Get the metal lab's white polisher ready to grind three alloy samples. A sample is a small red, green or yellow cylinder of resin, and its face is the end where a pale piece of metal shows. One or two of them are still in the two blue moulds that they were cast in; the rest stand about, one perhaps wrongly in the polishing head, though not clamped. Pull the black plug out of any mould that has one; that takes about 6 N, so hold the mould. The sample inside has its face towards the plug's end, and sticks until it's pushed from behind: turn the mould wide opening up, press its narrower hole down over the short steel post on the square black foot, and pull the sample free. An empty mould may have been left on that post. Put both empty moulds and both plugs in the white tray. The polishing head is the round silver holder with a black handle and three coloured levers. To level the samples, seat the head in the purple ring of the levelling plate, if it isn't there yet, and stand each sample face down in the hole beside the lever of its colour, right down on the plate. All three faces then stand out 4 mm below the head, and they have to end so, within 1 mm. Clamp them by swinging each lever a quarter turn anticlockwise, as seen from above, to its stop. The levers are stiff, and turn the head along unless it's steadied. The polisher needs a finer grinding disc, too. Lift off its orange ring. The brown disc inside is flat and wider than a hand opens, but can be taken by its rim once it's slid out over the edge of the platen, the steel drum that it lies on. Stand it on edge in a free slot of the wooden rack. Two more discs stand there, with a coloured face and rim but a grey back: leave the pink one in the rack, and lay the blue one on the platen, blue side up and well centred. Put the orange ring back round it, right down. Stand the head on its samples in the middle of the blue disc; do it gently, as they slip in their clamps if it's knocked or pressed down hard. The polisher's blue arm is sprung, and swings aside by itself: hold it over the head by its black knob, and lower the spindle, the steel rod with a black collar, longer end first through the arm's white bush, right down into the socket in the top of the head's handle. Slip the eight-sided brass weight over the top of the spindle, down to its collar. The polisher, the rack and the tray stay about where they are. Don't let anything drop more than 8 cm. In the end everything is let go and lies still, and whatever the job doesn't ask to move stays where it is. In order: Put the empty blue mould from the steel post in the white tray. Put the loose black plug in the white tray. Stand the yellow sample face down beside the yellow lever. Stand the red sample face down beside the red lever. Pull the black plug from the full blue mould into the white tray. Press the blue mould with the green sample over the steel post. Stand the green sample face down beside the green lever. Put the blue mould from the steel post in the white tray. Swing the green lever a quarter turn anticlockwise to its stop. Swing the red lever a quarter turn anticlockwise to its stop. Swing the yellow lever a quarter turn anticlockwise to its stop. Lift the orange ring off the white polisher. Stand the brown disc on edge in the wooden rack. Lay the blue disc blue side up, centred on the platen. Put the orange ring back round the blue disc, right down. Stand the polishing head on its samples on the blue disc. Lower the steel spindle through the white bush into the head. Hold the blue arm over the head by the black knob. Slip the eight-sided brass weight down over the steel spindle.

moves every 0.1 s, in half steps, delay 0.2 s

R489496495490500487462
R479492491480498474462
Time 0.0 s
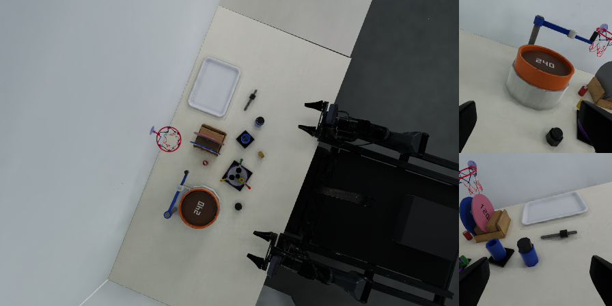C588 R571787297409532527536526590093 L516786165410527534527473592100

R466486486475498465477
R457484484475500463495
R454492486479500462500
R458496489486506472500
R448498491490510469500
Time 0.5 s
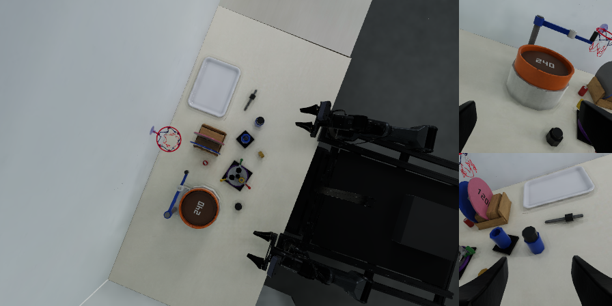C588 R565786294418554518540531586062 L516786165410527534527473592100

R434502491494516469500
R420504491498516468500
R430506491499514476500
R432512487501514480500
R431520483505514479500
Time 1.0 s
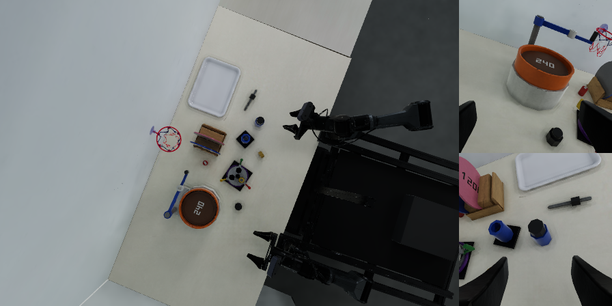C588 R552787291433572520552527581062 L516786165410527534527473592100

R427526480507514479500
R426530478510514483500
R428536475510514485500
R428536475512514486500
R451524484509510491500
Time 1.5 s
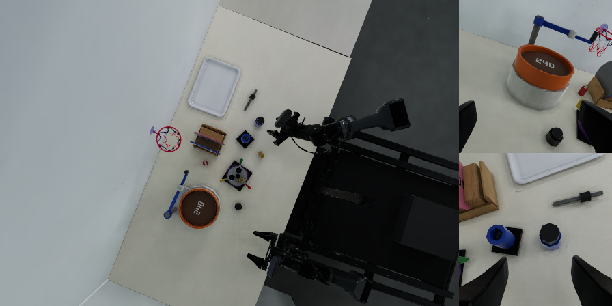C588 R537794286446580527562515577062 L516786165410527534527473592100

R455528482511508494500
R451536478514508496500
R444542473516510496500
R455530480512508498500
R465526482512508498500
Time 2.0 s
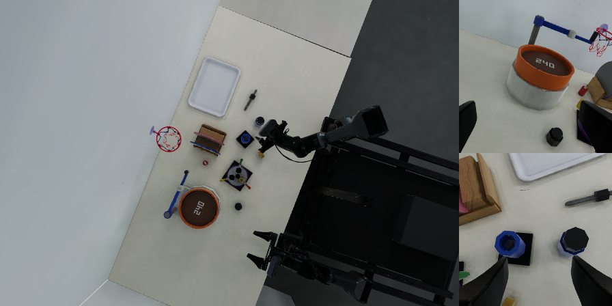C588 R526802280452581535567507574062 L516786165410527534527473592100

R470524486512506500500
R472524488510506501500
R476520489510504501500
R481514491508504501500
R483510496508504501500
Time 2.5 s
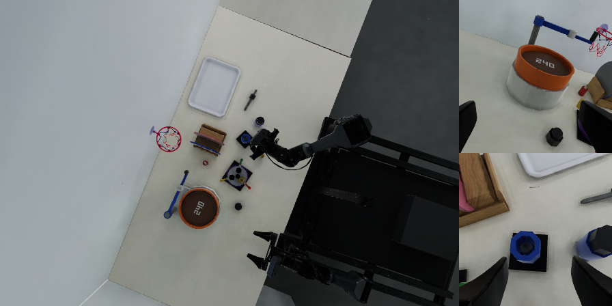C588 R519808274454579540569503572062 L516786165410527534527473592100

R486508498508504501500
R486508498508502501500
R488508498508502501500
R488508498508502501500
R490504501506502499500
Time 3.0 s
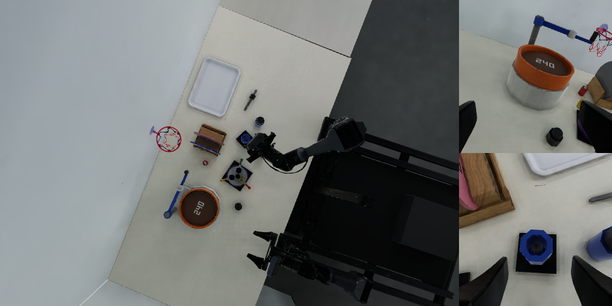C588 R517811273454578542570502572062 L516786165410527534527473592100

R493500505
R495498507
R499498508
R499500508
R499500508
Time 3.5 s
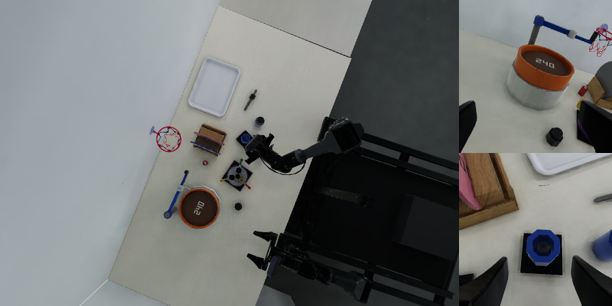C588 R516811272454578543570502572062 L516786165410527534527473592100

R499500508
R499498504
hold
hold
hold
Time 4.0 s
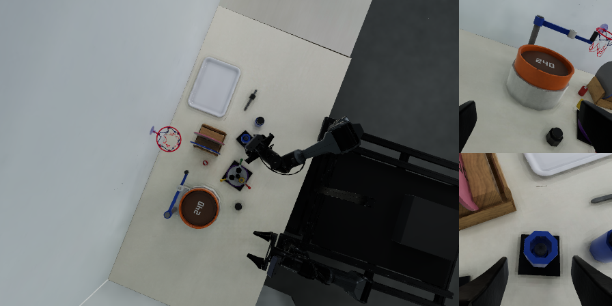C588 R516811272455577545570500571062 L516786165410527534527473592100

hold
R491512511500504502500
R487520520500508502500
R483524522500510502500
R484520516498508502500
R485516510
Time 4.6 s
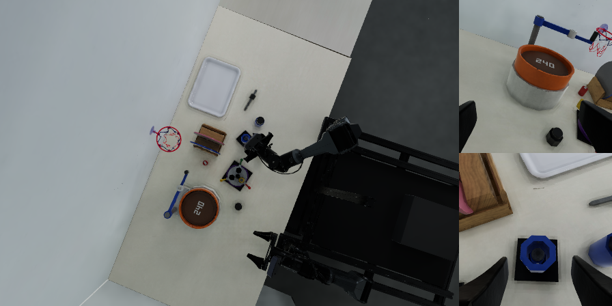C588 R514814276457576548573498569062 L516786165410527534527473592100

R487514506
R486514504
R486514502
R488512502
R488512500
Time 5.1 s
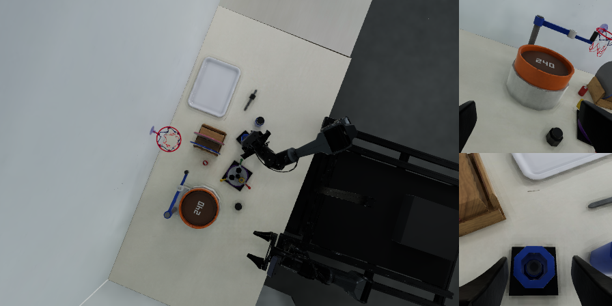C588 R513817278458576549574498567062 L516786165410527534527473592100

R488510500
R492508497
R494504497
R495502495
R495502495
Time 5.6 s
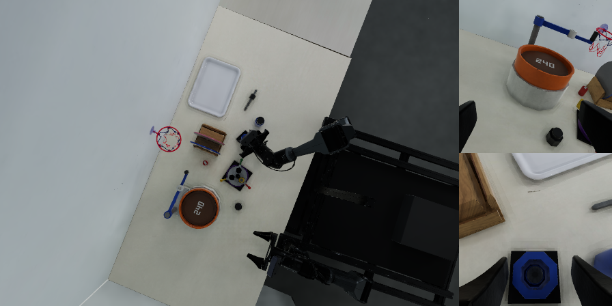C588 R512818279457576549574498568062 L516786165410527534527473592100

R495502495
R495502495
R497502496498500500464
R497500496498500500464
R500500498500500500479
R502502500500502500487
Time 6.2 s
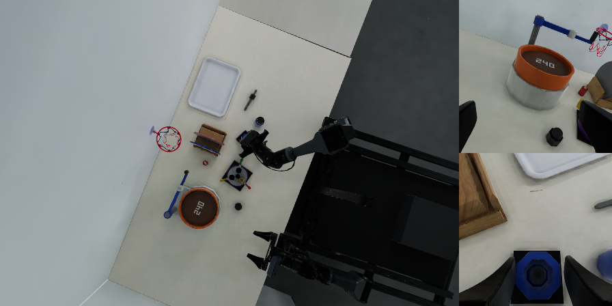C588 R511819278457577548573500568040 L516786165410527534527473592100

R502500502500502500487
R502500502500500500487
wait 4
R502488500
R502476502
R502458502
R502440502
R500426502
R500420502
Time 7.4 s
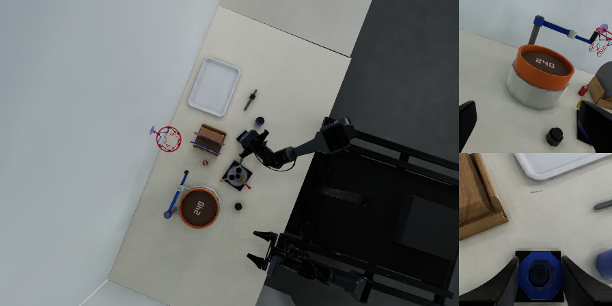C588 R511814278457577547574500568040 L516786165410527534527473592100

R500420502
R502420502
R483452522497492492490
R465484543494484483490
R458504550491480481490
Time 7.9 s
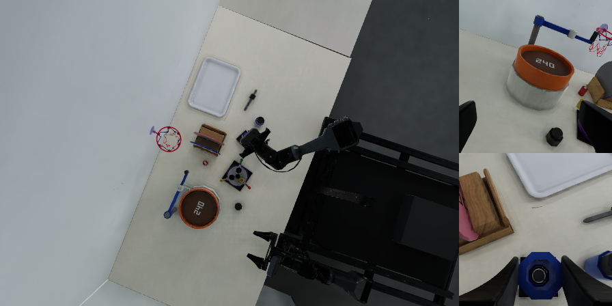C588 R510802280458578546573499569040 L516786165410527534527473592100

R450514551492476483490
R446518552492474485490
R443514554490472489490
R441508558493474493490
R437504559494474499490
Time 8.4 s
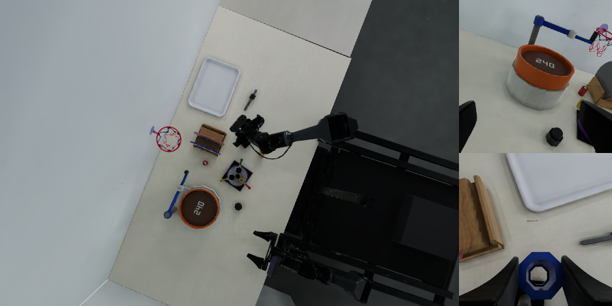C588 R501806294464586536563494577040 L516786165410527534527473592100

R435502559494474501490
R451496539496480503490
R447494537499482506490
R437494539499484510490
R424492549500484514490
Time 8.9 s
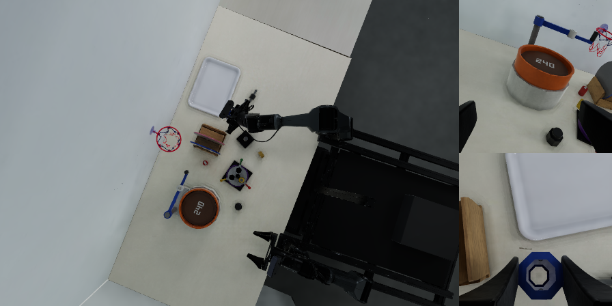C588 R493809304462588530554495584040 L516786165410527534527473592100

R442490534500488512490
R440490534502490514490
R430490536502490516490
R417492543502488518490
R436490533502490516490
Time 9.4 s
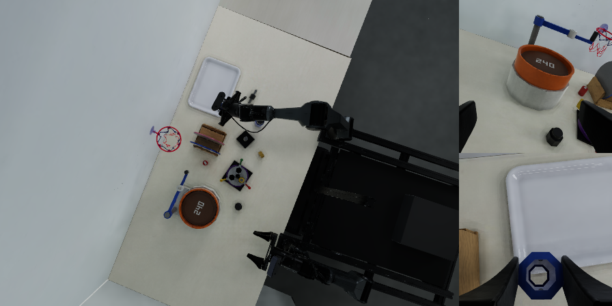C588 R480810314455585527548498588040 L516786165410527534527473592100

R438492537504492516490
R435492541506492517490
R429492546507490519490
R448490531504492516490
R457496526504494514490
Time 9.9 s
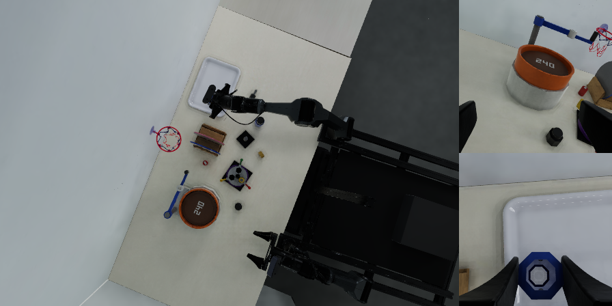C588 R469813323448581527545499589040 L516786165410527534527473592100

R461498521504494514490
R461500521504494514490
R466498517504494512490
R473496510503496510490
R478496505503496510490
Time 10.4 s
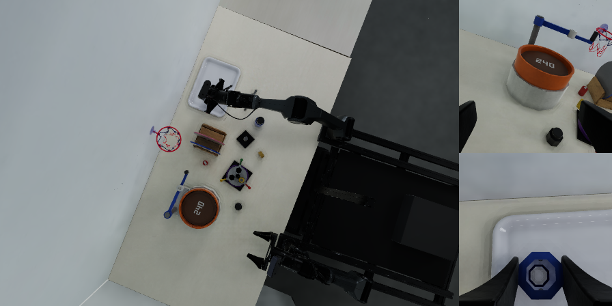C588 R465817327445579527543499590040 L516786165410527534527473592100

R480496501503496510490
R482496502503496510490
R486498502503498508490
R488502504503498506490
R488502504503498506490
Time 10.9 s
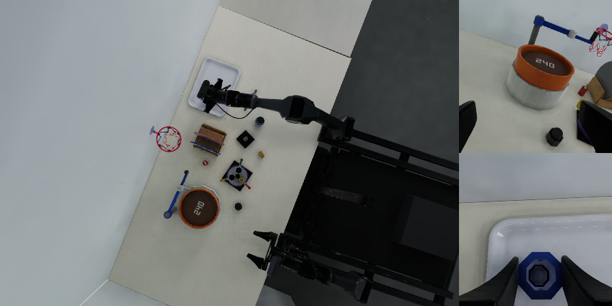C588 R463820328444578527542499591040 L516786165410527534527473592100

R488496502501498506490
R490494501501498506490
R492494501501498506518
R492494501501498506518
R492494499501498504512
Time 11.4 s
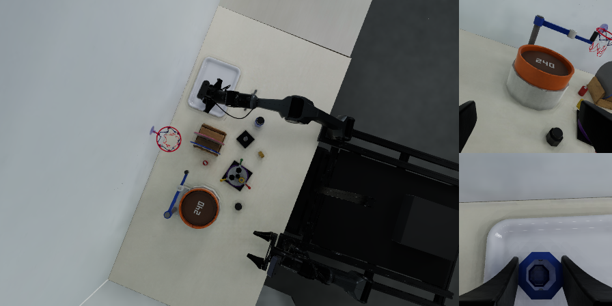C588 R463820328443577527542499591044 L516786165410527534527473592100

R492492499
R494492499
R494492499
R494492501
R496492501
R498496500
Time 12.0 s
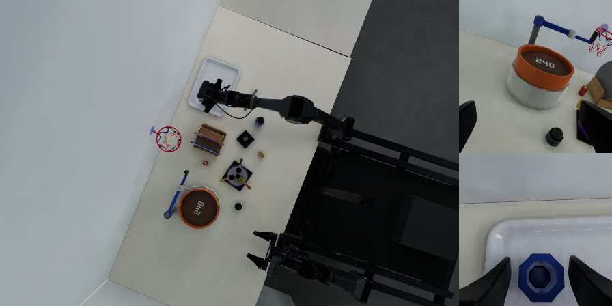C588 R462820328442577527541500591056 L516786165410527534527473592100

hold
hold
R502470500 L477462491489494491500
R502440498 L453424482475488481500
R508418487 L428394473468482474500
R515404476498500498500 L415390469466480472500
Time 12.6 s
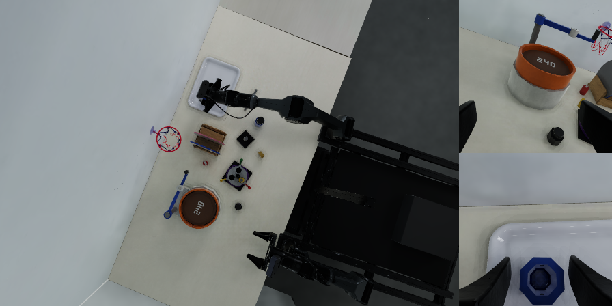C588 R462818328441577527541499591056 L513782164411533530524477594100

R528414456497500494500 L440434476477488479500
R538432436497498490500 L470476486486494488500
R538456440497498490500 L491502495495500493500
R546476433496500488500 L498506500
R555486430498500486500 L496502503
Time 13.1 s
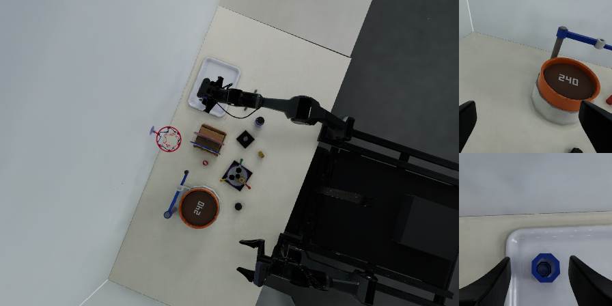C588 R465801321442578525541500591056 L503768160413546517514490599100

R563486431498500486500 L496500503
R547488447499500490500
R550488451499500490500
R560488450501502490500
R573488442500502488500
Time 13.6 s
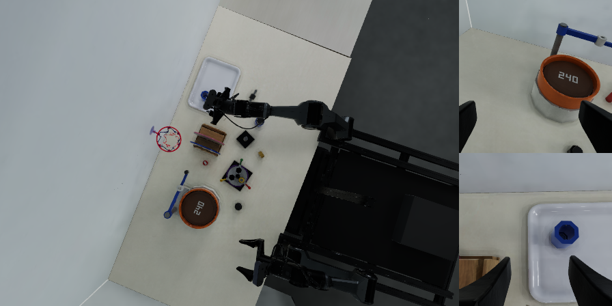C588 R474799309447582523540500592056 L503768160414547517514489598100

R556490454501502490500
R561492456501500490500
R569494454501500490500
R582494453502500488500
R564494463503502490500
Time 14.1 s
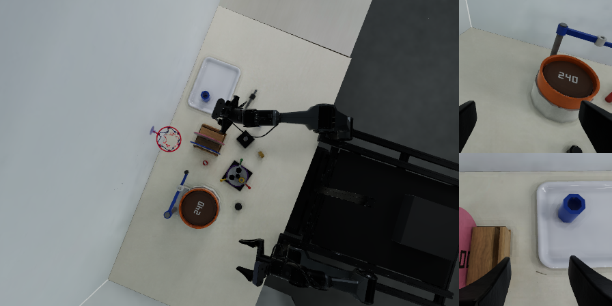C588 R487797299452585522539498592056 L502768161414548517514489598100

R561496461503500490500
R567500455503500490500
R574502448503498490500
R566504437505498491500
R557504428505496493500
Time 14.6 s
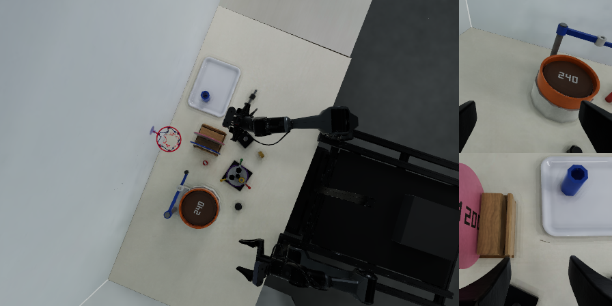C588 R498796291456587522538496592056 L502768161414548517514489598100

R549504427505496493500
R540506424505494495500
R534506423506492497500
R530506421506492497500
R523504444506496497500
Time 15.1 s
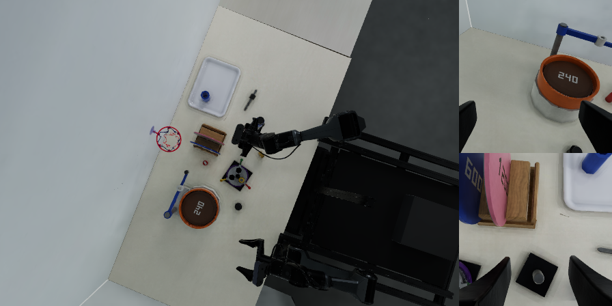C588 R505797273456587521533493594056 L502768161414548517514489598100

R527504444506496497500
R528506438506494499500
R531506427508492499500
R527508444508494499500
R531510447508496499500
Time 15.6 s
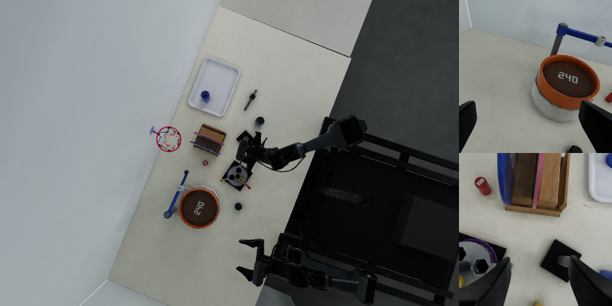C588 R509797258454586519527493596056 L502768161414548517514489598100

R533510443508496501500
R537514432508494501500
R534514449508494499500
R536516451508494499500
R539514448508494501500
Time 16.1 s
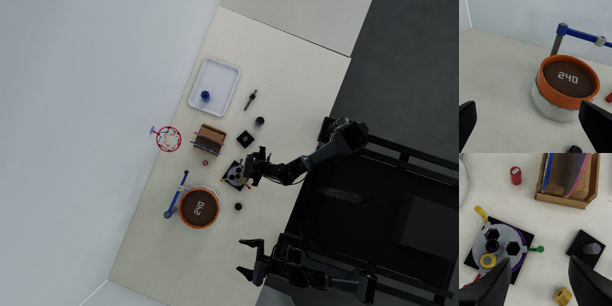C588 R513796243450585517521493598056 L502768161414548517514489598100

R544514438508494503500
R536514453508496501500
R528516452508498503500
R521518447507500505500
R520516437505500507500
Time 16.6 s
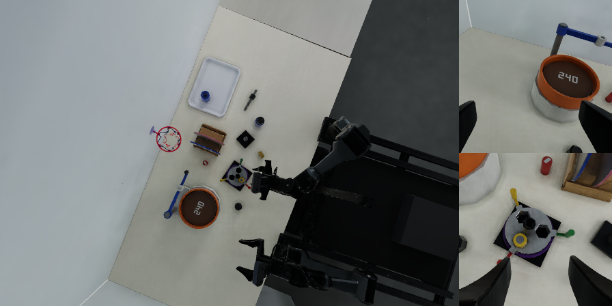C588 R520798229446583515515492599056 L502768161414548517514489598100

R509520428503502510500
R496526428504504512500
R489530431504506512500
R485536433502508514500
R483538436502510514500
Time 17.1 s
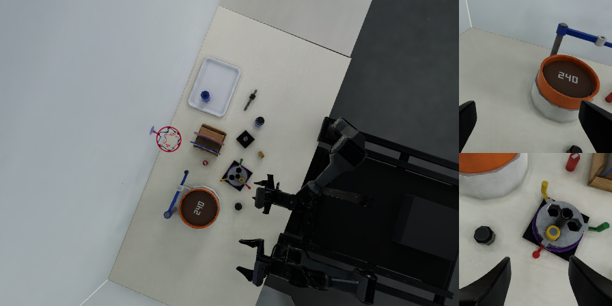C588 R520802214441580514515494599056 L502768161414548517514489598100

R481540436500512514500
R488528457502510512500
R487532463502508512500
R484534468502508512500
R481536466502508512500
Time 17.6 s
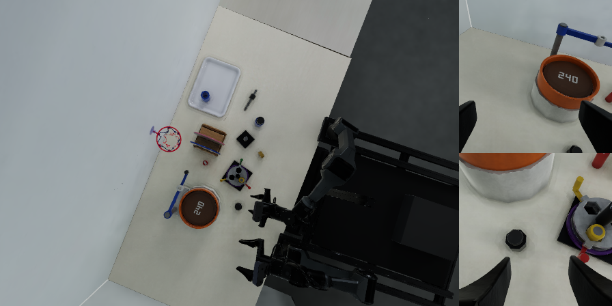C588 R516811199435575514520498598056 L502768161414548517514489598100

R489530477503506508500
R488524489503504506500
R486520498503504506500
R484518500503504506500
R484518502503504506500
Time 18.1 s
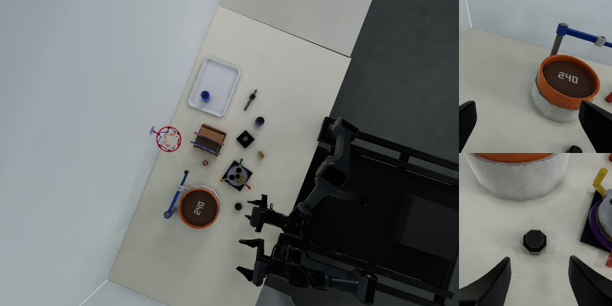C588 R513817194433573514521500598056 L502768161414548517514489598100

R484514502
R484512504
R484512504
R484512504
R488510504
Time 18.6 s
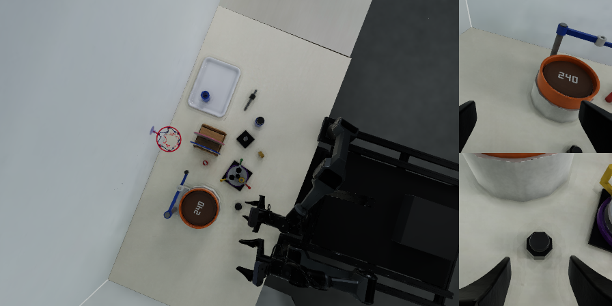C588 R511820194432572515522501597056 L502768161414548517514489598100

R493506505
R495502505
R497500506
R497498506
R497498506
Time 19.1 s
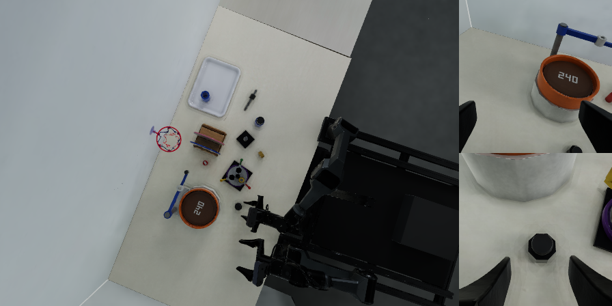C588 R509822193432572515523501597056 L502768161414548517514489598100

R497498506
R497500506
R499500506
R501500506
R501500506
R501500504
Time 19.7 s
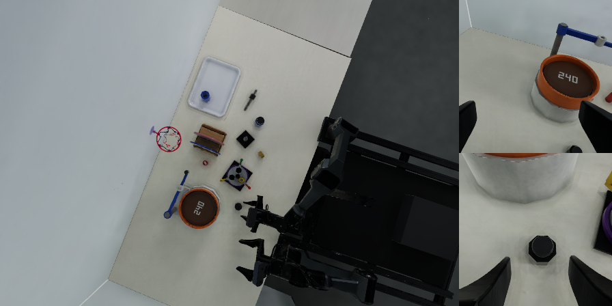C588 R509821193431571516522500597056 L502768161414548517514489598100

hold
hold
hold
hold
R488512504
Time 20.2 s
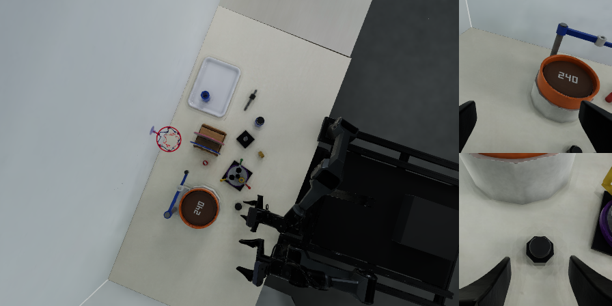C588 R509822194431571516523500597056 L502768161414548517514489598100

R479520507
R473526510500502500500
R476520505
R480516499
R483512494
R485510492
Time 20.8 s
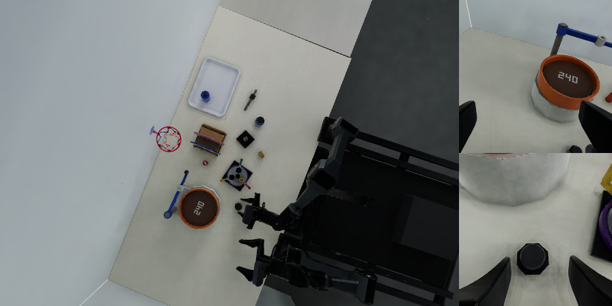C588 R505826197432571519526498597056 L502768161414548517514489598100

R485510492
R487508492
R487508494
R487508494
R491504491
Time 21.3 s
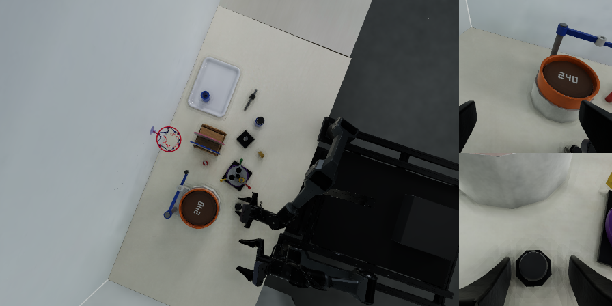C588 R503828197432571519526499597056 L502768161414548517514489598100

R493502491
R497498490
R497498490
R499498490
R497498492
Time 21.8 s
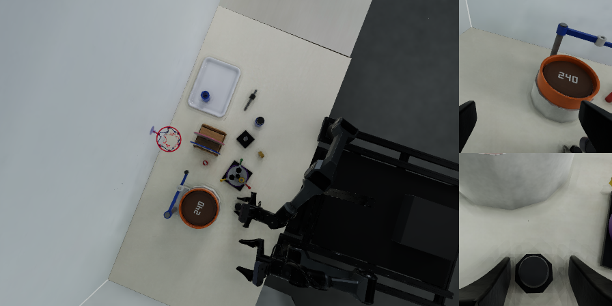C588 R502829197432571518526499597056 L502768161414548517514489598100

R499498494498496500462
R499498496498498500462
R500498498500498500477
R500498502500500500487
R500500502500500500487
R500500502500500500487
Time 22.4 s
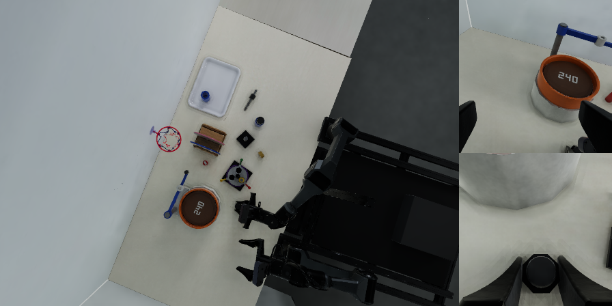C588 R502829196432571517524500597033 L502768161414548517514489598100

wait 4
R501470506
R502440512
R501442510
R502432518499498496490
R503428526499496492490
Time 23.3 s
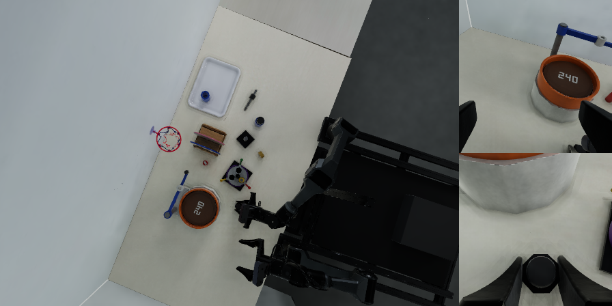C588 R501822197431571516523500597033 L502768161414548517514489598100

R504432530499496490490
R505428534499494490490
R507428539499490490490
R510426543499488490490
R508446527497492492490
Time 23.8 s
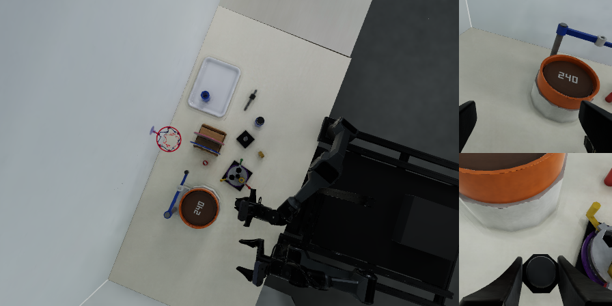C588 R502808205436575513519499598033 L502768161414548517514489598100

R509446523495490495490 L493506525502510500460
R514442526495488495490 L487512550504520497460
R517430536493486493490 L483514571506526497460
R509444525494488497490 L487510554504520497475
R512444527494488497490 L490510558506520497487
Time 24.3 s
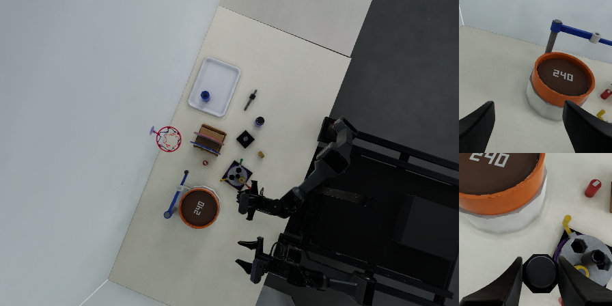C588 R504796213439579508514500599033 L501770167417549526523488597048

R516444530494486497490 L489514566506524497500
R521436538494484497490 L487516581506528497500
R512436545492484497490 L488518588506528497500
R505444550492486499490 L492520590506528497500
R501456552494488499490 L494520588508526497500
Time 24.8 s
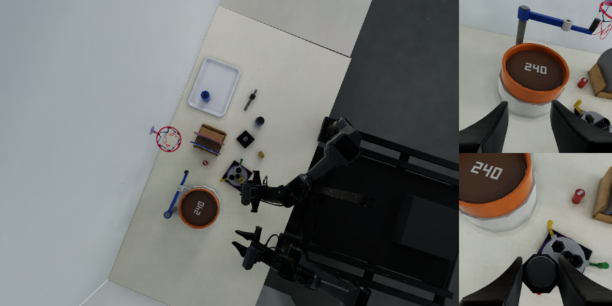C588 R507785222441581501506503600033 L499775182425553540538484591041

R492470558496490497490 L497522585506526499500
R482480563496492497490 L500524587504524499500
R474486564496492497490 L503524584504522499500
R473490566496494499490 L506530578502520498500
R471490567496494501490 L510536573500518498500
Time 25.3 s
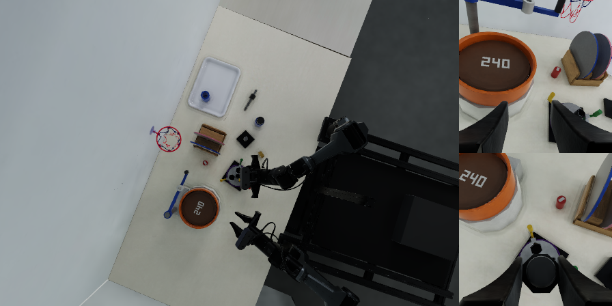C588 R504781236444583498503505600033 L499781197435555552551481584041

R469490569496496503490 L514538573498516498500
R476490546494496503490 L511524553500512500500
R476488546495496505490 L513526549496510503500
R475486554495496505490 L517534552494510503500
R473486566495498507490 L522546560490512503500
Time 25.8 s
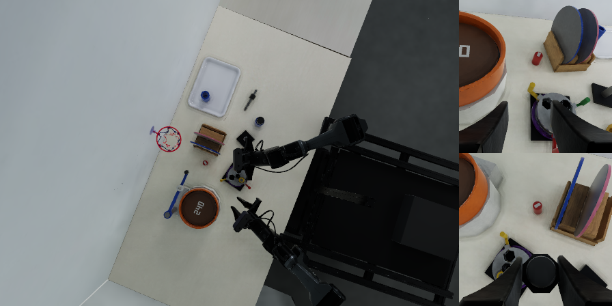C588 R499781252446584496502506600033 L501791211444559558560480578041

R478486547497498506490 L516534542490508503500
R480484549497498506490 L519538534488506504500
R479482555495498509490 L521544536486506504500
R477480570495498511490 L528556541484508502500
R480480549497498508490 L520542530488506502500
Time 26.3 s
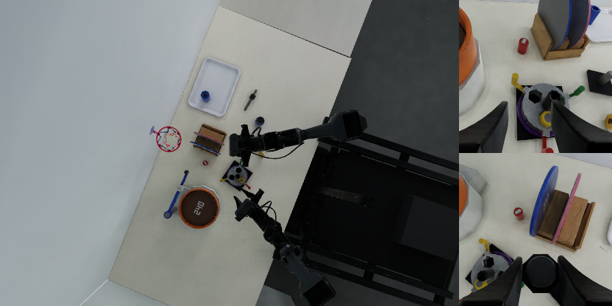C588 R496781264445583496502506600033 L505800219448563557565486575041

R483480551497498510490 L524542525486506504500
R481478557497500510490 L528550525485508506500
R479476571498500512490 L534562526479510507500
R483478553498500512490 L525544519484508504500
R483478553500500512490 L512520511493504505500
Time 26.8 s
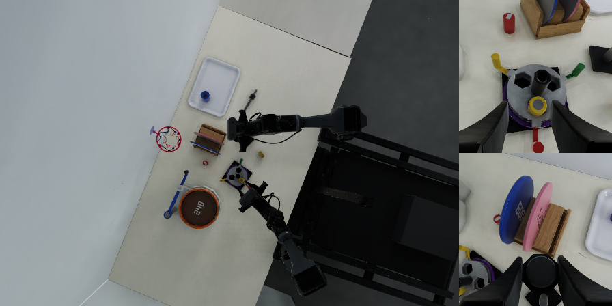C588 R494780281442581496503507600033 L512814226451570551570497572041

R482478559500500514490 L503502504
R482478573500500514490 L500496502
R472488578500500514490 L502496502
R466500577502500514490 L504496503
R460506566502500512490 L504498501
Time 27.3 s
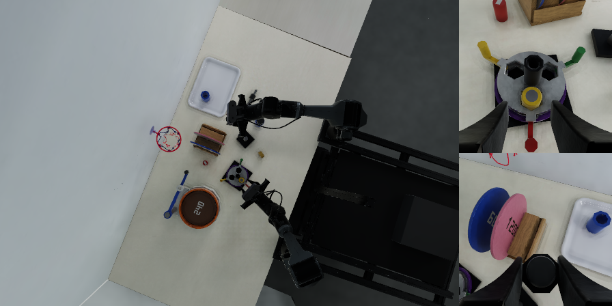C588 R492778296438578497503507600033 L512816226450571550570499571041

R452518561501498510490
R445526558501496510490
R441534556501496510490
R443540556501496508490
R445542556501498508490
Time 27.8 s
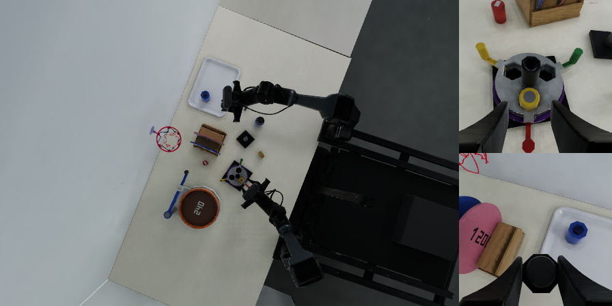C588 R484785309436576496502506600033 L513815227450570550570499571041

R447542558503498508490
R459526540501498508490
R463526541501498508490
R462532547501498510490
R459540556503498510490
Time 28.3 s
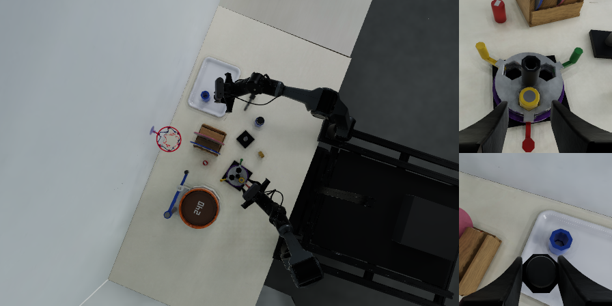C588 R479794318435576496500505600033 L513816227450570550570499571041

R467530543503500508490
R470532544503500508490
R468534549503500510490
R466544559503500510490
R474532546503502508490
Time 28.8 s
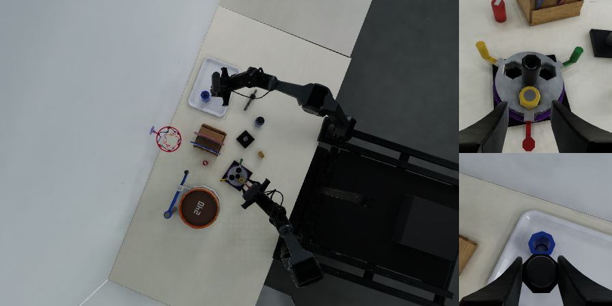C588 R474805329433574497498503600033 L513816226450570550570499571041

R478536545503502508490
R478538547503502510490
R477542552503502510490
R480546549503502508490
R483542539503502508490
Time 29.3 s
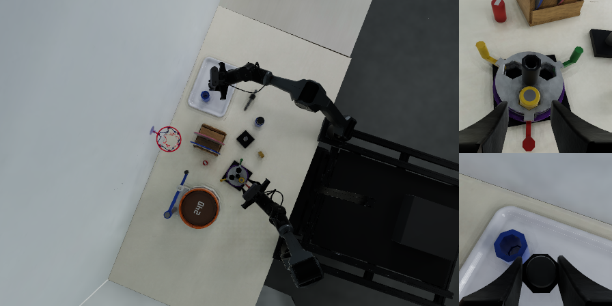C588 R472816339432573498499501600033 L513816226450570550570499571041

R484534528503502508490
R483524521501502508490
R484518514501502506490
R485512510
R487510506
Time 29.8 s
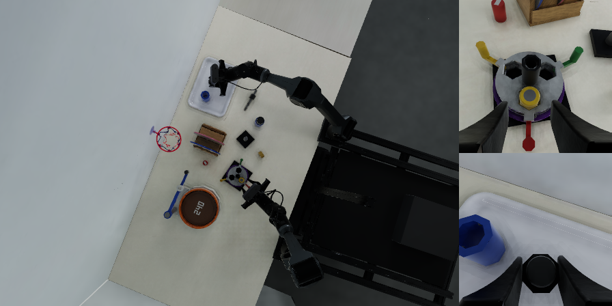C588 R471824343431573499499501600033 L513816226450570550570499571041

R487510506
R487510506
R489510506
R489508506
R489502506
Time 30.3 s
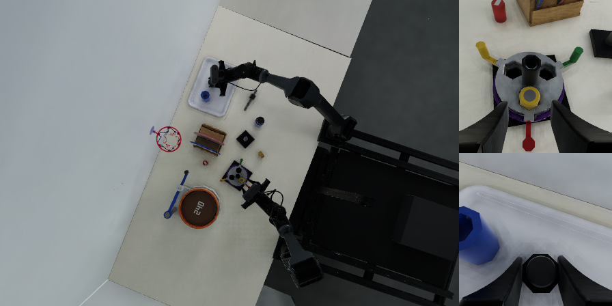C588 R471827343431573499499500600033 L513816226450570550570499571040

R488498504
R490496503501502504518
R490494503501502504518
R490494503501502504512
R490494503
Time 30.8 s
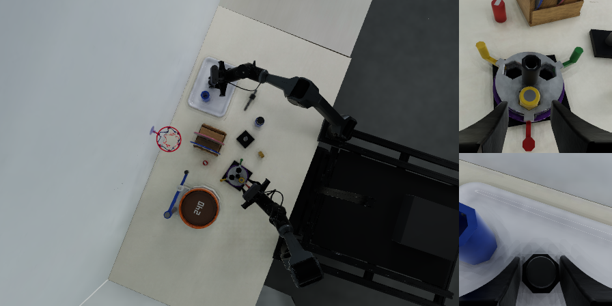C588 R471828344431572499499500600049 L513816226450570550570499571040

R492496501
R494498499
R496500499
hold
hold
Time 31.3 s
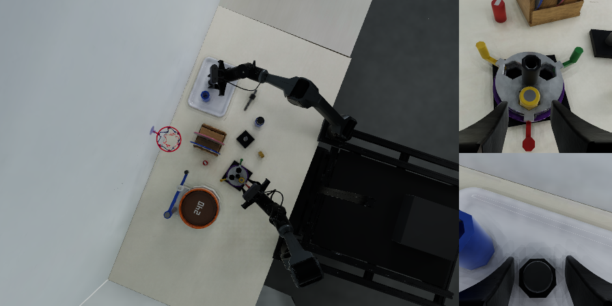C588 R470828345430571500500500600049 L513816226450570550570499571040

hold
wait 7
L491512507
L484520514
L478526517
L478522515
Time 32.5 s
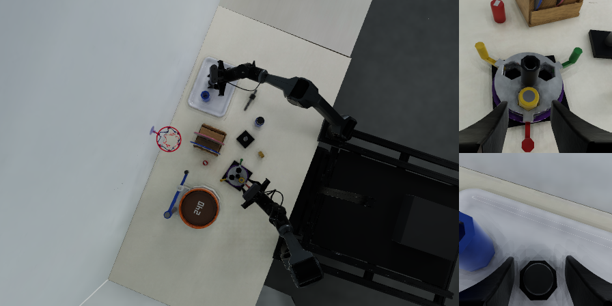C588 R469827344430571500500500600049 L513817227450570551571499571040

L480518515
L482516513
L482516515
L482516513
L482512513
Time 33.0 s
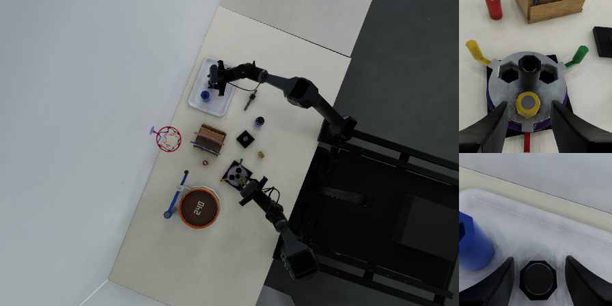C588 R469827344430571500500500600049 L510821230450570551571499570040

L483512510
L483510510
L487508508
L489506506
L490504503
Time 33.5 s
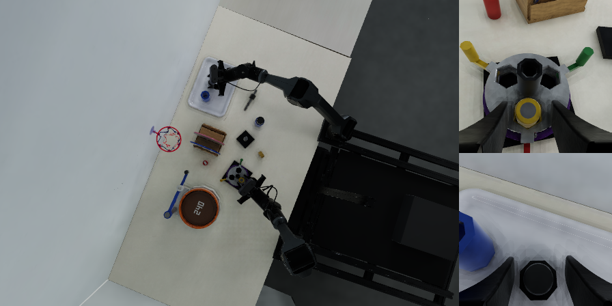C588 R469827344430571500500500600049 L509822231450570551571499570040

L490504503
L490504501
L490504501
L492502501500498500471
L496502503500498500471
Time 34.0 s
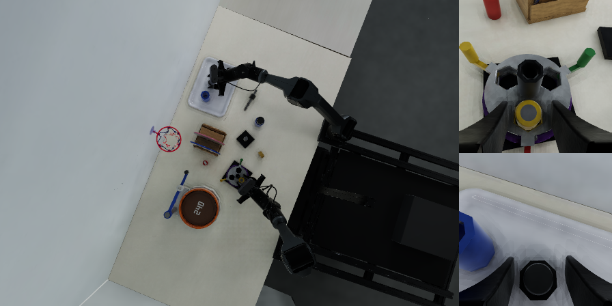C588 R469827344430571500500500600049 L508823231450570550571499571034

L498500502500498500484
L500500500500500500488
L500500500500500500488
L500500500500500500488
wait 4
L500496500
L500490500
L500482500
L500474500
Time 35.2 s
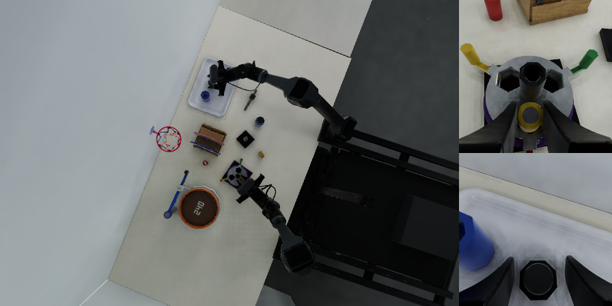C588 R469827344430571500500500600049 L508823231450570550570500571024

L500462500
L502456500
L502450500
L502446502
L504440501
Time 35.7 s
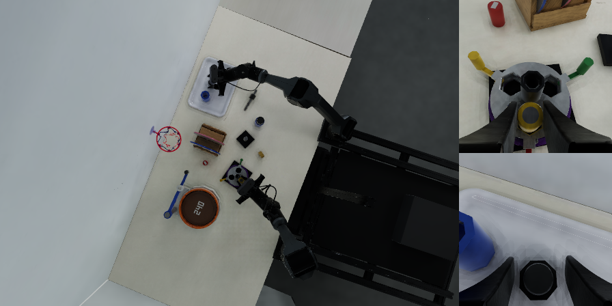C588 R469827344430571500500500600049 L507816231449571550570500571024

L506438501
L508456503
L508476503
L509488505
L509490507503504496490
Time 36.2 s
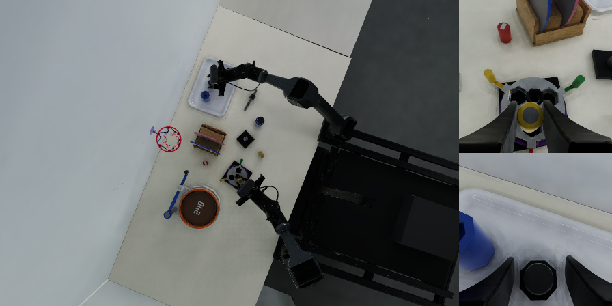C588 R469827344430571500500500600049 L506809231448570548569501572024

L509490507504504497490
L509488507504504497490
L507490505
L503494504
hold
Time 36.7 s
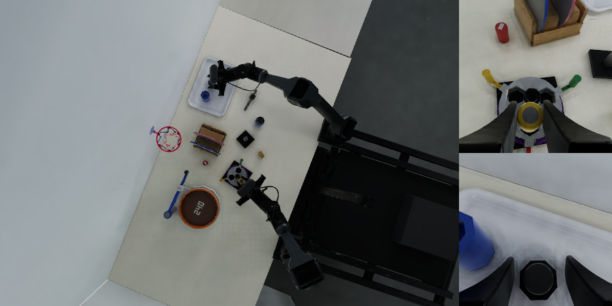C588 R469827344430571500500500600049 L507808231449571550570500571024

hold
hold
hold
R522480501 L506484499513496490490
R544458500 L510468501526492480490
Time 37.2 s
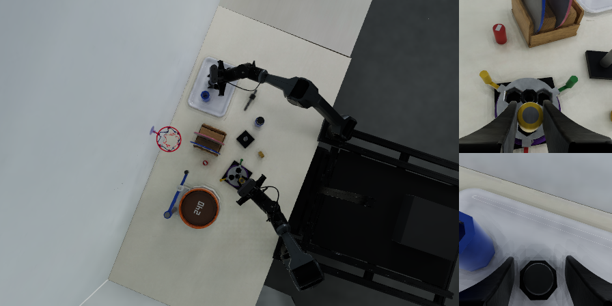C588 R470828344430571500500500600049 L508807232450570551570499571024

R561444504504498499500 L516458500534488471490
R562432512508498501500 L520458497536488467490
R555440517518496500493 L522462495536488465490
R549454518528496496493 L522464497534490465490
R539468519537492493500 L519470504531490462490
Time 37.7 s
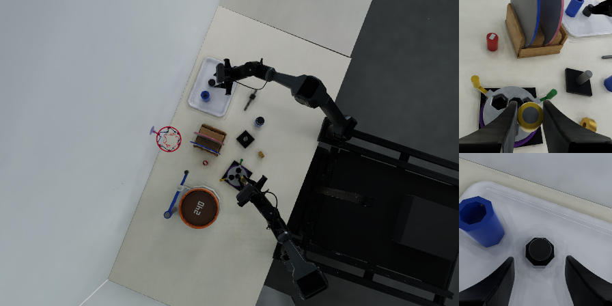C588 R479819344431572500497497600046 L509797232457565563564473572024

R533476522547490490500 L515476510529490460490
R525476521551488491500 L507482521526492456490
R523472521552486493500 L500482530524494456490
R519466518552484493500 L495486535522494457490
R516460516552484495500 L493496535518494455490
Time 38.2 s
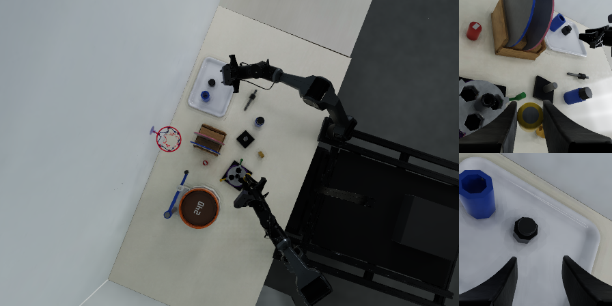C588 R487815347435574517487467594043 L510788236470558576545439565024

R514456516554482497500 L490498534516496453490
R510452515552482497500 L488498532516496451490
R507448509552480499500 L488496528516496451490
R507444505550480499500 L487496524516496451490
R504442499549478502500 L487496520514498452490
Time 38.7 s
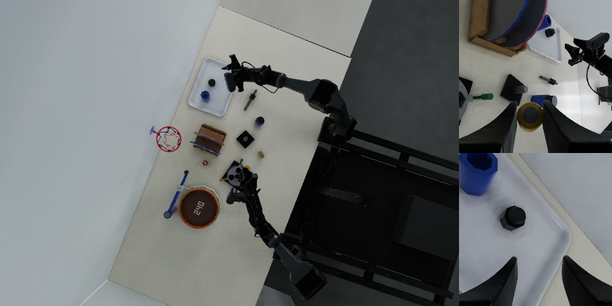C588 R489809349435569532472439575043 L507785242484554583520420556024

R501440496549478502500 L484494518513498450490
R499438490551476503500 L483494512511498450490
R498438484549474504500 L483494510511500450490
R495436478549474506500 L484494504509500448490
R494436473547472506500 L484494502509502448490
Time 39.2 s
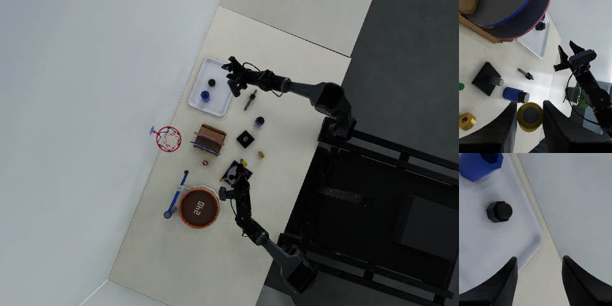C588 R490801348430559539462422549043 L502782245497547588494412547024

R494438469543472508500 L483496496507502451490
R494442469537474507500 L485498494504502457490
R496450470529480508500 L489500493503502463490
R496458472523484507500 L495506495501502476490
R497464476519486508500 L500512498498502486490
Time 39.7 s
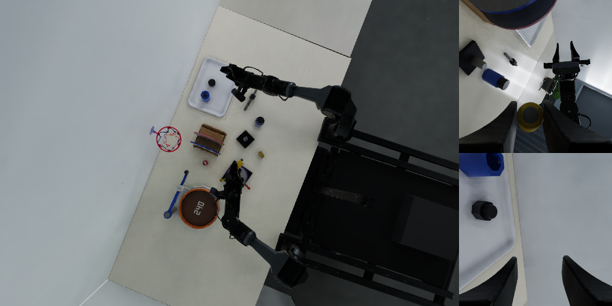C588 R489793343421547540456412518043 L498779245510540591467415541024

R497470478517488506500 L500514498497502492490
R497472480515488506500 L500514500497502494490
R499472480513490506500 L500516498497502494490
R499472480513490506500 L500516498
R500472482511490507500 L500512498
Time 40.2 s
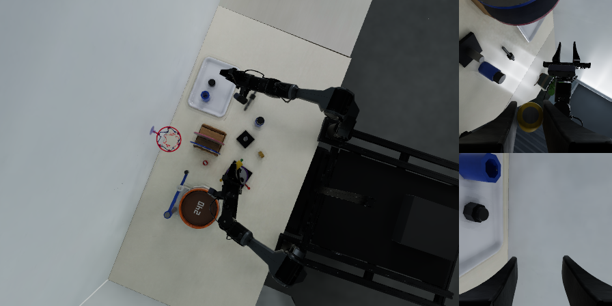C588 R489789340418543538456410506043 L498778245513539591464416540024

R498476486509492507500 L500508500
R499482490505496507500
R499486494501498506500
R501486494501500506500
R501486494
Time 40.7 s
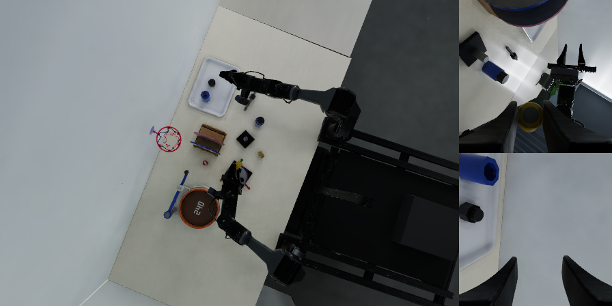C588 R488788338416540536457410500043 L498780245514539591462417542024

R501486496
R500488498
R500492498
R500496500
hold
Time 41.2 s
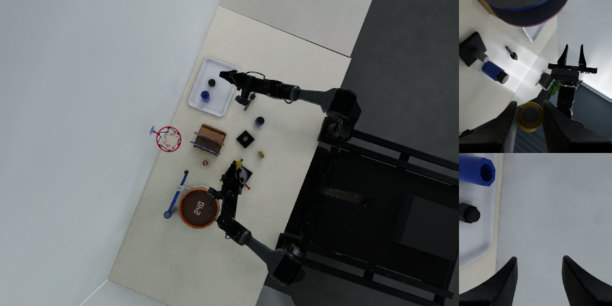C588 R488786338415538536459409499043 L498780245514539591462417542024

hold
R499486478512488502500
R498472458525478503500
R500462439533468506500
R499460430537464505500
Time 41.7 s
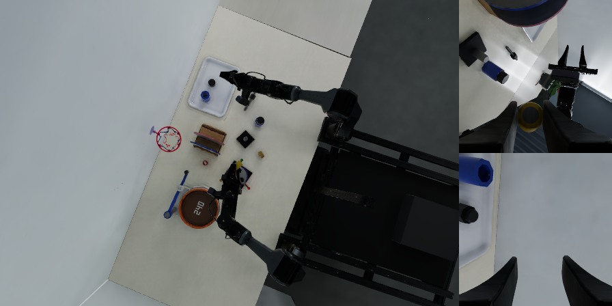C588 R489784336413536535460408494043 L498780245514539591462417542024

R502462421539462505500
R503466419537462505500
R507470416537460505500
R510474412535460507500
R508484438525472505500
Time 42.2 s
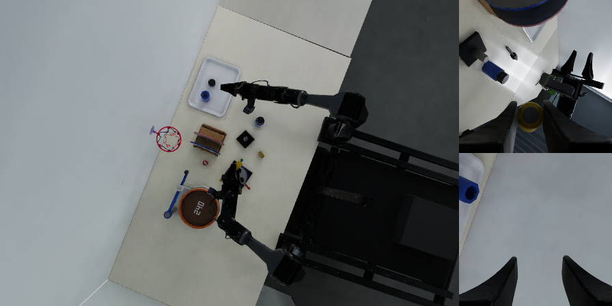C588 R490776319404524516472413461043 L498780245514539591462417542024

R512488438525472503500
R515488431525470505500
R512492442521476503500
R513494434523472503500
R516496425525468505500
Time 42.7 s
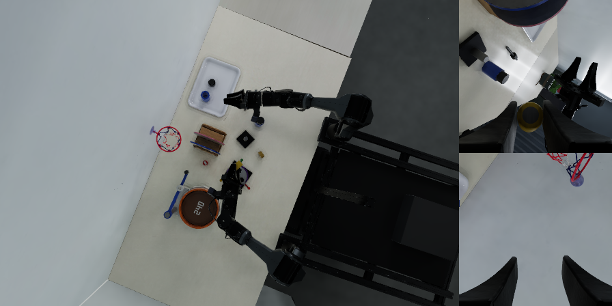C588 R492772306402519500485419444043 L498780245514539591462417542024

R512498442519474504500
R511502434521470503500
R510504426523466503500
R508506440518472502500
R509510434519468504500
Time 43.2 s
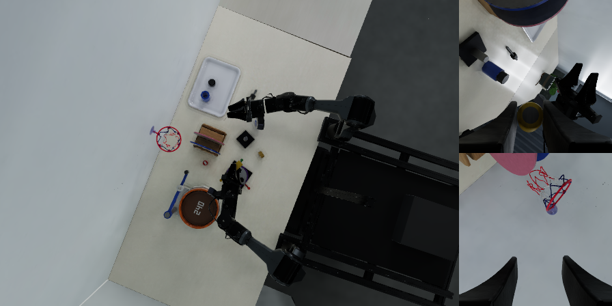C588 R495772294403516484499426433043 L498780245514539591462417542024

R512514424519464504500
R510514440516472502500
R512522438516470502500
R517528429518466502500
R513528444514472500500
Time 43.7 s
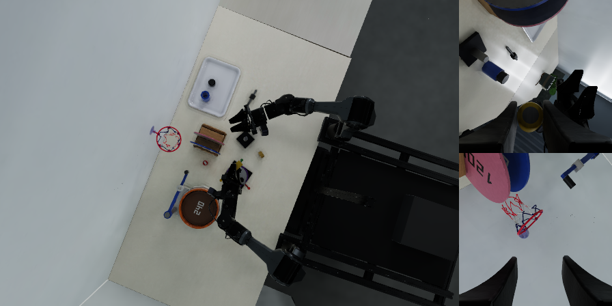C588 R497771281408515465517434427043 L498780245514539591462417542024

R518532439516468500500
R523536432516464500500
R519532445514470498500
R523532444514470498500
R525530448514470498500
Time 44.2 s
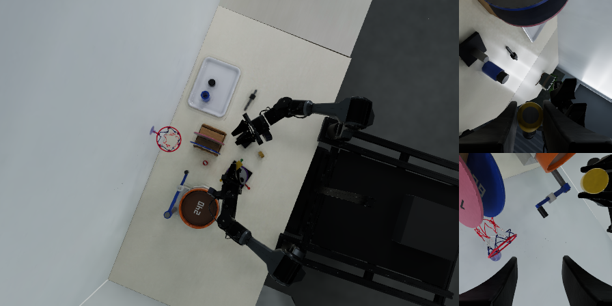C588 R501774268417517446535441427043 L498780245514539591462417542024

R526530450512470500500
R516524468510480501500
R513522474508482501500
R511522476508484499500
R513522476508484499500
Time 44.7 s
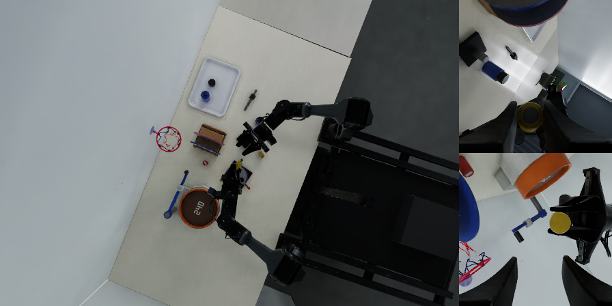C588 R507776258428520434549446431043 L498780245514539591462417542024

R509520479506486499500
R508520483506488499500
R506520485506490499500
R506518487506490499500
R506518487506490499500
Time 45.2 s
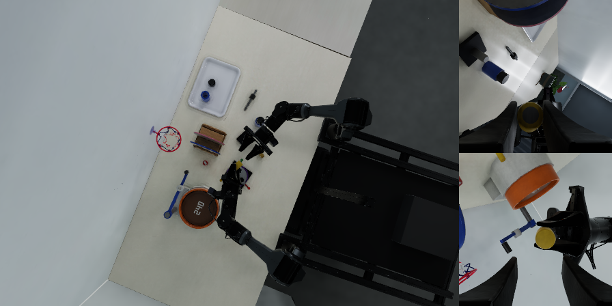C588 R510778255433521429554448434043 L498780245514539591462417542024

R503518490504492499500
R499516494504494497500
R496514499
R496514501
R496514501
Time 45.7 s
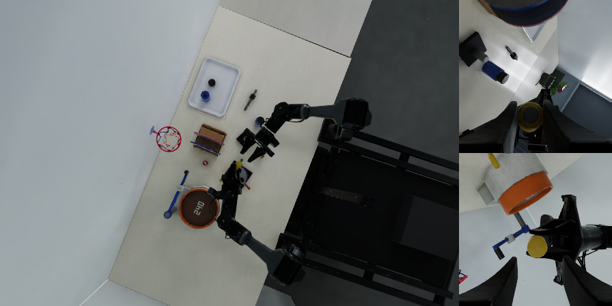C588 R511778253437522426557449436043 L498780245514539591462417542024

R494514501
R496510501
R496506501
hold
hold
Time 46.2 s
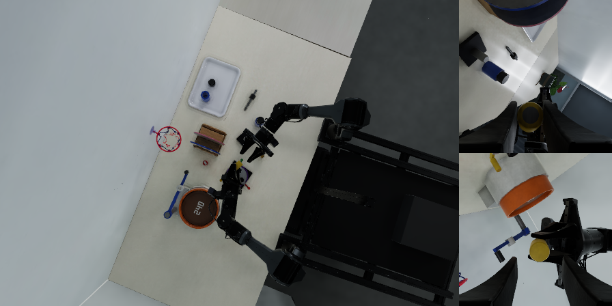C588 R511780252437523425557449436043 L498780245514539591462417542024

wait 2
R488504489
R481506478
R476506475
R477504481
R480502485
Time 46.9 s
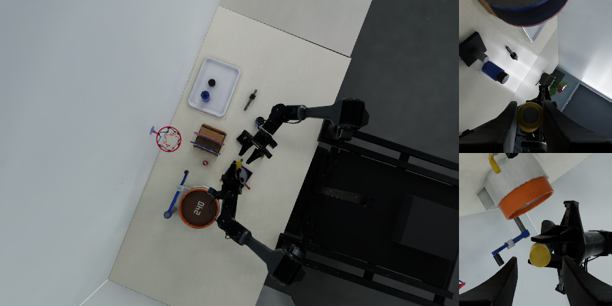C588 R509781249439524425558449436043 L498780245514539591462417542024

R481502491
R483502490
R483502492
R485500494
R487500494
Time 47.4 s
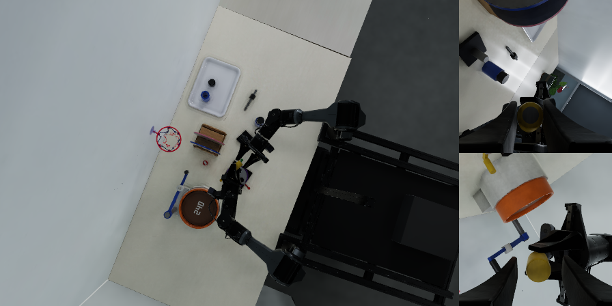C588 R506782246439524425558448437043 L498780245514539591462417542024

R487500494
R490500497
R492498501
R494498503
R494496503
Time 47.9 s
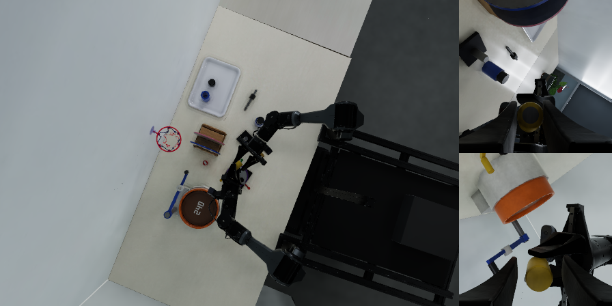C588 R505783244438524425557448436043 L498780245514539591462417542024

R494496503
R497498504
R497498504500502502468
R498498502500500502468
R500500502500500500482
R500500502500500500487
R500500500500500500487
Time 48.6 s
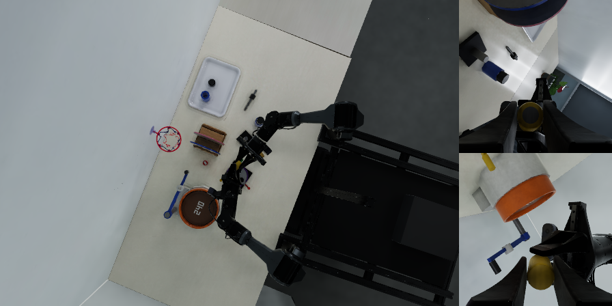C588 R504782244438524425557449436024 L498780245514539591462417542024

R500500500500500500487
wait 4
L500500500500500500516
L500500500500500500516
L501492476499498504511
L504486453495498509500
R479496509495514493490 L518494451490498517500
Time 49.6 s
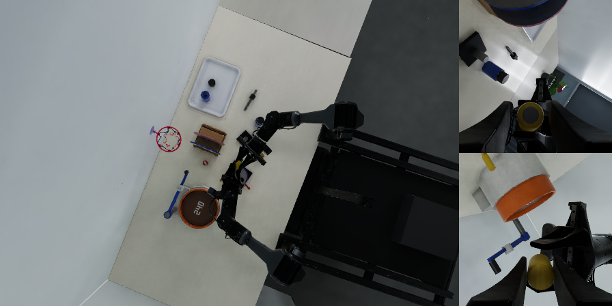C588 R504782244438524425557449436024 L498780245514539591462417542038

R460492516488526485490 L533506463487498526500
R446488519481536478490 L546526480482496535500
R442486522479538477490 L552540493479494541500
R446488521476538475490 L551544491478494545500
R449490523474538475490 L548544485478494547500
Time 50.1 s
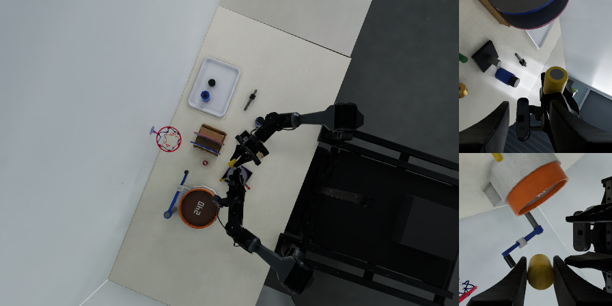C588 R497781247428525435542440431024 L504781238504549587476416548039

R453490523472538475490 L541542474478494549500
R457490522471538478490 L538538467478496549500
R460492519471536478490 L531536460478496549500
R464492519471536478490 L526534456478496547500
R468494520469536478490 L516536455476498548500
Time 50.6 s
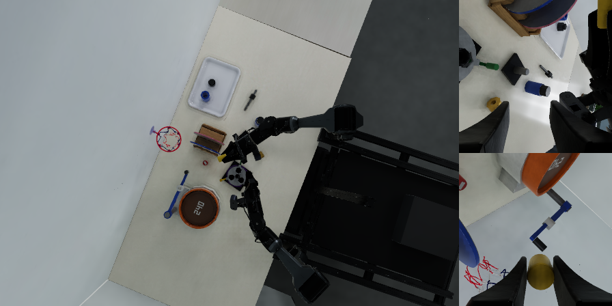C588 R487780252416528453510424436024 L515790233483560578505421562039

R470494520469536478490 L509536458476498546500
R474496518467534478490 L501540462472500546500
R478496517467534480490 L497540464472502546500
R482498515467534480490 L493536467470502546500
R484498514467534480490 L492532467470504546500
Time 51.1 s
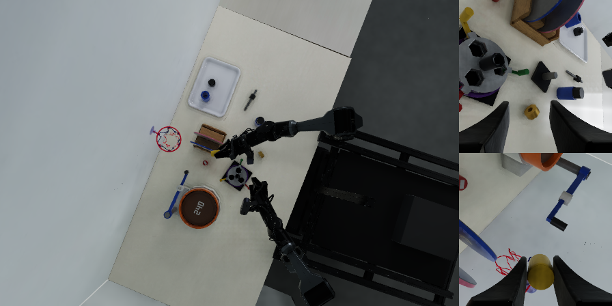C588 R481779256411532467486414451024 L518797227467565568524436573039

R488500514465534480490 L490528467470504546500
R489500512465534480490 L489530465469502542500
R493502509465532480490 L489524465472504544500
R495504507465532480490 L489518465472506546500
R499506506465532480490 L491510465472506546500
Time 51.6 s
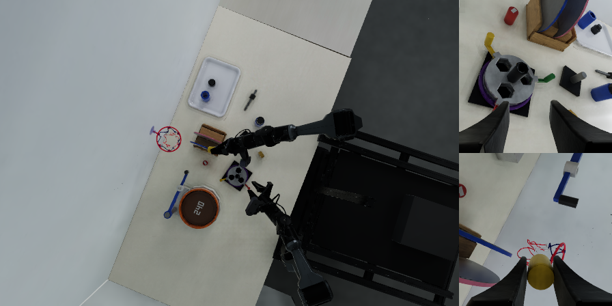C588 R479779258410539482465409477024 L517802223450564558543461581039

R501508504465532480490 L492504469472506546500
R502504500474522487490 L493500477480504533500
R504504497478520489490 L491498477484502528500
R506504497478520489490 L493498475484504528500
R506504497478520489490 L495498474484504530500
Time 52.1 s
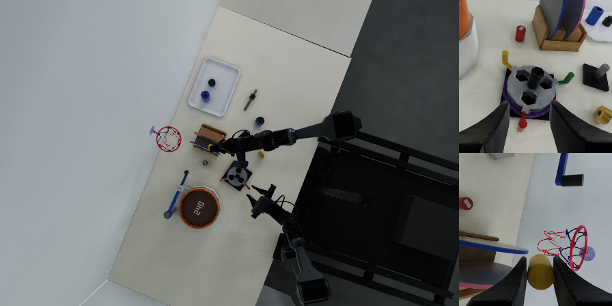C588 R479781260413549491451413505024 L517802219436557551555488582039

R507506495476522487490 L495500480489502522500
R509506495474524485490 L496500488494500513500
R507504493478520489490 L497500492497500506500
R505500495487512494490 L497500494497500506500
R501498496494506499490 L497500494
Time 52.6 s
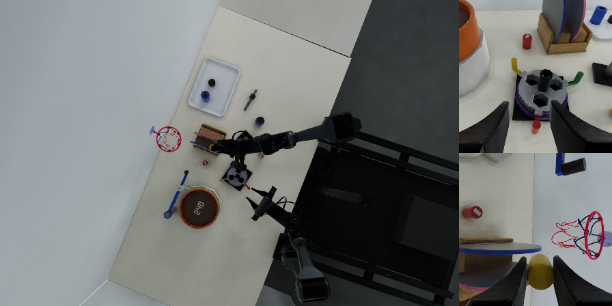C588 R480783259417556497445420525024 L517802217431553549557497582039

R499496496 L497502494
R499494496 L497502494
R499494496 L499502496
R499494496
R500494498
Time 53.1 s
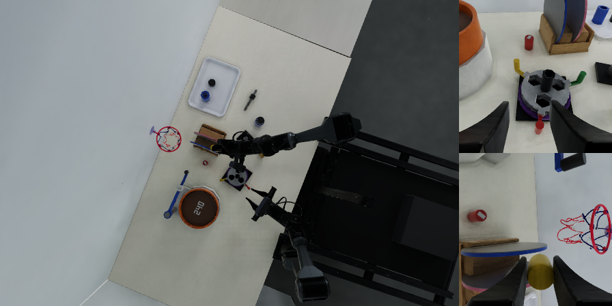C588 R480783259417556497446421528024 L517802216430552548557500582039

R500494498
hold
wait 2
R506504497489510493490
R511510494478520487490
R519516491471528480490
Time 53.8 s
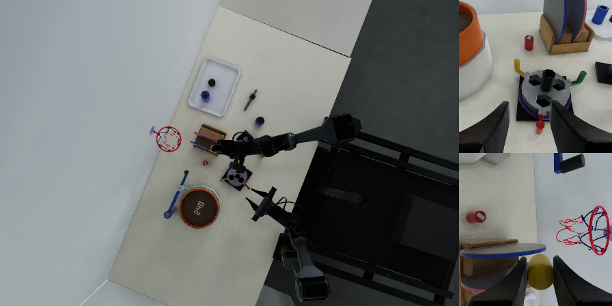C588 R480783259418557498445422530024 L517802216430552549557500582039

R525522489467530476490
R528528484467530476490
R528532480466530474490
R525536474466532474490
R522542471468532472490
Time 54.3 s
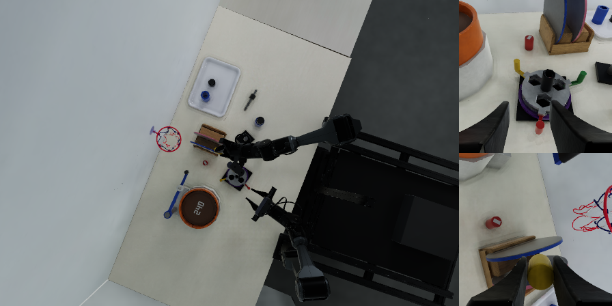C588 R485785256427568502444439556024 L517802216430552549557500582039

R517552463468532470490
R514558458470530470490
R514564452470530470490
R515566448471530468490
R519568443471530468490
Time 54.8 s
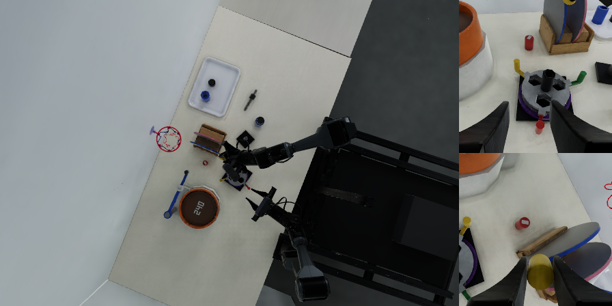C588 R487794248441581501450463579024 L517802216430552549557500582039

R522568441473530465490
R528566440475530465490
R528562442477528467490
R524546456482520474490
R522540465487516478490
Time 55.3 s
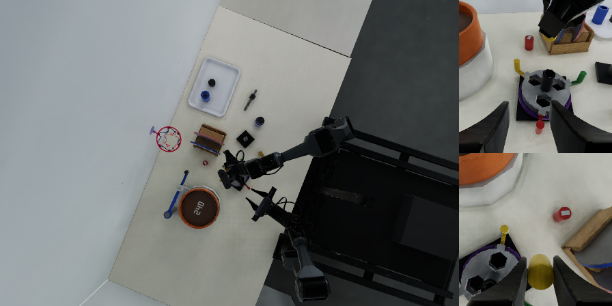C588 R491806236459591497463486592024 L517802216430552549557500582039

R518536471489512481490
R519534473492512483490
R517532476492510485490
R512522484495506491490
R511520488495504493490
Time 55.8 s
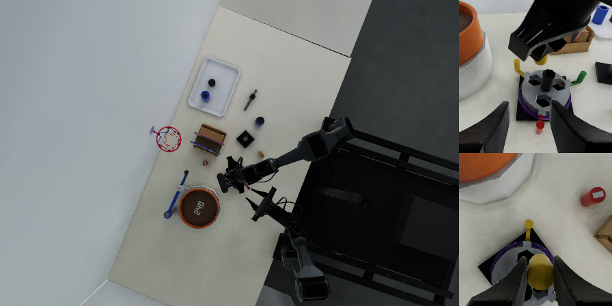C588 R494812231469595495470495595024 L517802216430552549557500582039

R509520491497502492490
R509524491497502492490
R509526491497502492490
R509526491497504492490
R509522491497504494490
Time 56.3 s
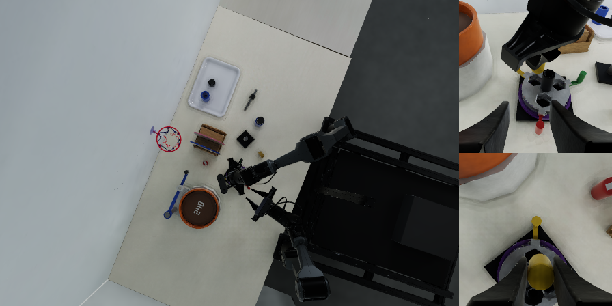C588 R494815230471596494472497596024 L517802216430552549557500582039

R507518493
R505512495
R506510497
R504510497
R504510497
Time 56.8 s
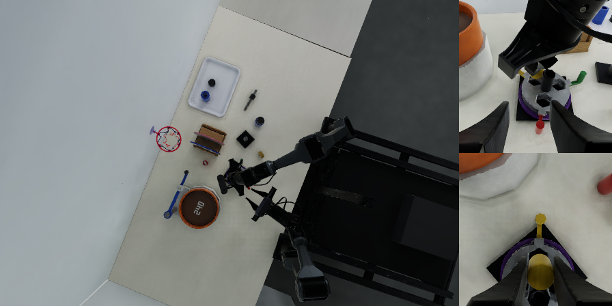C588 R495816229472596494474498596024 L517802216430552549557500582039

R504510497
R504508499
R502504500
hold
hold
hold
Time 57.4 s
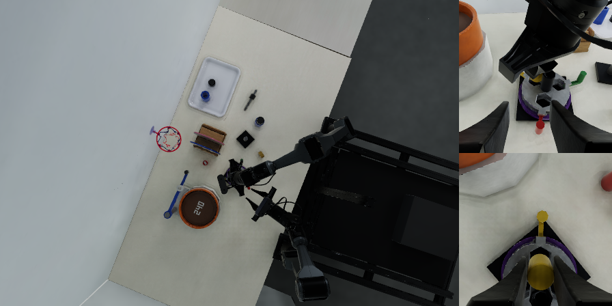C588 R496817229473596494474499596024 L517802216430552549557500582039

R496504501498500502490
R492508503
R494510503
R495508505
R497506506
R497504506
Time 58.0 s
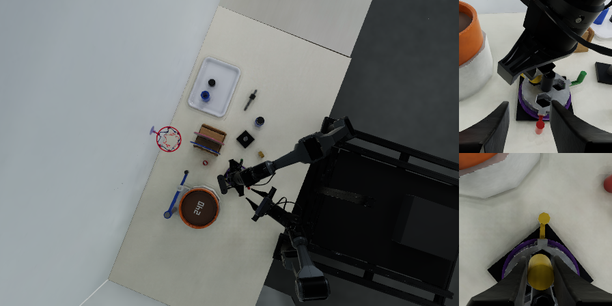C588 R495818228473596493474500596024 L517802216430552549557500582039

R497502506
R497500506
R497500506
R497500506
R499500504
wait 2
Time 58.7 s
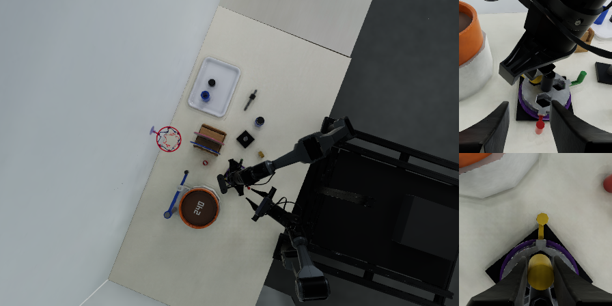C588 R495819229473596493474500597024 L517802216430552549557500582039

hold
R500502500
R500506500498500502490
R500508500
R500508500
R498504500
R500504500
R500506500
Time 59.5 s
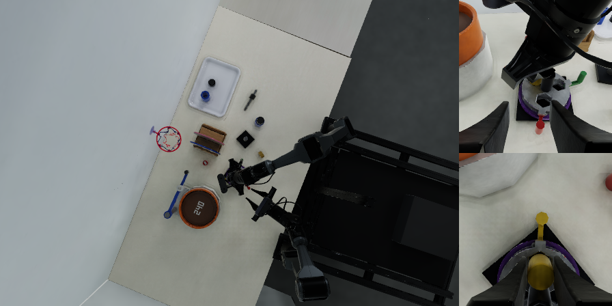C588 R495821229472596492474500596024 L517802216430552549557500582039

R500510500
R500512498
R500516498
R500512500
R500506500
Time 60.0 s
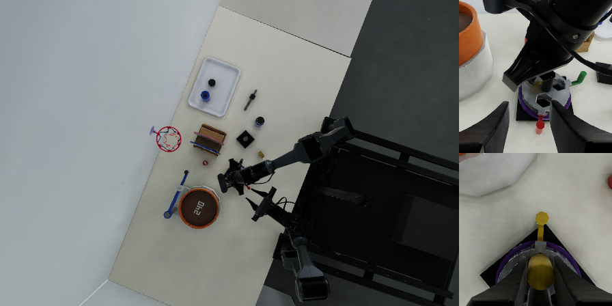C588 R495823229472596492474500596024 L517802216430552549557500582039

hold
hold
hold
R500500500502500500514
R500500500502500500510
R500500500500500500506
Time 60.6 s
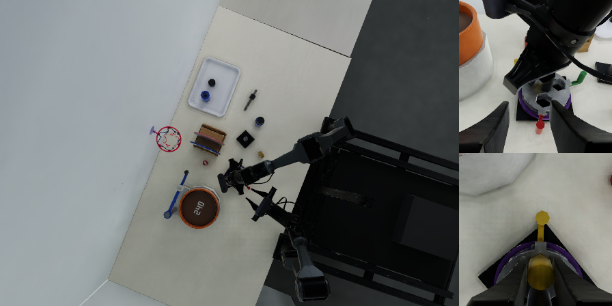C588 R495823229472596492474500596027 L517802216430552549557500582039

hold
R502470502
R505440507
R505442505
R508426517497502506500
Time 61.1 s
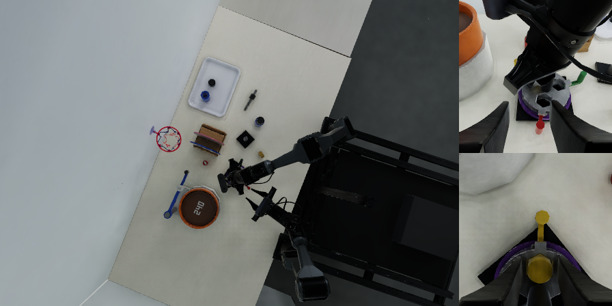C588 R495822229473596493474500596034 L517802216430552549557500582039

R514420526497504508500
R516426528497504508500
R521428536497504508500
R530430542495504509500
R535428548495504511500
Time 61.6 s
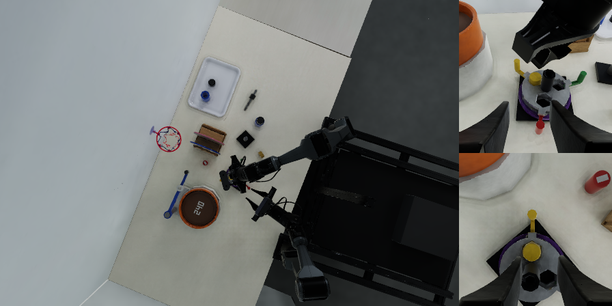C588 R497808233468594492476500597034 L517802216430552549557500582039

R537426550494504515500
R539428549494504517500
R543432549494506517500
R529452532496504513500
R531458534496504513500 L498490529503508496500
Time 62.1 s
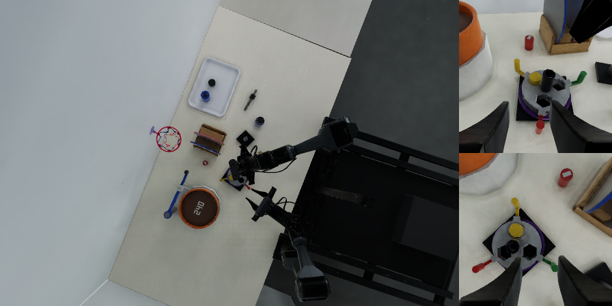C588 R505795244461591491480501598034 L517802216430552549557500582039

R538458539496504515500 L494480557505514493500
R547454550496506517500 L493472582509520491500
R535460538498504512500 L495478567507516493500
R536466542496506515500 L493476568505518493500
R539470549496506519500 L488470572505520493500
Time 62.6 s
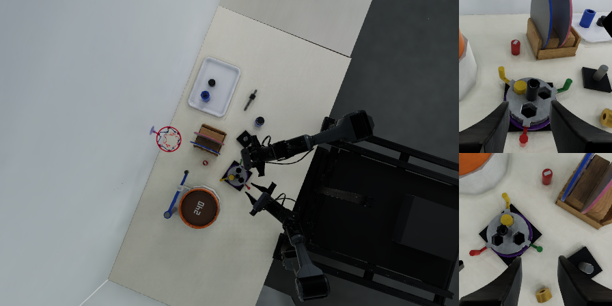C588 R513787252453588490484502599034 L516799225436553556563494578039

R546470558497508521500 L483462583505524493500
R534474544498506518500 L488470564503518496500
R532476546497508521500 L482468559502520498500
R536480556497510523500 L474462560500522500500
R542480569498512527500 L467452569502526500500
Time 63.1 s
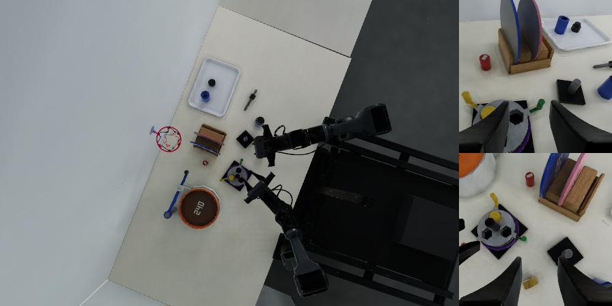C588 R522782263443581492490503599034 L513794239446554565572489568039

R531482550499510520500 L477460554502522502500
R515486524498504514500 L468460545498522502500
R503490508499500508500 L455456540495524505500
R500492502 L443446544493526505500
R500494500 L460458532495520505500
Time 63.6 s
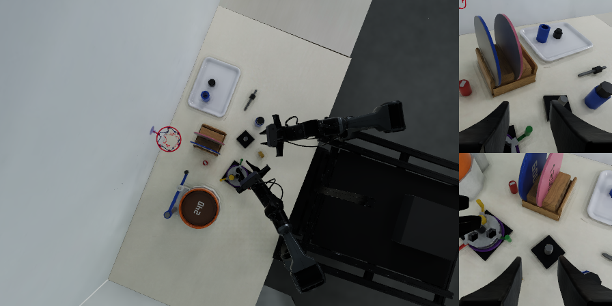C588 R527780271435576494494503600034 L507787249455554572581489558039

R500494500 L452470521490520503500
R500494500 L437478514484520504500
R500494500 L435482513482520504500
L434502505480516503500
L433524499478514499500
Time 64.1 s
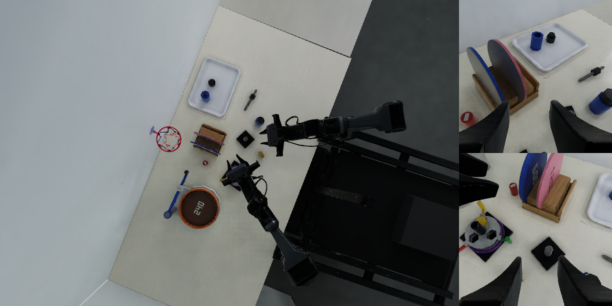C588 R527779271434575494494503600034 L495782255465559573590498544039

L439532496479512497500
L444544491479510495500
L450552491479508495500
L450560491479508493500
L462542491485506496500
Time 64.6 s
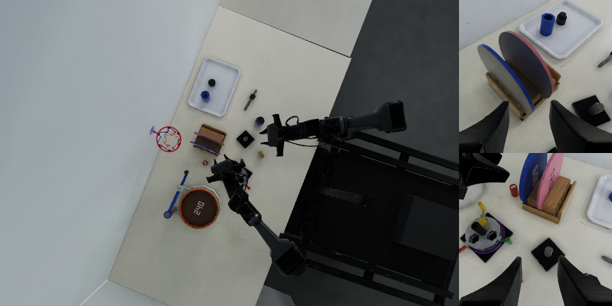C588 R527779271434575494494503600034 L484791255472569566592501539039

L464542487485504494500
L459546483485504494500
L455554480483504492500
L463544481485504494500
L469536482487504494508
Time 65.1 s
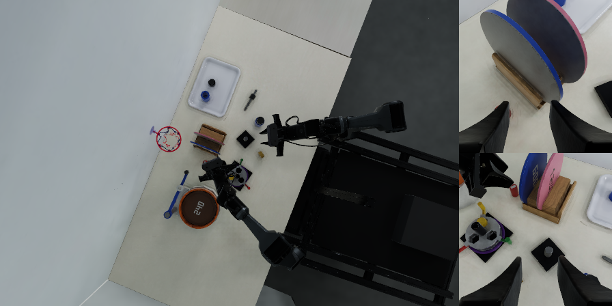C588 R527779271434575494494503600034 L477805252477579558593500536039

L474528483491504495508
L476524485491502495505
L478520485494502497500
L480514487494502497500
L482508488
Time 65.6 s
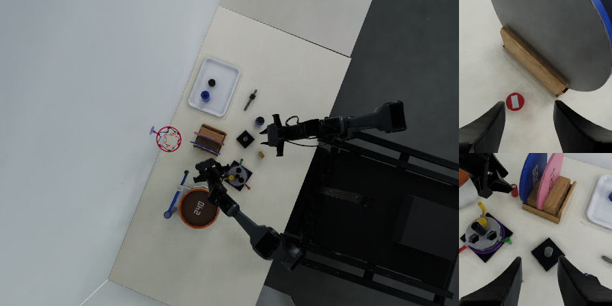C588 R527779271434575494494503600034 L472814249482584551594499534047

L485504490
L487502492498502498500
L485502492
L485502492498502498500
L487500494
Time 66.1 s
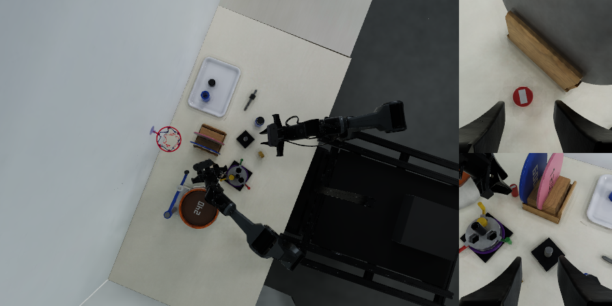C588 R527779271434575494494503600034 L470818248484586549594499534047

L491494495
L494490497
L494488497
L494488497
L494488497
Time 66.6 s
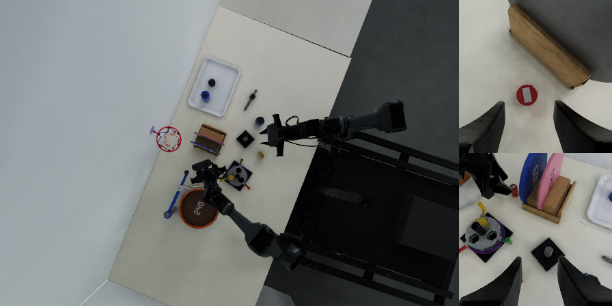C588 R527779271434575494494503600034 L470819247485586548594498534047

L494490497
L496492499
L498494500
L500496502
L500496502
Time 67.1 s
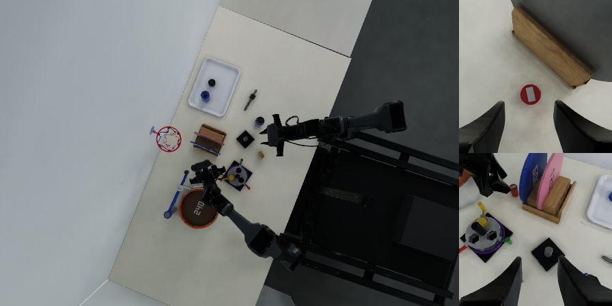C588 R527779271434575494494503600034 L469818247484586548594499533047

L500496502
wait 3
L499512510
L496524517
L495532521
L496534519
L498530518
L500524518
L500522518
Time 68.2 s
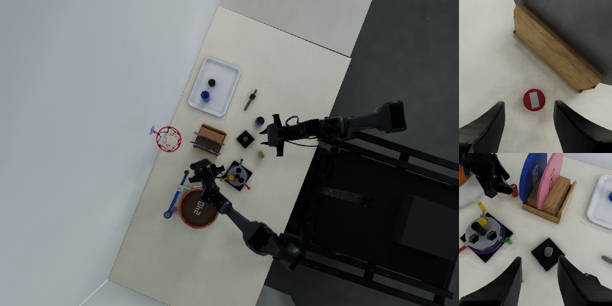C588 R527779271434575494494503600034 L467822248485587548594499533047

L500522518
L500522516
L500520516
L500518514
L500514514
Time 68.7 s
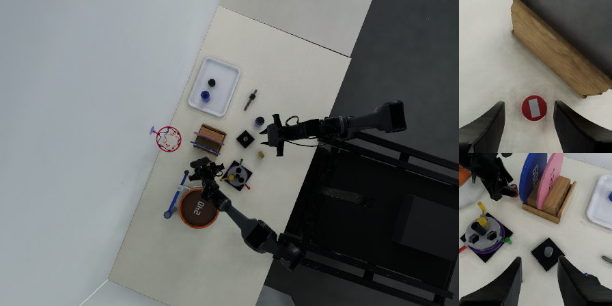C588 R527779271434575494494503600034 L467825250484587548594499533047

L502512512
L503510510
L503508508
L503508508
L505508507
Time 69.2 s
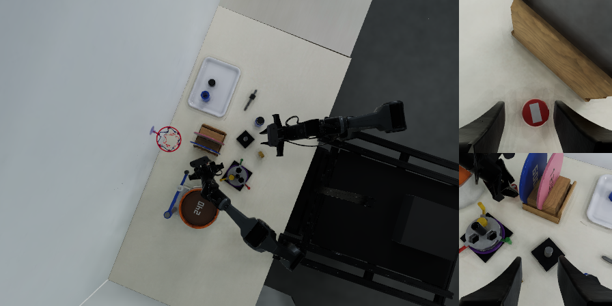C588 R527779271434575494494503600034 L466826251484586548594499533047

L505508507500500500464
L503506504500500500464
L502504502500500498478
L500504500500500498488
L500504498500500498488
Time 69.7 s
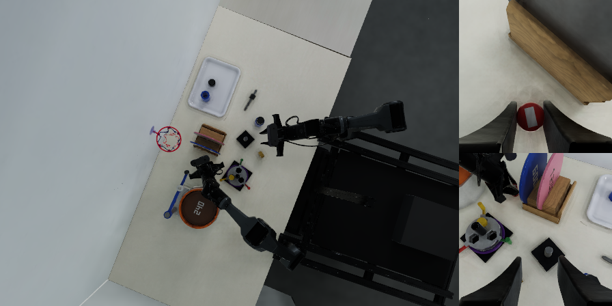C588 R527779271434575494494503600034 L467827252484586548595499533024

L502504498498500498488
L502502498
L502502498
L501502496
L501502496
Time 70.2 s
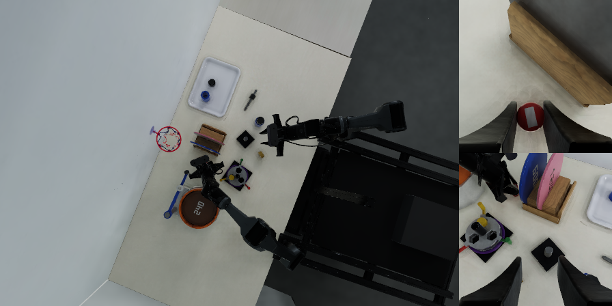C588 R527779271434575494494503600034 L467827252484586549594498534024

L502502498
L502502498
hold
hold
hold
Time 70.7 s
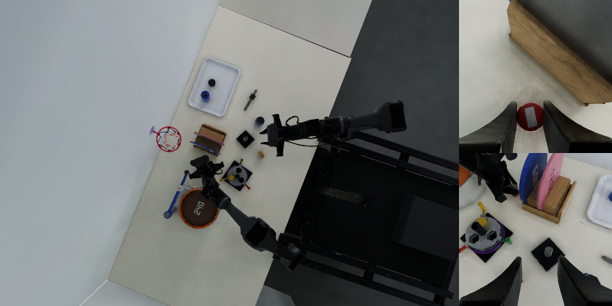C588 R527779271434575494494503600034 L467827252484586548594499533024

L501472496502496500490
L503442492502494500490
L503444492502494502490
L502426486506486503490
L503414477511480505490
L503426479511482505490
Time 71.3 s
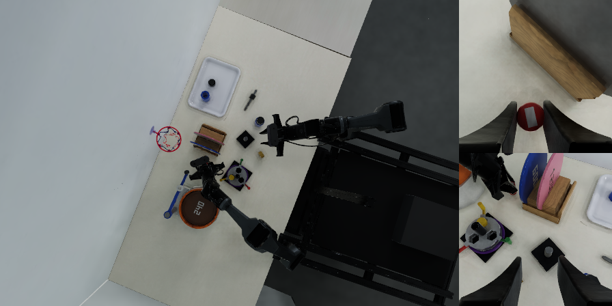C588 R527779271434575494494503600034 L468821250484587547593498536024

L502422473515476506490
L503420463517468508490
L503426461517468508490
L506422457519466509490
L512420452521466509490
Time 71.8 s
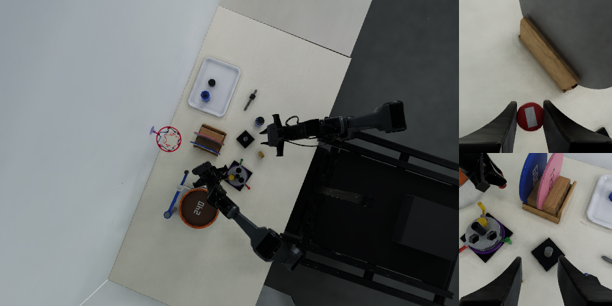C588 R527779271434575494494503600034 L471809244477584548586495550024

L510428456519468508490
L514430452521468509490
L517432445523466509490
L515438449521470509490
L517436447525468509490
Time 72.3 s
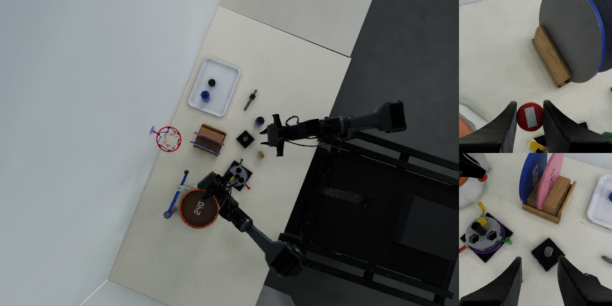C588 R527779271434575494494503600034 L476798234465579550574491566024

L523436442529466508490
L516446451525472509490
L513442458530470510490
L511438458534468510490
L508430467540466511490
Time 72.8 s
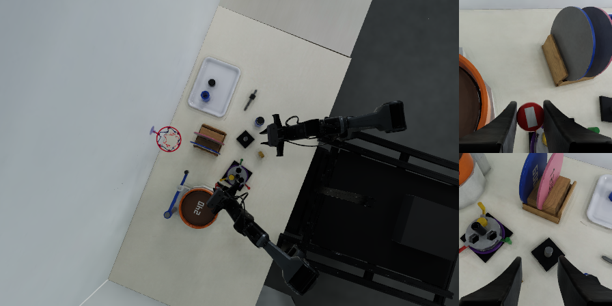C588 R527779271434575494494503600034 L482789223452570553558480579024

L505424475544468512490
L500422482548470512490
L502422486548474512490
L504420485550476511490
L508420485554476509490
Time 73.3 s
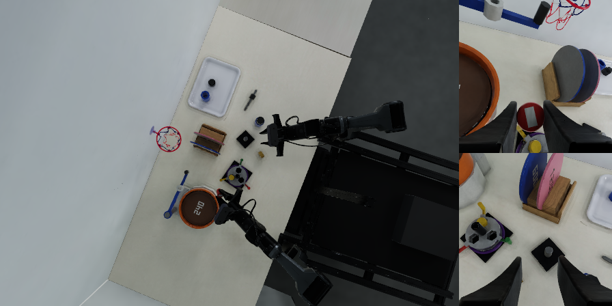C588 R527779271434575494494503600034 L483778218439555557544463582024

R496510486487506492500 L512420484556478509490
R492520471472510484500 L514420482555482507490
R486528459463514477500 L518420481555486507490
R486532453458514473500 L520420481556488509490
R485532450458514473500 L523422479556490509490
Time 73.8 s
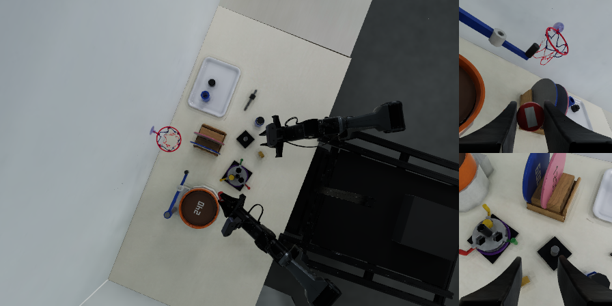C588 R526780268437577488499515599034 L486766214429534562532437571024

R485528448456512474500 L527422478556492509490
R481524446456512474500 L529424478555496507490
R480520444456510476500 L532428480555498507490
R478516444456510476500 L527448488553500501490
R478512442454510476500 L522466497550502495490
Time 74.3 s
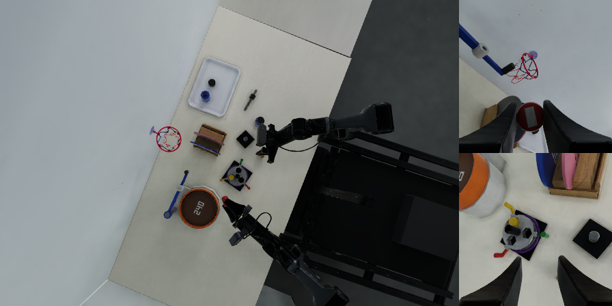C588 R521785257449580468515545588034 L491754209425510566528415544024

R476506443455510478500 L512500513545504486490
R474504443455508478500 L505524524542506480490
R472500445455508480500 L499548534535508473490
R471496449455506480500 L497560537532508469490
R479498462468504484500 L500542528523506479490
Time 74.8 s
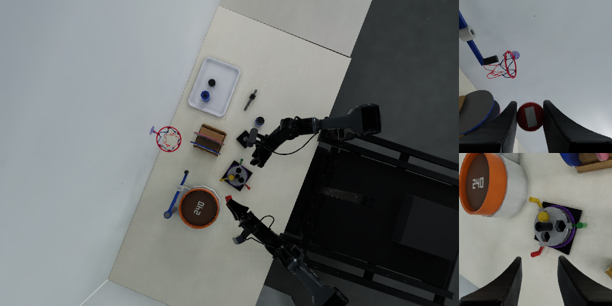C588 R516785247455573448530567568034 L492760212428504569513403519024

R477494463468504486500 L503542526523506479490
R475492461464504487500 L506550527525508476490
R480494468470504488500 L505538522522506481490
R476490469466504488500 L509542523523506479490
R472486469464504489500 L511542523523506479490
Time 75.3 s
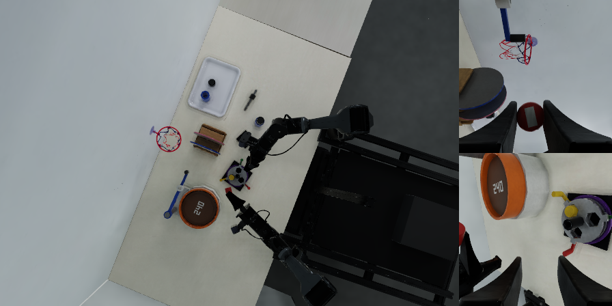C588 R510783241457563435539578549034 L492774218431508572493400505024

R474488473468502490500 L511536519520506481490
R472486473469502492500 L508514511513504490490
R472484475469502492500 L505496505508502501490
R473484477469504492500 L502488502507500505490
R481490482477502495500 L502488500505500505490
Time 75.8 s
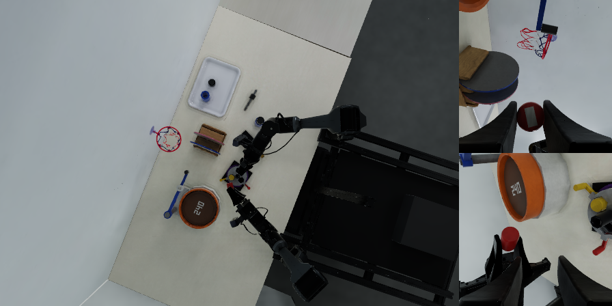C588 R504781237456552427545583532034 L493781220434511574482402498024

R486492486481500494509 L502488498505500505490
R486492488483498496509 L502490498
R486492488483498496505 L500490498
R486492488481500496500 L500494498
R486492488481500496500
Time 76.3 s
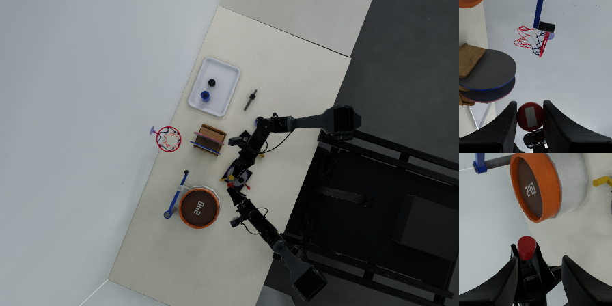C588 R500778235454543422549585518042 L493779220434507575484401495024

R486492488483500496500
R490492489486498498500
R495496491490496497500
R499498492494496499500
R501500494
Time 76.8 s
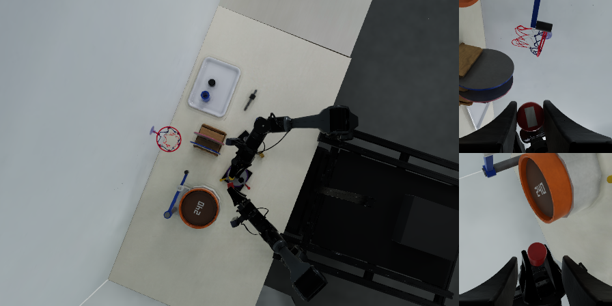C588 R497777234453537420550586510042 L493779220434507575484401495024

R503502494
R503502494
R503500494
R503502494
R501502496
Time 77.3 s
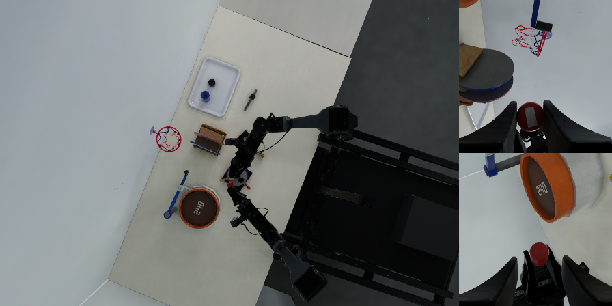C588 R497777234454536419550586510042 L493779220434507575484401495024

hold
hold
hold
hold
R494504483
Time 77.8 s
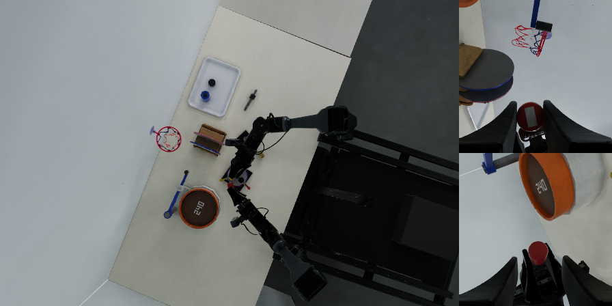C588 R497777234454536419550586510042 L493779220434507575484401495024

R488508471
R485512464500498500500
R485512466
R484512474
R485510482
R486510486
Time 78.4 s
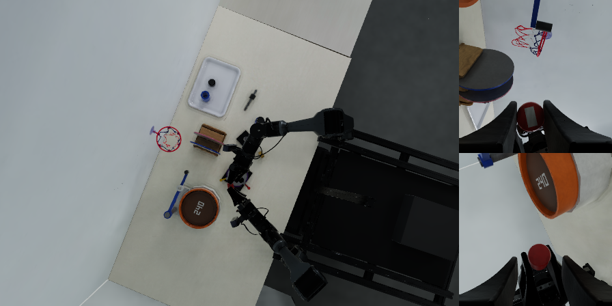C588 R495779227457535417550586510042 L493779220434507575484401495024

R488508485
R488508487
R490506487
R490506489
R493506493
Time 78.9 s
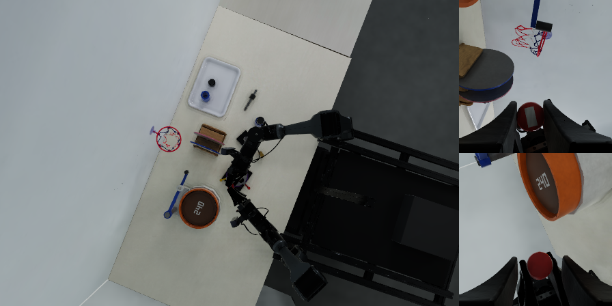C588 R493780225456535417550586511042 L493779220434507575484401495024

R493504495
R496502499
R496502499
R496502499
R496502499
R498502500500502498468
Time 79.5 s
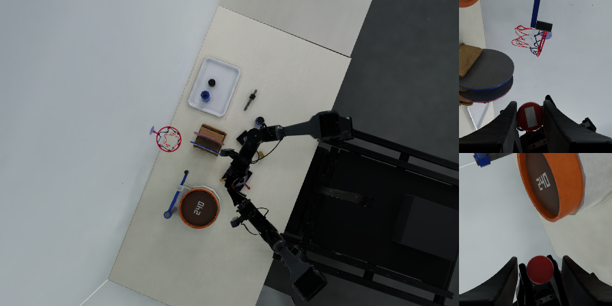C588 R493781224456535418550586511042 L493779220434507575484401495024

R498502500500502498468
R500502500500500500482
R500502500500500500487
R500502500500500500487
R500502500500500500487
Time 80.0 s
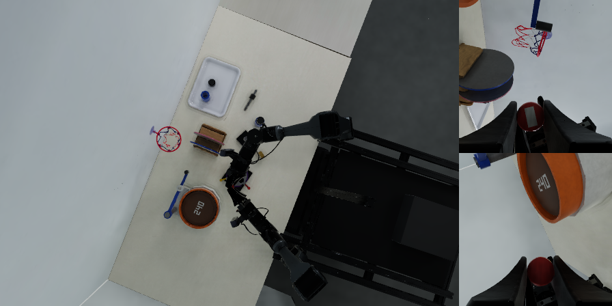C588 R493781224456536418550586510024 L493779220434507575484401495024

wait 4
L500500500500500500516
L500500500500500500516
L513496474496498501511
L527494448492496503500
L526494452492496501500
R522516485511492494490 L511494450484494504500
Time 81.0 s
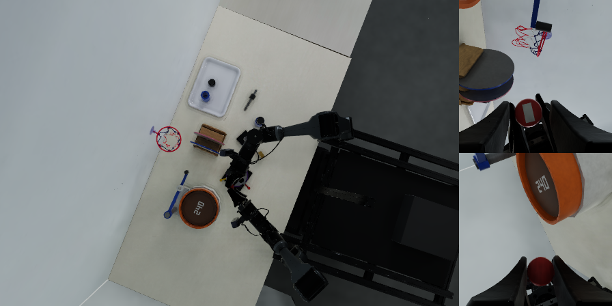C588 R492781224455536418550586510024 L496778216433507574485401497039

R543534472522484487490 L501492447477490507500
R539532475520484487490 L498494456481492507500
R545534474524482487490 L491494451473490508500
R551536475531480488490 L482492442465486509500
R556546480538482485490 L481488430457484510500
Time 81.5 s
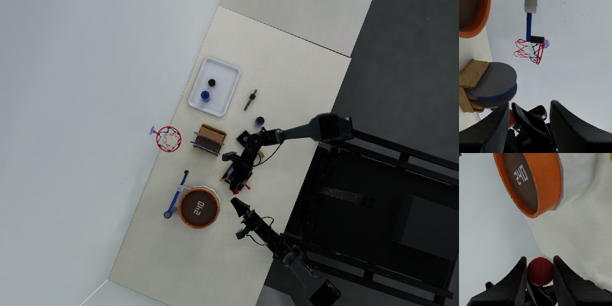C588 R499788219466549420555579526024 L496776206429514569490401509039

R556548484542482484490 L480482426453484510500
R550542493545484488490 L487478421453484508500
R542536500545486492490 L495478418453486508500
R534532512548490496490 L509480416452488506500
R528528516548494500490 L517482413452488502500
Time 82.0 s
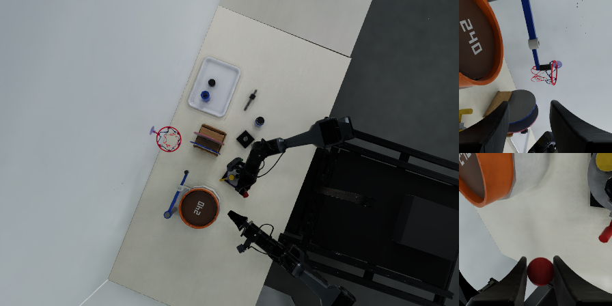C588 R509799216481571433558564551024 L493773193421527555494407537039

R516512516534498501490 L514486440466492503500
R509504519531500504490 L520488441466494501500
R501500522533500508490 L527486434464494501500
R500496518529500508490 L525486442470494500500
R495492521532502512490 L534488441467496498500
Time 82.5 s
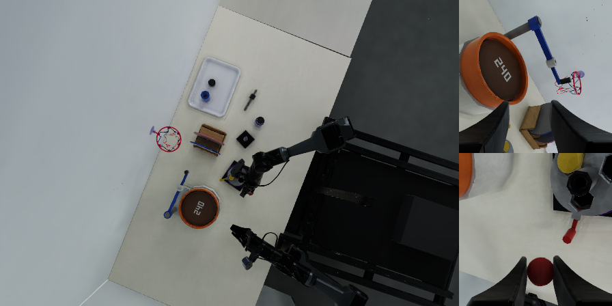C588 R513805218484587453556547568024 L497771179418539542493420560039

R491488521532504514490 L544488436467494496500
R489486520528504514490 L541492442471496496500
R481478523531506520490 L525492464483496496500
R475472524536506525490 L512492484494498499500
R467462523538508531490 L506492497
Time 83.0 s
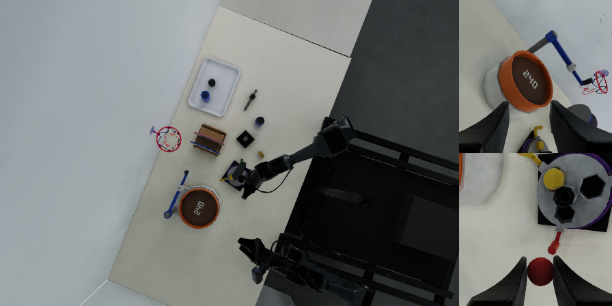C588 R513806221478593472553535577024 L504769167417546530491435575039

R462454521537510535490 L504490499
R466464521537510535490 L504490499
R469474522537508533490 L504490497
R475498526540506529490 L502492500
R484520528542506525490 L502496500
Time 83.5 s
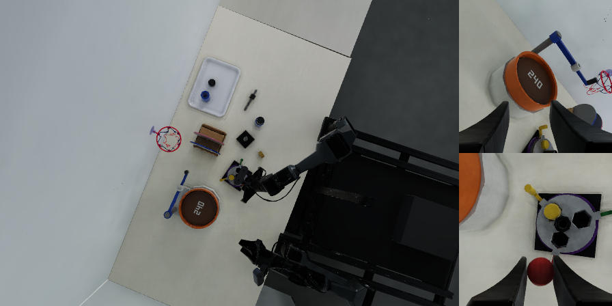C588 R507801224456590499549524584024 L504768167417547529489434575039

R490542528545502522490
R496550527545500520490
R495534521532500516490
R494526515526498517490
R494520513522498515490
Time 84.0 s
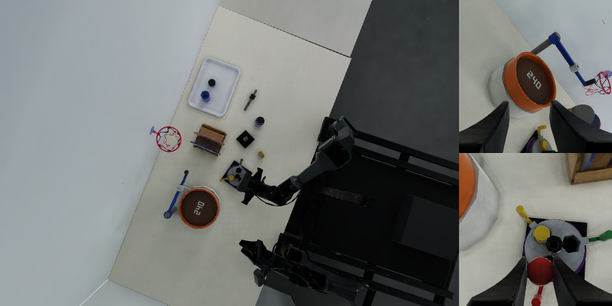C588 R506808226445581520546509588024 L505768167416547529490434575039

R495520511522496515490
R495514509515498510490
R495512509511500509490
R495510509509500507490
R495512507509500507490
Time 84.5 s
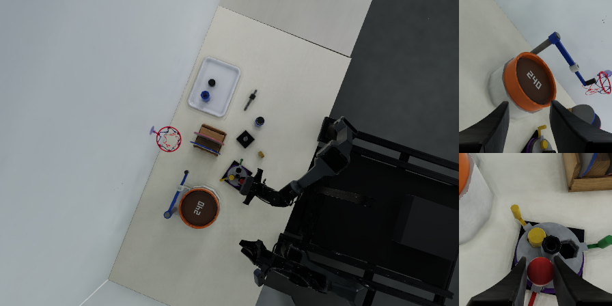C588 R506812227439575526543503590024 L505768167416547529490435575039

R497514506509498507490
R497514504507498507490
R497508504505498505490
R494502503
R494498503
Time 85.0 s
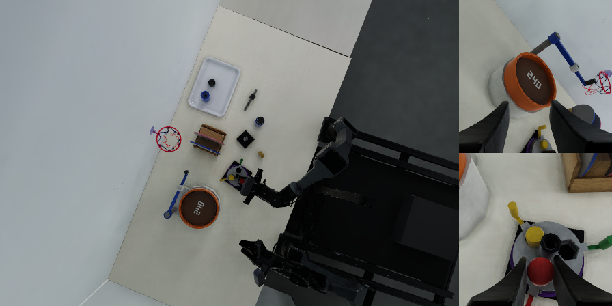C588 R506816227437573529542500591024 L505768167416547529490435575039

R494498503
R494498503
R494498503
R496498503
hold
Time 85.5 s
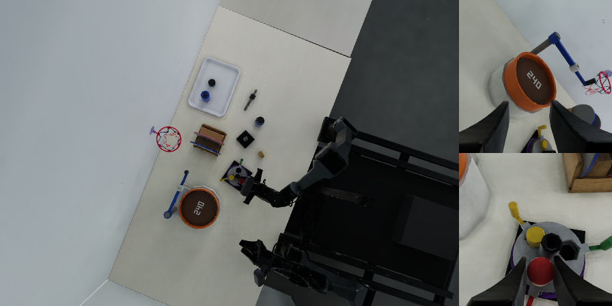C588 R505815227437572528541501591024 L505768167416547529490435575039

hold
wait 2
R501504504500502498490
R501508506
R501510506
R501510504
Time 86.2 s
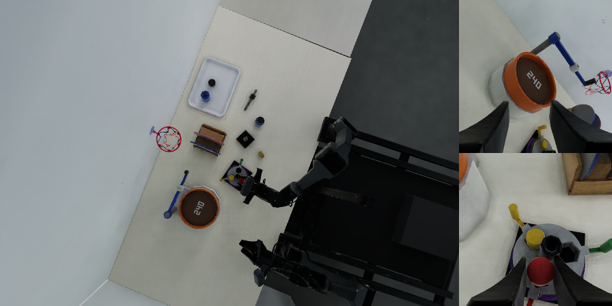C588 R505816227436571529541500591024 L505768167416547529490435575039

R499506504
R499504504
R499502504
R499500504
R497500504
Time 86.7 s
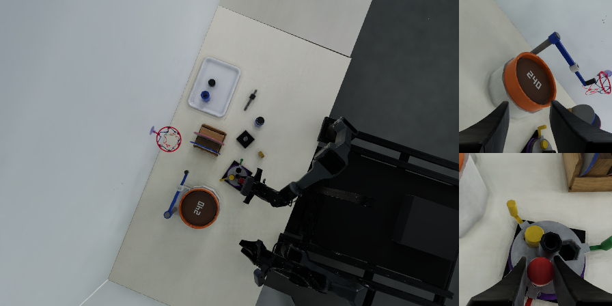C588 R506817228437572529542500591024 L505768167416547529490435575039

R497500504
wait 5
R502496498
R501494496
R501496496
R501498496
R501498496
R501498496
R501498496
R501498496
R501498496
R501498496
hold
hold
hold
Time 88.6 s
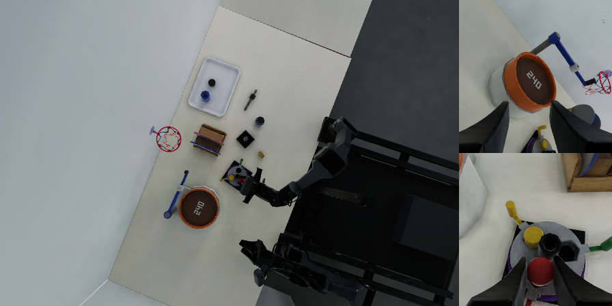C588 R505817228437572529542500591024 L505768167416547529490435575039

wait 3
R500500502
R500502502
R500506500
R500508500
R500510500
R500512500
R500512500
R500514498
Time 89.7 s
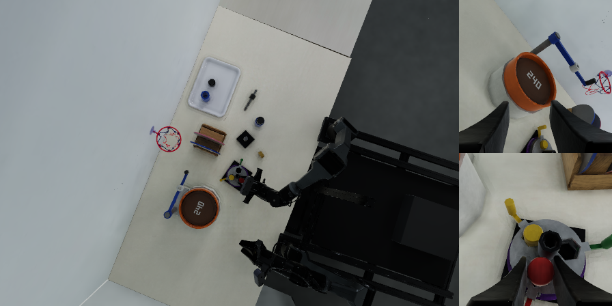C588 R506818228437572530543500590024 L505768167416547529490435575039

R500516500
R500518500
R500522500
R500518500
R500512500
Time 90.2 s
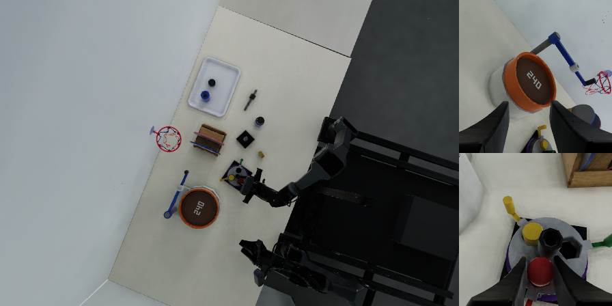C588 R505820228437572530543500590024 L505768167416547529490435575039

R500508500
R500506500
R500504500
hold
hold
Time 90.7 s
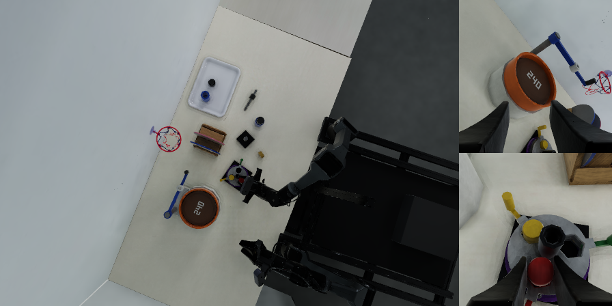C588 R505821228437572529542500591024 L505768167416547529490435575039

hold
R500502500
R500504500
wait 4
R500502500500500498514
R500502500500500498510
R500500500500500498506
hold
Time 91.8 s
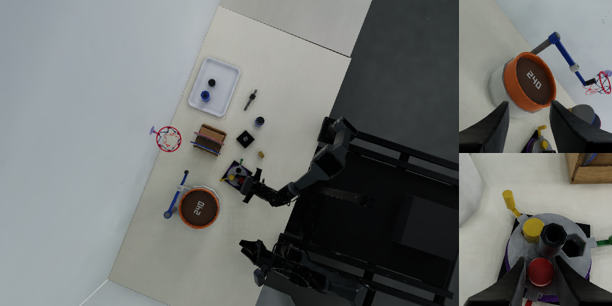C588 R506822228437572529542500591034 L505768167416547529490435575039

R511472505502500498500
R521446507501498496500
R533426532502496488500
R540418555506494481500
R542434573507492477500
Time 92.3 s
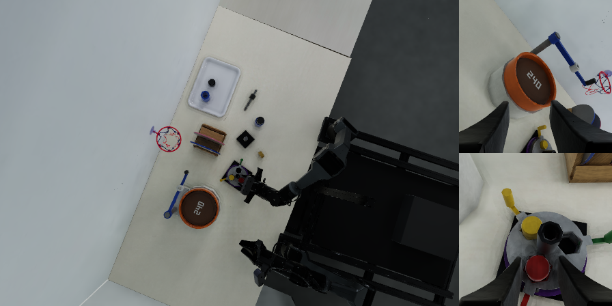C588 R508818228439574528540499592034 L505768167416547529490435575039

R543450583507490475500
R545460583504488473500
R532472554502490482500
R533472548498486482500
R539470549496484482500
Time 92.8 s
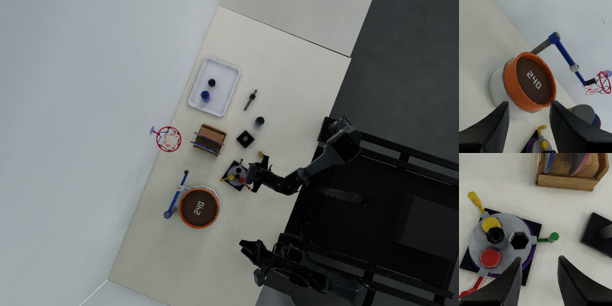C588 R516808243451583527533489594034 L505768167416547529490435575039

R546466560497480480500
R534472544496484486500
R534476546494482487500
R535480554490478485500
R541478565490476483500
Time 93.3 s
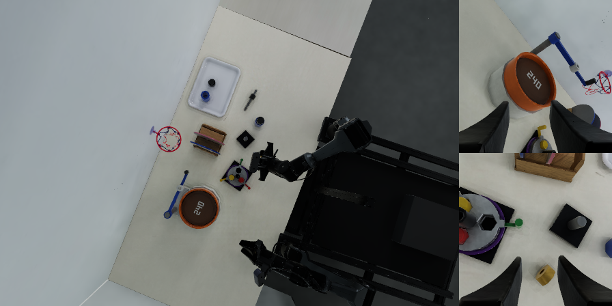C588 R524803255461590521521487597034 L505768167416547529490435575039

R536480570488472485500
R532482570485470490500
R525484565483472494500
R519478566484472502500
R513472569485470510500
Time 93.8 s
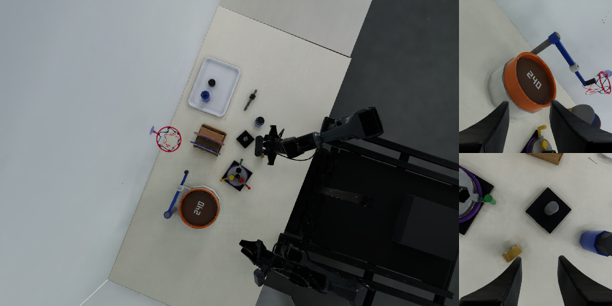C588 R531801269469595507505494600034 L505768167416547529490435575039

R509472563488472514500
R505476564489470522500
R501478566490468528500
R497500567492462531522
R494514557496464531522
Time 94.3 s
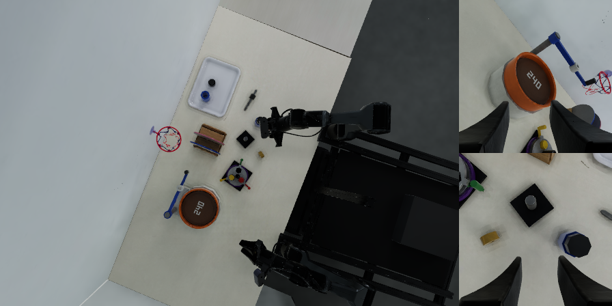C588 R535798284463592491486504599034 L505768167416547529490435575039

R493516537499472524510
R492522527500480518500
R493528521500484512500
R495530521501486510500
R494524517501490510500
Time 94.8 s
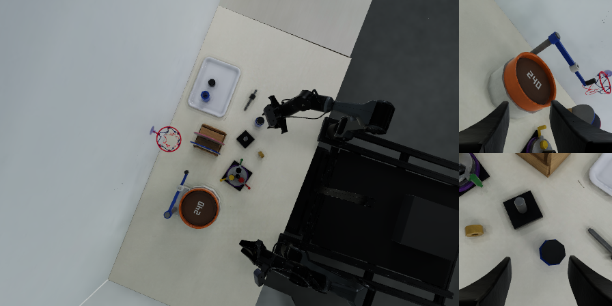C588 R535802293452585479466503594055 L505768167416547529490435575039

R496520515501492508500
R496516513501494506500
R495516511501494506500
R497516510501496506500
R497516510499496506500
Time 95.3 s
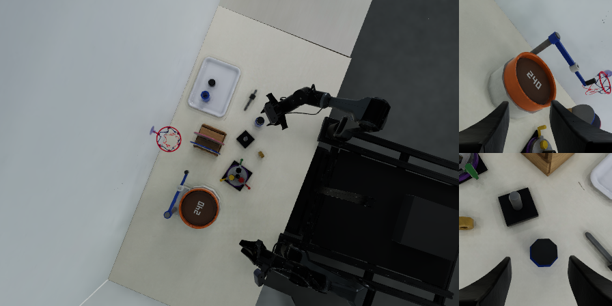C588 R534806296450583477459501591055 L505768167416547529490435575039

R499512508
R499508504
hold
hold
hold
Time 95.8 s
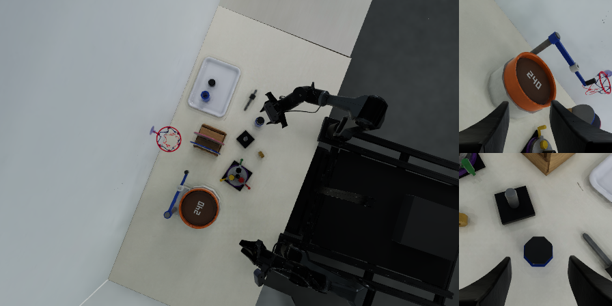C588 R534807297448582476458500591055 L505768167416547529490435575039

hold
hold
hold
hold
hold
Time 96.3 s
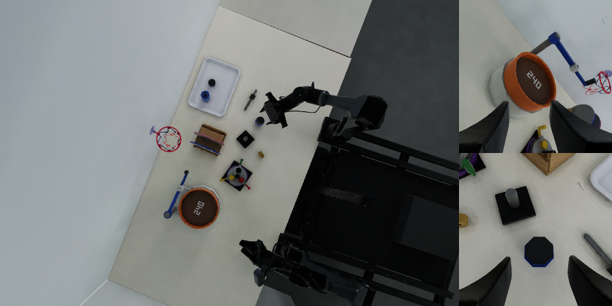C588 R534808297448582476458500591055 L505768167416547529490435575039

R491512495
R485524492
R482530486
R484524488
R484518488
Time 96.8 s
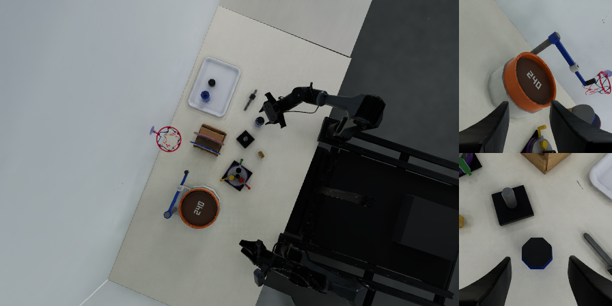C588 R532812297448582477460500591055 L505768167416547529490435575039

R486514488
R488514489
R488512489
R491510491
R491510491
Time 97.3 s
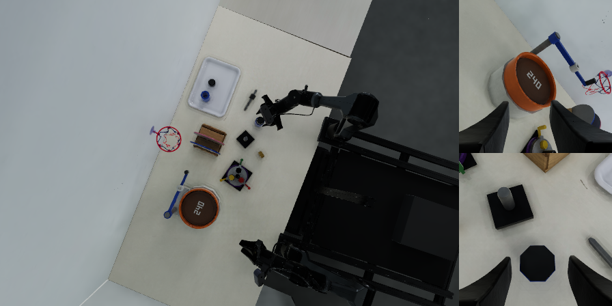C588 R530815295448582477459500591055 L505768167416547529490435575039

R491508491
R493506491
R495502493
R497498494
R497498494
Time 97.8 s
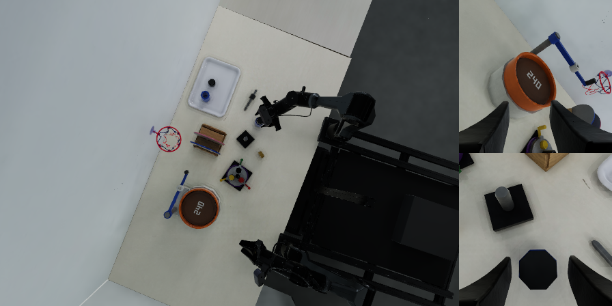C588 R529817295448582477460500591055 L505768167416547529490435575039

R497498494
R497498494
R497498496500498500464
R498498498500498500464
R498498500500500500479
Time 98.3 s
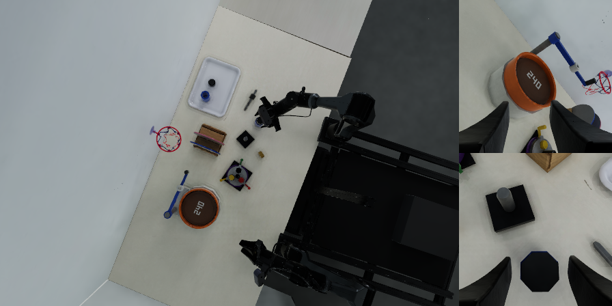C588 R529817294448582476459500591037 L505768167416547529490435575039

R498498500500500500488
R498498500500500500488
R498498500500500500488
hold
hold
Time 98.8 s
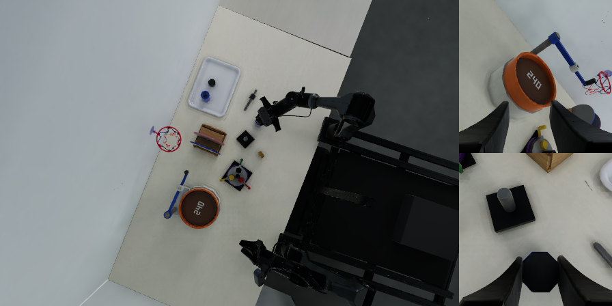C588 R529817294448582476459500591033 L505768167416547529490435575039

hold
hold
R499472492500496500490 L491498523491514505500
R498444482500492500490 L482494547483528510500
R493428461498484502490 L479492565478536517500
R491424445499478504490 L479488569478538519500
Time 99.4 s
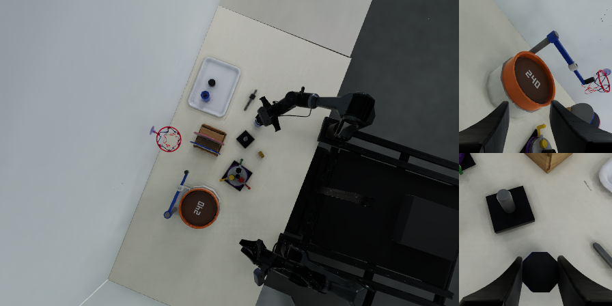C588 R528813293449583475457501590033 L504767171418545534498438578039

R493444448498480502490 L485490552484528514500
R494452442498478502490 L488492548484524514500
R495456434498474502490 L491494550486526514500
R494454426499470504490 L493496555486526516500
R497452420501468504490 L496494557486528516500
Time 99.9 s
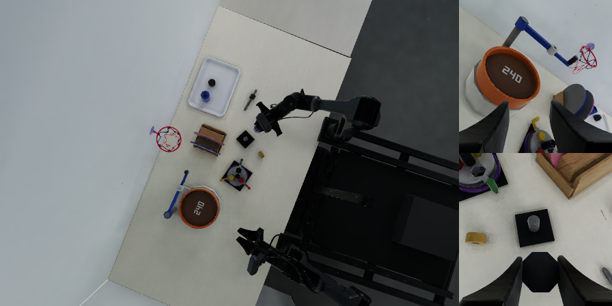C588 R526804281454582466442501582033 L502765182421541546520448583039

R501450419501468504490 L500494561488528516500
R503452421501468504490 L500496559488528516500
R509452420500468502490 L504496562488528518500
R514452421502468502490 L507496564486530518500
R516452423502468502490 L509496563488530518500
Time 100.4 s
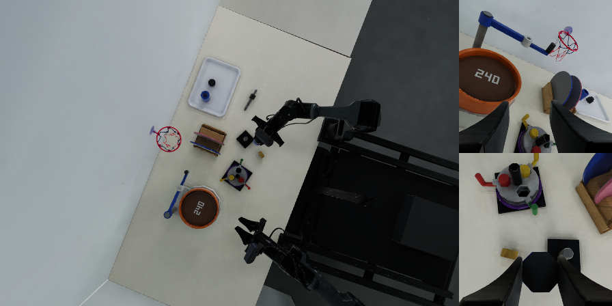C588 R527797266462582457426501567033 L502764193426537556539456581039

R513464450500480502490 L516498571487534520500
R507476475500490502490 L523498582487538522500
R503484494 L518498560490528515500
R500486498 L522498562492528517500
R500486498 L529500569492532519500
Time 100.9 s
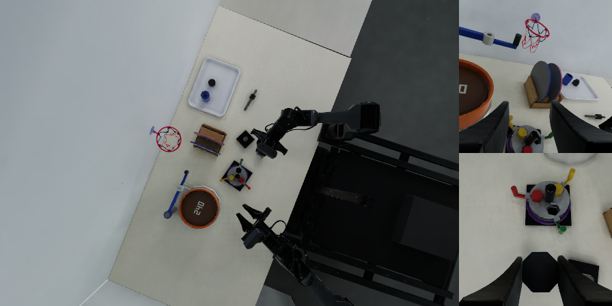C588 R529793256469583453418501557032 L507763207436533569562468572039

R500486498 L526500557494528517500
R500488498 L530502560492530519500
R500492500 L537504568492532519500
L532504558494528517500
L531514562492528513500
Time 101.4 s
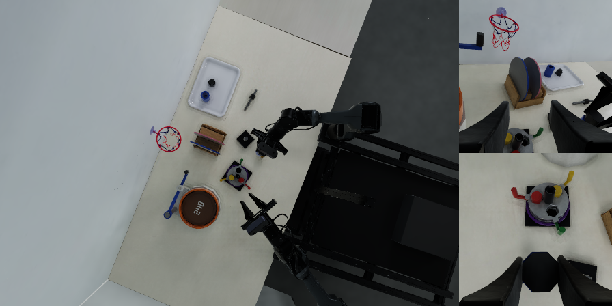C588 R529791256468582453418500557032 L512764218446531578576478561039

L531524568489528512500
L531528566489526512500
L531536566489526510500
L529544567487526508500
L530552571486526504500
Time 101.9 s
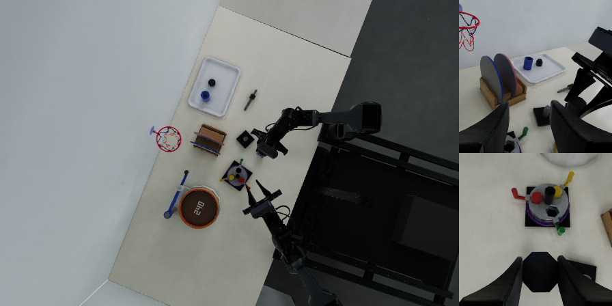C588 R529791256468582453417500556032 L519770232460533585589490545039

L523538551490518503500
L525542549490518501500
L529548553490520503500
L532556558488522504500
L528546547490518503500
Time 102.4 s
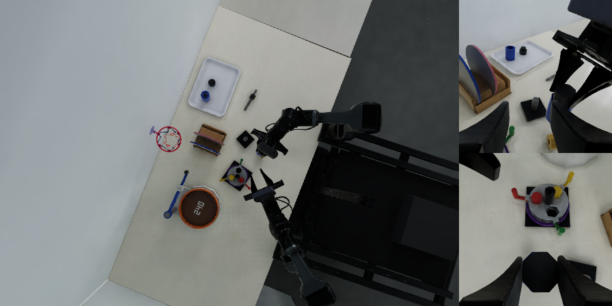C588 R529791256468582453417500556032 L523778242470539587593494535039

L525540539492516503519
L525536533494516503519
L524534529494514503509
L524530525494512503500
L519526522496510503500
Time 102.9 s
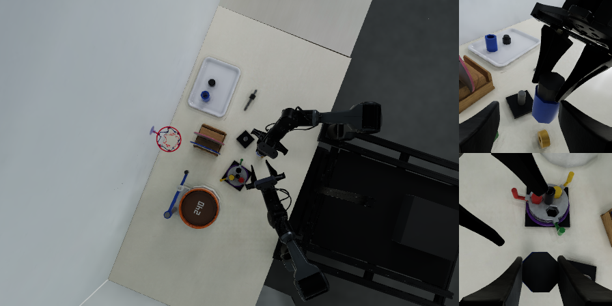C588 R529791256468582453417500556033 L528787249478544587597498525057

L517522518496508501500
L514520516498508498500
L512518517498506498500
L514518516498506498500
L514518514498506500500
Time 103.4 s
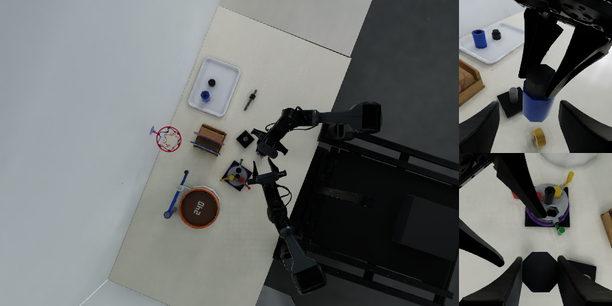C588 R529791256468582453418500557033 L531790252482546587598500520057

L512514511
L509510507
L505506505
L505506505
L505506505
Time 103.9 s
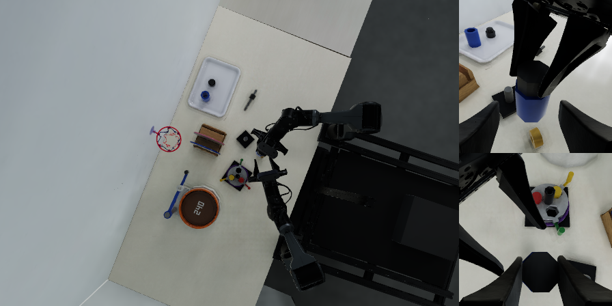C588 R529791256468582453418500557033 L532792254484546587598500518057

L504506503
L504504503
hold
hold
hold
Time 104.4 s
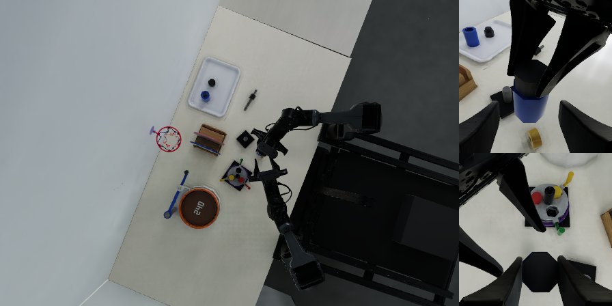C588 R529791256468582453418500557033 L532793254484547587598500518057

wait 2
L496508515
L494512527
L494516533
L496512527
L497510521
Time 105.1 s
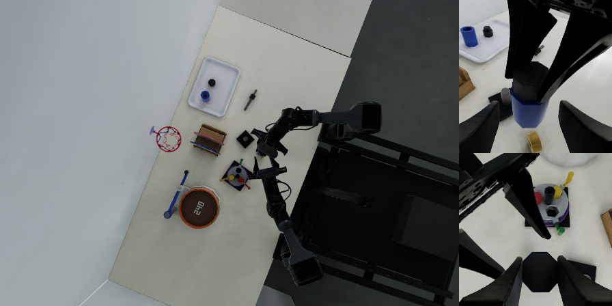C588 R529791256468582453418500557033 L532795258484547587598500518057

L496508517
L496508517
L496508515
L498506512
L500504512
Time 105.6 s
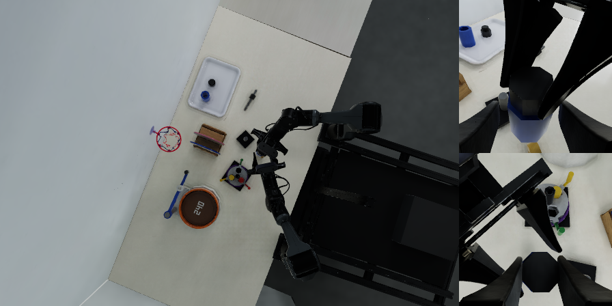C588 R529791256468582453418500557033 L531797262484547587598500518057

L500504512
L499502508
hold
hold
hold
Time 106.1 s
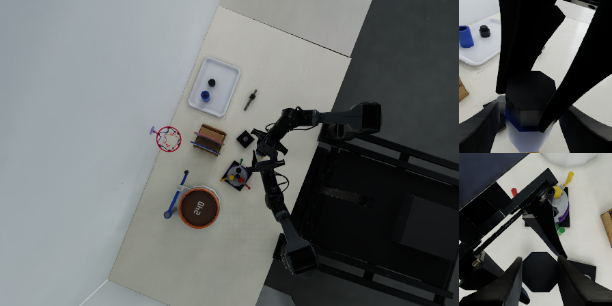C588 R529791256468582453418500557033 L531798264484547587598500518057

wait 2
L500500498500500500469
L500500498500500498469
L500500498500500498482
L500500500500502500487
L500500500500502500487
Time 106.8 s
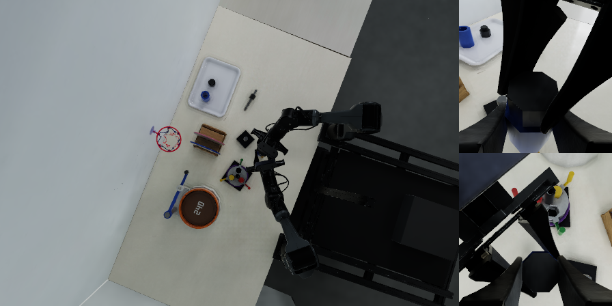C588 R529791256468582453418500557033 L531798264484547587598499518040

L500500500500500500487
hold
hold
hold
hold
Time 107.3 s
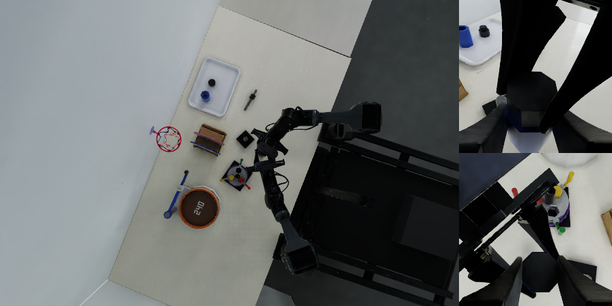C588 R529791256468582453418500557033 L531798264485547587598499518040

R502484498
R502468500
R500454500
R500446498 L499504496
R502462498 L500504498
R506490501 L500504498
R508506503 L502504498
R506510503
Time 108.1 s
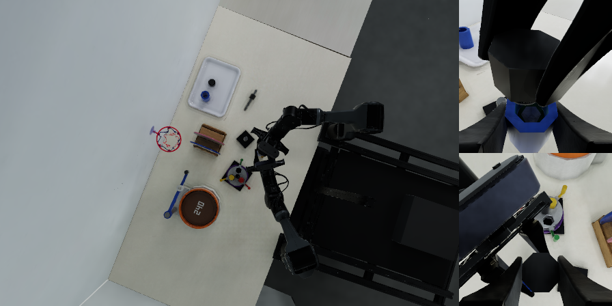C588 R528782256466581452418499557033 L531797264485546587598499518040

R506508503
R506508503
R504508501
R504506499
R502504500
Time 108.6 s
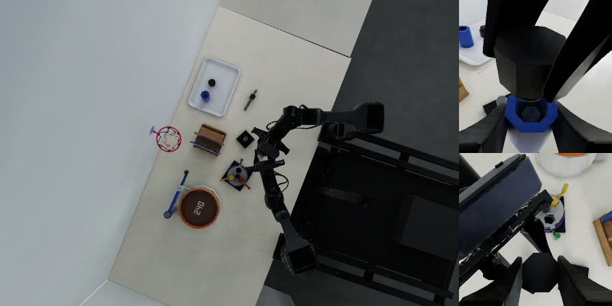C588 R528782256467582453418500557033 L531798264485547587598499518040

R502504500
R502504498
R502504498
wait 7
R495484521500506500490
R491468542500510500490
R470468561502518500490
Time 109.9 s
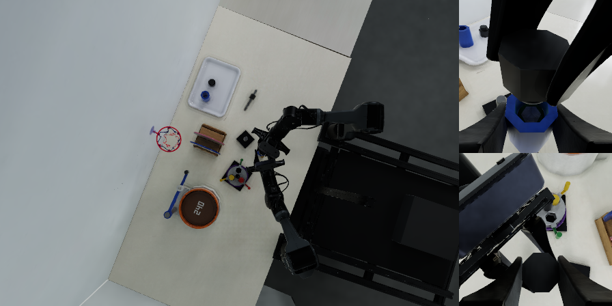C588 R529783256468582453418500557033 L531798264485547587598499518040

R451474569502522500490
R451488559502520500490
R447502560502522498490
R443510560502524498490
R434512567502528500490
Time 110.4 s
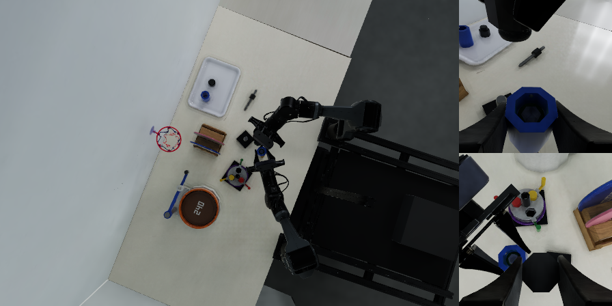C588 R522779267464583458425501566033 L531798264485547587598499518040

R447506554502522502490
R445506558504524501490
R442508562504526501490
R435512573502530502490
R449508559503522504490
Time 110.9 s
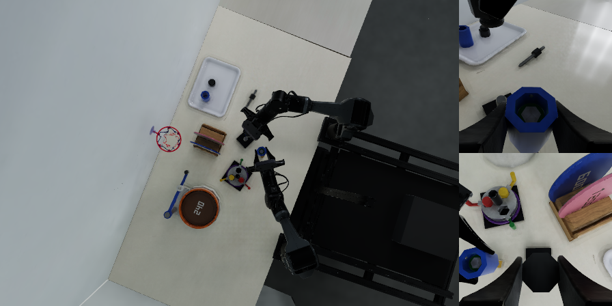C588 R510783279460585465438503578033 L531798264485547587598499518040

R450510563503522504490
R447510568503524504490
R440514579503528504490
R454510563503522504490
R456512564503522506490
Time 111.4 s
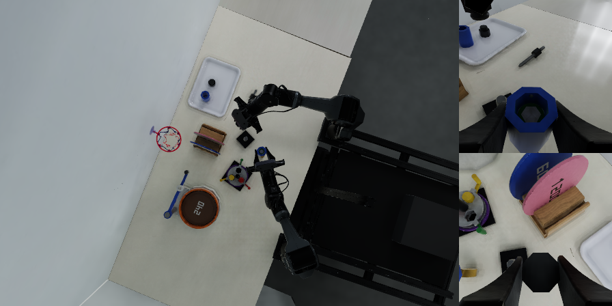C588 R502787289457585472449503586033 L531798264485547587598499518040

R455512571505524505490
R447516584505528505490
R459510568503524506490
R463512570503524506490
R461512574503524506490
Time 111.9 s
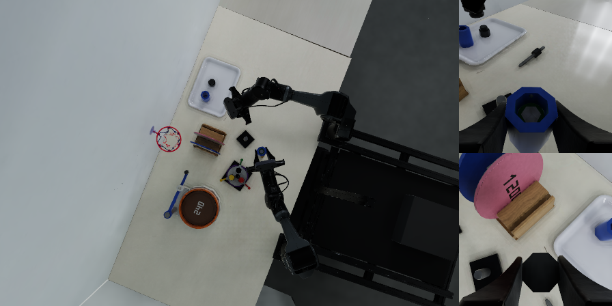C588 R494792302453586480464502593033 L531798264485547587598499518040

R455516587503528506490
R465512569503522506490
R467514571503522506490
R466516577505522505490
R462518590505526507490
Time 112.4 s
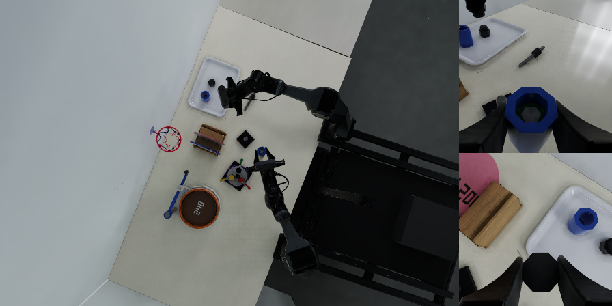C588 R488797312451586486476502597033 L531798264485547587598499518040

R471512572505522507490
R476514574503522508490
R474516580503524508490
R472520593503528508490
R478514574505522507490
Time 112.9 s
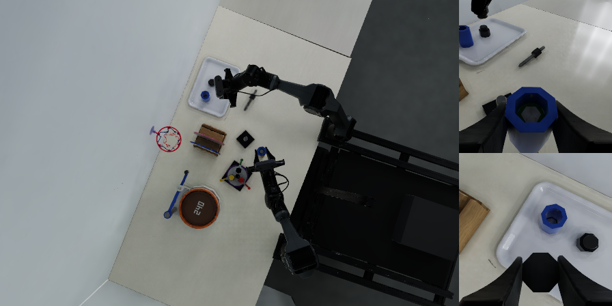C588 R483803327448586495491501600033 L531798264485547587598499518040

R482514575505522507490
R480516579505522507490
R480520591503526510490
R486514577503522508490
R488518576503522508490
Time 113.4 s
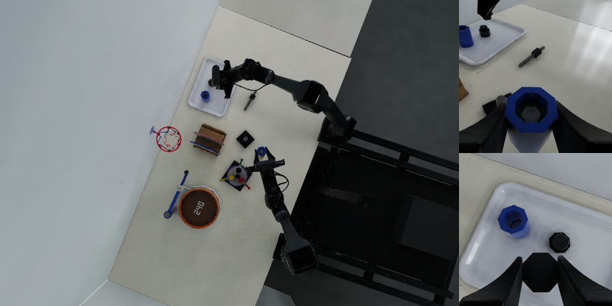C588 R480810340447585503506501600033 L531798264485547587598499518040

R486522579505522509490
R487522582505522509490
R490526576505520509490
R492524564505518507490
R493520553505514507490
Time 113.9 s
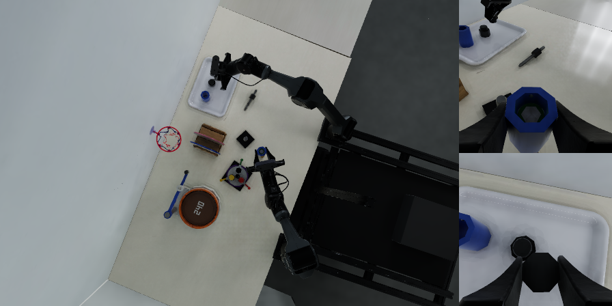C588 R478817351447584509518501598033 L531798264485547587598499518040

R494512543505510507490
R492508533505508507490
R494504527505506507490
R493502523505504507490
R493504521505504505490
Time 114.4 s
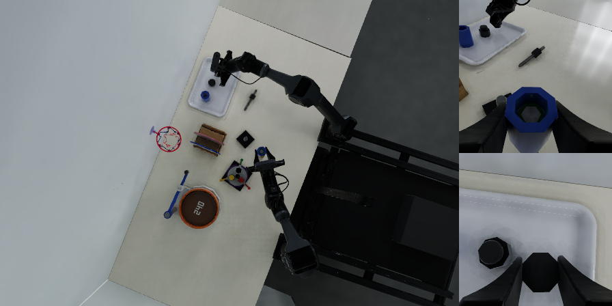C588 R478823356447584512524501597033 L531798264485547587598499518040

R496508519503504506490
R496510517503504506490
R496506517503502506490
R496500517503502506490
R496496515
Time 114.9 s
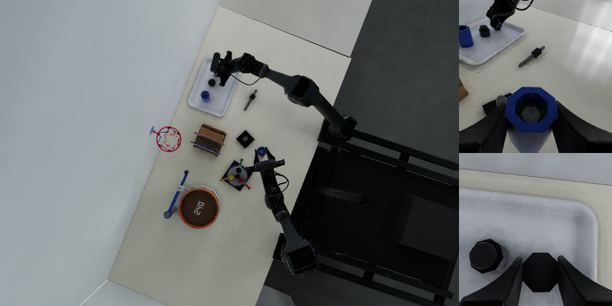C588 R478826357446583513525501597033 L531798264485547587598499518040

R498492516504502503518
R498494514504502503518
R498494514503502504512
R498494514
R498494514
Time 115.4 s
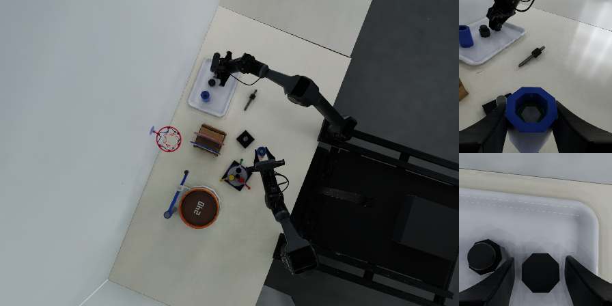C588 R478826357446583513525501597049 L531798264485547587598499518040

R497494510
R497494506
R498496502
hold
hold
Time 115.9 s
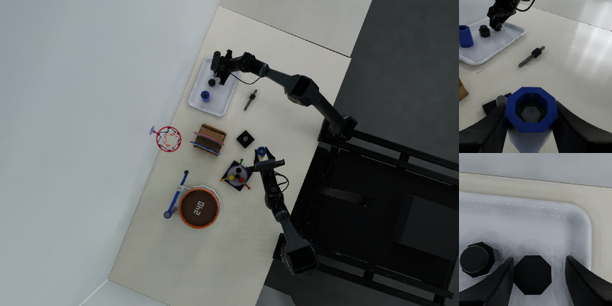C588 R478826359445582514526500597049 L531798264485547587598499518040

hold
hold
R500476498 L483498524502508502490
R502454500 L468496551506516503490
R502444498 L464494559508520503490
R507432491500498498500 L454500561506524501490
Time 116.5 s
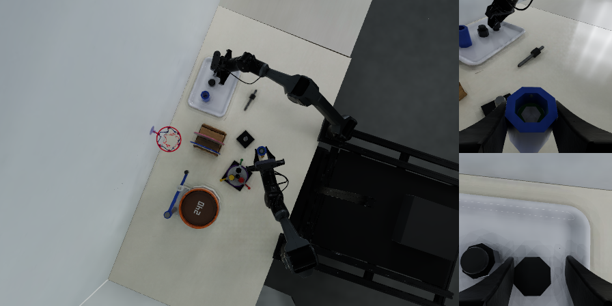C588 R477825359444582514525500597049 L530799267487547588599499514040

R512422486502494498500 L450510561504526499490
R512438486502494498500 L459512544502520500490
R518444469499486496500 L462522535498520500490
R528450454499478494500 L460530532496522501490
R539460432497468492500 L467532525496518501490
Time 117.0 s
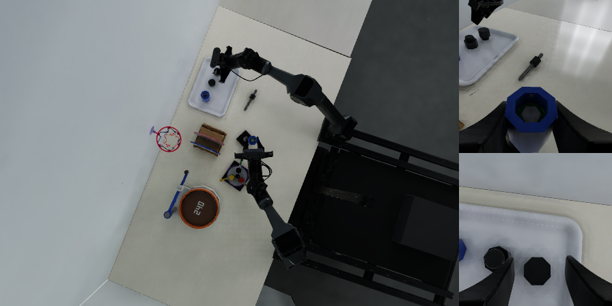C588 R478813357444582513522500597049 L521802277500545589600500500040

R546470421495464493500 L475532511496512501490
R539480428495468493500 L482524504
R541484428495468495500 L488508504
R546484423496466497500 L492498503
R548484419496466497500 L492494503
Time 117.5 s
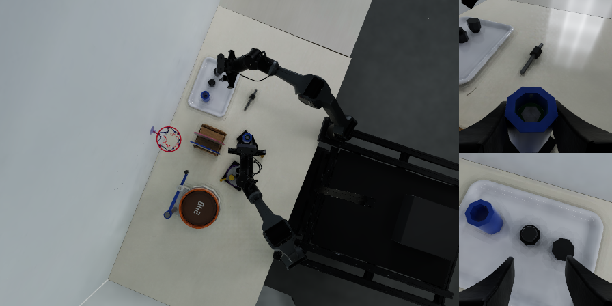C588 R486807345446584500502502600049 L517809280508548587600499492040

R550482419494466499500 L492492503
R549482417494466501500 L492494503
R553482412494466503500 L492494503
R538486434496476501500 L494494501
R538486434496476503500 L496498501
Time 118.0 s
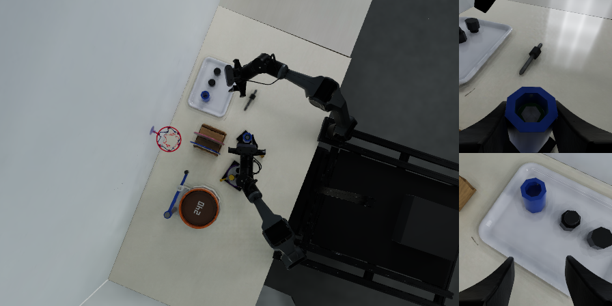C588 R496804329447584485478504598049 L517808280508547588600499491040

R543486428494474503500
R553486414495468505500
R539486432494476503500
R543486430495476505500
R548486425495474507500
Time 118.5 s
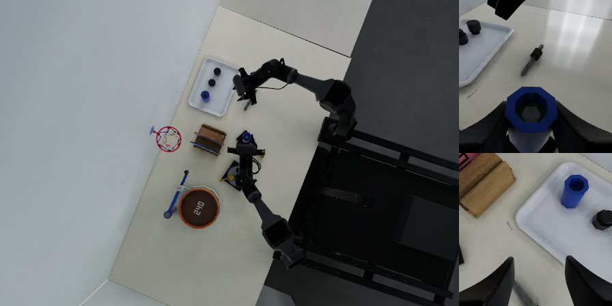C588 R504801318447581476464505593049 L517808280508547588600500491040

R557488416495470509500
R544488434495476507500
R543490432495478507500
R551488427493476509500
R558490420493474509500
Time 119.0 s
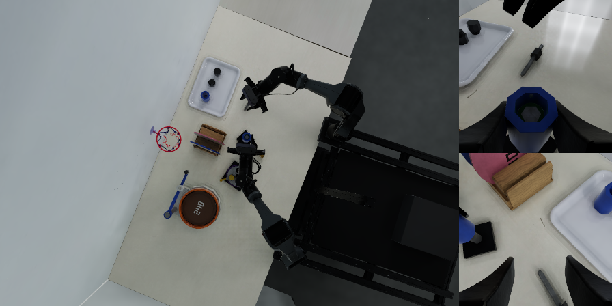C588 R513799308447579468453504588049 L517808280508547588600500491040

R545490431495478507500
R540490440495482507510
R537492445495484507510
R535494447495486507505
R532494451495486507500
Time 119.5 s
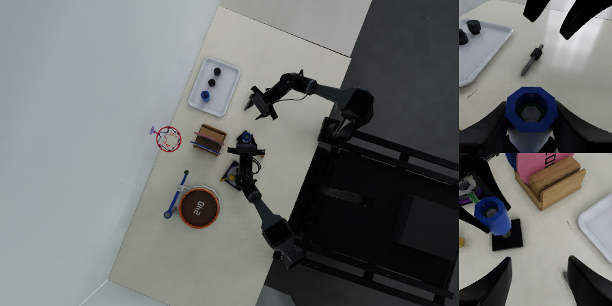C588 R522798298446575461443501582059 L517808280508547588600500491040

R527494458495488505500
R523494463494488503500
R522494465494490503500
R522494465494490503500
R520496465494490503500
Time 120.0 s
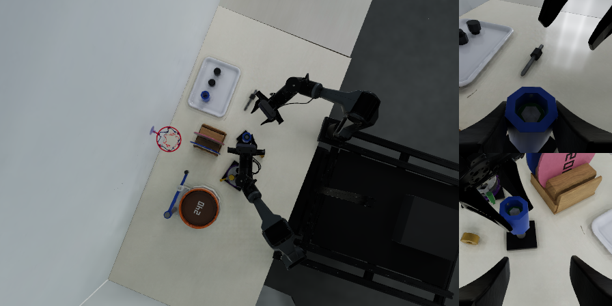C588 R525797294445573459439499579059 L517808280508547588600500491040

R520496467494490503500
R516496470494492501500
R513494474494492499500
R511494478494494499500
R509496479494494499500
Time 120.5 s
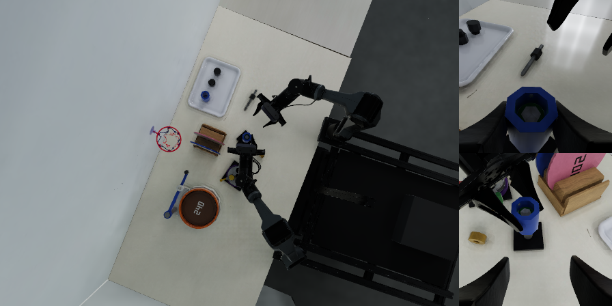C588 R527797291445572457437498578059 L517808280508547588600500491040

R509496481496494499500
R509496481496494499500
R508496483496496499500
R507500489
R503500494
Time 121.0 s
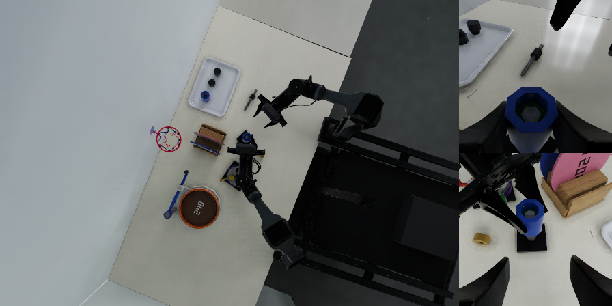C588 R528797290446571455436499577059 L517808280508547588600500491040

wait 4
L500502500
L498506498
L498510498
L498510500
L498508500
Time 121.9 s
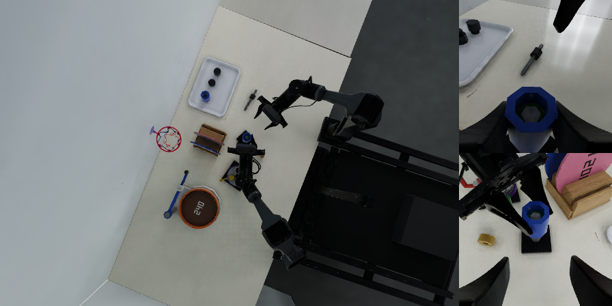C588 R529797289446571454435500576059 L517809280508547588600500491040

hold
hold
hold
hold
L500502498
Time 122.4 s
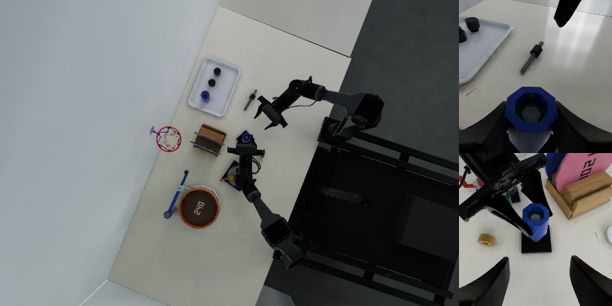C588 R529797289446571454435500576059 L517810280508547588600500491040

L500506498
L500510498
L502512498
L502516498
L502516498
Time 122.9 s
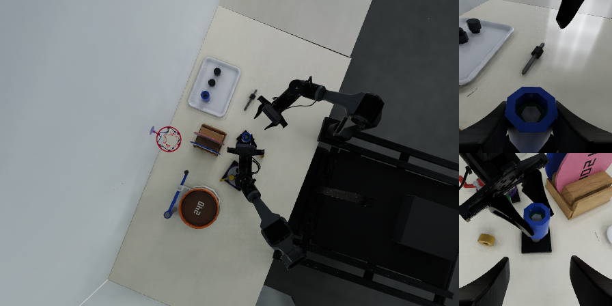C588 R529797289446571454435500576059 L516810280508547588600500491040

L504512497
L503510496
L503510496
L503510496
L503512496
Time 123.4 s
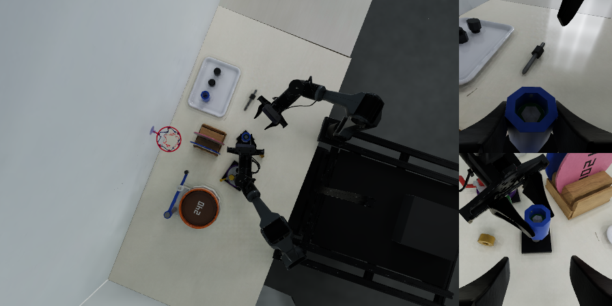C588 R529797289446571454435500576059 L516811281508546588600500491040

L503510496
L503510496
L503510496
L501510496
L501510496
L499508496
L496496503
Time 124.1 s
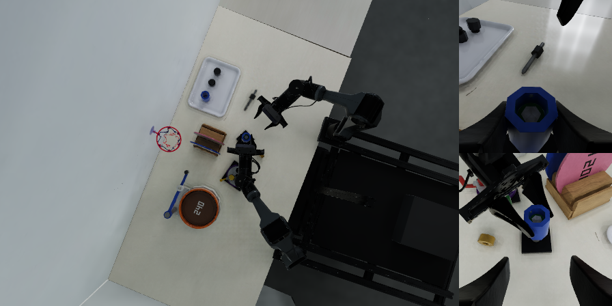C588 R529797289446571454435500576059 L517813280508547588600499491040

L496492503
L496492503
L496492503
L496494503
L498494502
L498494502
L498494502
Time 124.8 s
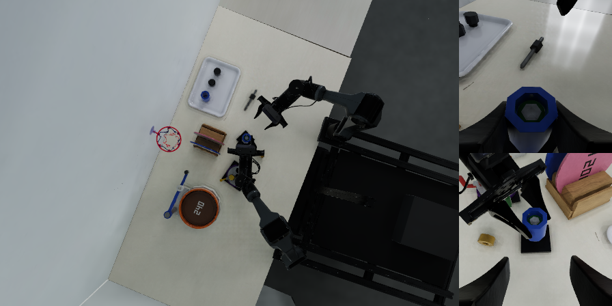C588 R529797289446571454435500576059 L517813280508547588600499491040

L498494502
L498494502
L498494502
L498506502
L500518502
L500516502
L500524502
L502528500
L502528500
L502524500
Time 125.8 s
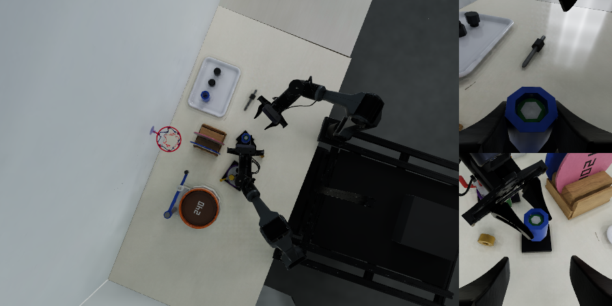C588 R529797289446571454435500576059 L516814280507547588600501491040

L504530497
L504536497
L504540497
L503542496
L503532496
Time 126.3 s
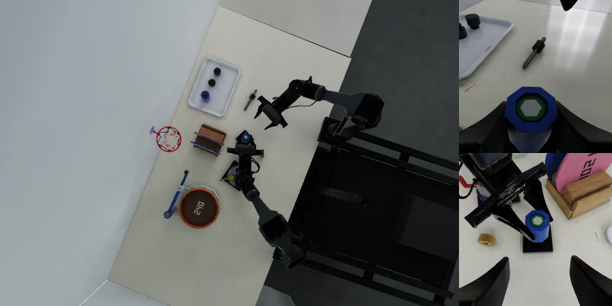C588 R529797289446571454435500576059 L516817280507546588600501491040

L504522497
L506516497
L506516497
L506516497
L504516497
L504514497
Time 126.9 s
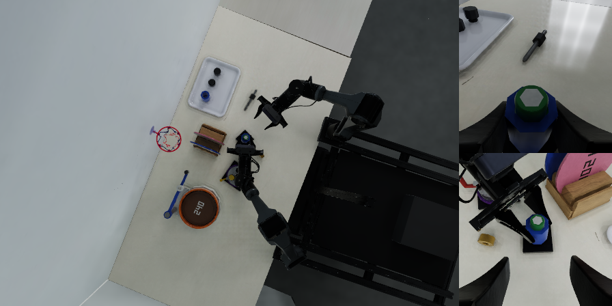C588 R529797289446571454435500576059 L516819280507547588600501491040

L506508497
L504504497
L504504497
L502502498
hold
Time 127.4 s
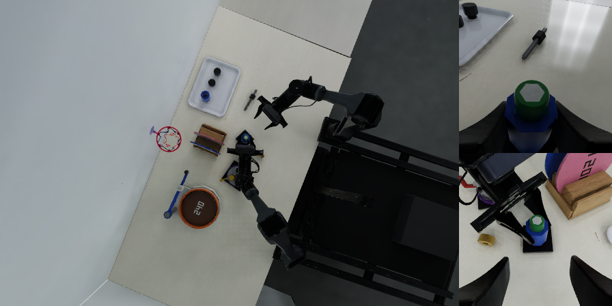C588 R529797289446571454435500576059 L516820280508547588600500491040

hold
L502502498
hold
R482514484502500500482
R466526470502500498482
R455532468502502498491
R467528480
R472526486
R474524487
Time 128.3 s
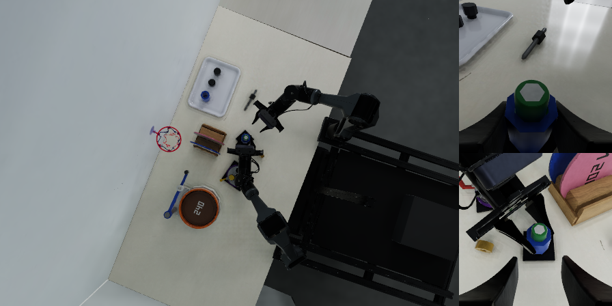C588 R524800283447572455434499575042 L516820280508547588600500491040

R476524485499502496500
R478522485
R482520488
R485520492
R485518494
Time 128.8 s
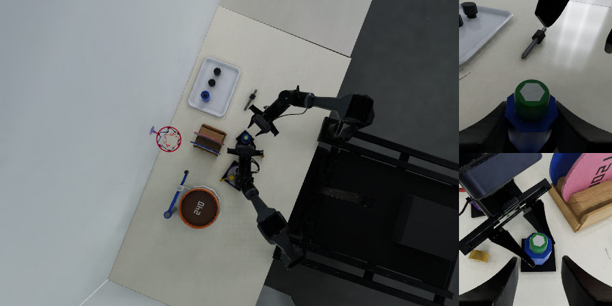C588 R520803280448572455434499575042 L516820280508547588600500491040

R485518492
R485518492
R489516495
R494512499
R496508503
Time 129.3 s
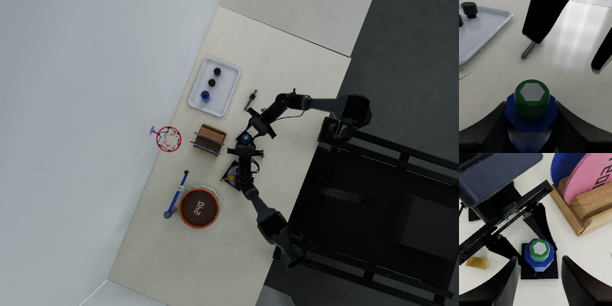C588 R518805278448573455434500575042 L516820280508547588600500491040

R496508503
R496508503
R496508503
R498508502
R498506500
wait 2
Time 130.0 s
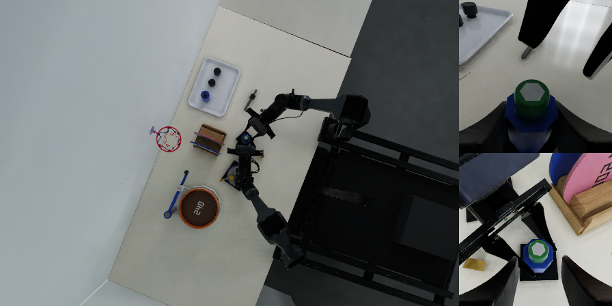C588 R517806278448573455435501576042 L516820280508547588600500491040

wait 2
R493512493
R486522486502500500500
R482526484
R484518486
R487514490
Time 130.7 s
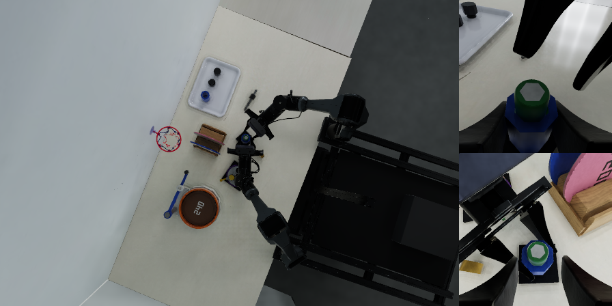C588 R515809276449573456435500576042 L516820280508547588600500491040

R489510493
R489512493
R489512491
R489508493
R491506495
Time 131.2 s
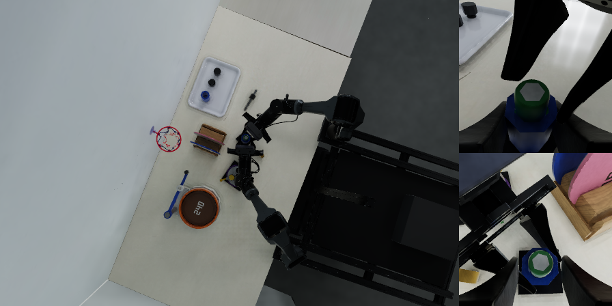C588 R514812274448573456435500576042 L516820280508547588600500491040

R491506495
R494504497
R496502499
hold
hold
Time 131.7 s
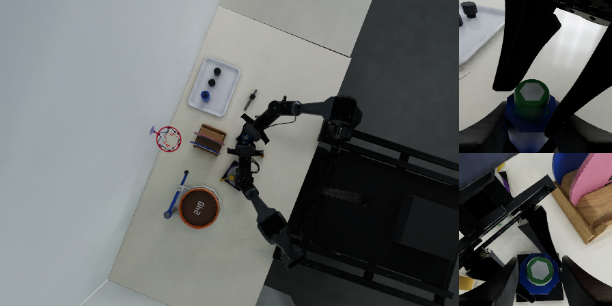C588 R512814273448573456435500576042 L516820280508547588600500491040

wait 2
R500500500500500500468
R500500498500500500468
R500500498500500500482
R500500502500502500486
R500500502500502500486
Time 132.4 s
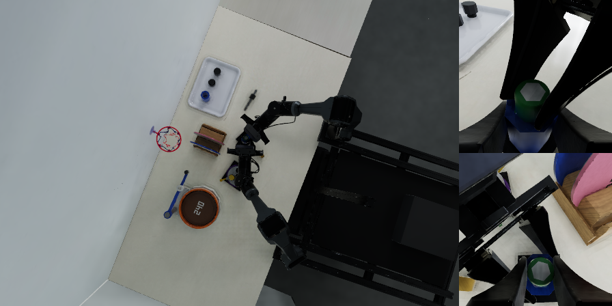C588 R512814273448573456435500576024 L516820280508547588600500491040

R500500502500502500486
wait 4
R500484502
R502470500
R502456500
R500444500
R500454498
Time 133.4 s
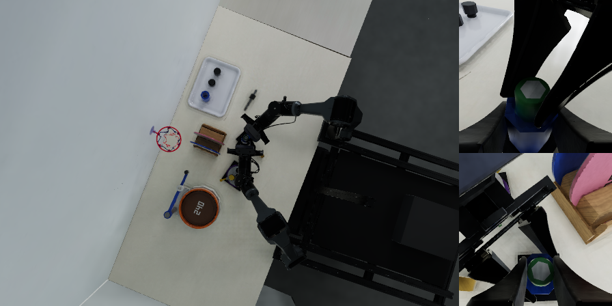C588 R512812273448574457436501577024 L516820280508547588600500491040

R500468498
R502484498
R503488496
R503488496
R502490498
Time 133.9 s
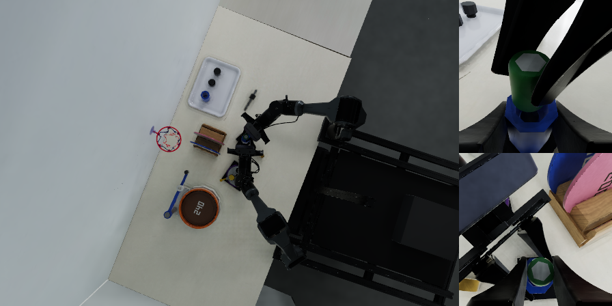C588 R512807274448574457436500577024 L516820280508547588600500491040

R500494500
hold
hold
hold
hold
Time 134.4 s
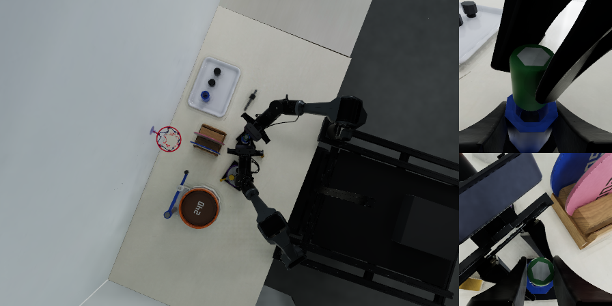C588 R512806273448573456435500576024 L516820280508547588600500491040

R509472505498500498490 L500500500502500500519
R516442512 L500500500502500500519
R515446510 L500500500502500498513
R514452500491506495490 L500478486502500500500
R515462492485510490490 L498454472502502502500
R511474492487508492490 L495438464504506514486
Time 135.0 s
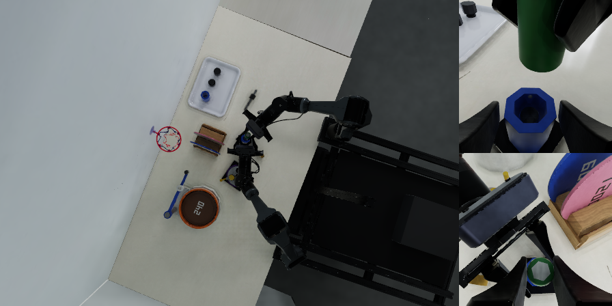C588 R514798275448573455436501577024 L517820279508547588600500491057

R505486495493506495490 L493430465507510521486
L495438466508514531493
L495448466507518539500
L495454466508520547500
L496456468509520549500
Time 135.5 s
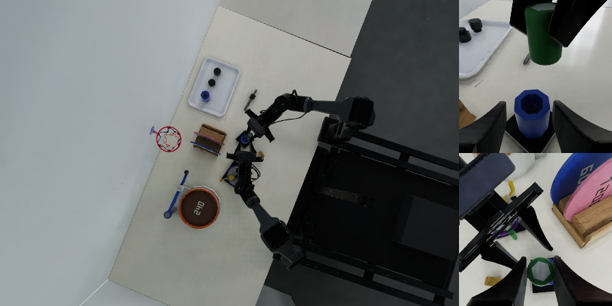C588 R515794274449572453439508579024 L515810272507546589598514486044

L498456468509520549500
L498456468509520549500
L498458468509520549500
L500458468509520549500
L502460467509520549500
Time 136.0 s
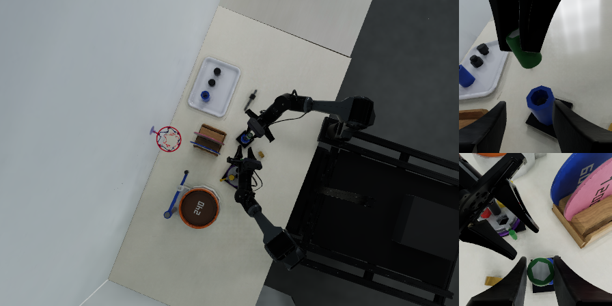C588 R515794274449572453439508579024 L515803264504543590583549473044

L504460467509520549500
L504462467509520549500
L504464467507520550500
L506464467507518552500
L506466467507518552500
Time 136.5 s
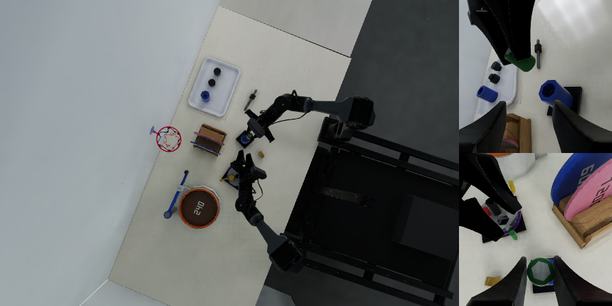C588 R515794274449572453439508579024 L515797257502540592558574467044

R502498488487506494490 L508466467507518550500
R504492473476514487490 L508468467507516550500
R507490461465520480490 L510468466507516550500
R510490452458522475490 L510470466505516550500
R511490448456522474490 L510470466505516550500
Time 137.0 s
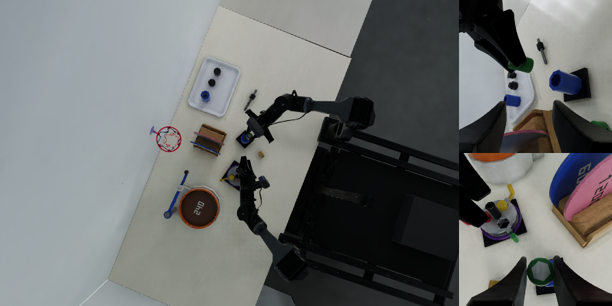C588 R515793271449570451448520583024 L516792250500537593526590465044

R511492448456522474490 L512472466505516550500
R513494450456522472490 L514474466505516550500
R512492452458520471490 L514476468505516552500
R512492452458520469490 L514476468505516552500
R512492452458520469490 L514476468505516552500
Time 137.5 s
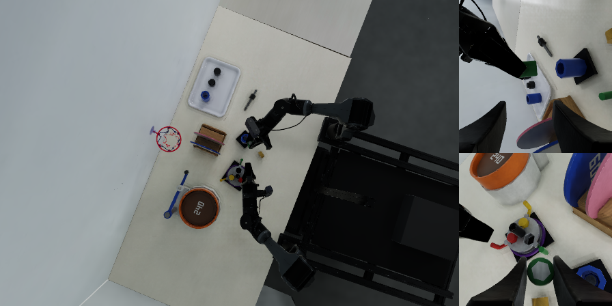C588 R515790263451564441468550581024 L517788243498534594490594466044

R514492452457520467490 L516478468505516550500
R514494454457518467490 L518480469503514550500
R514492454457518467490 L518480469503514550500
R512492454457518467490 L518482469503514552500
R512490456457516465490 L518482469503514552500
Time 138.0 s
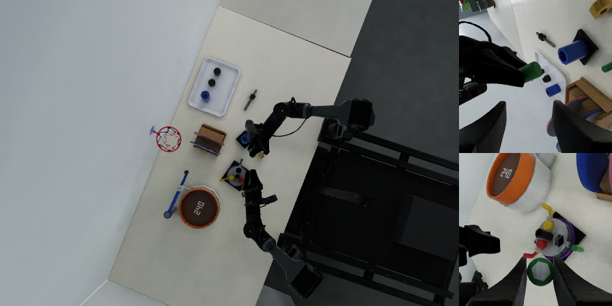C588 R516787256452557433489571569024 L519785237496531595459586470044

R512490456457516465490 L518484469503514552500
R513490458457516463490 L518486469503512550500
R511492458457516463490 L520486471503512550500
R511492460459514463490 L522488471501512552500
R511492462459512463490 L521488473501512552500
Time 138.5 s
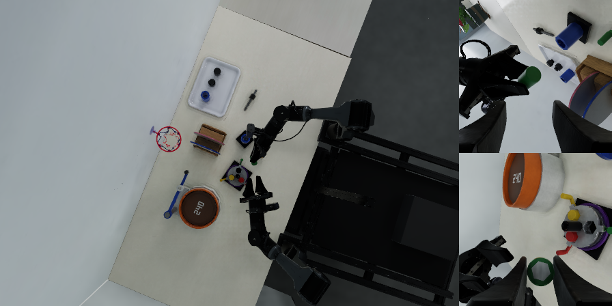C588 R517784249454549426514587548024 L521783231494527596430567477044

R510496472470508472490 L515492480501510536500
R511496474472506473490 L509494491500506518500
R509496477474506475490 L505496495501504508500
R509496475474506475490 L504496497
R508500481479504483490 L504496497
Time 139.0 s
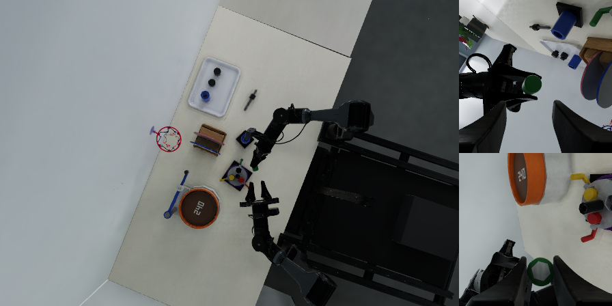C588 R517781244455541421535590527024 L523782227494526596416550481044

R508502483479504483490 L504498499
R510500483479504481490
R509498479477504479490
R509498479477502479490
R508500485484500484490
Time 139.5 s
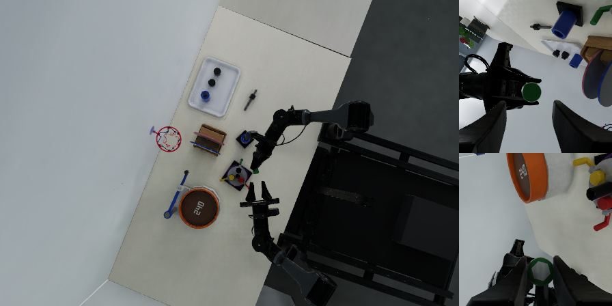C588 R518780241455538419544588516024 L523781227494525597415549482044

R507504489488500489490
R505506493493498493490
R505506495493498495490
R505506495496498497490
R505506495496498497490
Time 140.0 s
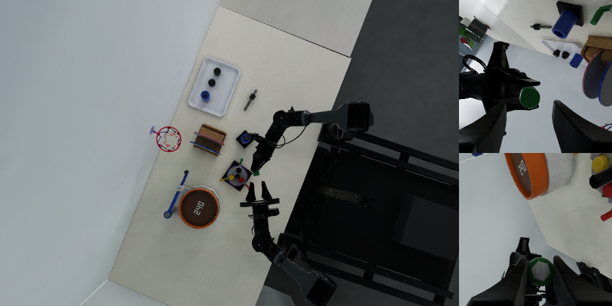C588 R518780240456536418549586511024 L523781227494525597415549482044

R503506496
R504504497
hold
hold
hold
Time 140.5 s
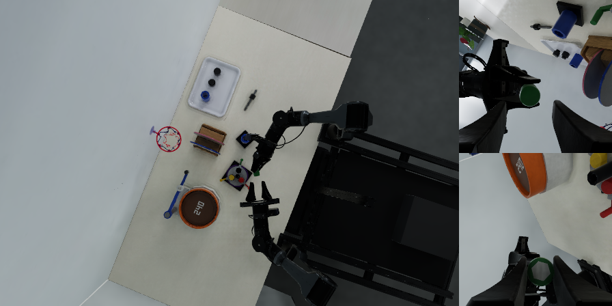C588 R519781239457535417551586509024 L523781227494525597415549482044

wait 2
L500504516
L500506528
L497510535500500498500
L490510530
L488508528
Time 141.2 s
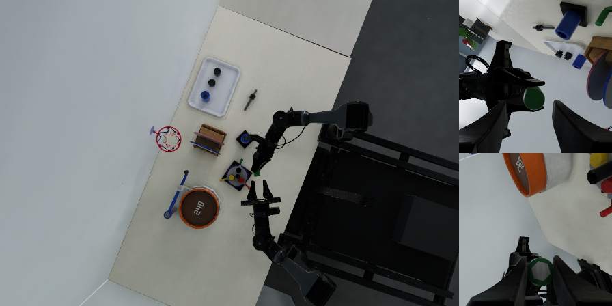C588 R519781239457535417551586510024 L525782230496525597414549484044

L487506526
L487506524
L487506524
L489506522
L489504520
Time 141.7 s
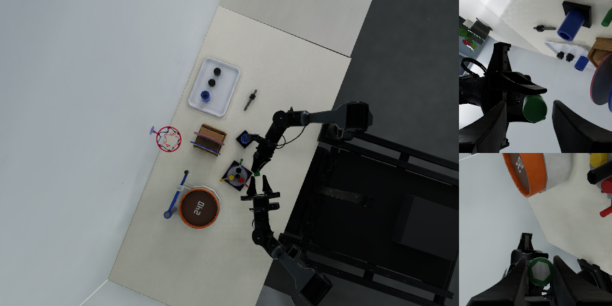C588 R519781239457535417551586510024 L524783234496525597414549484044

L489504520
L490504513
L489504510
L491502507
L491502507
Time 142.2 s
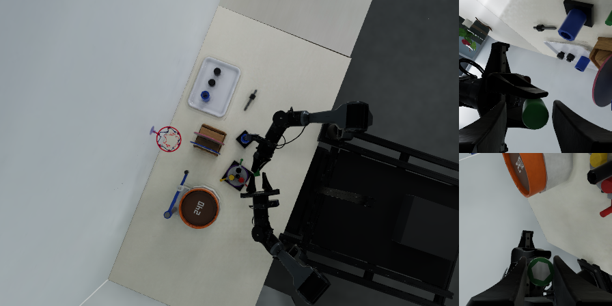C588 R519781239457535417551586510024 L524784236496525597414549483044

L491502507
L491502507
L493502505500496498467
L494502503500498498467
L498502502500498500481
L500500502500500500488
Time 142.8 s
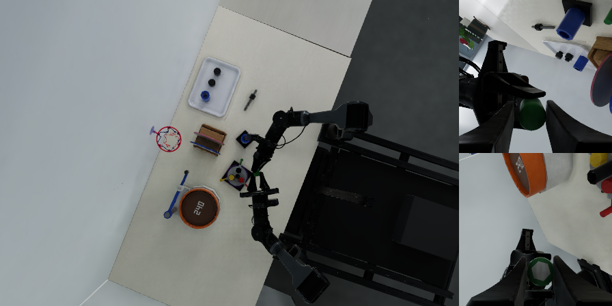C588 R519781239457535417551586510024 L523784237494526596415549482024

L500500502500500500488
L500500500500500498488
hold
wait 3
R500500500500500500516
R500500500500500500516
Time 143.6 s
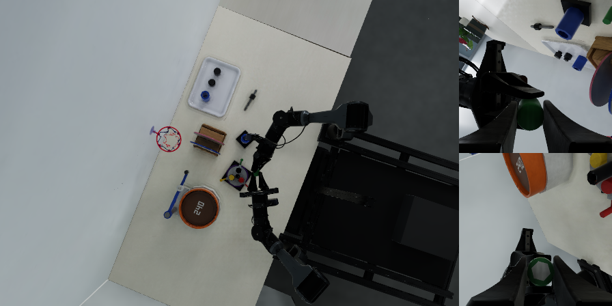C588 R519781239457535417550586510026 L523784237494526597415550482024

R512498527504500499511
R525496553508500499500
R529506563516500498500 L473494506500490498490
R526516557524500497500 L443488512499476494490
R520522544524500497500 L433486513499472492490
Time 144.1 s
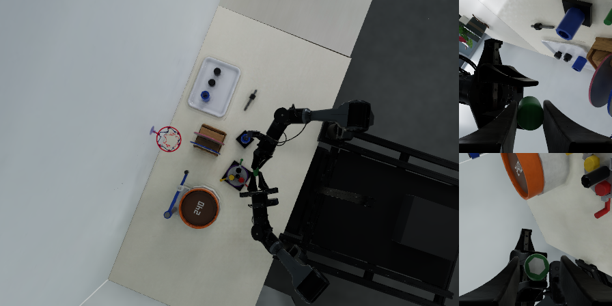C588 R521781246457539419551585513039 L521784238492526596416551479024

R514534541530502496500 L423482512500466488490
R506546546536504497500 L419482513502464484490
R501544540534504497500 L431484509502470486490
R498546547538504499500 L428484508504466483490
R495546555542506500500 L422482506503464479490
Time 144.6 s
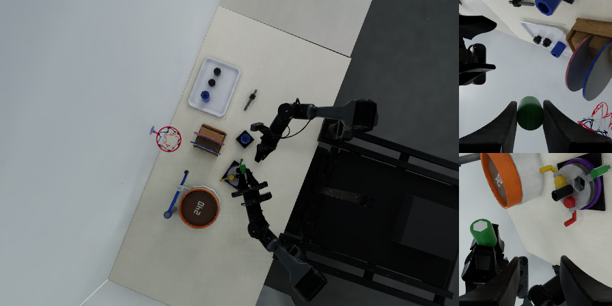C588 R524788253459555428554579529039 L506780240473528592427557462024

R494532545535504503500 L440486504504470483490
R491528552537504505500 L440486502504470481490
R488528558543504508500 L436486503505466477490
R483526571550506511500 L428484502506460473490
R478520578552506513500 L427484498508458469490
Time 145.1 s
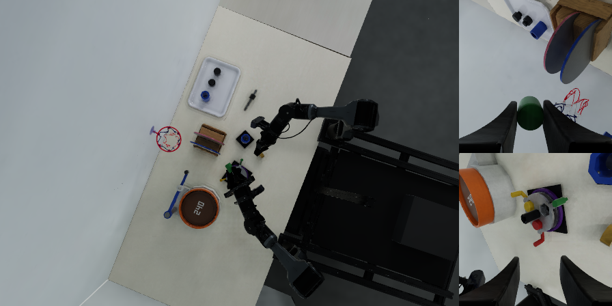C588 R524796262457571444554570547039 L493778242456530585446566448024

R472510580553506517500 L435486495510460466490
R471504583553504519500 L439490494510460466490
R465490581552502523500 L447492497511462464490
R460482580552502523500 L453496496511464464490
R458470576550502528500 L461498497511466462490
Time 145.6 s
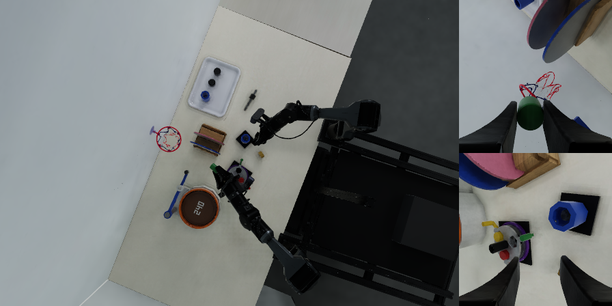C588 R521800275451581468551556565039 L481775242442537573475577441024

R456462575548500530500 L467498498511466462490
R453452569549498532500 L476500499513468460490
R452444565547498534500 L482502500513470458490
R451438559547496534500 L490504503514472458490
R451434553545494536500 L497506506513474458490
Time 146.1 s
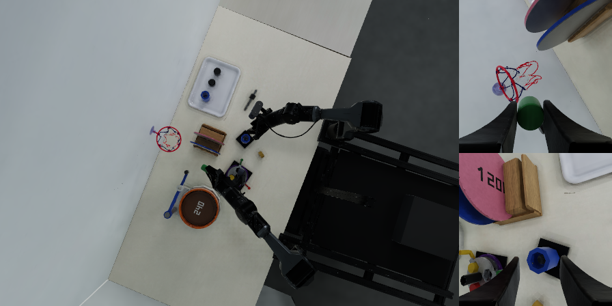C588 R514796287439579492542541581039 L474775242437548561510583446024

R453444541545488534500 L505506509512476456490
R454454534545486532500 L510506511512476454490
R462478519544480526500 L518512512512478454490
R469500508543474520500 L524520513510480454490
R473518494541470517500 L534538510504482453490
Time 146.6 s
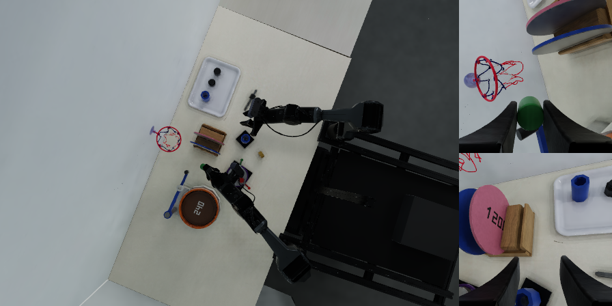C588 R506788294424565507528522594039 L476776245444563554547578458024

R474526483539466517500 L539554507500484452490
R477526467530462516500 L543568502496486452490
R482524454524458515500 L546576498492488455490
R486516459518466512500 L536558497493492467490
R491516451513466510500 L540556495493492467490
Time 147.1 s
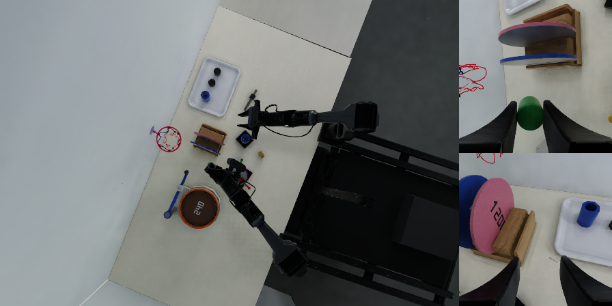C588 R504794290419558504507503600039 L483787246460578548571559463024

R496520442512464511500 L544558494491490465490
R497518448509468509500 L540548495492492471490
R504522439507464507500 L546554494490492467490
R509526430505460507500 L551556491489492463490
R510522440503466506500 L545544492492492469490
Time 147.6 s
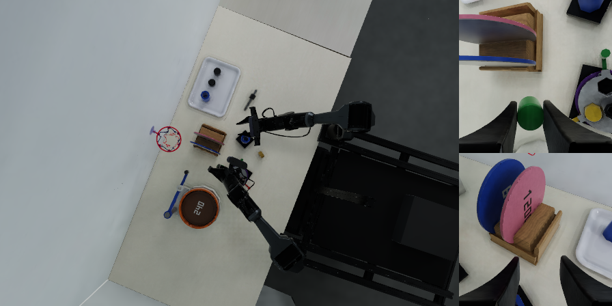C588 R504799279417555489483494598039 L491799244477589539586537464024

R518524435501464504500 L549544491492492469490
R525526428498460502500 L555546491489492465490
R522522437498466502500 L549542491490494469490
R529524432496464501500 L551542489490494471490
R531522433494466501500 L545536490490494473490
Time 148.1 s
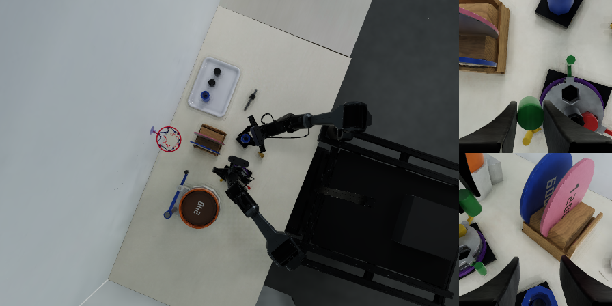C588 R508804269421554472463493592039 L500808243494594532593517467024

R534522435494466499500 L543534490491494475490
R526514452494476501500 L533526492494498483490
R523510461494480501500 L523520493496498488490
R522508465494480499500 L519518493497500490490
R523510465496480499500 L517518494497500492490
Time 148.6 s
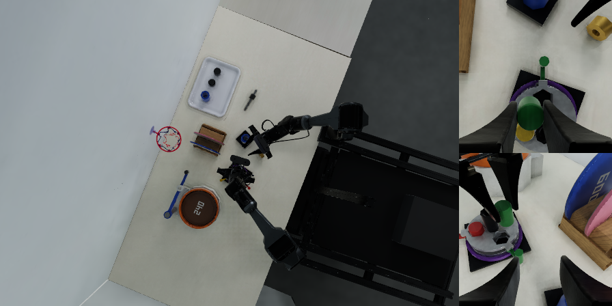C588 R514808259428554457447496585039 L505813242505596528595504470024

R522510467496482499500 L515518494497500492490
R519508473496486499500 L515516494497500494490
R517506476494488499500 L514514496499500494490
R517506476494488501500 L514512496499500494490
R517506476494486501500 L512512496
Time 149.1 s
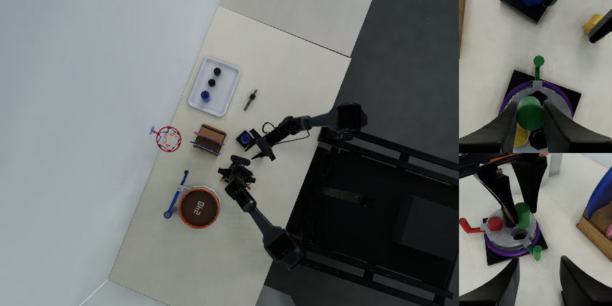C588 R517810255432555451440498580039 L507815242507596527596501470024

R515506476496486501500 L512512496499500496490
R511504480496488501500 L510510497
R508502485498492500500 L508508497
R507500489496494501500 L506504497
R505498491 L506504497
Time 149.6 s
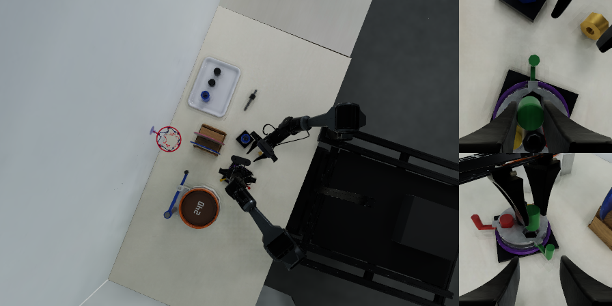C588 R519811252435554447437499577039 L508816241509596526596499471024

R505498491 L506504497
R505500491 L506504499
R503500496 L504502499
hold
hold
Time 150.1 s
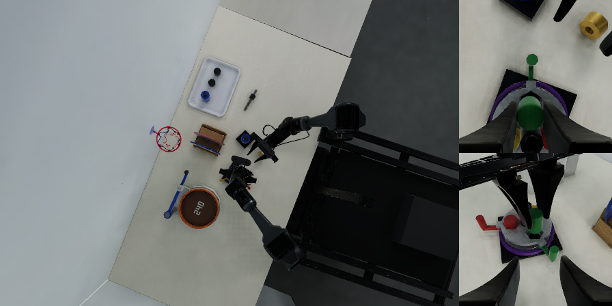C588 R520811251436553445435500576039 L508817241509596526596498472024

hold
hold
L500500498502500498490
L500502498506500497490
L500506498
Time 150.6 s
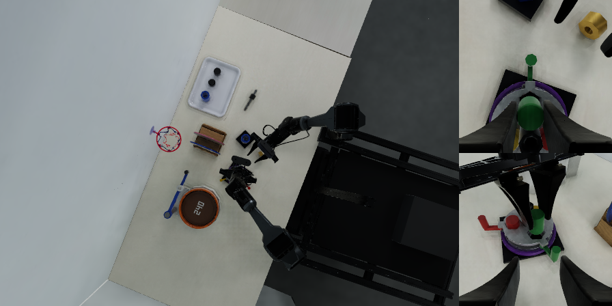C588 R520811251436553445435500576039 L509817241510596527596498471024

L498506498
L494500497
L492498497
L492498497
L492496497
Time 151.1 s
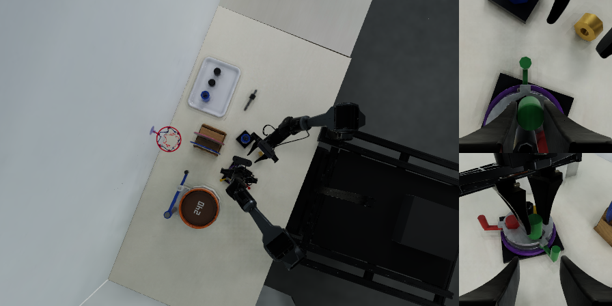C588 R520811251436553445435500576039 L510818241512595528595497470024

L494498497
L494498499
L496498501
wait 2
L498494500
L498492500
L496494501
L496498501
L498496502
L498496502
hold
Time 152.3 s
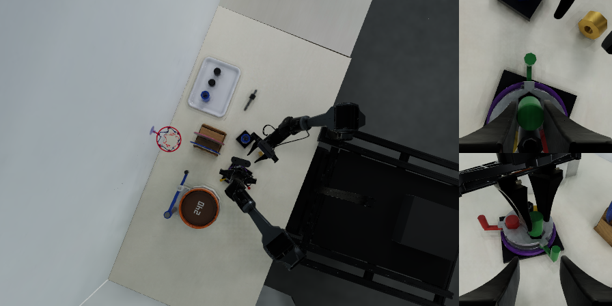C588 R520811251436553445435500576039 L508818241511595529596498471024

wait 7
L504502499
L504502499
L504504499
L504508499
L504510499
L504512497
L504516497
L506520497
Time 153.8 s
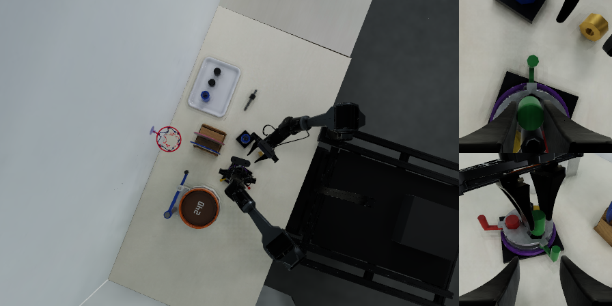C588 R520811251436553445435500576039 L508818241510595529596499471024

L504526497
L504528497
L504530497
L504532497
L502528498
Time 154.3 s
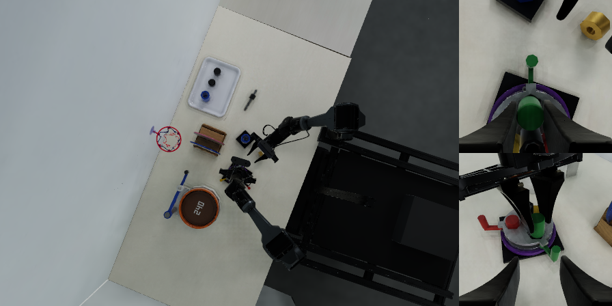C588 R520811251436553445435500576039 L508820241511595529595498470024

L502520498
L504514499
L504512497
L504512497
L502512498
L502510500
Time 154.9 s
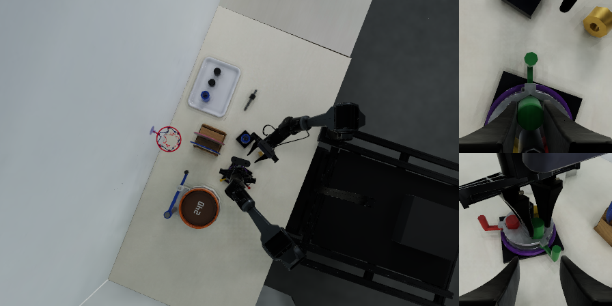C588 R520811251436553445435500576039 L508822241511595529596498471024

L502508498
L502504498
hold
hold
hold
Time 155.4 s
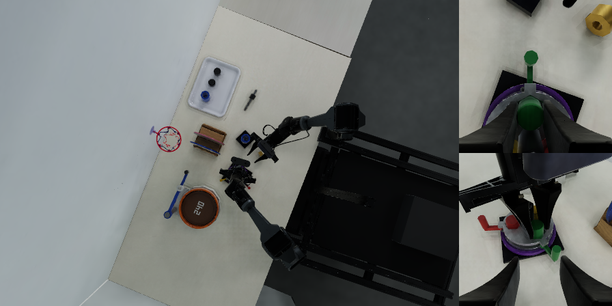C588 R520811251436553445435500576039 L508823241511595529596498471024

R500490528501504504500 L502500498500500500514
R502480556501508510500 L502500498500500500511
R502472576502510514500 L500500500500500500506
R505462580502508518500
R507458580505508520500 L498496502
R510458577505508520500 L498496502
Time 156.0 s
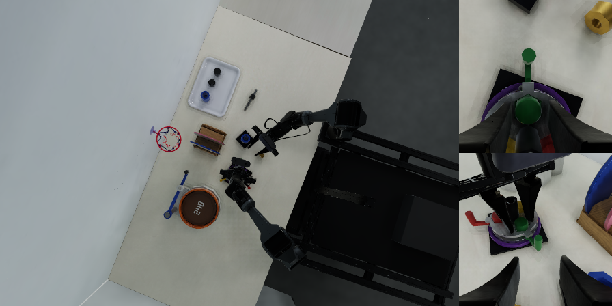C588 R520809262431551449440499580039 L509824241511595529596497471035

R512468577503506520500 L498478498
R510478577502504518500 L497460494
R502506560500496512523 L497444492
R495534541497490504523 L497434492
R492532519496490501511 L495448493
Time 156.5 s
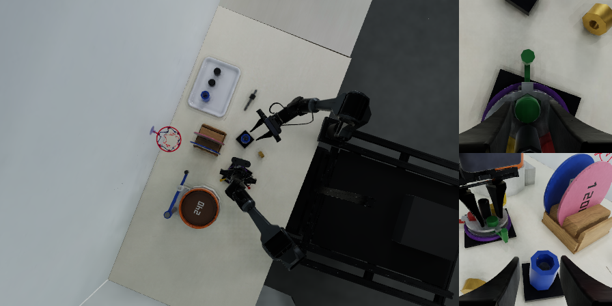C588 R522805279423543452444493583055 L509819241511595529595498470035

R489530506498490500500 L495468495
R487528496498490500500 L495482495
R487530494498492498500 L496488497
R487526494498492500500 L496488497
R487520494498492500500 L496488497
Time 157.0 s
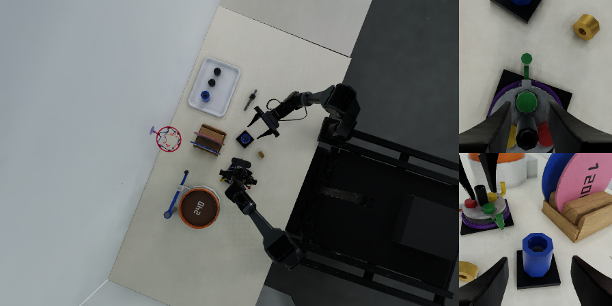C588 R521813281427543447440498580061 L509816240512595529595498470035

R489514493500492502500 L496488497
R491512493500492502500 L496490499
R491510491500492502500 L498492498
R491512491500492502500 L498496500
R491510491500494502500
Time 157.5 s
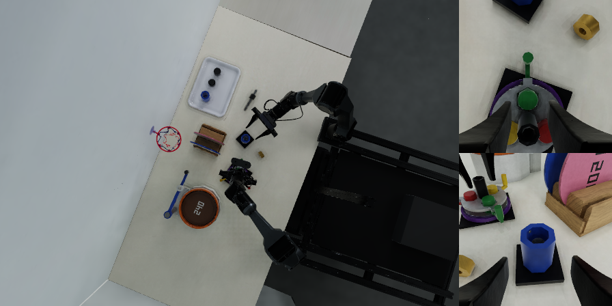C588 R520817280429543444438501578061 L508814240511595529596498471035

R491504493
R493498495
R494496497
R494496497
R494496497
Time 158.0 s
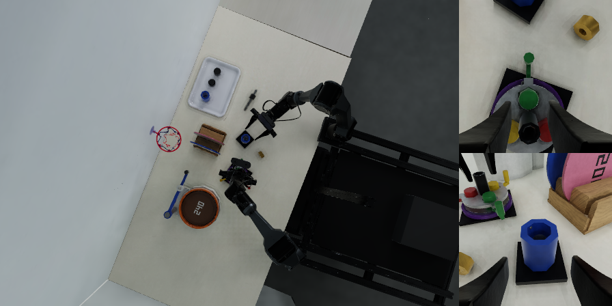C588 R520819280431543442437501577061 L508814240511595529596498471035

R496496497
R497496496
hold
hold
hold
hold
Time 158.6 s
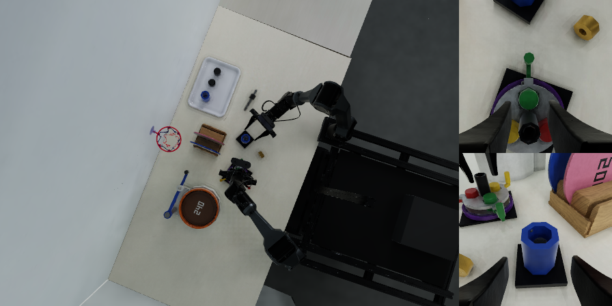C588 R519819279431543442436500577061 L508814240511595530596498471035

R487506490
R478510483
R473514479
R478514487
R481514492500502498500
R483514496
R483516496
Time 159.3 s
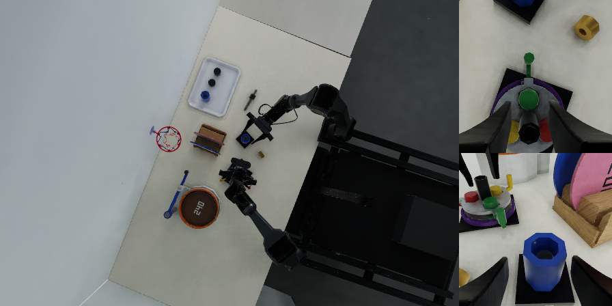C588 R515820275431541440434500575061 L508814240511595530596498471035

R485516496
R488514498
R490514499
R490514499
R492512501
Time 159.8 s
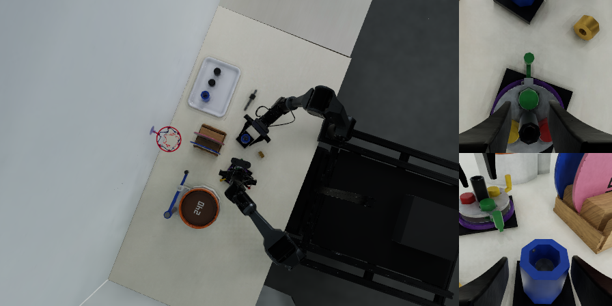C588 R513821272432541440434500575061 L508814240511595530596498471035

R495510505
R497508506
R497508506
R499508506
R499508506
R499508506502504498465
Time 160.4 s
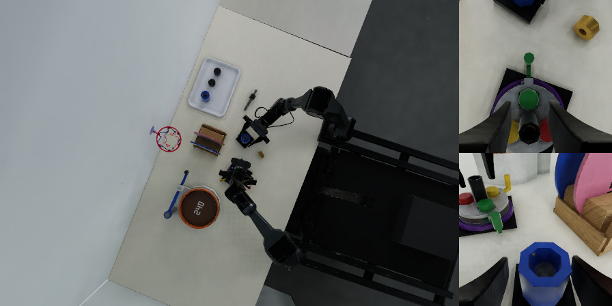C588 R512822272431541440434500575061 L508814240511595530596498471035

R501506504500502498465
R500502502500500498479
R502502500500500498487
R502502500500500498487
R502502500500500500487
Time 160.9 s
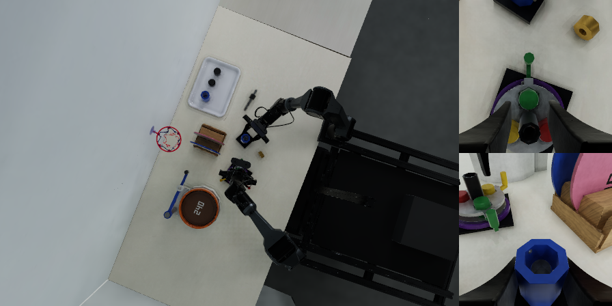C588 R512823273431542441435500576040 L508814240511595530596498471035

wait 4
R502490500 L496482501512496500500
R502476500 L492464501524492501500
R502458500 L493458495532486500500
R502440500 L491458493536482499500
R502426498 L494474483532478498500
R502422498 L495486474530476498500
R502422500 L498510458524470495507
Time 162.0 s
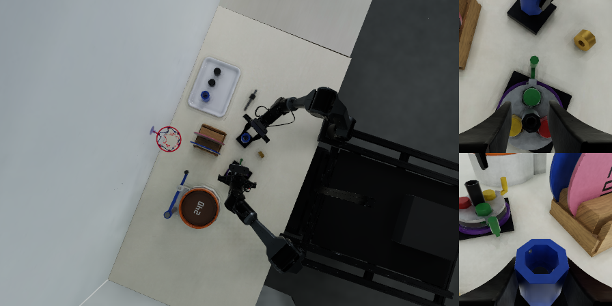C588 R512817273431543442436501576040 L506808238509588546598501480035

R502420500 L501528445519468493507
R479446525500508502490 L499522462511476494500
R456468548501516504490 L498508482508488499500
R443486568503522506490 L498496498504494501500
R455492554501518504490 L500494502
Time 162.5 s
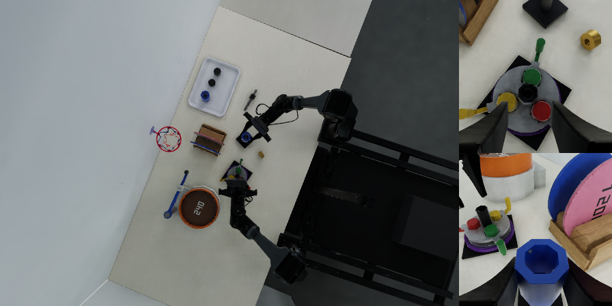C588 R508806276429544445439501579040 L506811230504583556600497497041

R455496556501520504490 L502496500
R450498563501522504490 L502496500
R441498574501526504490
R455494558499520504490
R458494560499520504490
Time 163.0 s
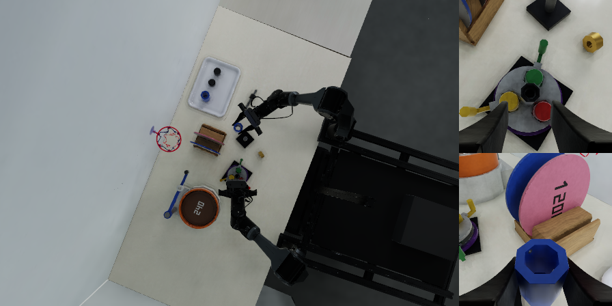C588 R500808287423544454449499586040 L506811230503582557600498498041

R454496567499522504490
R448498578499526504490
R460494562499520504490
R464494563499522504490
R461496570499522504490
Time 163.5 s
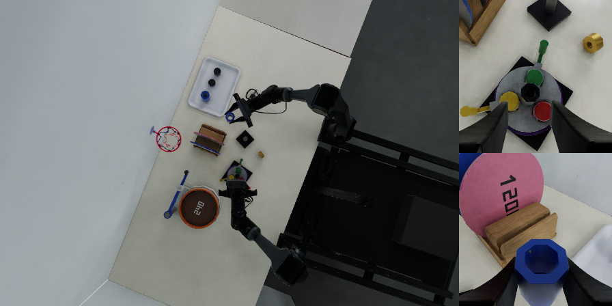C588 R491811300417544467463499593040 L506811230502582557600498499041

R457498583499526504490
R466494565499520504490
R469498567499522504490
R467500571497522506490
R466502575497524506490
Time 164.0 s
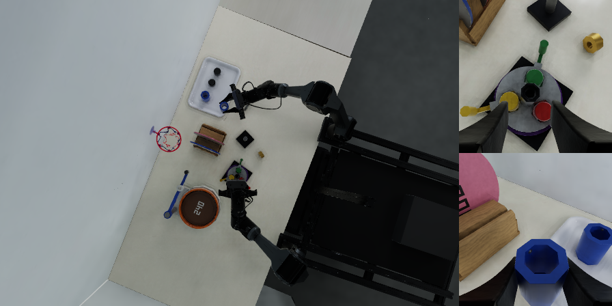C588 R484814313413544479476500597040 L506811230502582557600498499041

R471508570499522504490
R477508556501516504490
R482506545501512506490
R484500534501510506490
R487498524501506506490
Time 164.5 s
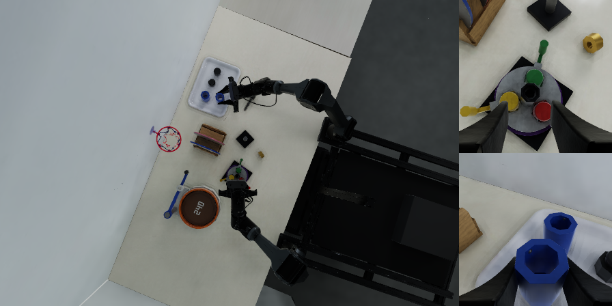C588 R480820323411544489488502599040 L506811230502582557600498499041

R490498517503504506490
R492498513503502506490
R491498511503502506490
R491496511503502508490
R491494509501500508490
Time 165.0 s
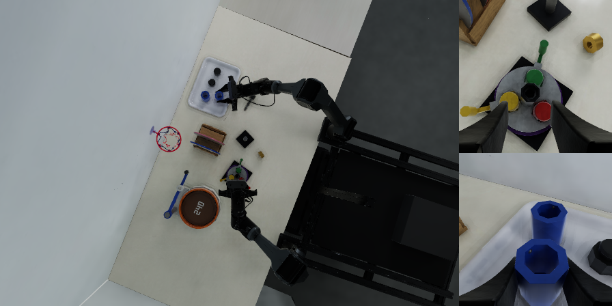C588 R480824325411545491490502600040 L506811230502582557600498499041

R493494507501500506490
R495494507
R497494506
R497494506501500504518
R497494506501500504518
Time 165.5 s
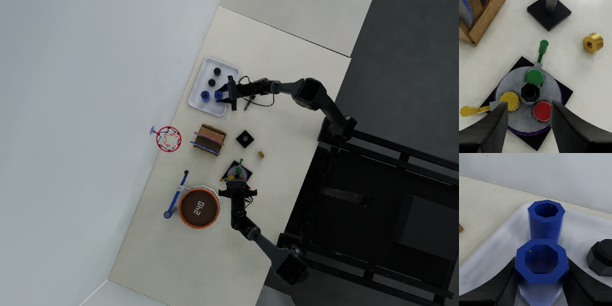C588 R479824326410543491491501600040 L506811230502582557600498499041

R497492506501500504512
R495486505
R494484503
R496488501
R498492500
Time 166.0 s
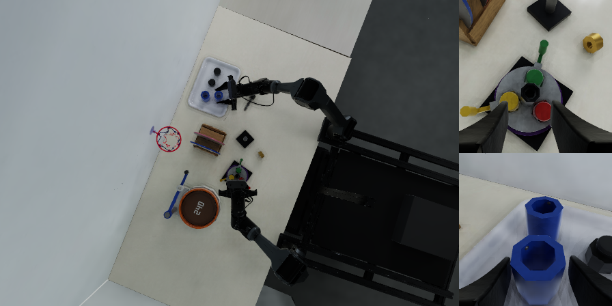C588 R479825326410543491491501600056 L506811230502582557600498499041

R498494500
R498494500
R500496500
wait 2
R525486503
R549474506
R565464501
R568462495502498498500
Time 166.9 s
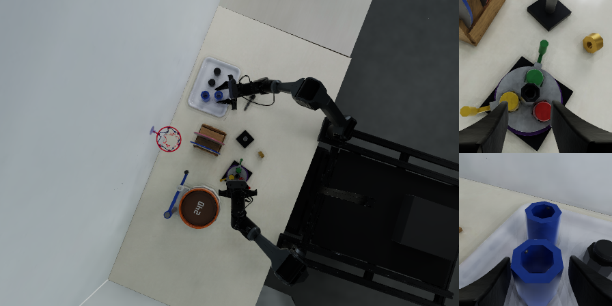C588 R481822327409542491491501600056 L506811230502582557600498499041

R560464468501492496471
R551466447501488496471
R540476426501484494484
R530484411499482494500
R523492412499482494500
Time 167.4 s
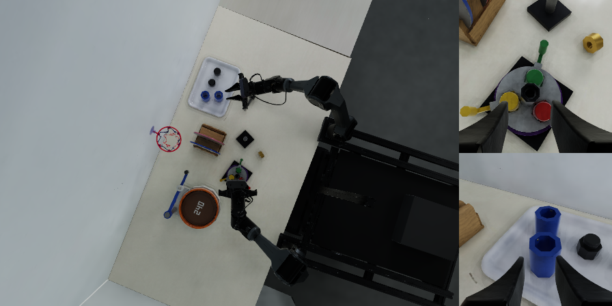C588 R493813323410542490489500599028 L506811230502582557600498499041

R522496408499480492500
R526498406499480492500
R528498405499480492500
R532502405501482492500
R536502404501482492500
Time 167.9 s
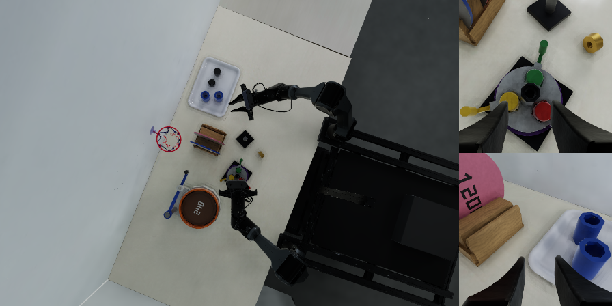C588 R497809306413544479476500597028 L506811230502582557600498499041

R538504406501482492500
R541504412501482492500
R543506416503482490500
R545506417503482490500
R547510415503480490500
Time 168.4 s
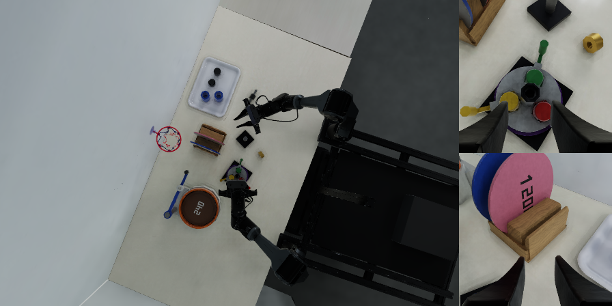C588 R504807286418547467463501593028 L506811230502582557600498499041

R547514413503478490500
R543516417503480490500
R533520417505478491500
R525524416505478491500
R518526421505478491500
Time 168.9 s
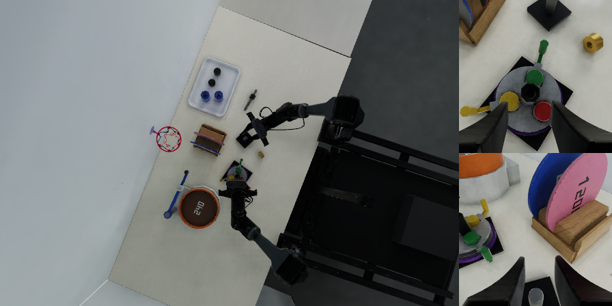C588 R511807271424549457451501587028 L506811230502582557600498499041

R509528434505482493500
R501528447503486494500
R496530458505488493500
R496528468503490494500
R497528474503492494500
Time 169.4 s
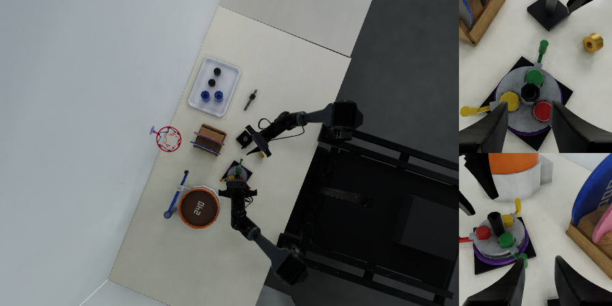C588 R511809257431550448440500580028 L506811230502582557600498499041

R499526478503494494500
R501526478503492494500
R501524480503494494500
R501524480503494494500
R502524482503494494500
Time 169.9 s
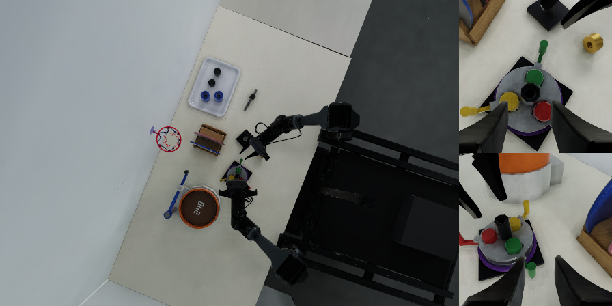C588 R510810253433551446437500578028 L506811230502582557600498499041

R504524487503496494500
R505522493503496494500
R507522495503498494500
R505520495503498494500
R506520497503498494500
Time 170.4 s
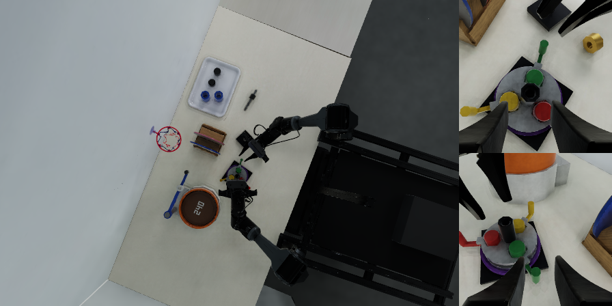C588 R510810251434551445436499576028 L506811230502582557600498499041

R506520497503500494500
R506518497
R504512497
R502506500
hold
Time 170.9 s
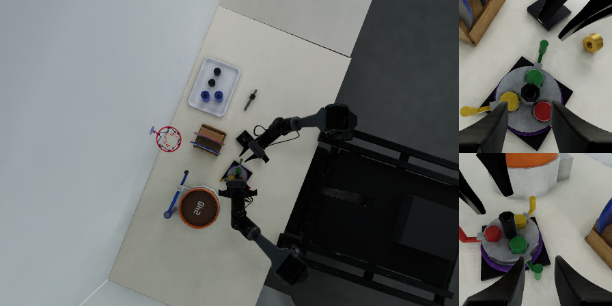C588 R510813251436553445435500576028 L506811230502582557600498499041

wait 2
R495516495 L502518516
R489530491 L504536530502502500500
R484536486 L505546534
R480532485 L502548532
R480518487 L501538522
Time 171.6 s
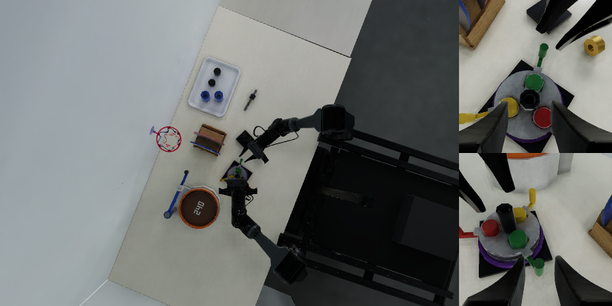C588 R509819250436555446436501577028 L506814234502581558600499498041

R484508488497498506500 L498528516
R489498491497498506500 L497516510
R491492493497498506500 L497510506
R493488493 L497506506
R493488495 L497506504
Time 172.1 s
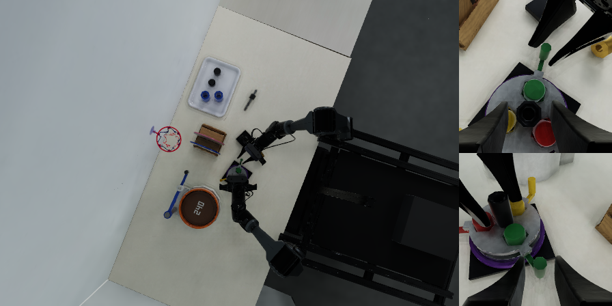C588 R508822249436555446436501577028 L506818236502582558600499498041

R493488495 L497506504
R495488495 L499506504
R496492497499498504472 L499504504500500500468
R498494498500498502472 L499502504500500500468
R498496498500500500487 L498502502500500500482
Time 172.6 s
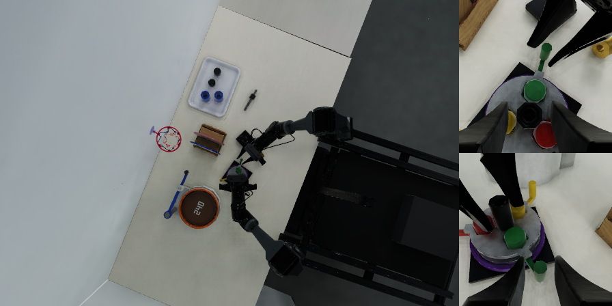C588 R507821248436554445435501576013 L506819236502582558600499498027

R500498498500500500489 L500500502500500500489
R500498498500500500489 L502500502500500500489
R498498500500500500489 L500502500500500500489
R496496503 L506512497
R492494503 L511524492
R480492501 L513524492
R469490498 L515522492
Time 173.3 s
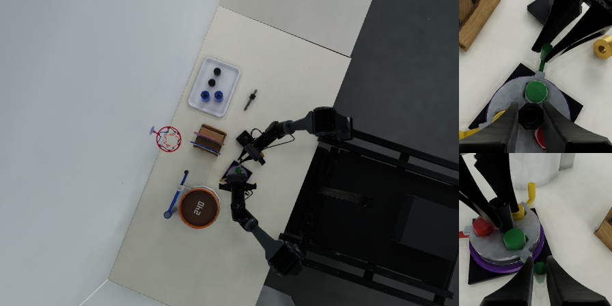C588 R507821249436554446436500577012 L506819236501581559600499499021

R464488487 L517522490494506499490
R465488478 L519522489494506499490
R477490479 L519522489494506499490
R482490474 L519522489494506499490
R488490471 L517520490494506499490
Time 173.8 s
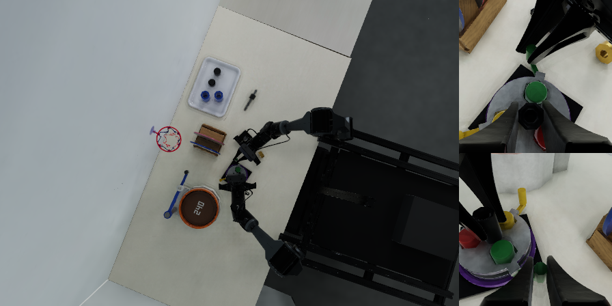C588 R501821248435555447436500577012 L505818237500580560600499501021

R488490467 L517520490494506499490
R492490473 L517520492494506499490
R494490471 L517520490494506499490
R496492468496496503490 L517520490494506499490
R497492464496496503490 L517520492494506499490
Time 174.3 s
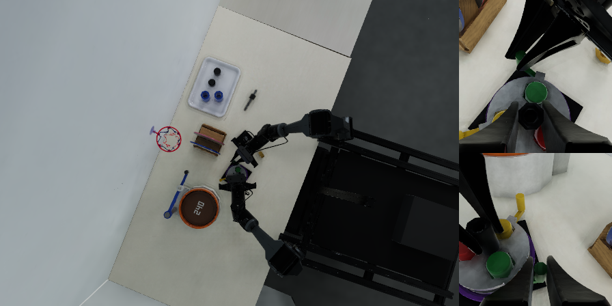C588 R498821246435555448437500578012 L505818237500580560600499501021

R499492464496496503490 L517520492494506499490
R499492466496496503490 L517520492494506499490
R502490467496496503490 L517520492494506499490
R502490473496496503490 L517520492494506497490
R503492475496496503490 L517520492494506497490
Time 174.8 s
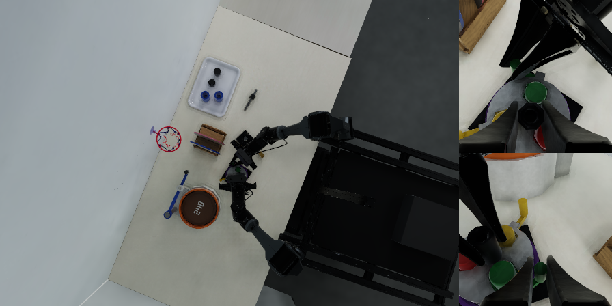C588 R497821244435555448437500578012 L505818237500580560600499501021

R503490475496494503490 L517520492494506499490
R505490475496494503490 L515520492494506499490
R505490475496494503490 L515520492494506499490
R503492475496494503490 L517520492494506499490
R503492477496494503490 L515520492494506499490
R503492477496494503490 L517520492494506499490
R503492477496494503490 L517520492494506499490
R503492477496494503490 L517520492494506499490
R503492477496494503490 L517520492494508499490
R503492477496494503490 L517520492494508499490
R503492477496494503490 L517520492494506499490
R503492477496494503490 L517520492494506499490
R503492477496494503490 L517520492494506499490
R503492477496494503490 L517520492494508499490
R503492477496494503490 L513520490494506499490
R503492477496494503490 L509520489494506499490
R503492477496494503490 L507520489494506499490
R503492477496494503490 L507520489494506499490
R502494488496494503490 L507520489494506499490
R499498496496494503490 L507520491494506499490
R499498496496494503515 L503510494494506499490
R499498496496496503515 L500502498494506499490
R501498496496496503511 L500502498496504499520
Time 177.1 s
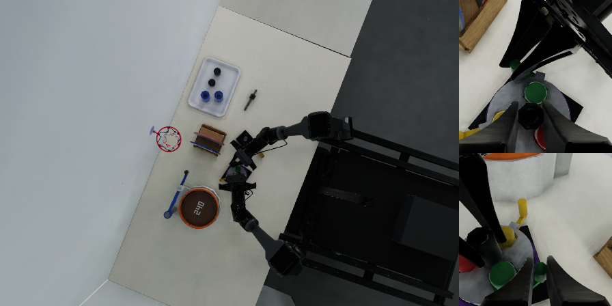C588 R497820242435554446436500577019 L505818237501580559600499500021

R502506512 L499504496496502499520
R502510516 L499502496498500498514
R500512518 L498496498
R500512516 L498492498
R502510514 L498492498
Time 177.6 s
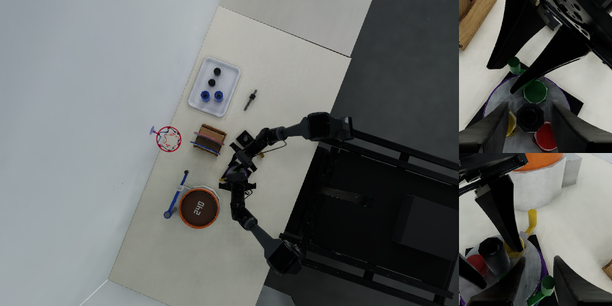C588 R497819240435552444435501576025 L506820236502582557600499497040

R502510514 L498492498
R506492517 L498492500
R515474522 L498494500
R526464511502500498500 L492468485
R532456500500496502500 L488442471503498504500
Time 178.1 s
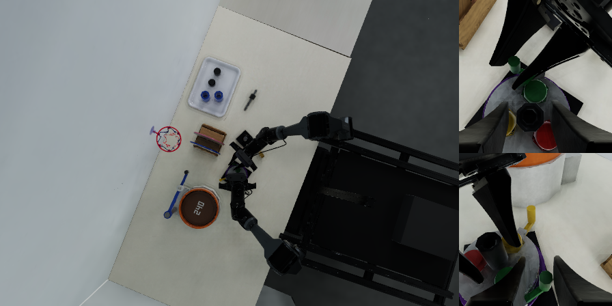C588 R498819242436553444435501576025 L506820236502582557600498498040

R541466476498490502515 L476422471504496512488
R551476459499486504515 L463418479506492517488
R546480453497484504507 L464434487504492518494
R529484464499488506500 L458436491507490519500
R511484480499494506500 L453432494507490523500
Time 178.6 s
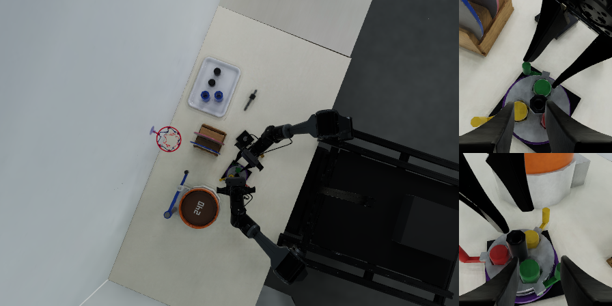C588 R507815238440552439430502571040 L501807233495580559600506500029

R503486494 L445424495508488527500
R502486498 L455444496507488521500
R502486498 L448448487505484524500
R500486498 L439448478504478528500
R500490498 L445452479503480526500
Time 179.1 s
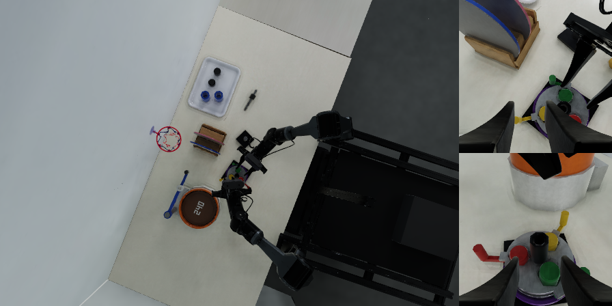C588 R508814236441551437428501569040 L493795232480576561598520507029

R500494498 L439462466502474528500
L433474451498470529500
L446484457497474523500
L447488449499472524500
L444488443500470528500
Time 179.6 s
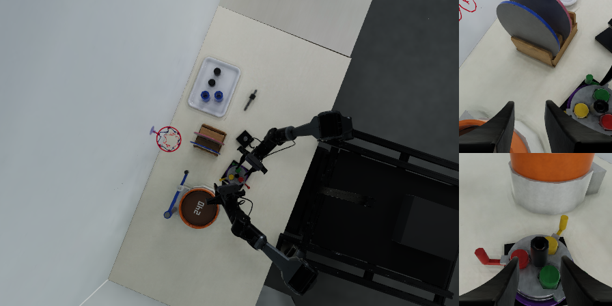C588 R508813236440550437428500569040 L483789226460572556591536520029

L455490454501476524500
L458478455506480529500
L458468455510480533500
L467454464516482540500
L479462477512488531500
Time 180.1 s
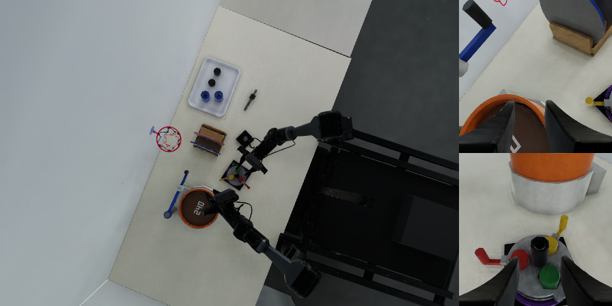C588 R508813236440550437428500569040 L474788217441564549580549533029

L488474489508494517500
L493488495505496507500
L497494496
L497494496
L497494496
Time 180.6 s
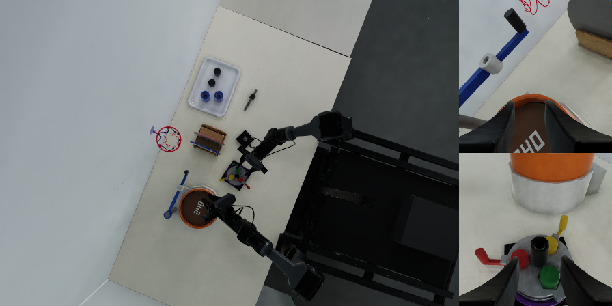C588 R508813236440550437428500569040 L472784215432554549573556540029

L497496496
L498496498
hold
hold
hold
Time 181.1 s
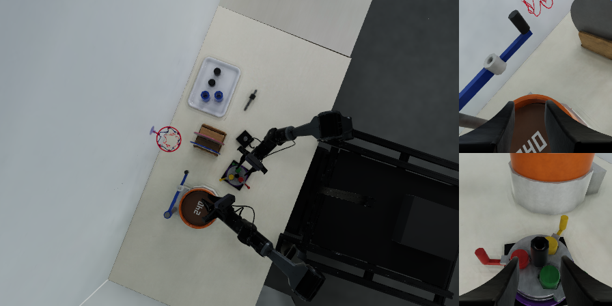C588 R508813236440550437428500569040 L471783215430553549572557541029

L515480504508504511500
L515480504512508511500
L523462507521514517500
L543464522530526516500
L563468532536534513500
L580480538533540506500
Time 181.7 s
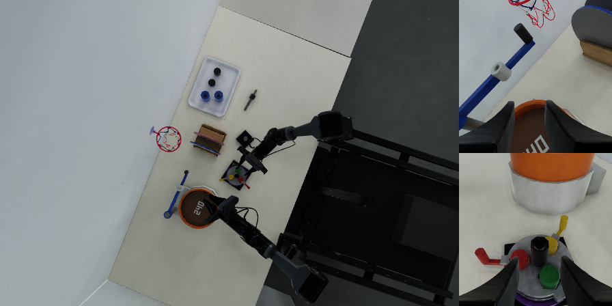C588 R508813236440550437428500569040 L475778215429542556568560542029

L585490535528540500500
L564496526520530497500
L561510520517530490500
L565520518514532484500
L554520513510526485500
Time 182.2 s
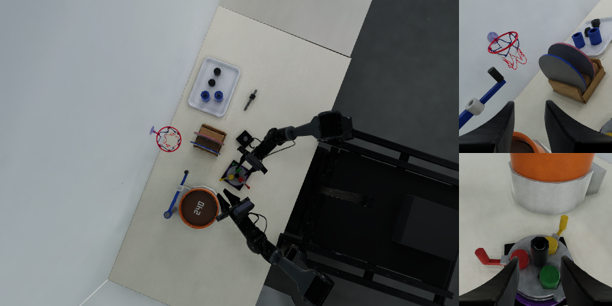C588 R508813236440550437428500569040 L490775221445528579577553535029

L550540509503520479500
L545556506499516474500
L541562503497514474500
L536576499494512471500
L534584495490508469500
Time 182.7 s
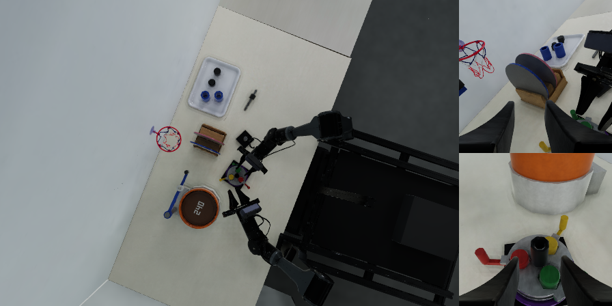C588 R508813236440550437428500569040 L503783223464531588589539522029

L534590495490506467500
L537592491488506467500
L539588491488506467500
L539580491490506469500
L527558492493504477500
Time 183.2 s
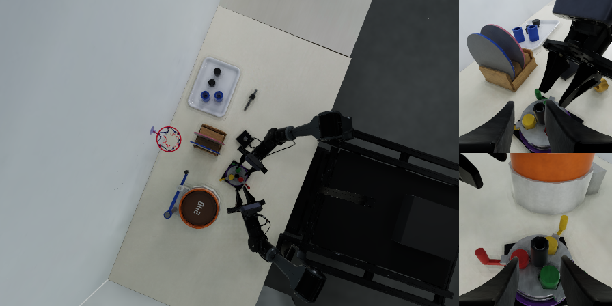C588 R508813236440550437428500569040 L510797222476542587596523516029

L525548493493504479500
L523544491493502481500
L521542491494502483500
L519538491494502485500
L515532494494500487500
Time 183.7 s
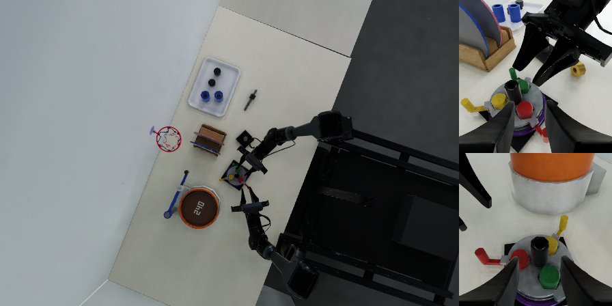C588 R508813236440550437428500569040 L516807220485549586599509512029

L513528494496500488500
L513528494496500488500
L513528494496502488500
L511526494495502491500
L509524495495500491500
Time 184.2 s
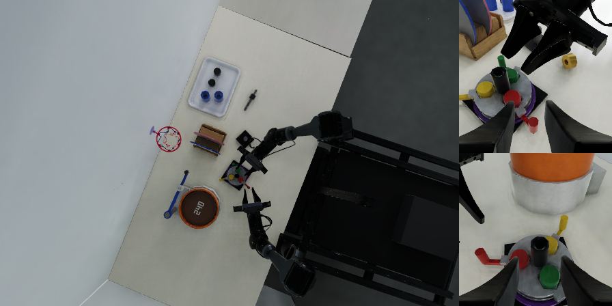C588 R508813236440550437428500569040 L519810220489551585599503511029

L507520495497500492500
L505516495497500494500
L503514496
L501512496
L499512496
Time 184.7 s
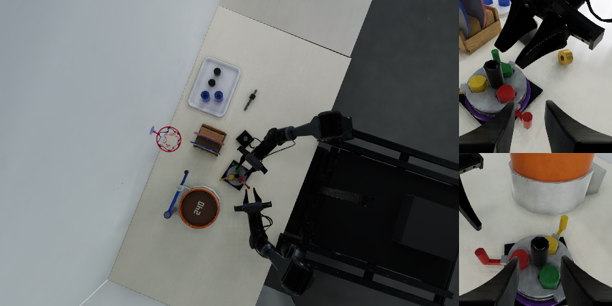C588 R508813236440550437428500569040 L520811219491552585599501510029

L500512498
L502510498
L500506498
hold
hold
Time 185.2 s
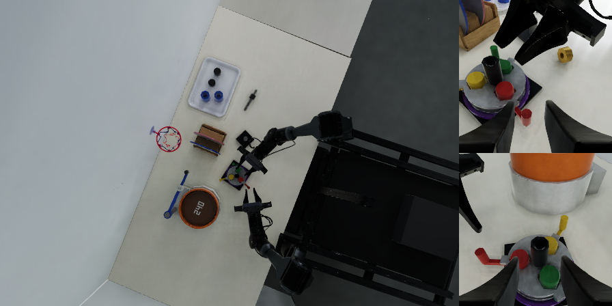C588 R508813236440550437428500569040 L520813219492553585599499510029

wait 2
R486510486500506500500 L497512508
R472520471500510498500 L494526515
R465528466500510498500 L491534521
R464532471502506498500 L491532525
R473526481 L489520524
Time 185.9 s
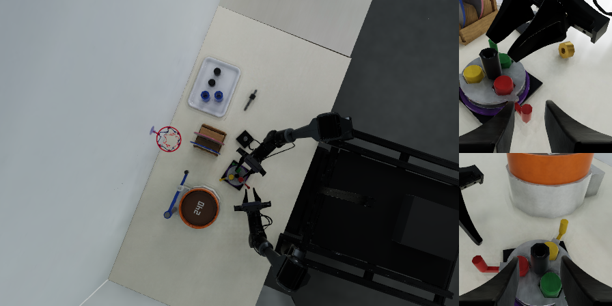C588 R505814232438549439430501571040 L520817220492554584599498510029

R481522491 L489510520
R488516498 L490502515
R492512499 L493498511
R494510501 L493494509
R496510501 L493494509
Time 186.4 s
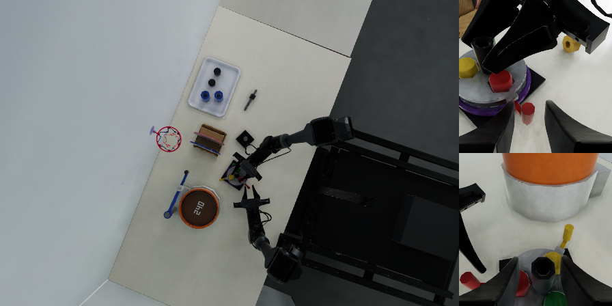C588 R502816229438550439431501572040 L519821222492554584599498511029

R496510503 L495494509
R496510503 L495494509
R496510503502500500468 L495494507503500504471
R498506500500500500468 L497496504500500502471
R498502500500500500482 L498498502500500502486
R500502500500500500488 L500498502500500500489
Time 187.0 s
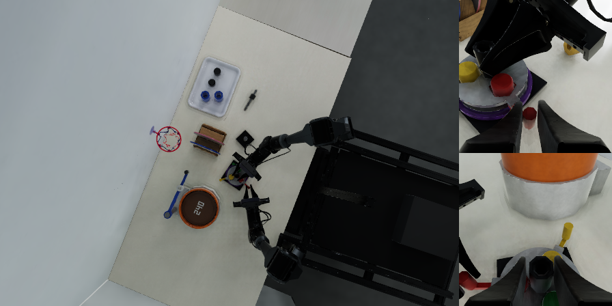C588 R502817229438550440431501572021 L519821223491553584599499511012

R500502500500500500488 L500498502500500500489
R500502500500500500488 L500498502500500500489
R504512501 L503498504
R508522503 L504498503
R510522501 L510496515
R510520501 L515494524
R512520498 L513492535
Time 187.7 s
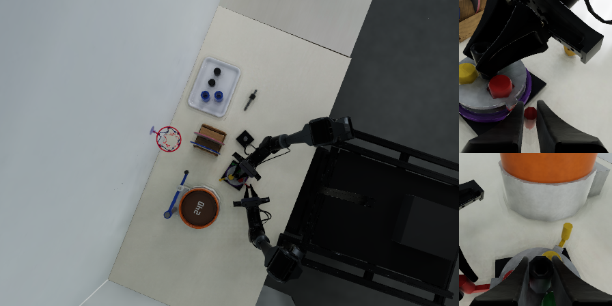C588 R501817229437549440431500572021 L520821224491553584599500510012

R512520498 L505492538
R512520498 L503492526
R512522500 L497490523
R512522500 L495490523
R514522500 L491490525
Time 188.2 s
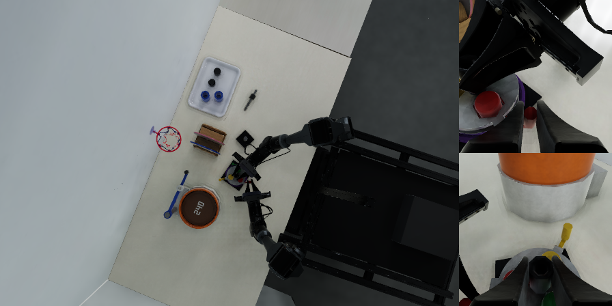C588 R501817230436548440432500573021 L520821229491554583599500511012

R514522500503498496490 L495490521
R514522500503498496490 L492490519
R514522500503498496490 L491490519
R514522500503498496490 L487488520
R512520500503498496490 L488488518
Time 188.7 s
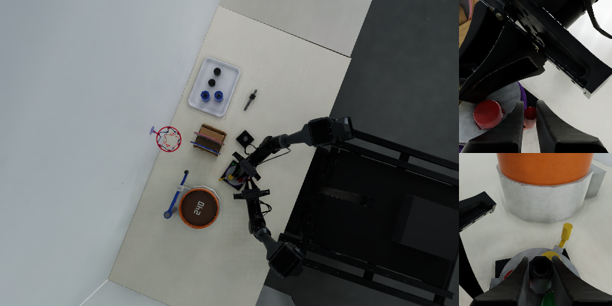C588 R501817230435547440432500573021 L519821232491555583599501510012

R512520500503498496490 L490488513
R512520498503498496490 L490486513506500499490
R512520498503498496490 L489486512506498497490
R512520498503498494490 L489486512506498497490
R512520498503498494490 L491486511506498497490
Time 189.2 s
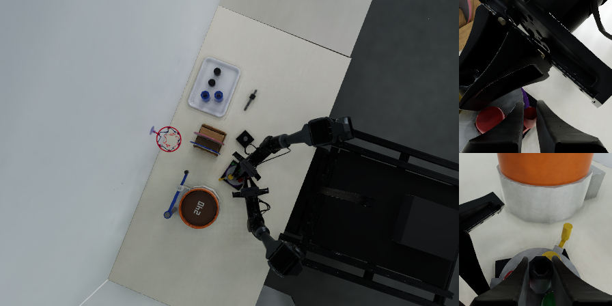C588 R501817230435547440432500573021 L518821233492555583600501510012

R512520498503498494490 L491486511506498497490
R512520498503498494490 L491486511506498497490
R512520498503498494490 L491486511506498497490
R512520498503498494490 L491486511508498499490
R512520498503498494490 L491486511508498499490
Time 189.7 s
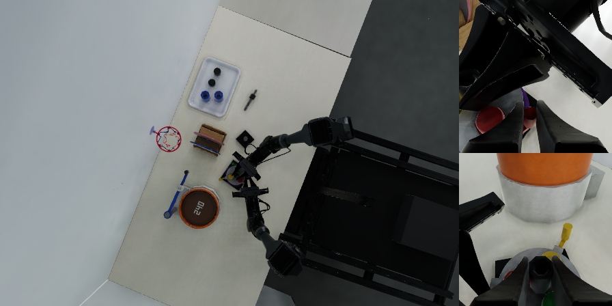C588 R501817230435547440432500574021 L518821233492556583600501509012

R512520498503498494490 L491486511506498499490
R512518498503498494490 L491488509506498499490
R512518498503498494490 L491488509506498497490
R512518496503498494490 L491488509506498499490
R512518496503498494490 L491488509506496499490
R512518496503498494490 L493488509506496499490
R512518496503498494490 L493488509506498499490
R512518496503498494490 L493488509506498499490
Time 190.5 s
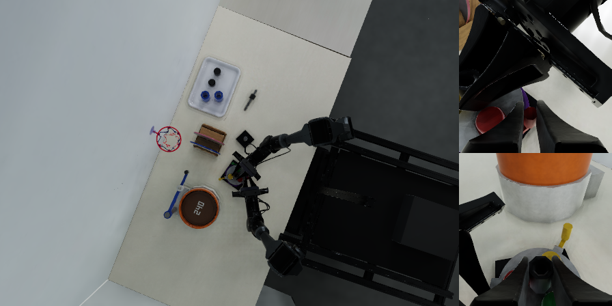C588 R501817230435547440432500573021 L518821234492556583600501509012

R512520496503498494490 L493488509506496499490
R512520496503498494490 L493488509506496499490
R512518496503498494490 L493488507506498499490
R512518496503498494490 L493488509506498499490
R510518501503498494490 L493494505506496499490
R511518505503498494490 L494500499506496499490
R511518505503498494490 L494498499506496499515
R510518503503500494490 L494498499504496499515
R510518501503500494490 L496498497502496500512
R510518501503500494490 L501508490
R510518501503500494490 L501508490
R510518501503500494490 L500508488
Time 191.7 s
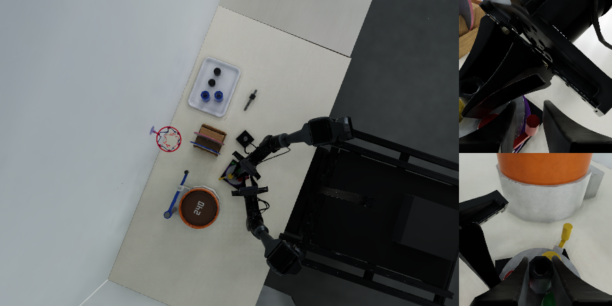C588 R501817231435547440432500573021 L517819235492552585599499510025

R510518501503500494490 L501508490
R510518501503500494490 L503508490
R510518501503500494490 L503506492
R510518501503500494490 L507482477
R510516501501500494490 L509456460
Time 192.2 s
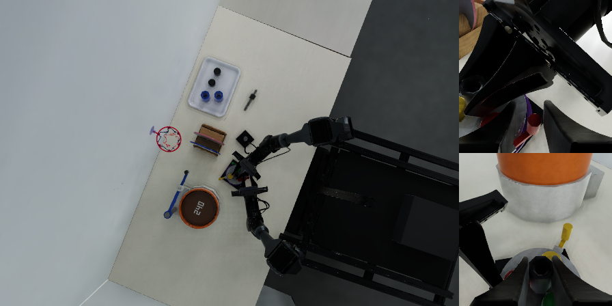C588 R501817230435547440432499573021 L517819234490552585599500512026

R510514501 L509460464
R508514501 L500460468496500499500
R508514501 L488456471494496501500
R508514501 L465452480494488503500
R508516501501500494490 L447452493495482507500
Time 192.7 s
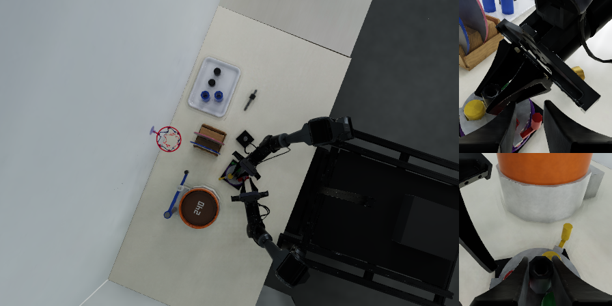C588 R501817230435547440432499573021 L515809229488550585599501513026

R508516501501500494490 L443460500495482507500
R508516501501500494490 L438460504497480506500
R508516501503500494490 L435460509499480508500
R510516501503500494490 L429456512499478508500
R510516501501500494490 L449468509499482506500
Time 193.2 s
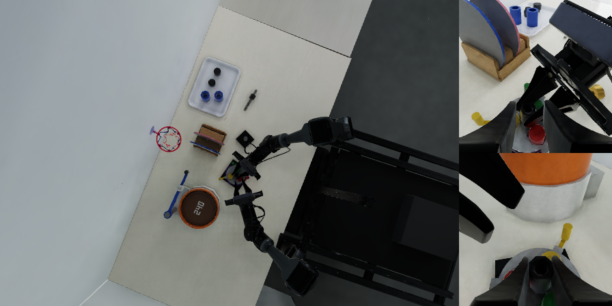C588 R501817230435547440432499573021 L502798230474549583596506527026

R510516501 L449462509501480504500
R508514499 L447454509503478504500
R508514501501500494490 L437442512505474505500
R508516501501500494490 L453456510503480504500
R510516501501500494490 L455454508504480503500
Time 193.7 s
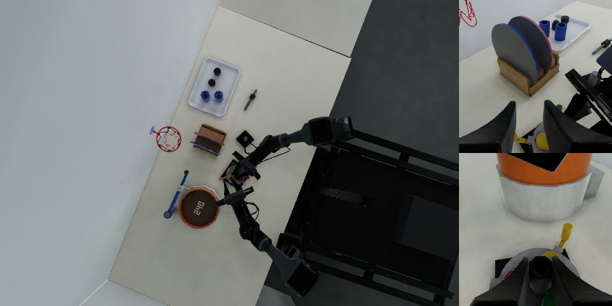C588 R501817230435547440432499573021 L491790232461546579591509539026

R510516501503500494490 L450448507506476501500
R508516501503500494490 L444438507508474501500
R508514501 L438438506510468497500
R508514501 L434440505509464493500
R510516501 L452462504505472493500
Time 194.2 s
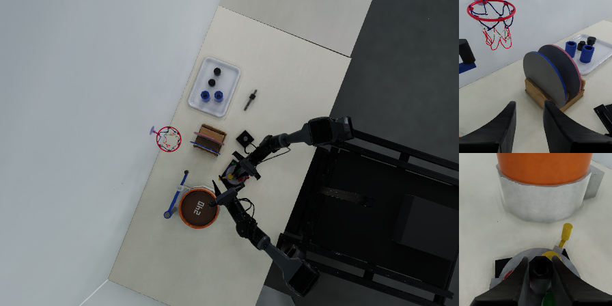C588 R501817230435547440432499573021 L480779234448541574584509554026

R510516501 L454484502504470487500
R510516499 L450504503503466479500
R510514501 L448514501501462474500
R510514501 L450518501500460472500
R510514499 L460522501502460469500
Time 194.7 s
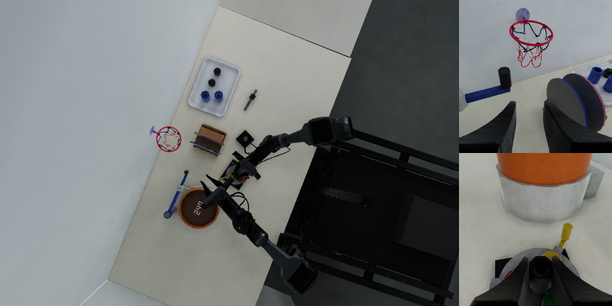C588 R501817230435547440432499573021 L467772234434543561567497574026

R508514499 L466526501504460469500
R508514499 L474528501504460467500
R510514501 L478530503504460467500
R510516501501500494490 L488532504503462465500
R510516501501500494490 L495536505503464465500
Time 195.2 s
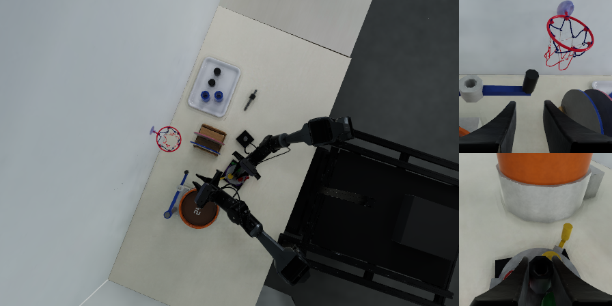C588 R501817230435547440432499573021 L459775234430554546545484588026

R508514499 L504544503501466464500
R508514501 L513550504499466462500
R508514501 L524562501495468460500
R510516501501500494490 L532570498492468459500
R510516501 L541580492488470459500
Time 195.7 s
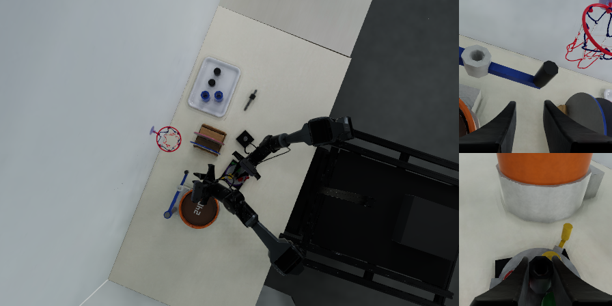C588 R501817230435547440432499573021 L459783235435570531517473595026

R508514501 L549584489486472459500
R508514501 L537560493488482471500
R508516501501500494490 L541558492486482472500
R508516501501500494490 L547562490486480470500
R508516501501500494490 L539550491487484476500
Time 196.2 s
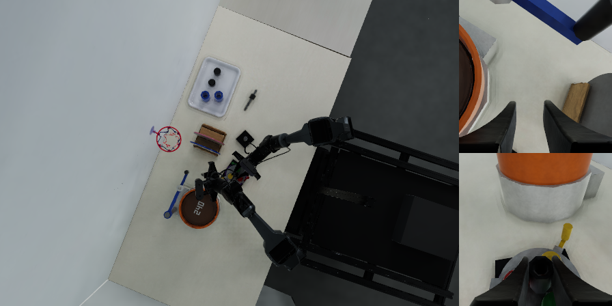C588 R501817230435547440432499573021 L466797233450585518495477597026

R510516501503500494490 L543550490487484476500
R510516501503500494490 L543546490485486476500
R510516501501500494490 L545544490485486476500
R508514499 L533532492487490482500
R508514501 L529526492488490485500
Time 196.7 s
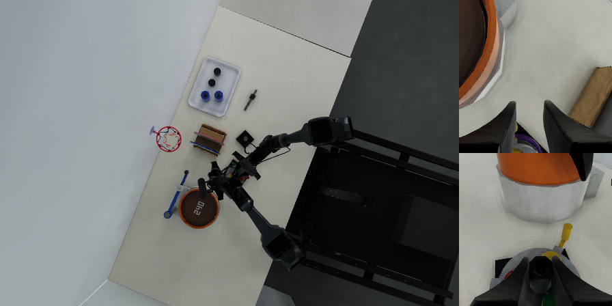C588 R501817230435547440432499573021 L473807231464593507482486597026

R508516501501500494490 L527522492488492487500
R508516501501500494490 L529522492488492487500
R508516501501500494490 L527522492490494487500
R510516501501500494490 L525520493490494489500
R510516501503500494490 L521518493491494491500
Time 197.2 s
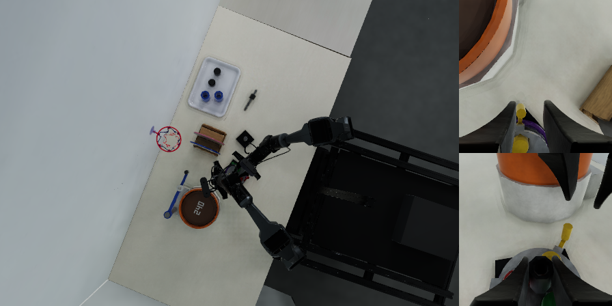C588 R501817230435547440432499573021 L478811231473596501475492597026

R508516501503500494490 L521516493491494491500
R508516501 L521516493489494491500
R510514501 L517514494491496493500
R510516501 L513510494491498495500
R510514501 L509508495494498497500
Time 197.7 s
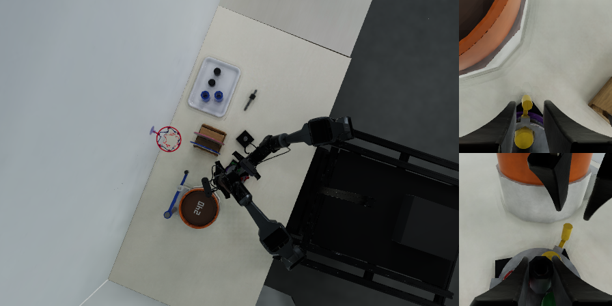C588 R501817230435547440432499573021 L480813230477597498472495596026

R508514499 L507506495494498497500
R508514499 L507506495494498499500
R510514501 L507506495494500499500
R510516501 L505504495
R510516501 L503504496
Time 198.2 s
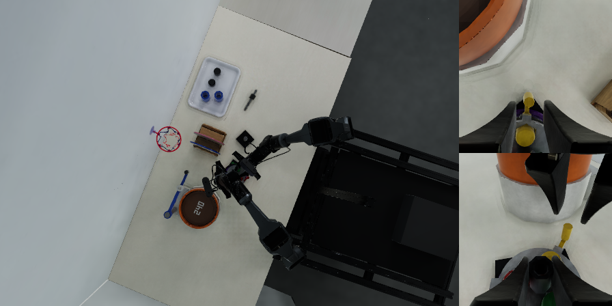C588 R501817230435547440432499573021 L482814230479598497471497596026

R508514499 L499502496
R508514499
R510514499
R510516501
R510516501501500494490
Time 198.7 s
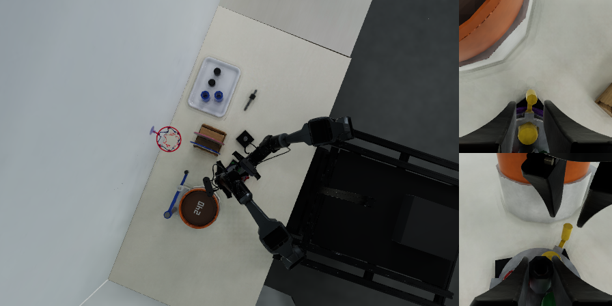C588 R501817230435547440432499573021 L482814230479598496471498596026

R510514501
R508514499
R508514499 L496518503
R508514501 L490536503
R510516501501500494490 L488546504
R510516501 L490550501
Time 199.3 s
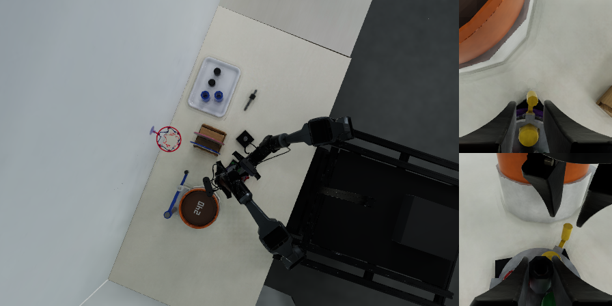C588 R501817230435547440432499573021 L482817230479598495472499596026

R508514501 L492540497
R508514501 L494528497
R508514501501500494490 L494516497
R508516501501500494490 L496508497
R508516501501500494490 L496506497
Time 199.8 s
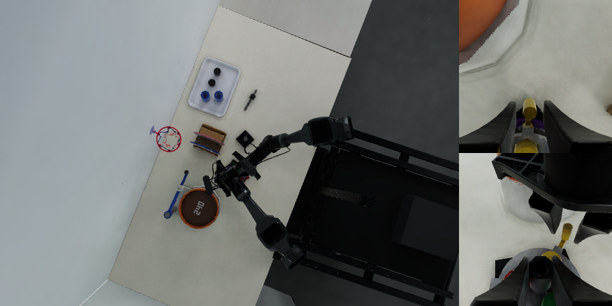C588 R501817230435547440432499573021 L481823230479598495472499596026

R510516501501500494490 L495506495
R510516501501500494490 L495504495
R508516501503500494490 L495506495
R508514501 L496504497500498500474
R508516501 L497502496500498500474
R510514501 L498500498500498500488
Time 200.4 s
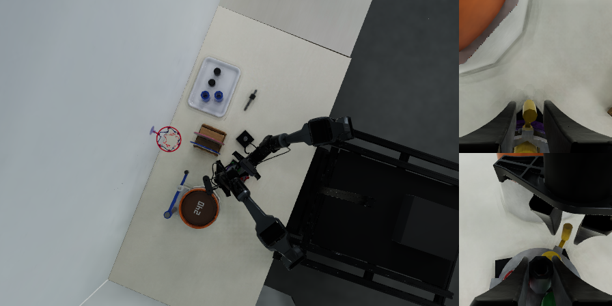C588 R501817230435547440432500573021 L481823230479598495472499596013

R508512499 L498500498500498500489
R508512499 L498500498500498500489
R506512501 L499502496
R506512501 L501504492
R506512501 L508506481
R504512503 L516508468
R504512503 L528510468
R504512503 L537510473
R505512505 L530510484
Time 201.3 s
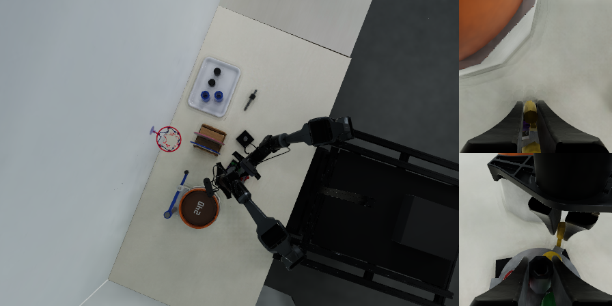C588 R501817230436547439431499572021 L482823227478598496471498596013

R504510503 L531508490
R504512503499502494490 L532508496
R504512503499502494490 L534508497
R504510503499502494490 L528508500
R504510503499502494490 L529508502
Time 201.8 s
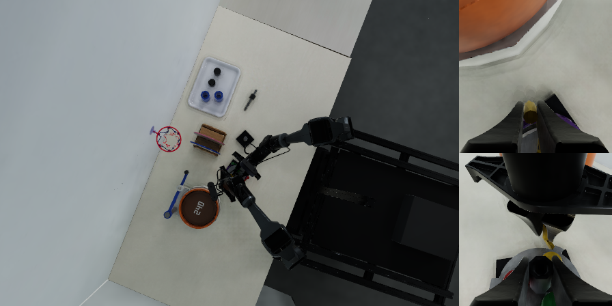C588 R501817230436547439431498572021 L486823224478597496469497595012

R503510504499502494490 L533508506
R503510504499504494490 L537508507497504496490
R503510504499504494490 L537506507497504494490
R504512503499504494490 L542508509499504494490
R503510504499504494490 L542508511499504494490
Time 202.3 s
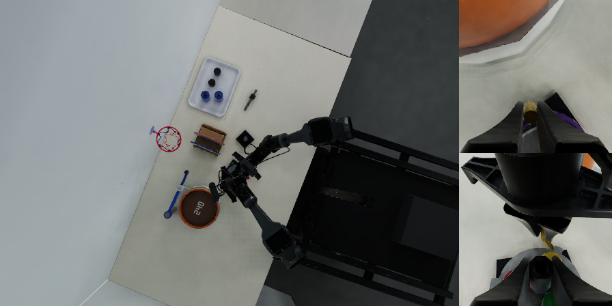C588 R501817230436547439430498572021 L486823224476597496470497595012

R503510504499504494490 L540508511499504494490
R503508504499504494490 L538508511499502494490
R503510504499504494490 L538506511499504494490
R503510504499504494490 L538508511499504494490
R503510504499504494490 L536508511499504494490
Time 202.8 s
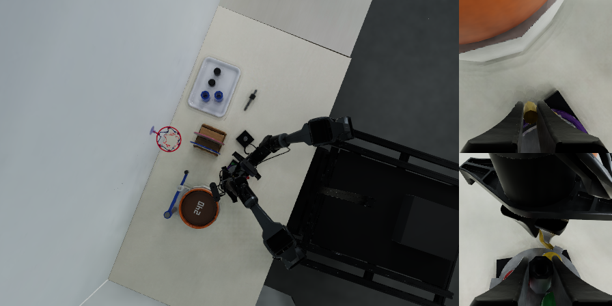C588 R501817230436547439430498572021 L488823224476597495470497595012

R503508504499502494490 L528506510499504494490
R503508504 L517504508
R503510504 L511504507
R504510503 L511504507
R504510503 L509504507
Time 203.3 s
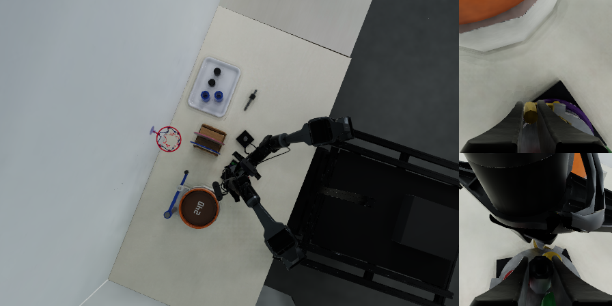C588 R501817230436547439431500572021 L490823224477597495471498596013

R504510503 L509504507
R504510503 L509504507
R504510503 L509504507
R504510503 L509504507
R504510503 L509504505
R504510503 L509504507
R504510503 L509502507
R504510503 L509504505
R506512503 L504502503
R509514505 L502500500
R507514505 L502502500500500498515
R506512503 L502502500502500498515
R506514503 L500500500502498498511
R506514503 L485496492
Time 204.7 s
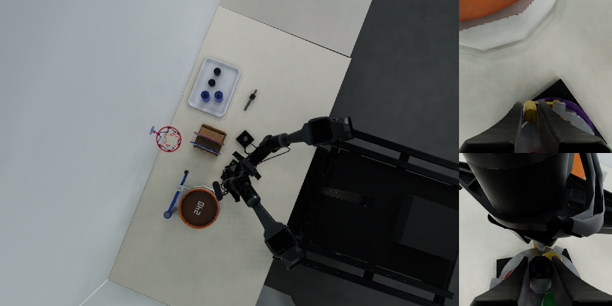C588 R501817230436547439431500572021 L493824225479598495471499596025

R506514503 L483496494
R507514505 L483496494
R505512505 L485496494
R504512503 L485496494
R509518505 L487478494
R511524507 L489460495
R509524507 L490440487501500504500
R509524505 L489422481503502506500
R504510503503502494490 L491412465505506507500
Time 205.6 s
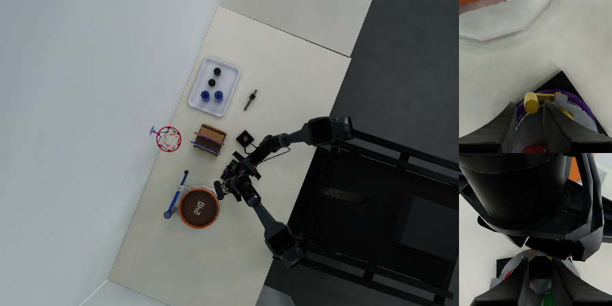C588 R501817230436547439431499572021 L493822225480598495472499596026

R500498500503502494490 L491412451505508509500
R498492498501502494490 L496430452503506510500
R500496500503502494520 L494438442503506510500
R500496500501502496520 L493440434504508512500
R498490500500502500513 L488438427504510514500
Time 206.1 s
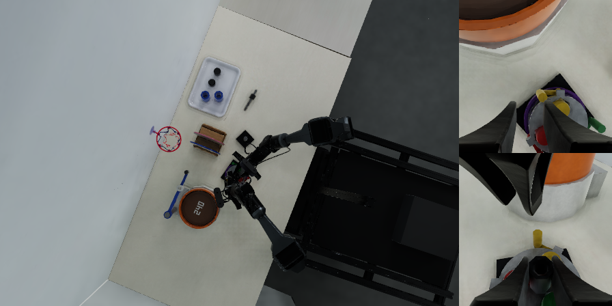C588 R502819230438551440431501572032 L493807216476597500477494597026

R490478499 L478438426504508516500
R490478499 L468442428502508518500
R490478501 L464446426502508518500
R497472510 L456452427500506518500
R506466517 L448456426499506520500
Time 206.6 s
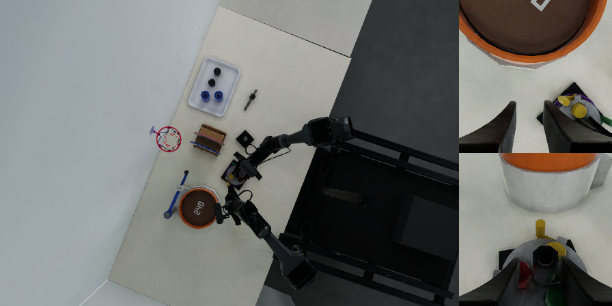C588 R503820230439552441431501572039 L490798203470595504482491598026

R513462522 L442458427499504520500
R512456529497502504500 L436466428494506519500
R510450531495502507500 L432474430492506517500
R506446527493502509500 L435482438490506513500
R494446517491502509500 L454484460493504511500
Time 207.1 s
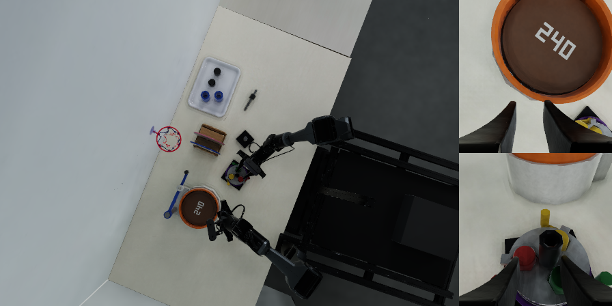C588 R509820234441555441430501571039 L478793188461592503486491599026

R485450508491504509500 L456492472493504509505
R482452502489502512500 L454496476493504507505
R482454502489502512500 L452498476493504507500
R480454503491504511500 L457498478493504507500
R480454501489504512500 L463496483495504507500
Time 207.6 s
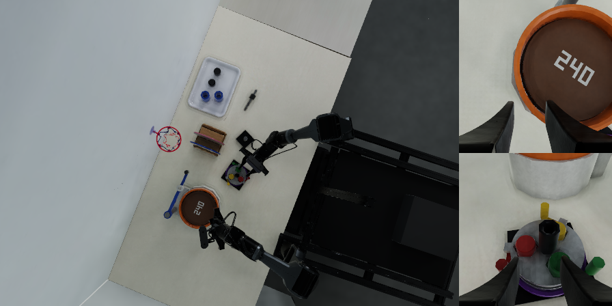C588 R511819236441556441430501571039 L472794183460592501489494599030

R482460498491502509500 L468494484495502507500
R486472500493502507500 L470492486495502507500
R490482499 L472492488495502507500
R494490499 L470492486495502507500
R496496501 L470492486495502507500
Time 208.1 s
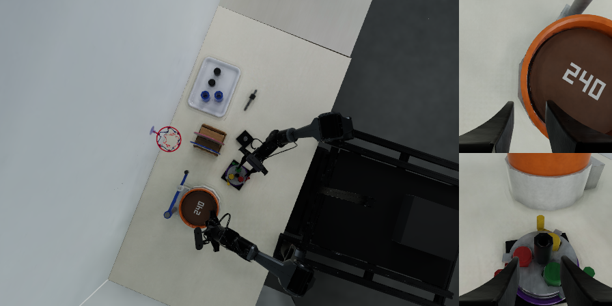C588 R509813236438551440431501572039 L468796181460592499491497600030

L476490487497502506500
L481486491497502506500
L485486492497500506500
L485486494497500506500
L487486494
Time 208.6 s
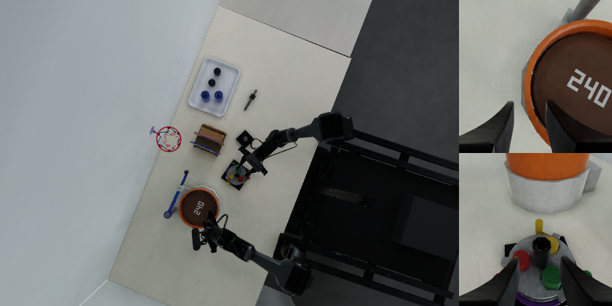C588 R508813236438550440431501572039 L466796180459591499492498600030

L487486494
L489490495
L494492497
L496496499
hold
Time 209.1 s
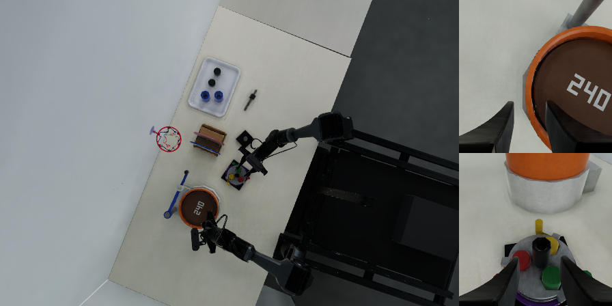C588 R508813236438550440431501572039 L465795179457590498493499600030

hold
hold
L492514499
L483524496
L481530496
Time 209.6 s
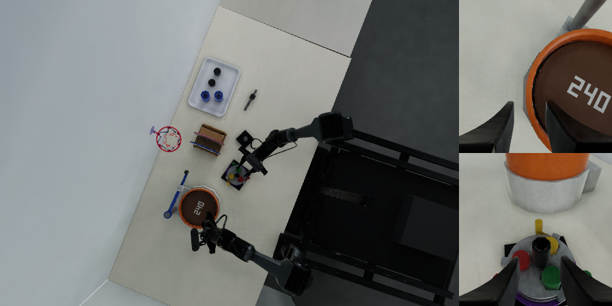C588 R508813236438550440431501572039 L464795179457590498492499600030

L486528498
L492524497
L494522499
L496522499
L498524498
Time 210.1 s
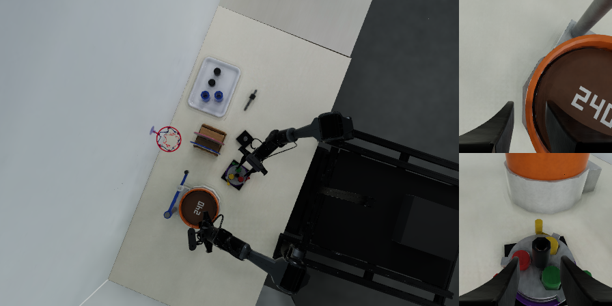C588 R508813236438550440431501572039 L460799179456590498492498600030

L499522496
L501522496
L501524496
L504520497
L506516497
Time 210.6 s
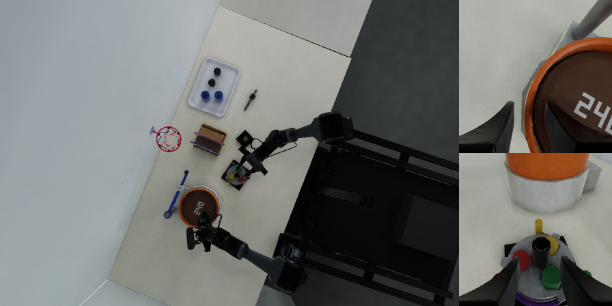C588 R508813236438550440431501572039 L459801179456590498492498600030

L508512497
L508510497
L508510497
L508510497
L506508497499500496470
L504506499500500498470
L504504499500500498485
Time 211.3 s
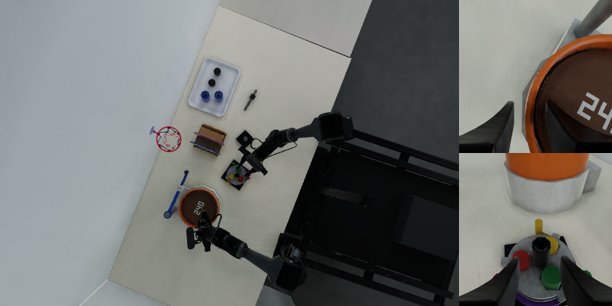C588 R508813236438550440431501572039 L459803179456590498492499600016

L504502499502498498493
L502502500502498498493
L502502500502498498493
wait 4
R510480499488510498486 L502486500
R522460499477522495487 L504470499
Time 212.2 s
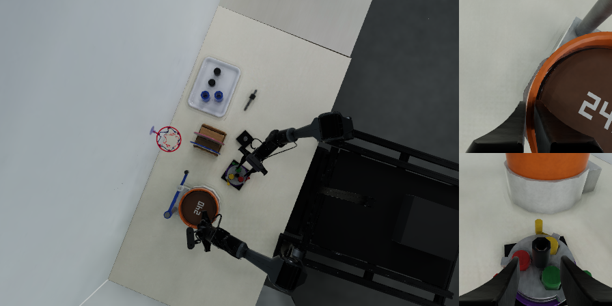C588 R508813236438550440431501572039 L459803179457590498493499600008

R533448502467530492493 L502458500
R539446505464532491500 L500446500
R542450509464532491500 L507426495499502506493
R542454514464532491500 L515410492499504508494
R539458517465532493500 L518408471497500510494
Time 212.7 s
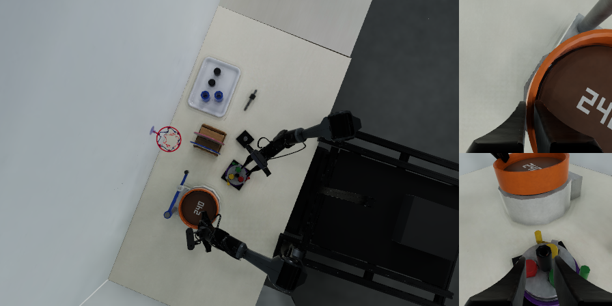C588 R512803238428542445447518583026 L460800178461592497490498599008

R537462517463532493500 L519414449493498509494
R527472504467528492500 L501432431493492511494
R517478494469522492500 L484444423492490515494
R510484487473518494500 L476450425492492517494
R505490475473514494500 L473452423490492517494
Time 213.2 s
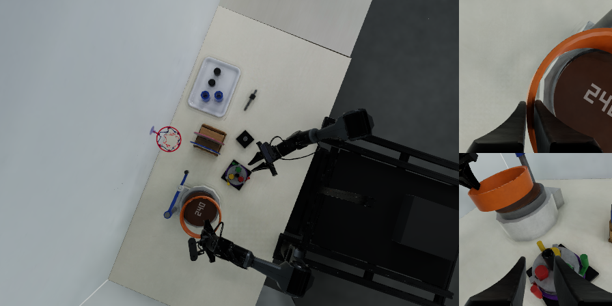C588 R517795241418533453468541586026 L464790168461592492484502599007

R502494467473514496500 L473454419490492517494
R497496462473512494500 L471456417490490517494
R496502470481510494500 L473456437490494517494
R495504466481508494500 L473454437490494517494
R497506464479510493500 L473452431490494517494
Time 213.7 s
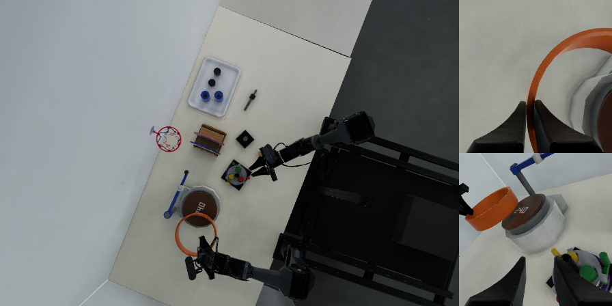C588 R517792235414527457478558579026 L462789149461591482473507596007

R496508458475512493500 L473450419489492520494
R497508466481510494500 L475454435488496518494
R501510466481510492500 L477454434488496518494
R503512461479512491500 L478454428488494516494
R504514455475512491500 L477454416486492516494
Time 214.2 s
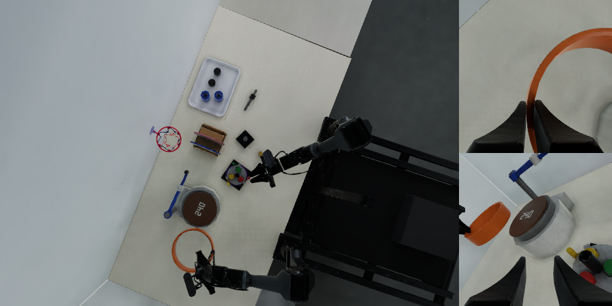C588 R516792230412524460486568572026 L461787136461589476466511593007

R504512469483508492500 L478458440488496516494
R501514462479512493500 L463472452490500513494
R496516452471518492500 L452482456492504513494
R485518446467522492500 L431496479498508512494
R475514451469522494500 L420506505501514510494
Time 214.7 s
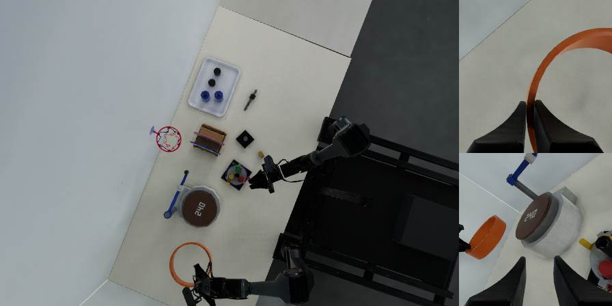C588 R515793222409522465497580560026 L458786123462587469460514590007

R474512459475518497500 L421508525503516510494
R469510464478516499500 L420512539506516511494
R465512466478516499500 L422514547506518511494
R461512465478516501500 L419516555508518511494
R472510471484512500500 L432504548506516511494
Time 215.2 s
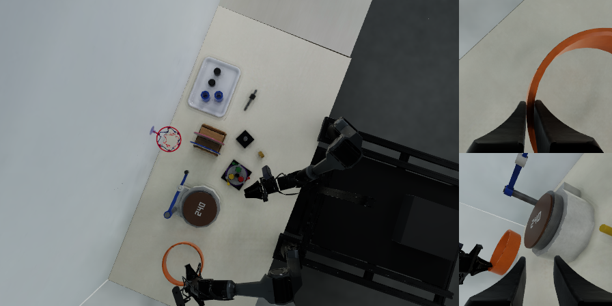C588 R509795214405518474506591542026 L447795124462589474465512593007

R476514473484510500500 L434506547506516511494
R474516471482512500500 L432510551506516511494
R471518466480514501500 L425518557508518513494
R478516473486510500500 L438508549506514513494
R480522472484512498500 L440510548506514513494
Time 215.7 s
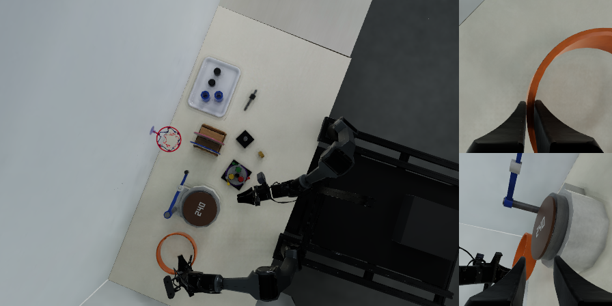C588 R501796209402513483508596527026 L438805132463591483472507596007

R478526469480514499500 L438514551506514513494
R477530467478516499500 L435518555508516513494
R477538463471518498500 L444514548506514511494
R477542463469518498500 L455504538504510512494
R484536470477514497500 L463488527502508514494
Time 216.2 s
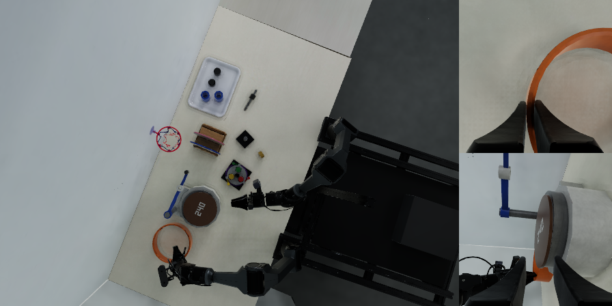C588 R495800204401511493510599509026 L430816140463592490478501597007

R495524480490506497500 L465480523500506516494
R501514490 L465478523500506516494
R503508494 L467482523500508514494
R503508494 L467484525500508514494
R505508493 L471488522500506512494
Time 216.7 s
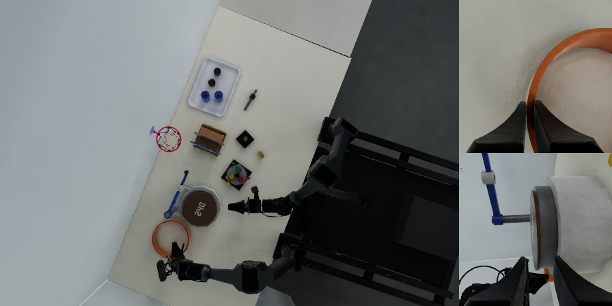C588 R493804201401512498512599498026 L428820142463592492479500598007

R505508493 L474492520500506512494
R503508494 L478496517499506510494
R503506494 L482500517499506508494
R501502496 L486504516499506508494
L488508516499506506494
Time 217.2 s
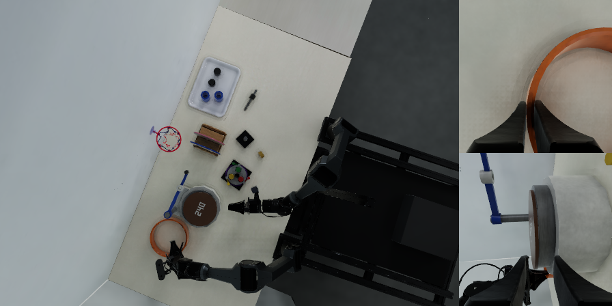C588 R494805201401512498512599499026 L426821143459591493480499598007

L490506515499506504494
L492504515499506504494
L492502515499506504494
L492504515499506504522
L492502515499506504522
L494502515498506502515
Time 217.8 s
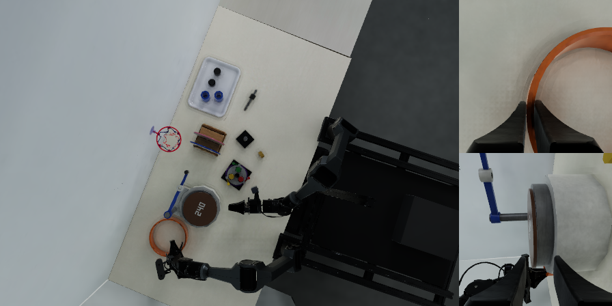C588 R494805200401512497512599499026 L425823143458591493480498598020

L493494511
L495490507
L494490503
L496490501
L496492499
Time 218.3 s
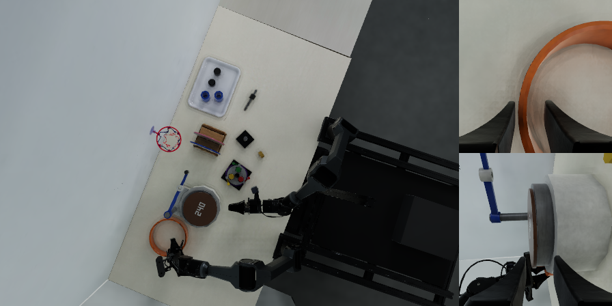C588 R494805200401512497512599499026 L425824145458591494481498598028

L496492499
L496492499
L498494498
L498496498
L500496500
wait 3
L506470501
L514442502
L524424511500502500500
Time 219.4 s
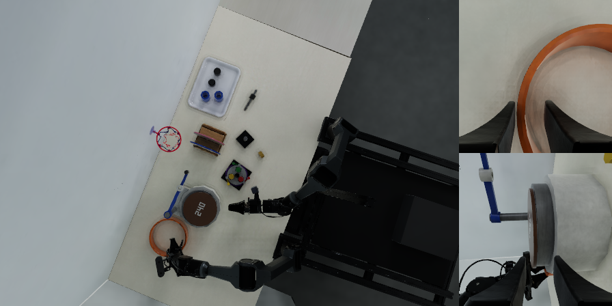C588 R494805200401512497512599499026 L425822145457590494482498598028

L529420520500506500500
L542430541502516498472
L552444560501524494472
L560466573501530492487
L563482576501532492500
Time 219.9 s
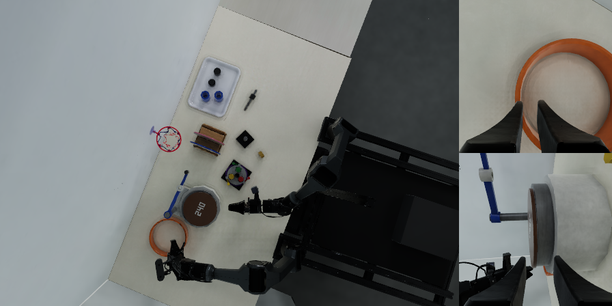C588 R494805200401512497512599499026 L429805150454589496489498599000

L560492571503530494500
L554496573503532496500
L547494578502536498500
L536496570502532498500
L518498574502532502500
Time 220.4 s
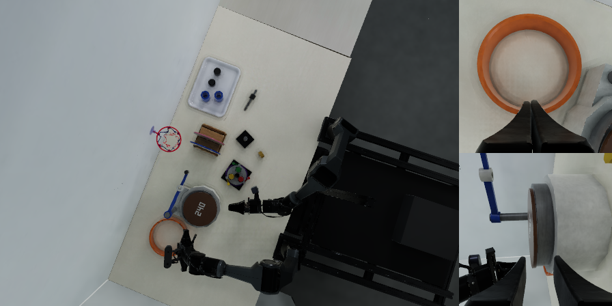C588 R494805200401512497512599499026 L441799167457590508514498599000

L507500580503532504500
L502504572503528504500
L488504576503528504500
L476508578503528506500
L474512576503528506500
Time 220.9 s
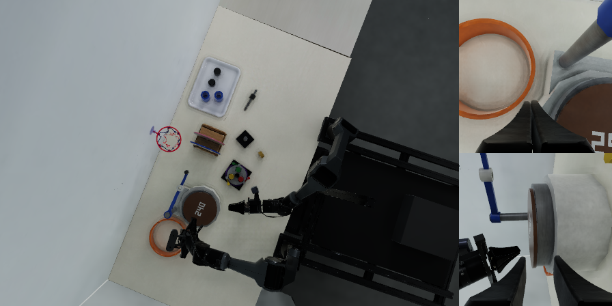C588 R494805200401512497512599499026 L442797180456588517533498594000

L483516555502520502500
L486516548502516502500
L488514544502514502500
L489514542502514502500
L491516538502512502500
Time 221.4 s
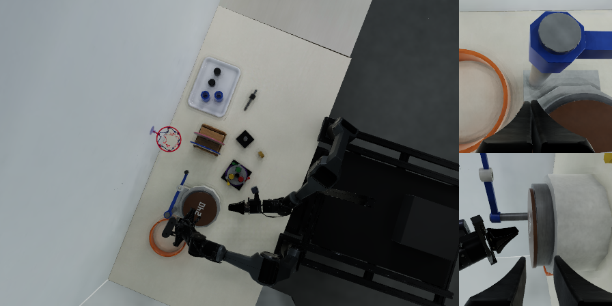C588 R494805200401512497512599499026 L438797192456586525547499588000

L492516531502510500500
L494514527502508500500
L493514525502508500500
L495514523502506500500
L495514523502506500500
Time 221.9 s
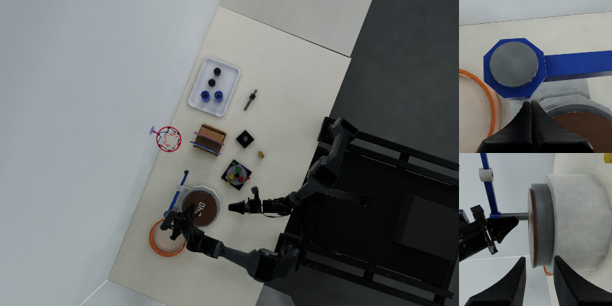C588 R494805200401512497512599499026 L437798198455585529554500584000

L497514521
L498514516
L497514510
L499514508
L499514506
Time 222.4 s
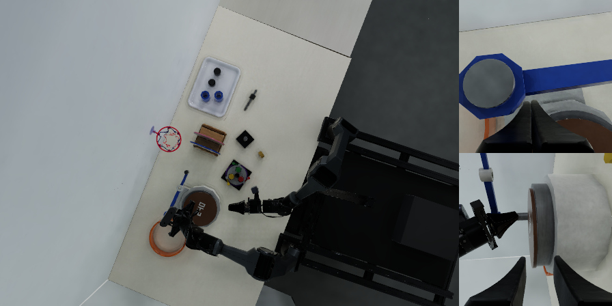C588 R494805200401512497512599499026 L436798200455584530556500583000

L499514506
L499514506
L501512504
L500508502
hold
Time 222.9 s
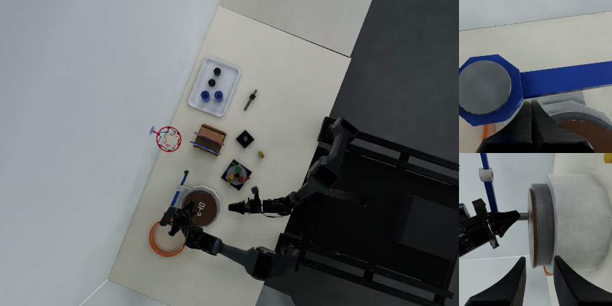C588 R494805200401512497512599499026 L436799201456585531556499583000

hold
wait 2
L503526496
L505544491
L505546489
L505534489
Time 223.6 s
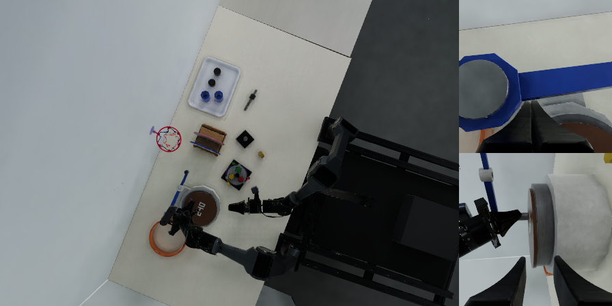C588 R494805200401512497512599499026 L436802201456584531556499583000

L503520494
L510510497
L516506498500502498500
L520506495
L522498497
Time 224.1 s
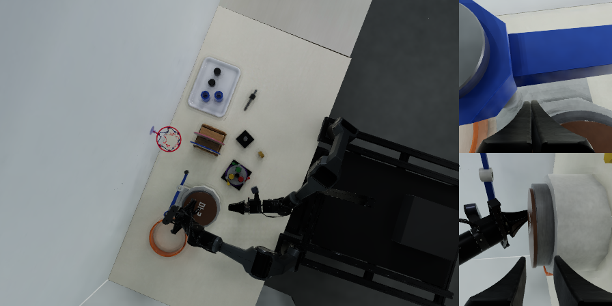C588 R494805200401512497512599499026 L438807201457585531556498583000

L526496497
L528498496
L530502500
L532504500
L532506500
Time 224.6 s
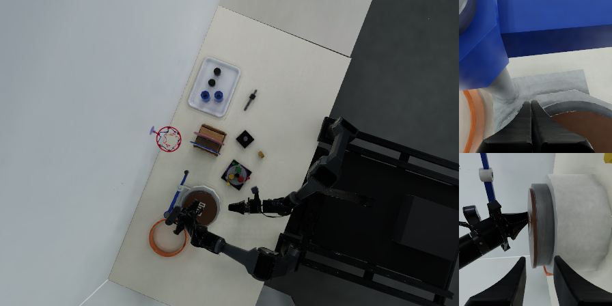C588 R494805200401512497512599499026 L440806200455584532556499583000

L532508500
L528508498
L522508499
L518508500
L516508498
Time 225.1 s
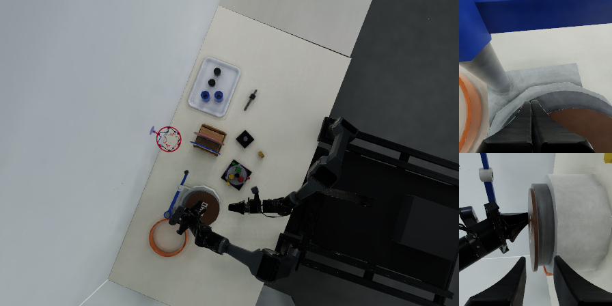C588 R494805200401512497512599499026 L443806201455583532556499583000

L516508498
L516508498
L514508498
L512508498
L510508499
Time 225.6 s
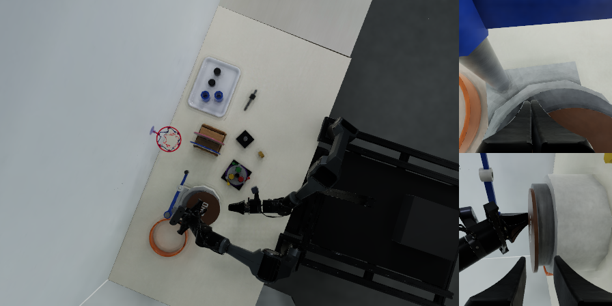C588 R494805200401512497512599499026 L444806200455583532556499583000

L508508499
L506508499
L504506499
L504506499
L504506499
L504506499
L504506499
L502506500
L502506500
L502504500
L502504500
L502504500
L502504500
L502504500
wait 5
R477500497 L500490498
R459498495 L496482499
R449502497 L494474497
R454510500 L487468496
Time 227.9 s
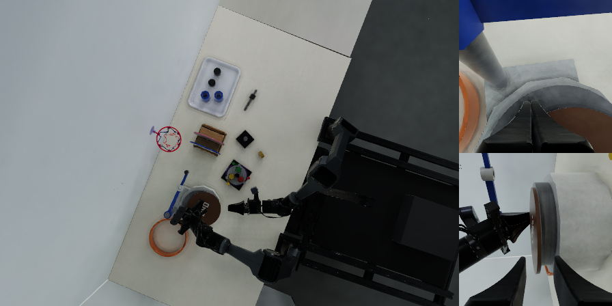C588 R491803199401511497511599498026 L445806201457585532557498582000

R470514502 L481470496501496508500
R478516501 L475462495501496510500
R480516503 L471456496502496512500
R476516505 L471450496502496512500
R477518509 L469448496502496514500
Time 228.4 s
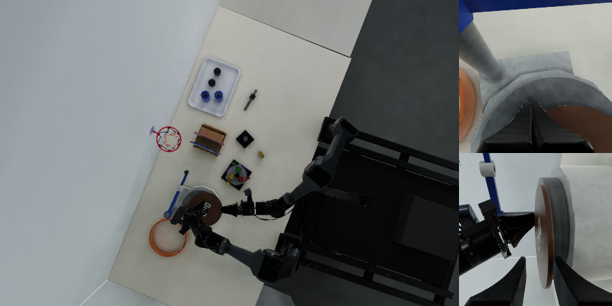C588 R486803198401510497510599499026 L447805200462587531558497581000

R477518511 L466446499504494514500
R481518511 L462444499504494518500
R483516508 L460446499507494519500
R485514506 L460448499507496519500
R489514506 L460450499505496520500
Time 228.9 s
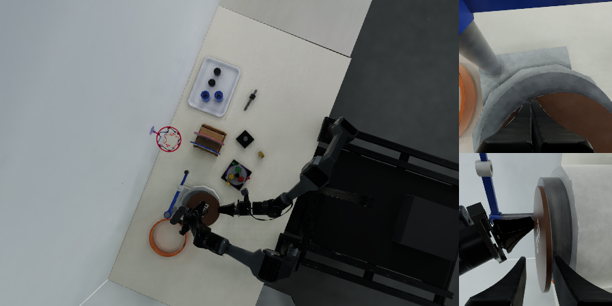C588 R482803198401510497510599499026 L448804200465589530558496581000

R493514505 L460450501507496521500
R495514505 L460450501507494521500
R497514504 L460452499505494522500
R497514504 L466456503505496520500
R497516504 L476466499504496514500
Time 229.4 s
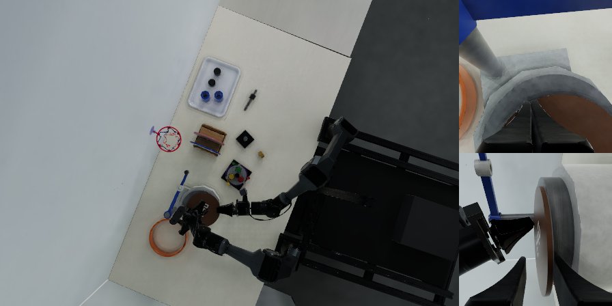C588 R481803198401510497511599499026 L446802200461587530558497581000

R497514504500502498474 L486476498503498508500
R497508504500502500474 L494484497
R498502502500502500489 L497492496
R500500502500502500494
R500502502500500500494
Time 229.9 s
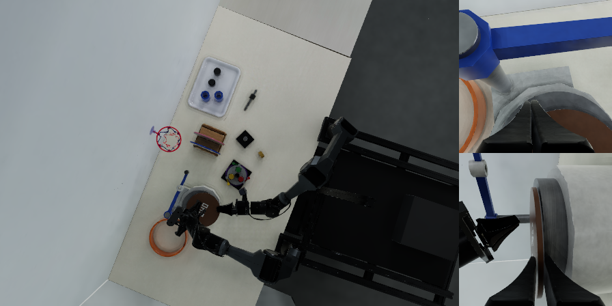C588 R481805198401511497511599499007 L443798200457585531557499582000

R500502502500500500494
hold
hold
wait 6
R502478502 L530480484501494504500
R502452502 L560458468501490508500
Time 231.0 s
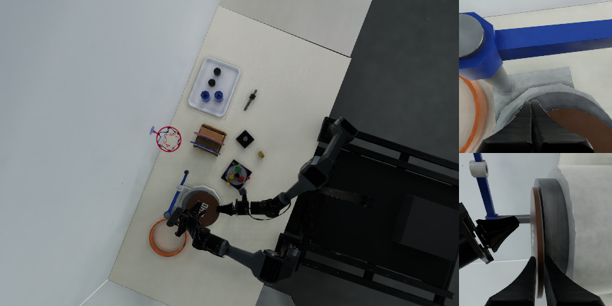C588 R480805199401511497511599499007 L443798200457585531557499582000

R514440498502496498494 L573452460502488512500
R526434495504492497494 L571456458502490512500
R531438490504492497495 L562470463499492510500
R548442485506486497495 L562480463499492508500
R566436481508480497495 L567482461501490510500
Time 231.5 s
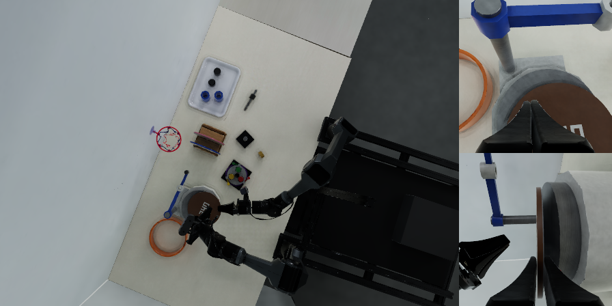C588 R483800200401515496515599502006 L457788193450581530552500586000

R570436481508480499495 L564484463501492510500
R578438479508476499495 L562488463501492510500
R582444483510474499495 L562492463499492508500
R591450484510472497495 L564496463499492508500
R561454486504480499495 L543498474499494506500
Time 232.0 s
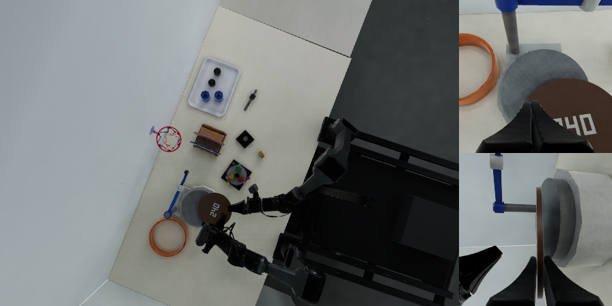C588 R497795200404523486522597512006 L470784186443577529546501589000

R561450486504478501495 L520502487
R569444489506472499495 L505504495
R559446488504474501495 L502506498
R548434481504468503495 L500506498
R541424476505462505495 L500506498
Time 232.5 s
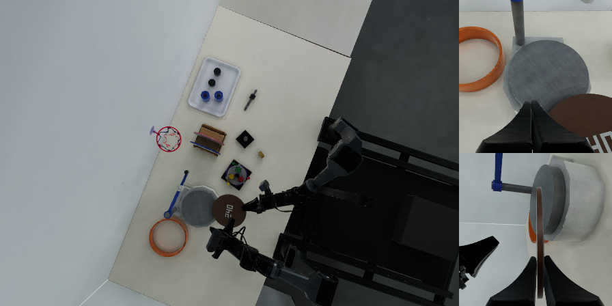C588 R511791201409531472525594522006 L475783183440575527543502590000

R534410479507456505495 L500506500
R524400485509454507495 L500506500
R522402499517456508495
R526410513523458507495
R529422532529464506495
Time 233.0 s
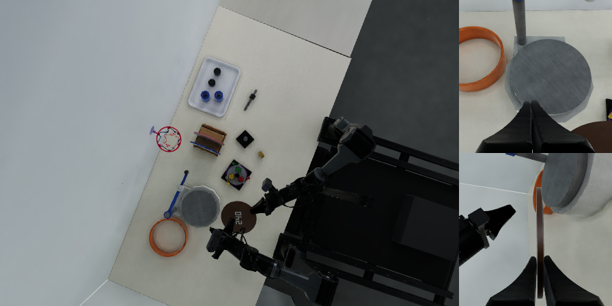C588 R517779199421536450518591536006 L475783182439575527543503590000

R531430548535468507495
R529440563538474509495
R526446573540480509495
R517456554530488510495
R514462559529496508495
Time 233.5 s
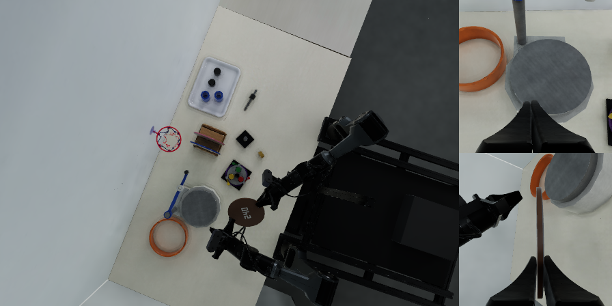C588 R522772210432550446509579561006 L475783182439575527543503590000

R511462567529498508495
R509460569527500508495
R510458573527502508495
R510458575527504508495
R509458580527506508495
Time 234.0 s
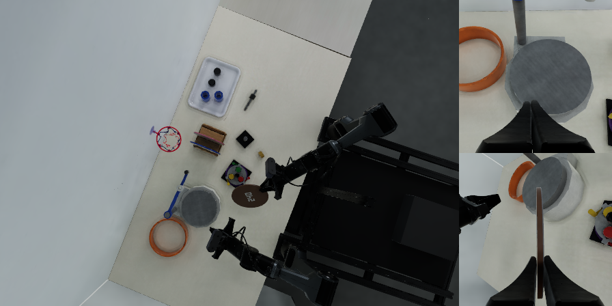C588 R525771225433561458510563577006 L475783182439575527543503590000

R509458582527508508495
R509458584525508509495
R509458586525510509495
R507462556517506508495
R508462557519508508495
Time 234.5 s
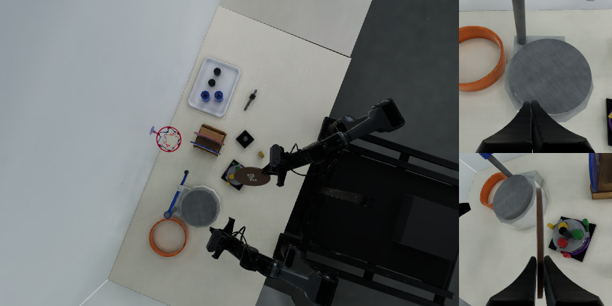C588 R527768241431568474515548586006 L475783183439575527543503590000

R509462565521510507495
R511456581523514507495
R508458557515510508495
R494462559519512506495
R483466567525516505495
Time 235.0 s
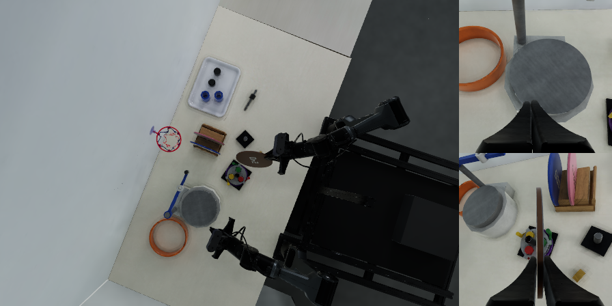C588 R530767256431572491523533592006 L475783183439575527543503590000

R481466557521514505495
R462484547524514499495
R441500538525514493495
R441502530521512493495
R435504525519510493495
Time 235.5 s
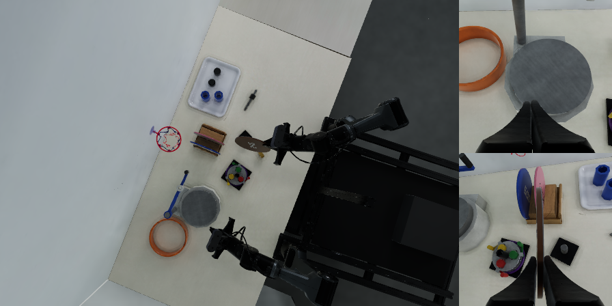C588 R525767266433574509532518593006 L475783183439575527543503590000

R428504522517508494495
R422506521515506494495
R418502523514504496495
R417496527512502498495
R425490526510502501495
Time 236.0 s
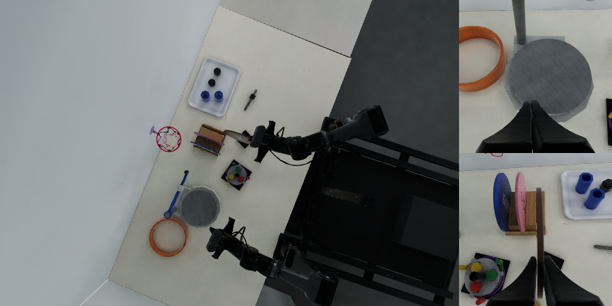C588 R509773272442578522540503592006 L475783183439575527543503590000

R423484527506500503495
R421480529
R427478526
R427476524
R430476521
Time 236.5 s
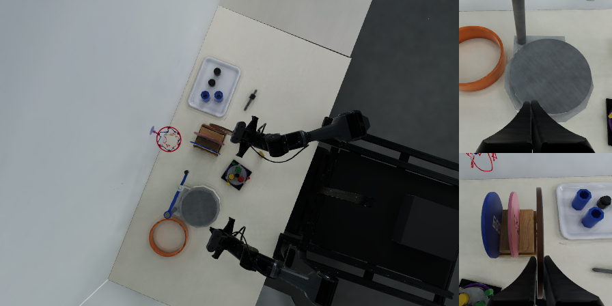C588 R494775279443578526541500591006 L475783183439575527543503590000

R434476519
R453478512
R474492503
R490502497501498506495
R493506495501498506495
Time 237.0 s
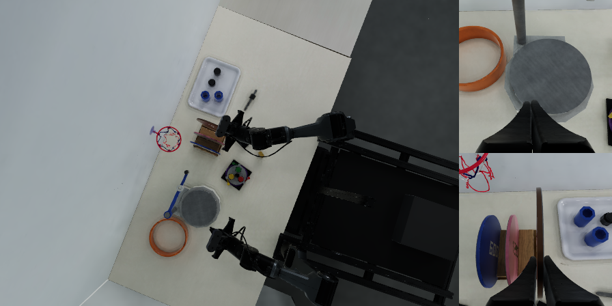C588 R484776283444578526541499591006 L475783183439575527543503590000

R491498493499498508495
R489492493499498508495
R489490493501496510495
R489492493501496508495
R489494493501498508495
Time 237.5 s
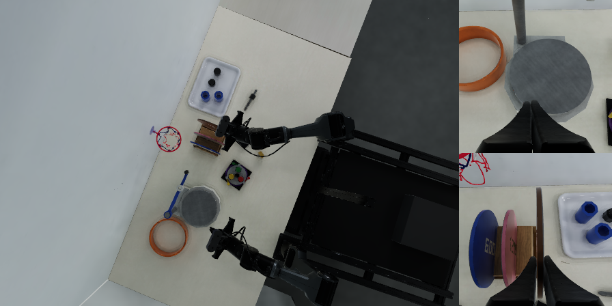C588 R485780283444579526541499591006 L475783183439575527543503590000

R489492493501498508495
R489494495501498508495
R489490493501496508495
R489484491501496508495
R489480493501498508495
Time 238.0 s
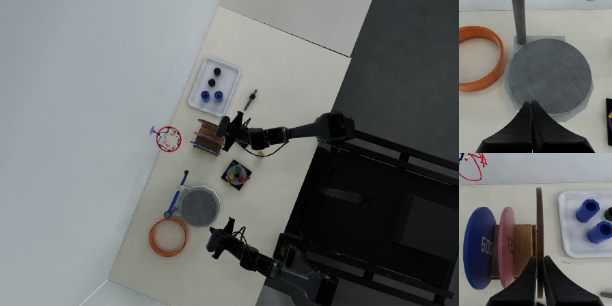C588 R485784283444579526541499591006 L475783183439575527543503590000

R489478493501498508495
R489478493501498508495
R491478491501496508495
R491478491499496508495
R493480493499498506495
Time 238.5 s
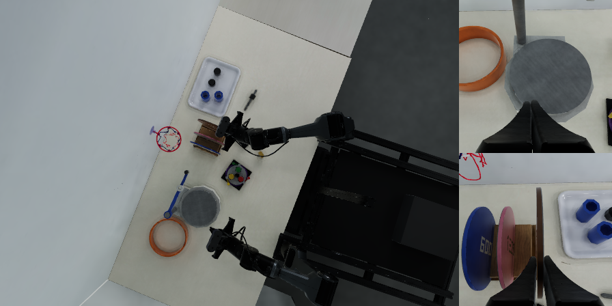C588 R484783283444578526541499591006 L475783183439575527543503590000

R495484495
R497486496
R500490498
R502494500
R502496502
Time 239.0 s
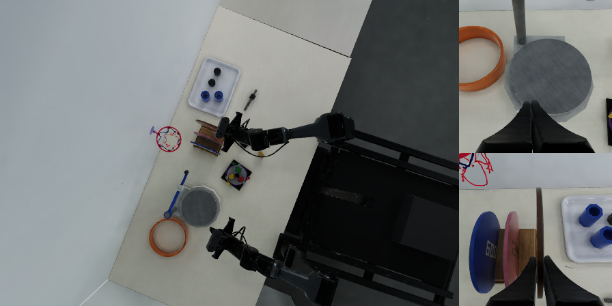C588 R483782282442577525540500592006 L475783183439575527543503590000

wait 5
R502502502
R502508502
R502512502
R500516502
R498516502
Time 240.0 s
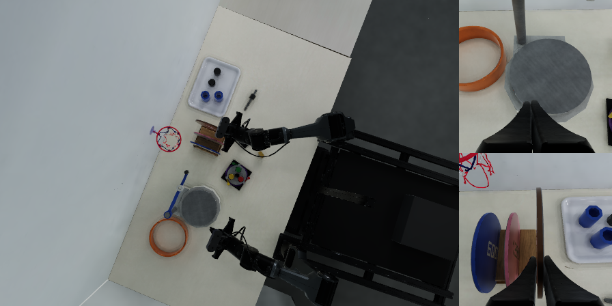C588 R484782282442577525540500592006 L475783183439575527543503590000

R498514502
R498514502
R498514502
R498514502
R498516502
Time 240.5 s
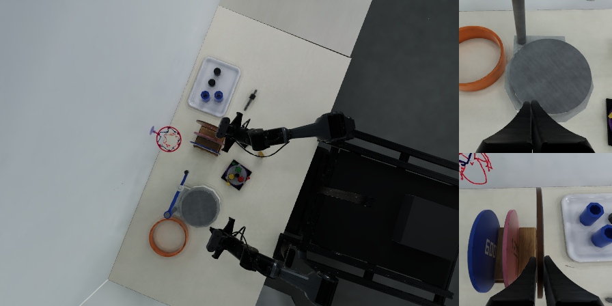C588 R484783282441577525540500592006 L475783183439575527543503590000

R498518502
R498520502
R498522502
R498524500
R498526500
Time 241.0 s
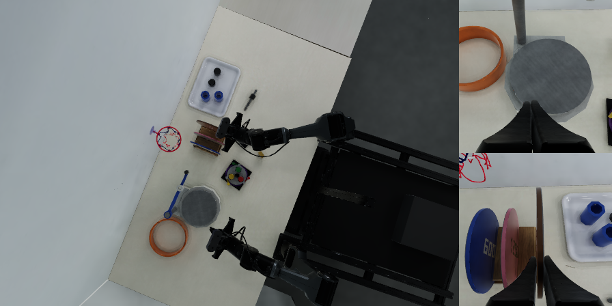C588 R484785282441577525540501592006 L475783183439575527543503590000

R498522500
R498518500
R498516500
R498516500
R498514500
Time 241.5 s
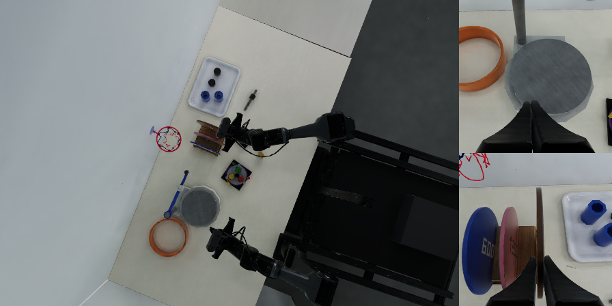C588 R484786282440576525540501592006 L475783183439575527543503590000

R500512500
R500506500
hold
hold
hold
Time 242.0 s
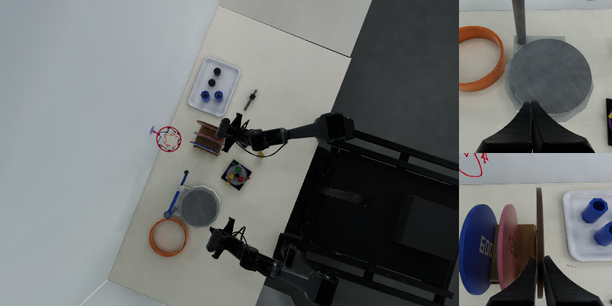C588 R484788282441577525540500592006 L475783183439575527543503590000

hold
R500522500
R500546500
R500556500
R500556500
R500534500
R500514500
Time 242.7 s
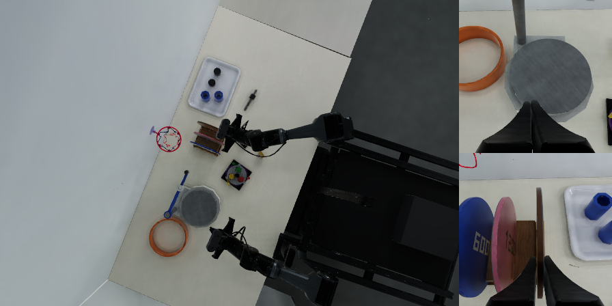C588 R484797282441577525540501592006 L475783183439575527543503590000

hold
hold
R502500500502500500519
R502500500502500498519
R502500500500500498513
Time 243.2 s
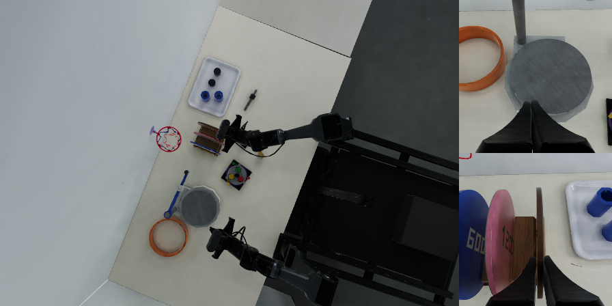C588 R483798282441577525540500592011 L475783183439575527543503590000

hold
hold
hold
R515484492
R528468484
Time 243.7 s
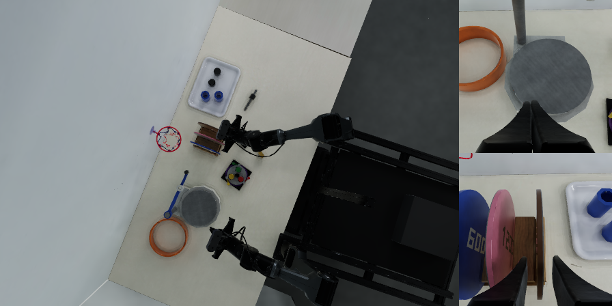C588 R483798282441577525540500592023 L475783183439575527543503590000

R525466464503502504500
R519474447505502507500
R507494432508504511500
R501504433508504511500
R497508446507504509500
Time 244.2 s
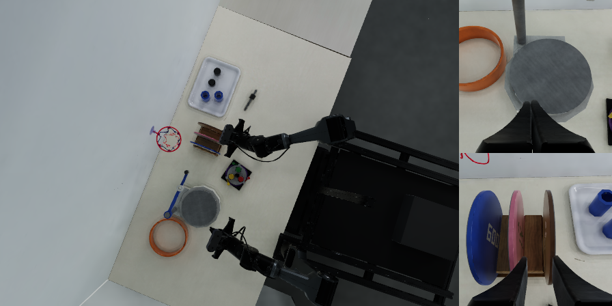C588 R486792274438574527540500592023 L475783183439575527543503590000

R496516456507502507500
R494514469505502507500
R492510473505502507500
R493508477503502506500
R496508482505502505500
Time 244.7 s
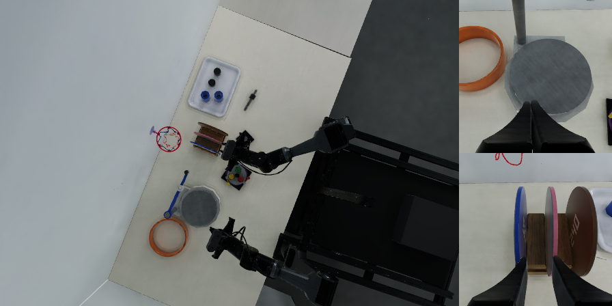C588 R485792262433568528539501592023 L475783183439575527543503590000

R496508486503502504500
R496508486503502504500
R496508488504502503500
R496508488
R497506492
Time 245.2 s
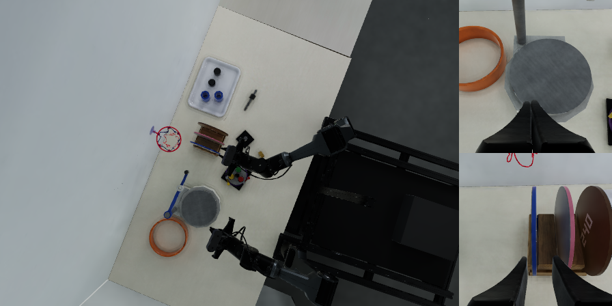C588 R484793258430566529539501592023 L475783183439575527543503590000

R498506498
R498506502
R499506504
R501506504
R501506504
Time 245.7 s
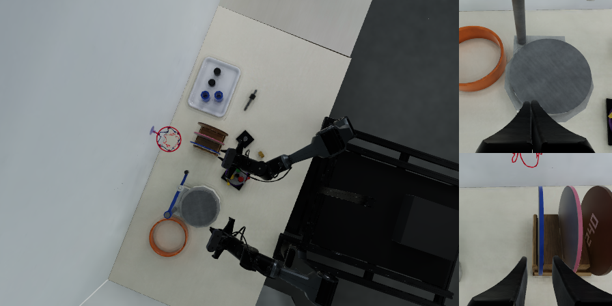C588 R484793256430565529539501592023 L475783183439575527543503590000

hold
hold
hold
hold
hold
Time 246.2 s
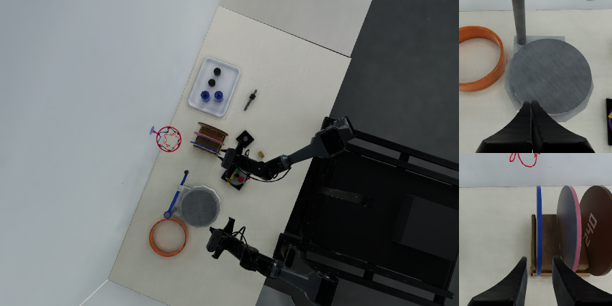C588 R484794257430565530540500592023 L475783183439575527543503590000

R489512506
R479520511
R474522514502502502500
R476516515
R477510511
R479506509
R479506507
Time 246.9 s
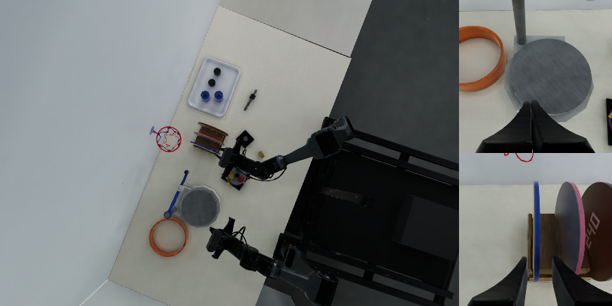C588 R481799259431565533541497591023 L475783183439575527543503590000

R479506507
R483506506
R483504506
R484504504
R486500504
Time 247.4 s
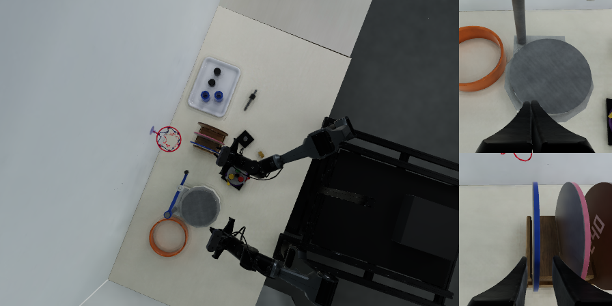C588 R478801260431565533541497591023 L475783183439575527543503590000

R490498501
R492496501
R492496501
R492496501
R492496501
R494496501498498500476
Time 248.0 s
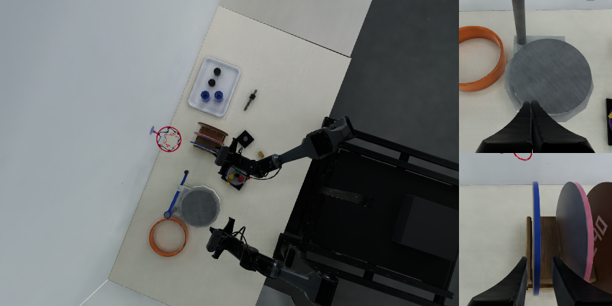C588 R477801260431565533541498591023 L475783183439575527543503590000

R496498501498498500476
R498498500500500500490
R503500506502502500495
R503500506500502500495
R503500506500502500495
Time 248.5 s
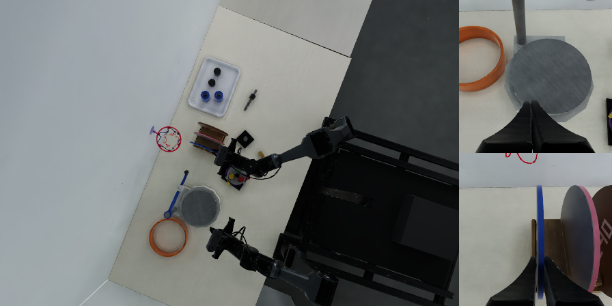C588 R476801260430564531540500592006 L475783183439575527543503590000

R503500506
R503500504
R501500504
R501500504
R503500504
R503500504
R501500504
R501500504
R501500504
R501500504
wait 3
R503490504 L498498470500490500500
R503478504 L496496440500480502500
R501468504 L495494416500472502500
R500470502 L497490432501478504500
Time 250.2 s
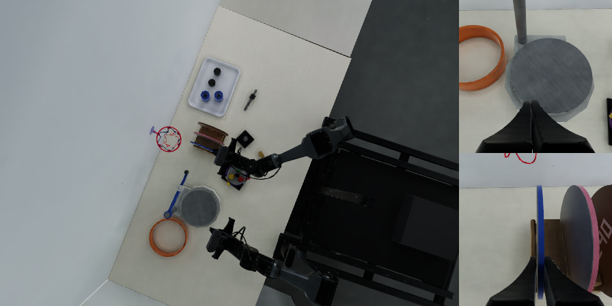C588 R477801260430565531540499592006 L475784178439576523539503592000

R500466502 L499488432501478504500
R500462502 L502488423501474504500
R498460502 L504486411501470504500
R498462502 L505488435501478504500
R498462502 L509488434501476504500
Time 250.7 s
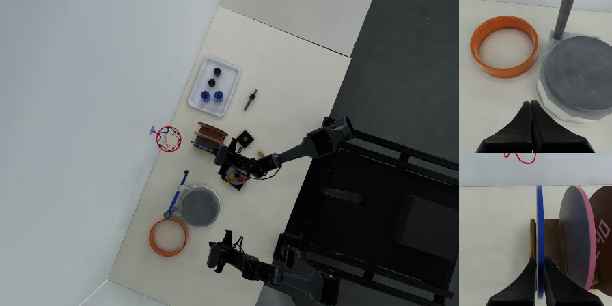C588 R477799260431566531540500592006 L474783162435575512522504597000

R498462502 L514490425501474504500
R498462502 L516490409501468504500
R498464502 L514490436501478504500
R496464503 L518490437501476504500
R496462503 L523490430501474504500
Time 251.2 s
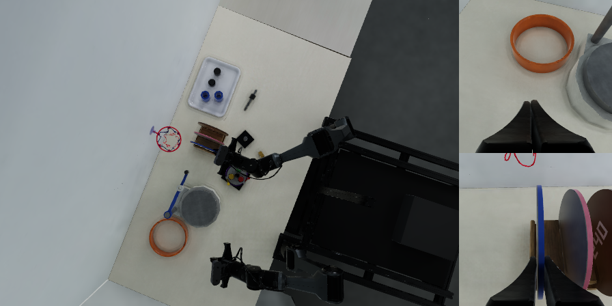C588 R477798260431566531540500592006 L475783149433574501507504600000

R496462503 L527488418501468504500
R502444500 L533490413499466504500
R508426497 L539490414499466504500
R511414494 L541492418501466504500
R525416489 L546492419501466504500
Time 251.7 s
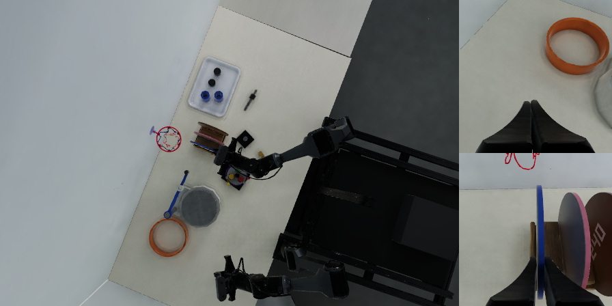C588 R477793260431566531541500591006 L481782131433573486484505599000

R538424483 L548492421499466504500
R545434478 L549492427499468504500
R560448464 L534494453501478504500
R568456449498492502495 L519494477501488504500
R569460440497492504495 L507494493
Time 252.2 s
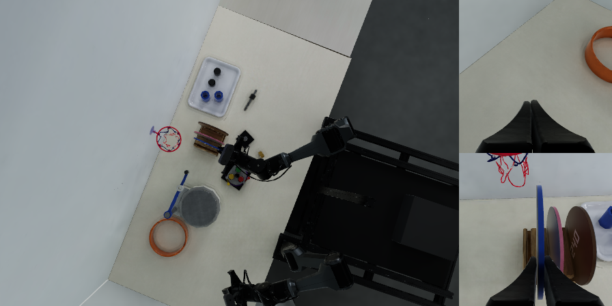C588 R487783261433565536544496590006 L488782117436572472465505594000

R568458434499488504495 L504492497
R568458434501488506495 L504490497
R547466447501488506495 L504490497
R525472448507484505495 L502494498
R510476442515478504495
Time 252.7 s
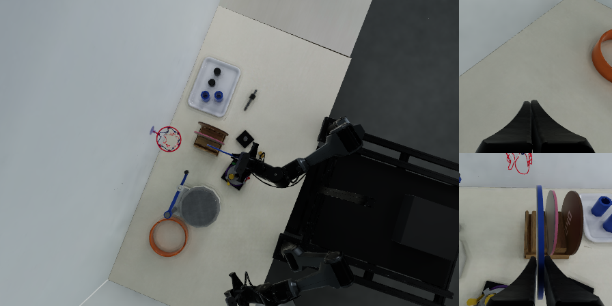C588 R499778252432565534540494591006 L489781117436571471464505593000

R491480435525468503495
R474484429531462502495
R464488424534458501495
R459492423536458499495
R461494420536458501495
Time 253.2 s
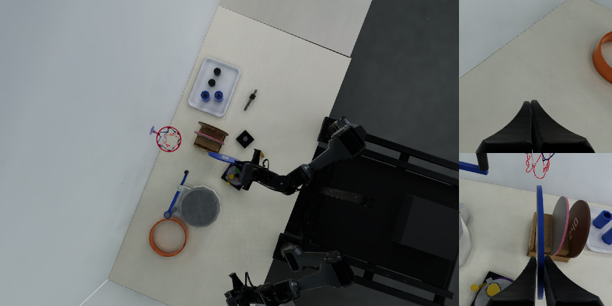C588 R498777245428560534526478594006 L489781116435571471464505593000

R463494418536458501495
R464494416536458501495
R466494414536458501495
R468496411537456503495
R470496411537458503495
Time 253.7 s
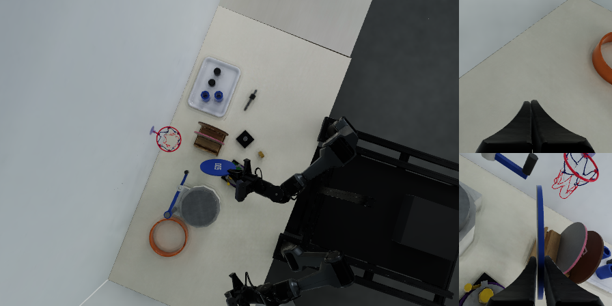C588 R492779235422554533504452587006 L489781116435571471464505593000

R472496409539458503495
R474496409539460503495
R478498408539460503495
R480498408539460505495
R484500407539460505495
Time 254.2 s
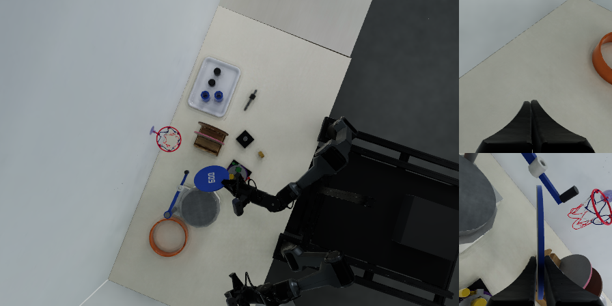C588 R486782223416546530485429569006 L489781116435571471464505593000

R485500405539460505495
R487500405539462505495
R489500405539462505495
R491502406539462507495
R494500410537464507495
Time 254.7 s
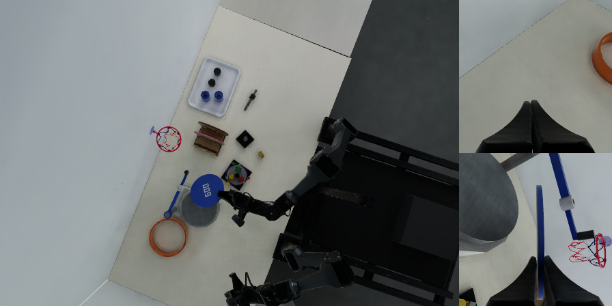C588 R483787211411539524473413540006 L489781116435571471464505593000

R498496424525472505495
R501496431519476506495
R504496437515478506495
R504496441515480506495
R505496445511482505495
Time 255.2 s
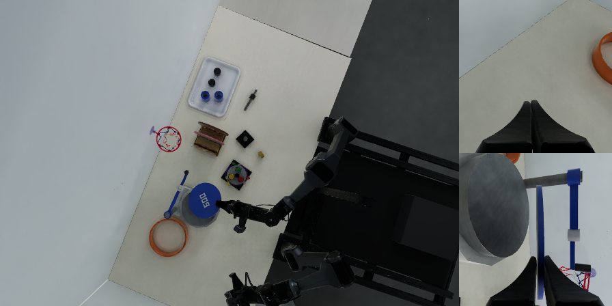C588 R482791202407533518470406514006 L489781116435571471464505593000

R505494449506484503495
R506496455503486504495
R506498455503486504495
R506500455503486504495
R508500455501486504495
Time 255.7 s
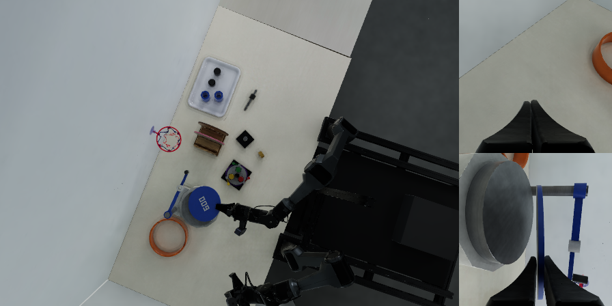C588 R481793200406531517470405506006 L489781116435571471464505593000

R509494458498488502495
R509488460496488503495
R507486465496490503495
R507486465496490503495
R507486465496490503495
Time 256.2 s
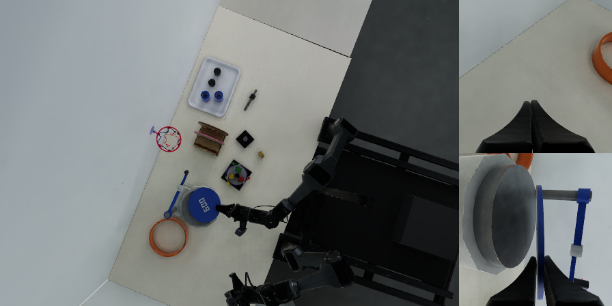C588 R481795199406531516470405504006 L489781116435571471464505593000

R507486465496490503495
R506488471496492503495
R505492479498494502495
R503496490
hold
R499498504
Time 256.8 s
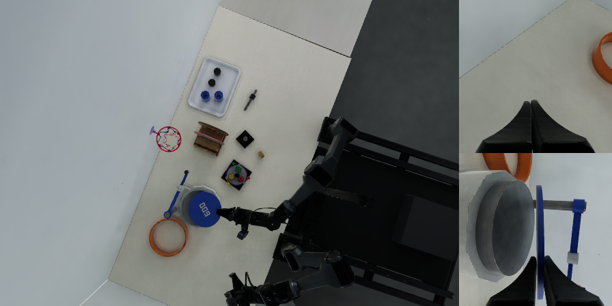C588 R483793194405530511471404504006 L489781116435571471464505593000

R499500504
R499500504
R499500504
R499500504
R499500504
R499500504
R499500504
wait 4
R498510500
R496522503
R498526500
R498530500
R500524500
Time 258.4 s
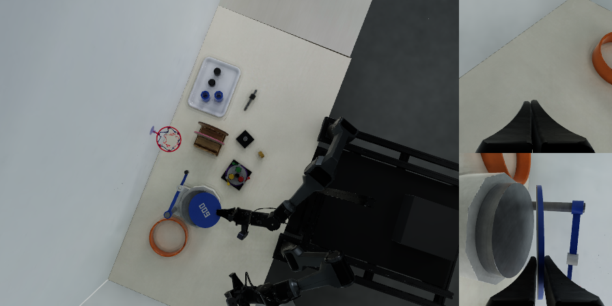C588 R482794194405529511472404505006 L489781116435571471464505593000

R500516500
R502524498500500498514
R504536497500500498509
R506548497500500498517
R508554497502500498510
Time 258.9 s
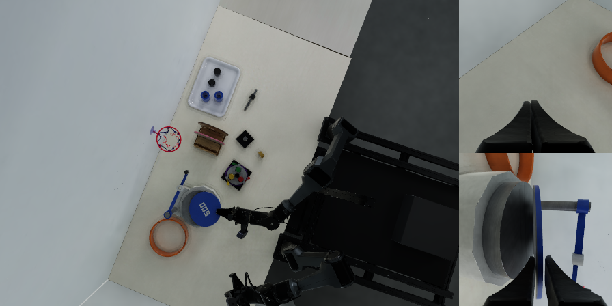C588 R482797194405528512472404506018 L489781116435571471464505593000

R510554497502498498505
R509546495
R509538493502498498510
R509534493502498498510
R511534492501498496505
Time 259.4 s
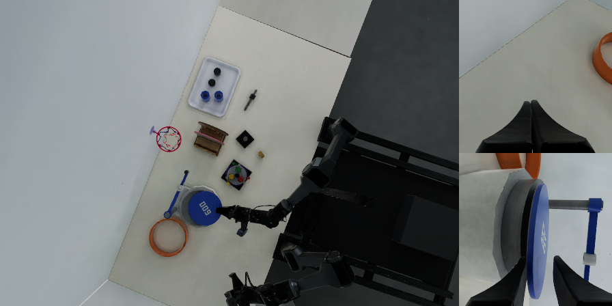C588 R482803195405528512473404506030 L489781116435571471464505593000

R511536492
R511536490
R511532490
R511526490
R511524492
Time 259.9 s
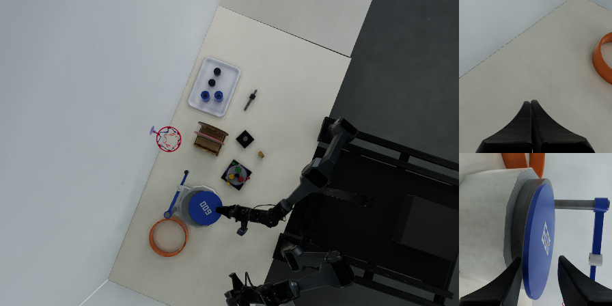C588 R482806195405528511473404506035 L489781116435571471464505593000

R509524495
R509524495
R509524495
R507522495
R506516497
R504508499
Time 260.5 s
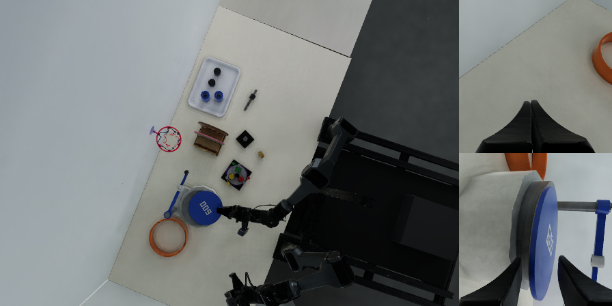C588 R483808194405529511472404505035 L489781116435571471464505593000

R502504502
hold
hold
hold
hold
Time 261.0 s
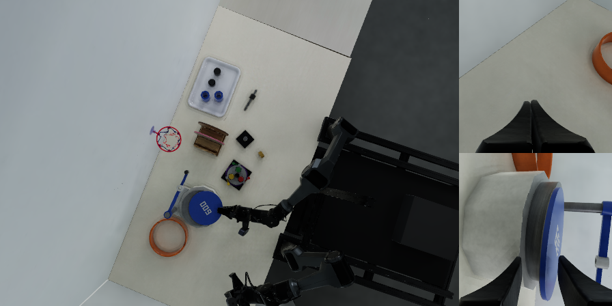C588 R484809194405530511471405504035 L489781116435571471464505593000

R512496498
R524492497
R534486495
R536472495
R531454520493506493500 L489508522501514492500
R524442545489510481500 L480516543502526486500
R515444550489512479500 L478518545502528484500
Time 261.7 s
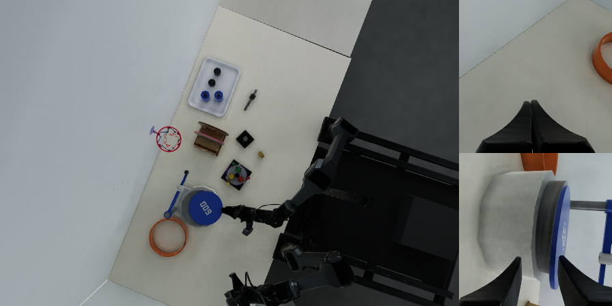C588 R491808195407534512467406506035 L489781118435571473466505594000

R517444554487510476500 L475522552502532482500
R524446557484506472500 L473524558501534480500
R522458545485504476500 L478520549500530484500
R528454541481502476500 L481520555502532484500
R536450542476500473500 L480522561502536482500
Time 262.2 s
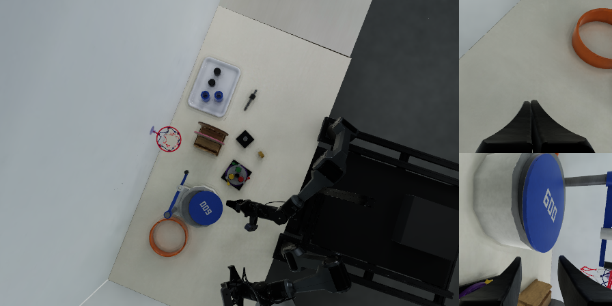C588 R496798205415551514452414518035 L484786128439578486486506599000

R531458532481498478500 L483518553502532484500
R530458528477496479500 L484520559502534484500
R533462524472494475500 L483522569502540482500
R530468516466492472500 L485524581504546481500
R526470511464492473500 L487526586503548479500
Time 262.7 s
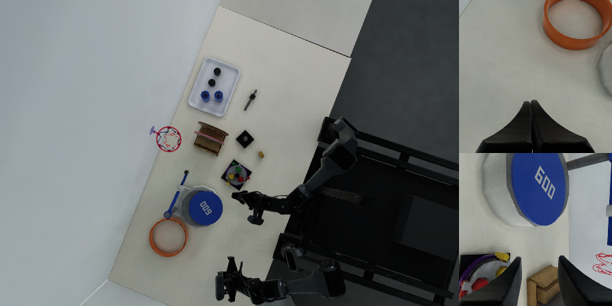C588 R503791212425565507439427531035 L482789138445583499506505600000

R514474498461490477500 L492526588504550481500
R507476491459490479500 L496524589504550481500
R498466486456490486500 L500522591506552481500
R492454485454490490500 L502522593506550483500
R486436484451492498500 L506520592506550483500
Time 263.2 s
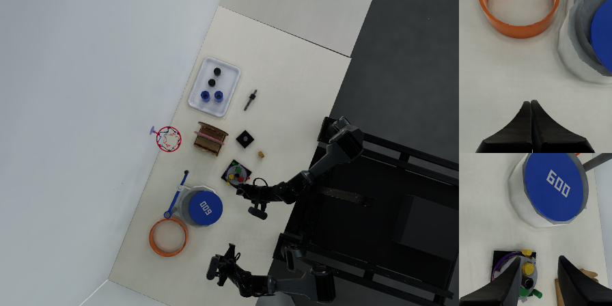C588 R507787212439578486426451546035 L480794156458589517538500593000

R480424485450492503500 L510520591506552485500
R470418488451496509500 L516518593506552485500
R462420491451498511500 L518518592508552485500
R449442497453504508500 L524516592508552485500
R440460502453506508500 L526516591510552487500
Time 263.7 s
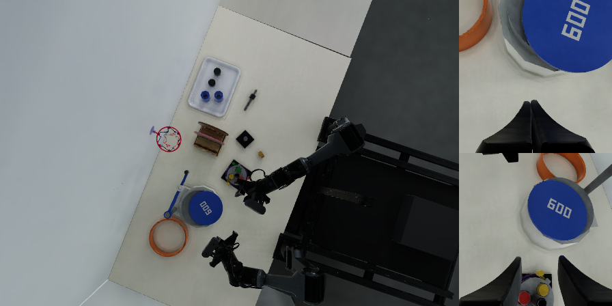C588 R504776210444571457423473558035 L483798175476591534568491573000

R429492510458512504500 L530512585510550487500
R421524515464516501500 L531510581511546488500
R432534517473514498500 L527508565509538491500
R433538525476516499510 L528508559507534491500
R432536533478520501510 L528508557507534491500
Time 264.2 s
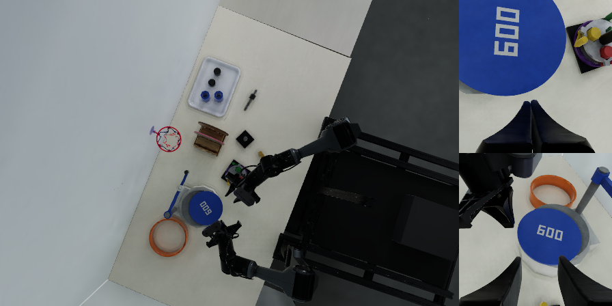C588 R492779211441559445428492569037 L488800190492590544585483550000

R428536538478522501505 L528508557507534491500
R448526531486516502500 L528518555509534491500
R468512520494510503500 L527528553509534493500
R483496512499504504500 L524546541507526493500
R487492508 L518556530505520493500
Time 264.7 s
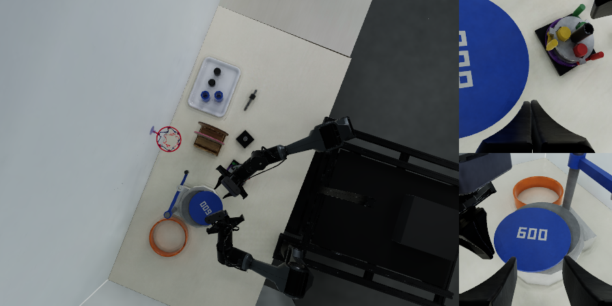C588 R484785215437554444434502576044 L492803199505588548592478532000

R489494508 L512544517503510496500
R489494508 L505528509501506496500
R489494508 L501512506
R491494507 L493506505501504496500
R495498505 L480502505
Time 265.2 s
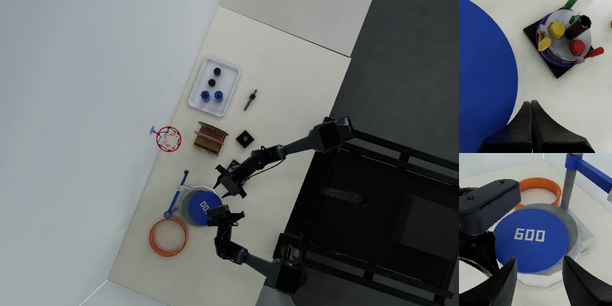C588 R483784216437553444435502576044 L493809201508587549593476528000

L473500506
L474500503
L482502500
L486502498
L488504498
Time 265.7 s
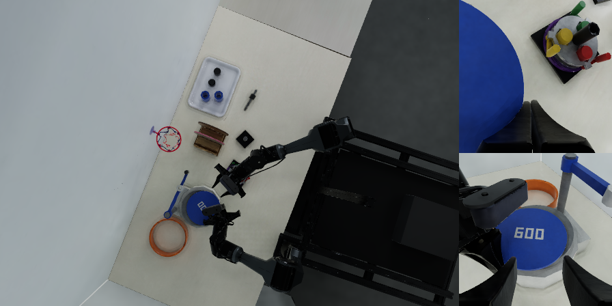C588 R482784216436553445435501576044 L488809202508586550593476527000

L486504498
L486504498
L488504498
L492504497
L496506497498504498500
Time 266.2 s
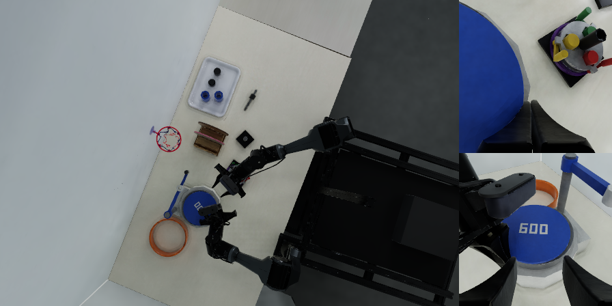C588 R482784216436553445435501576044 L484809203508586550593476527000

L499506496
L499506496
L499506496
L499506496
L499506496
L499504496
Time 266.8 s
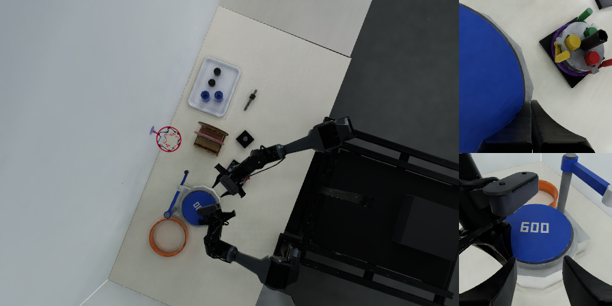C588 R482784216436553445435501576044 L484809203509586550593475526000

L498502498
hold
hold
hold
hold
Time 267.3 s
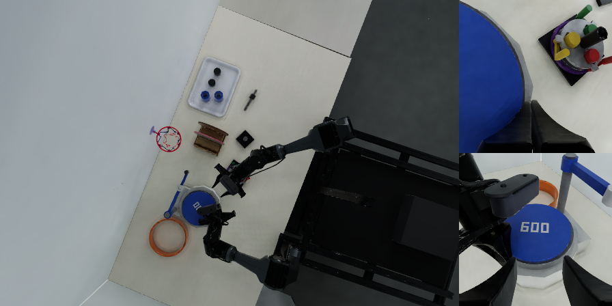C588 R482784216436553445435501576044 L484809203510586549593475525000

L510500501
L520500501
L518474498
L513442494503500504500
L492420485505496509500
L472414475508494515500
L455428466511492521500
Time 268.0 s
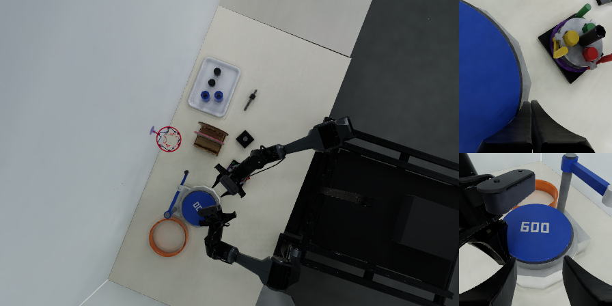C588 R482784216436553445435501576044 L484805201507587549594477527000

L448442459511492523500
L448450459511492525500
L446450459512492527500
L444448459510490529500
L442446455508490531500
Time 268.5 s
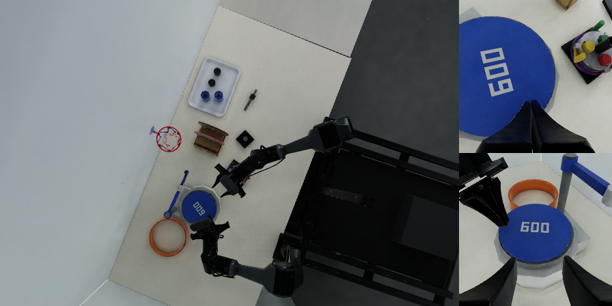C588 R482784216436553445435501576044 L471795189490584553594490533000

L460456473507492523500
L460462471507494521500
L455466464507492521500
L453470462507492521500
L451496464506492515500
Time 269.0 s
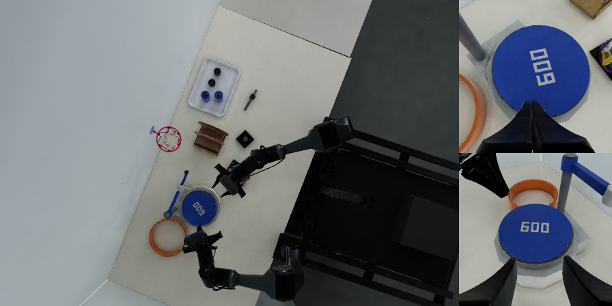C588 R482784216436553445435501576044 L462790181475581554592502539000

L447522469505494509500
L459526479505498505500
L466540488506500499530
L469550496505500495530
L470558500507500495520
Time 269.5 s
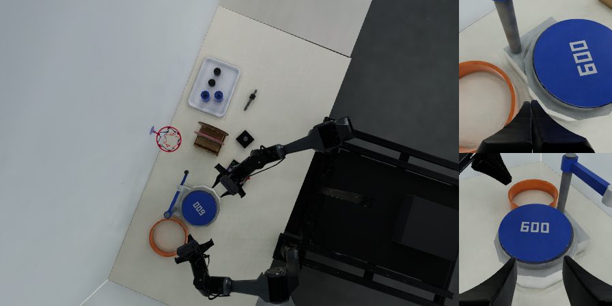C588 R482784216436553445435501576044 L453795172468579553590507543010

L478542503505500495500
L482534504506500497500
L485526506
L487526506506500497500
L489522506
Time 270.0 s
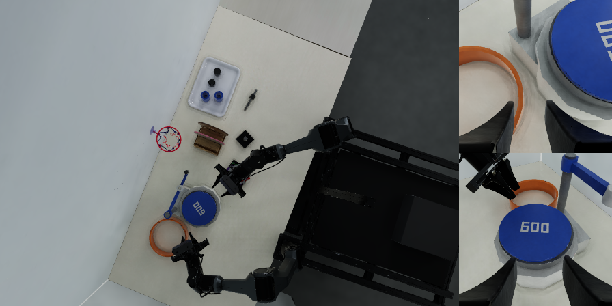C588 R482784216436553445435501576044 L448806171472579554590502543029

L491516505
L491510507504500499500
L491508507
L493506507506500499500
L495506509
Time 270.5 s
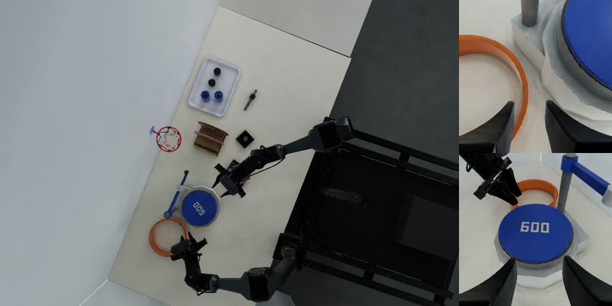C588 R482784216436553445435501576044 L446812170474580554590501543029

L493506509
L495500511
L495496511
L497492510
L497490510
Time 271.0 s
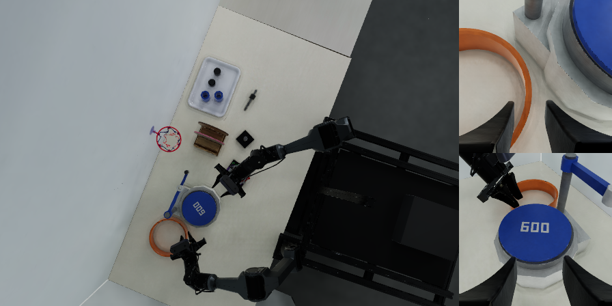C588 R482784216436553445435501576044 L446815169474580555590499543029

L497488510
L499490510
L499490508
L501492508
L501494506
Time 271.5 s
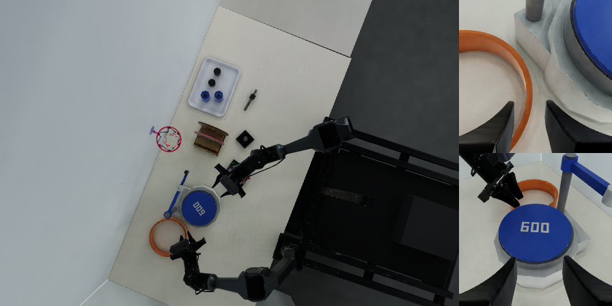C588 R482784216436553445435501576044 L445815170474579556590499543029

L503496504
L503496504
L503496504
L502496502
L502496502
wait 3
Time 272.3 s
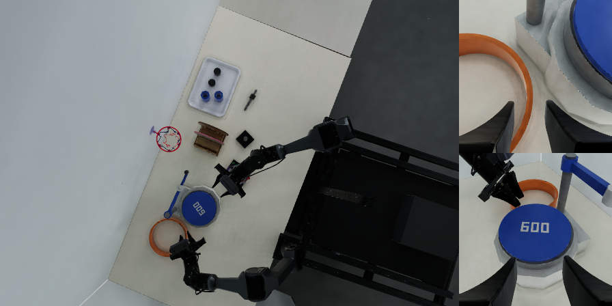C588 R482784216436553445435501576044 L445814170473578556590500544029

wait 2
L497514510
L494524519500500498500
L491530523
L491532519
L490532513
L489528510
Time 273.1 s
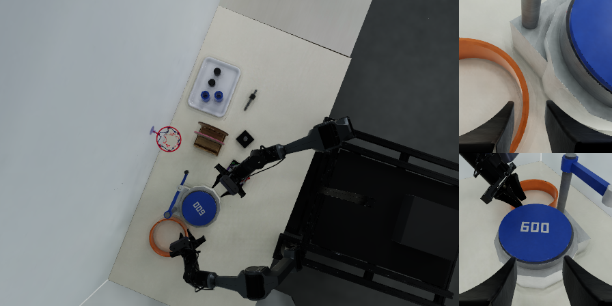C588 R482784216436553445435501576044 L445816173474578557591499542029

L489528508
L489528510
L489524508
L489522508
L489522508
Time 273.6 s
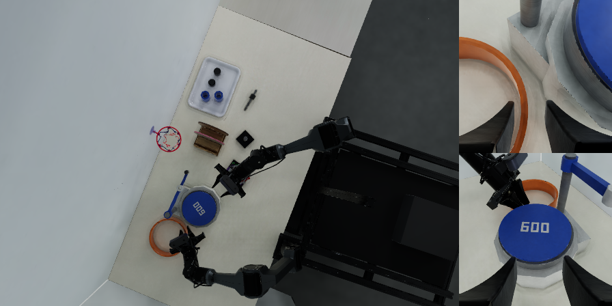C588 R482784216436553445435501576044 L444819175475578557590498543029

L489518506
L490514501
L492512499
L492510499
L492510499
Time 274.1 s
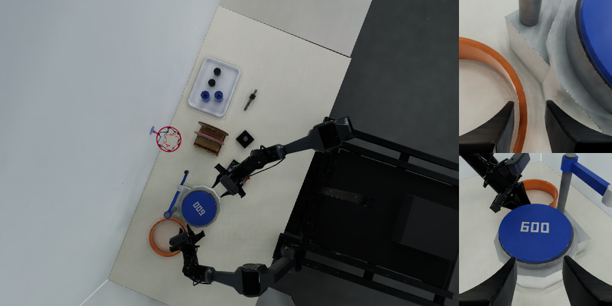C588 R482784216436553445435501576044 L443821176474579556590498543029

L492510499
L494510499498500500471
L496506501500500500471
L498502500500502500485
L502502502500502500494
L502502502500502500493
L502502502500502500493
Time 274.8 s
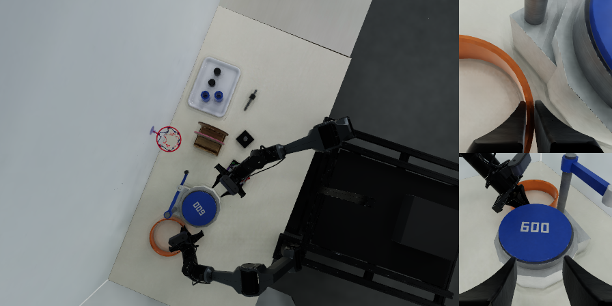C588 R482784216436553445435501576044 L442821176474579556590499543008

hold
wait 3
R489498508500486500500 L504472499
R478496515502472502500 L508442497500498500493
R480496515502472500500 L508442497
R484496518502470500500 L513422492500494502493
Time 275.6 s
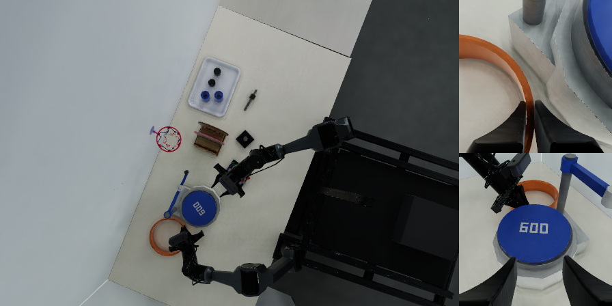C588 R480784218440553440430501571044 L444820176476579557590497543008

R487498520502468500500 L518406487499492508493
R489498522502468502500 L520406485497492508493
R496500517502478500500 L530408484497490510493
R503502508502488500500 L540412481497488510493
R506500499502494500500 L547410476497486510493
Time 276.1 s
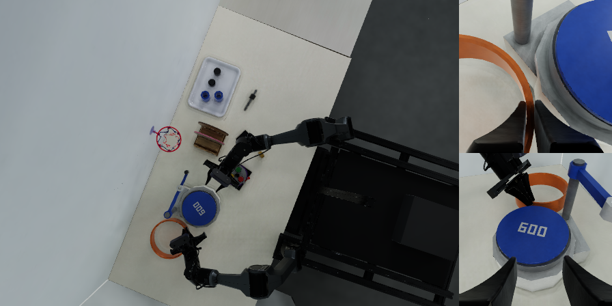C588 R477784221451552431419501559044 L448806176472578556589499545008

R504498499 L529432478497488510493
L533434477495488511493
L545434478495486511493
L557426476496484513493
L537436477498486512493
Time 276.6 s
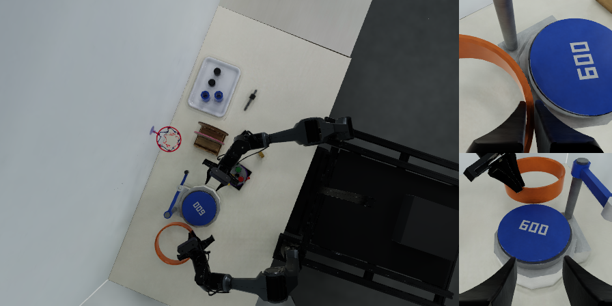C588 R477784221451553430418501558044 L457796175468578554587502549008

L536438485498488514493
L546438494498488514493
L555434501498488514494
L552430515498492518493
L550430528498494518494
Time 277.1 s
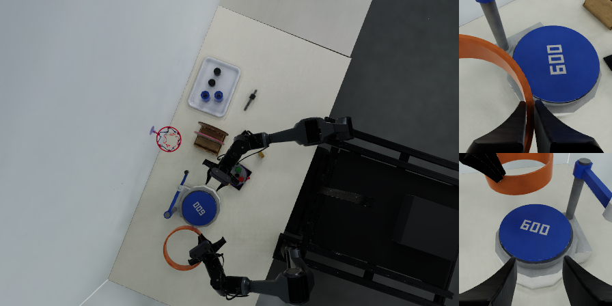C588 R477784221452553430418500557044 L468786175461576552584506554008

L547434536498496518494
L542438545500498518494
L539442551502500518493
L533446552504502516493
L524464559503504510494
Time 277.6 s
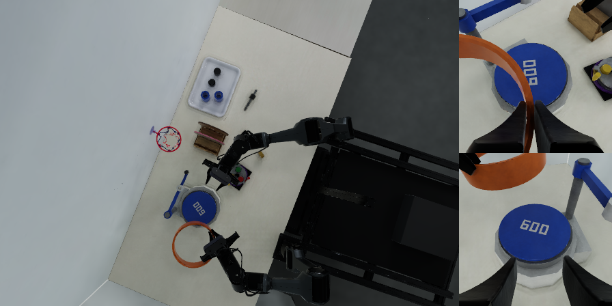C588 R477784222452553430418500557044 L480775186456572554584513552008

L515482567504504503494
L504488548
L490508544500500498494
L480526545499502494494
L474538550499502490494
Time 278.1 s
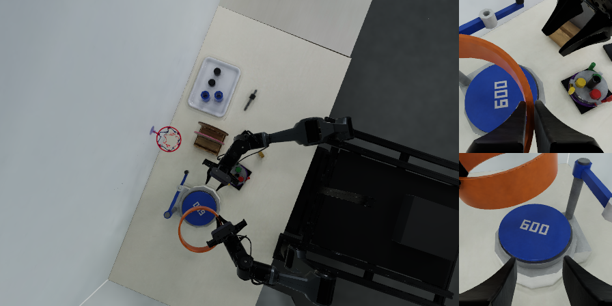C588 R477784222452553430418500557044 L485774197461572558588510547008

L474540548497502490494
L475532540497500494494
L476524531497500496494
L477516523
L478504515500498502494
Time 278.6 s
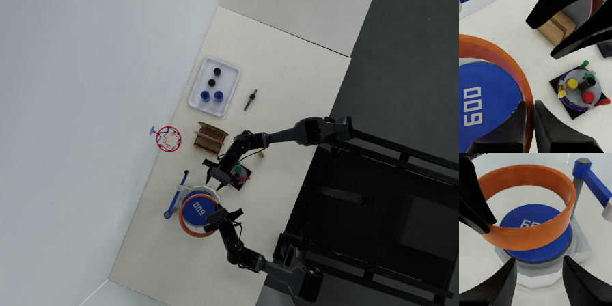C588 R477784222452553430418500557044 L483787208475578557591499542008

L479500511501496504494
L481498509501496506494
L483496508501496506494
L483496506501496506494
L483496506503496506494
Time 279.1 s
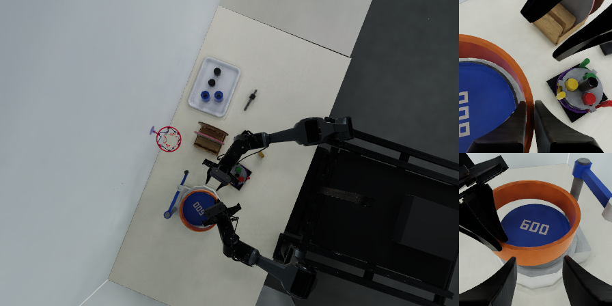C588 R477784222452553430418500557044 L483792211477580556591497541008

L483498506503496506494
L483496506503496506494
L484492504501496508494
L486490502501496506494
L488488502503496506494
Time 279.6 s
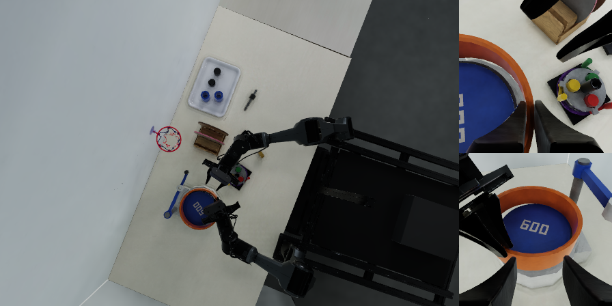C588 R477784222452553430418500557044 L482794212478580556591497541008

L490488499503496506494
L490488499503496506494
L490488497501496506494
L490490497
L492490499
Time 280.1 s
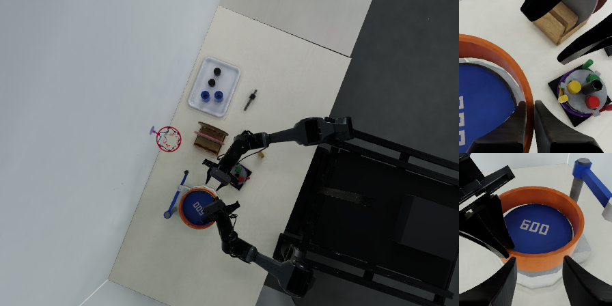C588 R477784222452553430418500557044 L481794212477579556591497541008

L496492499
L498492498
L498492498
L500494500
L500494500
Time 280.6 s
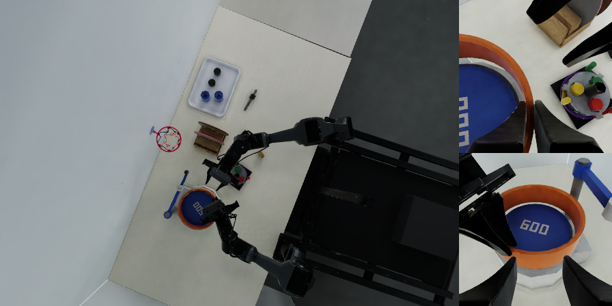C588 R477784222452553430418500557044 L481793212475579556590498543008

L498496500
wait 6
L499504494
L497508490
L497512490
L499516492
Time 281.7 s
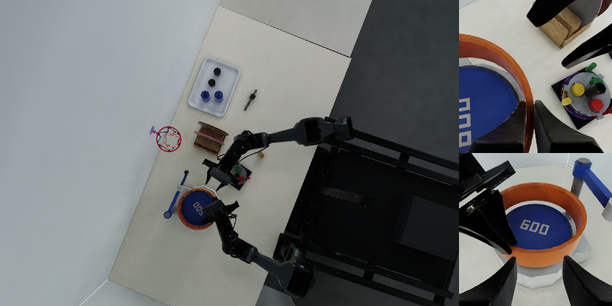C588 R477784222452553430418500557044 L480793212475579556591500542008

L499520494
L501524496
L501526496
L501530496
L501536496499496494494
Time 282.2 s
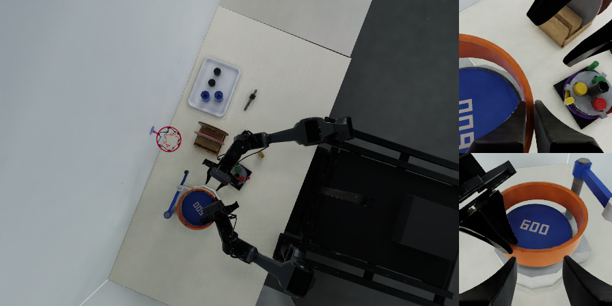C588 R477784222452553430418500557044 L480793212473578557591501541008

L501540496499496494494
L503540496
L503538496
L504534497
L504536497
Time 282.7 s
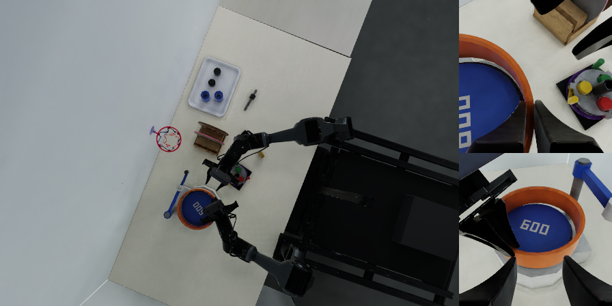C588 R477784222452553430418500557044 L480797211473578556591501542008

L503540496
L501538496
L501538494497500494494
L501540494497500494494
L501540494497500494494
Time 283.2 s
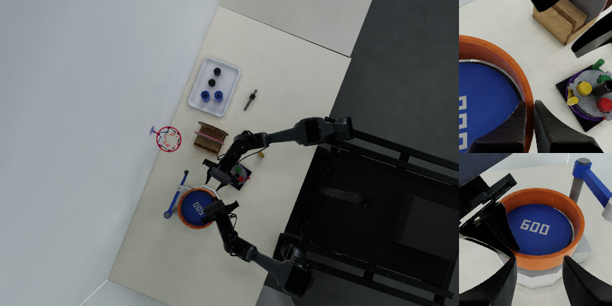C588 R477784222452553430418500557044 L480798212473577557591501542008

L501538494497498494494
L501538494497498492494
L501538494495498493494
L501536492495498493494
L501534492495498495494
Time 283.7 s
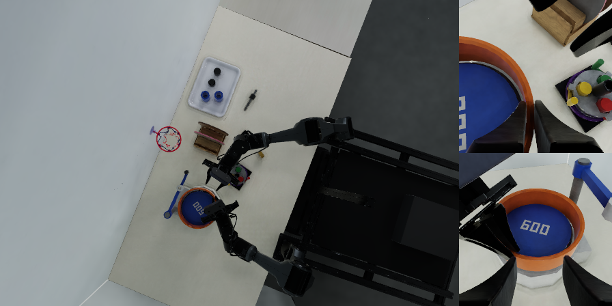C588 R477784222452553430418500557044 L480798212473577558591501542008

L503534492495498495494
L503532492495498495494
L503526494
L504506497
L504506497
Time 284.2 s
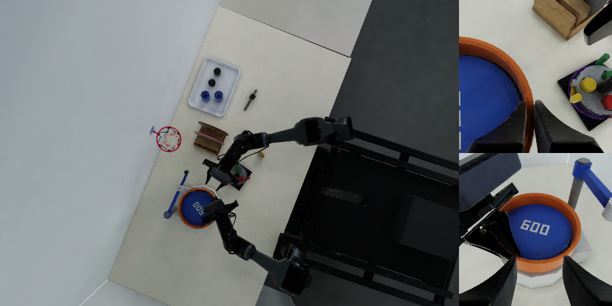C588 R477784222452553430418500557044 L480802211473578556591501542008

L504506497
L504506497
L504504497
L504504497
L504504497
L504504497
L504504497
L504504497
L504506497500500498520
L504506497499500496520
L504502499502500498514
L503488504
L503486504
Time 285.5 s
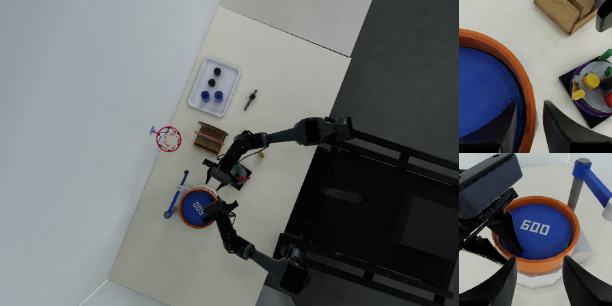C588 R477784222452553430418500557044 L480804210474579555590500543026

L503486504
L503488504
L501488504
L501492504
L500494502
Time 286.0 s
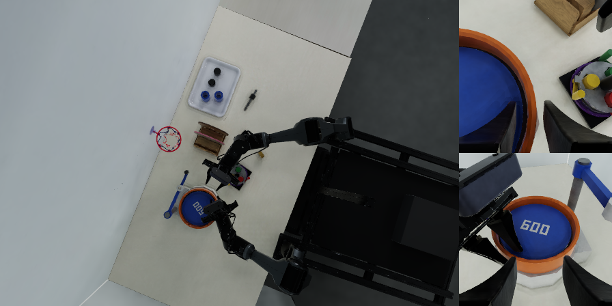C588 R477784222452553430418500557044 L480803211474579556590500543026

L500496502
hold
hold
hold
hold
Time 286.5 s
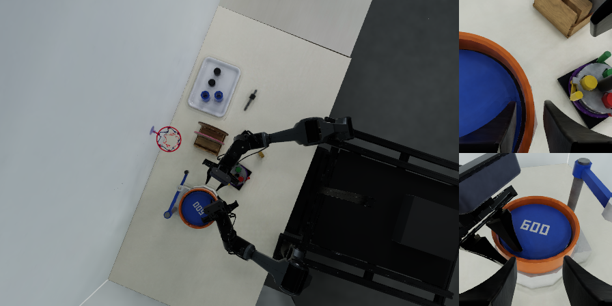C588 R477784222452553430418500557044 L480803211474579556590499543026

R524486511502506498500 L504484503498502500500
R546472524503512494500 L511466507498504500500
R561458534505516493500 L513456508498506500500
R566448540505520495500 L530466512496512501500
R568450543507520495500 L545478516494516499500
R568458543507520495500 L555488519494520499500
R570466543505520495500 L566502523492524499500
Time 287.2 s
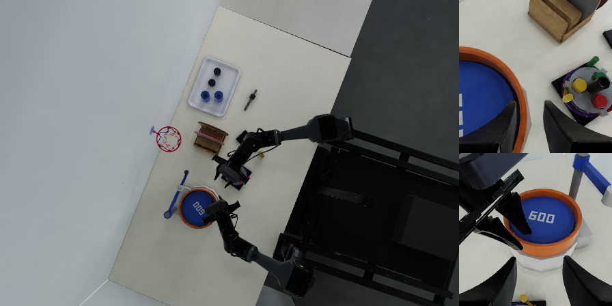C588 R489777227450558436423503564044 L484796212476579557592500539026

R572470543506520497500 L576516526490528499500
R572474543506520497500 L584528525488532500500
R575478544506520497500 L573536531488532498500
R577482544504520499500 L559542536488532498500
R576486542504520499500 L550546542488530498500
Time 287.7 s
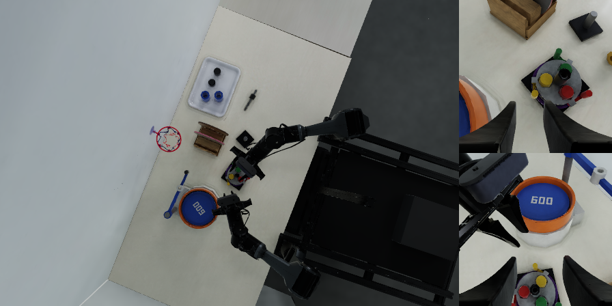C588 R504772235445563445431503573044 L498797218487581557598501521026

R574492542504518499500 L535560550485530496517
R577496544504518501500 L522566560485528494517
R577498544504518501500 L511568565487528496508
R551498532502514502500 L506550544492518497500
R549502532502514502500 L503530520494510499500
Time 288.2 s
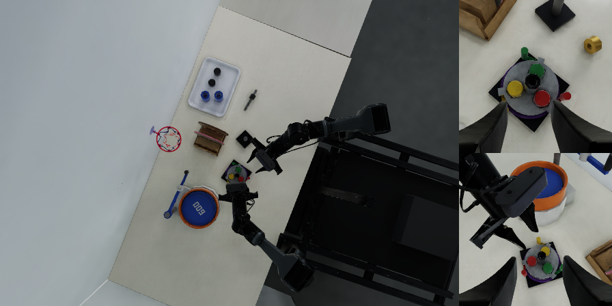C588 R522770244440566454441502581044 L505807230501585552600498500042

R557508537503516504500 L501516506496504501500
R566510540504516503500 L500510502
R548506530503514504500 L502512502
R538506525503512504500 L502512500
R533508522501510504500 L500510500
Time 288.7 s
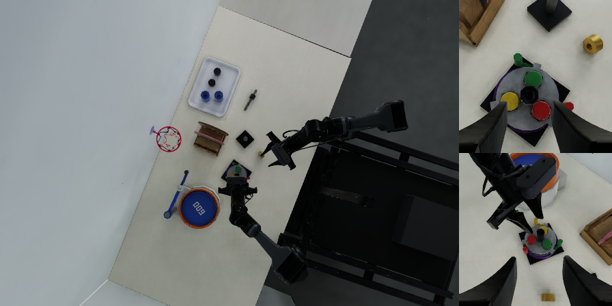C588 R532772249437566460447501585044 L506809232503586552600498498042

R535508520501508504500 L498506500
R531508518501506504500
R522506517503506504500
R518504516503506504500
R514502514503506504500
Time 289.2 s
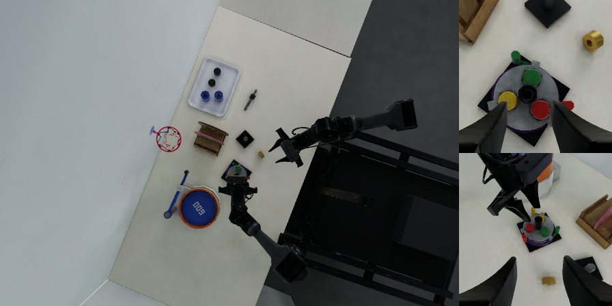C588 R539774253435566463451501587044 L506810232503586550600498497042

R514502512501506504500
R513502510501506504500
R515502510501506504500
R509500509
R505500505
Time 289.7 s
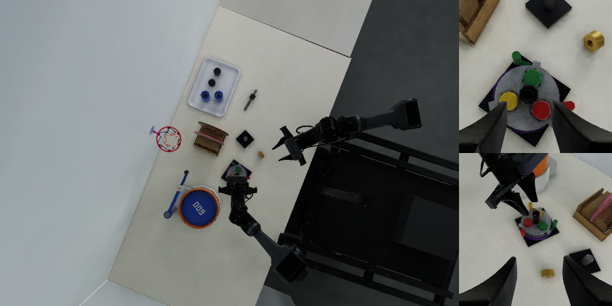C588 R542775255433566466455501589044 L506810232503586550600498497042

hold
hold
hold
L499514508
L498526516
L498532518
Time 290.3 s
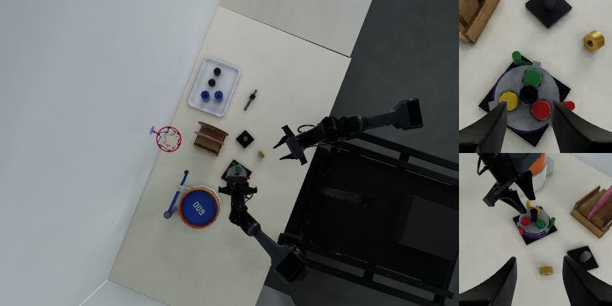C588 R543775255433566466455500590044 L506810232503586550600498497042

L500524516
L500516516
L500512514
L502512514
L502514512
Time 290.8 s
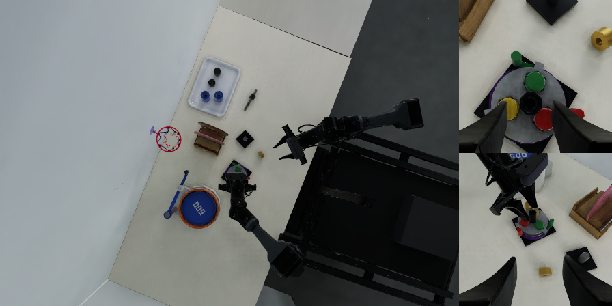C588 R543775255432565467456500590044 L505816235503587549600499497042

L502510512
L501510510
L501508510
L501504508
L501500506
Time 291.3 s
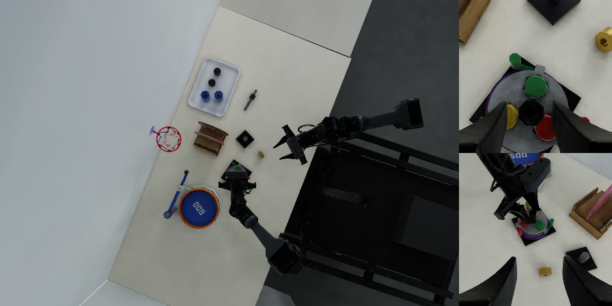C588 R543775255432565467456499590044 L506819236503587549600499497042

L501498504
hold
hold
hold
L500500500500500500466
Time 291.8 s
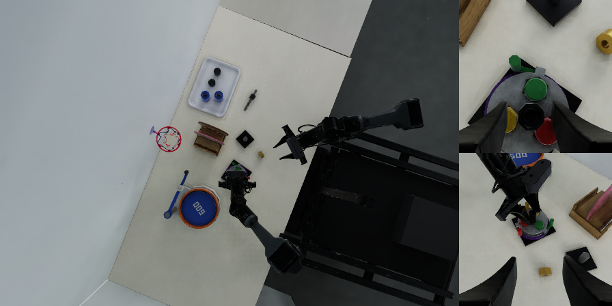C588 R543775255432565467456499590044 L506819237503586550600498497042

L500500500500500500466
L500500500500500500481
L500500500500500500489
L500500500500500500489
L500500500500500500489
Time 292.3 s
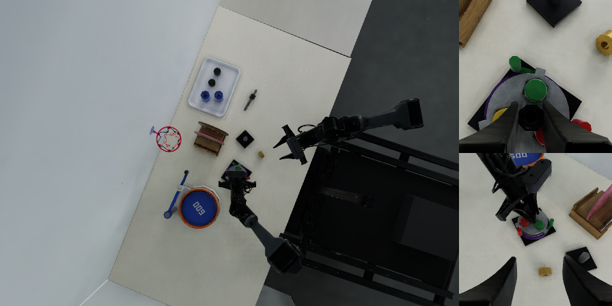C588 R543775255432565467456499590044 L506819237503586550600498497021

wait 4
L494470499502498502490
L489442495503496504490
L487436496504496503490
L479414495509494507490
L473402494512492511490
L468400490512490513490
R476490487500494500500 L468396486514488514490
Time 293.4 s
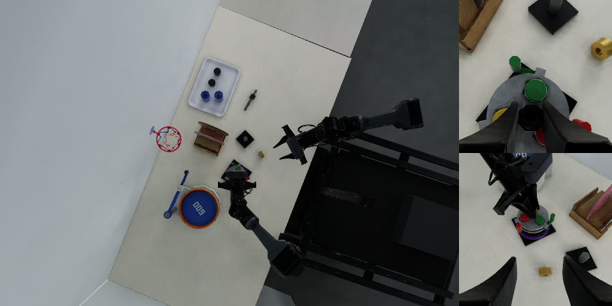C588 R543775255432565467456499590044 L504809236500585552600500499021

R450480474500490500500 L465396482514486516490
R430472463500486500500 L465392480517486518490
R447482469498488498500 L472414486512488515490
R447488467497486496500 L471418482512488515490
R441490464497484496500 L469414476512486513490
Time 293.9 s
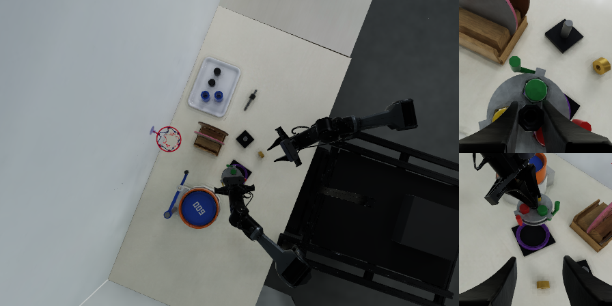C588 R533771251433564463450498587044 L499794234490581558599508507021

R428488457497482496500 L464404471514484514490
R450492470498488498500 L471420478512486513490
R447496469498488498500 L466436474510484511490
R439498464498486498500 L460446469507482507490
R426498458496482499500 L451446462505478505490
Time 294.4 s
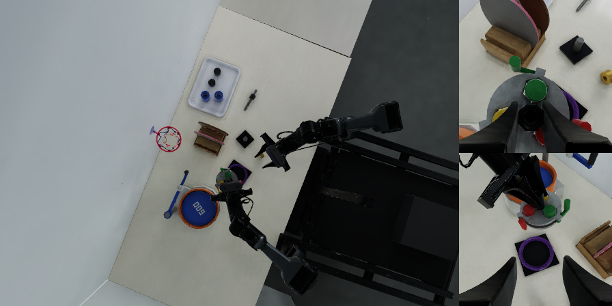C588 R523768246436564458444499583044 L494784231482577561598511514021

R449500468498486498500 L462450471505482505490
R449504466496486499500 L457462467502480502490
R441508464496484501500 L448476461502476498490
R425510456496482501500 L437484452499472496490
R423516454494480501500 L430494447497468494490
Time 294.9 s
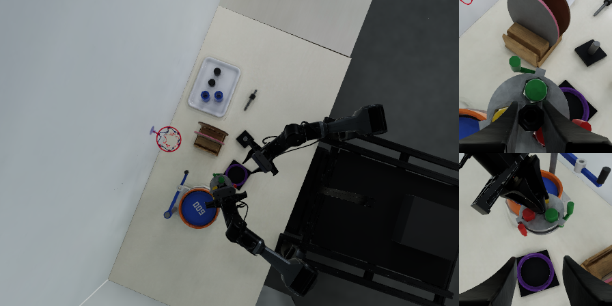C588 R508768238440563450436499577044 L485781224476578557596509528021

R425518454494480503500 L432500445497468492490
R427522453494480503500 L434500442497468490490
R427526453493480505500 L437500440497468490490
R429530453493478505500 L439500440497468492490
R431534453493478505500 L441502439495468493490
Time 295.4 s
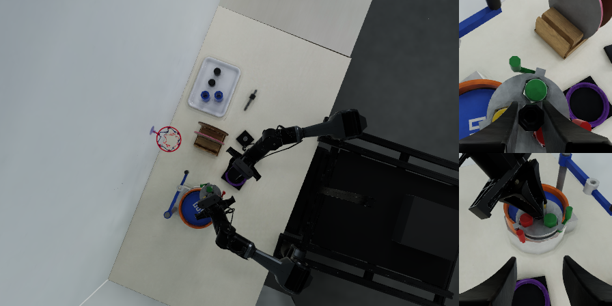C588 R493772231444560443428499570044 L474784215473582550589503545021

R440534456493480505500 L451500448497474494490
R451532462493482505500 L460498457497478496490
R461528467493484505500 L469496466498484500490
R470522470494486503500 L474492473500486502490
R476518475494488503500 L479490477500488502490
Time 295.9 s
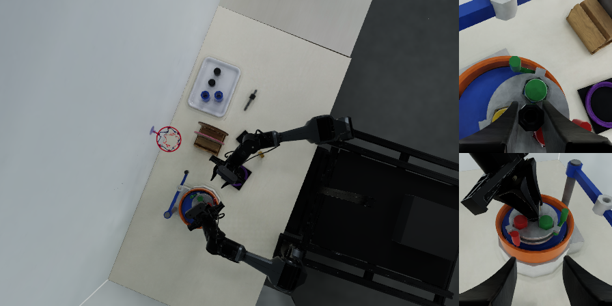C588 R481779224448555435421498561044 L465788206471586542581498558021

R481514478494490503500 L479486479500490502490
R490510483496490501500 L482484484501492504490
R496504486496492501500 L484488484501494504490
R503502490496494499500 L486492486501494504490
R503500494 L484496486501494504490
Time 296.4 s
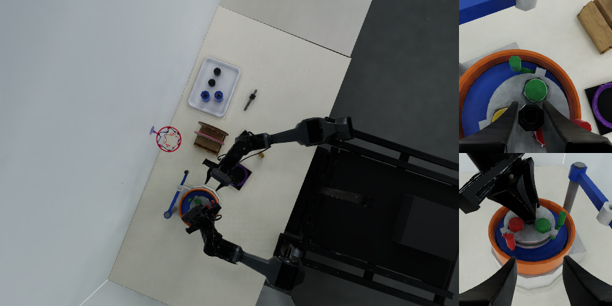C588 R476782221450553432419497558044 L463790204472587541579497562021

R503500494 L484498486501492506490
R503502494 L484498486501492506490
R501502496 L486494488501494506490
L488490487501494506490
L488488489501496506490
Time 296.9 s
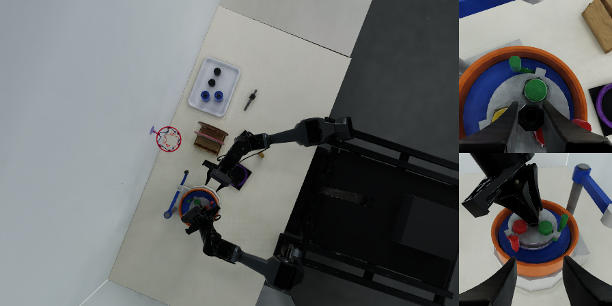C588 R477782220451552430418498557044 L462792203471587540578497563021

L491486491501496506490
L491486491501496506490
L489486491501496506490
L491486491501496506490
L495488495
L497490496
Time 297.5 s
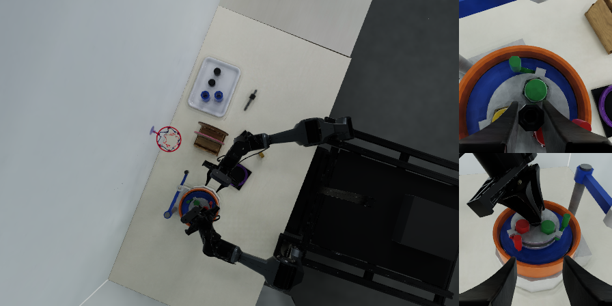C588 R477782220451552430417499556044 L461792202470587540577498564021

L500492498
L500494500
hold
hold
hold
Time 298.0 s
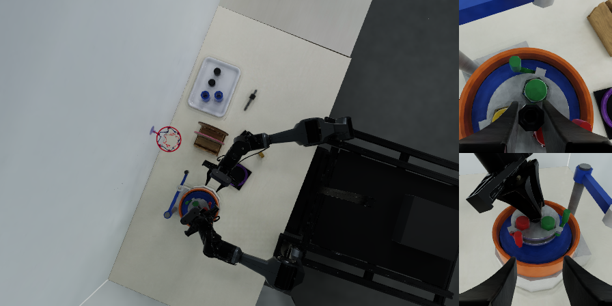C588 R477782220451552430418499557044 L461791201468586540576499565021

L498502500
L496506501500500498490
L496508501
L498510500
L498512502
L498512502
L498512502
L498512502
L500512502
L500510502
L500508502
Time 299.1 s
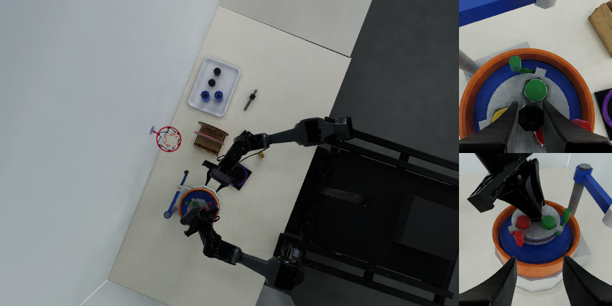C588 R477782220451552430418499557044 L460792201468586539576499565021

L500504502
hold
hold
hold
hold
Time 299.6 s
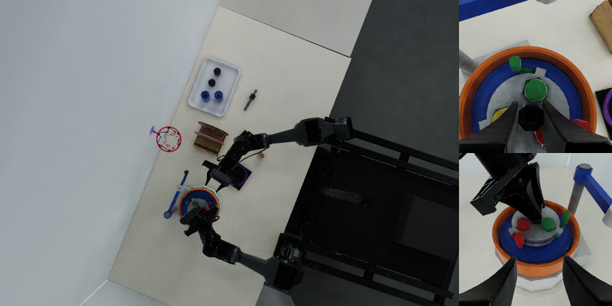C588 R477782220451552430418499557044 L460793201469587539576498565021

L500500502
L500504502
L500506502
L500506500
L500508500
L500506502
L500506502
L500506502
L502504500
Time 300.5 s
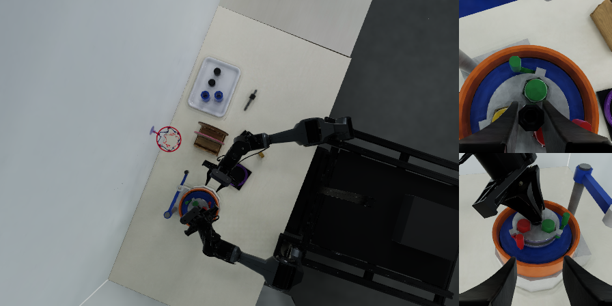C588 R477782220451552430418499557044 L460794201469587539576498565021

L502504500
L502504500
L502504500
L504504499
L504504499
L502504500
L504504499
L504504499
L502502500
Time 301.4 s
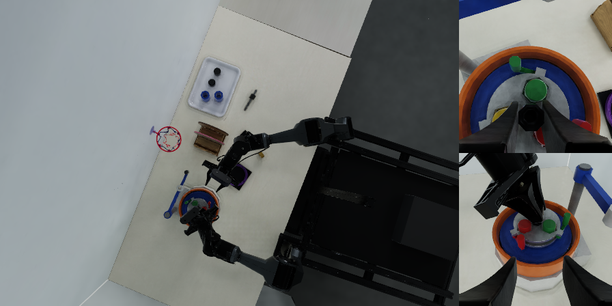C588 R477782220451552430418499557044 L460794202468586539576499565021

L502504500
L502504500
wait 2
R513512524506502497487 L502504500500500498520
R527522549511502492487 L502504500500500498520
R538530570515504490494 L502504500498500498514
R530518557513502494500 L502504500
R536516556513502494500 L505494493
R544520557513500492500 L509482489
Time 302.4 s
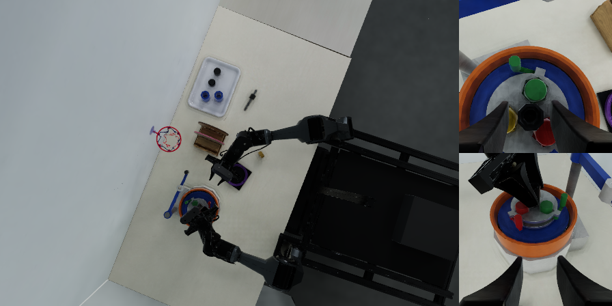C588 R480787229452558434419500559032 L460794202468586540576498565040

R553526564515500488500 L512472484
R541520549513500492500 L510472487
R545520548513498492500 L506466485
R553522549513498490500 L506462483
R560526558515498488500 L508458481
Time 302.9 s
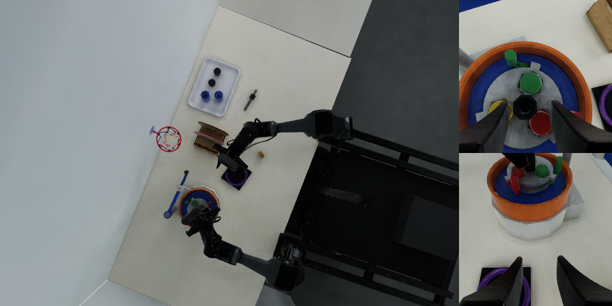C588 R489792241456567440420501560032 L463791200470587539576497564040

R546518544511498490500 L504464483
R545520548511498492500 L500472488
R548522554513498492500 L497482492
R553528567515498490500 L495484493
R539520549511498492500 L495484493
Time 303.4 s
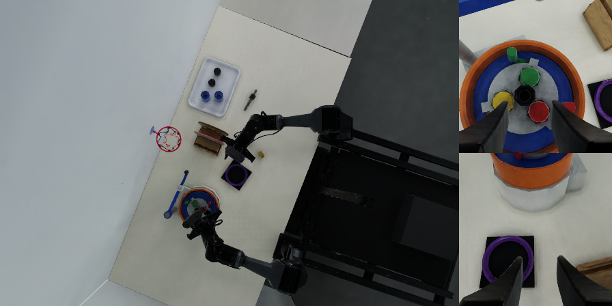C588 R497797250460573444420502560032 L464788199470587539576497564040

R535520552511498492500 L495484495
R536522558513498492500 L496488497
R540528571515498490500 L497492496
R532522554513498492500
R532522556513498492500
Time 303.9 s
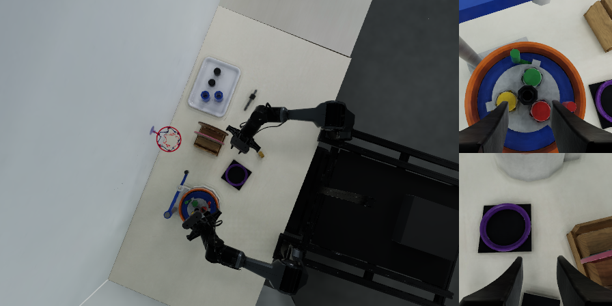C588 R503802263465579450421502561032 L463786198469587539576498565040

R534524560513498492500
R540528573515498490500
R534520556511498492500
R538520555511498492500
R542522559511496490500
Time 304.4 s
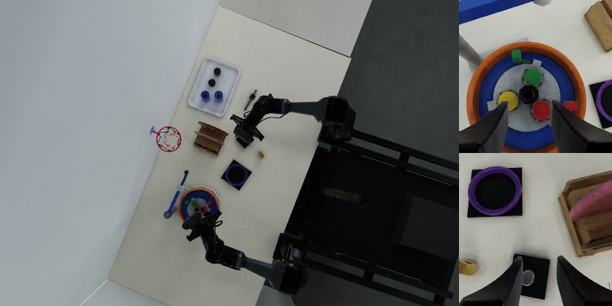C588 R509807277469585457421502561032 L463786198469587539576498565040

R548526570513496488500
R539520553511496490500
R536522556511496490500
R537526562513494488500
R538530574515494488500
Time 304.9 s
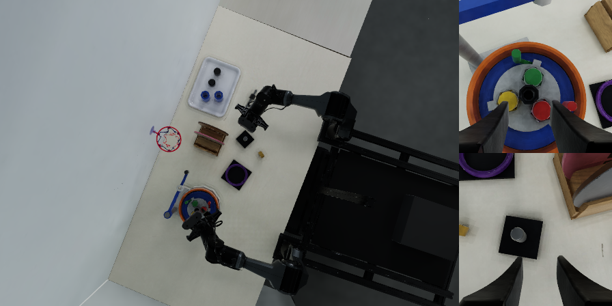C588 R514810288473589463421502561032 L463786198469587539576498565040

R529526553511496490500
R520524556511494490500
R515526565513490492500
R514528577515490490500
R514524561513492492500
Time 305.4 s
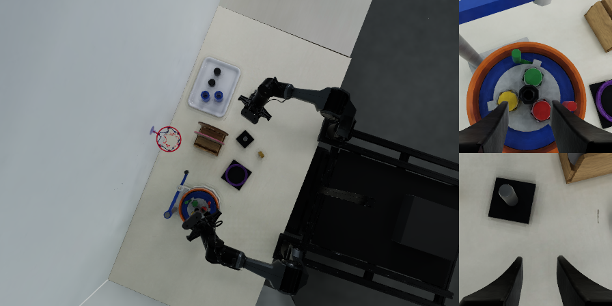C588 R518815302479593470419501559032 L463786198469587539576498565040

R511520551511492492500
R508518543509492493500
R506516542509492495500
R507516535509492495500
R506514529507494495500
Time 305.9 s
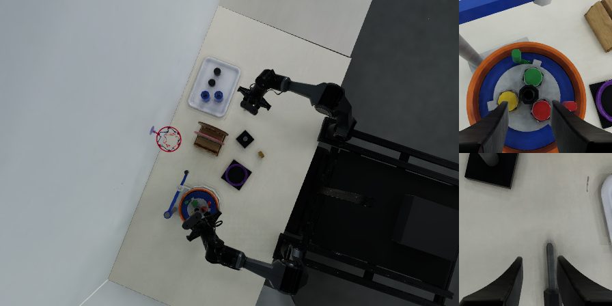C588 R519819313482595476417499556032 L463786198469587539576498565040

R507512523505494495500
R507510521505496495500
R507510519505496495500
R507510519503496496500
R507510519503496496500
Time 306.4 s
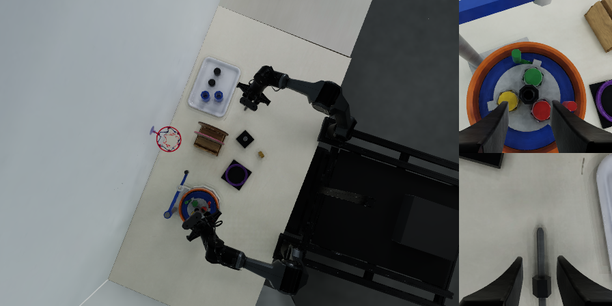C588 R519820317484596479416498554032 L463786198469587539576498565040

R508510513503496496500
R507508507503496496500
R506506503
R506504501
R508504501
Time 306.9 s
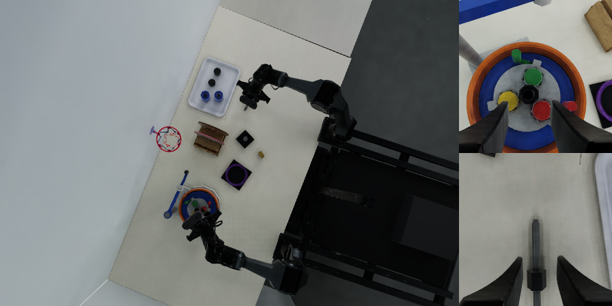C588 R519821320485597480415497553032 L463786198469587539576498565040

R508506499
R506504499
R504504499
R504504497
hold
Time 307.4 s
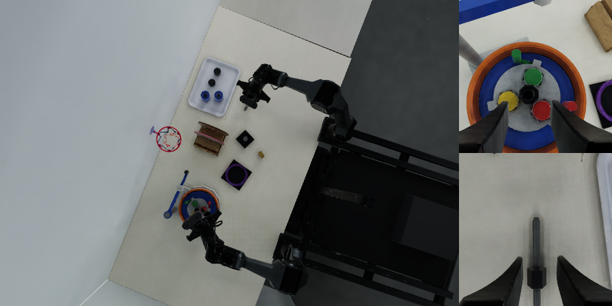C588 R519821320486597480415498552032 L463786198469587539576498565040

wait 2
R499518494
R497532490
R493540491
R489534493
R489526493
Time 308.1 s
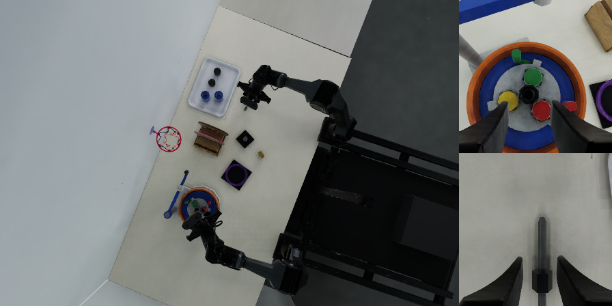C588 R520826318488597480414501551032 L463786198469587539576498565040

R489520495
R489518495
R489518493
R489516495
R489514495
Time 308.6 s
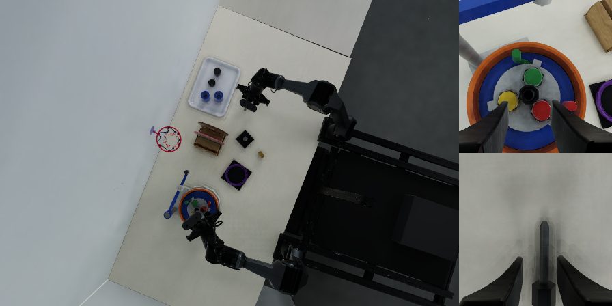C588 R520830318488597480414500551032 L463786198469587539576498565040

R489514495
R489508495
R492506497
R492502497
R492500497
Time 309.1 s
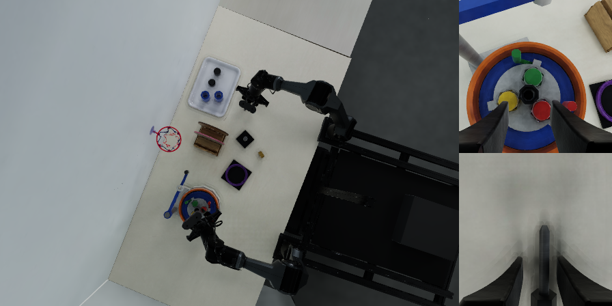C588 R519832317488597480414500551032 L463786198469587539576498565040

R494500499
R494500499
R494500499498504502468
R496500499498502502468
R498500498498502502483
R498500500500500500491
R500500502500500500491
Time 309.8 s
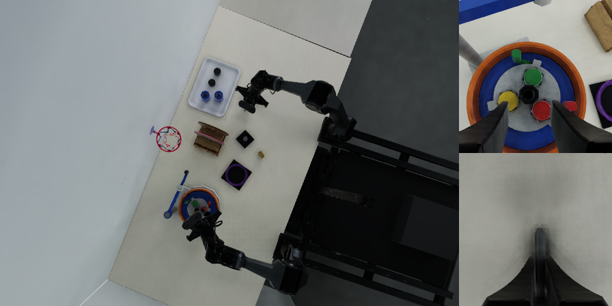C588 R519832317487597479415499552010 L463786198469587539576498565040

R500500502500500500491
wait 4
R499474496498502500491 L500486512500506514500
R499448492496506501491 L497472523498512531500
R489430481492514503491 L496460529498516543500
R480416472489520506491 L498458533494520547500
R470418460483530510491 L502456532494520547500
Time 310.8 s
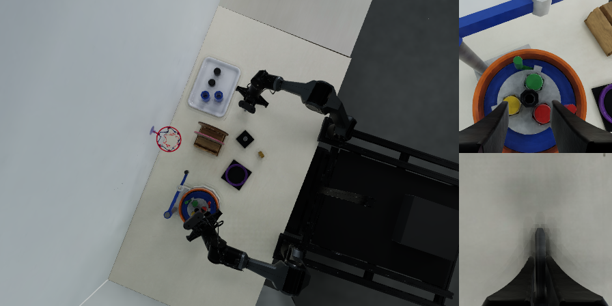C588 R518827316486596478417501555010 L463781200457581541579511561040

R467426448479534511491 L504456530494518547500
R464430442475538509491 L507460535494518545500
R465432438471540510491 L509466539494520545500
R469434436469540508491 L509482549492522543500
R469430436469540508491 L510494559490526544500
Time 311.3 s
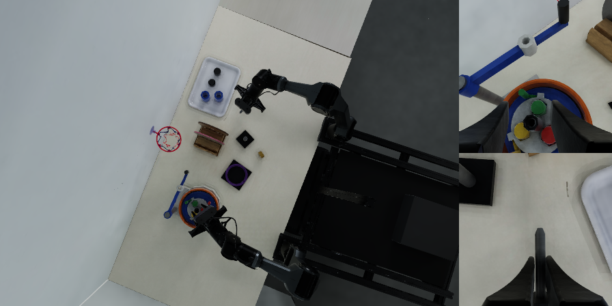C588 R511816306474591469432506574010 L464772207440566545578538549040

R470428440469538506491 L514510571487528542500
R470428441467538507491 L517520578485528540500
R472428441467536507491 L521524584487528538500
R474428443464536505491 L524532586487528538500
R478432444464534503491 L532536585487530536500
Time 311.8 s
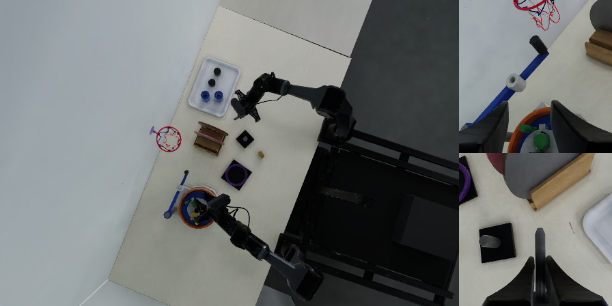C588 R505804295463583458453523585010 L468773221432551553571564530040

R481434446464534501491 L539534583487530538500
R487452461476524501491 L530526559491522525500
R489456461476522499491 L534524556491520525500
R490456459471524498491 L542524561496520527500
R493462467475520497491 L537524550493518523500
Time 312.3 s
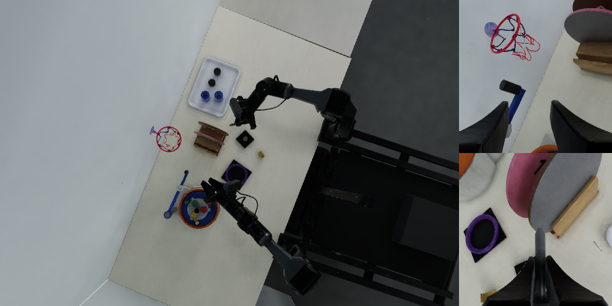C588 R502797287456575451470539587010 L474776233432540561560578516040

R493460465473520498491 L545524550495520523500
R493456463471522496491 L552524554496522527500
R496460468477518497491 L547522546497518523500
R495458466475518495491 L553522547495520525500
R495456464471520496491 L561520550496522527500
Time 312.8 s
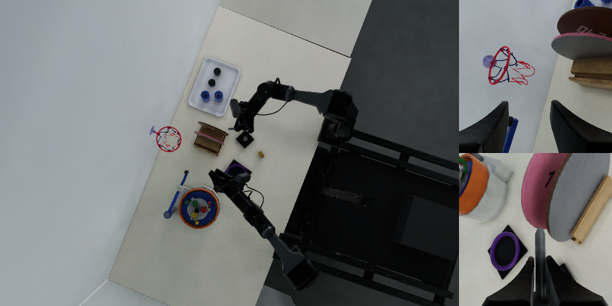C588 R501793281452568445486556582010 L483778243435529570546589505040

R496460468475516497491 L556520543497520523500
R495458466473518496491 L564520542498520527500
R495456466471518494491 L570518541498522529500
R498460470475516495491 L563518536497520525500
R498458470473516496491 L569516535499520524500
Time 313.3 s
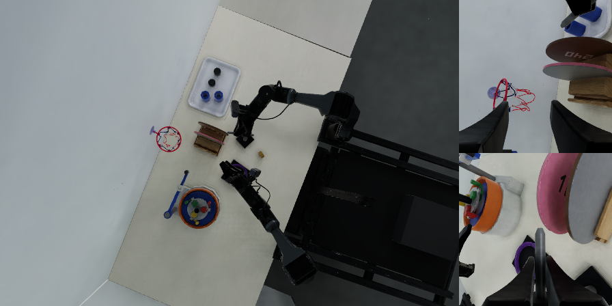C588 R500789276448561440499570572010 L494780251440519578530596500040

R498458470473516496491 L573514533499520524500
R498458472473516496491 L573514531501520524500
R499464480484510498491 L551514519500514516500
R500468482486508498491 L544516514500512514500
R500470484488508500491 L542514513500512512500
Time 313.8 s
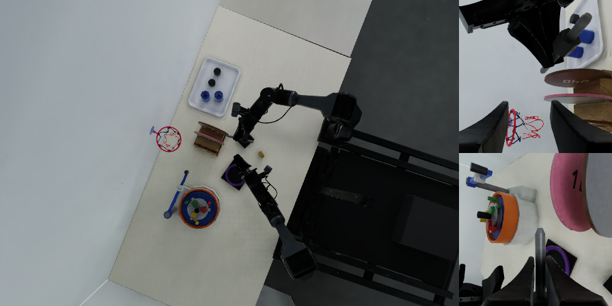C588 R499785272445554436511580559010 L506780257448509585513599498040

R500470484486508500491 L544516512500512512500
R500470484488506500491 L540516511499510510500
R500470486490506499491 L534516510499510508500
R500472488492504501491 L531516508499508508500
R500472488492504501491 L529516508499508506500
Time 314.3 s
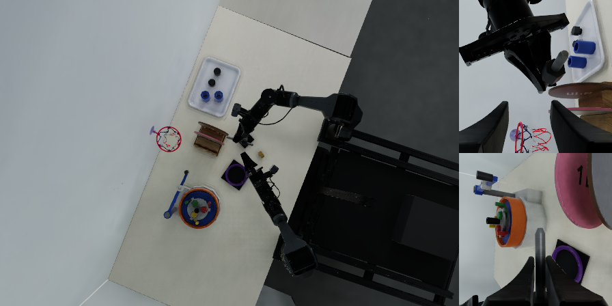C588 R499783270443551435516584552010 L512780259452504588506600499040

R502472488492504501491 L529516508499508506500
R502474488492504501491 L529518506499508506500
R503474490494502503491 L525518505499506504500
R501476492 L519518504
R501476494 L514516502
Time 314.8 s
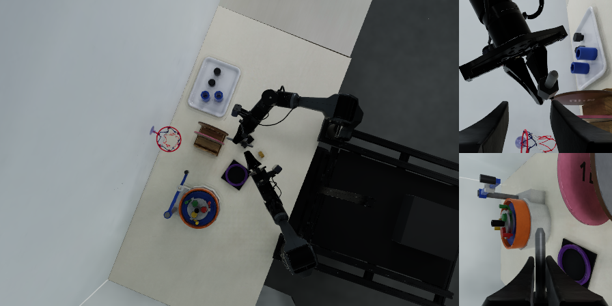C588 R499782269443549435519586548010 L515780260455501589501600499040

R501478494 L512516502
R501478494 L510516503
R501482494 L510518501
R501488496 L508514501
R502494498 L506508499
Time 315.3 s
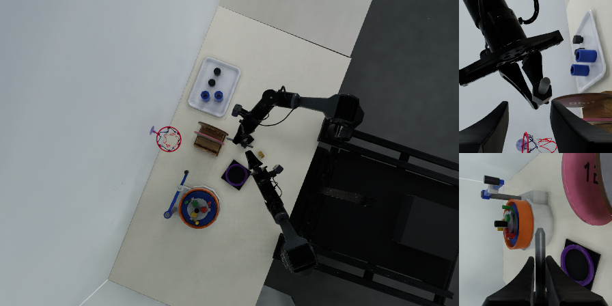C588 R499780269442548435518586548010 L516781260456501590501600499040

L504504501
hold
hold
hold
hold
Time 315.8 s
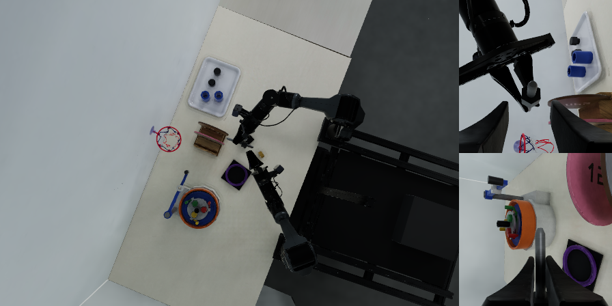C588 R499780269441548435518586548010 L517782260456502590501600498040

L490500515
L483502526
L480500533
L479498527502502500500
L481498523
L481498521
L482496519
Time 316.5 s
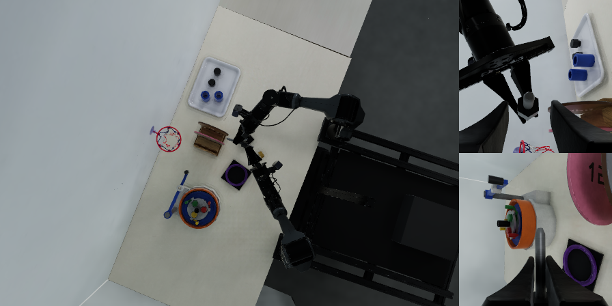C588 R499780268442548434517586547010 L516783265458501591500600499040

L482496517
L484496514
L483496512
L483496512
L485496510
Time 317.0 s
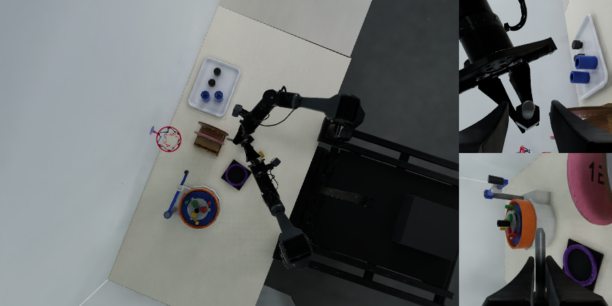C588 R499780268442548434517586547010 L514783269458501591500600499040

L487496506
L488498502
L490498501
L490496501
L492496501
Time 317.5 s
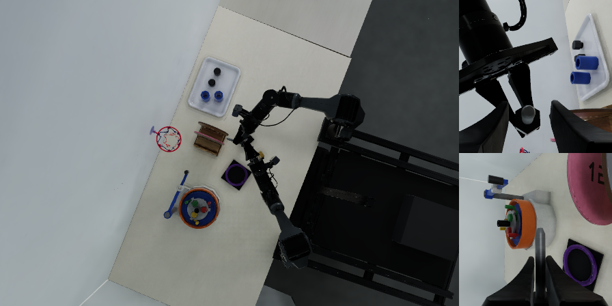C588 R499780268442548434517586547010 L513783270458501591500600499040

L494498501500498500469
L496498501500498500469
L498498498500498500483
L500502498498500500488
L500502500498500500488
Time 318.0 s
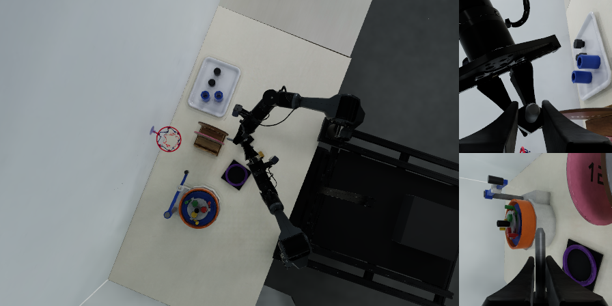C588 R499780268442548435517586548010 L513782270458501591500600499022

L500502500498500500488
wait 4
R500500498500500500516
R500500498500500500516 L500500498
R511490521504502499512
R522484543508502499500 L500490498
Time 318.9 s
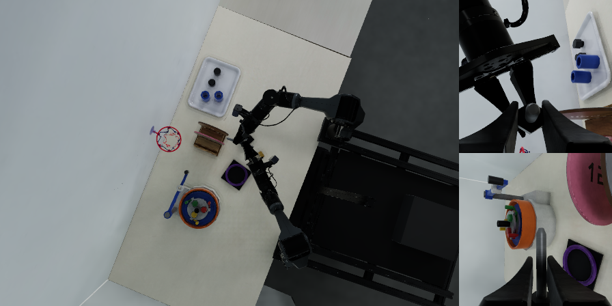C588 R499779268441548434517586547023 L513784270458504591501600496022

R511486553518506502500 L474480485506492487490
R493498553529510502500 L450470474506486473490
R487506538524508501500 L452470476506488473490
R465510537531512504500 L446460471510486468490
R448512535537514507500 L441456466511484464490
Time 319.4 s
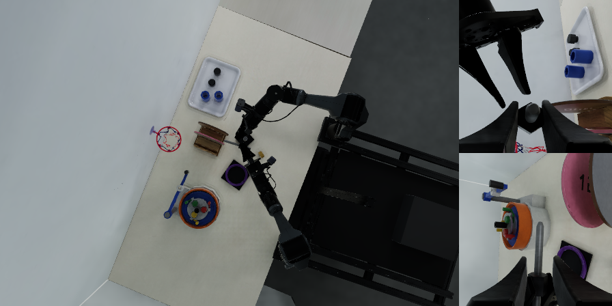C588 R500777276439554441517581556024 L506782267453509588512599496022

R452512531533514508500 L454460472510486472490
R444510532534516510500 L453458468510484470490
R436508535538516511500 L448456461512482466490
R446508532532514510500 L462462469510486472490
R441498530532514514500 L456458461512484470490
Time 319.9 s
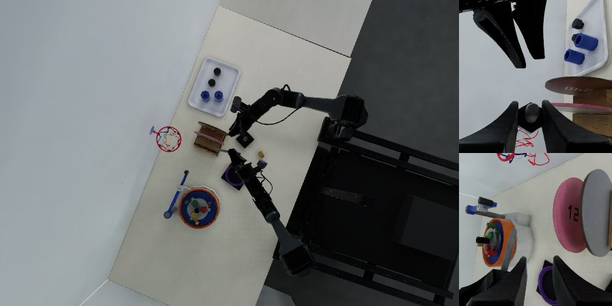C588 R492776279433559456516570570024 L497777261447517583532595501022

R435490529535516520500 L453456454514482468490
R447492527528514516500 L465460464513486474490
R443480524529514520500 L464458456515482474490
R436468521531514524500 L463456450514480470490
R446474521525512521500 L473462461511486476490
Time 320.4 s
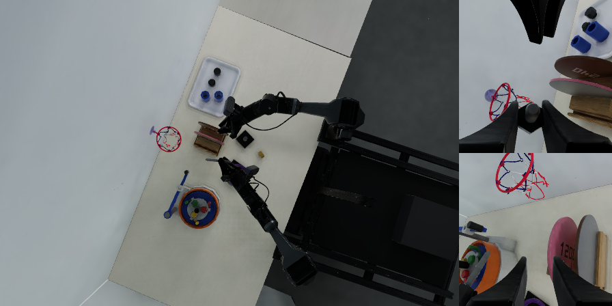C588 R483772281424558472514557581024 L488772252441524577550586511022

R444468516528512525500 L470458454515482474490
R439462508530512530500 L468456446516478470490
R449472511524510525500 L476462459513484478490
R445484497528508527500 L472462455515482476490
R439496484532506528500 L467464450514478472490
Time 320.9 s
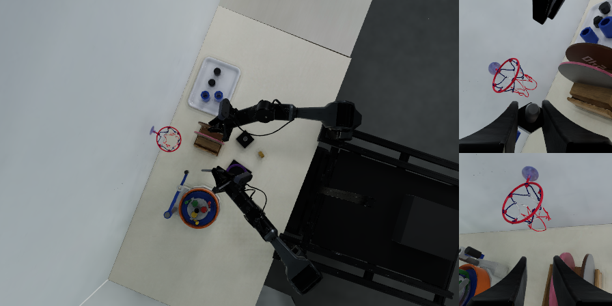C588 R473764281414548486510544589024 L482766242437532570564574523022

R435512468537504531500 L461466449514476468490
R439524452538500531500 L461468453514476470490
R452524458532500526500 L471474468515480476490
R461524453528496527500 L474478469515480476490
R466522444524492527500 L474478469513480476490
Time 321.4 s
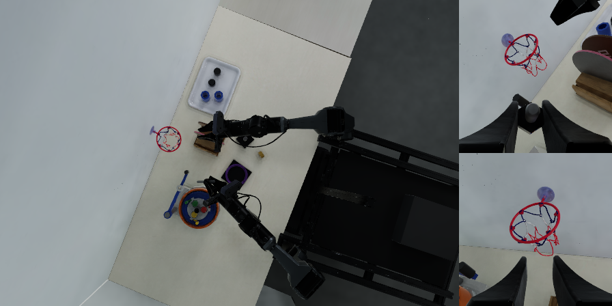C588 R463767272407536494504527596024 L474763233434542562572558538022

R469524438524488527500 L471478468511480476490
R478526426522484527500 L473480467511480478490
R485526419518484526500 L473484467511480478490
R488524413518482526500 L473486467511480478490
R492516439513486520500 L481490478508486485490
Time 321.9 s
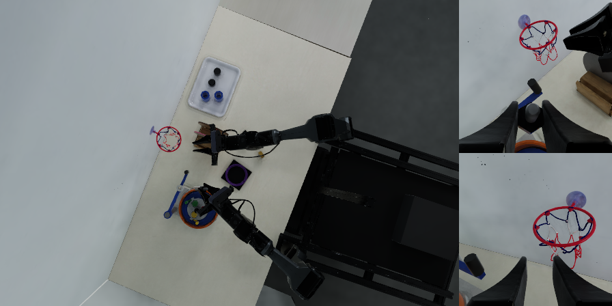C588 R459772258403522490493513599024 L469760226433549556574541552022

R496514438511484521513 L483492478508484485490
R501514431511482521513 L483494476508482481490
R503518415511478523507 L478492469509480479490
R505518429509482519500 L482492474508484485490
R504512455506488513500 L481490466509480481490
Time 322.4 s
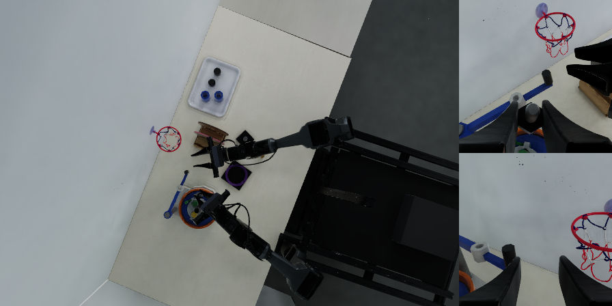C588 R458774245403512480481505598037 L465758219434556550572529563022

R501506480503494508500 L480488456513474474490
R497502496501498506500 L479486450514470472490
L484488454515472474490
L489492463513476476490
L493496479508484485490
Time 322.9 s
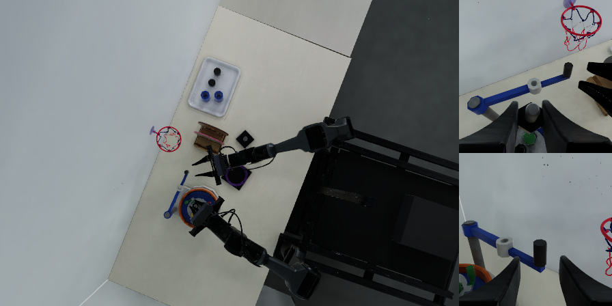C588 R459776239403509476476502597037 L460755209435564542562513577022

L496496484508486487490
L494494487507488489490
L494494483507488491490
L494492485507488491490
L494494485507490491490
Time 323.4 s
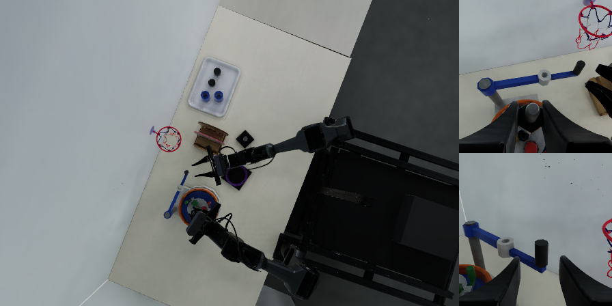C588 R459776238403507475475501597037 L460755204438568538555505583022

L494492487507490491490
L494494489505490493490
L496496497505494495490
L494498501504496497490
L494498501
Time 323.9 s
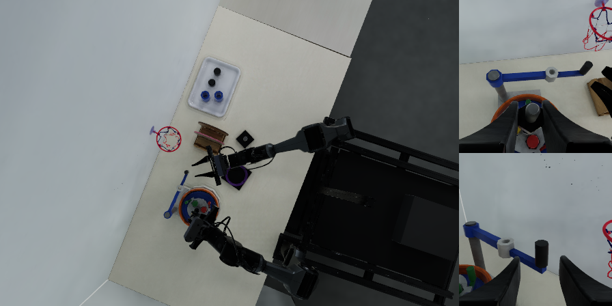C588 R459776238403507475475501597037 L459754201439570536551500586022

L495498505
L494498503
L494498503
L496498503
L496498503
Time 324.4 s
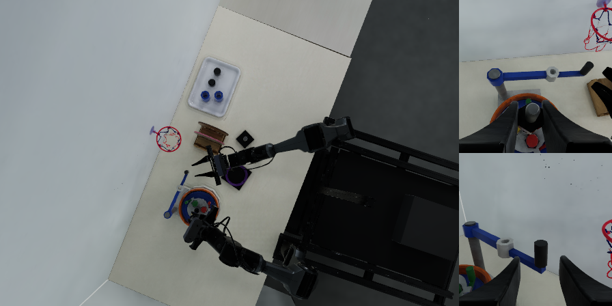C588 R459776238403507475475501597037 L459754201439571536550500587022

L498498502
hold
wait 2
R479502497
R457504494
R448504491
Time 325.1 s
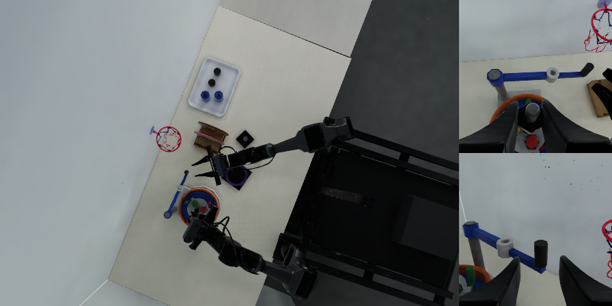C588 R457776238403506475475501597037 L459754201439571536550499587022

R452504490
R466504490
R477502493
R489500495
R496498497
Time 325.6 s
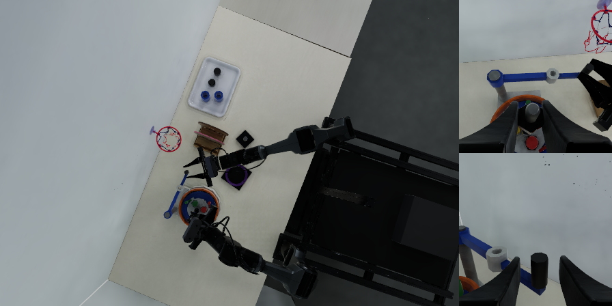C588 R449777237403506475475501597037 L459754201439570536550499587022

hold
hold
hold
hold
R500498498500500500470
R500500500500500500470
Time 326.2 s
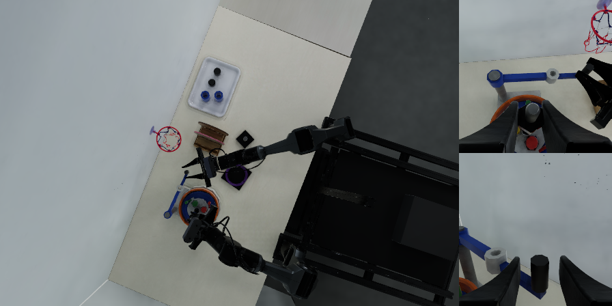C588 R449777236403507475475501597037 L459754201439570536550499587022

R500500498500500500484
R500500500500500500492
R500500502500500500492
R500500500500500500492
R515500492500504500490
R530502486500508500490
R551502471500512500490
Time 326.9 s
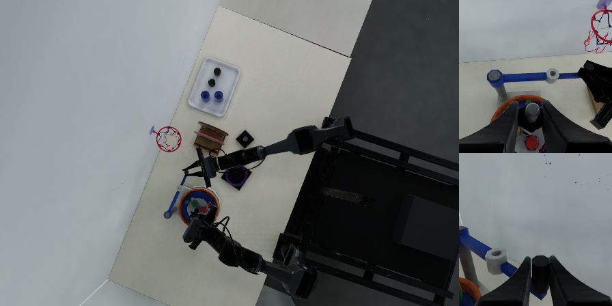C588 R449777236403507475475501597016 L459754201439570536550499587022

R563504461500516500490
R568502451500518500490
R571502442500518500490
R560502450500516500490
R557502440500514498490
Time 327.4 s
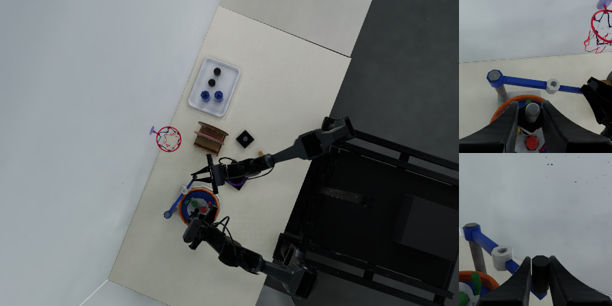C588 R461777229401507487487501599016 L459754201439570536550499587022

R553502432500514498490
R549500433500512498490
R548500421500512498490
R541500418500514500490
R531500431500510500490
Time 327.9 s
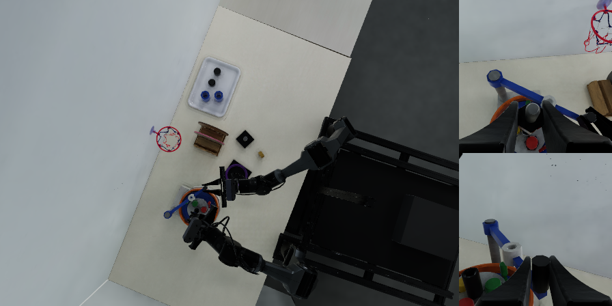C588 R470777218400507499499501600016 L459754201439570536550499587022

R525498432500508500490
R519498435500506500490
R512498452500506500490
R507498463500506500490
R502498473500506500490
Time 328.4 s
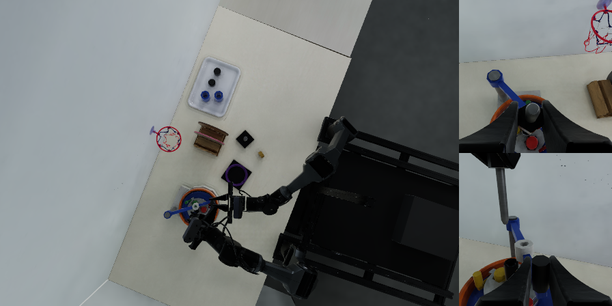C588 R475777204400507504505501600016 L459754201439570536550499587022

R501498480500506500490
R499498490
R499498492
R499498492500504500490
R498498488
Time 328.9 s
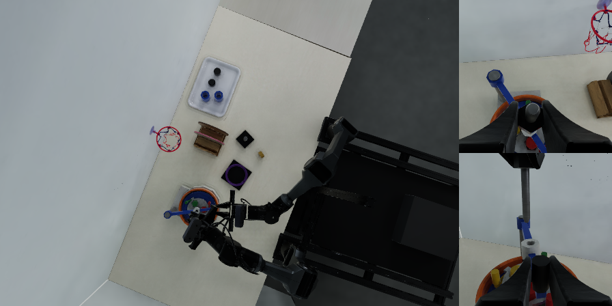C588 R476777199401507507507501600016 L459754201439570536550499587022

R499498492
R498498488
R500498484
R500498484
R498498486
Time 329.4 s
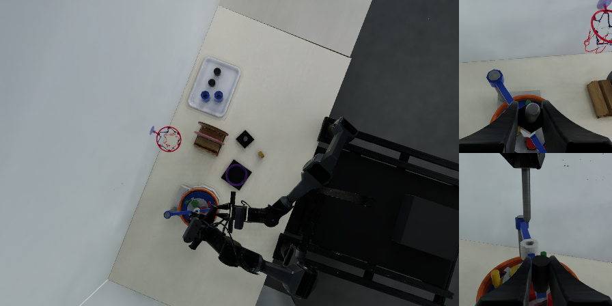C588 R476777199401507511511501599016 L459754201439570536550499587022

R498498486
R498496486
R498496486
R498496486
R498498486
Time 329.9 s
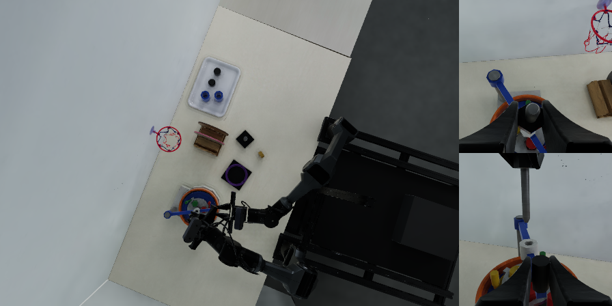C588 R476777199401507512512501599016 L459754201439570536550499587022

R498496486
R500498486
R498498486
R498496486
R500496486
R498496486
R498496486 L500510502
R498496486 L499518504
R500496486 L499522504
R498496486 L499516504
R498498486 L501514504
R498496486 L501512504
R500496486 L503512504
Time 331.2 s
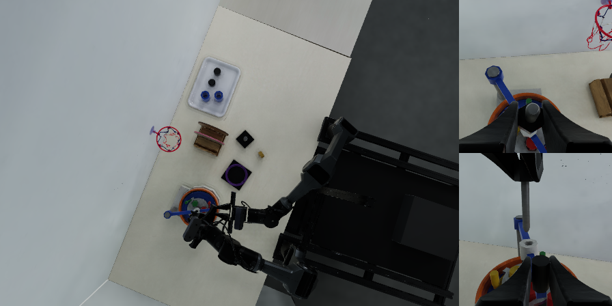C588 R476777199401507512512501599016 L458758201439571535549499587022

R498498486 L503508504
R498498486 L503506504
R500496486 L503500504
R498496486 L503496504
R498498486 L503494504
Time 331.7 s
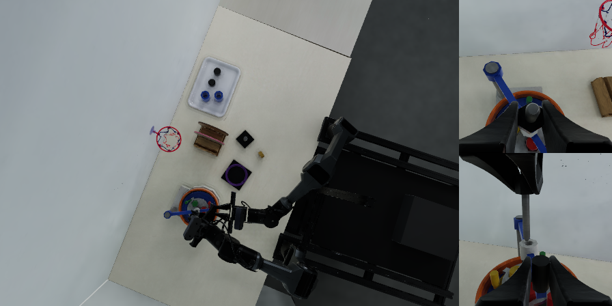C588 R476777199401507512512501599016 L458761201439571535549499587022

R498498486 L503492504
R500496486 L503494504
R498496486 L504492503
R498498486 L503494504
R498496486 L503494504
R498498486
R500496486
R500496486
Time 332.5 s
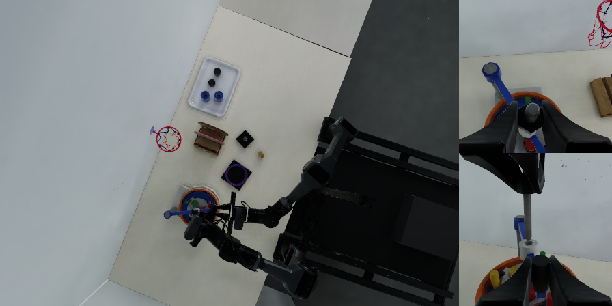C588 R476777199401507512512501599016 L458761202439571536549499587022

R498496486
R498496486
R498498486 L500504498
R498496486 L500506498
R500496486 L500510498
R498496486 L500514498
R498498486 L500516498
R498498486 L500518498
R500496486 L500520500
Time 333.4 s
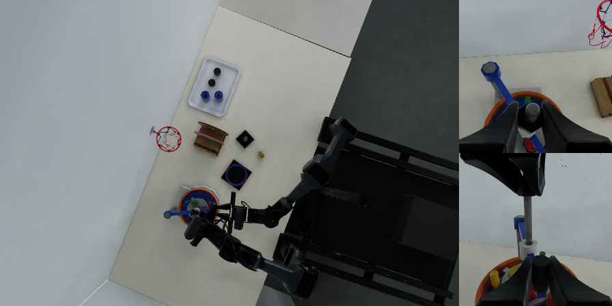C588 R476777199401507512512501599016 L458762202438570536549499587022

R498496486 L498522500
R500496486 L498524500
R500496486 L500526500
R498498486 L500526500
R498498486 L500524500
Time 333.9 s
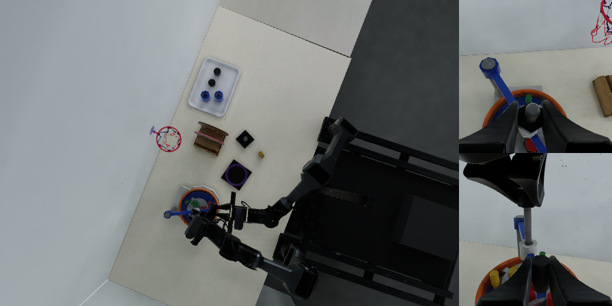C588 R476777199401507512512501599016 L458766201438570536549499587022

R498496486 L500516500
R500498486 L500516500
R498498486 L500516500
R498498486 L500520500
R498498486 L500522500
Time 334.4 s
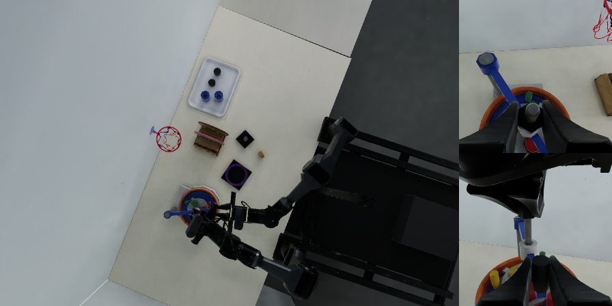C588 R476777199401507512512501599016 L458769201438570536549499587022

R498498486 L500518500
R498496486 L500512500
R498496486 L500508500
R498498486 L500506500
R498498486 L500506500
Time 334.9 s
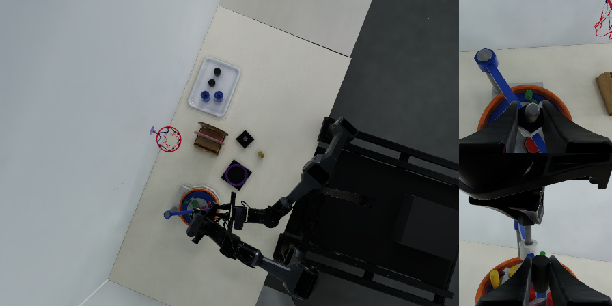C588 R476777199401507512512501599016 L459770201438570536549499587022

R498498486 L500506500
R498496486 L500506500
R498498486 L500504500
R498498486 L500504500
R500498486
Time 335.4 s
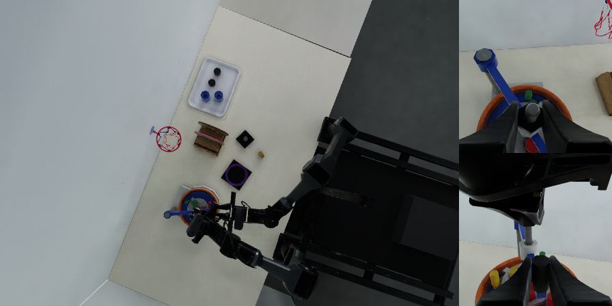C588 R476777199401507512512501599016 L459771202438570536549499587022

R500498486
R498498486
R498498486
R500498486
R498498486
R498498486 L500506500
R498498486 L500510500
R498498486 L500514500
R498498486 L500516500
R498498486 L500518500
R500498486 L500518500
R498496486 L500514500
R498498486 L500508500
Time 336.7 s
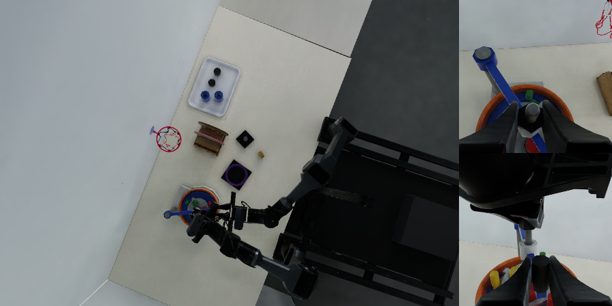C588 R476777199401507512512501599016 L458773202438570536549499587022

R498498486 L500502500500500502518
R498498486 L500502500500500502518
R498498486 L500502500500500500512
R498496486
R498498486
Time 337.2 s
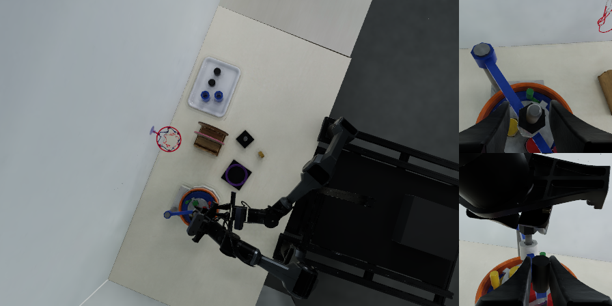C588 R476777199401507512512501599016 L458774201438570536549499587038

R498498486
R498498486
R498496486
R498498486
R498498486
R498498486
R498496486
R498496486
R500498486
R498498486
R498498486
R498496486
R498498486
R498498486
R499498494
R500500500
R498500500500496500520
R498500498500496500520
R500500500502498500514
R501498506
R501498508
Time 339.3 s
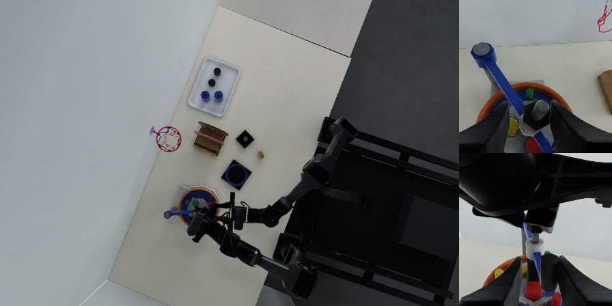C588 R476778197401508508508501600035 L458774201438570536549499587038

R501498508
R501498508
R525492509 L517480494502500500500
R550484509498502500500 L535460489506498497500
R555460521496498501500 L546442496514494496500
R552438529492494503500 L547434506521490493500
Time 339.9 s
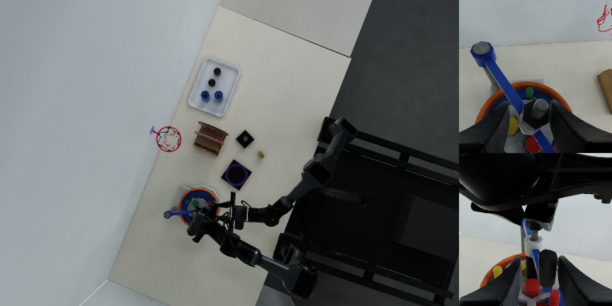C588 R479778200401509509509500600035 L461771201439571536549498587038

R540424539492490503500 L539438519527486490500
R527424549492488501500 L532444528531486488500
R517430550492488499500 L528450531531486488500
R517438554494488497500 L529456532528486486500
R522442556494488497500 L529460534528486484500
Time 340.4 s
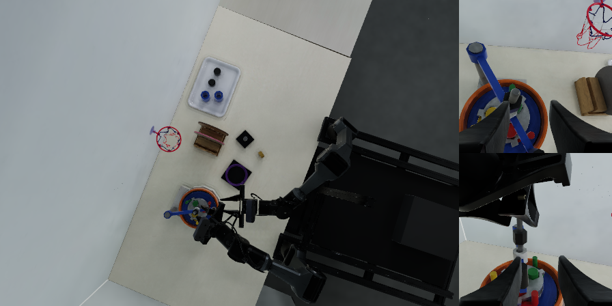C588 R486765208400508503503504600035 L467761205441568543542481589038

R526444557494488497500 L529462534528486484500
R519462538496490499500 L521472521521490489500
R521468539496490497500 L524486525516492486500
R526470547495490495500 L528494531516494482500
R532466560495488495500 L534498540519492477500
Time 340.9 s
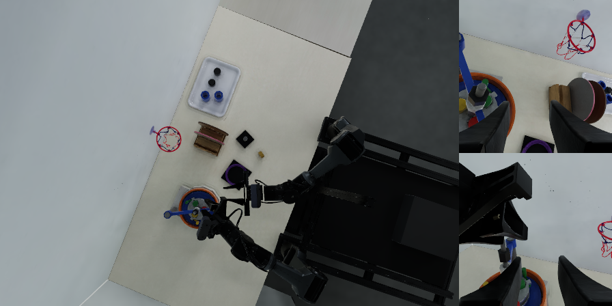C588 R490754219401510496497508600035 L471756211444567548533464588038

R536464570495488495500 L536516544516492472500
R538470572495488493500 L539532547512492468500
R540476569495488491500 L541544549510494466500
R544484569494488489500 L543548549507494465500
R547492566494488489500 L545548548505494465500
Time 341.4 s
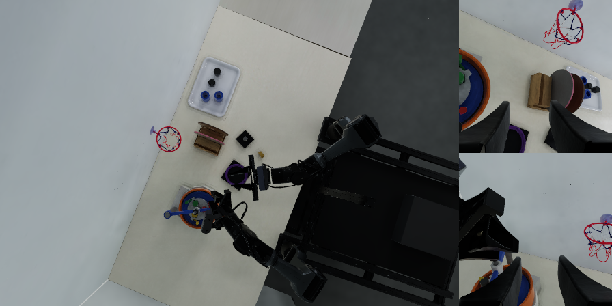C588 R497748234402515489491512599035 L479759219454571553521451584038

R549498566496488488500 L547548548505494465500
R553506562496488486500 L551548546503492465500
R558512559496490486500 L553548545501492466500
R562516556496492484500 L554548543499492464500
R543512535499494490500 L536534527501494476500
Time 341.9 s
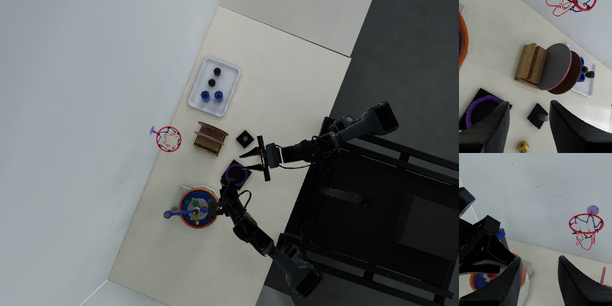C588 R509747250404523481485516598035 L489769230472579554505445583038

R544516530498494488500 L538532525499492476500
R553522533498496486500 L544536528497492474500
R564528542500496484500 L557546535495492466500
R546520528498496488500 L541534523497494476500
R548524524498498486500 L539536523495492476500
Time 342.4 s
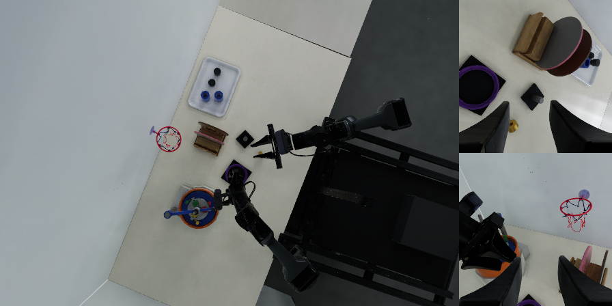C588 R520751259407530479483518597035 L498777237484584552491447584038

R556532525498500484500 L540540525493490475500
R569540531497500480500 L549550532490490469500
R549530522498500486500 L537538521493492477500
R549534518500500486500 L533542522491492477500
R555538519500500484500 L532548526489490477500
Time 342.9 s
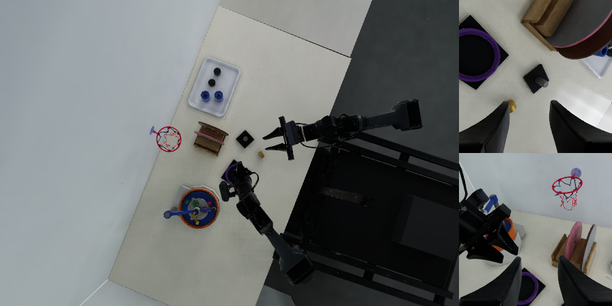C588 R530756265410539478485520597035 L506784242495588548479452585038

R566546525498502482500 L538560531486488474500
R549534516498500486500 L529546522489490479500
R548538514498500486500 L529550520487490480500
R552542513498502484500 L529554524485490478500
R565550518498502482500 L534566528482488474500
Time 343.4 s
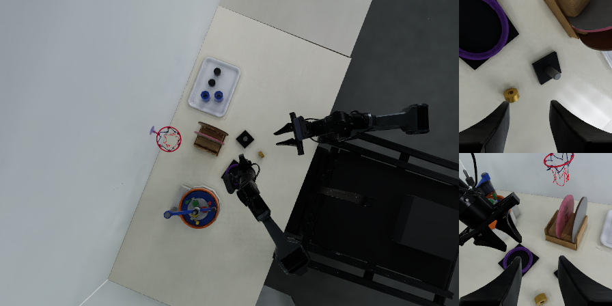C588 R540764269414547480488521597035 L511794247505591542469462587038

R548538510498502486500 L527552519485490480500
R525520503499500492500 L530554516483490480500
R508504499 L535558518481488480500
L539566521481486478500
L532552512483490482500
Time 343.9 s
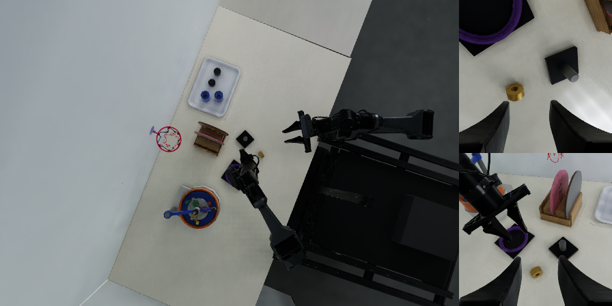C588 R549770272418554481491521597035 L517806252515593533458475588038

L527544508486492486516
L525536507488492487516
L525534505488492487508
L523532503488492489500
L518528502489494491500
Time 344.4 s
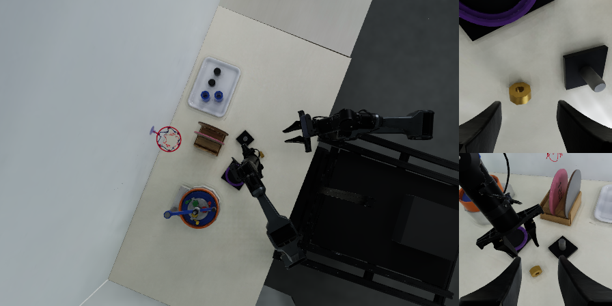C588 R549770272418554480491522597035 L523816255523594525451489587054

L516522502491494493500
L514520500491496493500
L514518498491496493500
L514518498493496493500
L514518498493496493500
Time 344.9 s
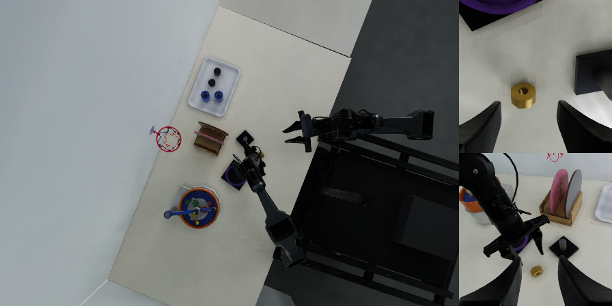C588 R549770272418554480491522597035 L525820256525594522449494586054

L512514498493498495500
L508508497496498497500
L505504495
L503504494
L503502494
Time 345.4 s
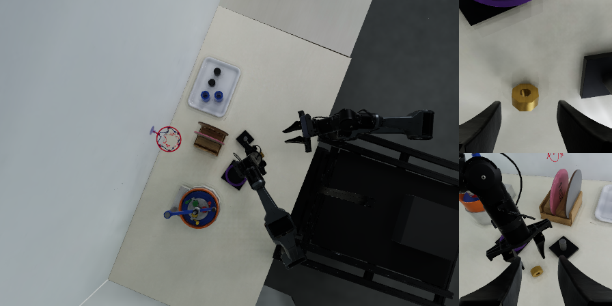C588 R549770272418554480491522597035 L526822257527594521448496585054

L503502494
L503504494
L503502496
L503502496
L503502496
L502502498
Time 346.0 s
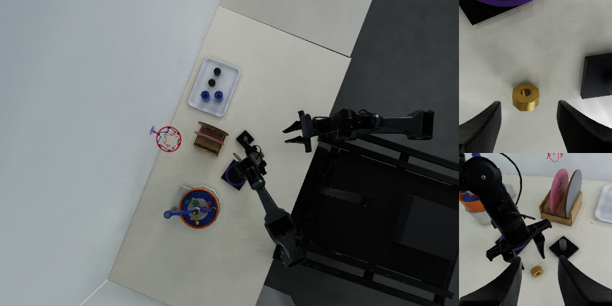C588 R549770272418554480491522597035 L526822256527594520447497585054

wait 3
L504516503
L509530505
L511538507
L507536509
L503528510
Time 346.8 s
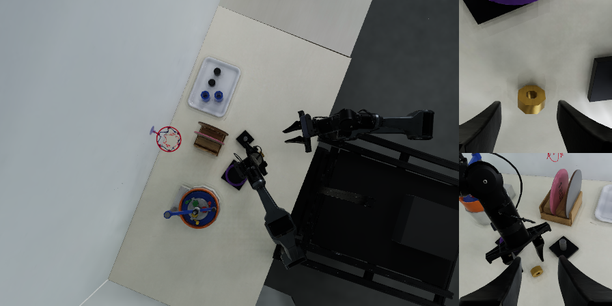C588 R549770272418554480491522597035 L529826256529594518447500585054

L501524510
L501522510
L503522510
L503520508
L503518506
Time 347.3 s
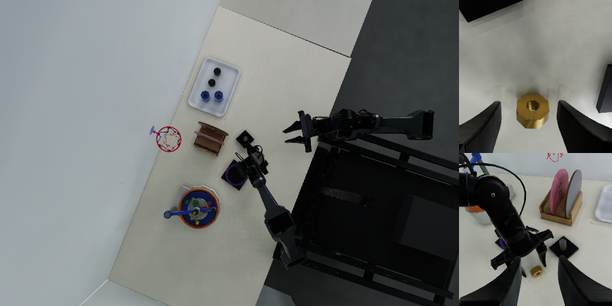C588 R549770272418554480491522597035 L530830257529594519447500585054

L501516506
L499512506
L499510506
L499506504
L499506504
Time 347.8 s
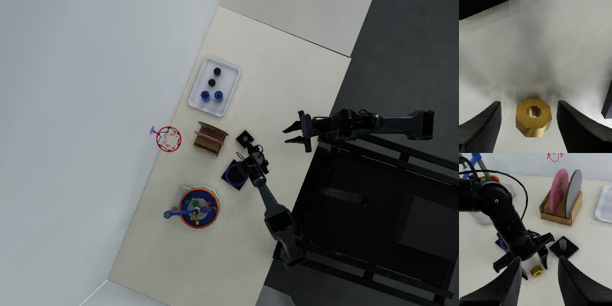C588 R549770272418554480491522597035 L530832257529594519447500584054

L499506504
L497504504
L499504504502500502464
L498502502500500502464
L500502502500500500478
L500502500500500500487
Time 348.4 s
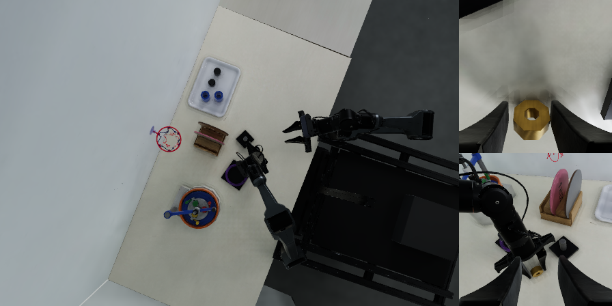C588 R549770272418554480491522597035 L530832257528594519447498585032

L500502500500500500487
L500502500500500500487
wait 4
L494472501502500502490
L488442502504502501490
L488444502
L473424508515506504490
L459408512521510507490
L461418509521510507490
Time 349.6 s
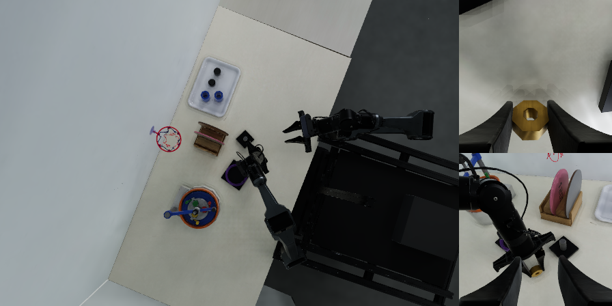C588 R549770272418554480491522597035 L529827258528594521449496586032

L453414512525512509490
L447412513530514510490
L451416513530514510490
L445410511532516514490
L443406512535518518490
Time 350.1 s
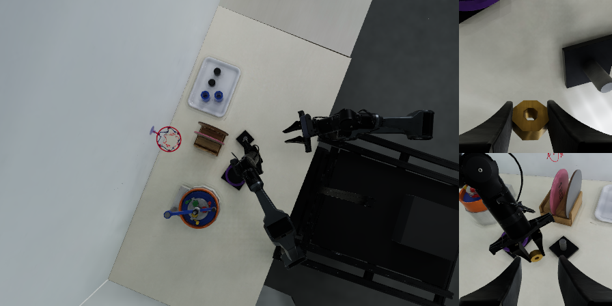C588 R549770272418554480491522597035 L522817260526591531457482589032

L447412511532516516490
L444406507533514518490
L442402504533516520490
L450408503531514520490
L449404499531514522490
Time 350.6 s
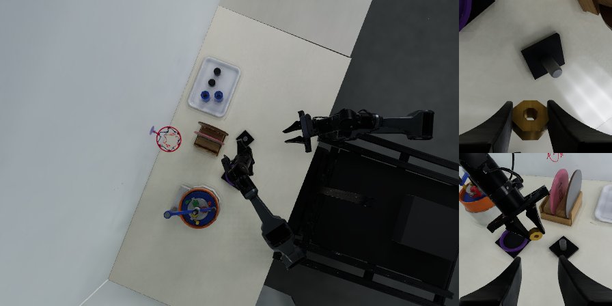C588 R549770272418554480491522597035 L511804263522586546471460587032

L447400497531516524490
L451406498529514522490
R473488508504504501500 L453408492528512525490
R448476517506508503500 L456412488526512525490
R427464526511510507500 L456412486526514525490
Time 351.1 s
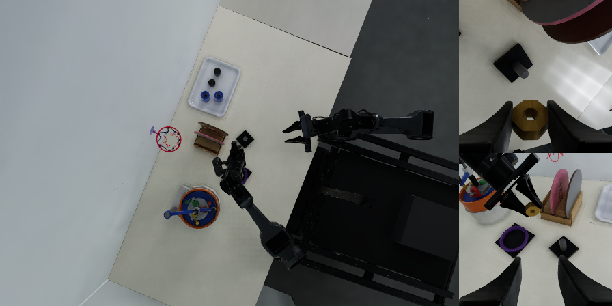C588 R548769272418554481491522597035 L503793263518581557485445582032

R442478522509508505500 L464426491521510519490
R440480516509506507500 L466430486521510521490
R431476511509506509500 L463428481521510523490
R419468513512508511500 L458424475524512527490
R439476510509506509500 L467436478519508522490
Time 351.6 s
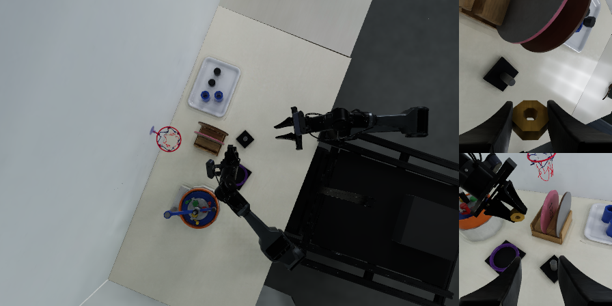C588 R536762275415551488495516599035 L497784261513575564499435576032

R438480504507504509500 L467440476517508522490
R431478495508500511500 L462440475517510524490
R416470493508500513500 L458436471520512530490
R439478494508500511500 L469442476515508524490
R438480488506500511500 L470440474515508524490
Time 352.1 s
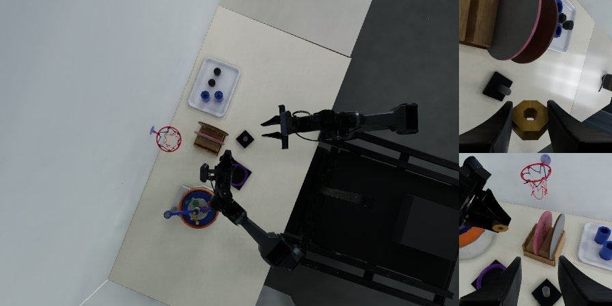C588 R521757276411545493497509600035 L489776256508570571516429568032

R431480479506498513500 L468438470518508526490
R418476475506496515500 L465434466518510530490
R439484478506496511500 L472442471515506524490
R440486472504494512500 L472442471514506526490
R434488462504492514500 L472440469516508528490
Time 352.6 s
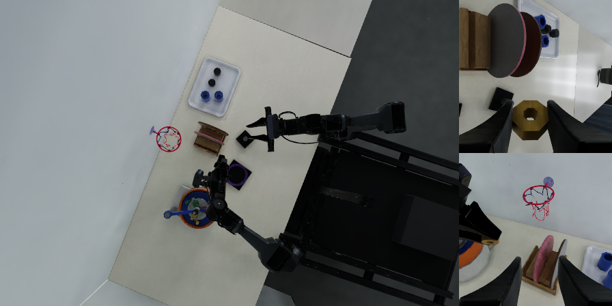C588 R509753274408539493495506600035 L483771252504565575529427562032

R423486454504488516500 L467434466517510534490
R422486444504486518500 L462432461517508536490
R425488437502484518500 L466432460515508536490
R428488433502482518500 L468432460515506536490
R449494450500486512500 L478442471512504527490
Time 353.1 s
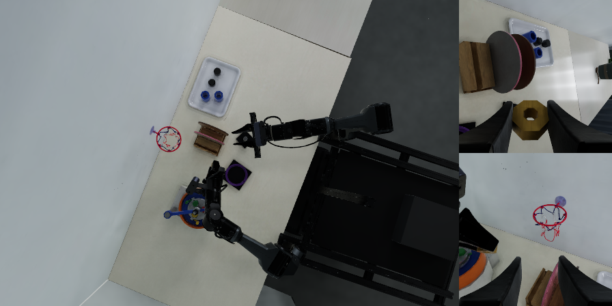C588 R494750265405530488488502599035 L477763246497559580548430553032

R454498446499484510500 L478442471512504529490
R453502436499480510500 L477440467512504531490
R445506421500478512500 L472434459513504537490
R461506437499482510500 L480442468512502529490
R467512434501480508500 L480442468510502529490
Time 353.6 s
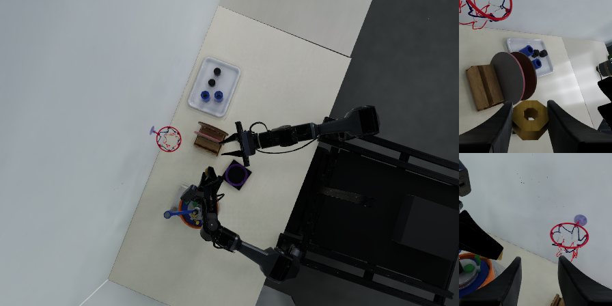C588 R484749254405523478478501597035 L472758240491554584562437547032

R466514426499478508500 L479442464510502531490
R460516413497476510500 L476438457511502537490
R473516433499480506500 L483444466510502529490
R478520428499480506500 L485450462508502529490
R479522422499476506500 L484456456506502531490
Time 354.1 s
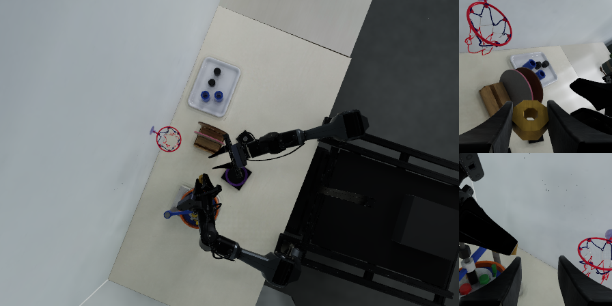C588 R477751243407518468467500594035 L468753235485549586573446543032

R478528408499472506500 L483458446505502538490
R486524429499478504500 L488460459506500529490
R492530426498478502500 L490466455504500530490
R493532420498476502500 L489470447504500532490
R490538409498472502500 L485476435503500538490
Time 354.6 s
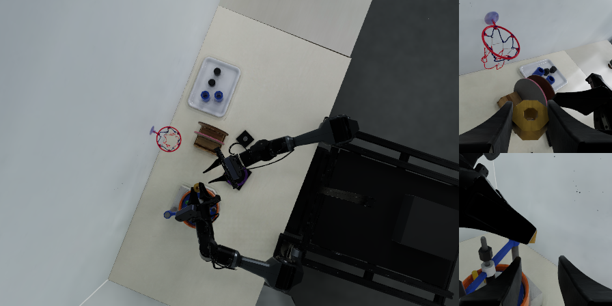C588 R473756229412515455454499589035 L465751226479545587582460541032

R497532430498478500500 L487472451502500530490
R501536429498476498500 L489474451502500530490
R504540423498474498500 L493478444500498532490
R502544413498472498500 L493482436501498536490
R507540430500476498500 L495478450500498530490
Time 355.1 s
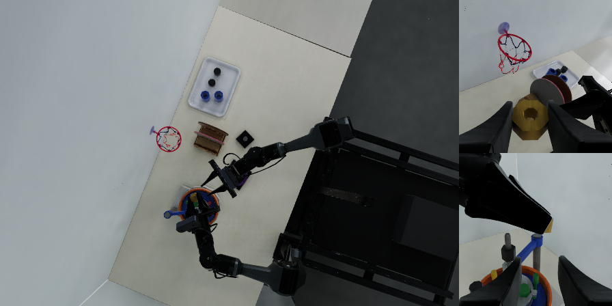C588 R471761218418514444443500582035 L463753217473542587588474540032

R508526455500484498500 L495478450500498530490
R508512473498492498500 L497478450500498530490
R504506485 L497478448500496532490
R504506487 L498478454500498530490
R506506487 L500474470501498522490
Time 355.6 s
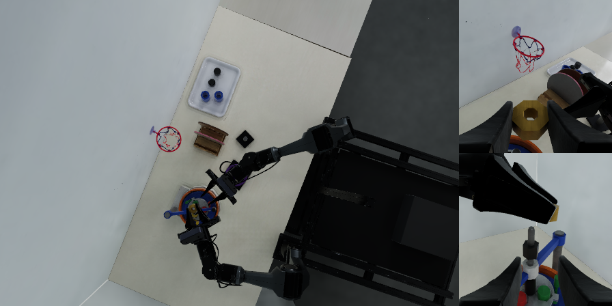C588 R472765210423514437437500577035 L461756206464538585591493541032

R506508487 L502470482502498514490
R504506487 L505468491503498510490
R503506492 L505478495503498508490
R501506496 L505486495503498506490
L503490496505498505490
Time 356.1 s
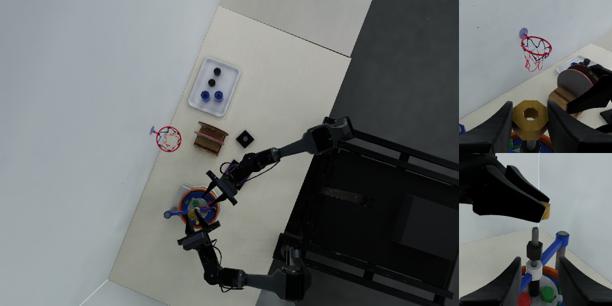C588 R472766208424514436436501576035 L461756203462537585591498542032

L503484496505500505490
L503484496505500505490
L503488496503500506490
L503494496
L501494496
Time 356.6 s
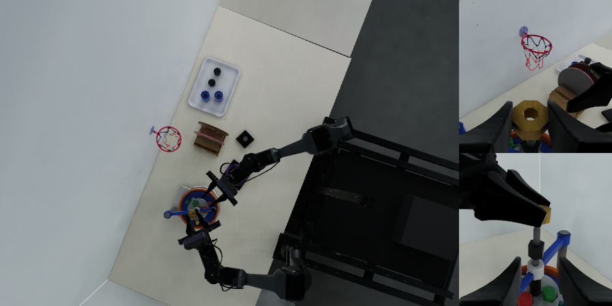C588 R472766208424514436435501576035 L461758203462536585591499542032

L501488496
L499484496
L499482496
L499480496
L501480496
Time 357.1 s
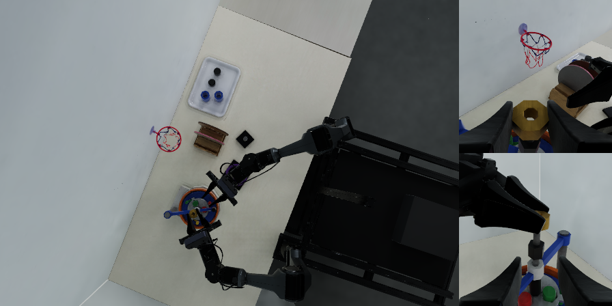C588 R472766208424514436435501576035 L461760203461536585591499542032

L501482496
L501482496
L502484498
L504486499
L504488501
L504492501
L502494502
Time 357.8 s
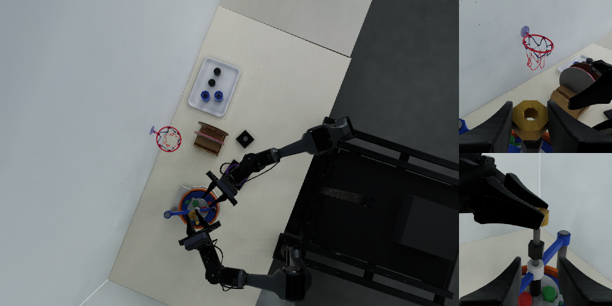C588 R472766208424514436435501576035 L461758202460535585591500542032

hold
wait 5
L503502506
L506502511496500501490
L503502510
L501506508
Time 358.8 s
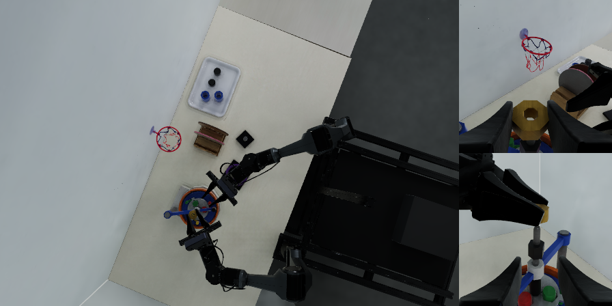C588 R472766208424514436435501576035 L461757203460534585591501542032

L501512504
L498512502
L500512502
L500512502
L500512502
L500512502
L500512502
L500512502
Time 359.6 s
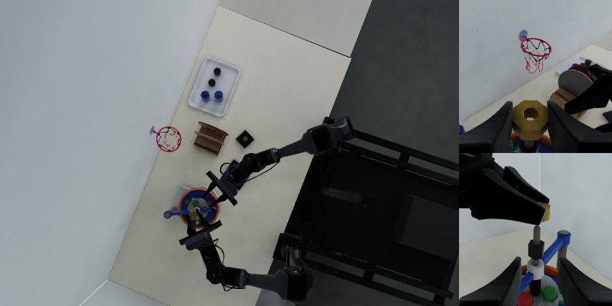C588 R472766208424514436435501576035 L461757203460534585591501542032

L500510502
L500506500
L500504500
hold
hold
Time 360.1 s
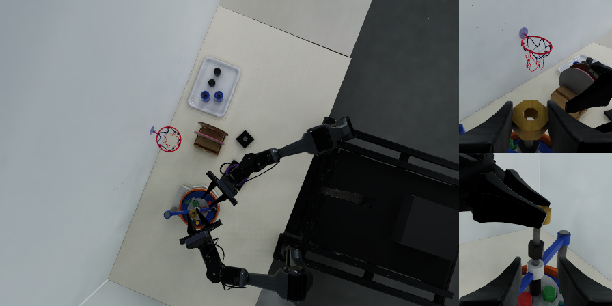C588 R472766208424514436435501576035 L462758204460536584591501542032

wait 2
L500504500
L500506500
L500508500
L500508500
L500508500
L498508500
L498508500
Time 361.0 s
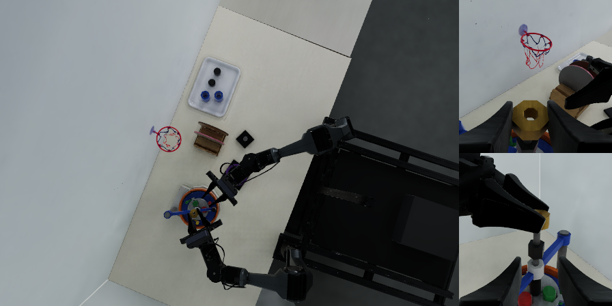C588 R472766208424514436435501576035 L462760204460537584591501542032

L496510501
L496512501
L496516501
L496514501
L496510501
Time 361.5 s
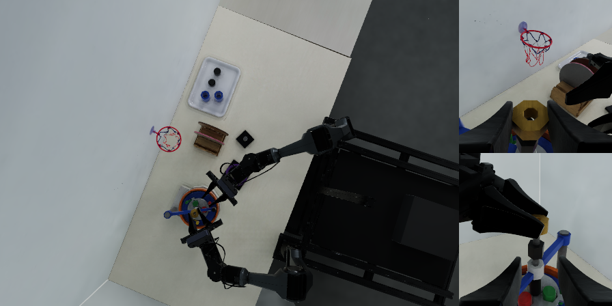C588 R472766208424514436435501576035 L462761203460536584591503542032

L496506501
L496504501
L496504501
L496504501
hold
hold
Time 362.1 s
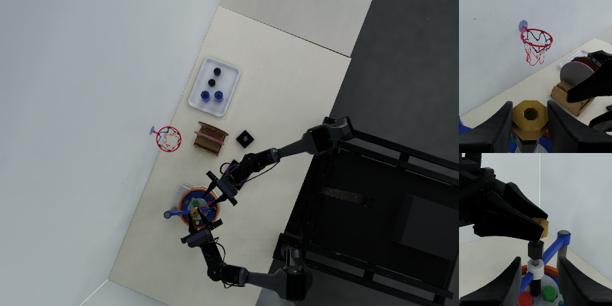C588 R472766208424514436435501576035 L462763203460536584590502542032

hold
hold
hold
L502506500
L502512500
L502514500
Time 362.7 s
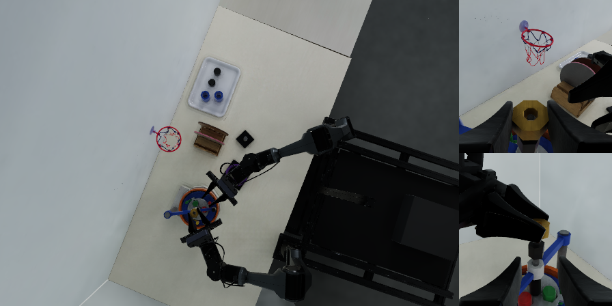C588 R472766208424514436435501576035 L462763204460536584591501543032

L500516500
L500518500
L500516498
L500512498
L500506498
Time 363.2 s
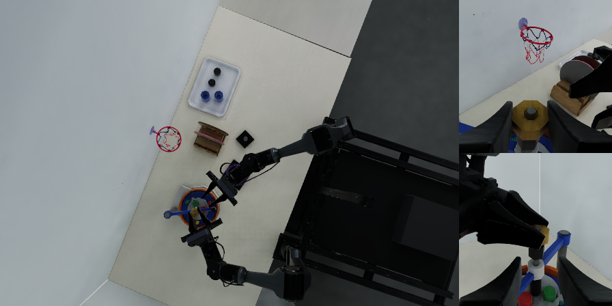C588 R472766208424514436435501576035 L462766204460536585591501542032

L500502500498500500519
L500502500498500500519
L500502498498500500513
hold
hold
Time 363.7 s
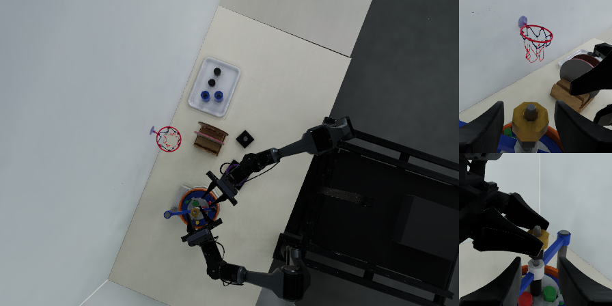C588 R472766208424514436435501576035 L462766203460536585591501542049

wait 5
R521488519 L500484498
R540476539 L500466498
R544468544 L500458498
R545454550 L507452489
R547454548 L512454482
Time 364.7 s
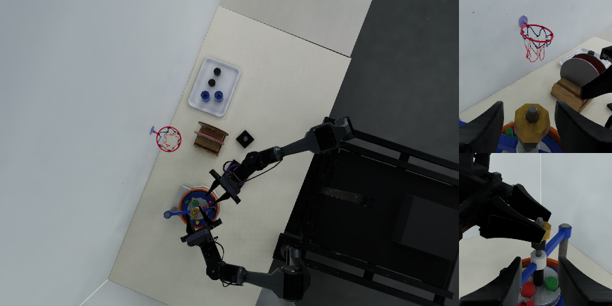C588 R477766212425516436435503576035 L461764203460537584591502542049

R544460544 L513458480
R535468534 L512466484
R519478522 L514470482
R510486511 L515472478
R503490508 L515474478
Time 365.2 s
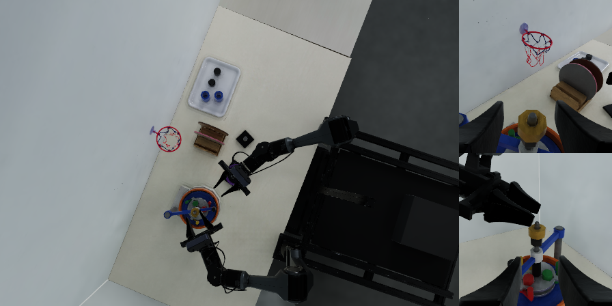C588 R485760219425515436436503576035 L463758200460537584591501542049

R503490506 L515476480
R501488506 L514478484
R501488506 L512480484
R501490506 L512482484
R501492504 L512482484
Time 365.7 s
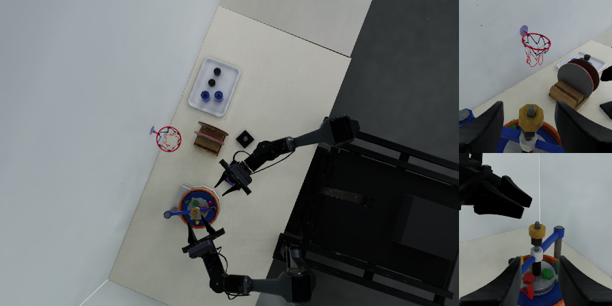C588 R485760220425514436435502576035 L465755196460537584591501542049

R500496502 L511484488
L507486495
L506488497
L504490499
L504490499
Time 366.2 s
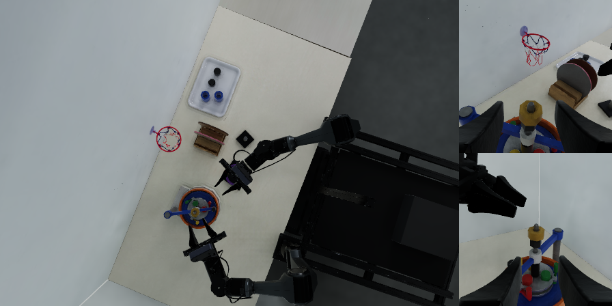C588 R485759220425514436435501576035 L466754194461537584591501542049

L504490499
L504490499
L502494500
hold
hold
hold
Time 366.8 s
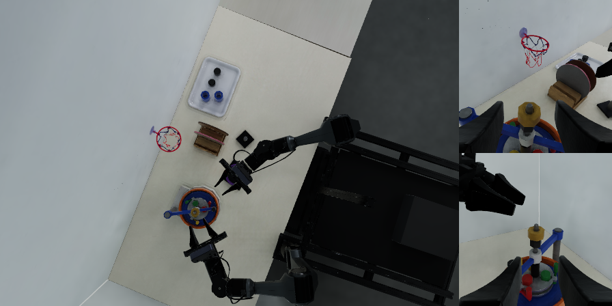C588 R485759220425514436435501576035 L466753194460536584591502542049

hold
hold
hold
hold
hold
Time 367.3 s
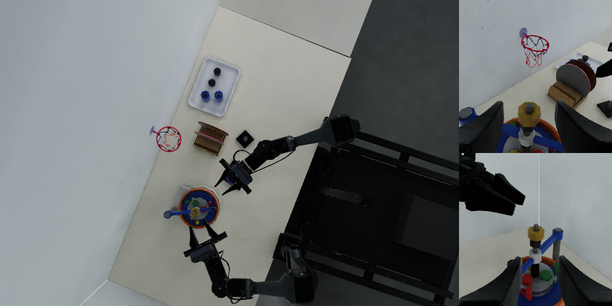C588 R485759220424514436435501576035 L466753194460536584591502542049

hold
hold
hold
hold
hold
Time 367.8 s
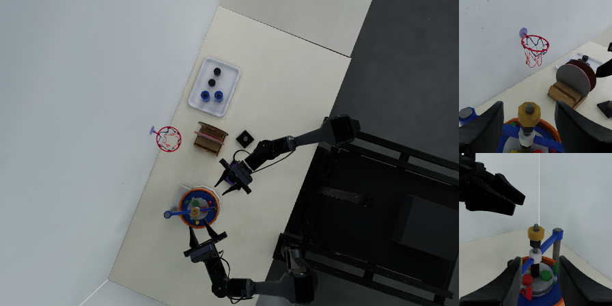C588 R485759220424514436435501576035 L466753194460536584591502542049

done
